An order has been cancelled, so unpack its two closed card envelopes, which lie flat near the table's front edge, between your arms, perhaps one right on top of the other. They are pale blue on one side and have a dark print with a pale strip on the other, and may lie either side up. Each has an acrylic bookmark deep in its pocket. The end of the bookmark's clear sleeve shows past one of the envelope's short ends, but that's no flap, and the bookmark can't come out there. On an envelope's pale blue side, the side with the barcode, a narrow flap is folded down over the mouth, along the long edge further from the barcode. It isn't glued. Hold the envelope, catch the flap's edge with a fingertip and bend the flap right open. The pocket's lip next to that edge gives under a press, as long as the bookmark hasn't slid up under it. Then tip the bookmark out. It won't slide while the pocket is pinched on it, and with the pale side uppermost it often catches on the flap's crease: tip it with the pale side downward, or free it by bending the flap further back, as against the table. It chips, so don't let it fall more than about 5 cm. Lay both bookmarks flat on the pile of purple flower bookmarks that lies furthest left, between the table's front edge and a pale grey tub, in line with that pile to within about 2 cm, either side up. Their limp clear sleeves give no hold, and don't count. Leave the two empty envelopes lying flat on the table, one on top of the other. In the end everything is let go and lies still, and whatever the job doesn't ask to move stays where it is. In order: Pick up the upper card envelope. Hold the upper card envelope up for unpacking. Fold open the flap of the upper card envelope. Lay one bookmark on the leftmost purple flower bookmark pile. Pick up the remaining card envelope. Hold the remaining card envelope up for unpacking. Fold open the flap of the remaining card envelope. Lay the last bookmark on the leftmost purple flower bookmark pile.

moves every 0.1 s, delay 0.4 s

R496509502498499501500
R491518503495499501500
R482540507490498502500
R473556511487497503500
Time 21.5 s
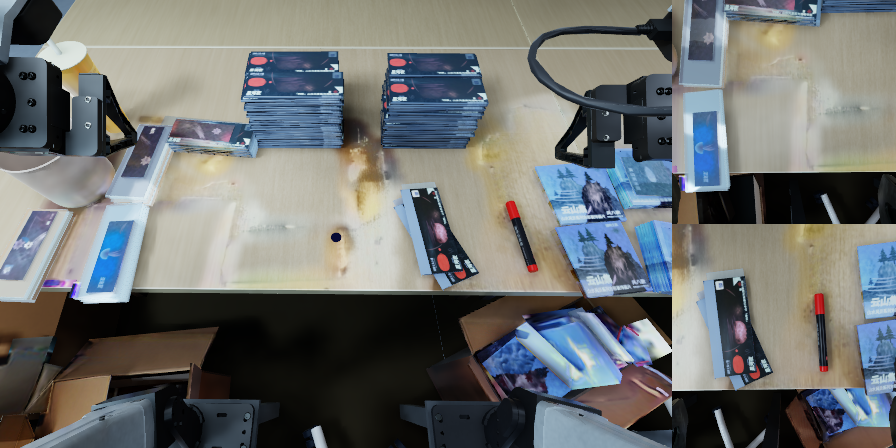C562 R572565307502589545600499497098 L435561308502587549600498501098

R469569515484497502500
R468572518483498501500
R469568520485499499500
R471565519486499498500
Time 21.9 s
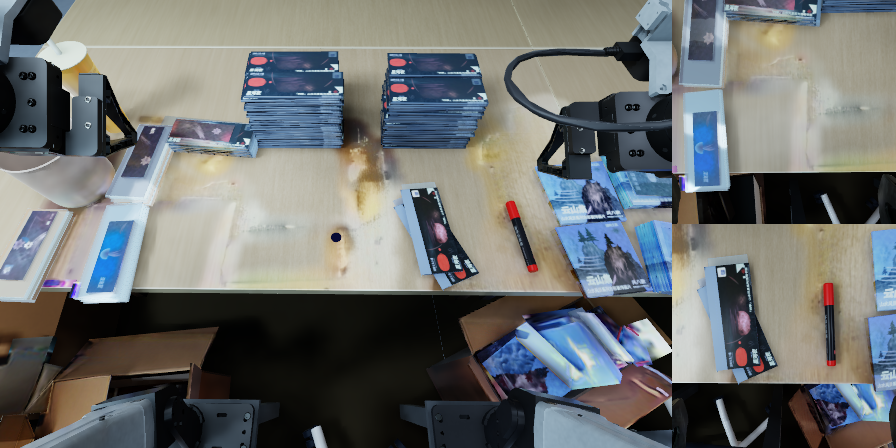C562 R568573307499592538600501500098 L435561308502587549600498501098

R471564518487499497500
R471566517487499496500
R476554514490499496500
R482541510492500496500
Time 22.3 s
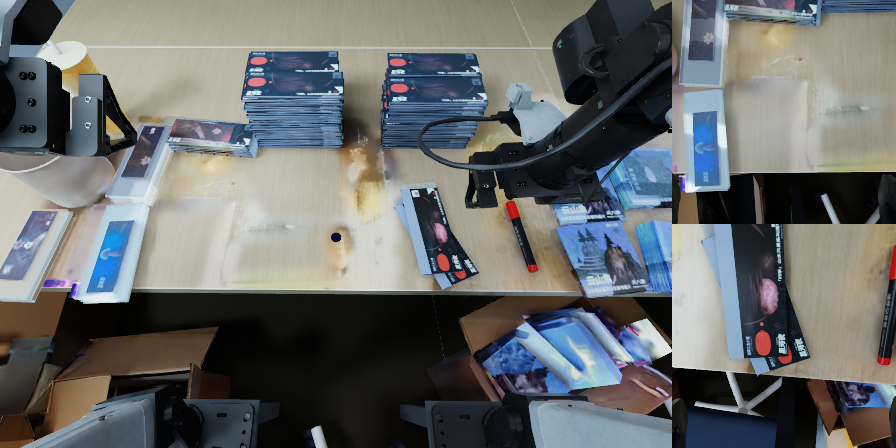C562 R557597311496599517600503507098 L435561308502587549600498501098

R492520506497501497500
R497508503
hold
R500501498
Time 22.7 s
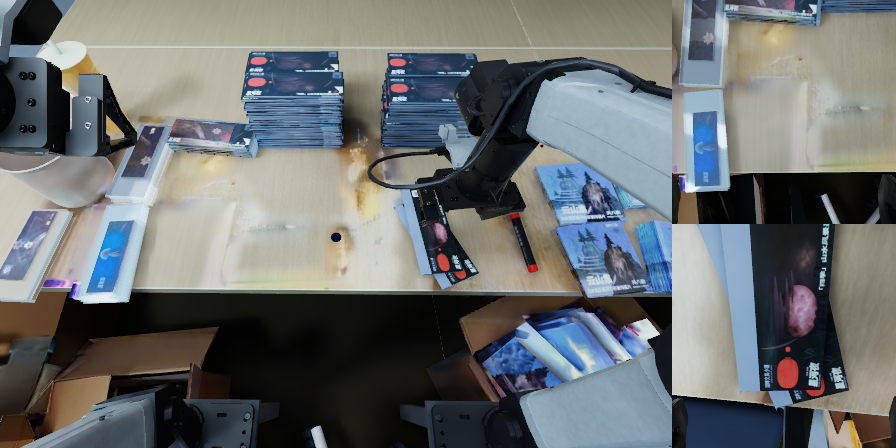C562 R548617316499600501599501511098 L435561308502587549600498501098

R500501497
R500501496
R500501496
R500501496
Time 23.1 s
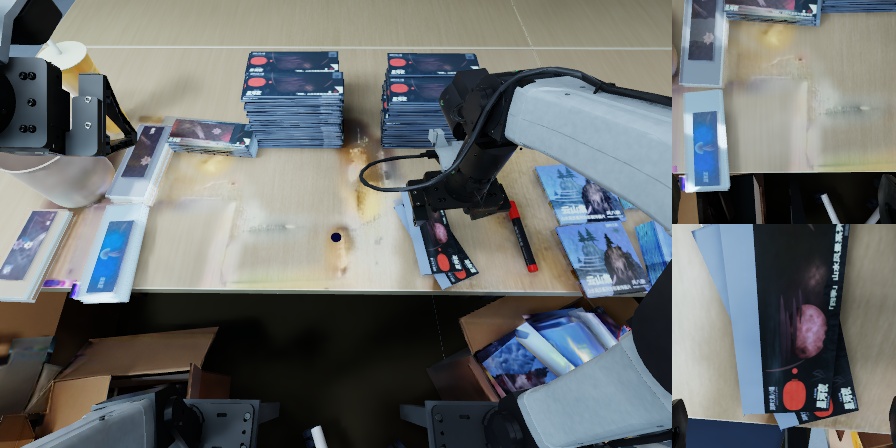C562 R546620318500600502600499510098 L435561308502587549600498501098

R500501497
R500501497
R500501498
hold
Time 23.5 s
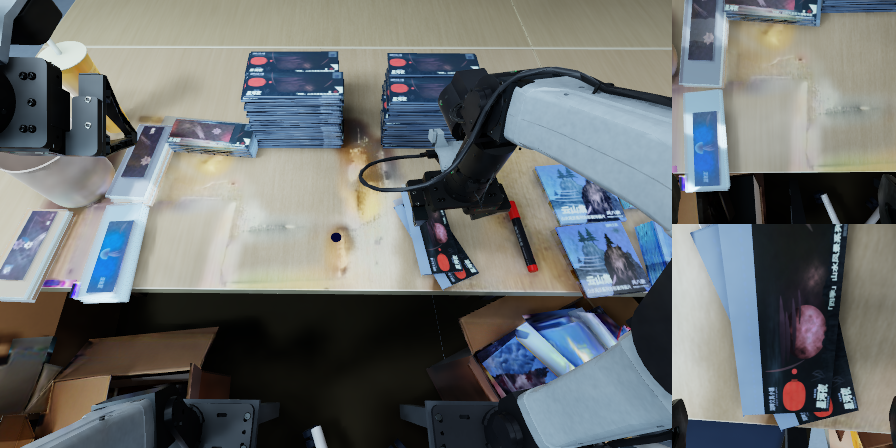C562 R546620318501600502600499510098 L435561308502587549600498501098

hold
hold
hold
hold
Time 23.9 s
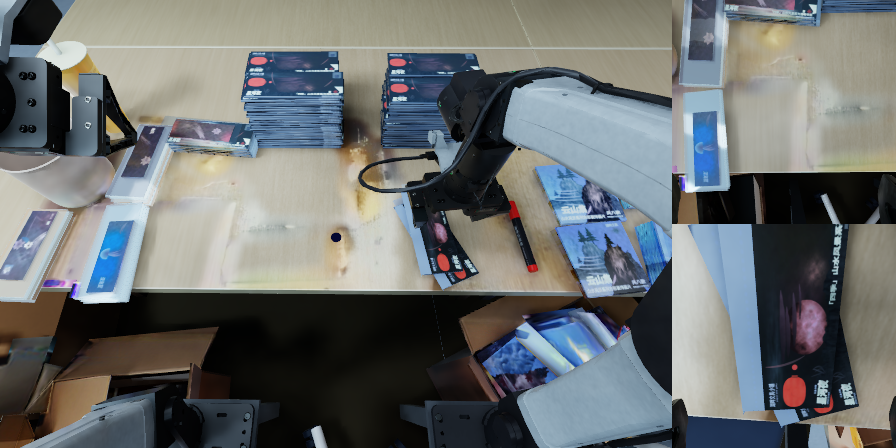C562 R546620317501600500600498509098 L435561308502587549600498501098

R499507500
R499514499
R498529497500500499500
R497540496
R496544498
R496541503504500499500
R497530509505501500500
R498521511506501500500
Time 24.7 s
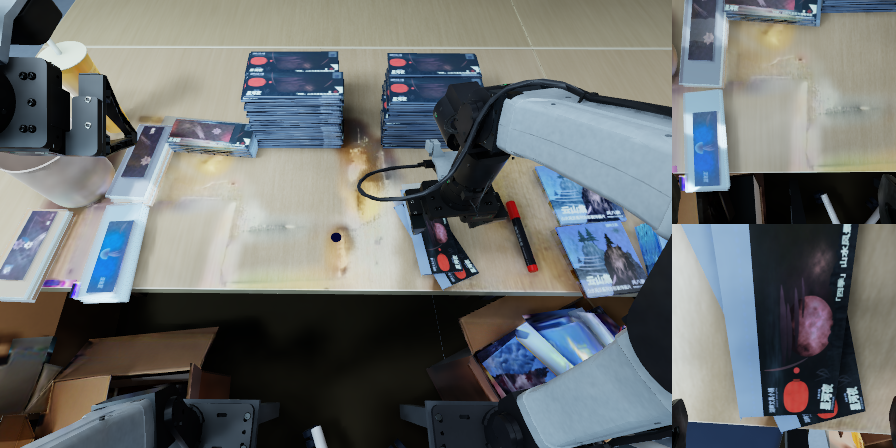C562 R546626315502600498599498510098 L435561308502587549600498501098

R499511511505501500500
R500506508504500500500
R500506506503500501500
R500505505503500501500
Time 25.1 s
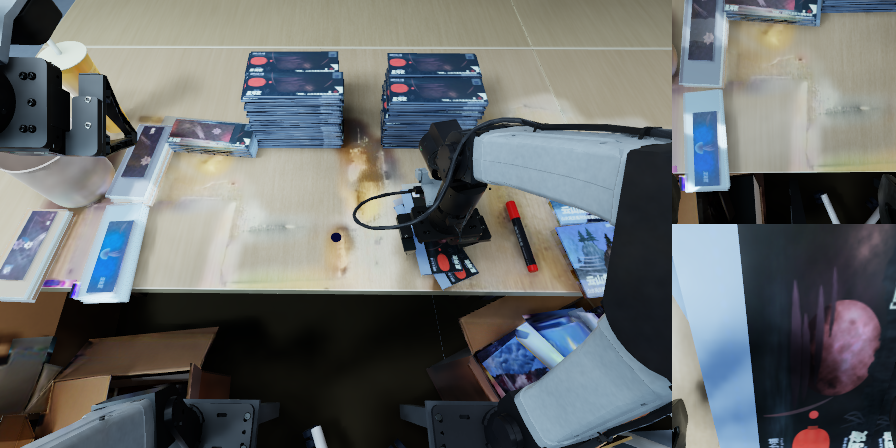C562 R545638312504600496599497510098 L435561308502587549600498501098

R500505505503500501500
R500505505
R500505505503500501478
R500505505503500501478
R497504505502500502488
R495504503502500503500
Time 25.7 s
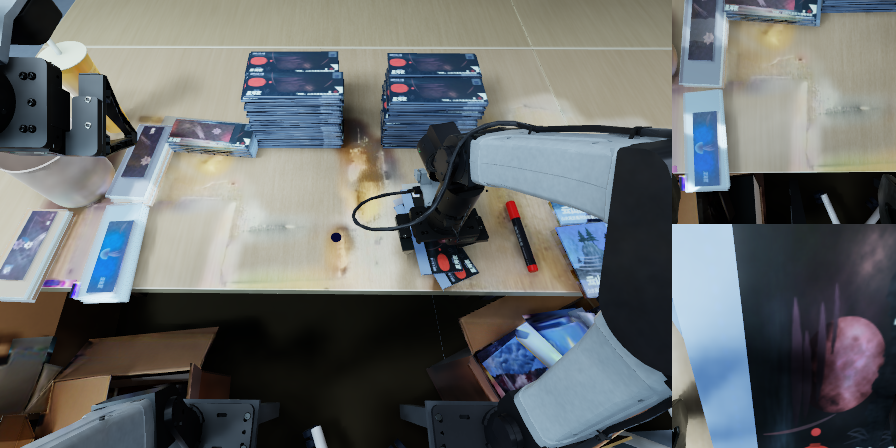C562 R545639313504600497599496510098 L435561308502587549600498501098

R495504503502500503500
R495504503502500503500
R495504503502500503507
R495504503502500503500
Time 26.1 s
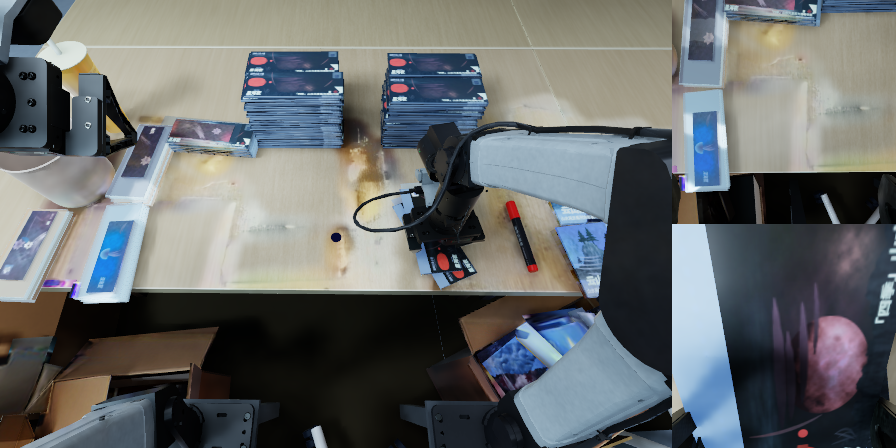C562 R547639313507600498599493509079 L435561308502587549600498501098

R495504503502500503500
R495504503502500503500
R495504503502500503500
R495504503502500503500
R494497503502500503500 L505504498501507501470
R493490503501499503500 L511508497503514502470
R489479503500491505500 L524515493508531505484
R485468503499483507500 L535517492514545508500
R482466503497466512500 L544518491520556510500
R481469499494452515500 L549517494525562511500
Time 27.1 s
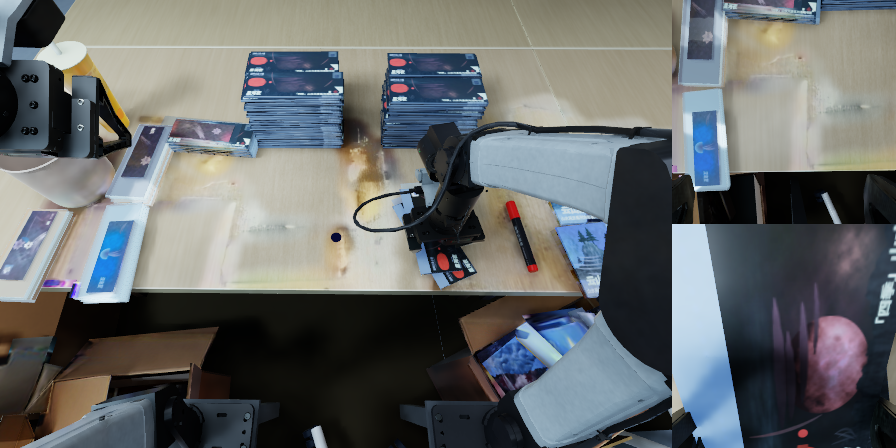C562 R547639313507600498599493509079 L435563308503588548600498499076

R480474495494441518500 L551517497529565512500
R480478493493435520500 L552516498532565512500
R480483491494432523500 L553515498536565513500
R481484490495432525500 L553514496539564512500
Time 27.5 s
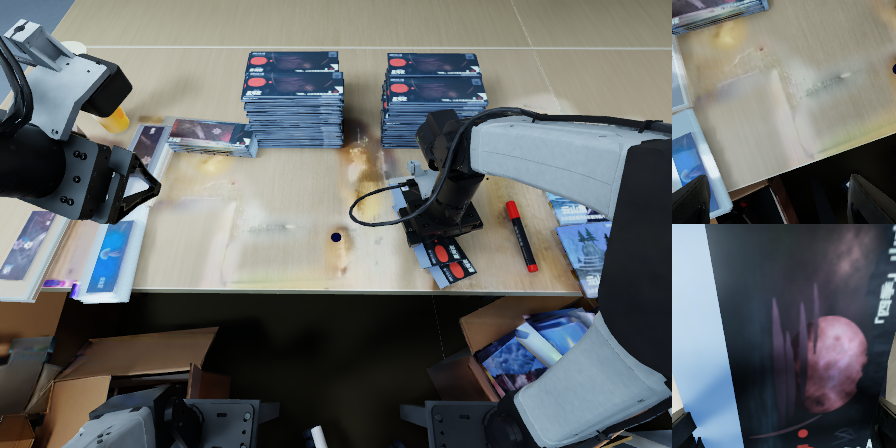C562 R544634316502600497596498527079 L443573302517585549592505461068

R481483489499433528500 L551513495541561511500
R480480490501433530500 L549511495542558509500
R479480490504435532500 L550511494545556508500
R479480490505437533500 L551511493548556507500
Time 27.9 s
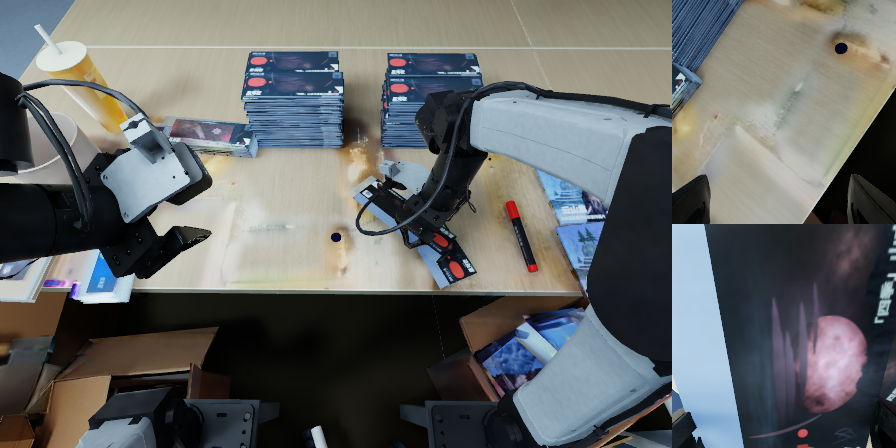C562 R538629316490599489563514576079 L457584299540577550551527418068

R483482489504449529500 L552512494548552505500
R486483490503460525500 L552510497546548503500
R490486491501475518500 L552508506537535500500
R493488492499486513500 L551506515529523498500
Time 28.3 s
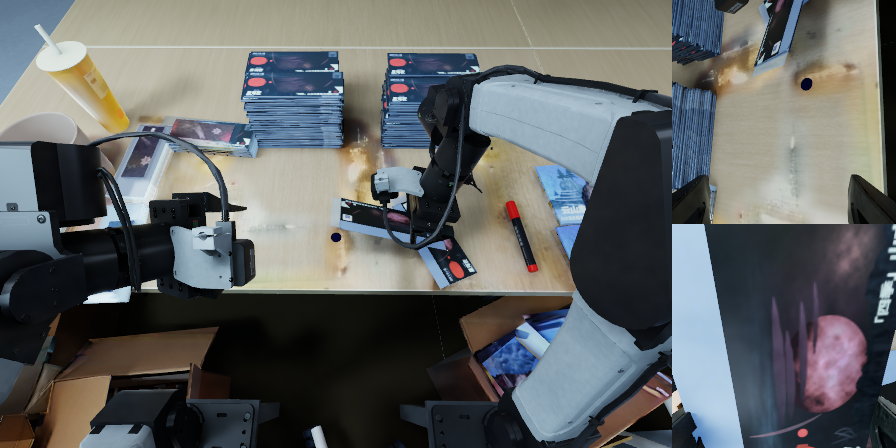C562 R533626316477595480500521598079 L471594296560566545499558418068

R495490492498493509500 L541503519519512497500
R497490494497497507500 L529498521514504497500
R497491494497499506500 L516492518510499496500
R497491494497500506500 L508489513507498496500
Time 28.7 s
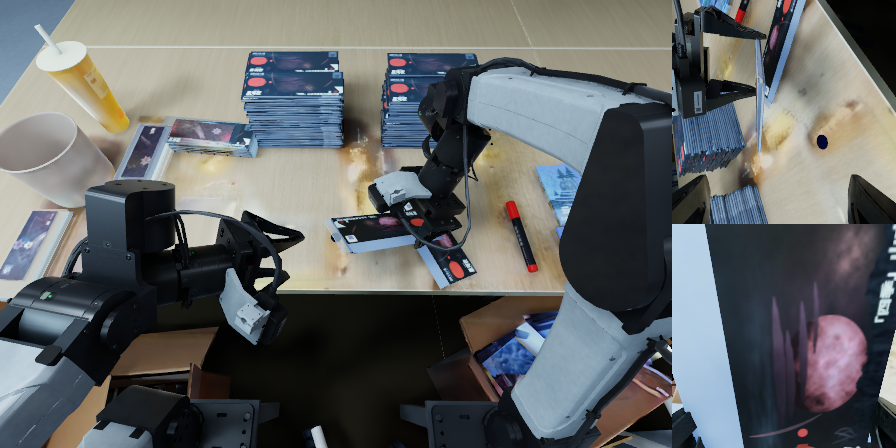C562 R530624315469591473460513591079 L486602294576555534464580452068

R498492495497501505500 L504492507504498497500
R498494497498501503500 L502496504
R499495499 L502498502
R499498499 L502499500
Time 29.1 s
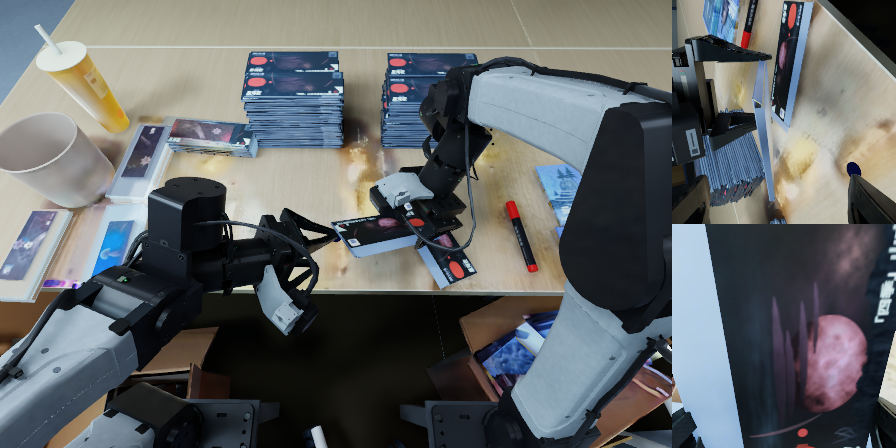C562 R530623314467590471455512589079 L495605298579551534461585464068

L502499500
hold
hold
hold
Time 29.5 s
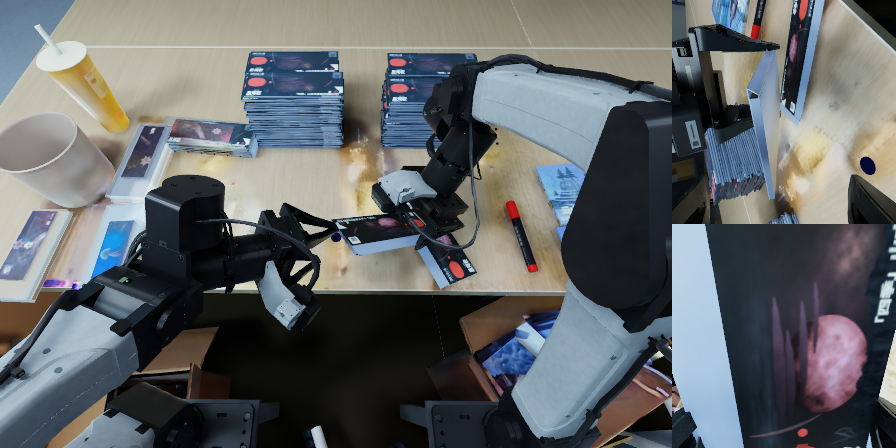C562 R529622314463588470456512589079 L495604299579549536463586466068

hold
L503501501
L506502503498500500500
L513505506497499500500
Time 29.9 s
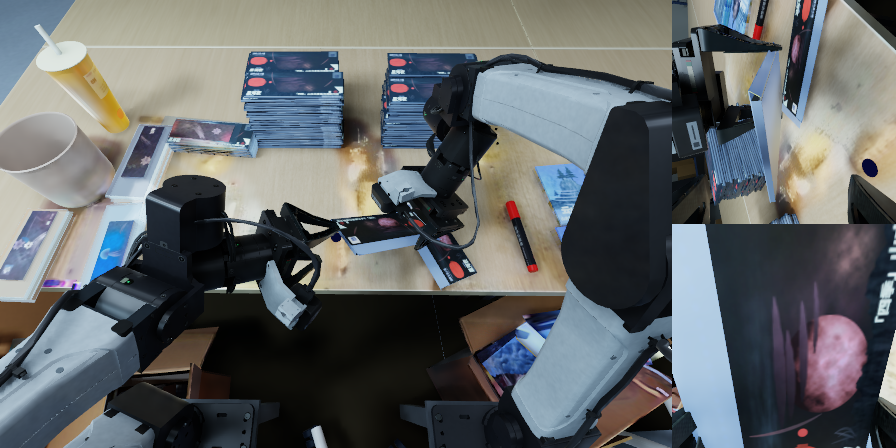C562 R529622313463588469456512589079 L496604299580548536463586465068

L519505511496497500500
L522502514496496500500
L521497518497495499500
L515491518500495498500
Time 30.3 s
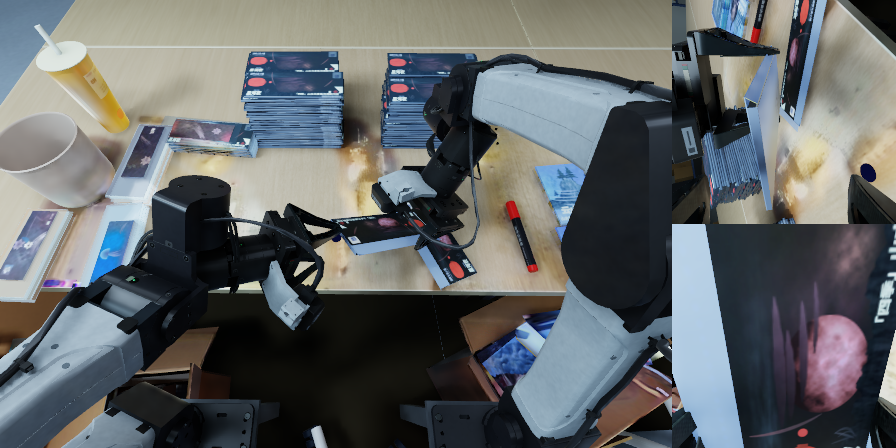C562 R529622313463588469456512589079 L497605299580549535463585464068

L509489516502496498500
L504489511503497498500
L503489509503498499500
L503489507503499499460
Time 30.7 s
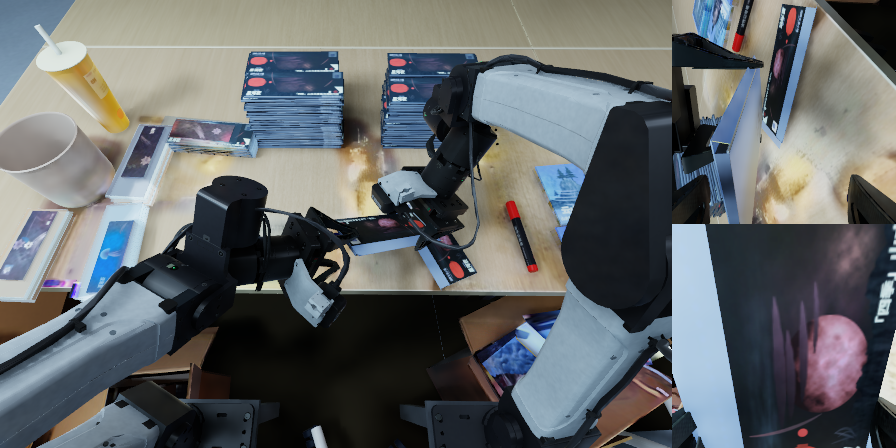C562 R529622313463588469456513589079 L503610300578554531461581456068

L503490506503499499460
L503490506503500499460
L502492505502500499470
L501494503501500499481
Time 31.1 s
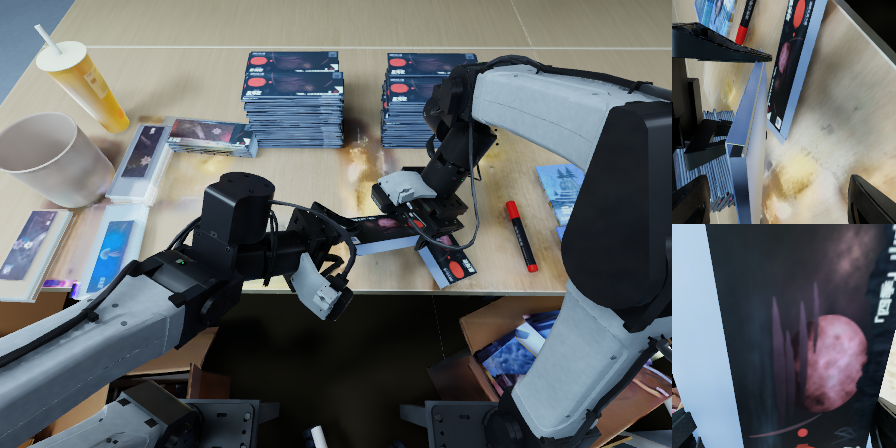C562 R529622313463588469456512589079 L504610302577554533463581455059

L499502499
L499503499
L499503499
L499503499
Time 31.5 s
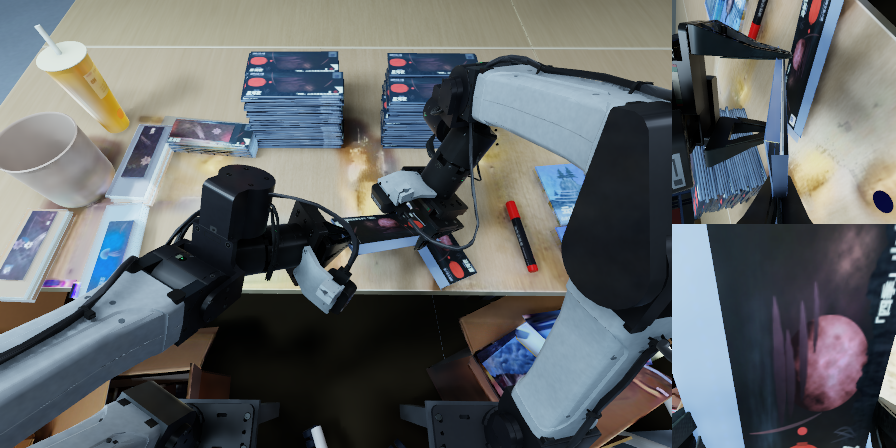C562 R529622313463588470456512589079 L505607304578551535464583457003

L499502499
L499502498
L499503498
L500503498
L500502498
L500502498
L499502498
L499502498
L499502498
L500502498
L500502498
L500502498
L499502499
L499502499
L499502499
L500502498
L500502498
L499502499
L499502499
L499502499
L500502499
L499502499
L499502499
L499502499
R500500501500499500520 L499502499
R500500501500499500520
R501495503500500501512 L501498501
R503489504 L503491506505500498498
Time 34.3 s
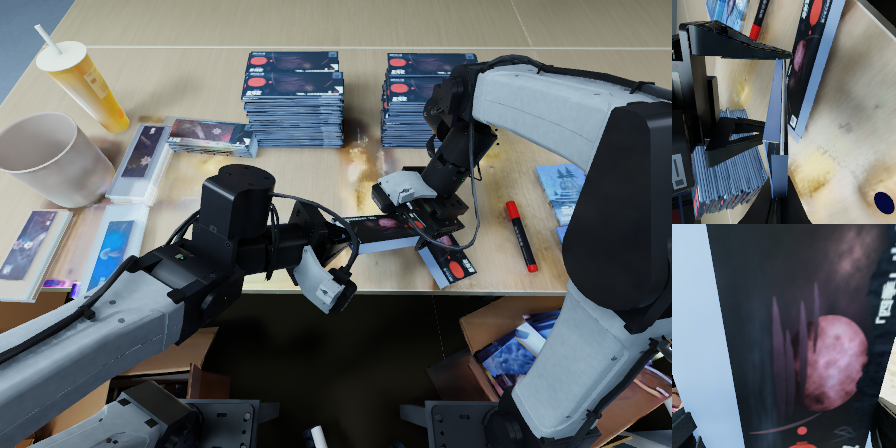C562 R529622313463588470456513589079 L505607304578551535465583457002

R504477502501500501500 L504489507506500497498
R507468498501500502500 L503489508506500497498
R505460489500504501500 L505491508501495494498
R502456481499508500500 L506494507495491492498
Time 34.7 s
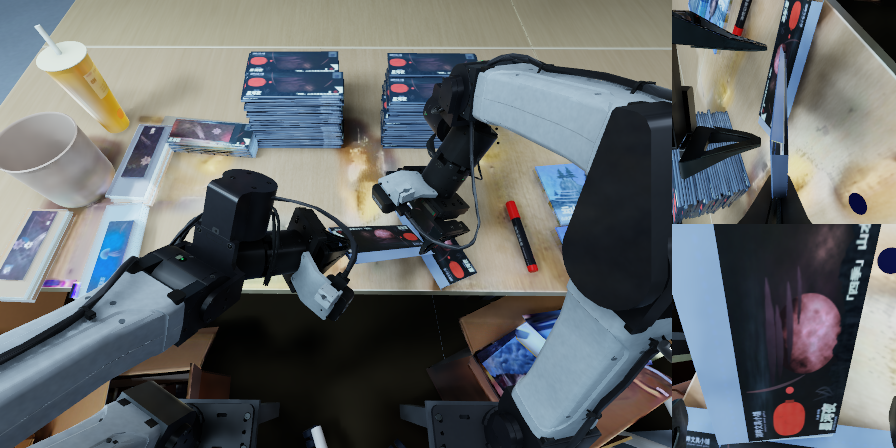C562 R530621314464588470456512589098 L504610302577556532462580453002

R501464481493523494460 L509498507482482485498
R500474485487536489460 L511501508471474479498
R502487493481554484460 L513502510461467472498
R503494499477566480478 L514499513456462466498
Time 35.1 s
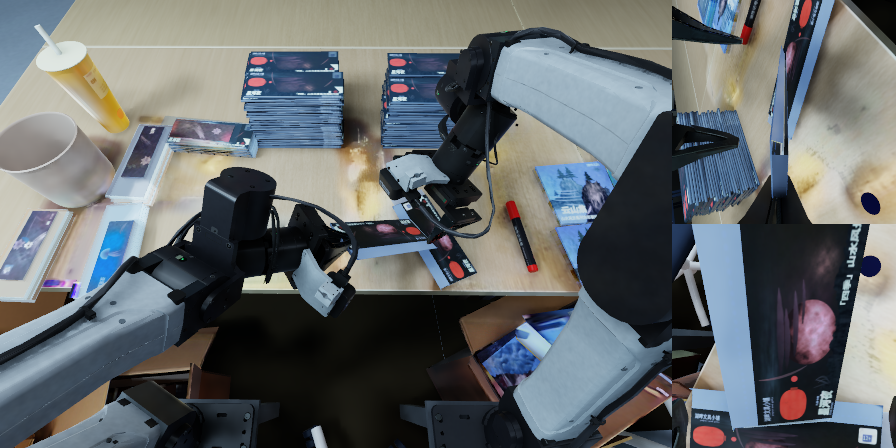C562 R531611314463589474457508590098 L505608303578553534465582454002

R503496502477572479487 L515498516454460461498
R502495503478573479500 L515497518453460457498
R502493504480574480500 L515498519453462454498
R502493505482574481500 L513500518454464453498
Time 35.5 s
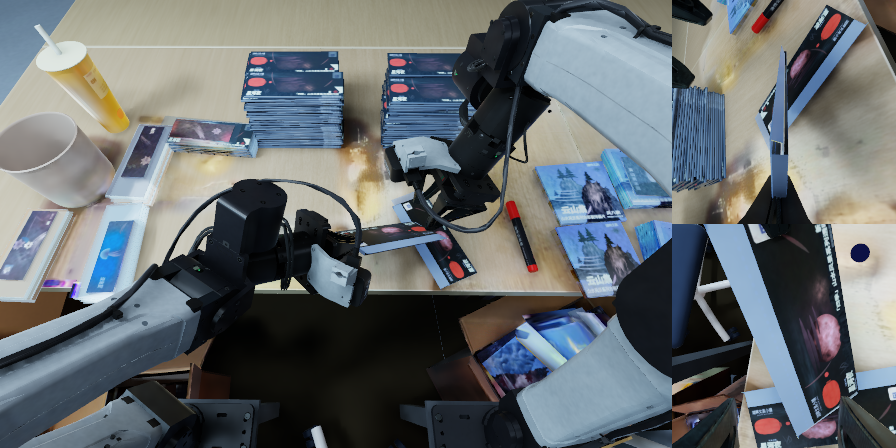C562 R533602310465591479491519598044 L508611303579549537491569428002

R503493505483578482500 L513498512450466452498
R503493506484580482500 L512496506447467452498
R503493507486580483500 L512488500442469452498
R502493508487579484500 L512483496440471451498
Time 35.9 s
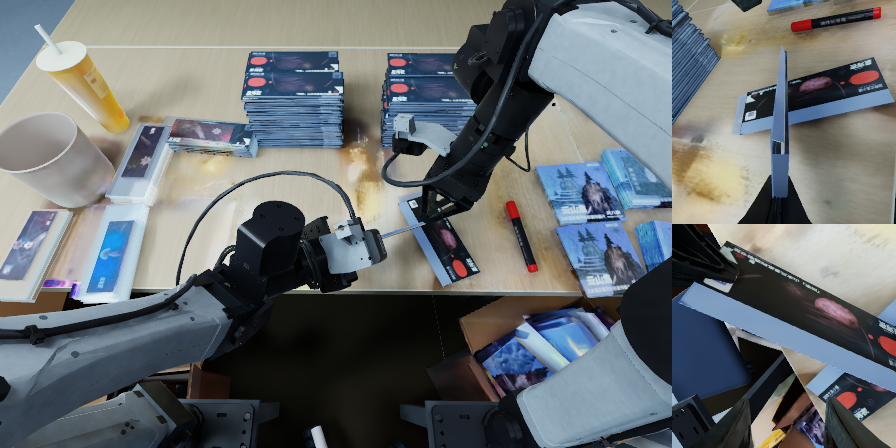C562 R535600310472594482559532574037 L513616306580539546539525411002

R502493508489581485500 L511479496442472453498
R503493509490582486500 L510476497444473455498
R501497512492573488500 L507476499455477463498
R500502517493564490500 L505480502464481470498
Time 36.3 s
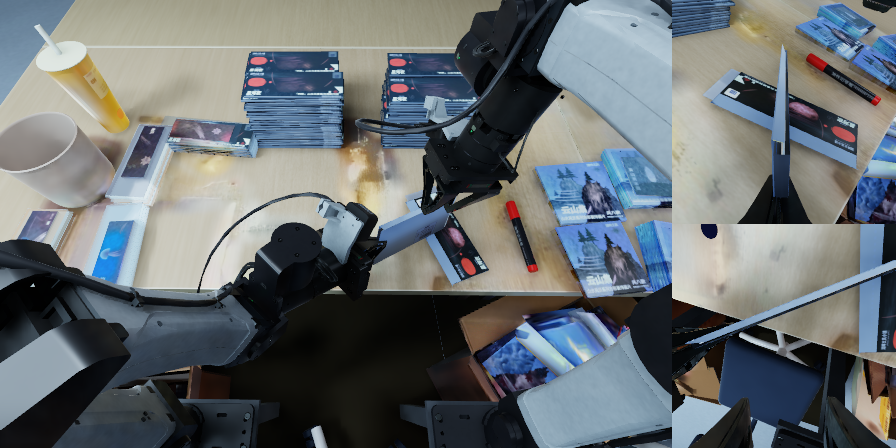C562 R536598310478597486597523509037 L518618304580532551560460431002

R496512523494544492500 L503486505477487481498
R493522529495529494500 L502488506487491488498
R492527528495516495500 L501488507495494493498
R493526524496509496500 L501487506499495495498
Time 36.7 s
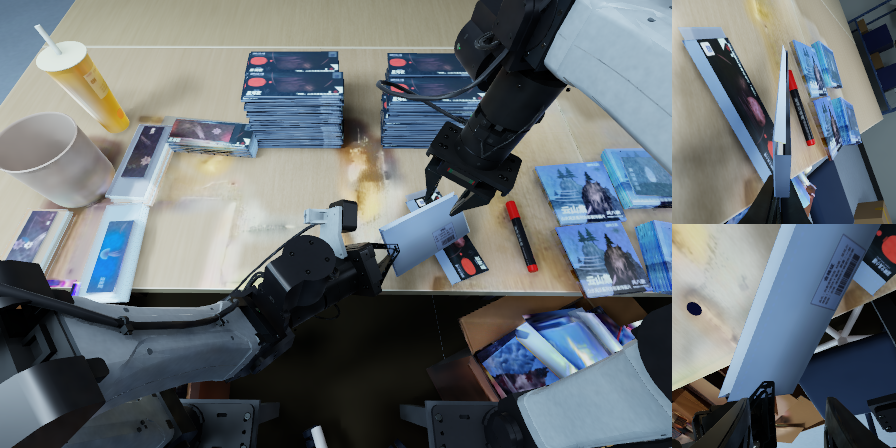C562 R537596310483598489579507440037 L522614300580529553546414478002

R495517518499505498500 L502486506501496496498
R496510514501503499500 L502486506502496496498
R497508511 L502487505502497497498
R497509511 L501491504502498498498
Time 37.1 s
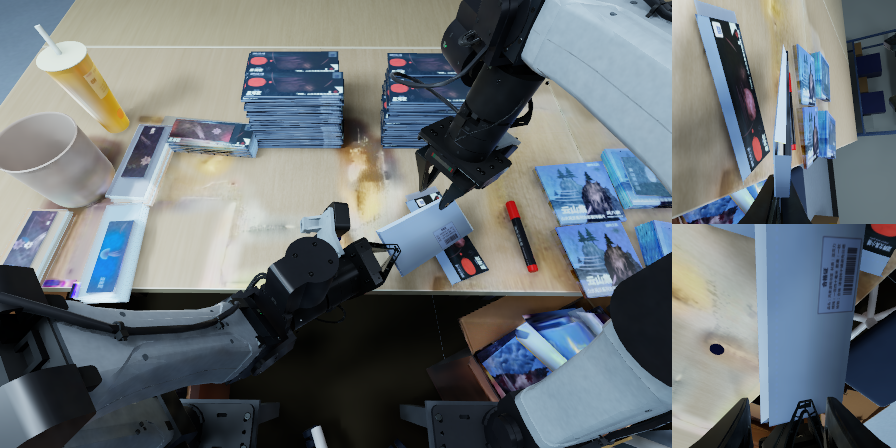C562 R536599315486598487559498419037 L523615300579530554538408496002

R497508511 L500495502
R497508511
R498508509
R498507506
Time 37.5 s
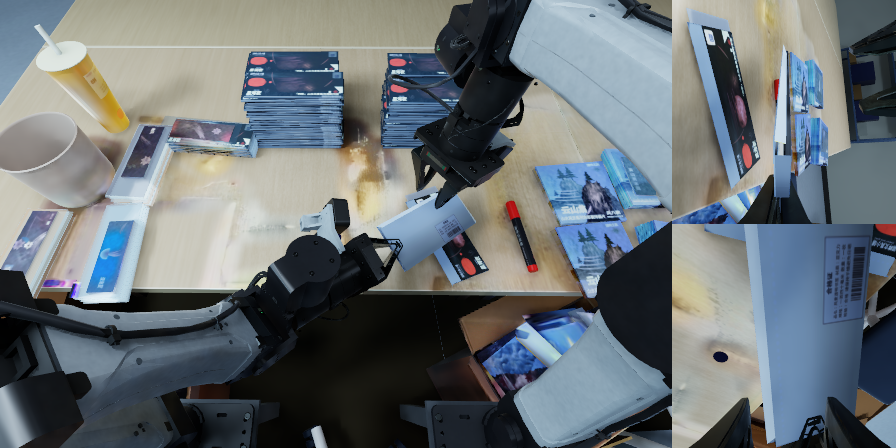C562 R535600316486598487557497418037 L523612301578527557535406496002

R499504503
hold
hold
hold
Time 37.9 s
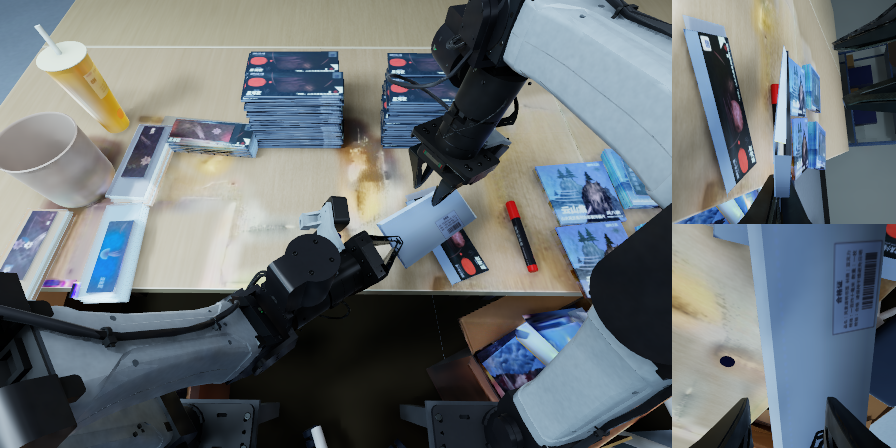C562 R535602319486598488556497417037 L523611302577526558535406496002

hold
R499504499499499501500
R498509499498498502500
R496520499497496504500
R493530498495494506500
R493532496495494506500
R493528496497495505500
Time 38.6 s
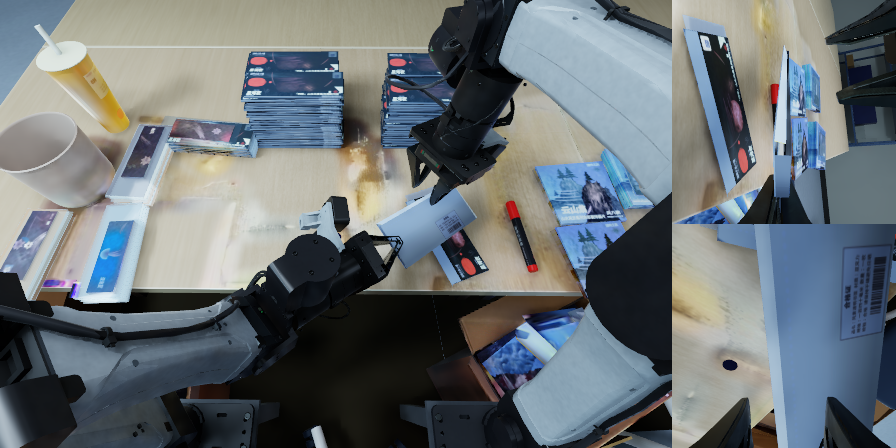C562 R534603320487598488556498417037 L523611302577526558535406496002

R494517497499497504500
R495510498500498504500
R496506498500498503500
R496505497500498503500
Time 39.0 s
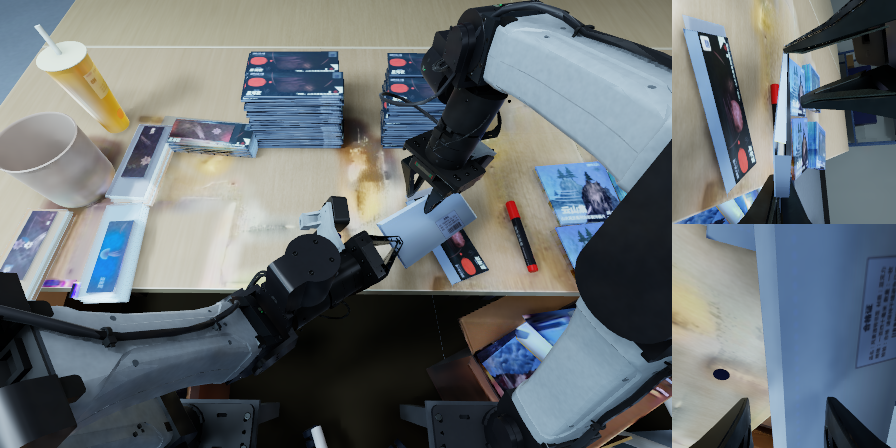C562 R534610319486598484559495419037 L523611302577526558535406496002

R497504497500498503489
R497504497500498503489 L501498500
R496503498500498503484 L501498500
R496502499500499503489 L502496499
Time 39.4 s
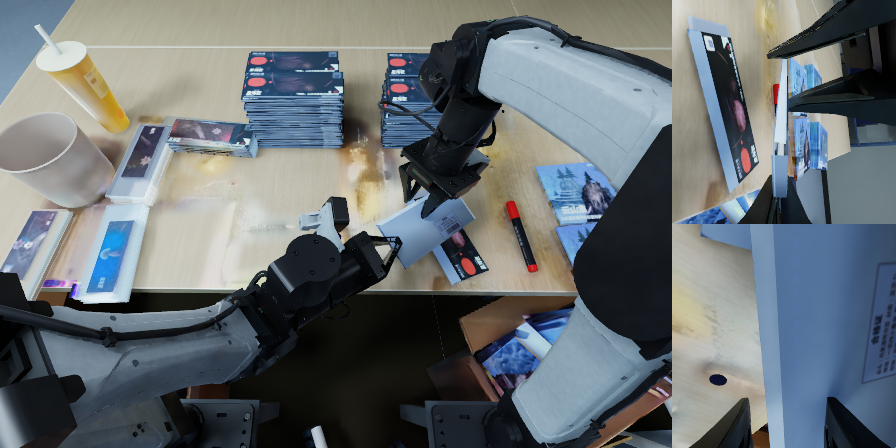C562 R533613319485598484559496420037 L523612302577527558536407496002

R498501499500499502486 L503494500
R499500498499500501491 L503493501502501498498
R499499497 L503492502502500498498
R500499497 L502492503502500498498
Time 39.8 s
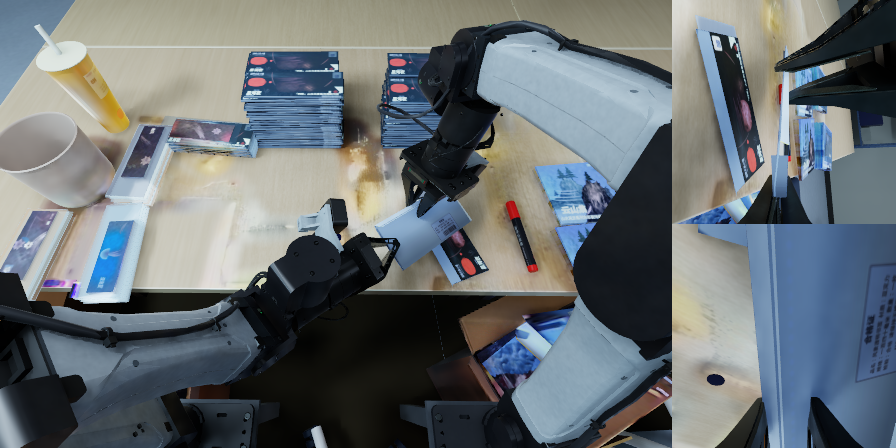C562 R533614319484597483560496420019 L522613301576529558537407497002

R500499497 L502492503502500498498
R500499497 L502492503502500498498
R500498497 L502495503507502501498
R500497498 L501497503511503505498
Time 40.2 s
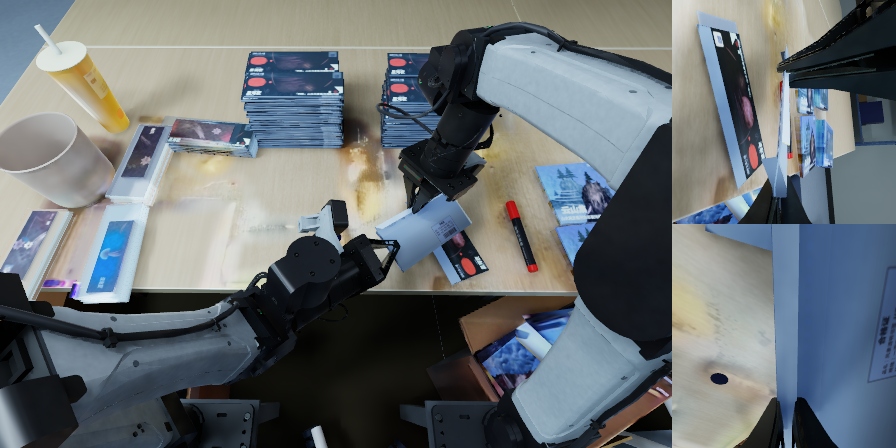C562 R533614319483597484561498421008 L522613301577529557537407497002

R499495499 L498502504525508515498
R499494500 L495506506536512524498
R498493500 L492509507545515532498
R497494499 L489512507549517536498
R498496496497500501500 L486514509552518540498
R498498495496500501500 L484515511554518543498
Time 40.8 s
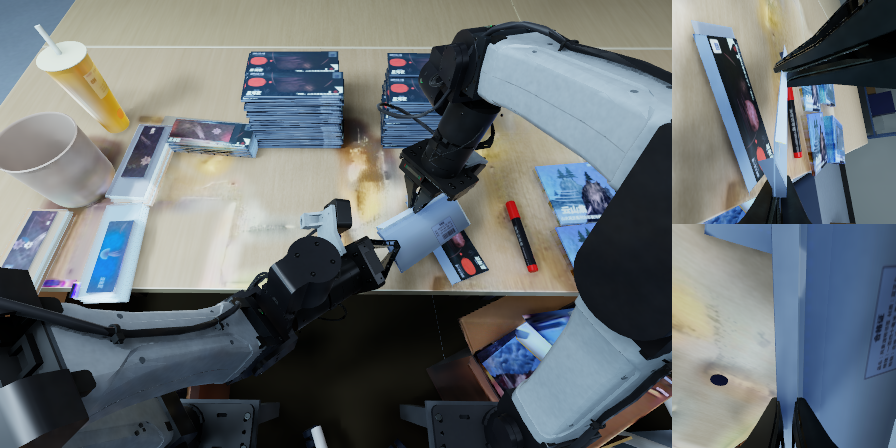C562 R533614320484597485561498420008 L522614302577529557545412484002

R498499493496499500500 L484513512554518544498
R499499493496499500500 L484510514553517543498
R499500492496499500500 L484506514552517543498
R500501492495499500500 L485503515552517542498
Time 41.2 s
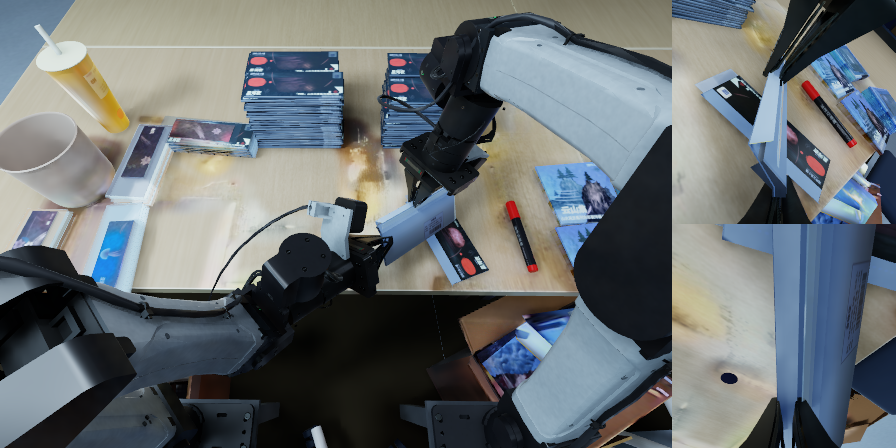C562 R533612321483598487560500420008 L519616305577527558562448442002

R500501492495499499500 L489502512542513535498
R501501493496498499500 L491501511532510527498
R500502495497499499500 L495501507519506517498
R500501497 L497502506510503510498
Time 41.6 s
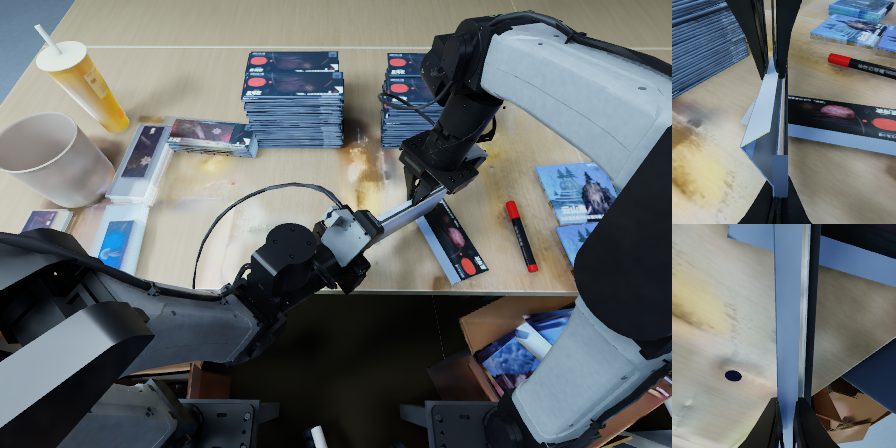C562 R532612322482598487560501420009 L515617310576529558558510419002

R499501498 L497502505505500505498
L497502505501499503498
L497502505
L497502505
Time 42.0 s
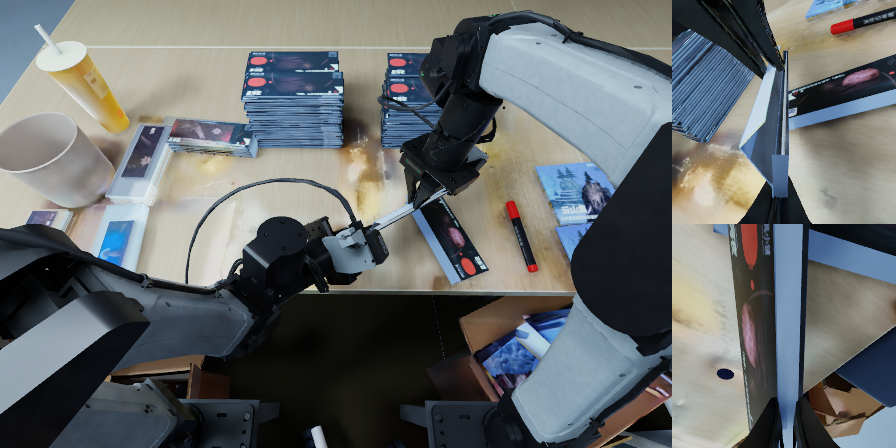C562 R533612320483597484560497420009 L513617312576529558541548422002

L497502505
L498502505
L498502504
L498502504
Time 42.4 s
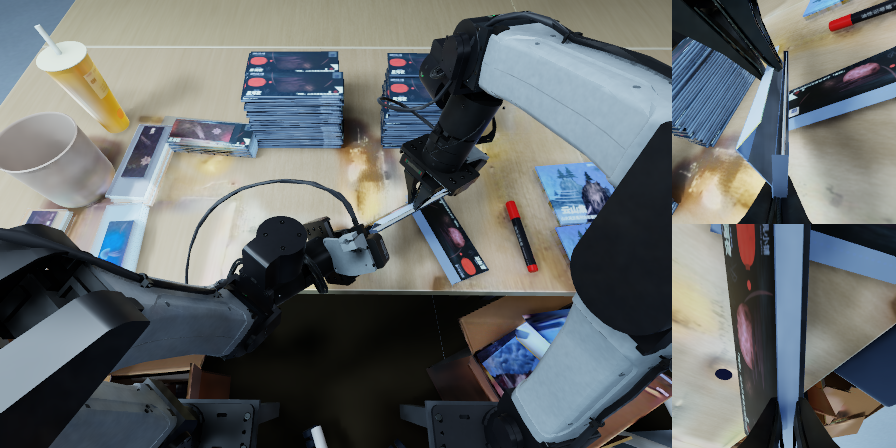C562 R533612320483597484560497420009 L513616312576529558538552423002

L498502504
R499500499500499500540 L498502504
R499500500500499500540 L498502504
R497501506502500501530 L498507498496499500498
R500501514505502500508 L495517492491498501498
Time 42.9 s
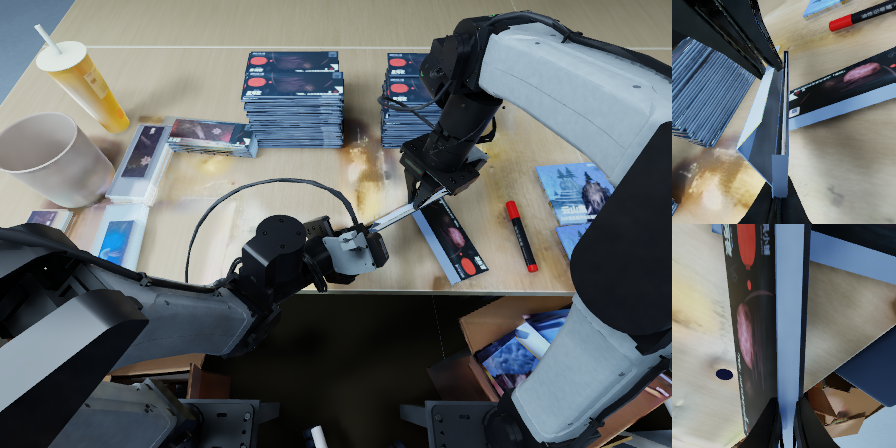C562 R533612320483597484560497420009 L513616312576529558538551423002

R501501516505503500500 L498519488479495492498
R500500517506503499500 L501521484468492483498
R501499518507503499500 L504520480454488472498
R501497518508503499500 L508520476445485465498
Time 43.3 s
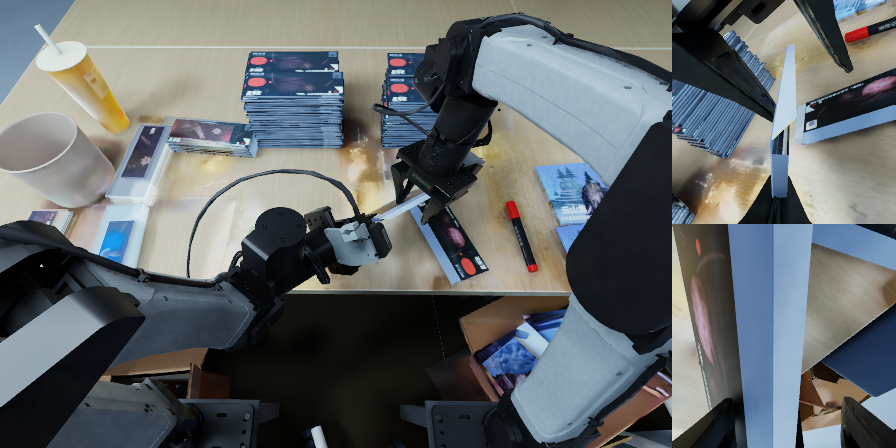C562 R531612317483596478563493422054 L514613315576525560541553426002

R502497517508503499500 L510516475437483459498
R503497517508503499500 L510511476433481455498
R503498516508503499500 L508506479433480455498
R504498515508503499500 L506504482434480457498
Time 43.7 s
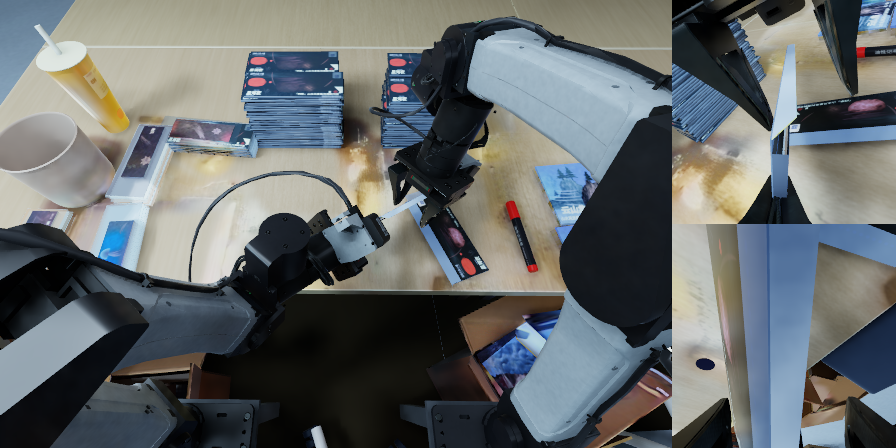C562 R531613317483596476563492423056 L515614312577525559554525420002

R504498515508503499500 L502507486444484466498
R504499514508503499500 L500511490454487475498
R504499515508503499500 L500511491469492485498
R504499515508503499500 L500511492480496493498
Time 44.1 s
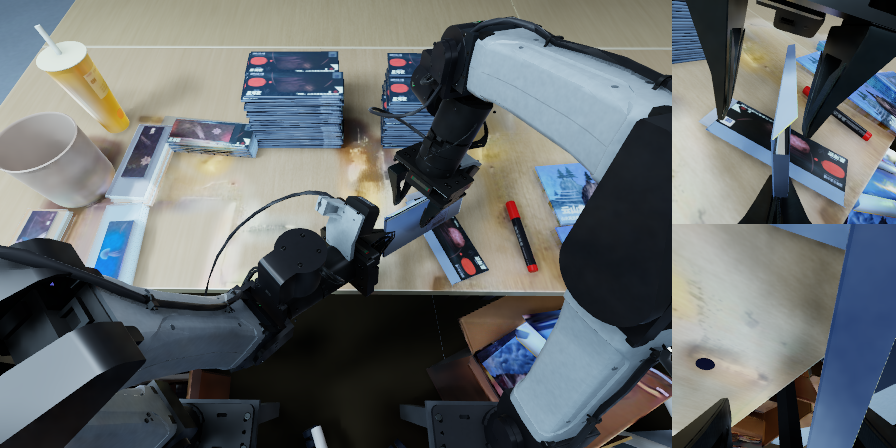C562 R531613317483596476563492423056 L521612306579522557560454434002

R504498516509503500479 L500510493488499498498
R504498516509503500479 L501509493492500500498
R503498517509503500470 L502508492494502501498
R502497516509502500480 L503505492496503500498
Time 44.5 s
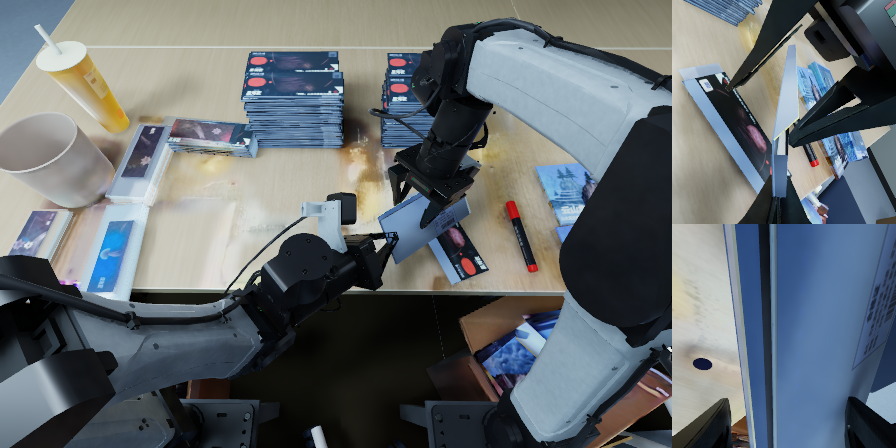C562 R531613316483595475563491423056 L522611304577523559550420467002

R501496514508502500474 L504502493498503499498
R501497512507501501482 L504500493499503499498
R500498512506501501493 L504498494499503498498
R499500511505501501494 L504499494499503499498
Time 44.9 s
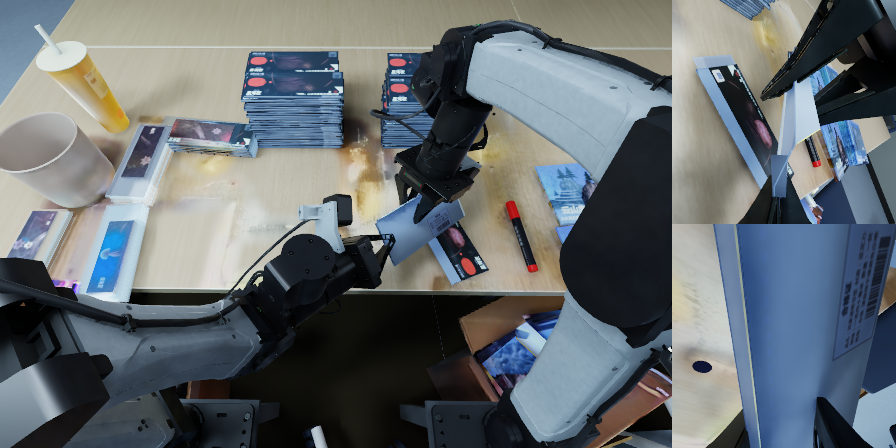C562 R531614316483596476562491422023 L521614304575527560550418473002

R499500511505501501494 L502501495504504503498
R499500511505500501494 L501503496509506507498
R500499511504500501494 L498507499521510516498
R500499511504500501494 L495511501532513525498
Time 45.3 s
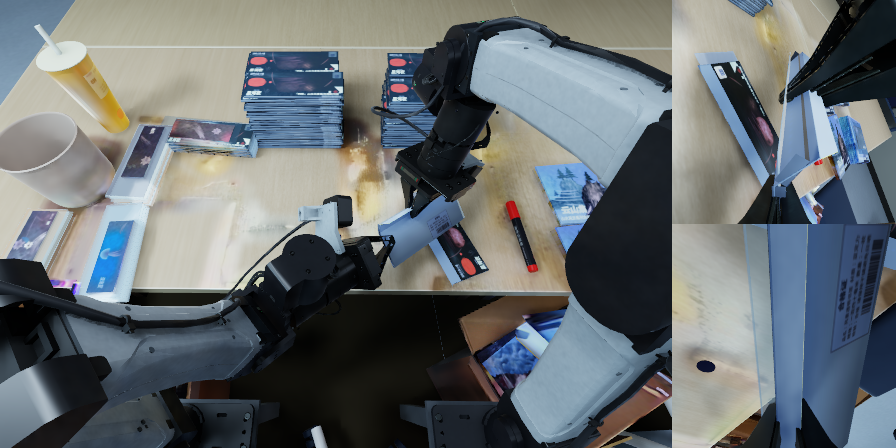C562 R531613316484596478562492422008 L521614304575528560551418474002

R500498510504500501494 L492513505542517533498
R501497509504500500494 L489515506547519538498
R503497506 L488514508550520541498
R504497503 L487514508552521543498
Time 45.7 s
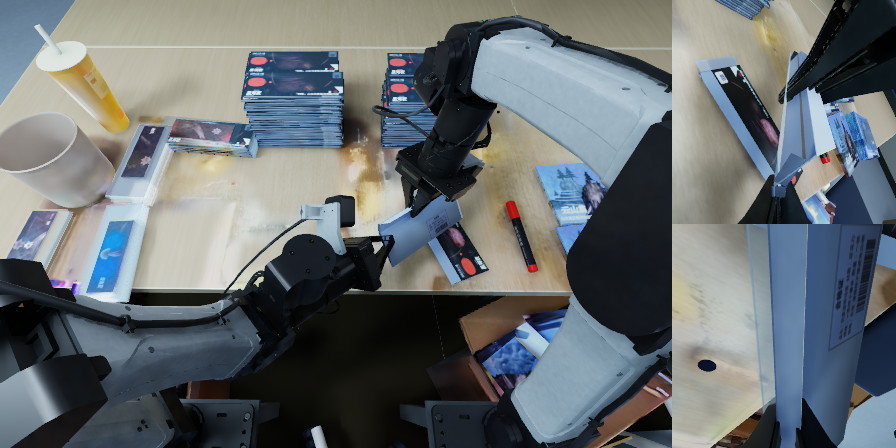C562 R531613317483596478562493421008 L520614304575528560556425465002

R506498501501499497494 L487512509551520543498
R507499499499499496494 L487511509549520542498
R508499497498498495494 L490511506540516536498
R509500497498498495494 L492511504531514529498
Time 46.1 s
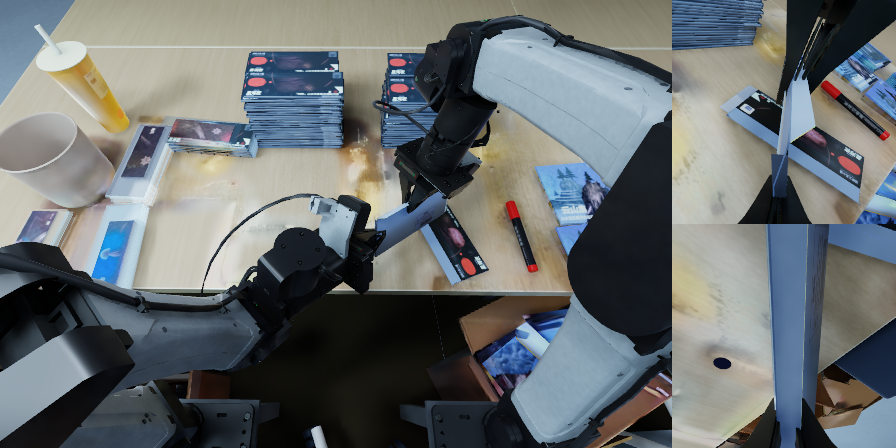C562 R530612319480596482560498420008 L517615308574527561567467433002

R509501497498498495494 L495513501520510521498
R510502496498497495494 L496514499511507515498
R509502496498497495494 L496515498505505510498
R509503496498498495494 L496516498502504508498
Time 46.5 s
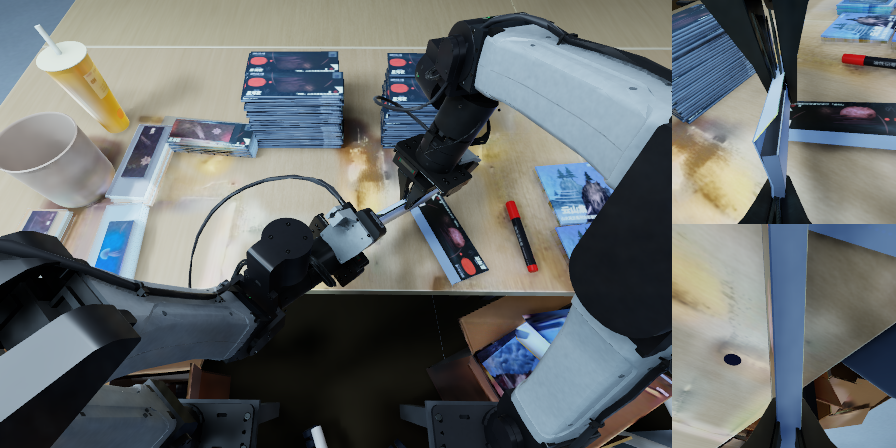C562 R529612320478596484559500420008 L514614312575526561557521421002

R508503497499498496494 L495517498501503507498
R507504497499498496494 L495517498500502507498
R507504498499498496494 L495517498500502507498
R506504498499498497494 L495517498499501506498
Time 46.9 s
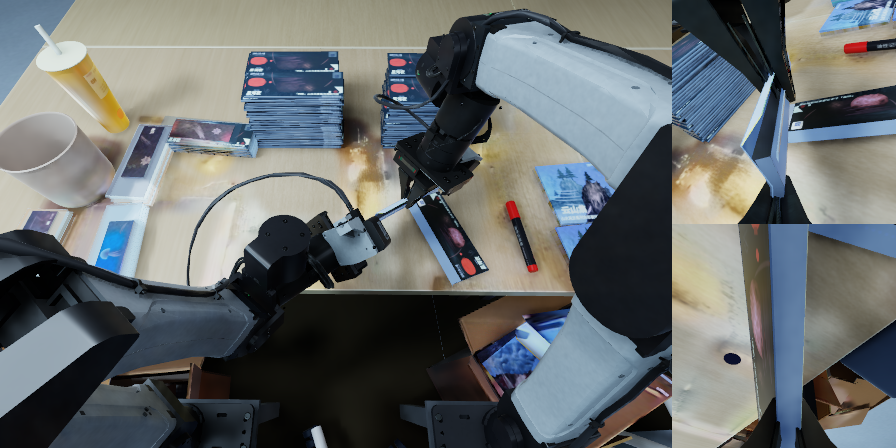C562 R529611320478596483559500420007 L514613313575526561551536422002

R506504498499498497494 L494517499498501506498
R506504498499498497494 L494517499498501505498
R505504499499498497540 L494517499497501505498
R504504500499498497540 L494517499497501505498
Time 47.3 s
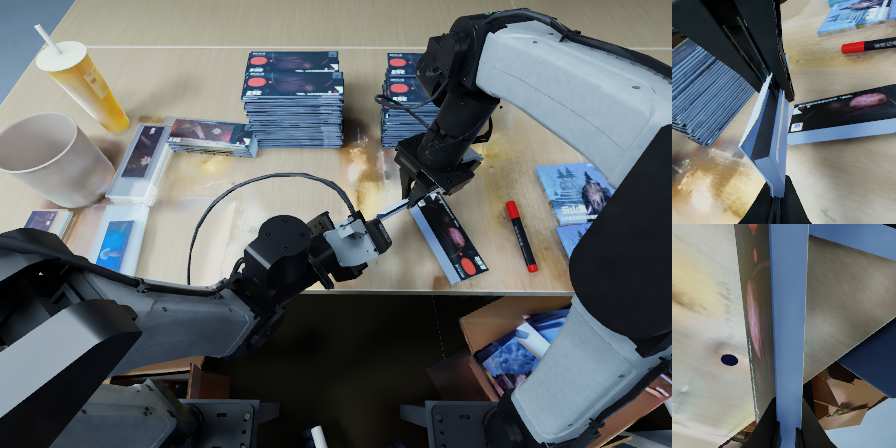C562 R530611320479596483559499420007 L514613312576525560549539422002

R499504501499499500536 L495517497496500504498
R487503495495502505511 L493516500494496503498
R482503491493503507505 L495514499484492494498
R480502489492503508500 L499509497476489486498
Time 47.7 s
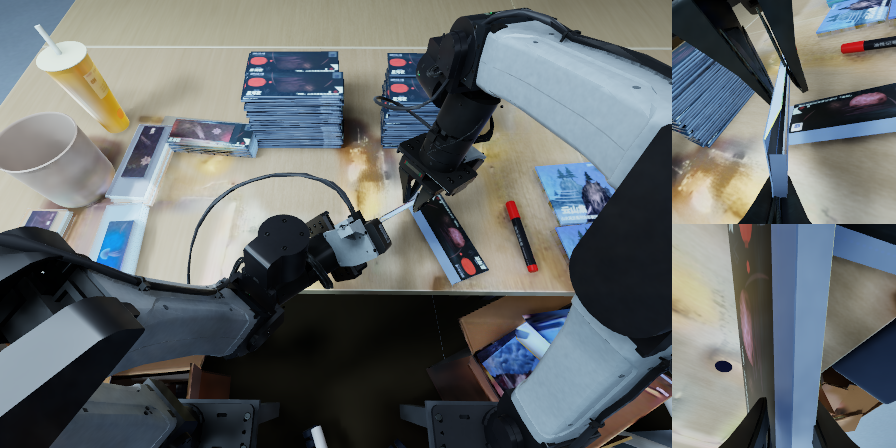C562 R532611321484598485562498421033 L515613312577525559547539421002

R480501487492504508500 L504506493462484474498
R479501486492504509500 L507504489452481466498
R480501485491504509500 L509499489445478461498
R480502484491504509500 L509495491441476458498
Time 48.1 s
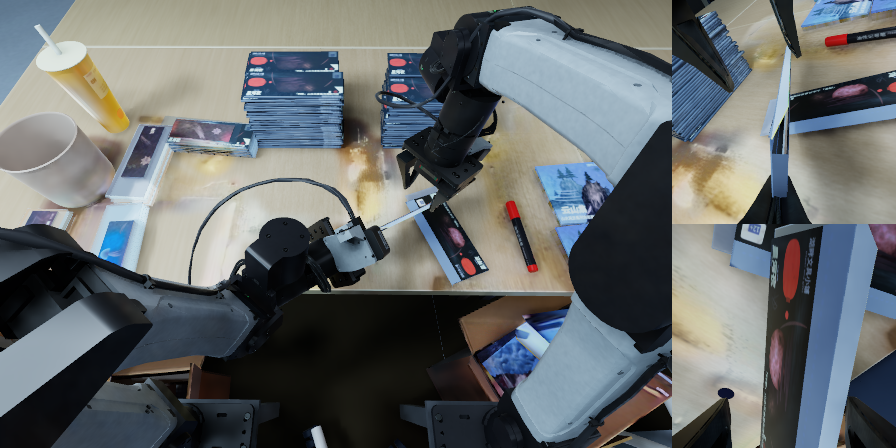C562 R535612324490599489563498423056 L514617310578529556547533418002

R482502483492504509500 L508490493443476458498
R484501484493503509500 L507484496445476459498
R484501485493503508500 L505483501455479466498
R484500486494503508500 L503484504464481472498
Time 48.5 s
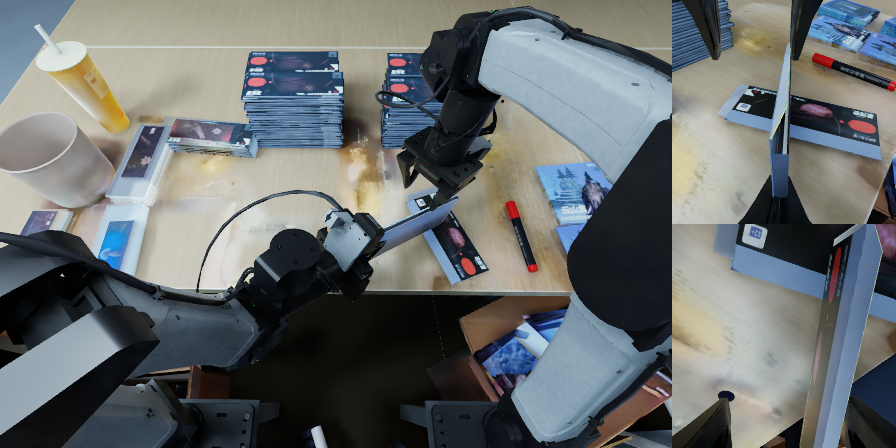C562 R536612324491599489563498423056 L518619305579530553560481422002

R485499487494503508500 L502487506477486482498
R485499486494503508500 L501488507487489489498
R485500486494503508478 L500487509495492493498
R486499488494502507478 L500487509499493495498
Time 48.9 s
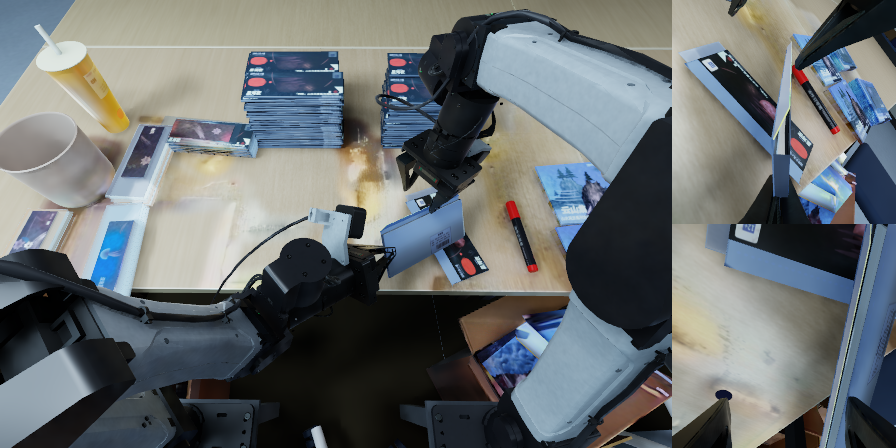C562 R535613324490599488563497422056 L521617300580529552554429456002

R488498491496501506470 L501487509501494496498
R491497494498501504481 L501487509501494497498
R495498497499501503475 L501488507502496497498
R498498499500500502484 L500491504502497498498
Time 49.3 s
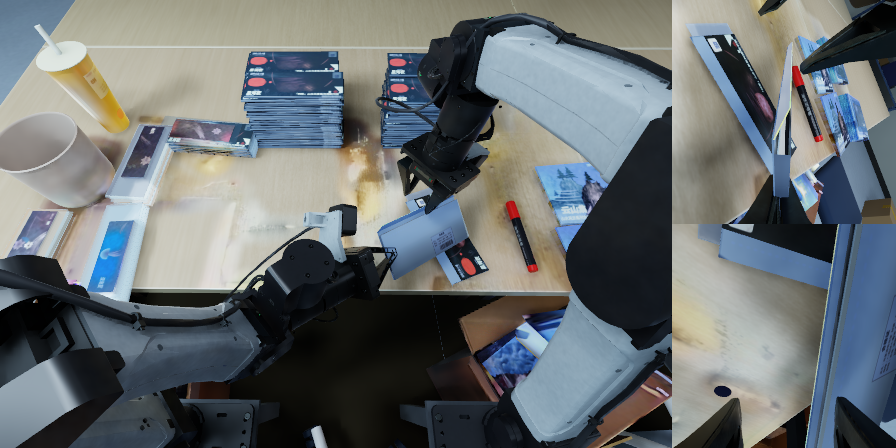C562 R534614322488598485562496421040 L522617300579530553550418472002

R499498500 L501494502
R500498500 L502493500
R500498500 L501495501507503502498
R501498500 L500497502511504505498
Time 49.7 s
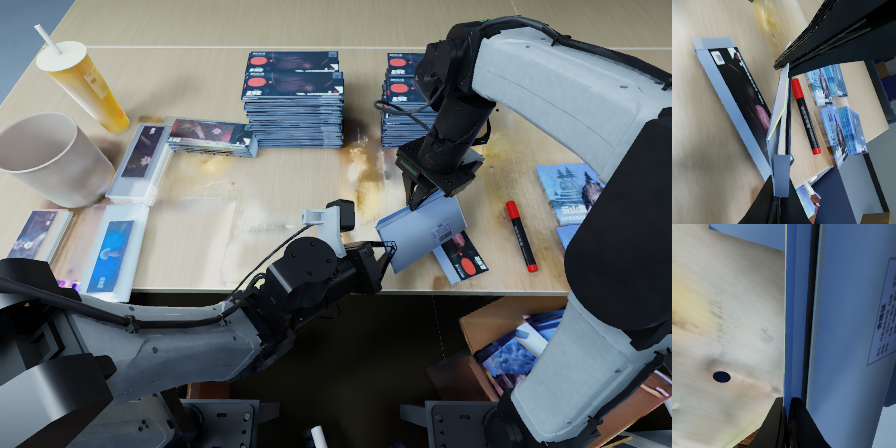C562 R532614320484597483560496420002 L521615302577529557550417475002

R501497499 L497501504524509515498
R501496499 L494504506534512523498
R502497499 L492507508543516531498
R502498498 L489509510549518536498
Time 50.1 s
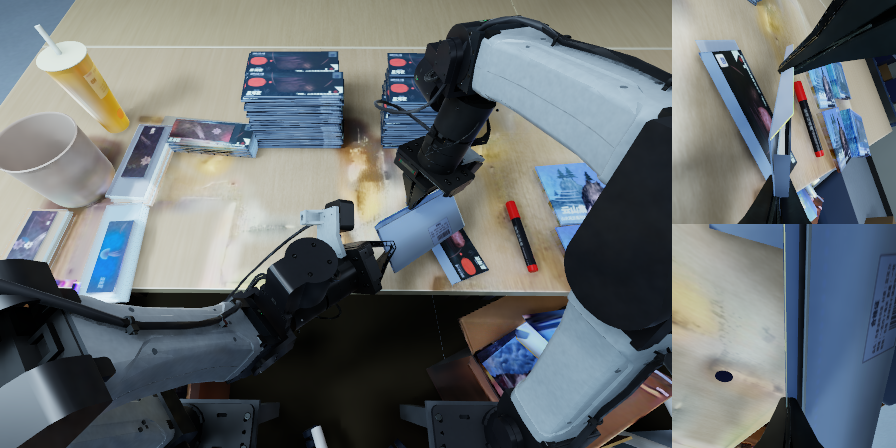C562 R532613320483597483560496420000 L521616302576529558551418474002

R502499497 L488508512552519538498
R502499496499498498500 L488506514553520540498
R502499496499498498500 L488502514552520539498
R502499496499498498500 L490500514551520538498
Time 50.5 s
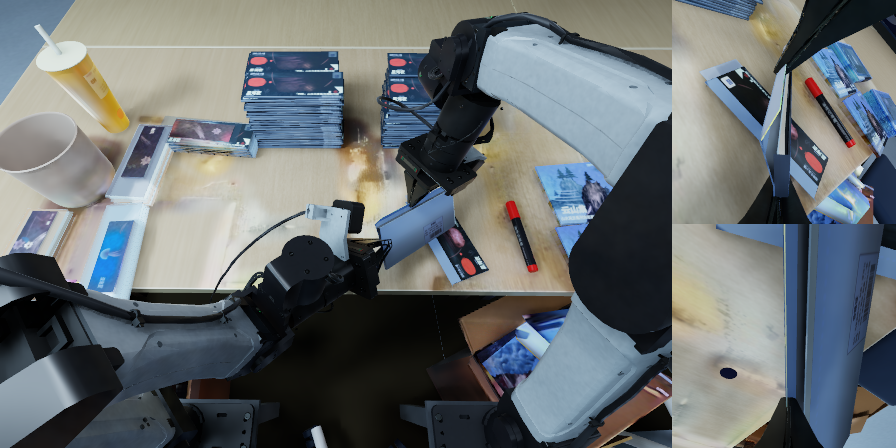C562 R532612321481597484559498419000 L519617304576530558563442448002

R502499496499498497500 L493499511542516531498
R503500497499498497500 L496499508533513524498
R503500497499498497500 L499500505522509515498
R502500498499498498500 L500500504513506509498
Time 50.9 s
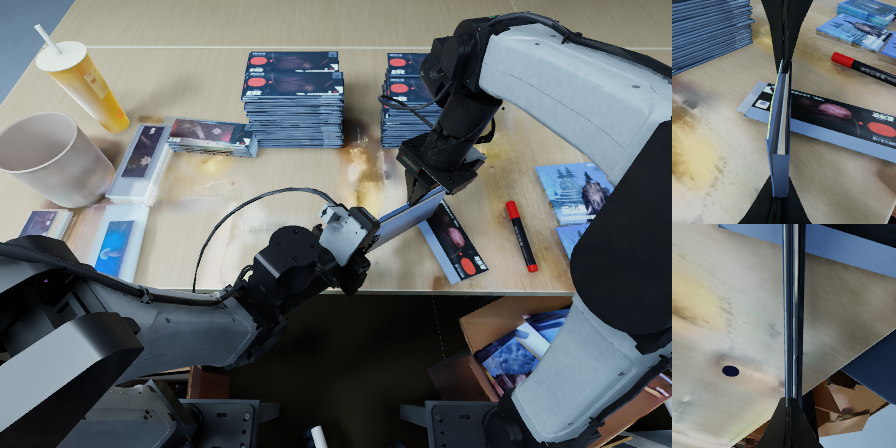C562 R532612321480597484559499419000 L515618309574531559563497422002

R502500498 L501501503507504505498
L501501503504503502498
L500501503502502501498
L500501503
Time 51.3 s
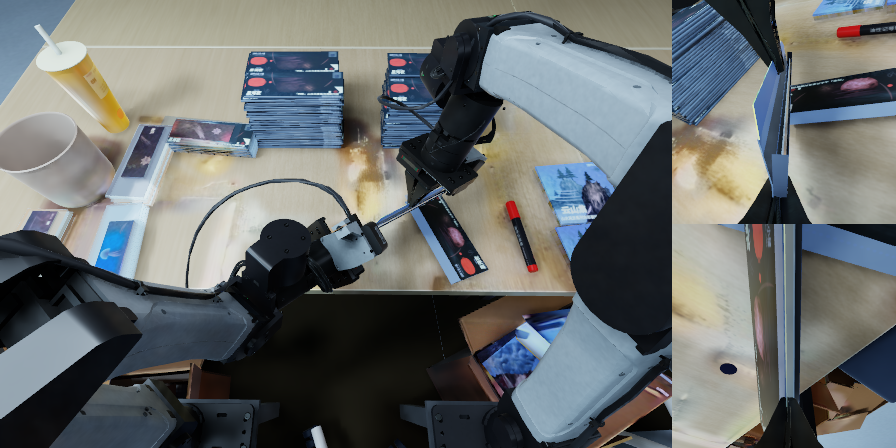C562 R532612320480597484559498420000 L513617311574531560550534420002

L500502502
L501502501
L500502500
hold
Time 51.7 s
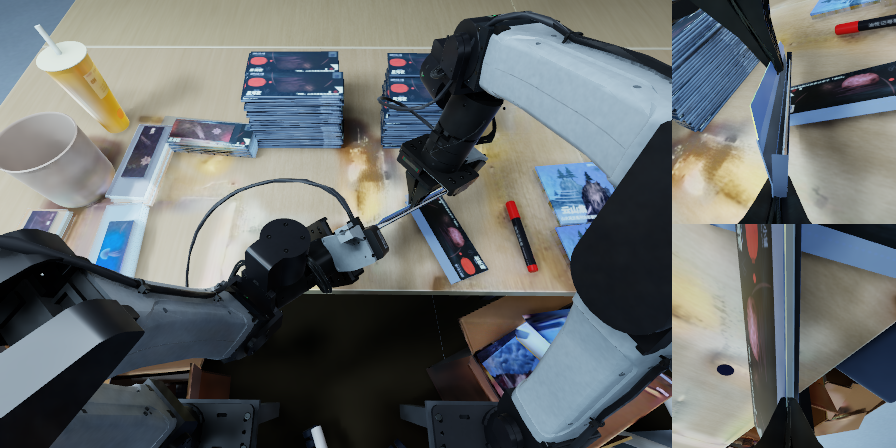C562 R532612320481597483560498420000 L513617311575530559547539421002

hold
hold
hold
hold
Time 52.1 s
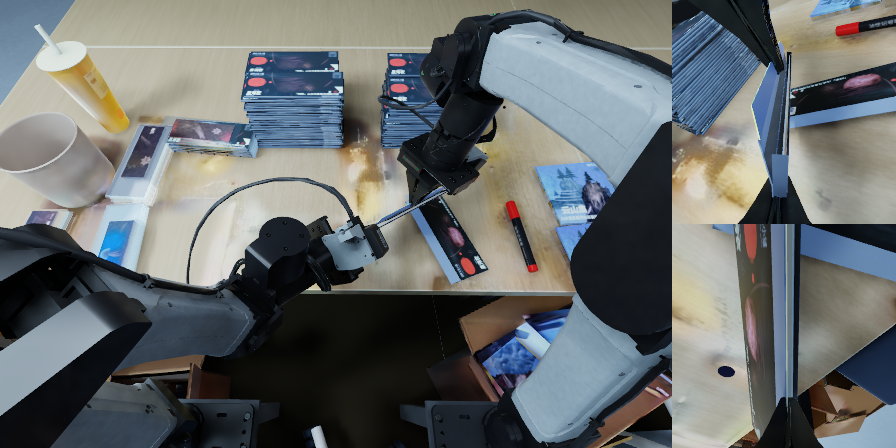C562 R532612320482597484560498420000 L513617312575530559547540421002

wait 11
R499501499499500500540
R499501499499500500540
R499500505501504500531
R502499513504508500507 L498504499
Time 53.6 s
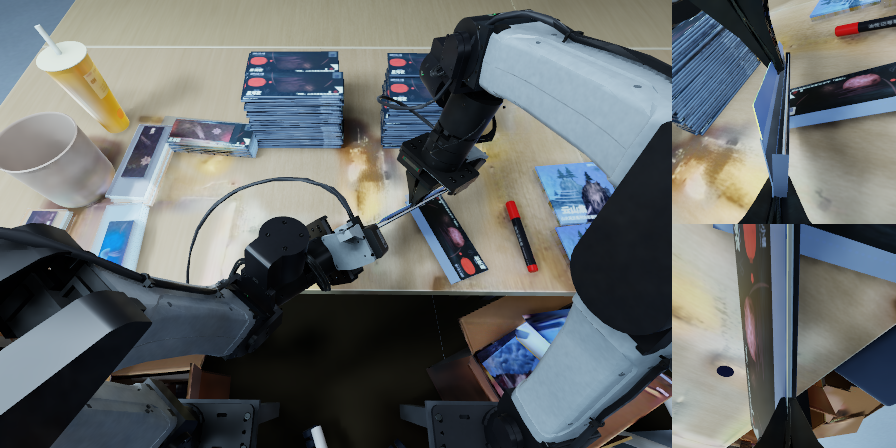C562 R532612320482597484560498420000 L513617312575530559546540421002

R504490517506508501500 L498504499
R506480520508508502500 L498503498500499502498
R519468518516501503540 L492499497505495508498
R532460513523495504540 L486494495510491514498
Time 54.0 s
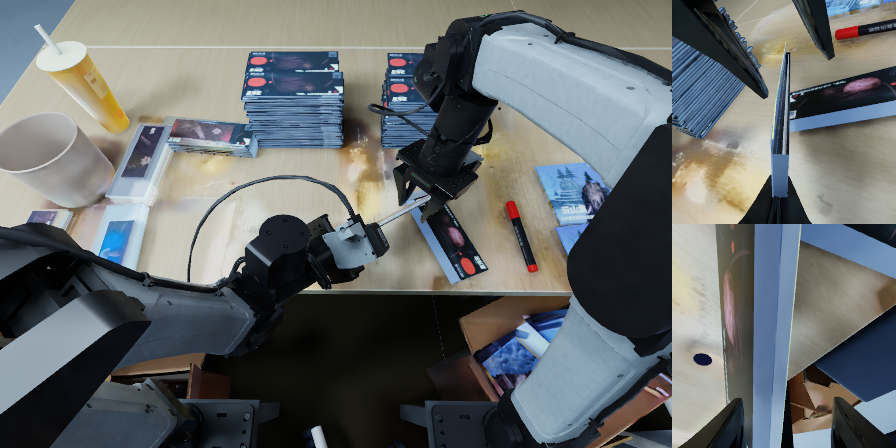C562 R531611317484596478567494426045 L513616312576529559546540421002

R555452501533484502533 L476490494518484524498
R569447493541474499513 L469490491523480533498
R575449491544467491507 L460505492526474543498
R576453495545464485500 L451519494527469550498
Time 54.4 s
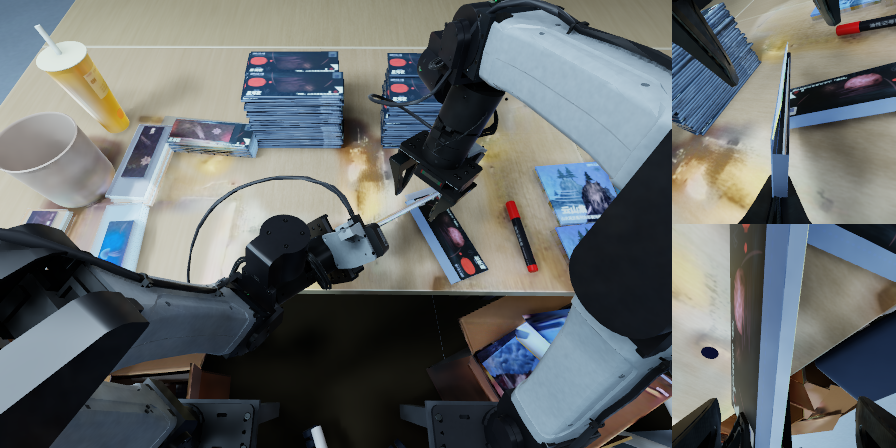C562 R533607318483597482569499428076 L512616312574531560547541422002

R573458499540464477500 L446530496526468554498
R573461500537465472500 L444529498527468555498
R559466504530471473500 L454518502525476551498
R547472507525478477500 L466504503523484546498
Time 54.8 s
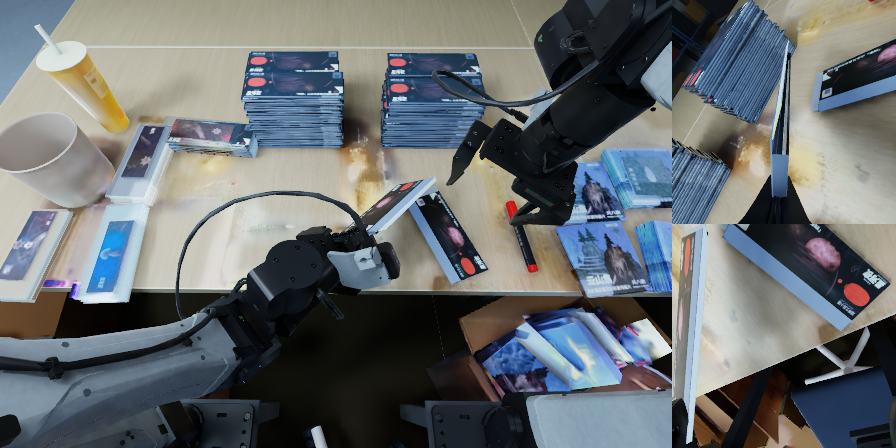C562 R553592309483598509585519451098 L509611308556531577542569441002

R529480513518487484500 L481489505519493540498
R519487516514494491500 L492485504515499539498
R513489517512500495500 L501483504512504538498
R512489517511504497500 L507484503509506539498
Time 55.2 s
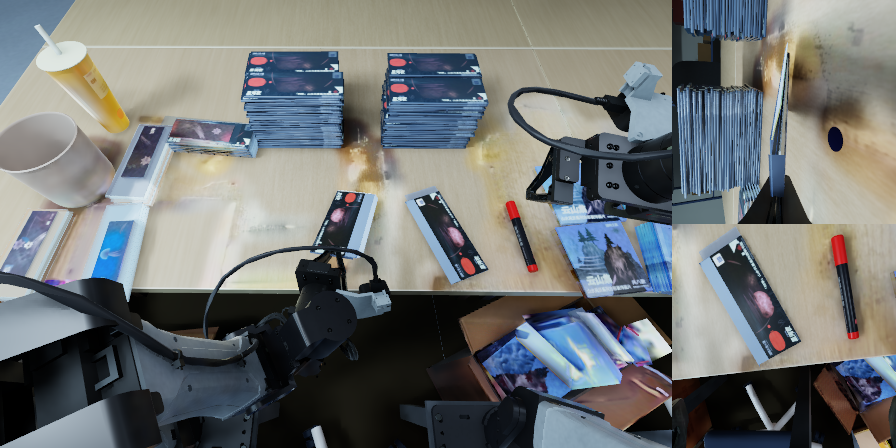C562 R573582303495594533599509487098 L498623305520534592505593464002

R511489516511506498500 L507488501507506537498
R511489516511507499500 L507491499506505534498
R510489515510507499500 L503494498504503526498
R508490513509506499500 L500495498503501518498
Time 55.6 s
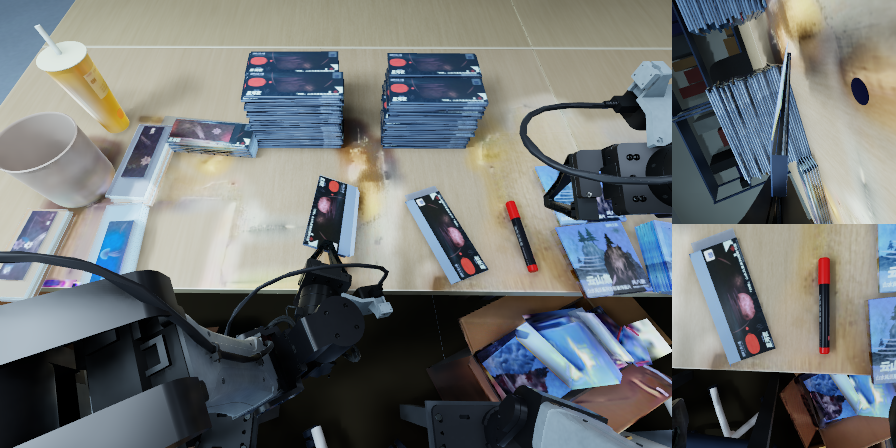C562 R576580302498593537600501503098 L496621306510527596469592477002

R505492511507504500500 L497496498502500511498
R503495508505503500500 L496496498502499507498
R501498505 L492493498502499504498
R500499502 L489491499502499503498
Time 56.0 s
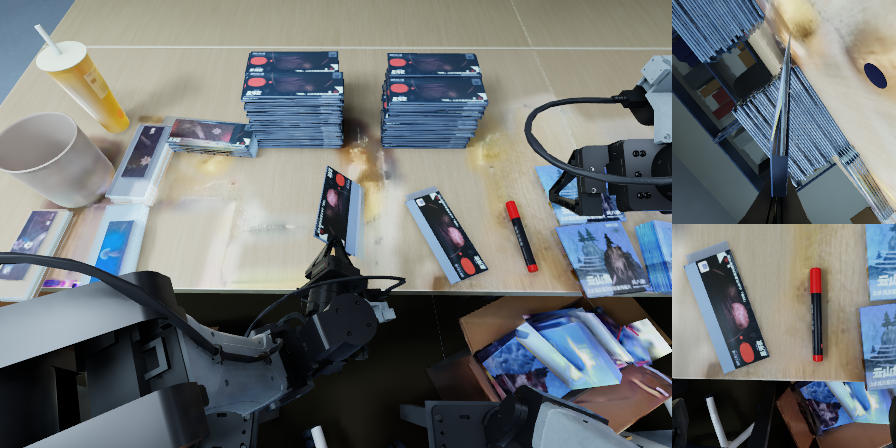C562 R578579304500591541600500500098 L500619307509526596444581483002

L485490499
L482492499
L480493500500499503498
L480494500499499503498
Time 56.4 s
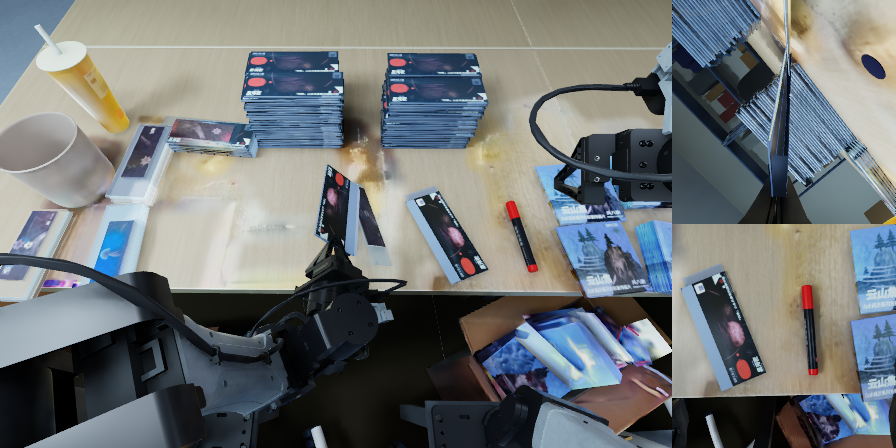C562 R579578306502589546600500496098 L500618307508525596439578485002

L479496500498499501498
L479498500498500500498
L475502499497499495498
L472504499497498491498
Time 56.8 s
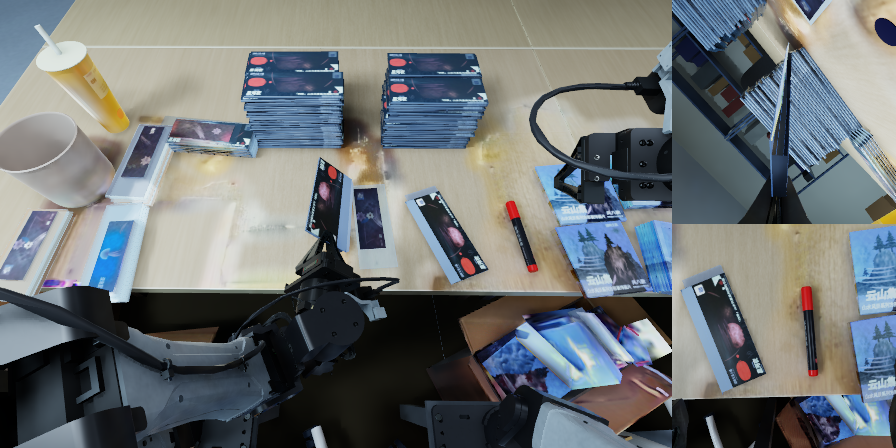C562 R579578307502589546600500496098 L496613307508523597440579486002

L476505498497498489498
L482505499497499489498
L491505498498500492498
L496505498498501495498
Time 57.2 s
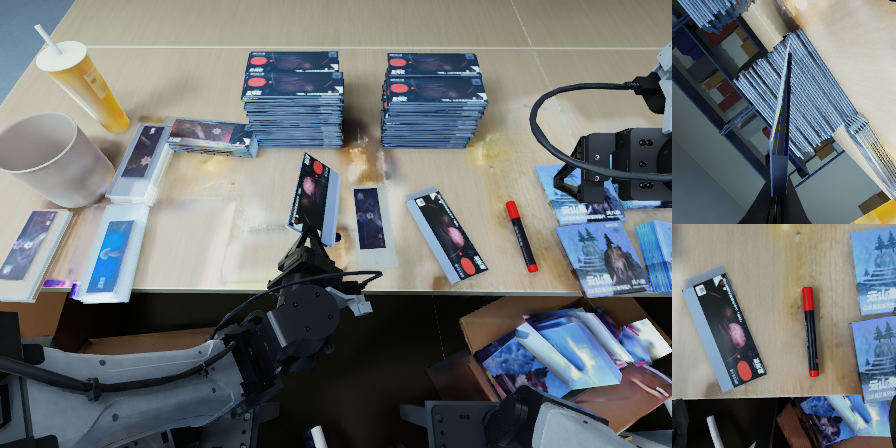C562 R579578307502588547600500496098 L489611308506523597443581484002

L498504498498501497498
L498503498
L497503498
L497503498
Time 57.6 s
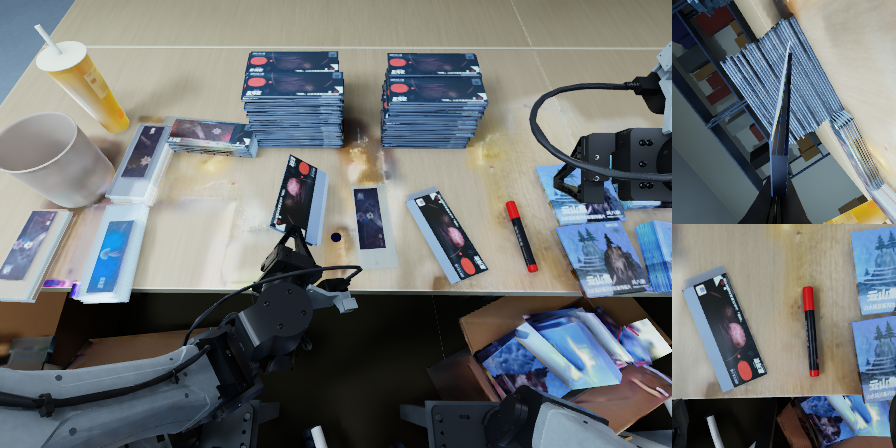C562 R579578307502589546600500496098 L484611308506524597451585482002

L496503498
L497502499
L498501500
hold
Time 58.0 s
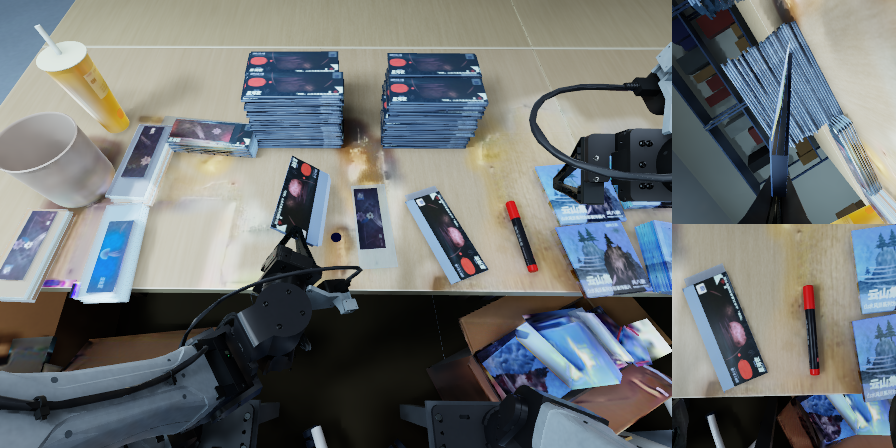C562 R579578306502589546600500496098 L484611308508525597452586482002

hold
L500501504498498495498
L500501508496495490498
L501500517491490478498
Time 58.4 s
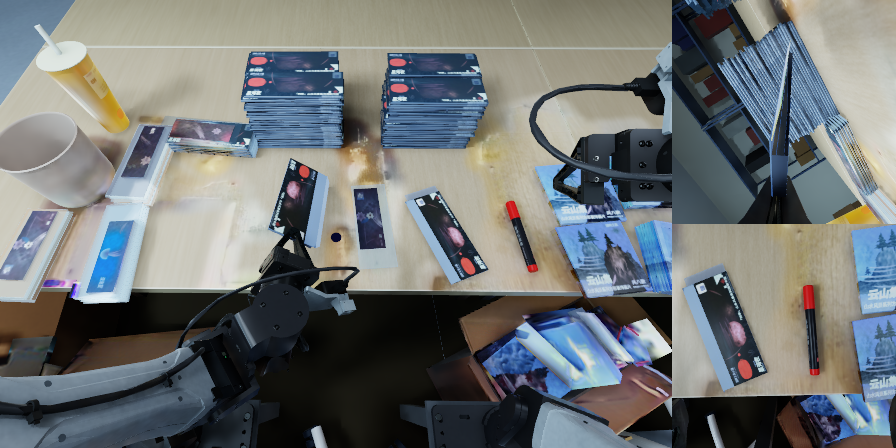C562 R579578306502589546600500497098 L483612307508525596453586481002

L504497526487486467498
L505498526487486465498
L505504520487487468498
L504515509490492479498
L504520504492495487498
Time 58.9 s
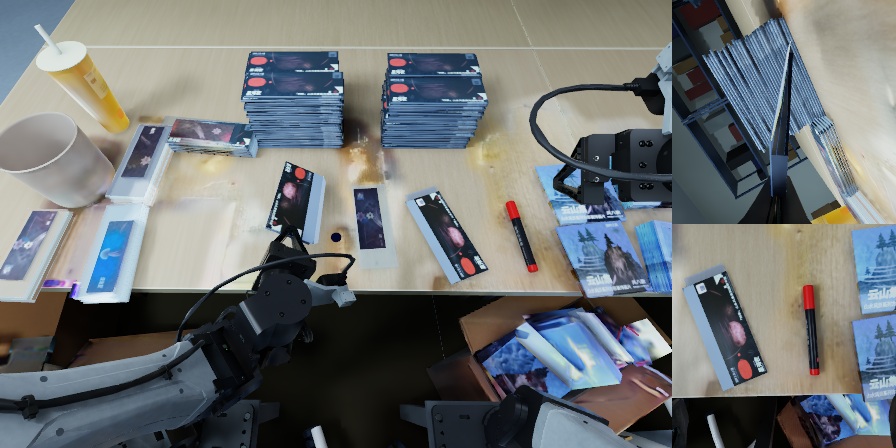C562 R579578306502589546600500497098 L482613310504530595464590473002

L503522502495498494498
L503518502497499496498
L502519500498499497520
L502521498497500497520
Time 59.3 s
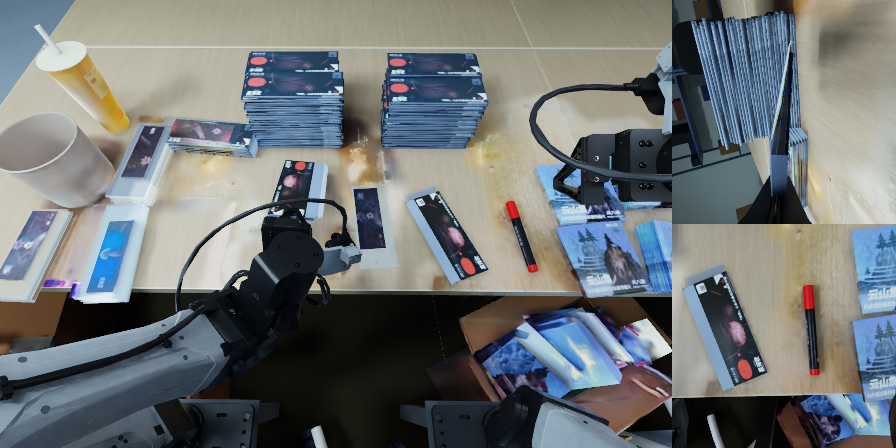C562 R579578306502589546600500497098 L482613317502538592496592462002

L502527495495500498514
L502530493493500498500
L503531492492500498500
L503531490492500498500
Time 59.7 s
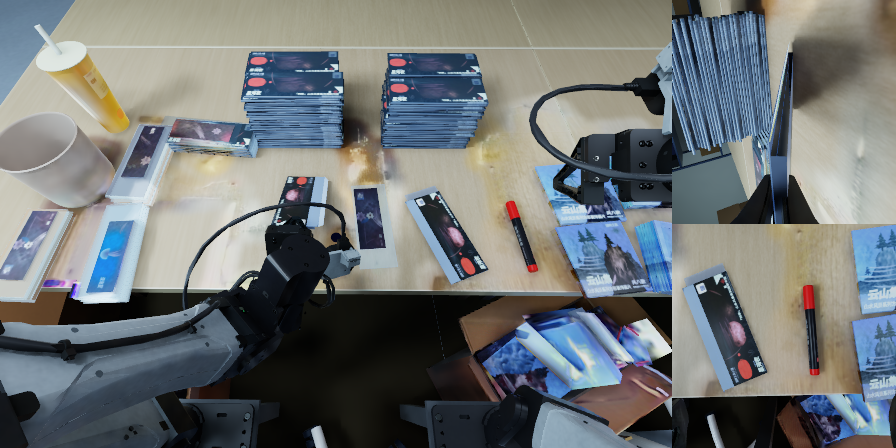C562 R579578306502589546600500497098 L482621316501544590498590456013

L503524487494500497500
L503517484495500498500
L504507479498501498500
L503501475
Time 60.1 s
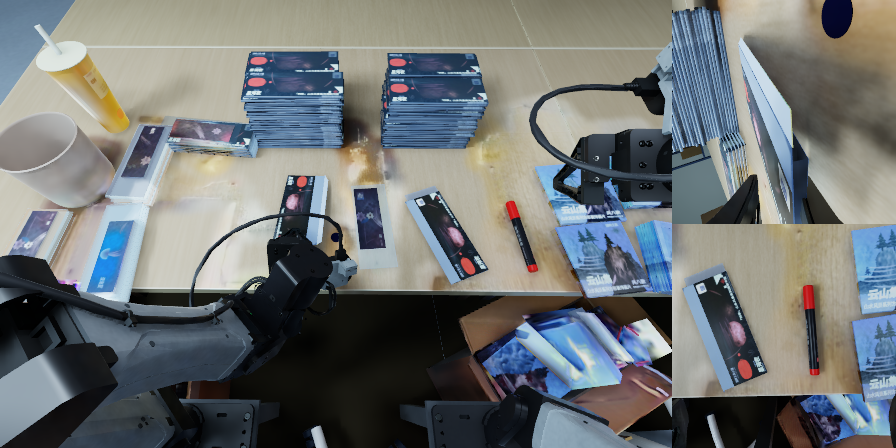C562 R579578306502589546600500497098 L481630314500552586499586448021

L499498478
L497496484
L495498492
L494501495500498502500
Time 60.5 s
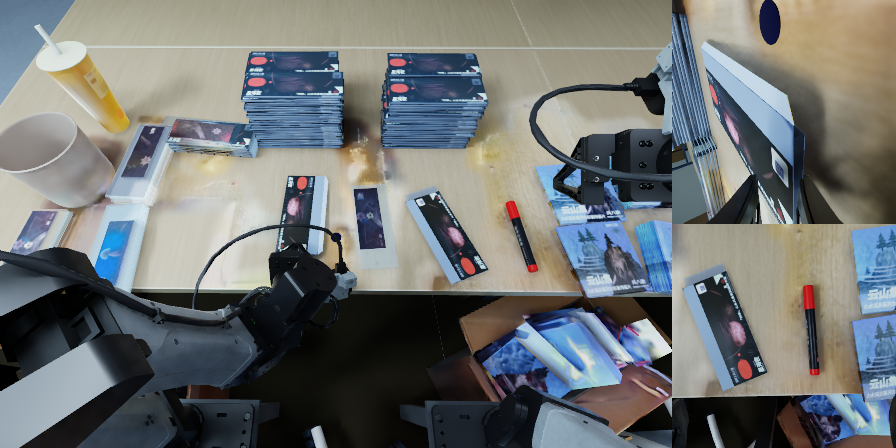C562 R579578306502589546600500497098 L482636309502556583500583444021

L496501497
L497500498
L498499499
L499498499
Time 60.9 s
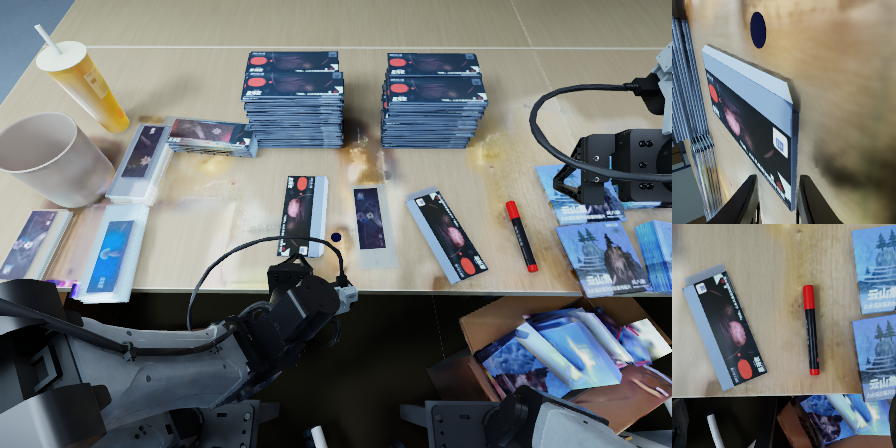C562 R579578306502589546600500497098 L482635304503556583501583444021

hold
hold
hold
hold
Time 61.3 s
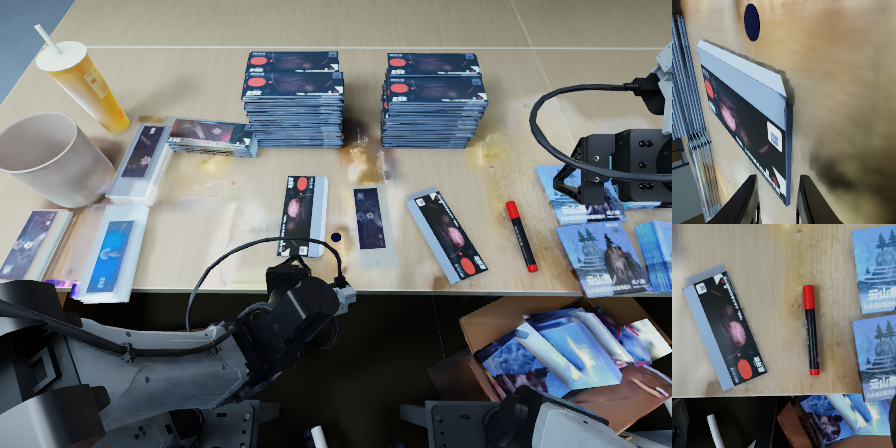C562 R579578306502589546600500497098 L481635304502557582501582443021

hold
hold
L501492499
L500485497
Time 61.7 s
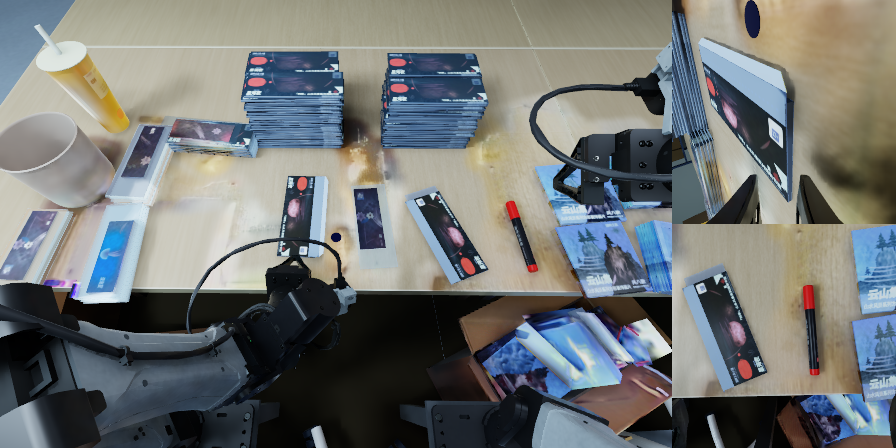C562 R579578306502589546600500497098 L481635303501556583501583444021

L502470495499499498500
L503460493498497498500
L513465502489489488540
L519479510481481480540
L526500518471471473537
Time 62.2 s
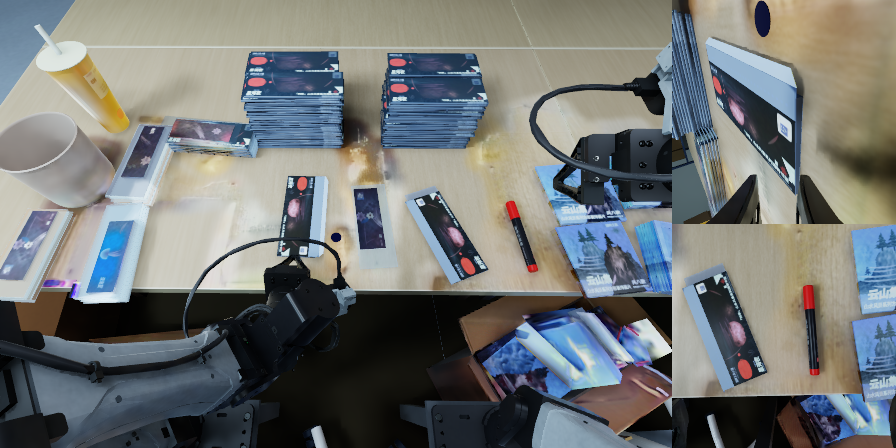C562 R579578306502589546600500497098 L481632303502556583501583444021

L529515521466465467518
L531520521464458465509
L531520519464454464500
L533517518465448465500
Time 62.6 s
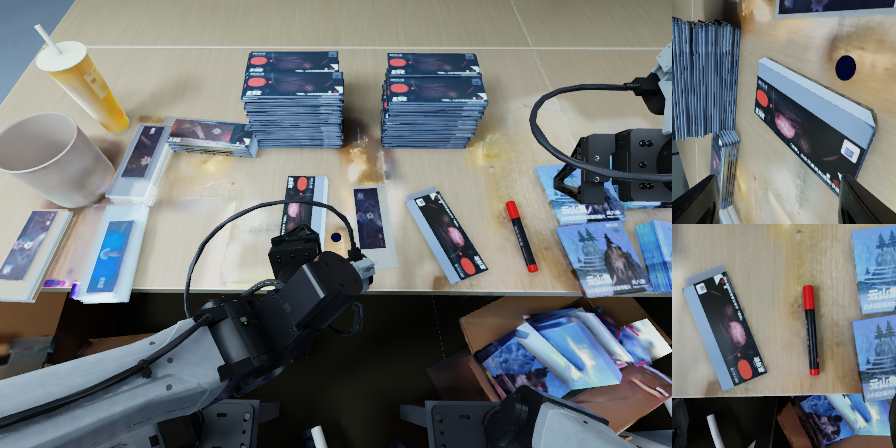C562 R579578306502589546600500497098 L489616306504559581522579442064

L533517517464443467500
L530517514464441472500
L525517510465441476500
L514517500469451484500
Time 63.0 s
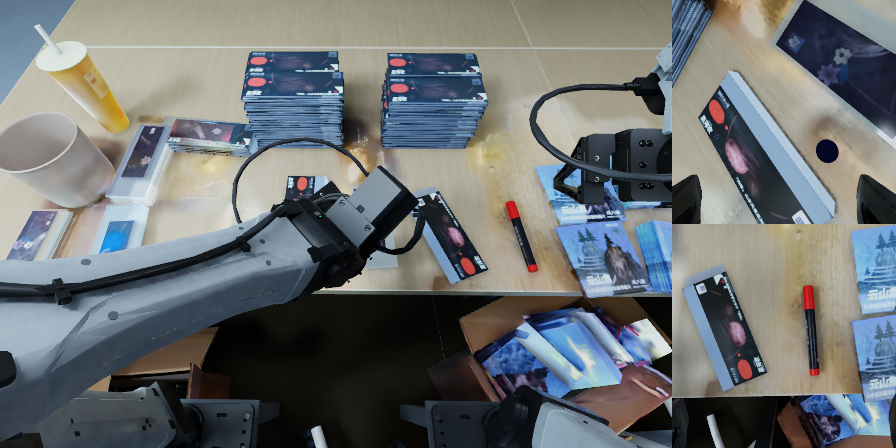C562 R579578306502589546600500497098 L502617318500579561569544443077

L505517493474461490500
L496516486480476496500
L493514487486486500500
L492512489490493501500
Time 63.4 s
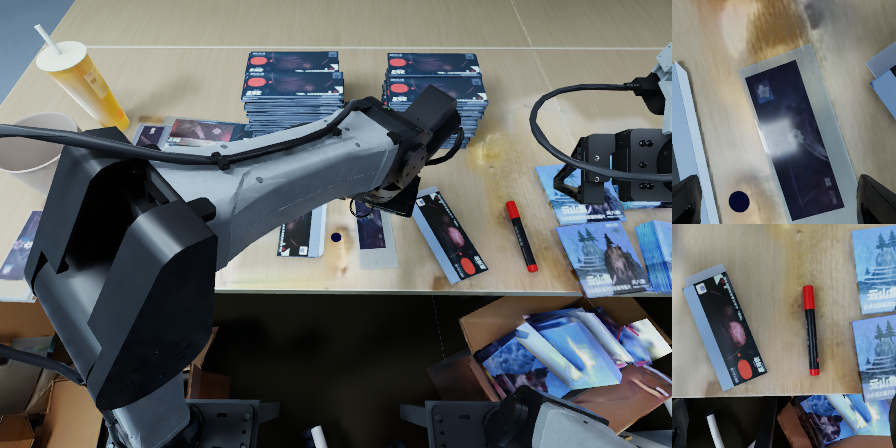C562 R579578306502589546600500497098 L516618329502592538598505483077

L494510494492496501500
L495510497494498501500
L496510499495499502500
L496509500496499502500
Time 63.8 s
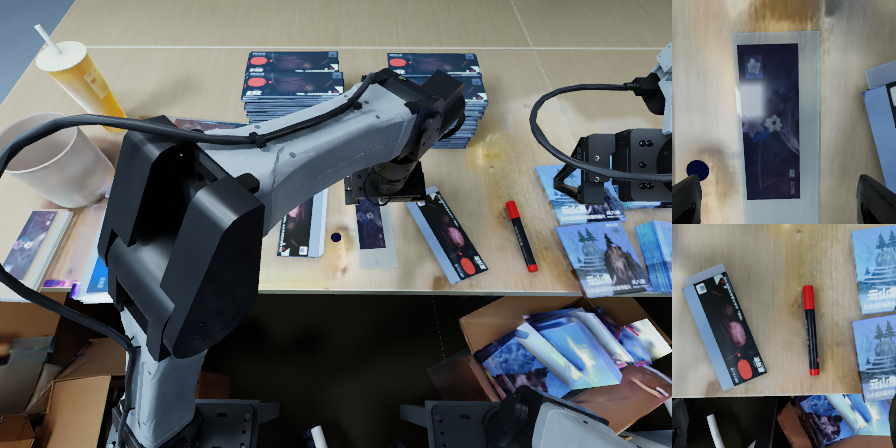C562 R579578306502589546600500497098 L518619327501597525600497508077

L498506499497500501500
L499502499
hold
hold
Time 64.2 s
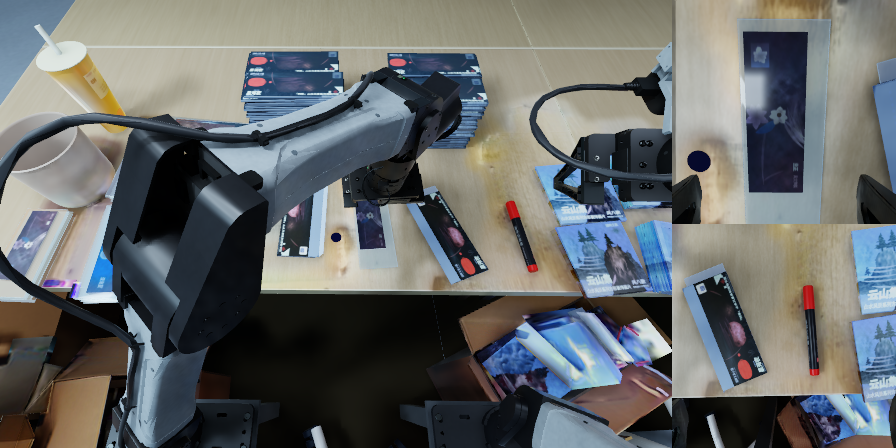C562 R579578306502589546600500497098 L517620327500598521599498511077

hold
hold
L499505501
L499511501
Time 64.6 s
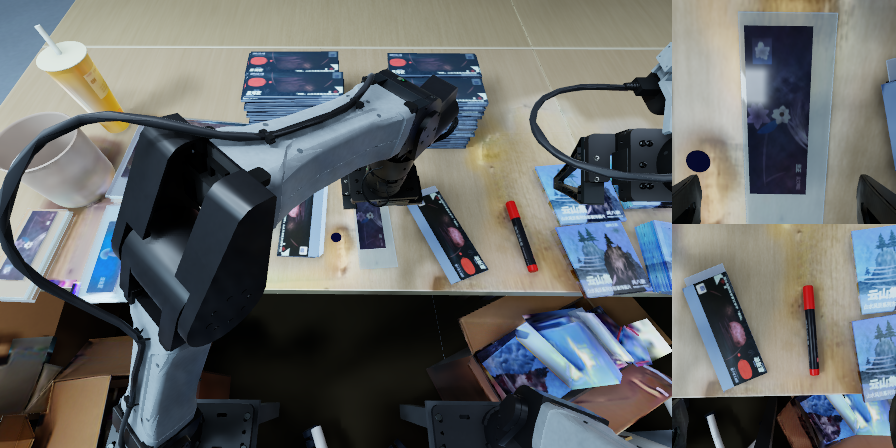C562 R579578306502589546600500497098 L517622326500598519599498511077

L497524499500502500500
L496537498
L497540499500503501500
L500536502501503499500
L503531504502502499500
L502530503
L502525502
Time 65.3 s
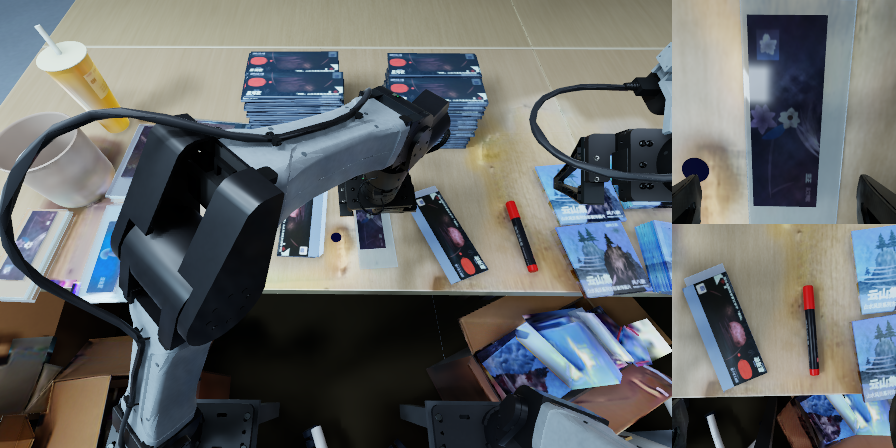C562 R579578306502589546600500497098 L515628325498598518599500511077

L501522501
L501516500
L500512500
L499509499
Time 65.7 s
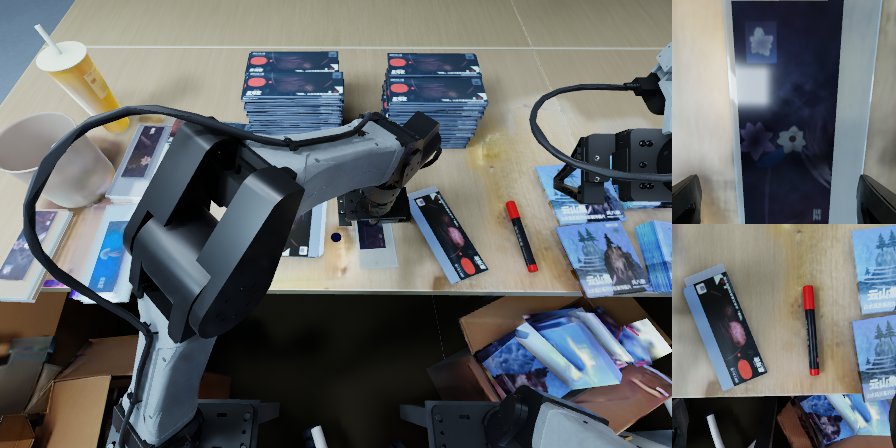C562 R579578306502589546600500497098 L515637326499598518600499510077

L498509498
L497509497
L497508497
L497507497500501501468
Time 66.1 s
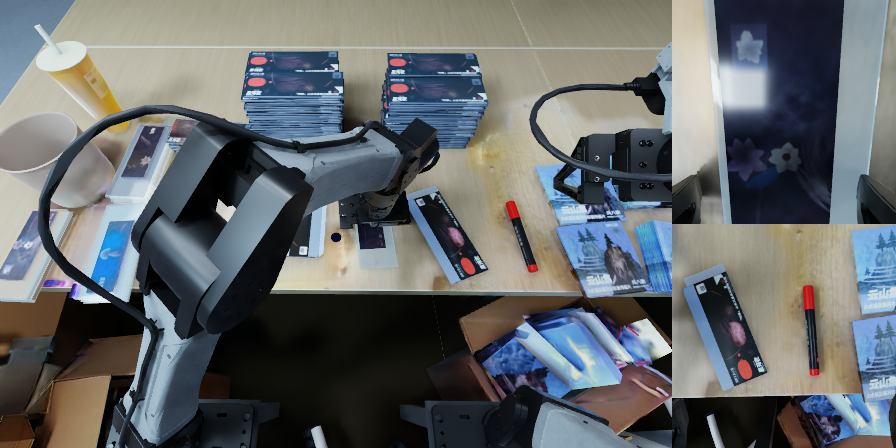C562 R579578306502589546600500497098 L516639327500598519599498510077

L497507497500501501468
L497507496499501501483
L498507495
L498507496
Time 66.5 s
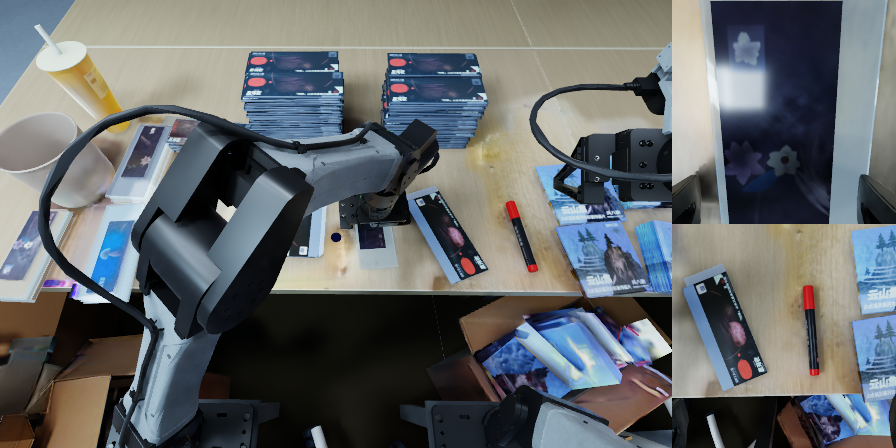C562 R579578306502589546600500497098 L516640327500598520600498510070

L498507496
L498506496498500501506
L498506496
L498507496
L498507496
L498507496
L498506496
R495509503497498500500 L492501495
R490517507494496500500 L486496495
R479541515487491500500 L472483493
R469563522480486499500 L459470493
R464580525475484498500 L442462492498500501500
R465582525474485496500 L436456494499501500500
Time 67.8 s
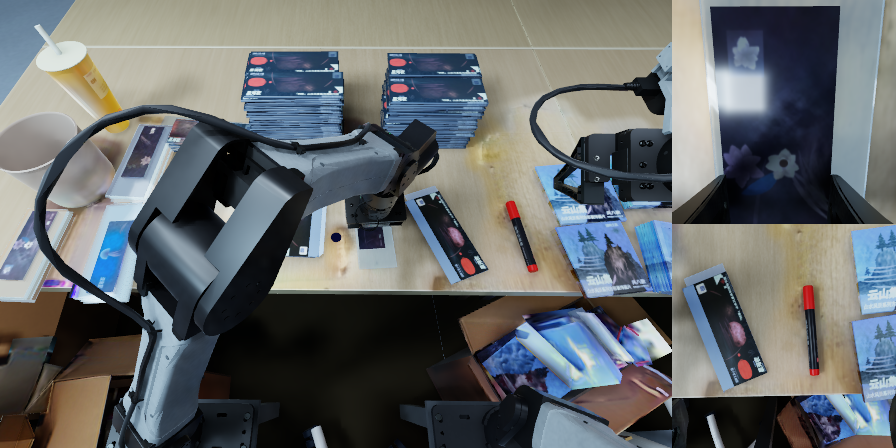C562 R578578306501589546600500497098 L516640327501598521600497509050

R466578525476485493500 L429458494500503498500
R466577525477484491500 L424465494500504498500
R474561519482487492500 L419474492499505498500
R483543515487490493500 L419478492499506498500
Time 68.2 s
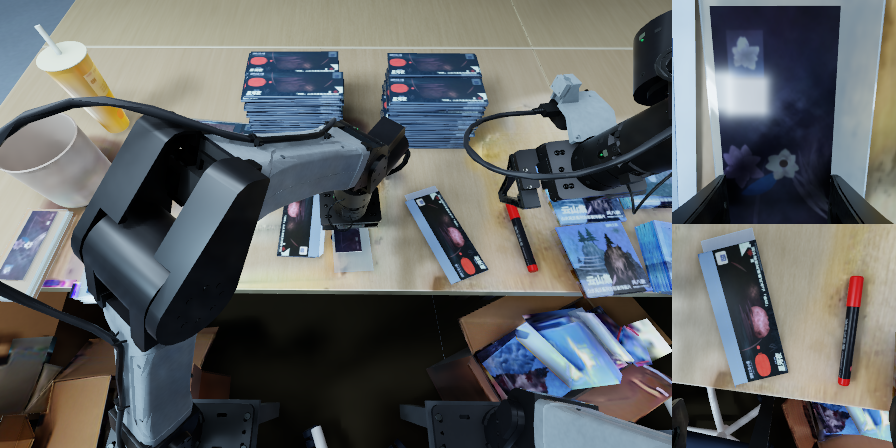C562 R567595313495596528599501515098 L501637324498599517599501510050

R494520507494495494500 L420478492500508497500
R499507502497497496500 L421477493502509497500
R500505496497498497500 L422477493503510497500
R500505495496498497500 L422478493503510497500
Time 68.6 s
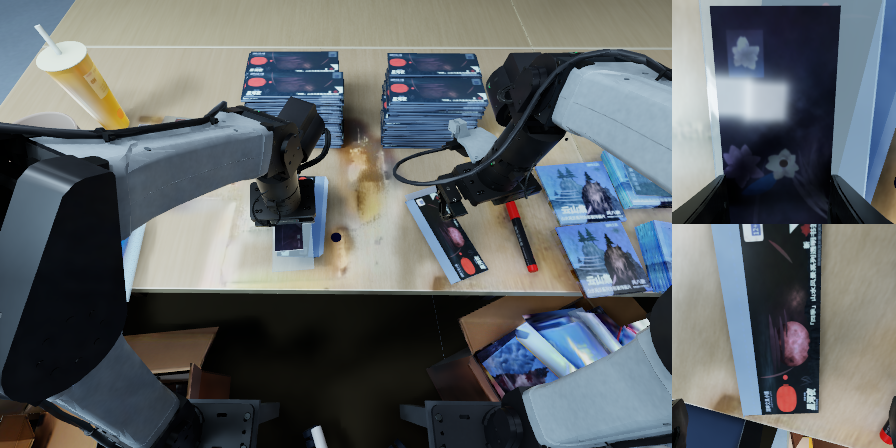C562 R556618321497600503595502531098 L473630321497599513599501513050

R500506495496498497500 L423480492503511497500
R500506495496499498500 L423480492503512497500
R500506494496499498500 L423478494505512498500
R500505494496499499500 L422476499506512499500
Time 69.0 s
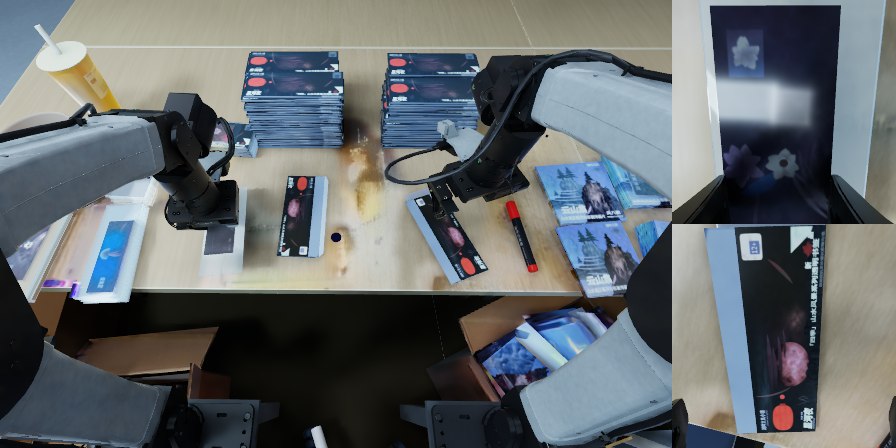C562 R555620324499600503594500533098 L444627318499599511599500514050

R500503495 L424480501507512499500
R500502496 L427484499506512499500
R500501498 L427484498506511499500
L425483499506510499500
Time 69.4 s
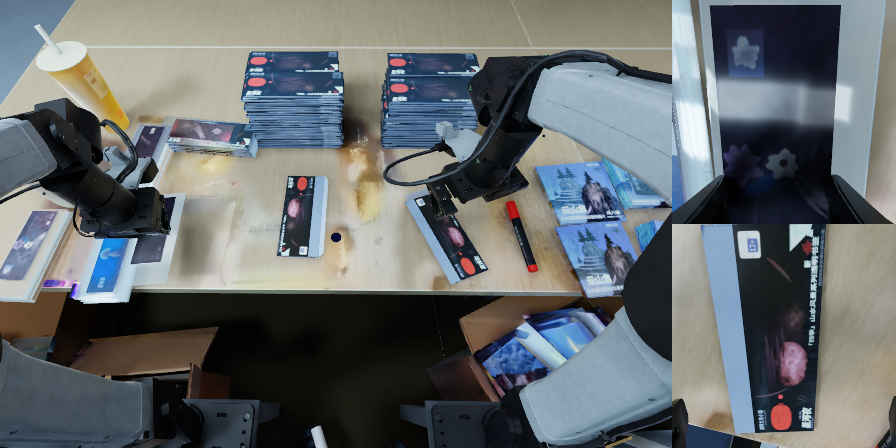C562 R555620324500600502594499534098 L415625313501599511599497512050

L427487501506509500500
L432493501506509500500
L444503501504508499500
L452509503504507498500
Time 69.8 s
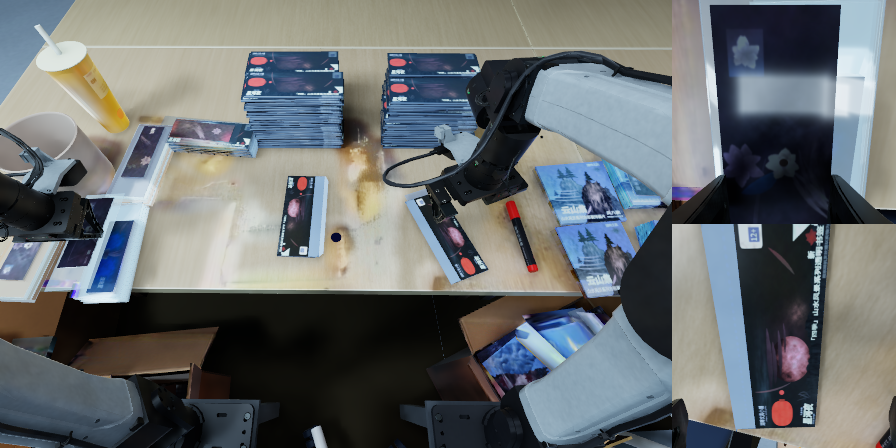C562 R555621323501600500594499534098 L387623310502599514600497509050

L467513504503506498500
L478513506504505499500
L491510507504504499500
L495507509505503500500
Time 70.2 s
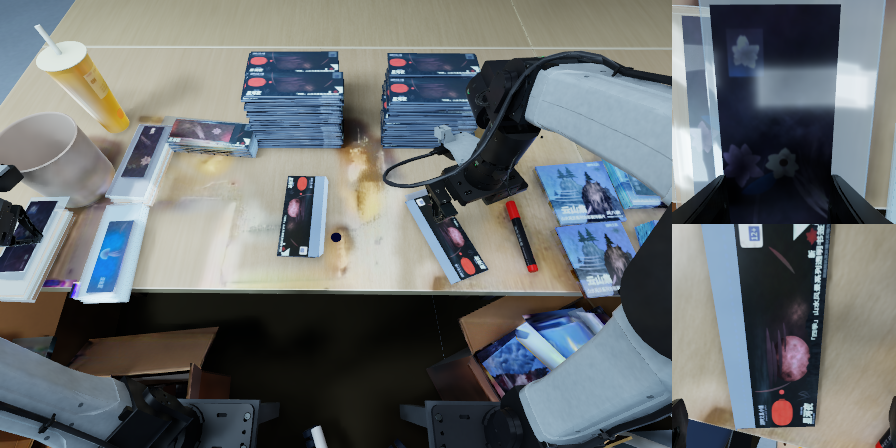C562 R555621323501600500594499534098 L362625309501599517600498505050

L496501510505502501500
L498500508504501501500
L500499506503500500500
L501499505503500499500
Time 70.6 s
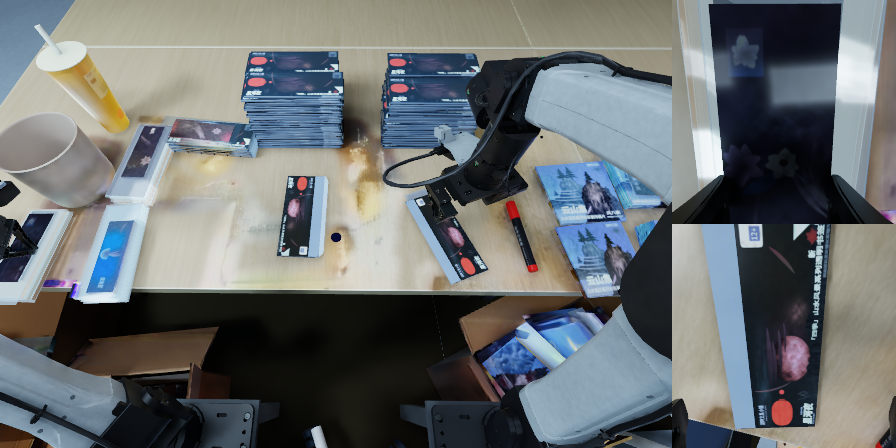C562 R555621323501600500594499534098 L356632308505599516600495502050

L502498504
L502498504
L502498504502500499518
L502498504502500499518
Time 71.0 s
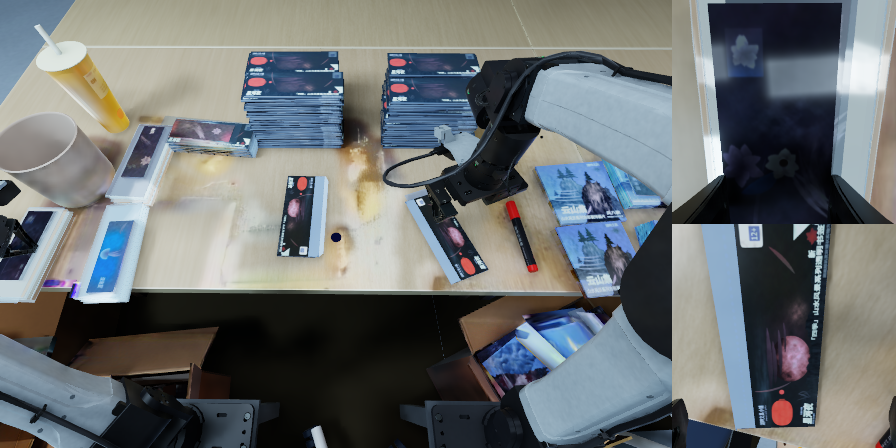C562 R555621323501600500594499534098 L355633309503598518600497501050

L501498503502500499511
L501498502
hold
hold
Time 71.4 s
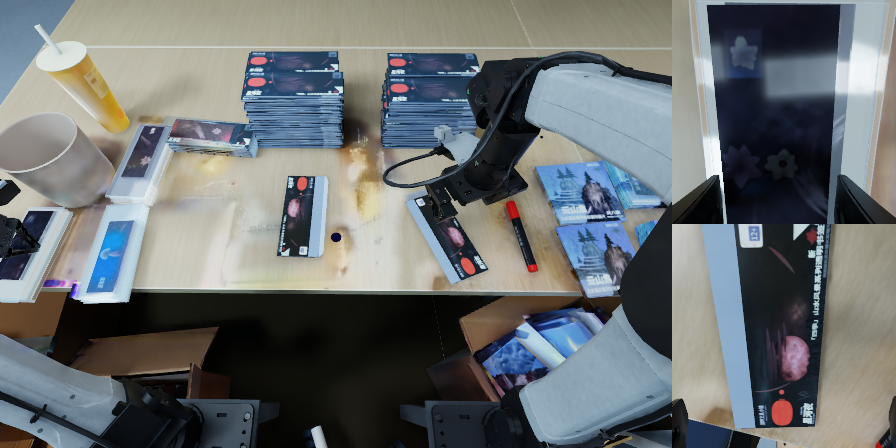C562 R555621323501600500594499534098 L355633309503598519600496501061

hold
hold
hold
hold
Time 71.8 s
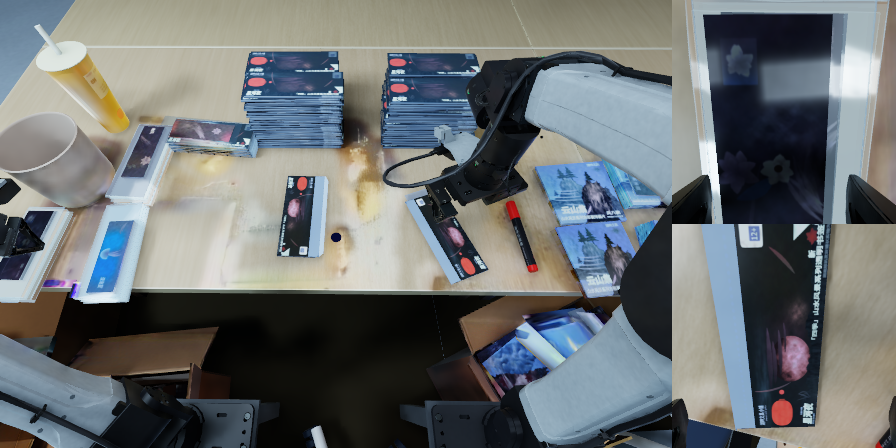C562 R555621323501600500594499534098 L355633310504598520600495501066

R499507499 L499492499
R498514499 L499485498
R496529497 L505470497
R495540496 L510455497
R495544497 L529448497
R496543502 L545443498501500503500
R497532507505502500500 L565447498503504504500
R498523509505502500500 L577457499505508504500
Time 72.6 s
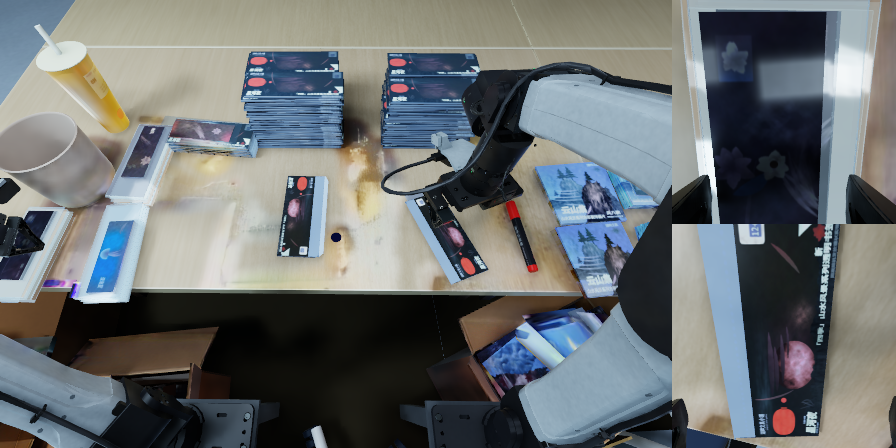C562 R555626321501600498594500535098 L356632309506598519600494501066

R498512508505502500500 L580468497511521508500
R499507507504502500500 L575473498519532512500
R500506502 L570474501527543517500
R499506500 L568474506532551521500
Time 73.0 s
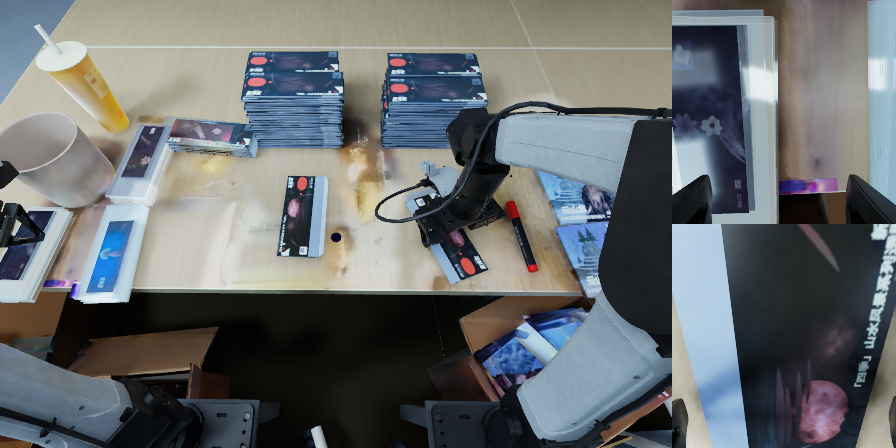C562 R554639319501600496593500536098 L371618308505598520600495498066

R499506500 L568473510535555523500
R500506500 L570473511536557524500
R500506500501502500478 L571473511538557525500
R499506500501502500478 L573474509538557526500
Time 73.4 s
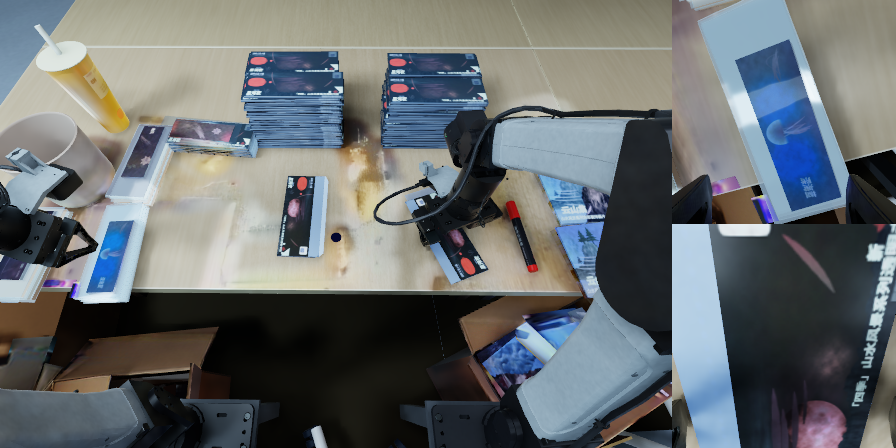C562 R554640321502600499593499536098 L399613303507595532595504468066

R500506500500502500488 L572474507539554525500
R500506499 L570474506539552524500
R500506498 L570474505540549524500
R500506499 L571474504541548524500
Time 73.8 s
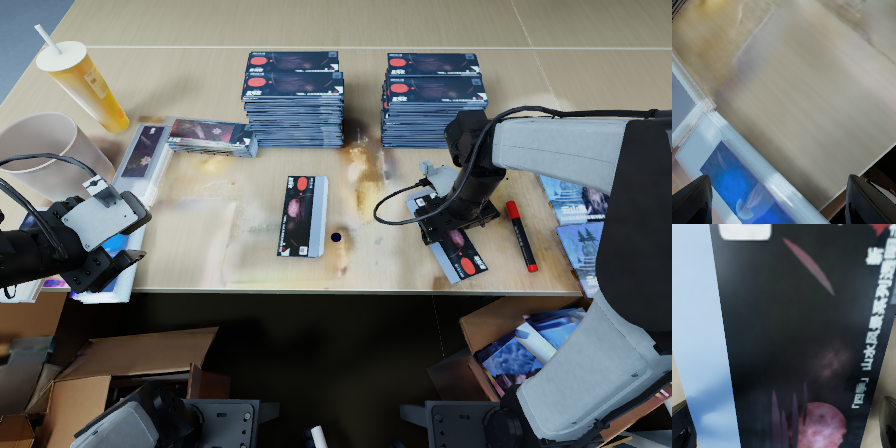C562 R554640321502600499593499536084 L422609303513582556561538430066

R500506499500501500507 L557476504535538519500
R500506499 L541477505530528515500
R500506498 L520481507521515509500
R500506499 L509485506514508506500
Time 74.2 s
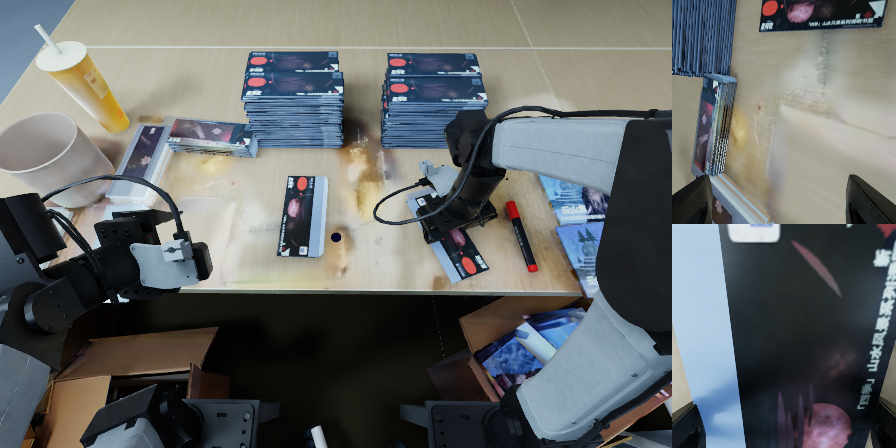C562 R553640321502600500593499536080 L446605303532564570509571430066

R500506499 L503486505510504503500
R500506499 L502488504508503502500
R500506498 L502489503507502502500
R500506498 L502490503506501502500
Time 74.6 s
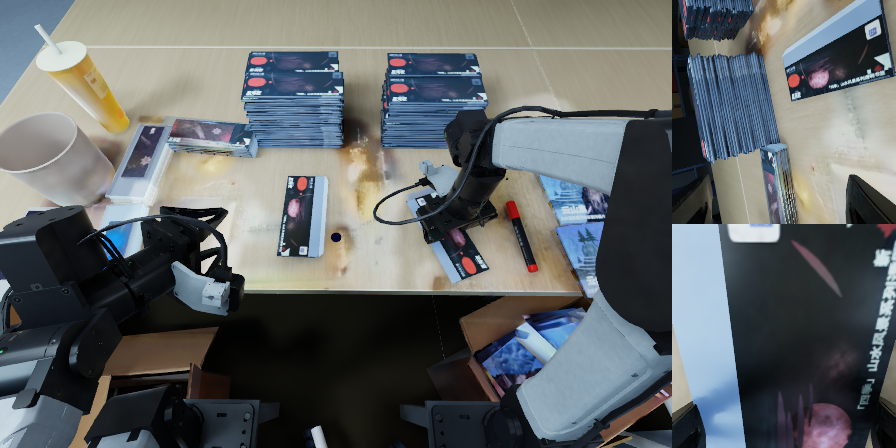C562 R553640321502600500593499536080 L458602303545552572482585450066

R500506499 L501492502505501501500
R500506499 L500495502
R500506499 L499498501
R500506499
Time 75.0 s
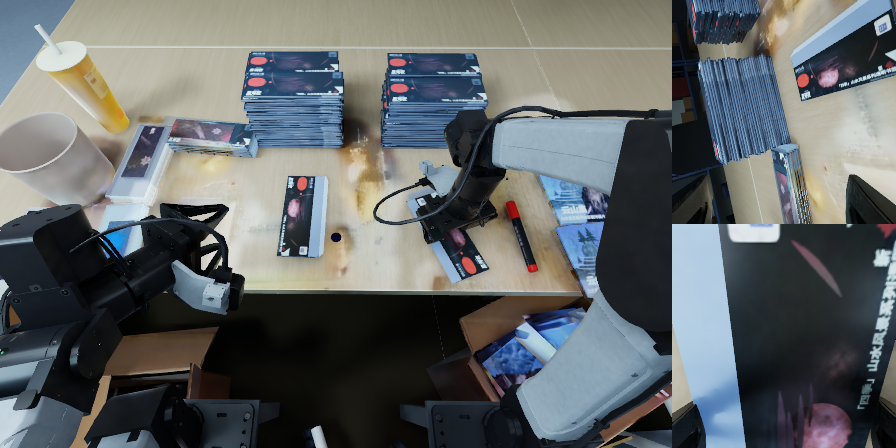C562 R553640321502600500593499536080 L459600304546550574479586454066

R500506499
R500506498
R497499498 L507500495499504500500
R494493497 L515499491499507500500
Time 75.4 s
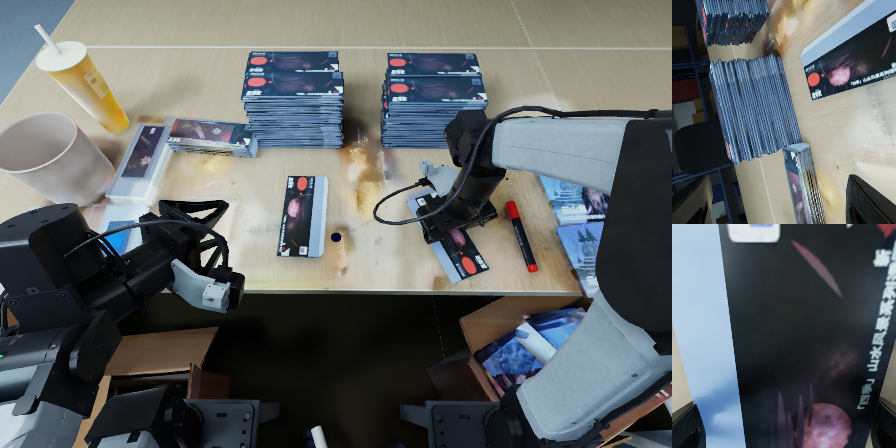C562 R553640321502600500593499536080 L459599304546548575478588458066

R486481496499495502500 L534497478499518500500
R478470495499487504500 L551496467498527500500
R472465495499473508500 L558498466498529500500
R468462495499461512500 L558500471498527500500
R463464493500449516500 L550506490498517500500
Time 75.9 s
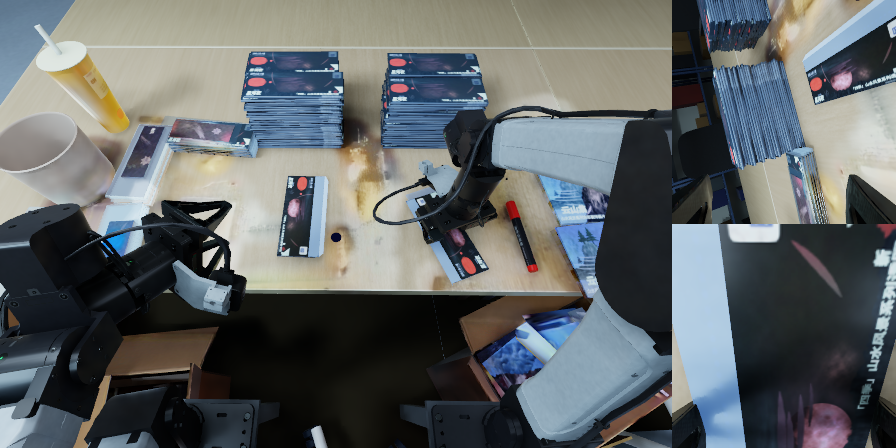C562 R553640321502600499593499536080 L462598303549547573475588460066

R460466490500441519500 L542512509499507500500
R457467488501436522500 L527514521
R456467488502435523500 L516510523501494500500
R457469487503436524500 L506499520503493499500
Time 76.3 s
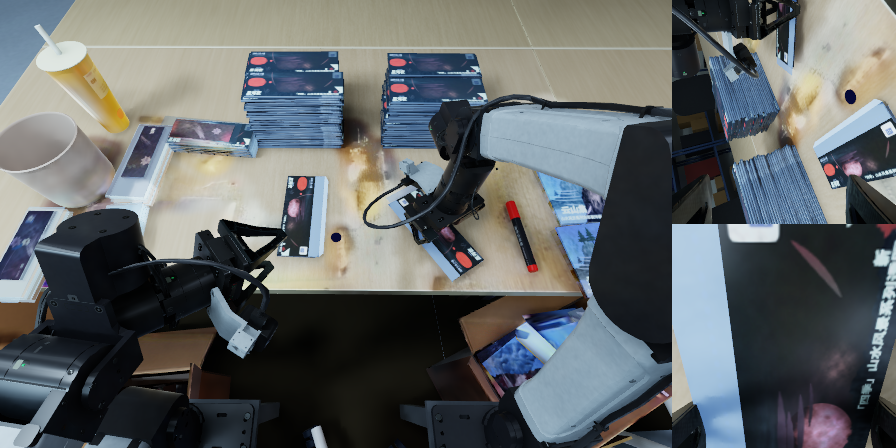C562 R545634320497600496581505558080 L481598293571547552463588470066

R458473485503438525500 L501494515503494498500
R459477483504439526500 L499496509502495499500
R459478482505439527500 L499499506500496500500
R465479484504450524500 L498501505500496500500
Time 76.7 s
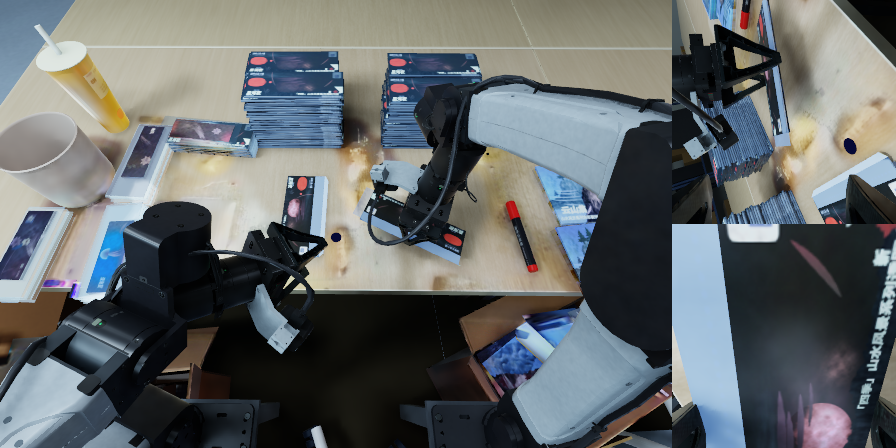C562 R534627319483598491532514594080 L491604295574551545460586469066

R471480486503460521500 L498501504499497500500
R482485488501475514500 L498501503
R490488490499486510500 L499502501
R494490491498493506500
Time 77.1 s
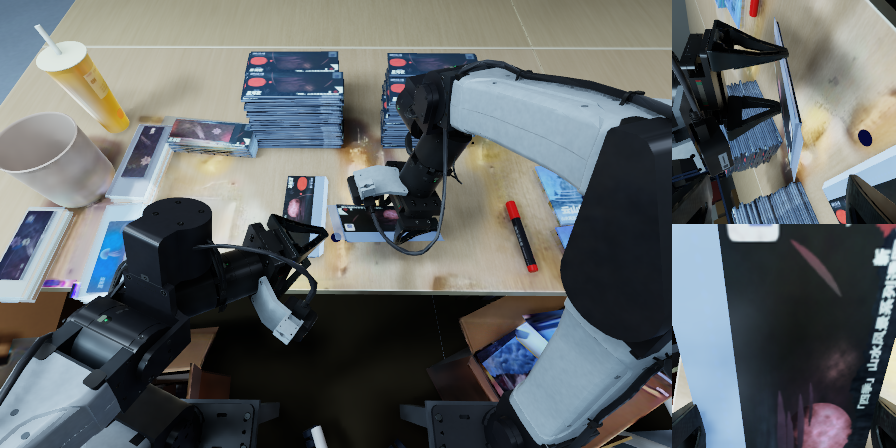C562 R522622317470594482472509595080 L492603297573548548462588471066

R495491493497496505500
R495491494497498504500
R495491494497499504500
R496492495497500503500
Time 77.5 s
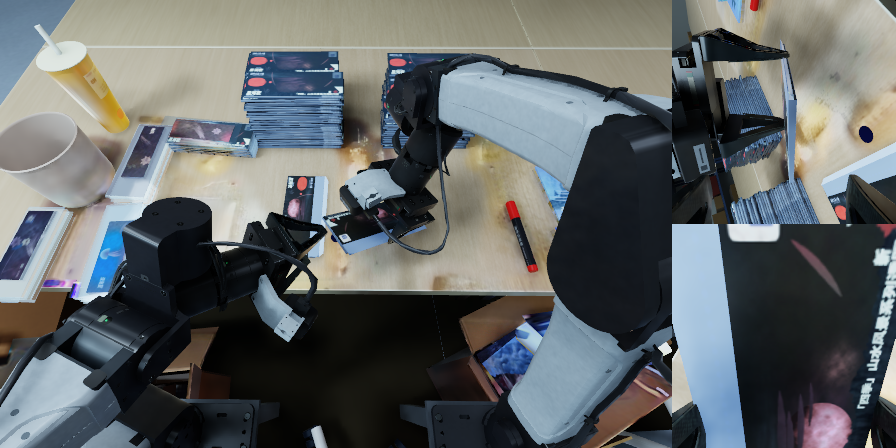C562 R518620316465591477448501585080 L491603298572548550462588470066

R498495496498500502500
R499497498
hold
hold
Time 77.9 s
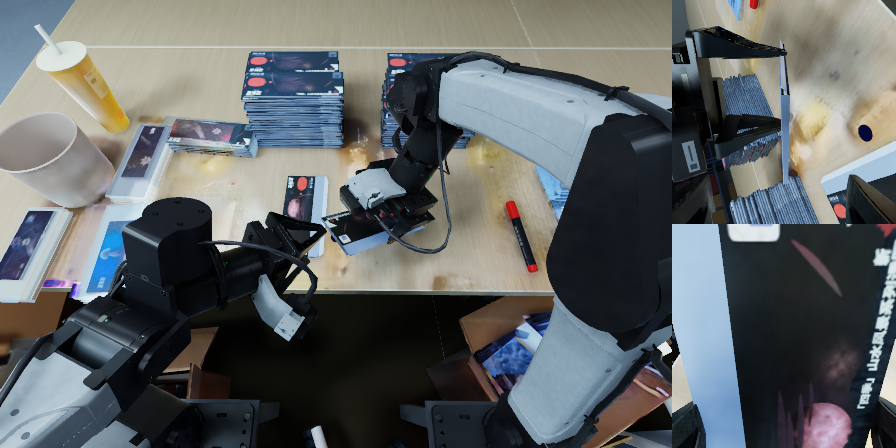C562 R517619315463590475445501584080 L491603298572548550463588469066

hold
hold
L502502501
L505503503
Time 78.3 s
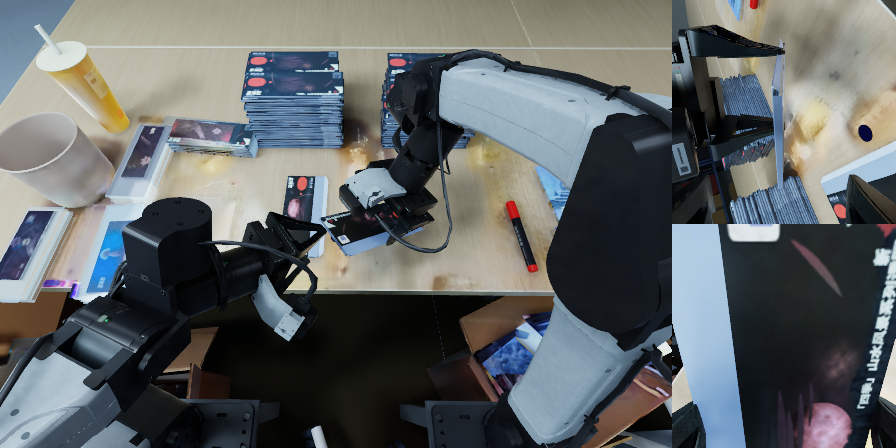C562 R516618314462589474445501584080 L491603298572548550462588470066

L511506508
L515509512
L518509516
L518507518503498499500
L516502518504497498500
L514497518505497497500
L509493515505497497500
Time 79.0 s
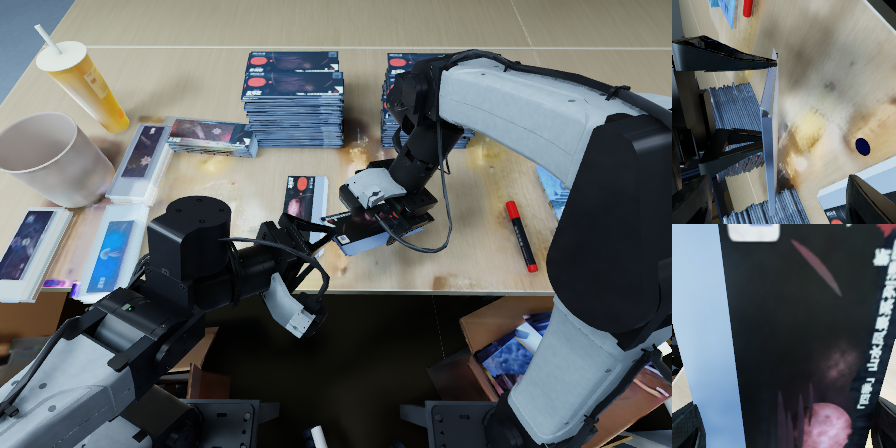C562 R516618314462589474445501584080 L495607299572551546460586468066

L505491512505498497500
L503490509504498498500
L502491507503499498500
L502493506502499499460
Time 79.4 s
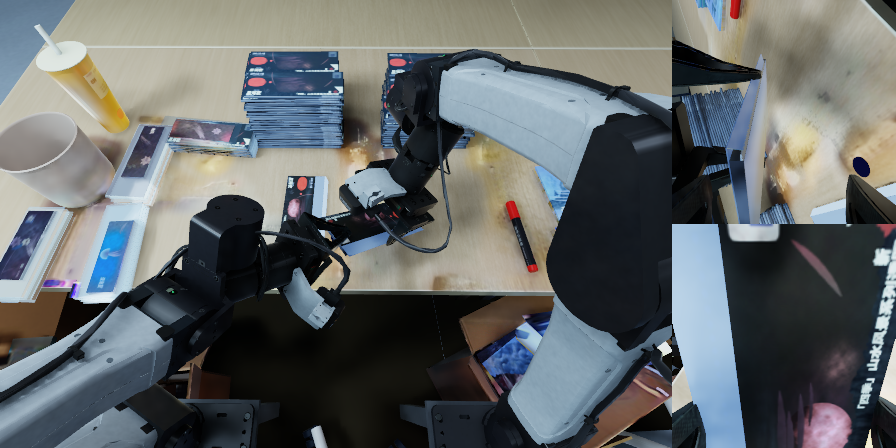C562 R516618314462589474445501584080 L500612302572552546459585466066

L502493506502499499460
L501493505502499499460
L501492505502499499472
L500496503501499499483
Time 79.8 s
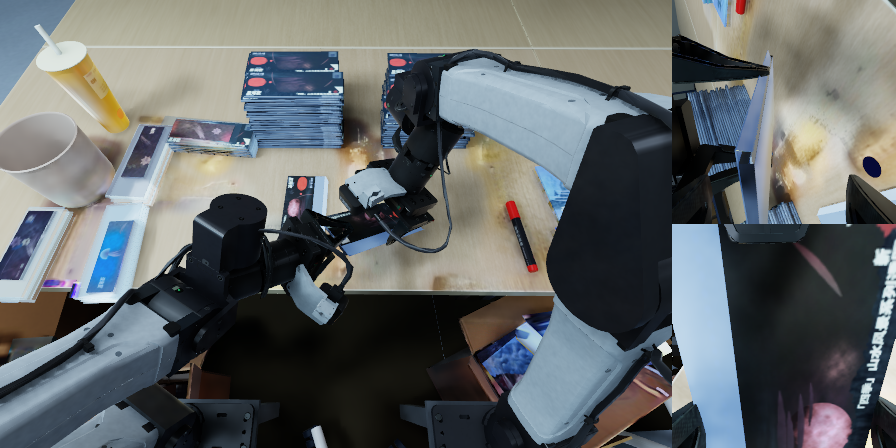C562 R516618314462589474445501584080 L501611304572551548461586468057

R501499498 L498501500
R501499498 L499501500
R501499498 L499501500
R501499498
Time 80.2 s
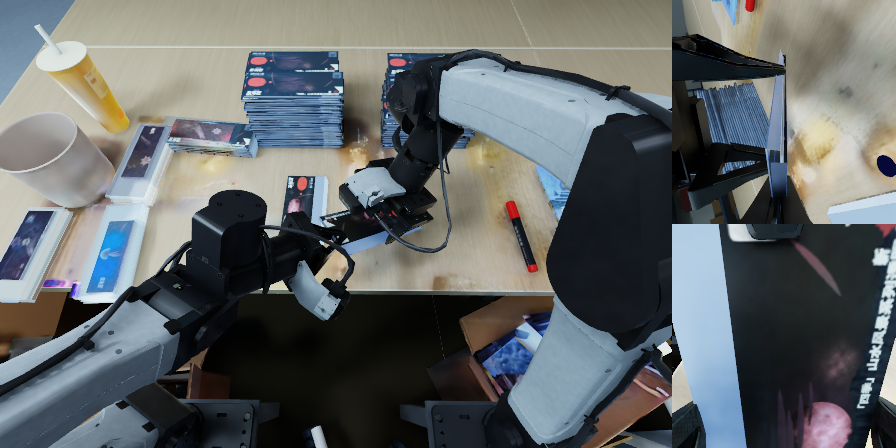C562 R516618314462589475445500584080 L501609305573548549462587470003

R501499498 L499501500
R501499498 L499501500
R501499498
R501499498
R501499498
R501500498
R501499498
R501499498
R501499498
R501500498
R501500498
R501500498
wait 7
R500500500500500500519
R500500500500500500519
R501495503500500500511
R502491508 L502497501
R503477507503500502500 L503496500
R504464507505500503500 L503496500
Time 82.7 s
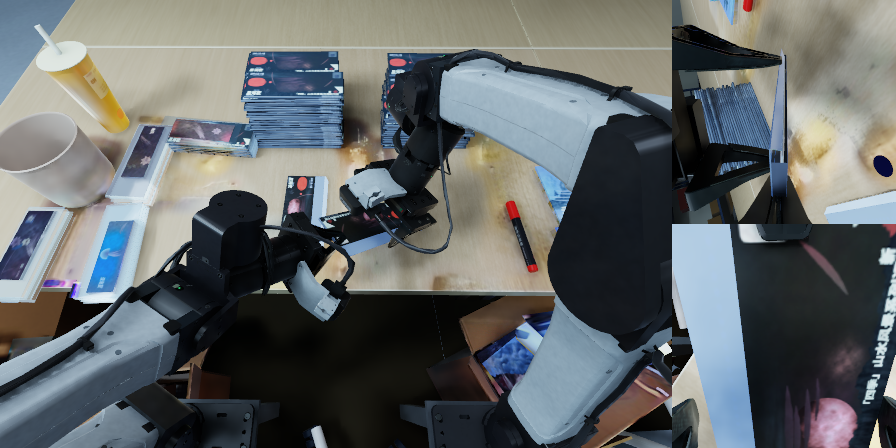C562 R517618313463589473446502584092 L501610305572550549462587468002

R503457499505505502460 L505495501498498495498
R502454493504510501460 L506494502493495491498
R504465494496528495460 L511493503479486480498
R507477499489544489478 L516491504468479470498
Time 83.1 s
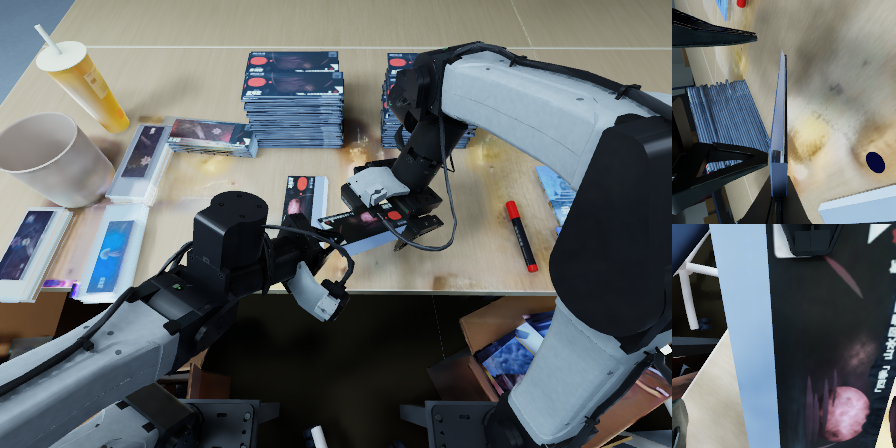C562 R517614312464589471445505583098 L501611305571551549461586467002

R510490507483558485488 L520491506459474462498
R511496512481565482500 L520490509455470458498
R513497515481572481500 L520493511451469454498
R515496516481576481500 L520495511449468451498
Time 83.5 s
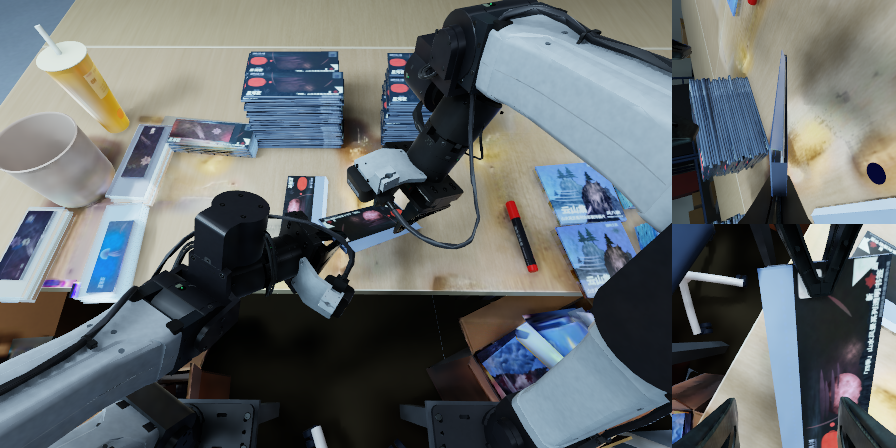C562 R519601308462590477456505590044 L502610305572549549472586456002

R515494517483580481500 L520502511447468448498
R516493517484582481500 L521506510446469447498
R515494517486580482500 L520503507445470446498
R514494518487579484500 L519496505444470445498
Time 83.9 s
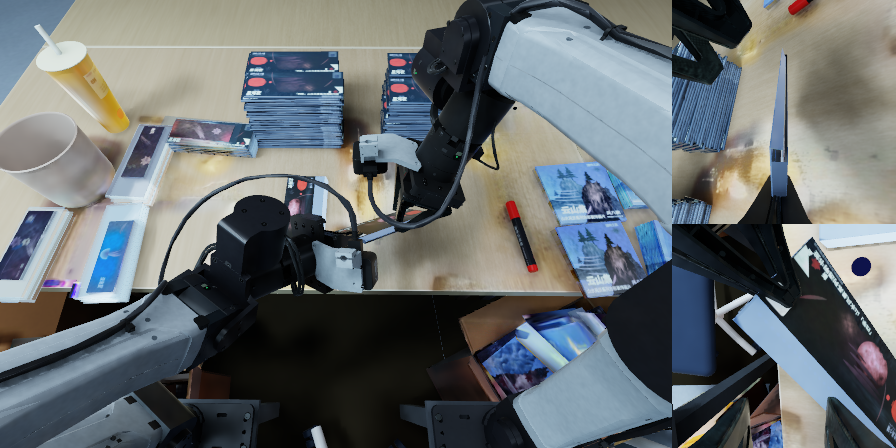C562 R523600307468592479517528595037 L508611306576543549517560422002

R514494519489580485500 L517489498441472447498
R515494519490582485500 L515482494440473448498
R516494520491583485500 L513477493442474451498
R516494520492584485500 L512477494444475454498
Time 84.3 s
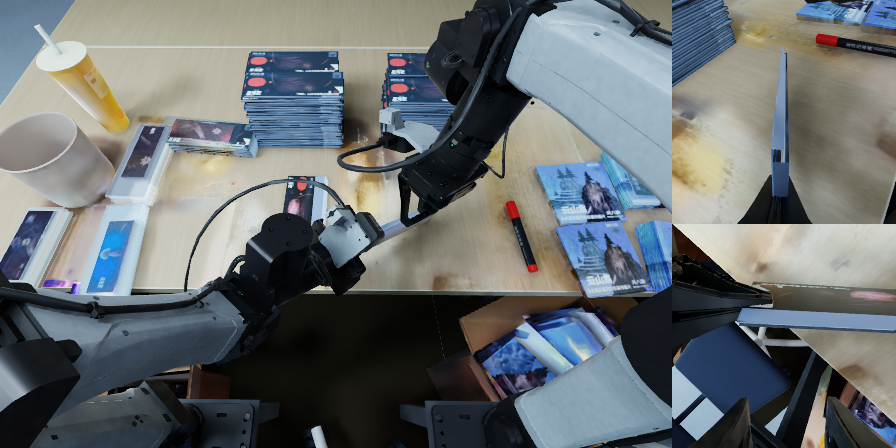C562 R528598307475595482581531550037 L515618307578535552557497418002

R513498523494577486500 L508479497454479463498
R510502527496569488500 L506484499463483471498
R505510533498549491500 L503488503477488481498
R500517539499532493500 L502490504487492488498
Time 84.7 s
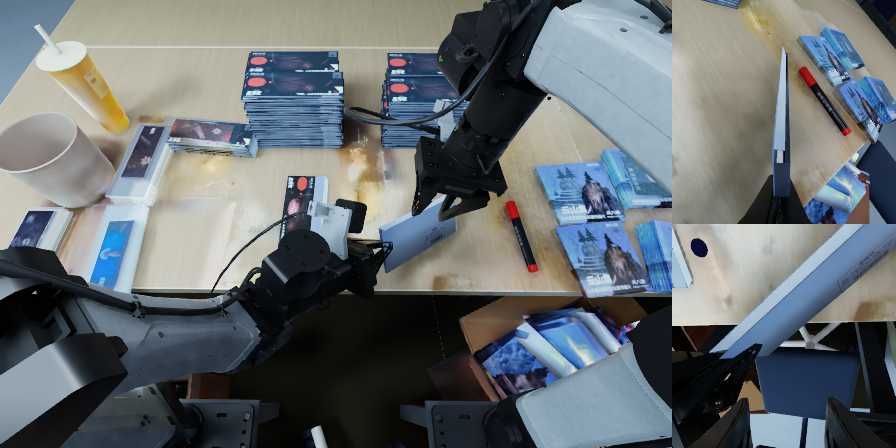C562 R533597307481597485596515476037 L521616302579530553556431455002

R497522539500518496500 L502491505494495493498
R497523536501511497500 L502490504498497496498
R498516529503506498500 L502490504500498497498
R498508526506504499500 L502490504501498497498
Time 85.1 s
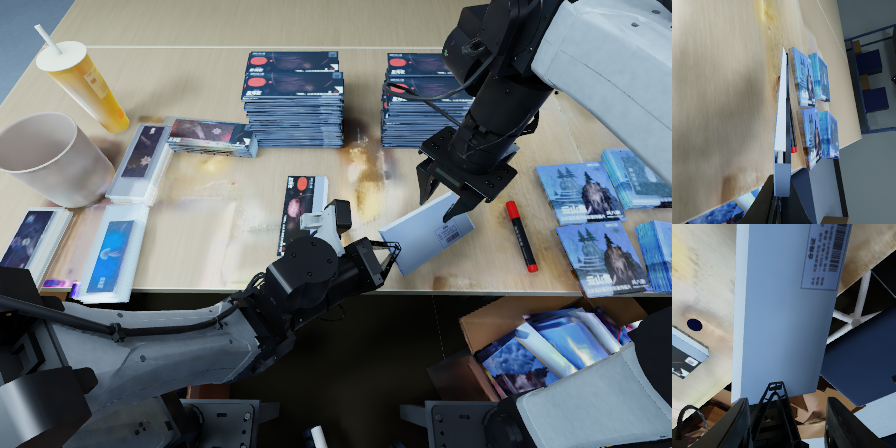C562 R535597309485598486566499425037 L523613300579528555539408491002

R499506524506503499500 L502490503502498498498
R499506522506502499500 L502493502
R499506522506502500500 L501495501
R499506522506502500500
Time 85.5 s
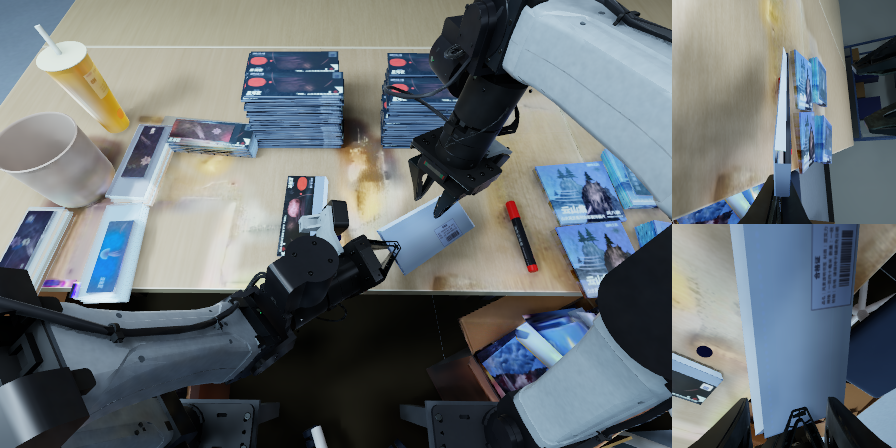C562 R535602313487598483558493419037 L523613301578528556536407496002

R499506519505501500500
R499505514503501500500
R500503508
R501501503
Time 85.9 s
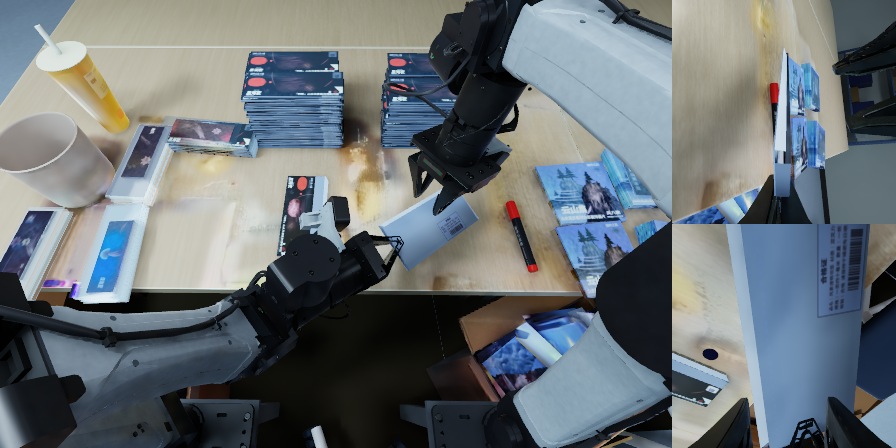C562 R534602315487598484557495418037 L523611302578526558535406496002

hold
hold
hold
hold
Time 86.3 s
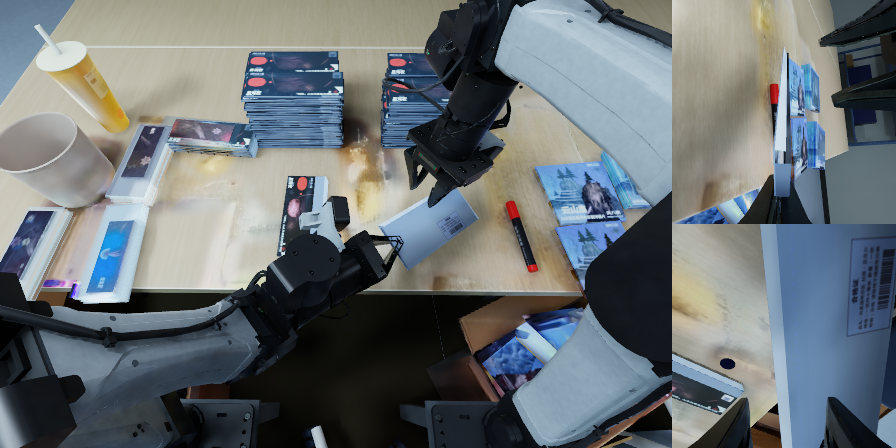C562 R534603319487598488557497418037 L523611302577526558535406496002

hold
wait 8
R499504498499499501500
R499508498498497502500
R497517497497496504500
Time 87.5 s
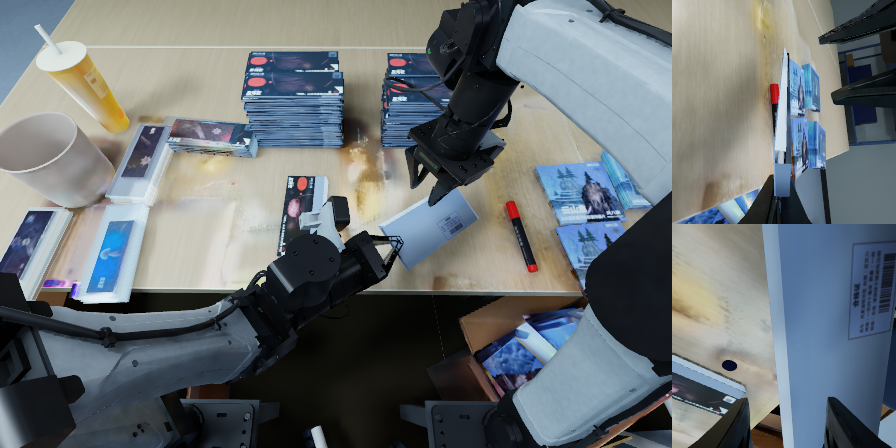C562 R534603319487598488556497417037 L523611302577526558535406495002

R496525497497494505500
R494528498498495505500
R492527500499495505500
R492519504501497504500
R492513505501498503500
R493509505501498503500
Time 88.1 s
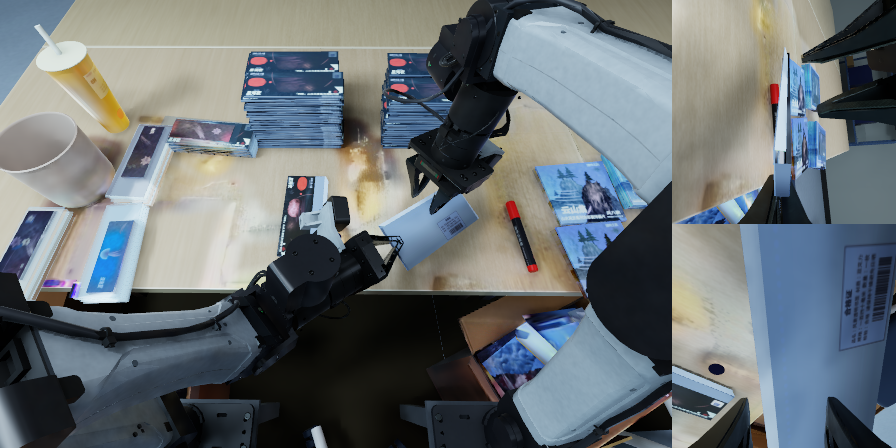C562 R535607317487598484558495419037 L523611302577526558535406495002

R494507503500498503500
R494507501499498503488
R494507500499498502488
R495507500499499502484
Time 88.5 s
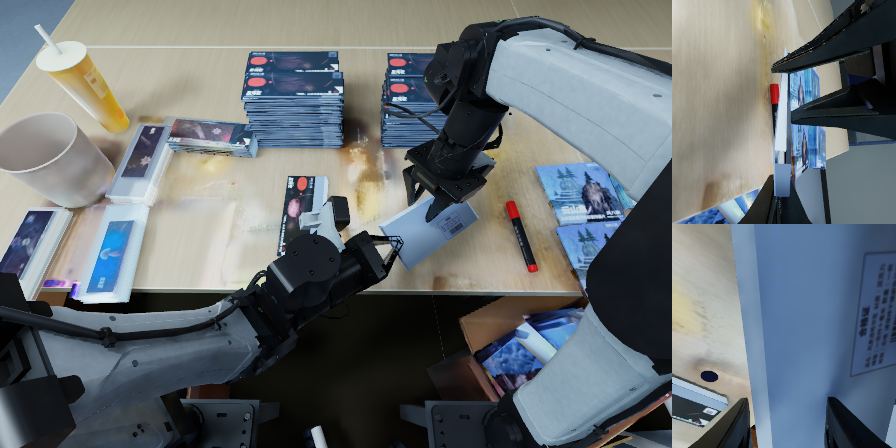C562 R534612317486598484560496420037 L523611302577526558535406495002

R496507500499499502490
R497504500499499501487 L500498501
R498503499499499501491 L501495501
L501494502502500497498
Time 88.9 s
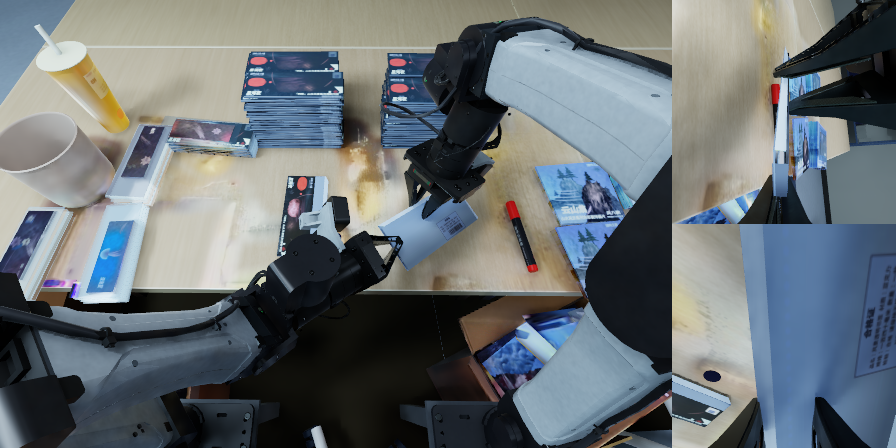C562 R534612318485598484560497420023 L523611302577527558536407496002

R501500498 L501493503502499497498
R501500498 L501493503502499497498
R501500498 L502493502502500497498
R501499499 L501495503507501501498
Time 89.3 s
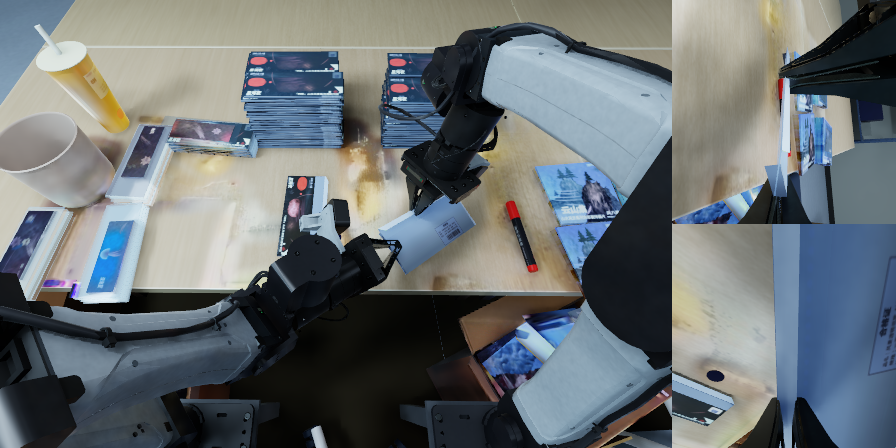C562 R533613318483597484561498420008 L523613301577529556537407497002

R500498499 L500497503511503505498
R500497500 L498502504525508516498
R500495501 L496506505537512525498
R500494502 L493508507545515532498
R500492502 L491509509549516536498
R500492501 L489510511553517540498
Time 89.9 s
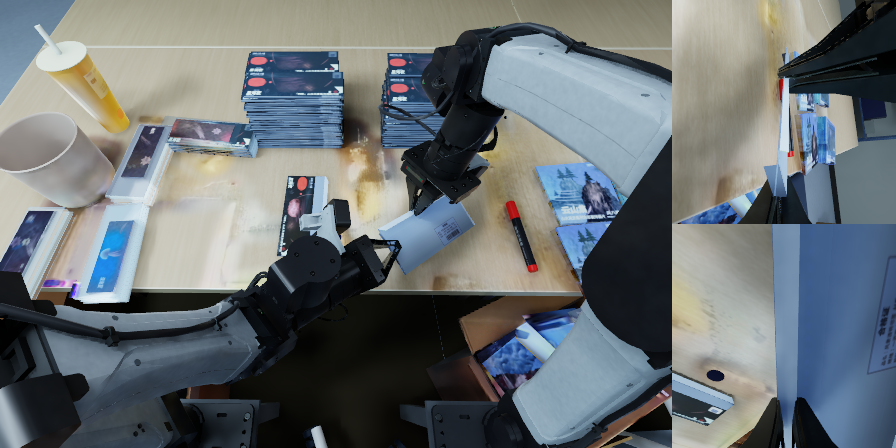C562 R533613318483597484561498420008 L523613301577529557540409491002

R501494499 L488510512556518543498
R502495497 L487509513555518544498
R502496496 L487506514554518544498
R503496496 L489502515553518543498
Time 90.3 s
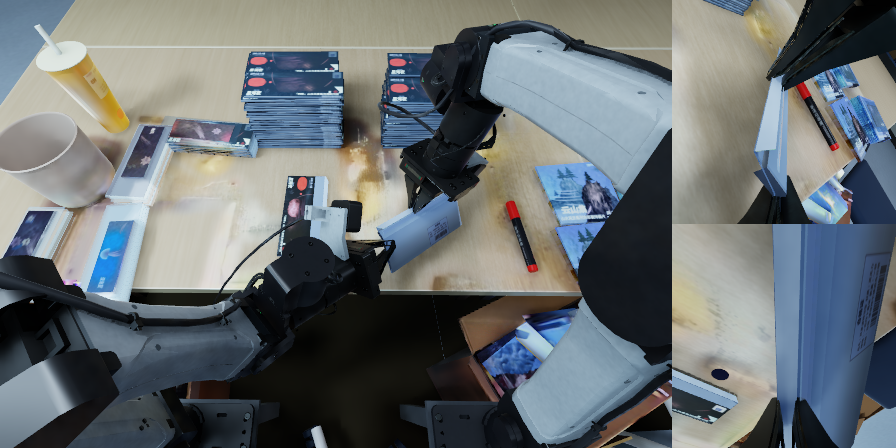C562 R532613319482597485561499420008 L520615303577528557559434453002

R503497495498500497500 L489500516553518542498
R504499495498500497500 L492500513543515535498
R504500496498500497500 L495500511533511527498
R504500497 L498500508521507517498
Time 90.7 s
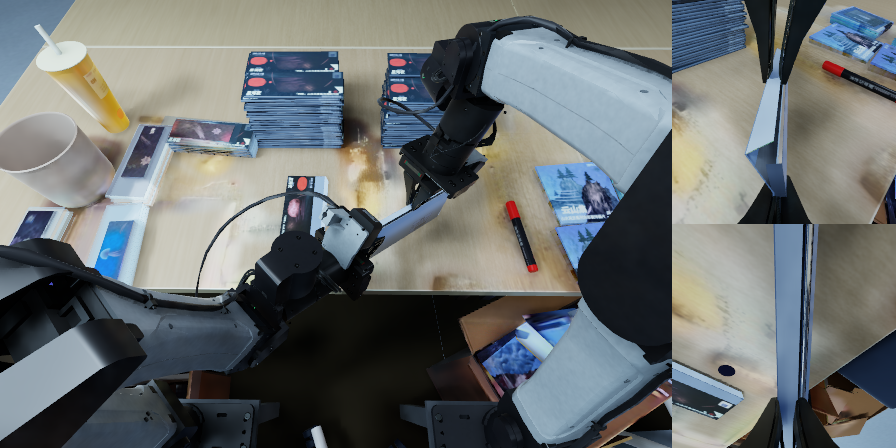C562 R532612320481597486560500420009 L516617307576529559563493422002

R503500499 L499501506512504510498
R502500500 L499501506506502506498
L499501506502500503498
L499501506
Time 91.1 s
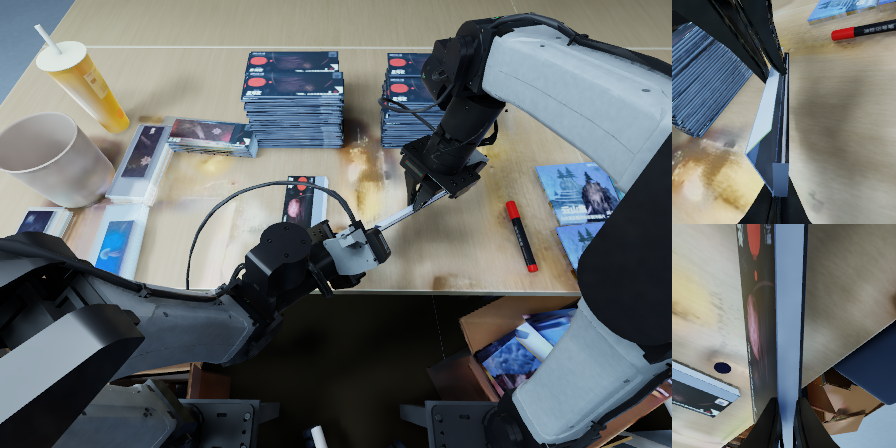C562 R532612319481597484560498420009 L514616310575529559545543422002

L499501507
L499502506
L499502505
L499502504
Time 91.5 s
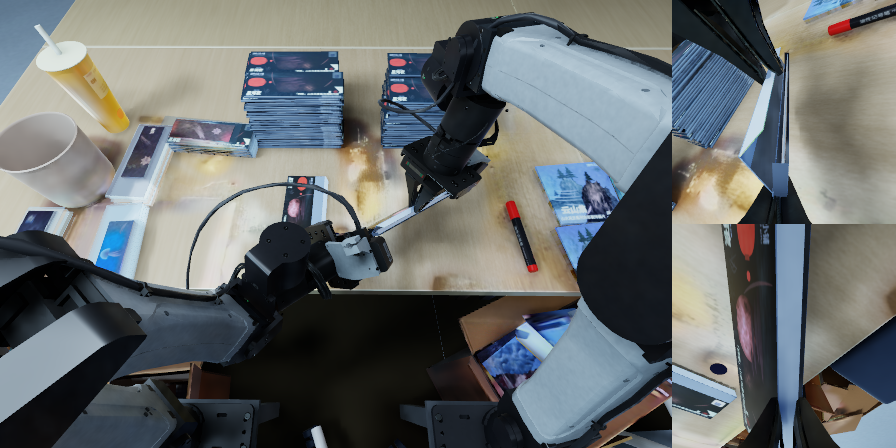C562 R533612318482597483560497420009 L514616310576529559540551424002

L498502503
L498502502
R499501498 L498502502
R499501498 L498502501
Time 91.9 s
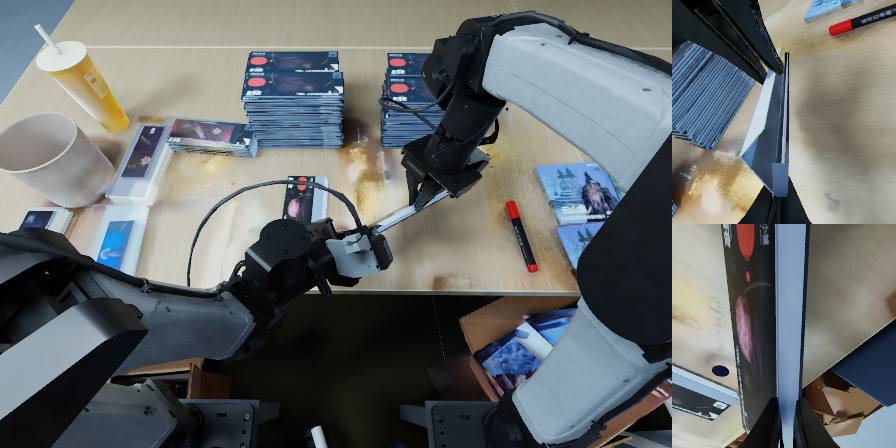C562 R533611319483597484560498420009 L514616311576529558539551424002

R500501498 L498502501
R499501498 L498502501
R499501498 L498502501
R500501498 L498502501
R500501498 L499502501
R500501498 L499502501
R500501498 L498502501
R500501498 L499502501
R500501498 L499502501
R500500498 L499501501
R499500498
R500500498
R500500498
R499499499499500501540
R499499499499500501540
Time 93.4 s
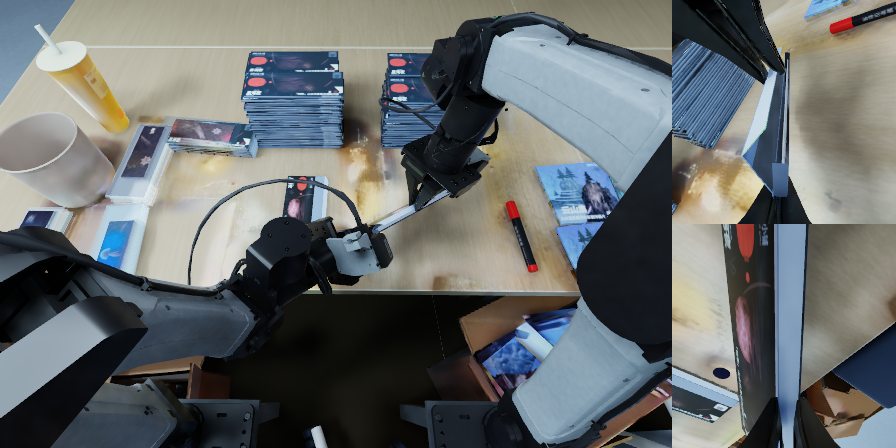C562 R533612319483597484560498420009 L514616311576529558539551424002

R495499507502501502529 L503502494498502499498
R493499513505501502508 L507502490496504497498
R492498514505501502500 L509503486485501487498
R492498516506502502500 L511504483474497478498
R492497516506502503500 L514503479460492467498
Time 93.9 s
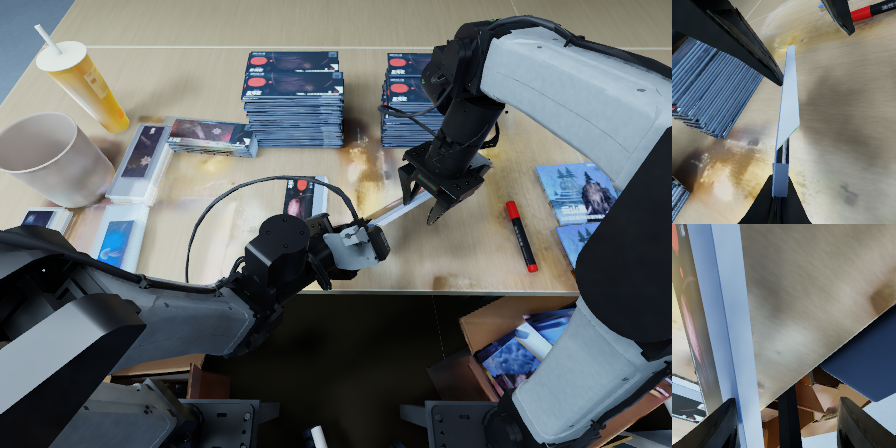C562 R534612316485597479561493421050 L512616314572529563543552426002

R493496516506502503500 L516502476451489460498
R494496517507503503500 L517500474443486454498
R494495518508503503500 L517498473438484451498
R494495518508503503500 L516494475438484451498
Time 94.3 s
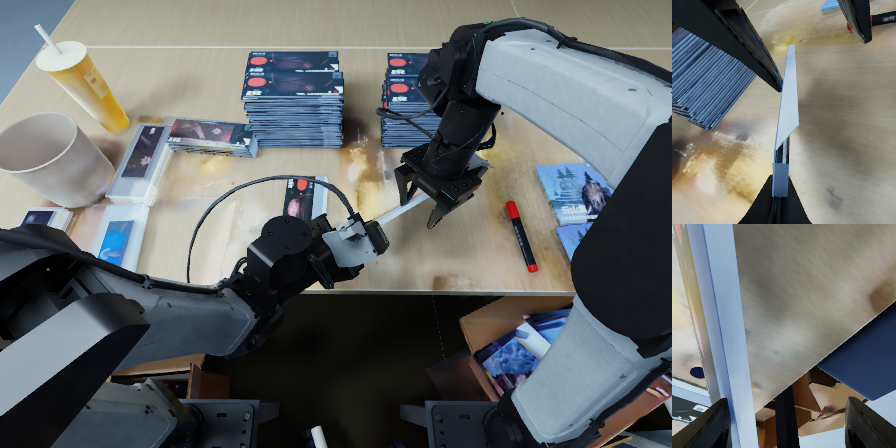C562 R533613316486596478562491422056 L513617313572530562552536422002

R495496517508502503500 L514491477439485452498
R496497513507502503500 L510493482449488461498
R497498510506502503500 L509495484459492470498
R497498509505502502500 L507498487473497481498
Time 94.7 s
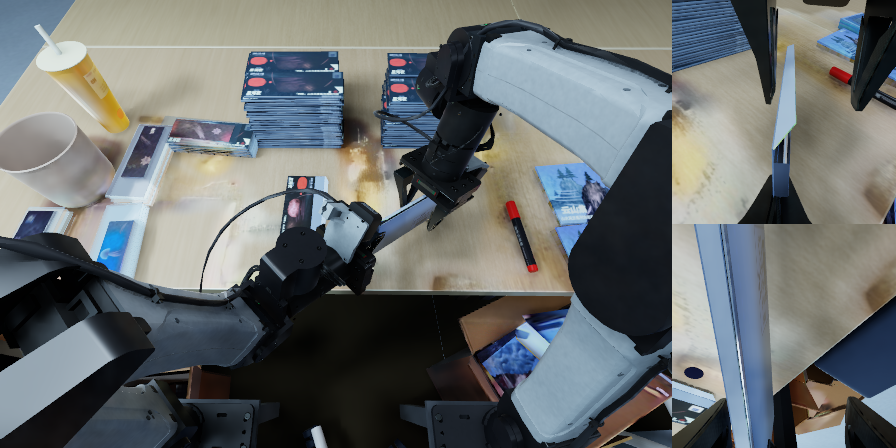C562 R533613316486596477562490422056 L518616308575528560567472431002

R498497508505502502500 L507499488484500489498
R498497507504502502478 L506501488491503495498
R498498507504502502478 L506501488495504498498
R498498506504502502470 L506500488497505499498
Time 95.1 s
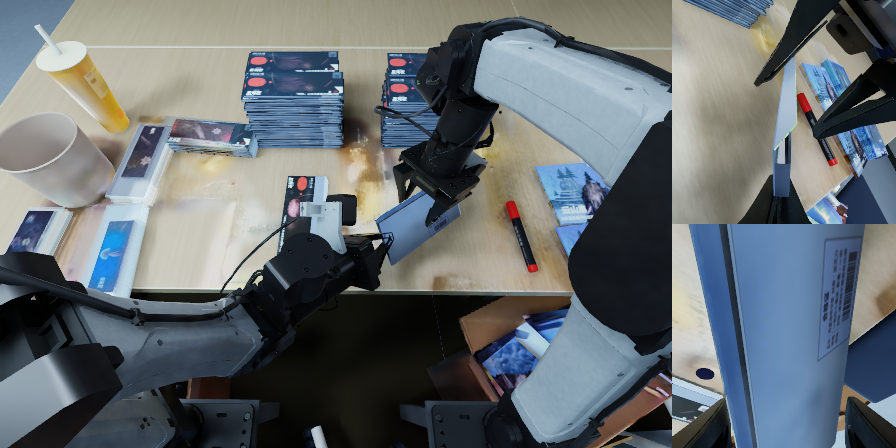C562 R533613317485597479562493422056 L520614305575526561554424466002

R499498503502502501481 L505500489498505500498
R500497501502501501475 L504500491499504500498
R501497501501501501483 L504497493500503499498
R501497500501500500495 L503495495501503498498
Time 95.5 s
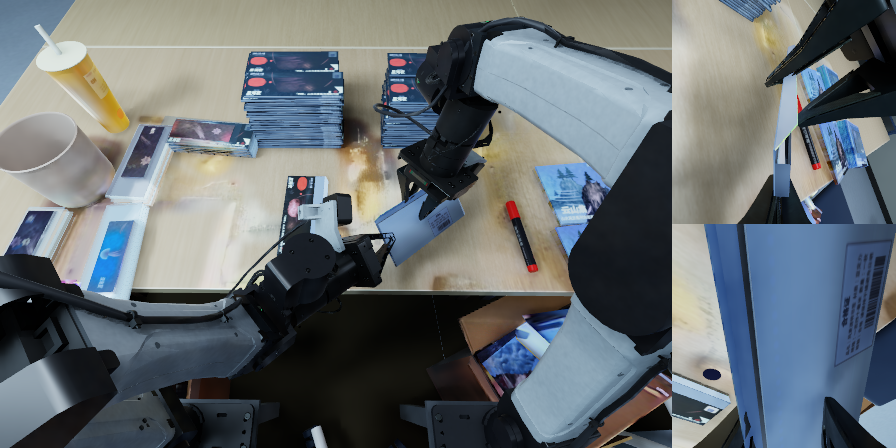C562 R532613319484597481562495422030 L521614304575526560550417474002

R499498501 L502495497
R499499501 L501497498506503502498
R500499502 L500499499511505506498
R500498502 L497503501523509516498
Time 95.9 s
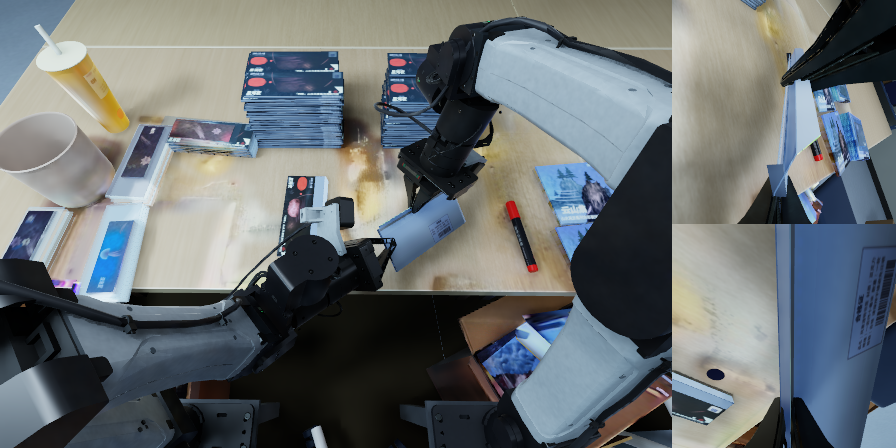C562 R532613319484597482561496421006 L521615303576529559551417475002

R500498502 L495506504534512524498
R500497502 L492508507543515531498
R500497503 L491509509548518535498
R500497503 L490508511551519538498
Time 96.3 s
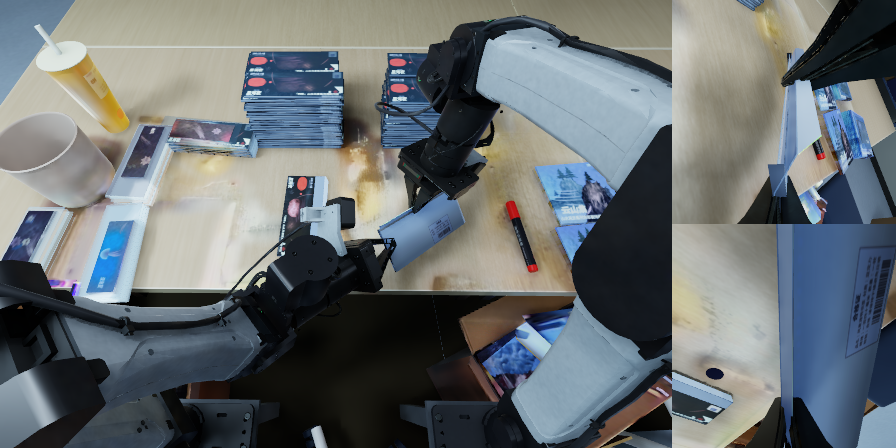C562 R532613318484597482561495421005 L521615303576529559553420471002

R501497502 L489507512553519540498
R501497501 L489505512552518540498
R502497500 L490503513551518540498
R502497498 L492503510542515533498
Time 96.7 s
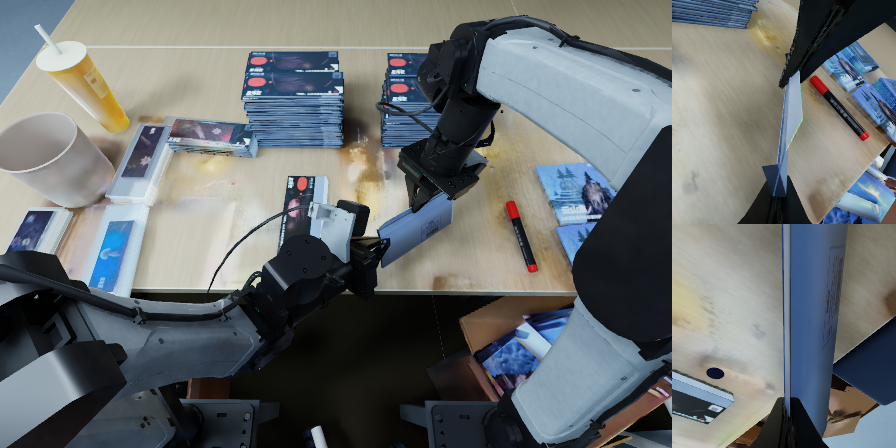C562 R532612318484597483560496420002 L519616305576529559565454439002

R503498498 L494503509533512526498
R504498497500497499500 L496504506521508517498
R504499497500497499500 L497505504512505511498
R504499497500497499500 L498506503506503507498
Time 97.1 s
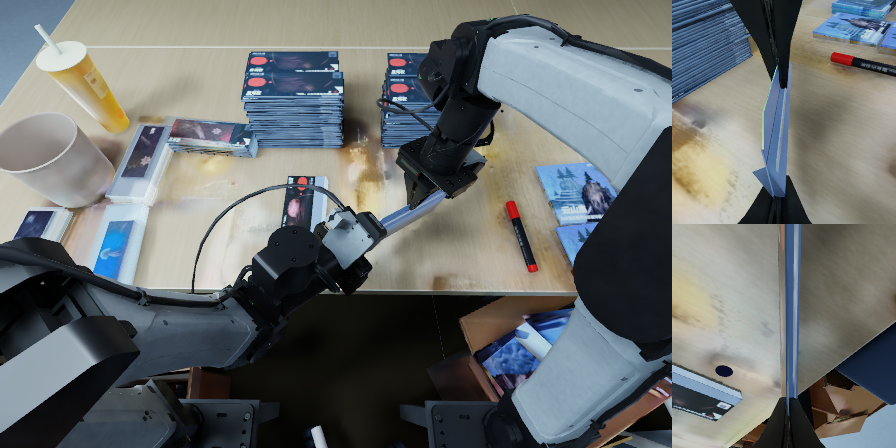C562 R531612319482597484559498419001 L515616309575529559559511420002

R504500497499497498500 L498506503503502504498
R504500497499498498500 L498507503502501503498
R503500498 L498507503501501503498
R503500498 L498507503
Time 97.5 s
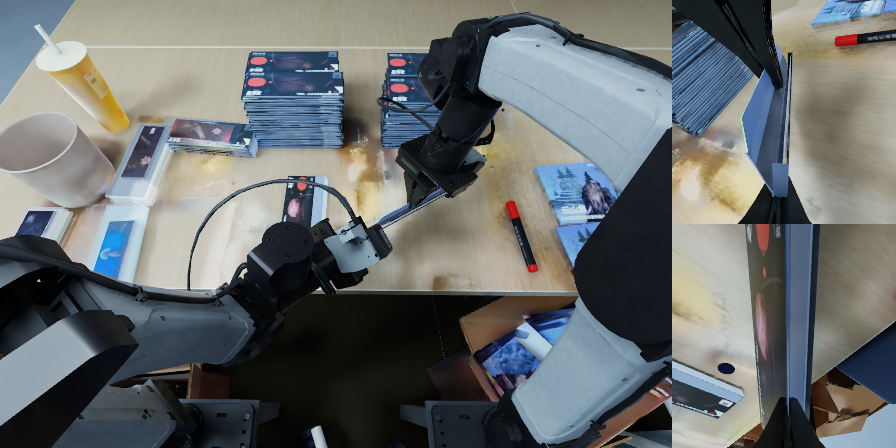C562 R531612319481597484559498419001 L514615310575528560549536421002

R503500498 L498507502
R502501497 L498507502
R502501496 L497507501
R502501496 L497507501498499502498
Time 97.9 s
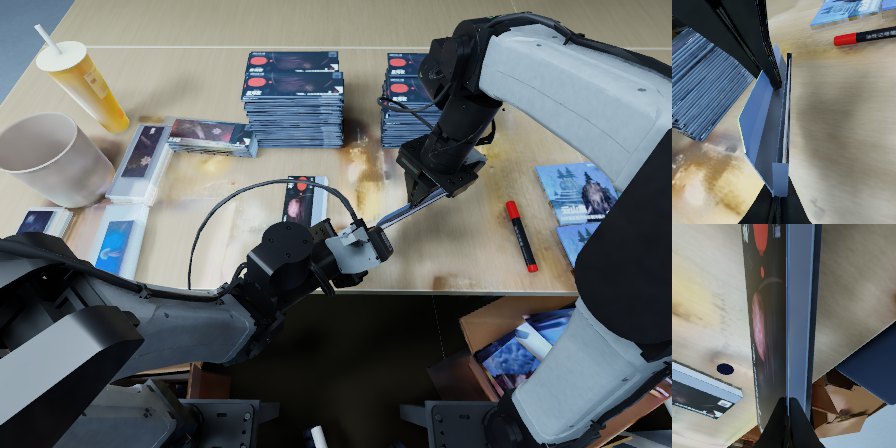C562 R532612320482597484559498420001 L515615310576528559547540421002

R501501496 L497507501498499502498
R501501496 L497507501498499502498
R501501497 L497506501498498502498
R501501497 L497506500498498502498
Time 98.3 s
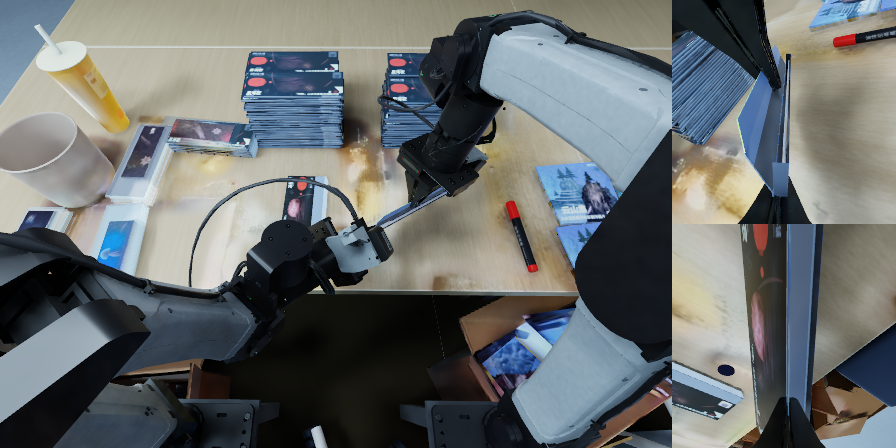C562 R532611320482597485560498420001 L515615311576527559546541421002

R501501496499499500540 L497506501498498502498
R501501497499499500540 L497506500498499502498
R497500502500503501530 L499504499
R493498509503507503507 L503497497
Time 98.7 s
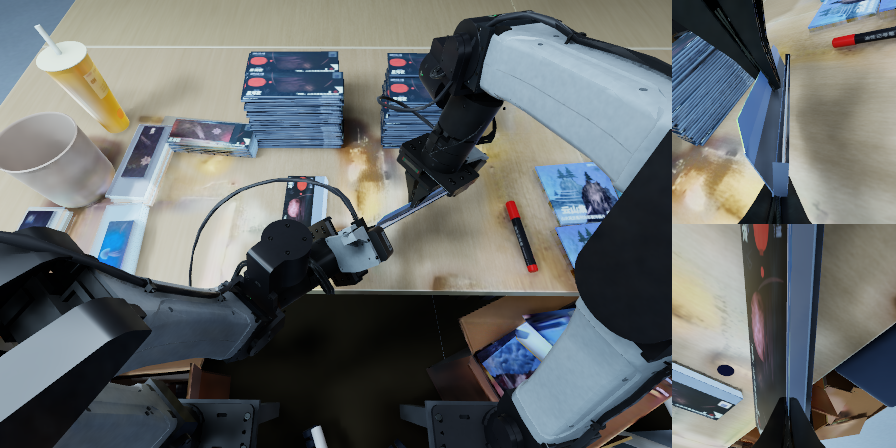C562 R532611320482597485560498420001 L515615311576527559546541421002

R494489514506508504500 L504493498
R496479516508508505500 L503492498502500498498
R509466514515501506540 L496488498507496504498
R522456509522494507540 L491483496512492511498
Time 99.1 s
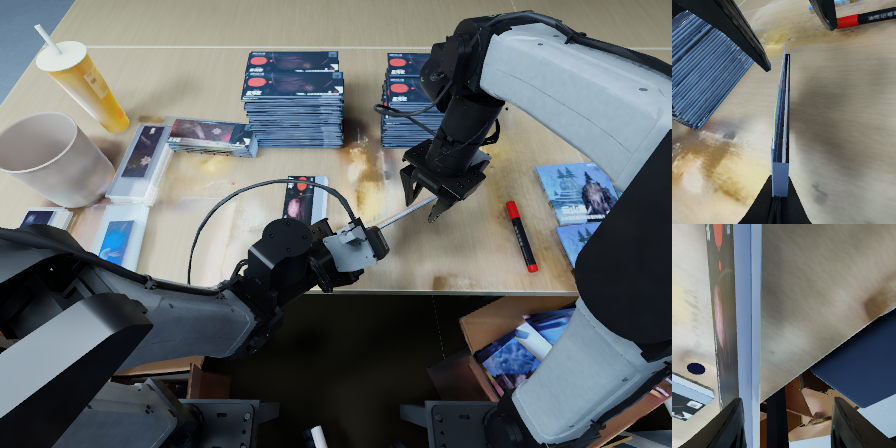C562 R534611316487597480567493426044 L513618311574532559547539421002

R542452499530482505533 L480483494518486522498
R554455491534473501513 L470488494522480531498
R562460489536466493507 L460506495524475541498
R563462493538462487500 L452521496525470548498
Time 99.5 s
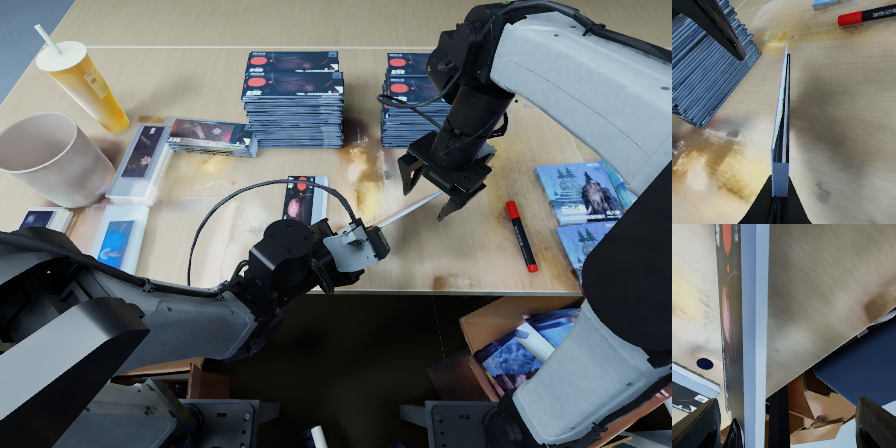C562 R536606318486598486568499427076 L513617311572532562547543423002

R562464497536461480500 L448529499525469552498
R562464499534461475500 L448528500526469553498
R549470505527468477500 L458517504524477549498
R537476510521474480500 L470505505522485543498
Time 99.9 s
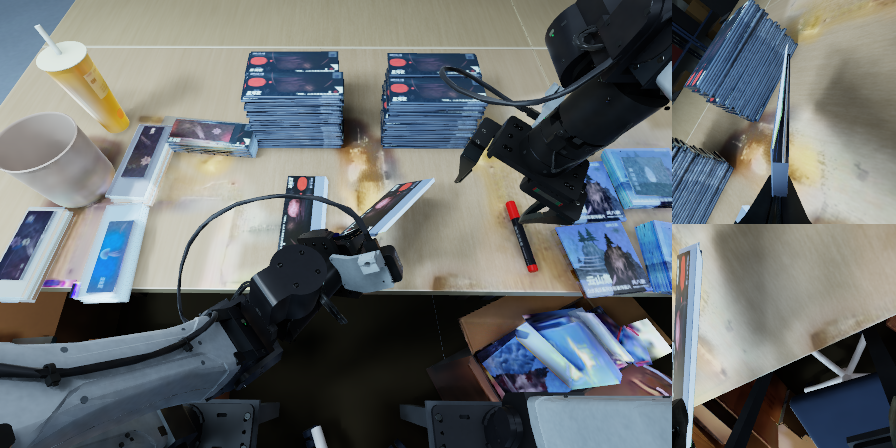C562 R556591309487598512584518449098 L509611307555531578542570442002

R519486516514483488500 L484491507518494538498
R508493519511490495500 L495486506514500536498
R504495520509497499500 L504484505511504536498
R503495519509501501500 L510485504508506537498
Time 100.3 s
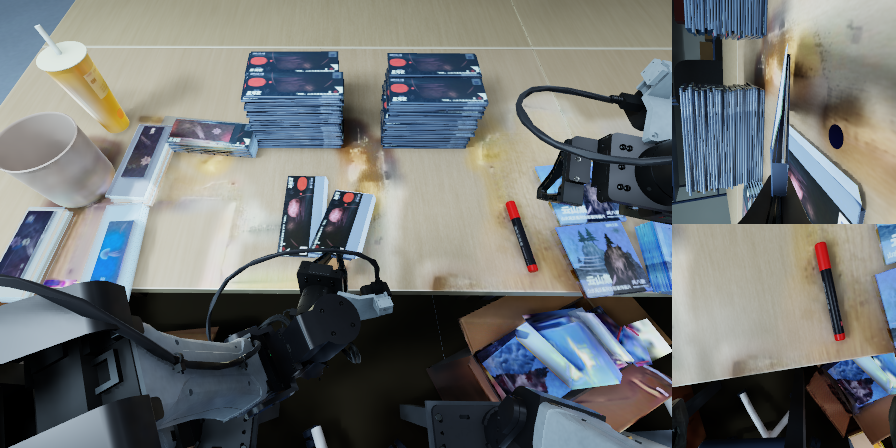C562 R575580302500593536599506484098 L498623304519534592503594465002

R502493520509503502500 L511488502506507534498
R502493519509504503500 L509492501504506532498
R502494518509504503500 L504495500503504523498
R501495515507503503500 L502495500502502515498
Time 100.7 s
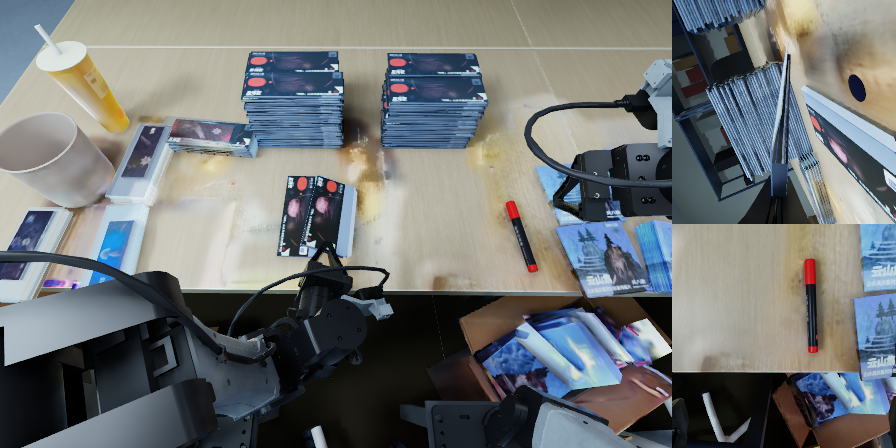C562 R578579302502592539600498500098 L497621306508527596467592477002

R500497511505502503500 L500495500502501508498
R499498507503501502500 L500495500501500504498
R499499504 L496493501
R500501501 L493491501
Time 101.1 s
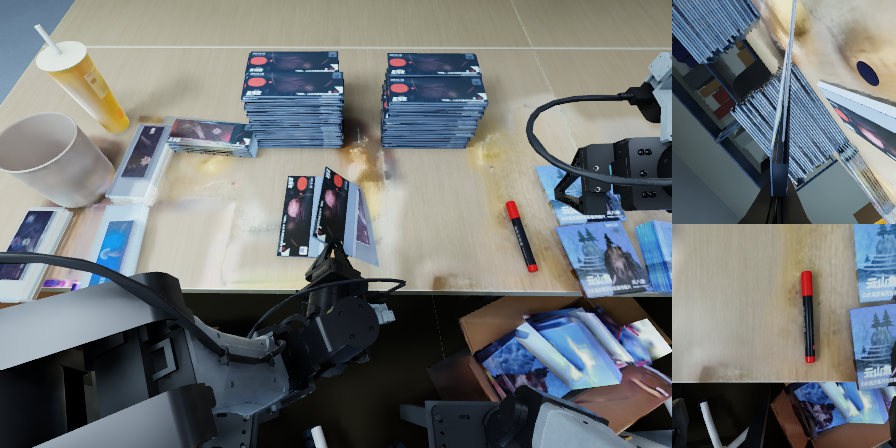C562 R579578304503590543600498499098 L499619306508526596442580483002

L489490501
L485492500
L481495501
L481496501
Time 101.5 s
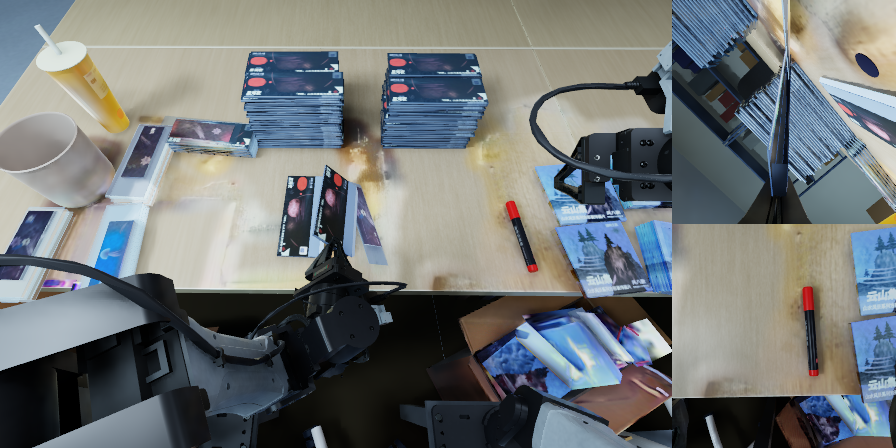C562 R579577306502588547600500497098 L500618306508525596438577485002

L481497501498500500498
L481498501498500499498
L477500501498499493498
L474503501497499489498
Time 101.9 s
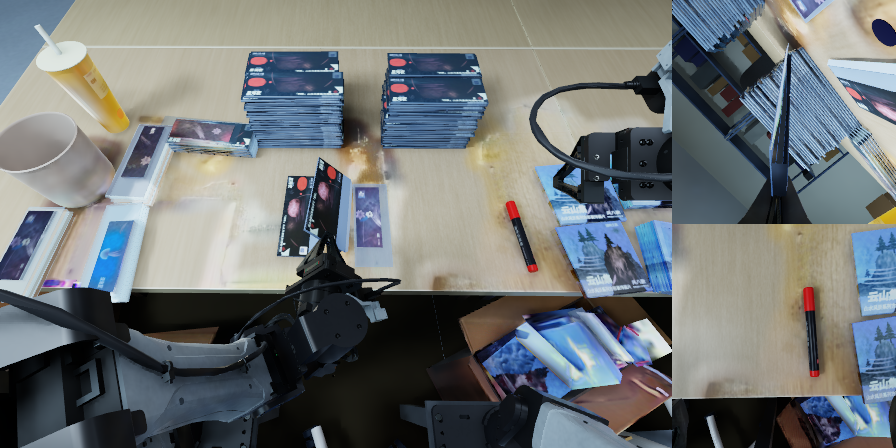C562 R579577307501588547600500497098 L496614307507523597439578486002

L478504500497499488498
L485502500497499487498
L495502499498501490498
L497504499498501494498
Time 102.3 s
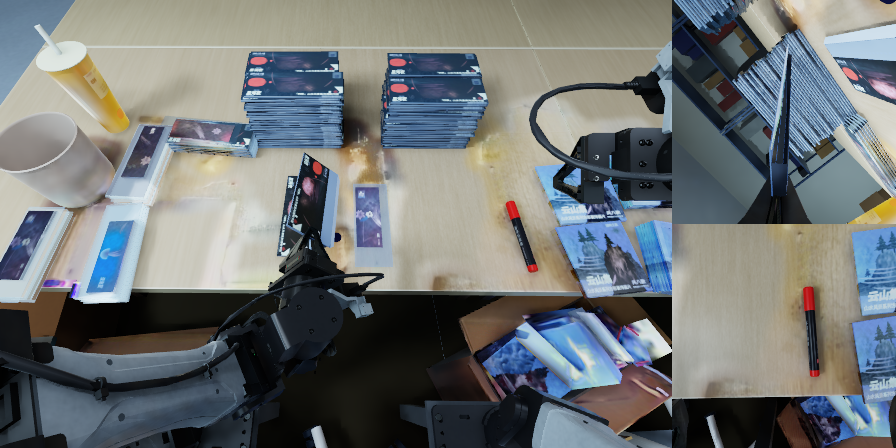C562 R579578307501589546600500497098 L489612307506523597442580484002

L498506499498501497498
L498504500498500497498
L498504500499500497498
L498504500
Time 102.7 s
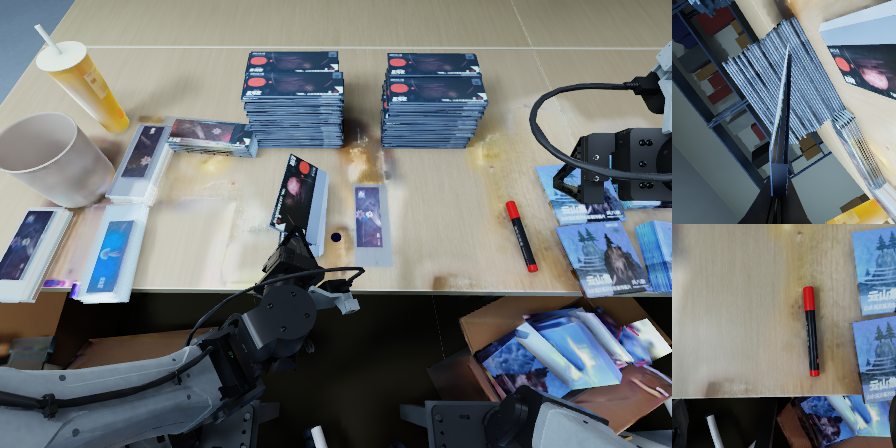C562 R579578307501589546600500497098 L484611307506524597450585483002

L499503499
hold
hold
hold
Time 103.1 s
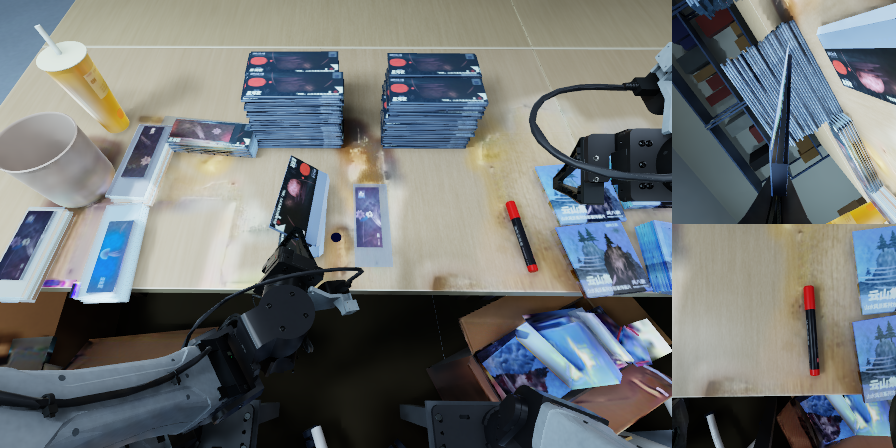C562 R578578306501589546600500497098 L484612307507524597451585482002

hold
hold
hold
hold
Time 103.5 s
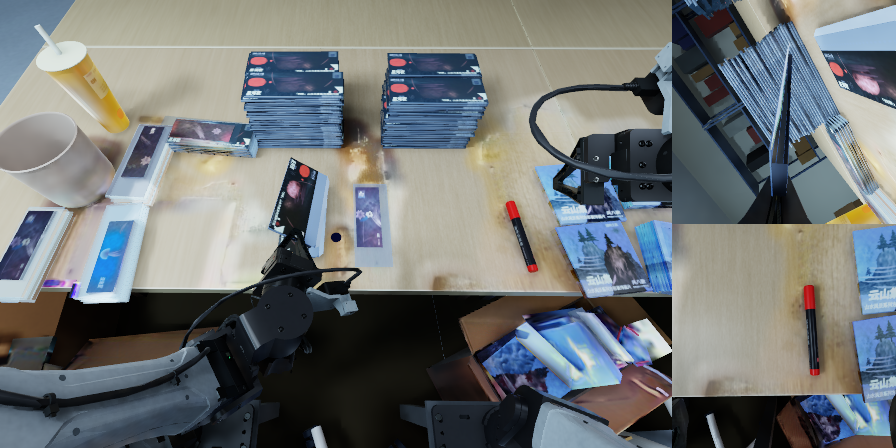C562 R578578306501589546600500497098 L484612307507525597452586481002

L500498504498498496498
L499496507495496491498
L499491516491491480498
L501484524487486469498
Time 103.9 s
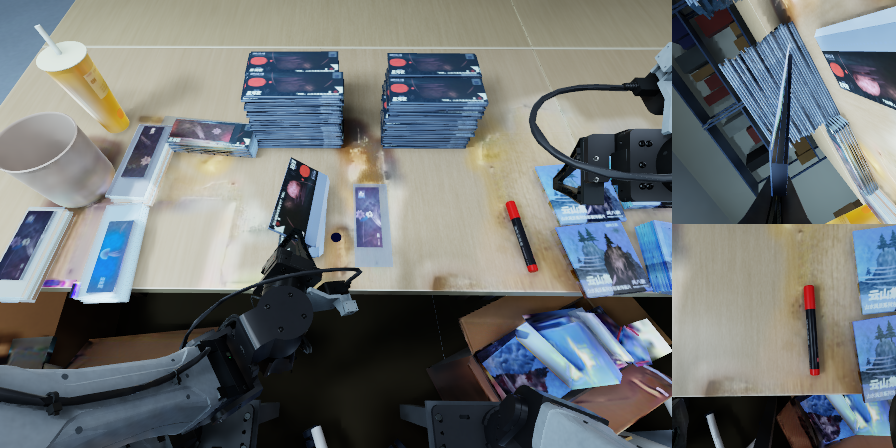C562 R578578306501589546600500497098 L484612307507525597453586482002

L502487525486485467498
L500496520484486469498
L498513509486490480498
L498521502489494488498
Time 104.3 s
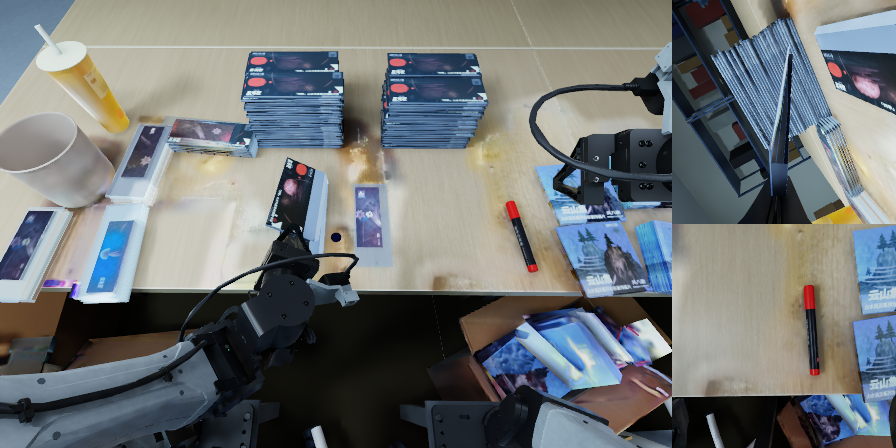C562 R578578306501589546600500497098 L483610310505528596465590475002

L499523499493497494498
L499521499496499497498
L499518500
L499516500
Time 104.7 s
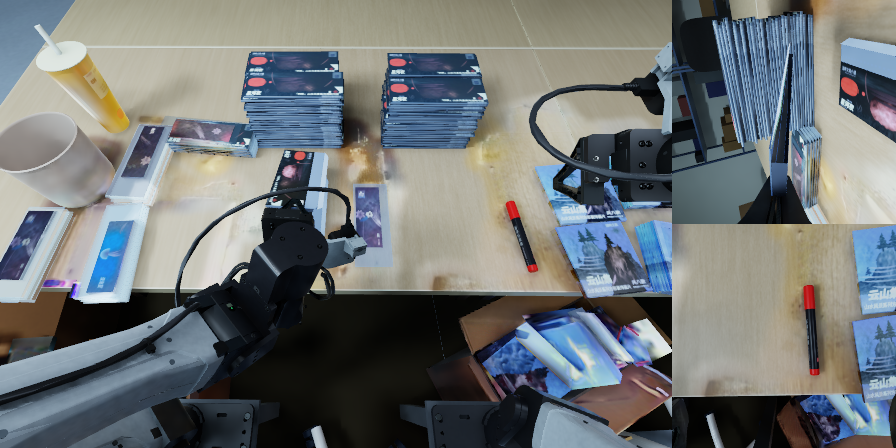C562 R579578306501589546600500497098 L483607317501537593497593464002

L500516500499499498520
L500517499498499498520
L500522497496499498514
L499528493493500498500
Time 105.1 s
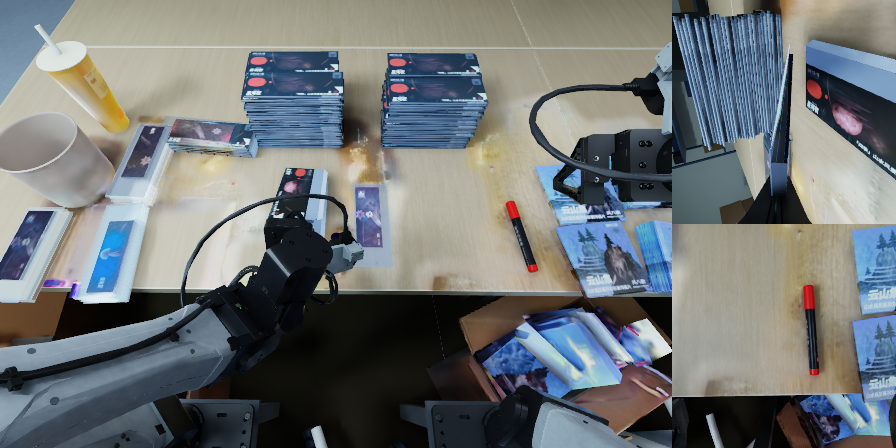C562 R579578306501589546600500497098 L483615316500542591499591458002

L498532490491500498500
L498534489490500498500
L499527486492500498500
L499521482493500499500
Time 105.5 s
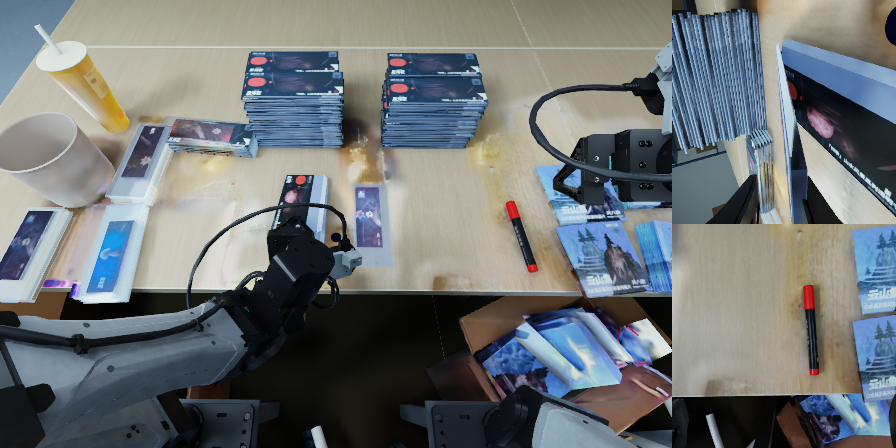C562 R579578306501589546600500497098 L482622316500546589500589454021

L500509478496500499500
L501502474
L498498477
L494496483
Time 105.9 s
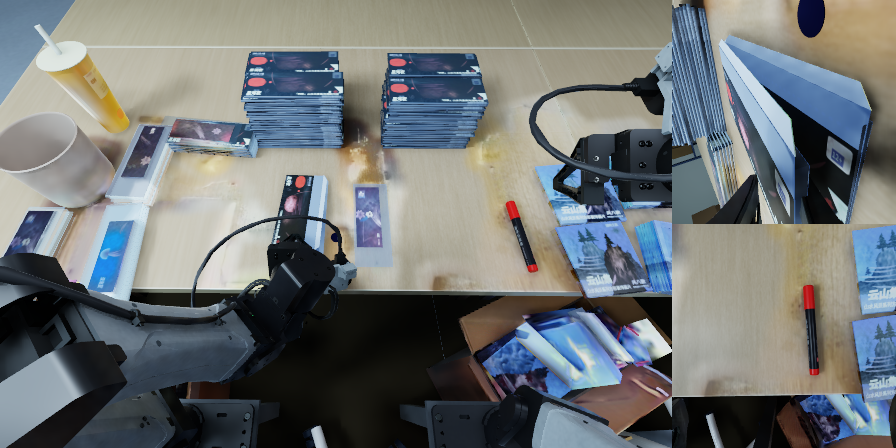C562 R579578306501589546600500497098 L481632312499554584501584446021

L492499490500497502500
L491501493499497503500
L493501496499498503500
L495499498500498503500
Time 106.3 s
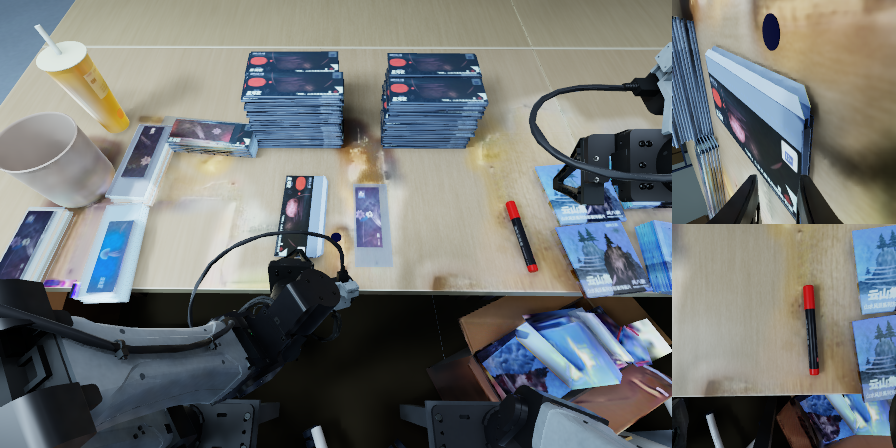C562 R579578306501589546600500497098 L483633305503556583502583444021

L496499498500499503500
L496498498
L497498499
L498498500
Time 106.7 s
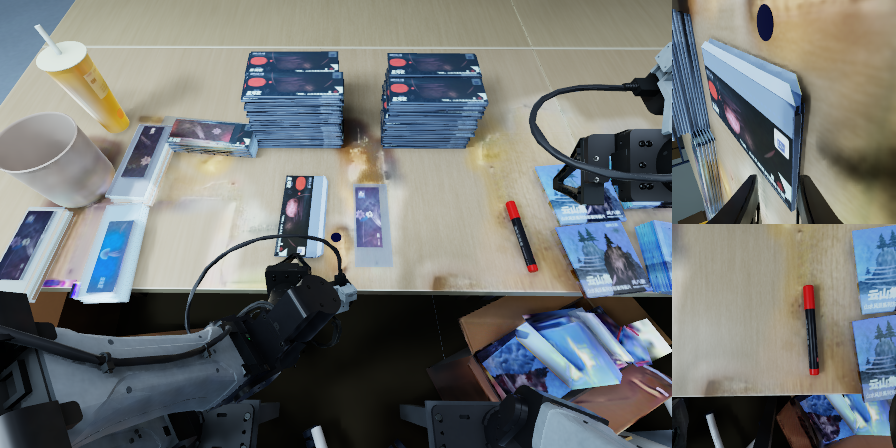C562 R579578306501589546600500497098 L481633304502556583503583444021

L499500500
hold
hold
hold
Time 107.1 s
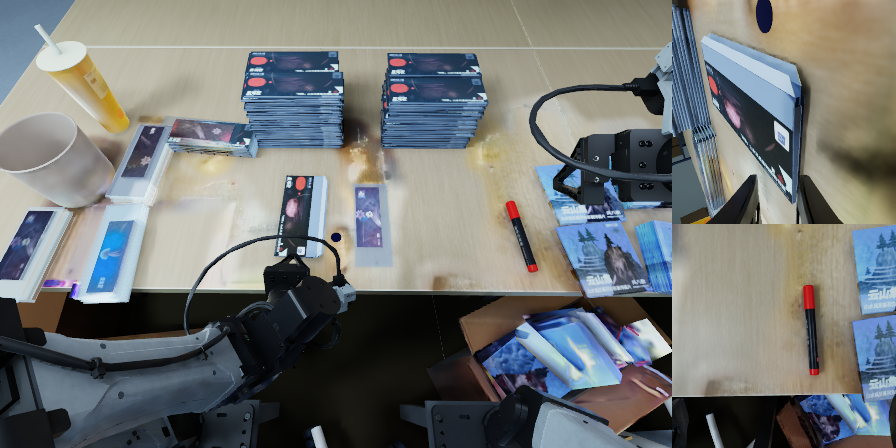C562 R579578306501589546600500497098 L480633303500556583502583444021

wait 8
L501492498
L501485497
L502469494500499498500
L502458493498497497500
L509466500490489489540
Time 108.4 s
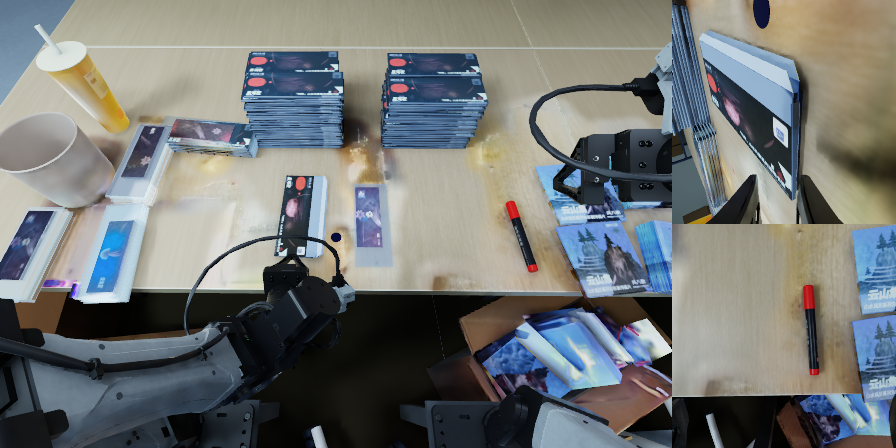C562 R579578306501589546600500497098 L480633303499556583501583444021

L514481508482482483540
L522503516472472475537
L526517520466466468518
L529521522464458464509
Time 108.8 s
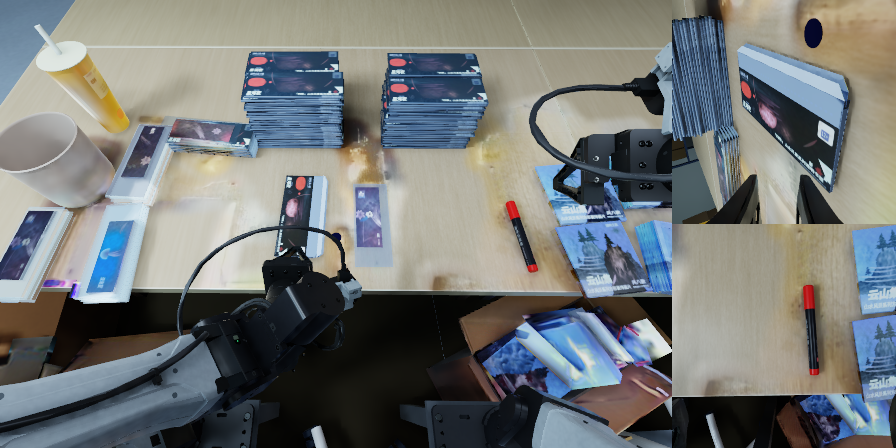C562 R579578306501589546600500497098 L484621303504554584507584446030

L531520520464454463500
L531519517464449465500
L530518514464446467500
L525519511464443472500
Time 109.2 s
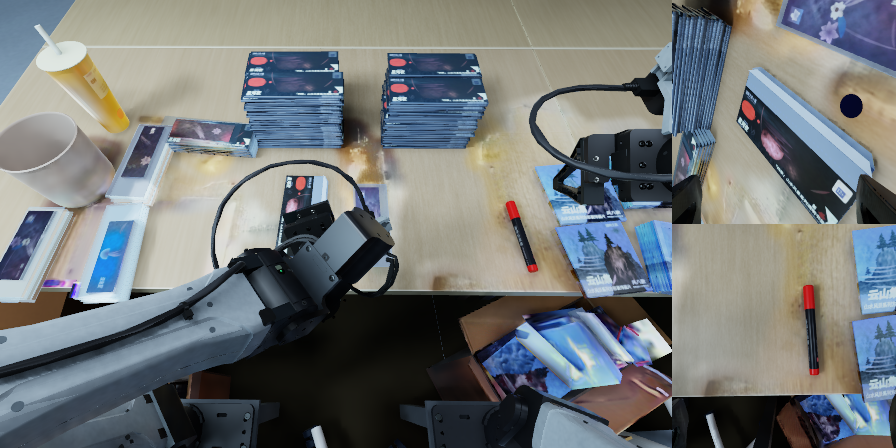C562 R579578306501589546600500497098 L495616312501569572541566437077

L522518508464443477500
L513517500468452484500
L505516492472461490500
L493515483479474496500
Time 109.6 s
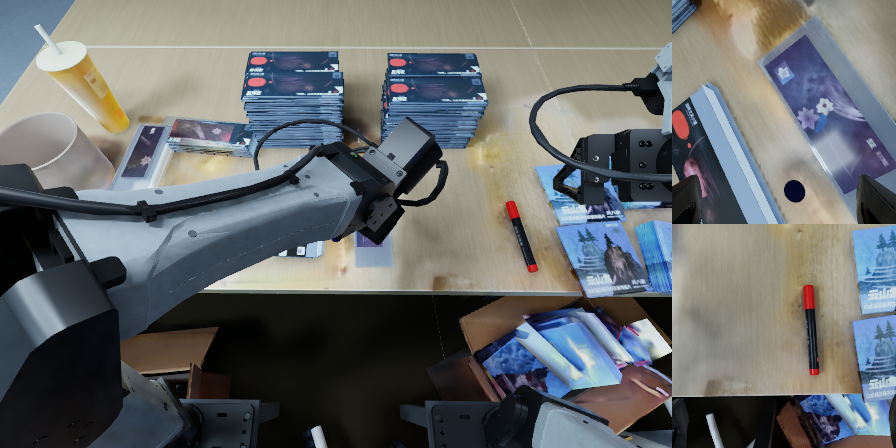C562 R579578306501589546600500497098 L510617325502587550586524454077

L490512483485484500500
L488511486489491502500
L490509490492494502500
L491508494493496502500
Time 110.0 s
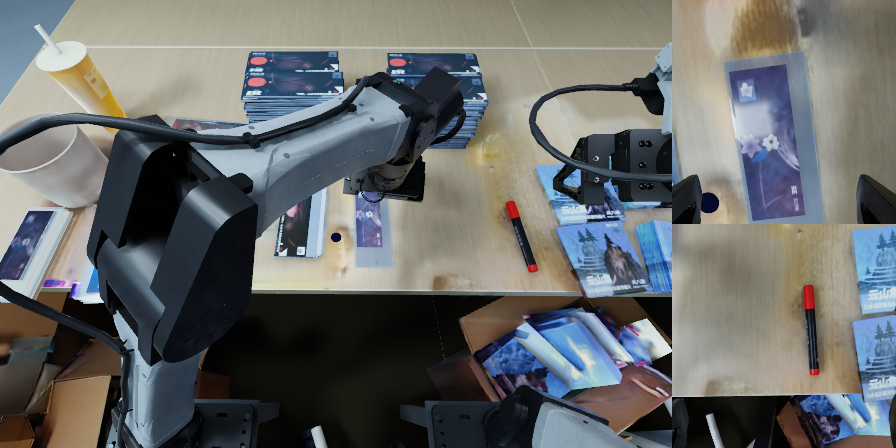C562 R579578306501589546600500497098 L519619331504595530600498492077

L492508495494497502500
L493507497495498502500
L495505497497499502500
L498502498
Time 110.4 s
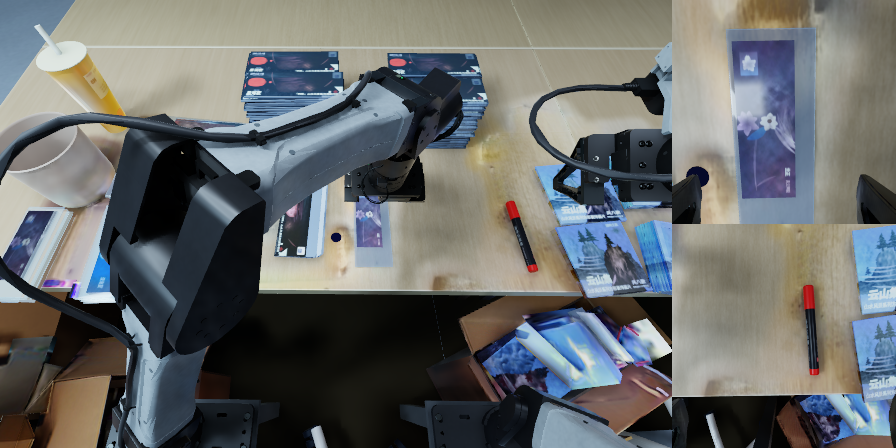C562 R579578306501589546600500497098 L518619328503597524600496501077

hold
hold
hold
hold
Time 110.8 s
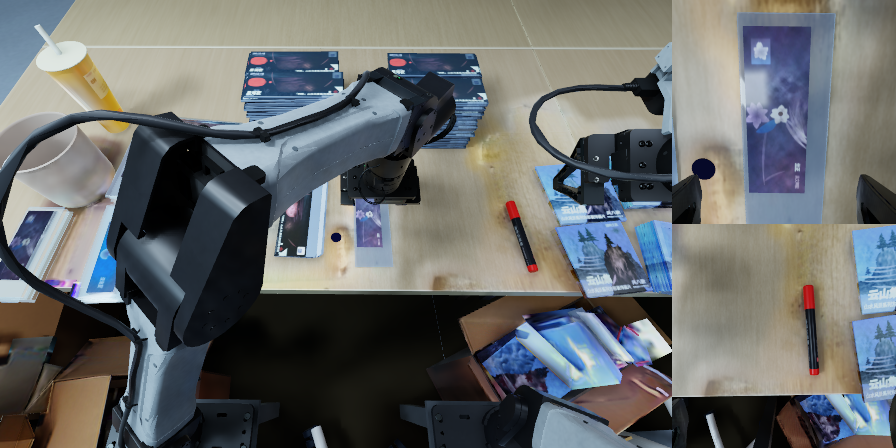C562 R579578306501589546600500497098 L516621327501598519600498504077

L500505501
L499511501
L498524502500502500500
L496537501
L496541501
L498540503501502500500
L501532504502502499500
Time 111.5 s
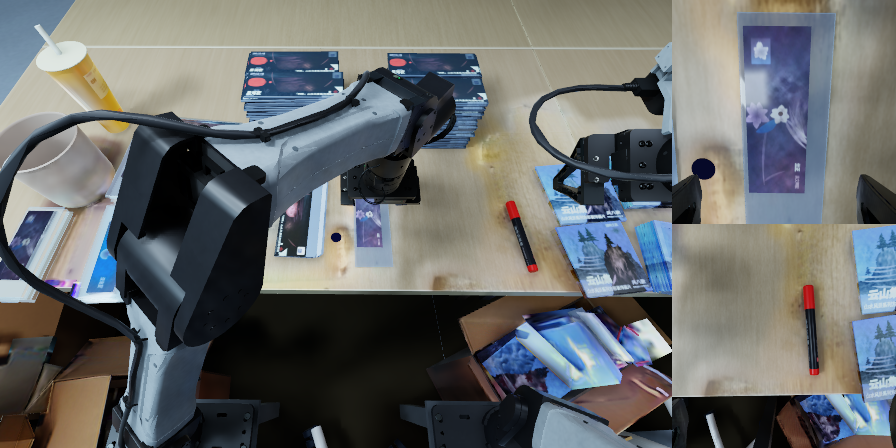C562 R579578306501589546600500497098 L516622327501598519600498504077

L502527505502502498500
L502522504502502498500
L501520503
L499515502
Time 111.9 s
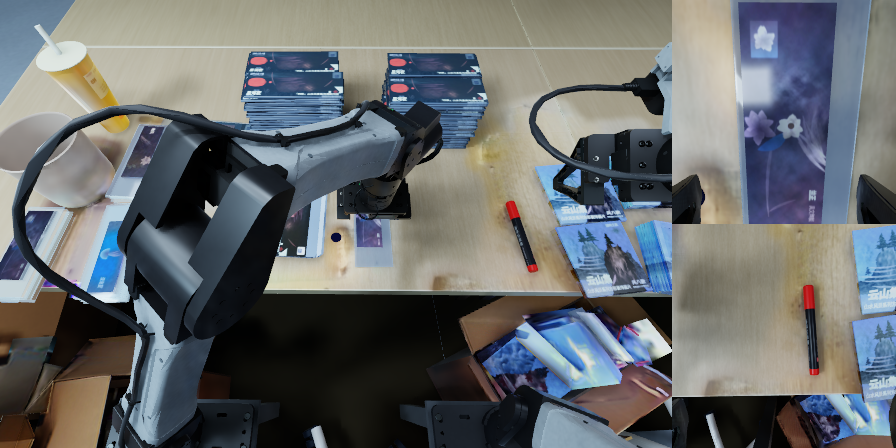C562 R579578306501589546600500497098 L515633326499598517600500504077

L499510501
L498507500
L497506499
L496507499
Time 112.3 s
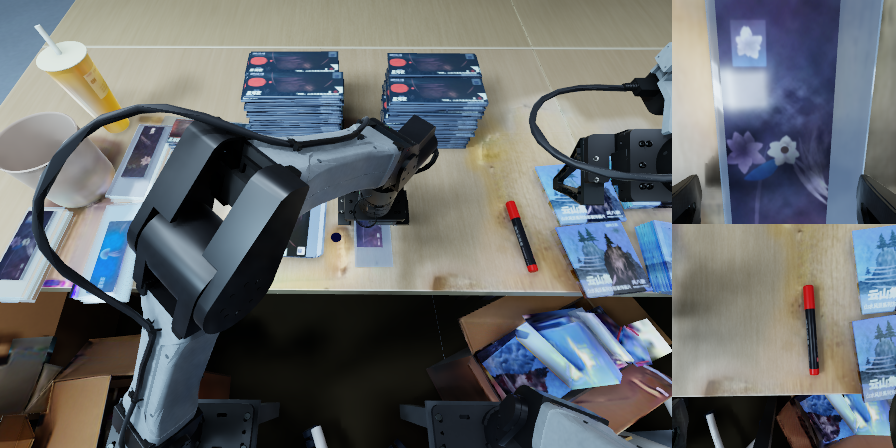C562 R579578306501589546600500497098 L516639327501598519600498503077

L496506498
L496505498500501501468
L497506498499501501468
L496506498499501501483
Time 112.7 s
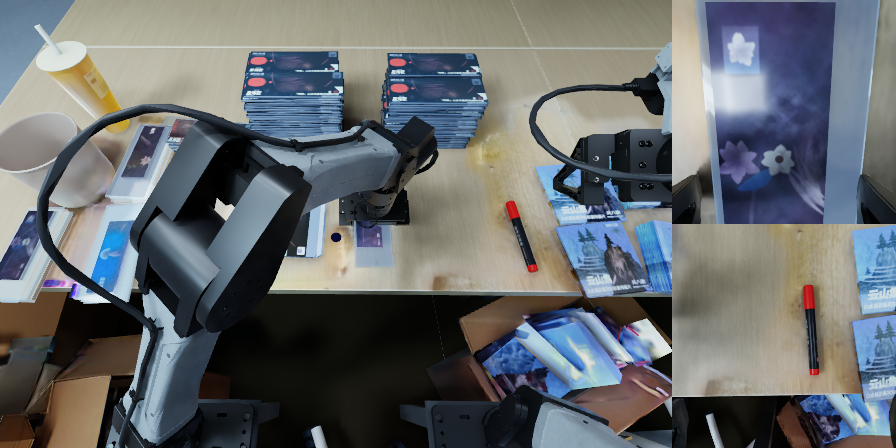C562 R579578306501589546600500497098 L516640328502598520600497503077

L497505497
L497505497
L497505497
L497505497499500501506
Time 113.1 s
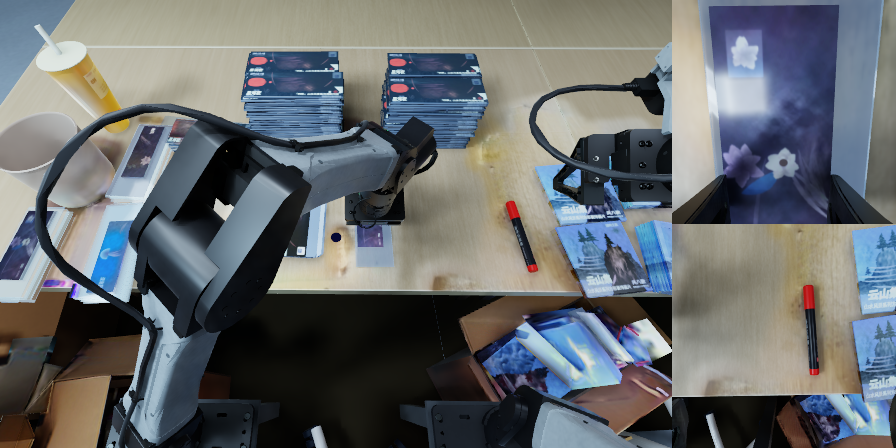C562 R579578306501589546600500497098 L516640328502598520600497502049

L497505497
L497505497
L497505497
L497505497
L497505497
L491500496
L486494496
L471482494
L459469494
L443461493498499501500
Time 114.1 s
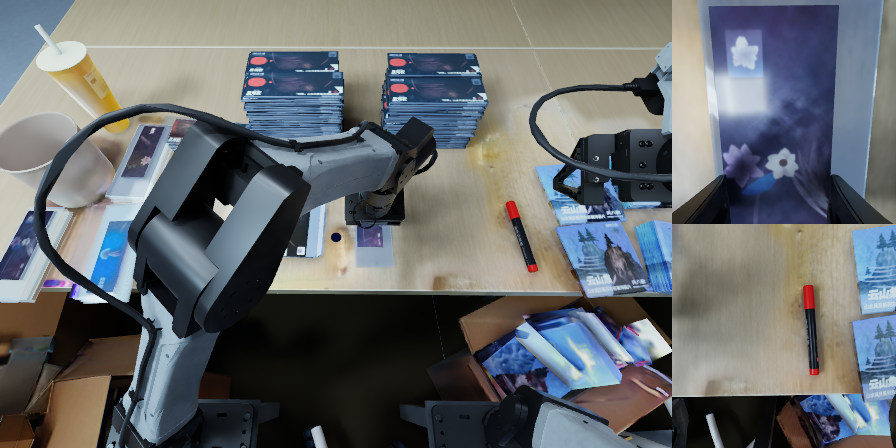C562 R579578306501589546600500497098 L516640328502598521600497501049

L438454494
L430458494501502499500
L423467492500503499500
L422475491499504499500
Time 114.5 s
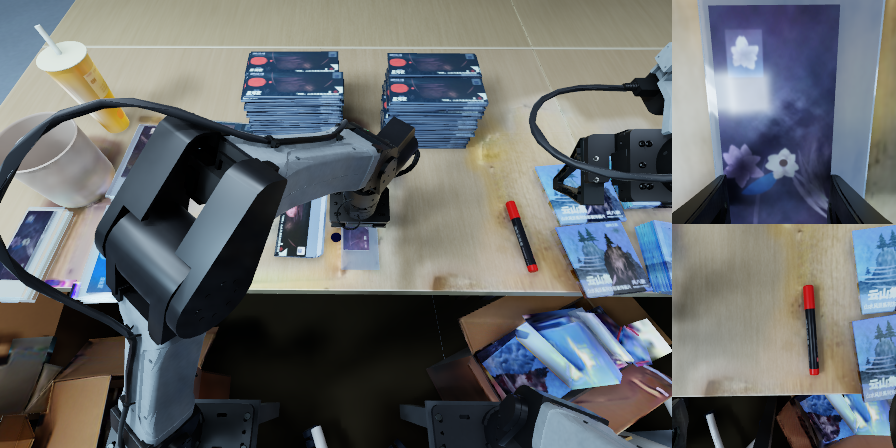C562 R579578306501589546600500497098 L506639326500598517600499502049

L424480491499505499500
L425479492501507499500
L424478492502507498500
L421478492502508498500
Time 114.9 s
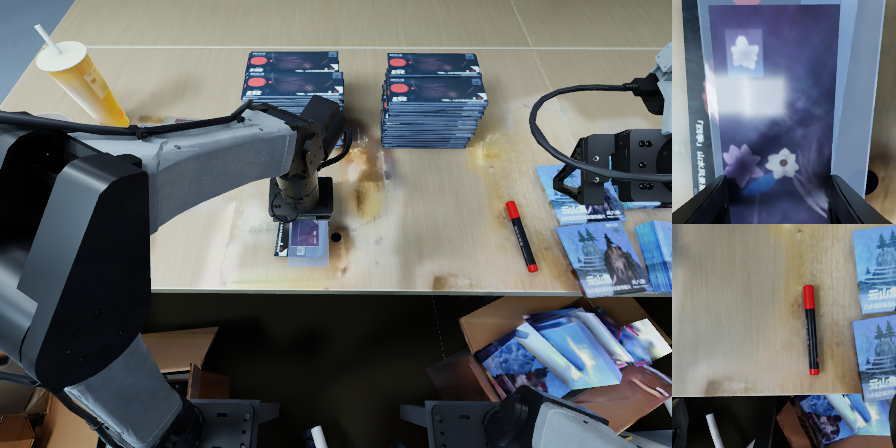C562 R579578306501589546600500497098 L481630323500599515600499506049

L420479492503508498500
L422480491503509498500
L423481490503510499500
L423480492504510499500
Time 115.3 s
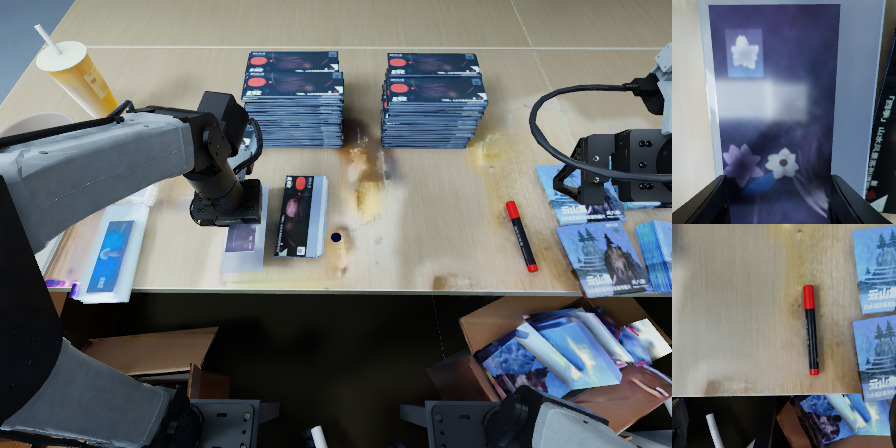C562 R579578306501589546600500497098 L453628320500599512600499509049

L422477496505511499500
L420478500506510500500
L420482499505510500500
L422485497505510499500
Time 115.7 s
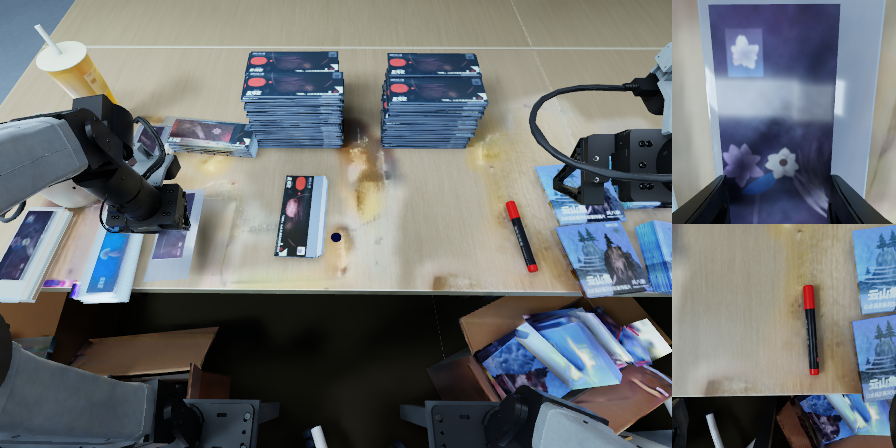C562 R579578306501589546600500497098 L423626315502599511599497510049

L423485497505510500500
L429491499505509500500
L435496500504508500500
L446505502503508499500
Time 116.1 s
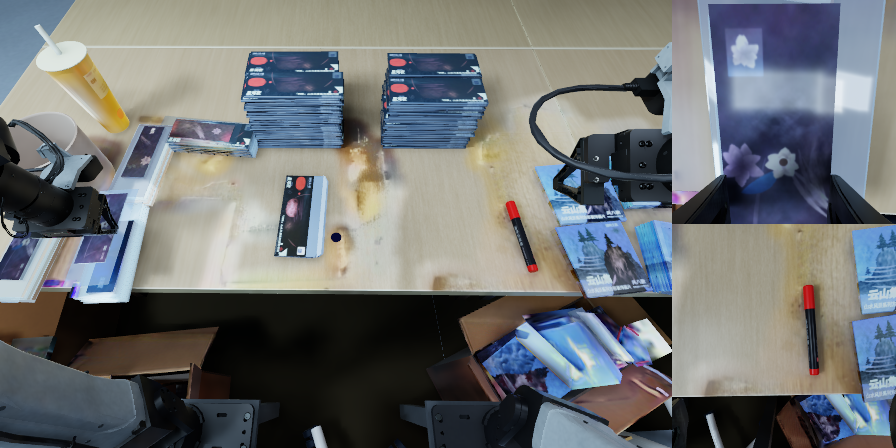C562 R579578306501589546600500497098 L394622312502599515600497509049

L453511503503507499500
L470514504503506498500
L481513505503505499500
L493510507503504499500
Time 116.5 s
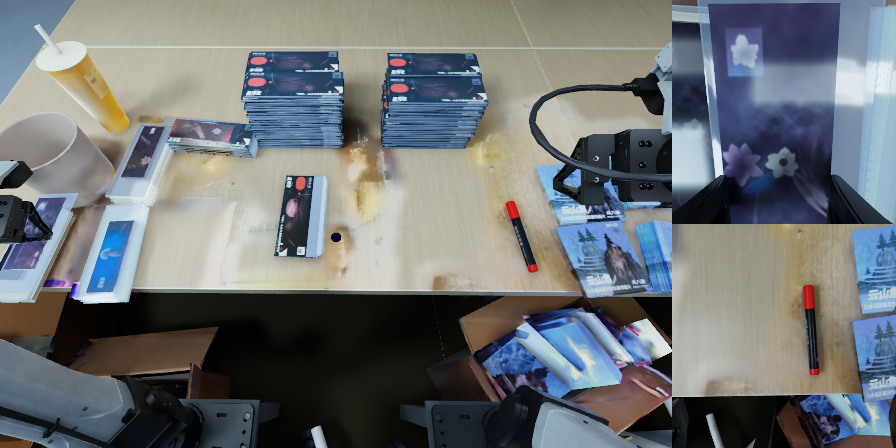C562 R579578306501589546600500497098 L367623309501598518600498506049

L496507510504503501500
L497502511505502501500
L498501509504501501500
L500499507503501500500
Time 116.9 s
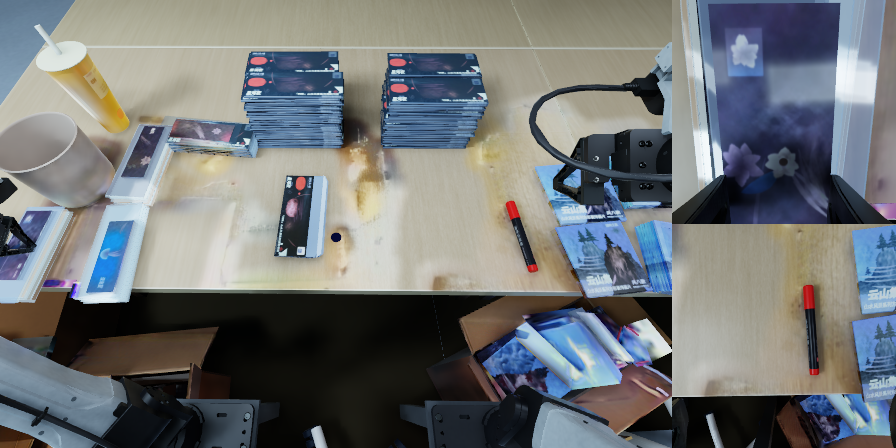C562 R579578306501589546600500497098 L357631307505599516600495503049

L501499506
L502499506
L502499505
L502498505502500499519
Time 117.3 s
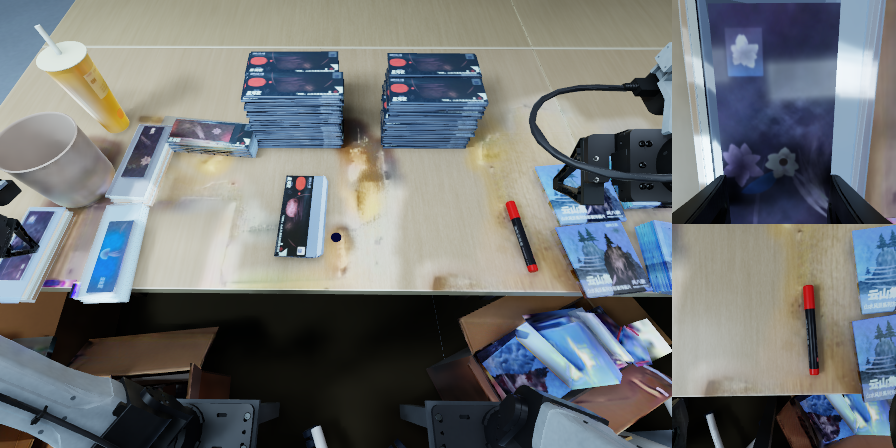C562 R579578306501589546600500497098 L356632308503598518600496501049

L502498505502500499519
L502498504501500499511
L501498503
L500498502
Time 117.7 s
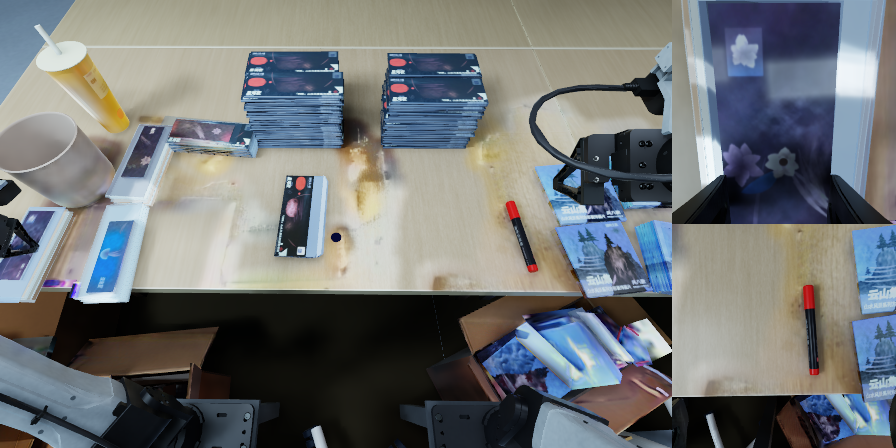C562 R579578306501589546600500497098 L356633309503598518600497501052

L499498501
L498497501
L498497502
L499497501
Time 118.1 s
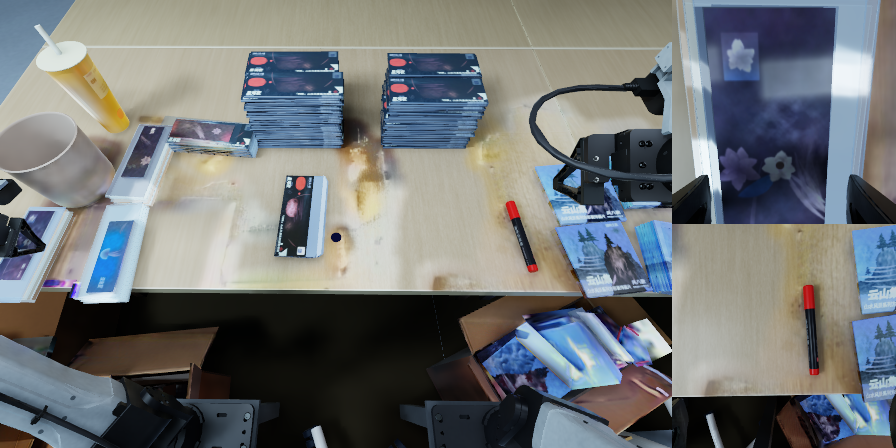C562 R579578306501589546600500497098 L356633309504598519600496501067

L500499500
hold
hold
L500494499
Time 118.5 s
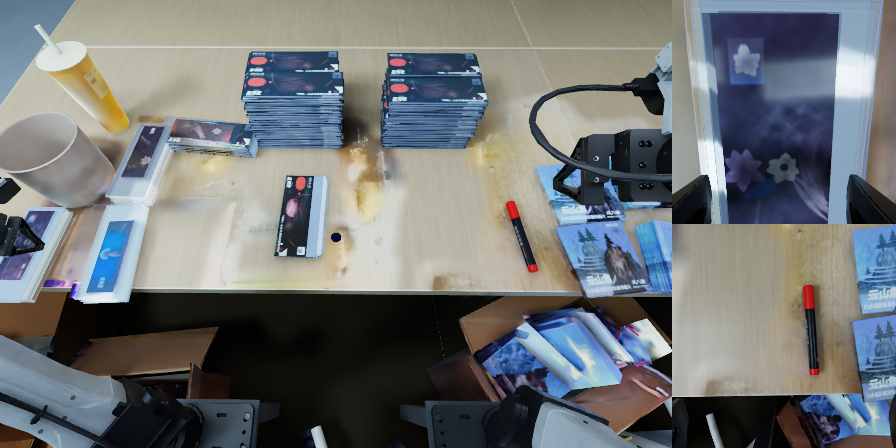C562 R579578306501589546600500497098 L356632310504598520600496501067

L500489498
L504476497
L508465496
L525458496
L539450496
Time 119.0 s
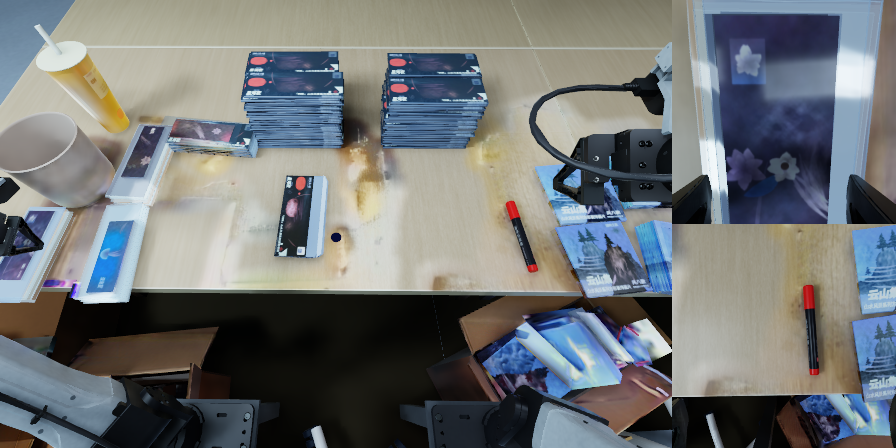C562 R579578306501589546600500497098 L356632310504598520600496501067

L555449498502501503500
L565456499502501503500
L553470498
L538481496
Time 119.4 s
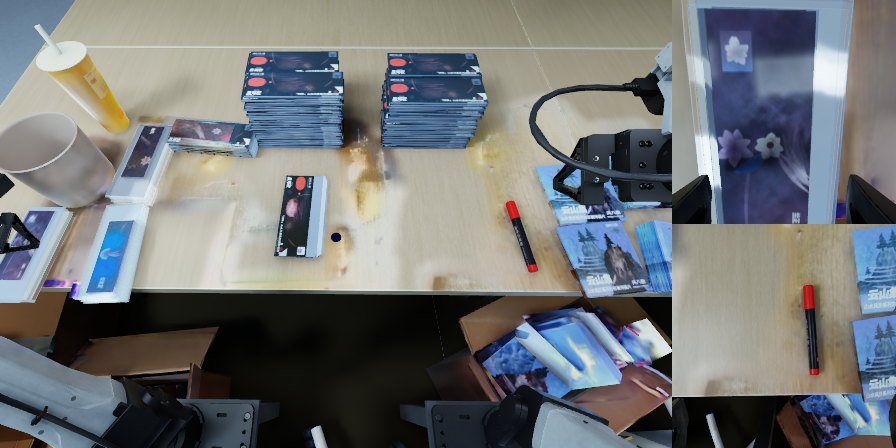C562 R579578306501589546600500497098 L359627308506598518600494502067

L517489496500497502500
L507494495500497502500
L501494496500498502500
L500493496500499503500
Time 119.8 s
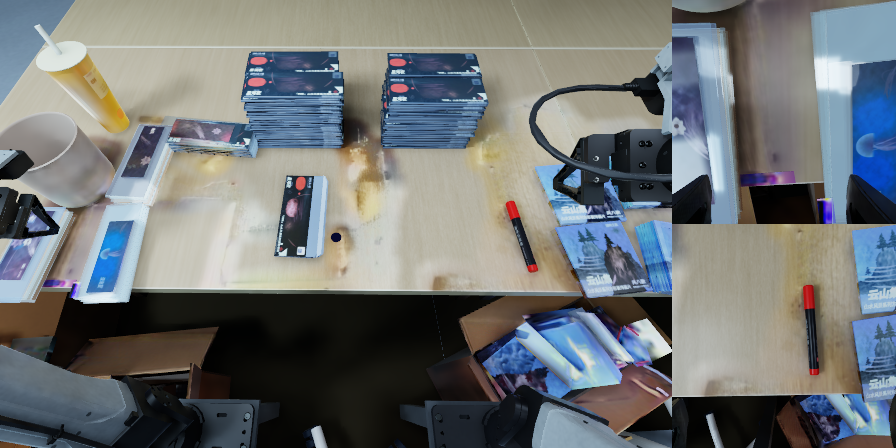C562 R579578306501589546600500497098 L378614309506598520600494498067

L500493496500500503500
L500493497500500503500
L500493496
L500494497
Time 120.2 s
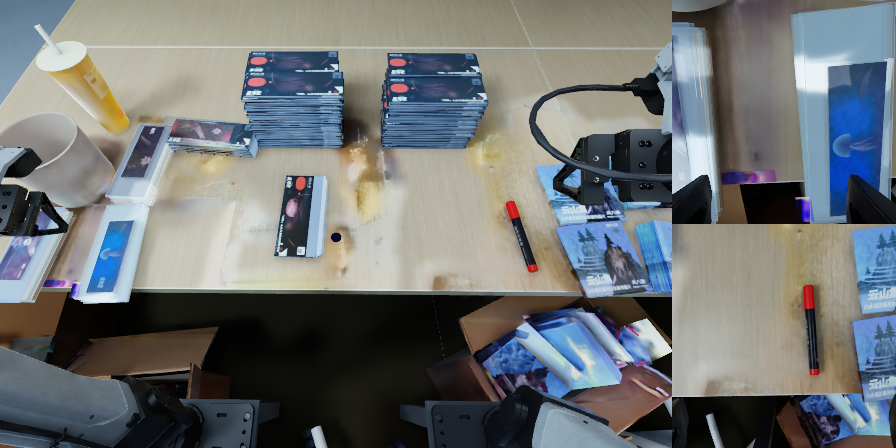C562 R579578306501589546600500497098 L381614309507598519600493501067

L500497498
hold
L500502499
L500502499
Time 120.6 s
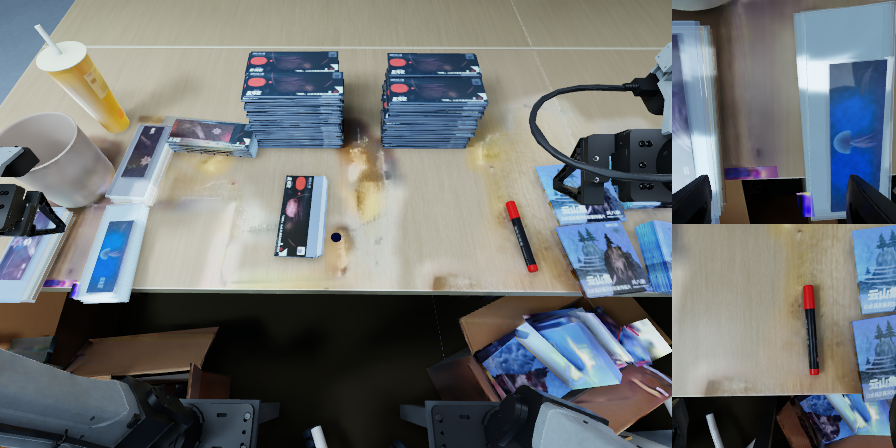C562 R579578306501589546600500497098 L381612309505598520600495501067

hold
hold
hold
hold
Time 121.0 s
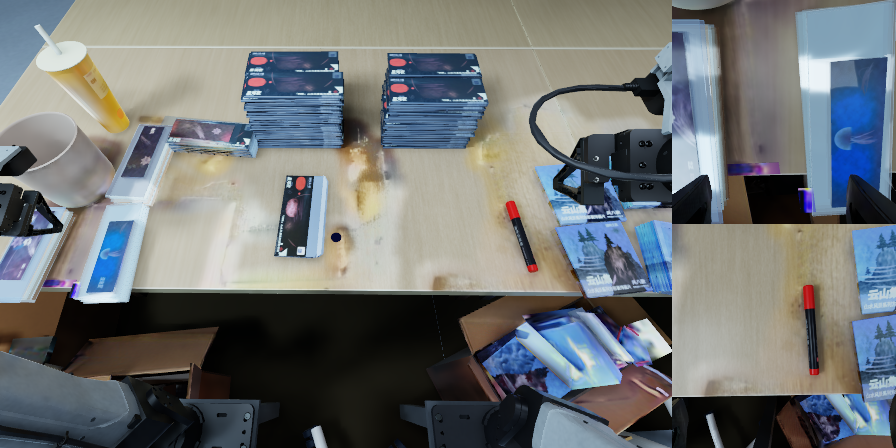C562 R579578306501589546600500497098 L381612308504598519600496501067

hold
hold
hold
hold
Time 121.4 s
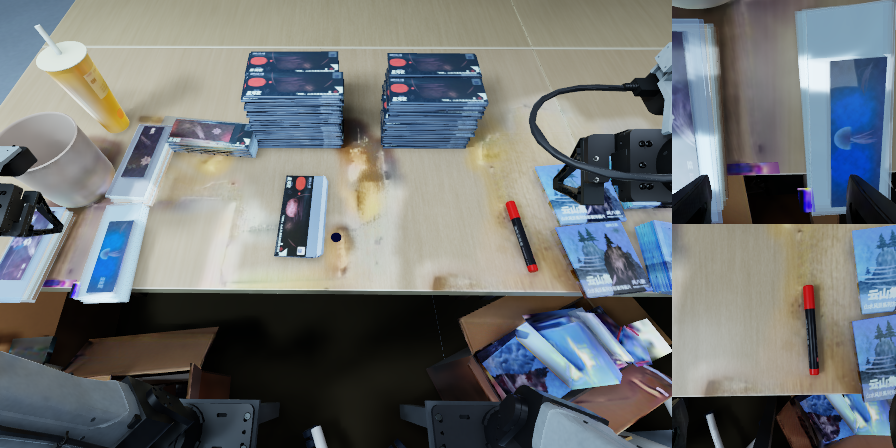C562 R579578306501589546600500497098 L381612308504598519600496501067

hold
hold
hold
hold
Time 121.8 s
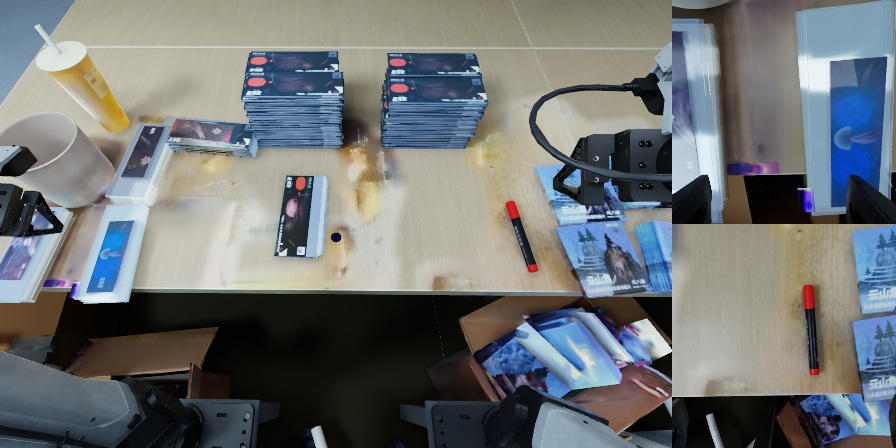C562 R579578306501589546600500497098 L381612308504598519600496501067

hold
hold
hold
hold
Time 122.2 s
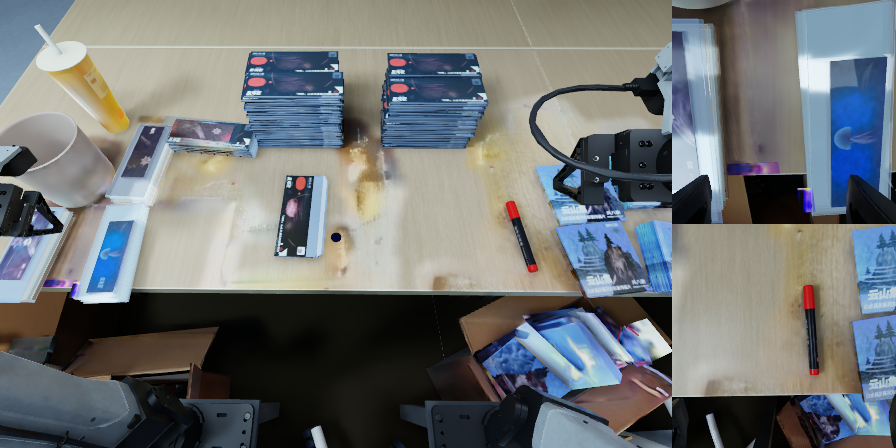C562 R579578306501589546600500497098 L381612308504598519600496501067

done
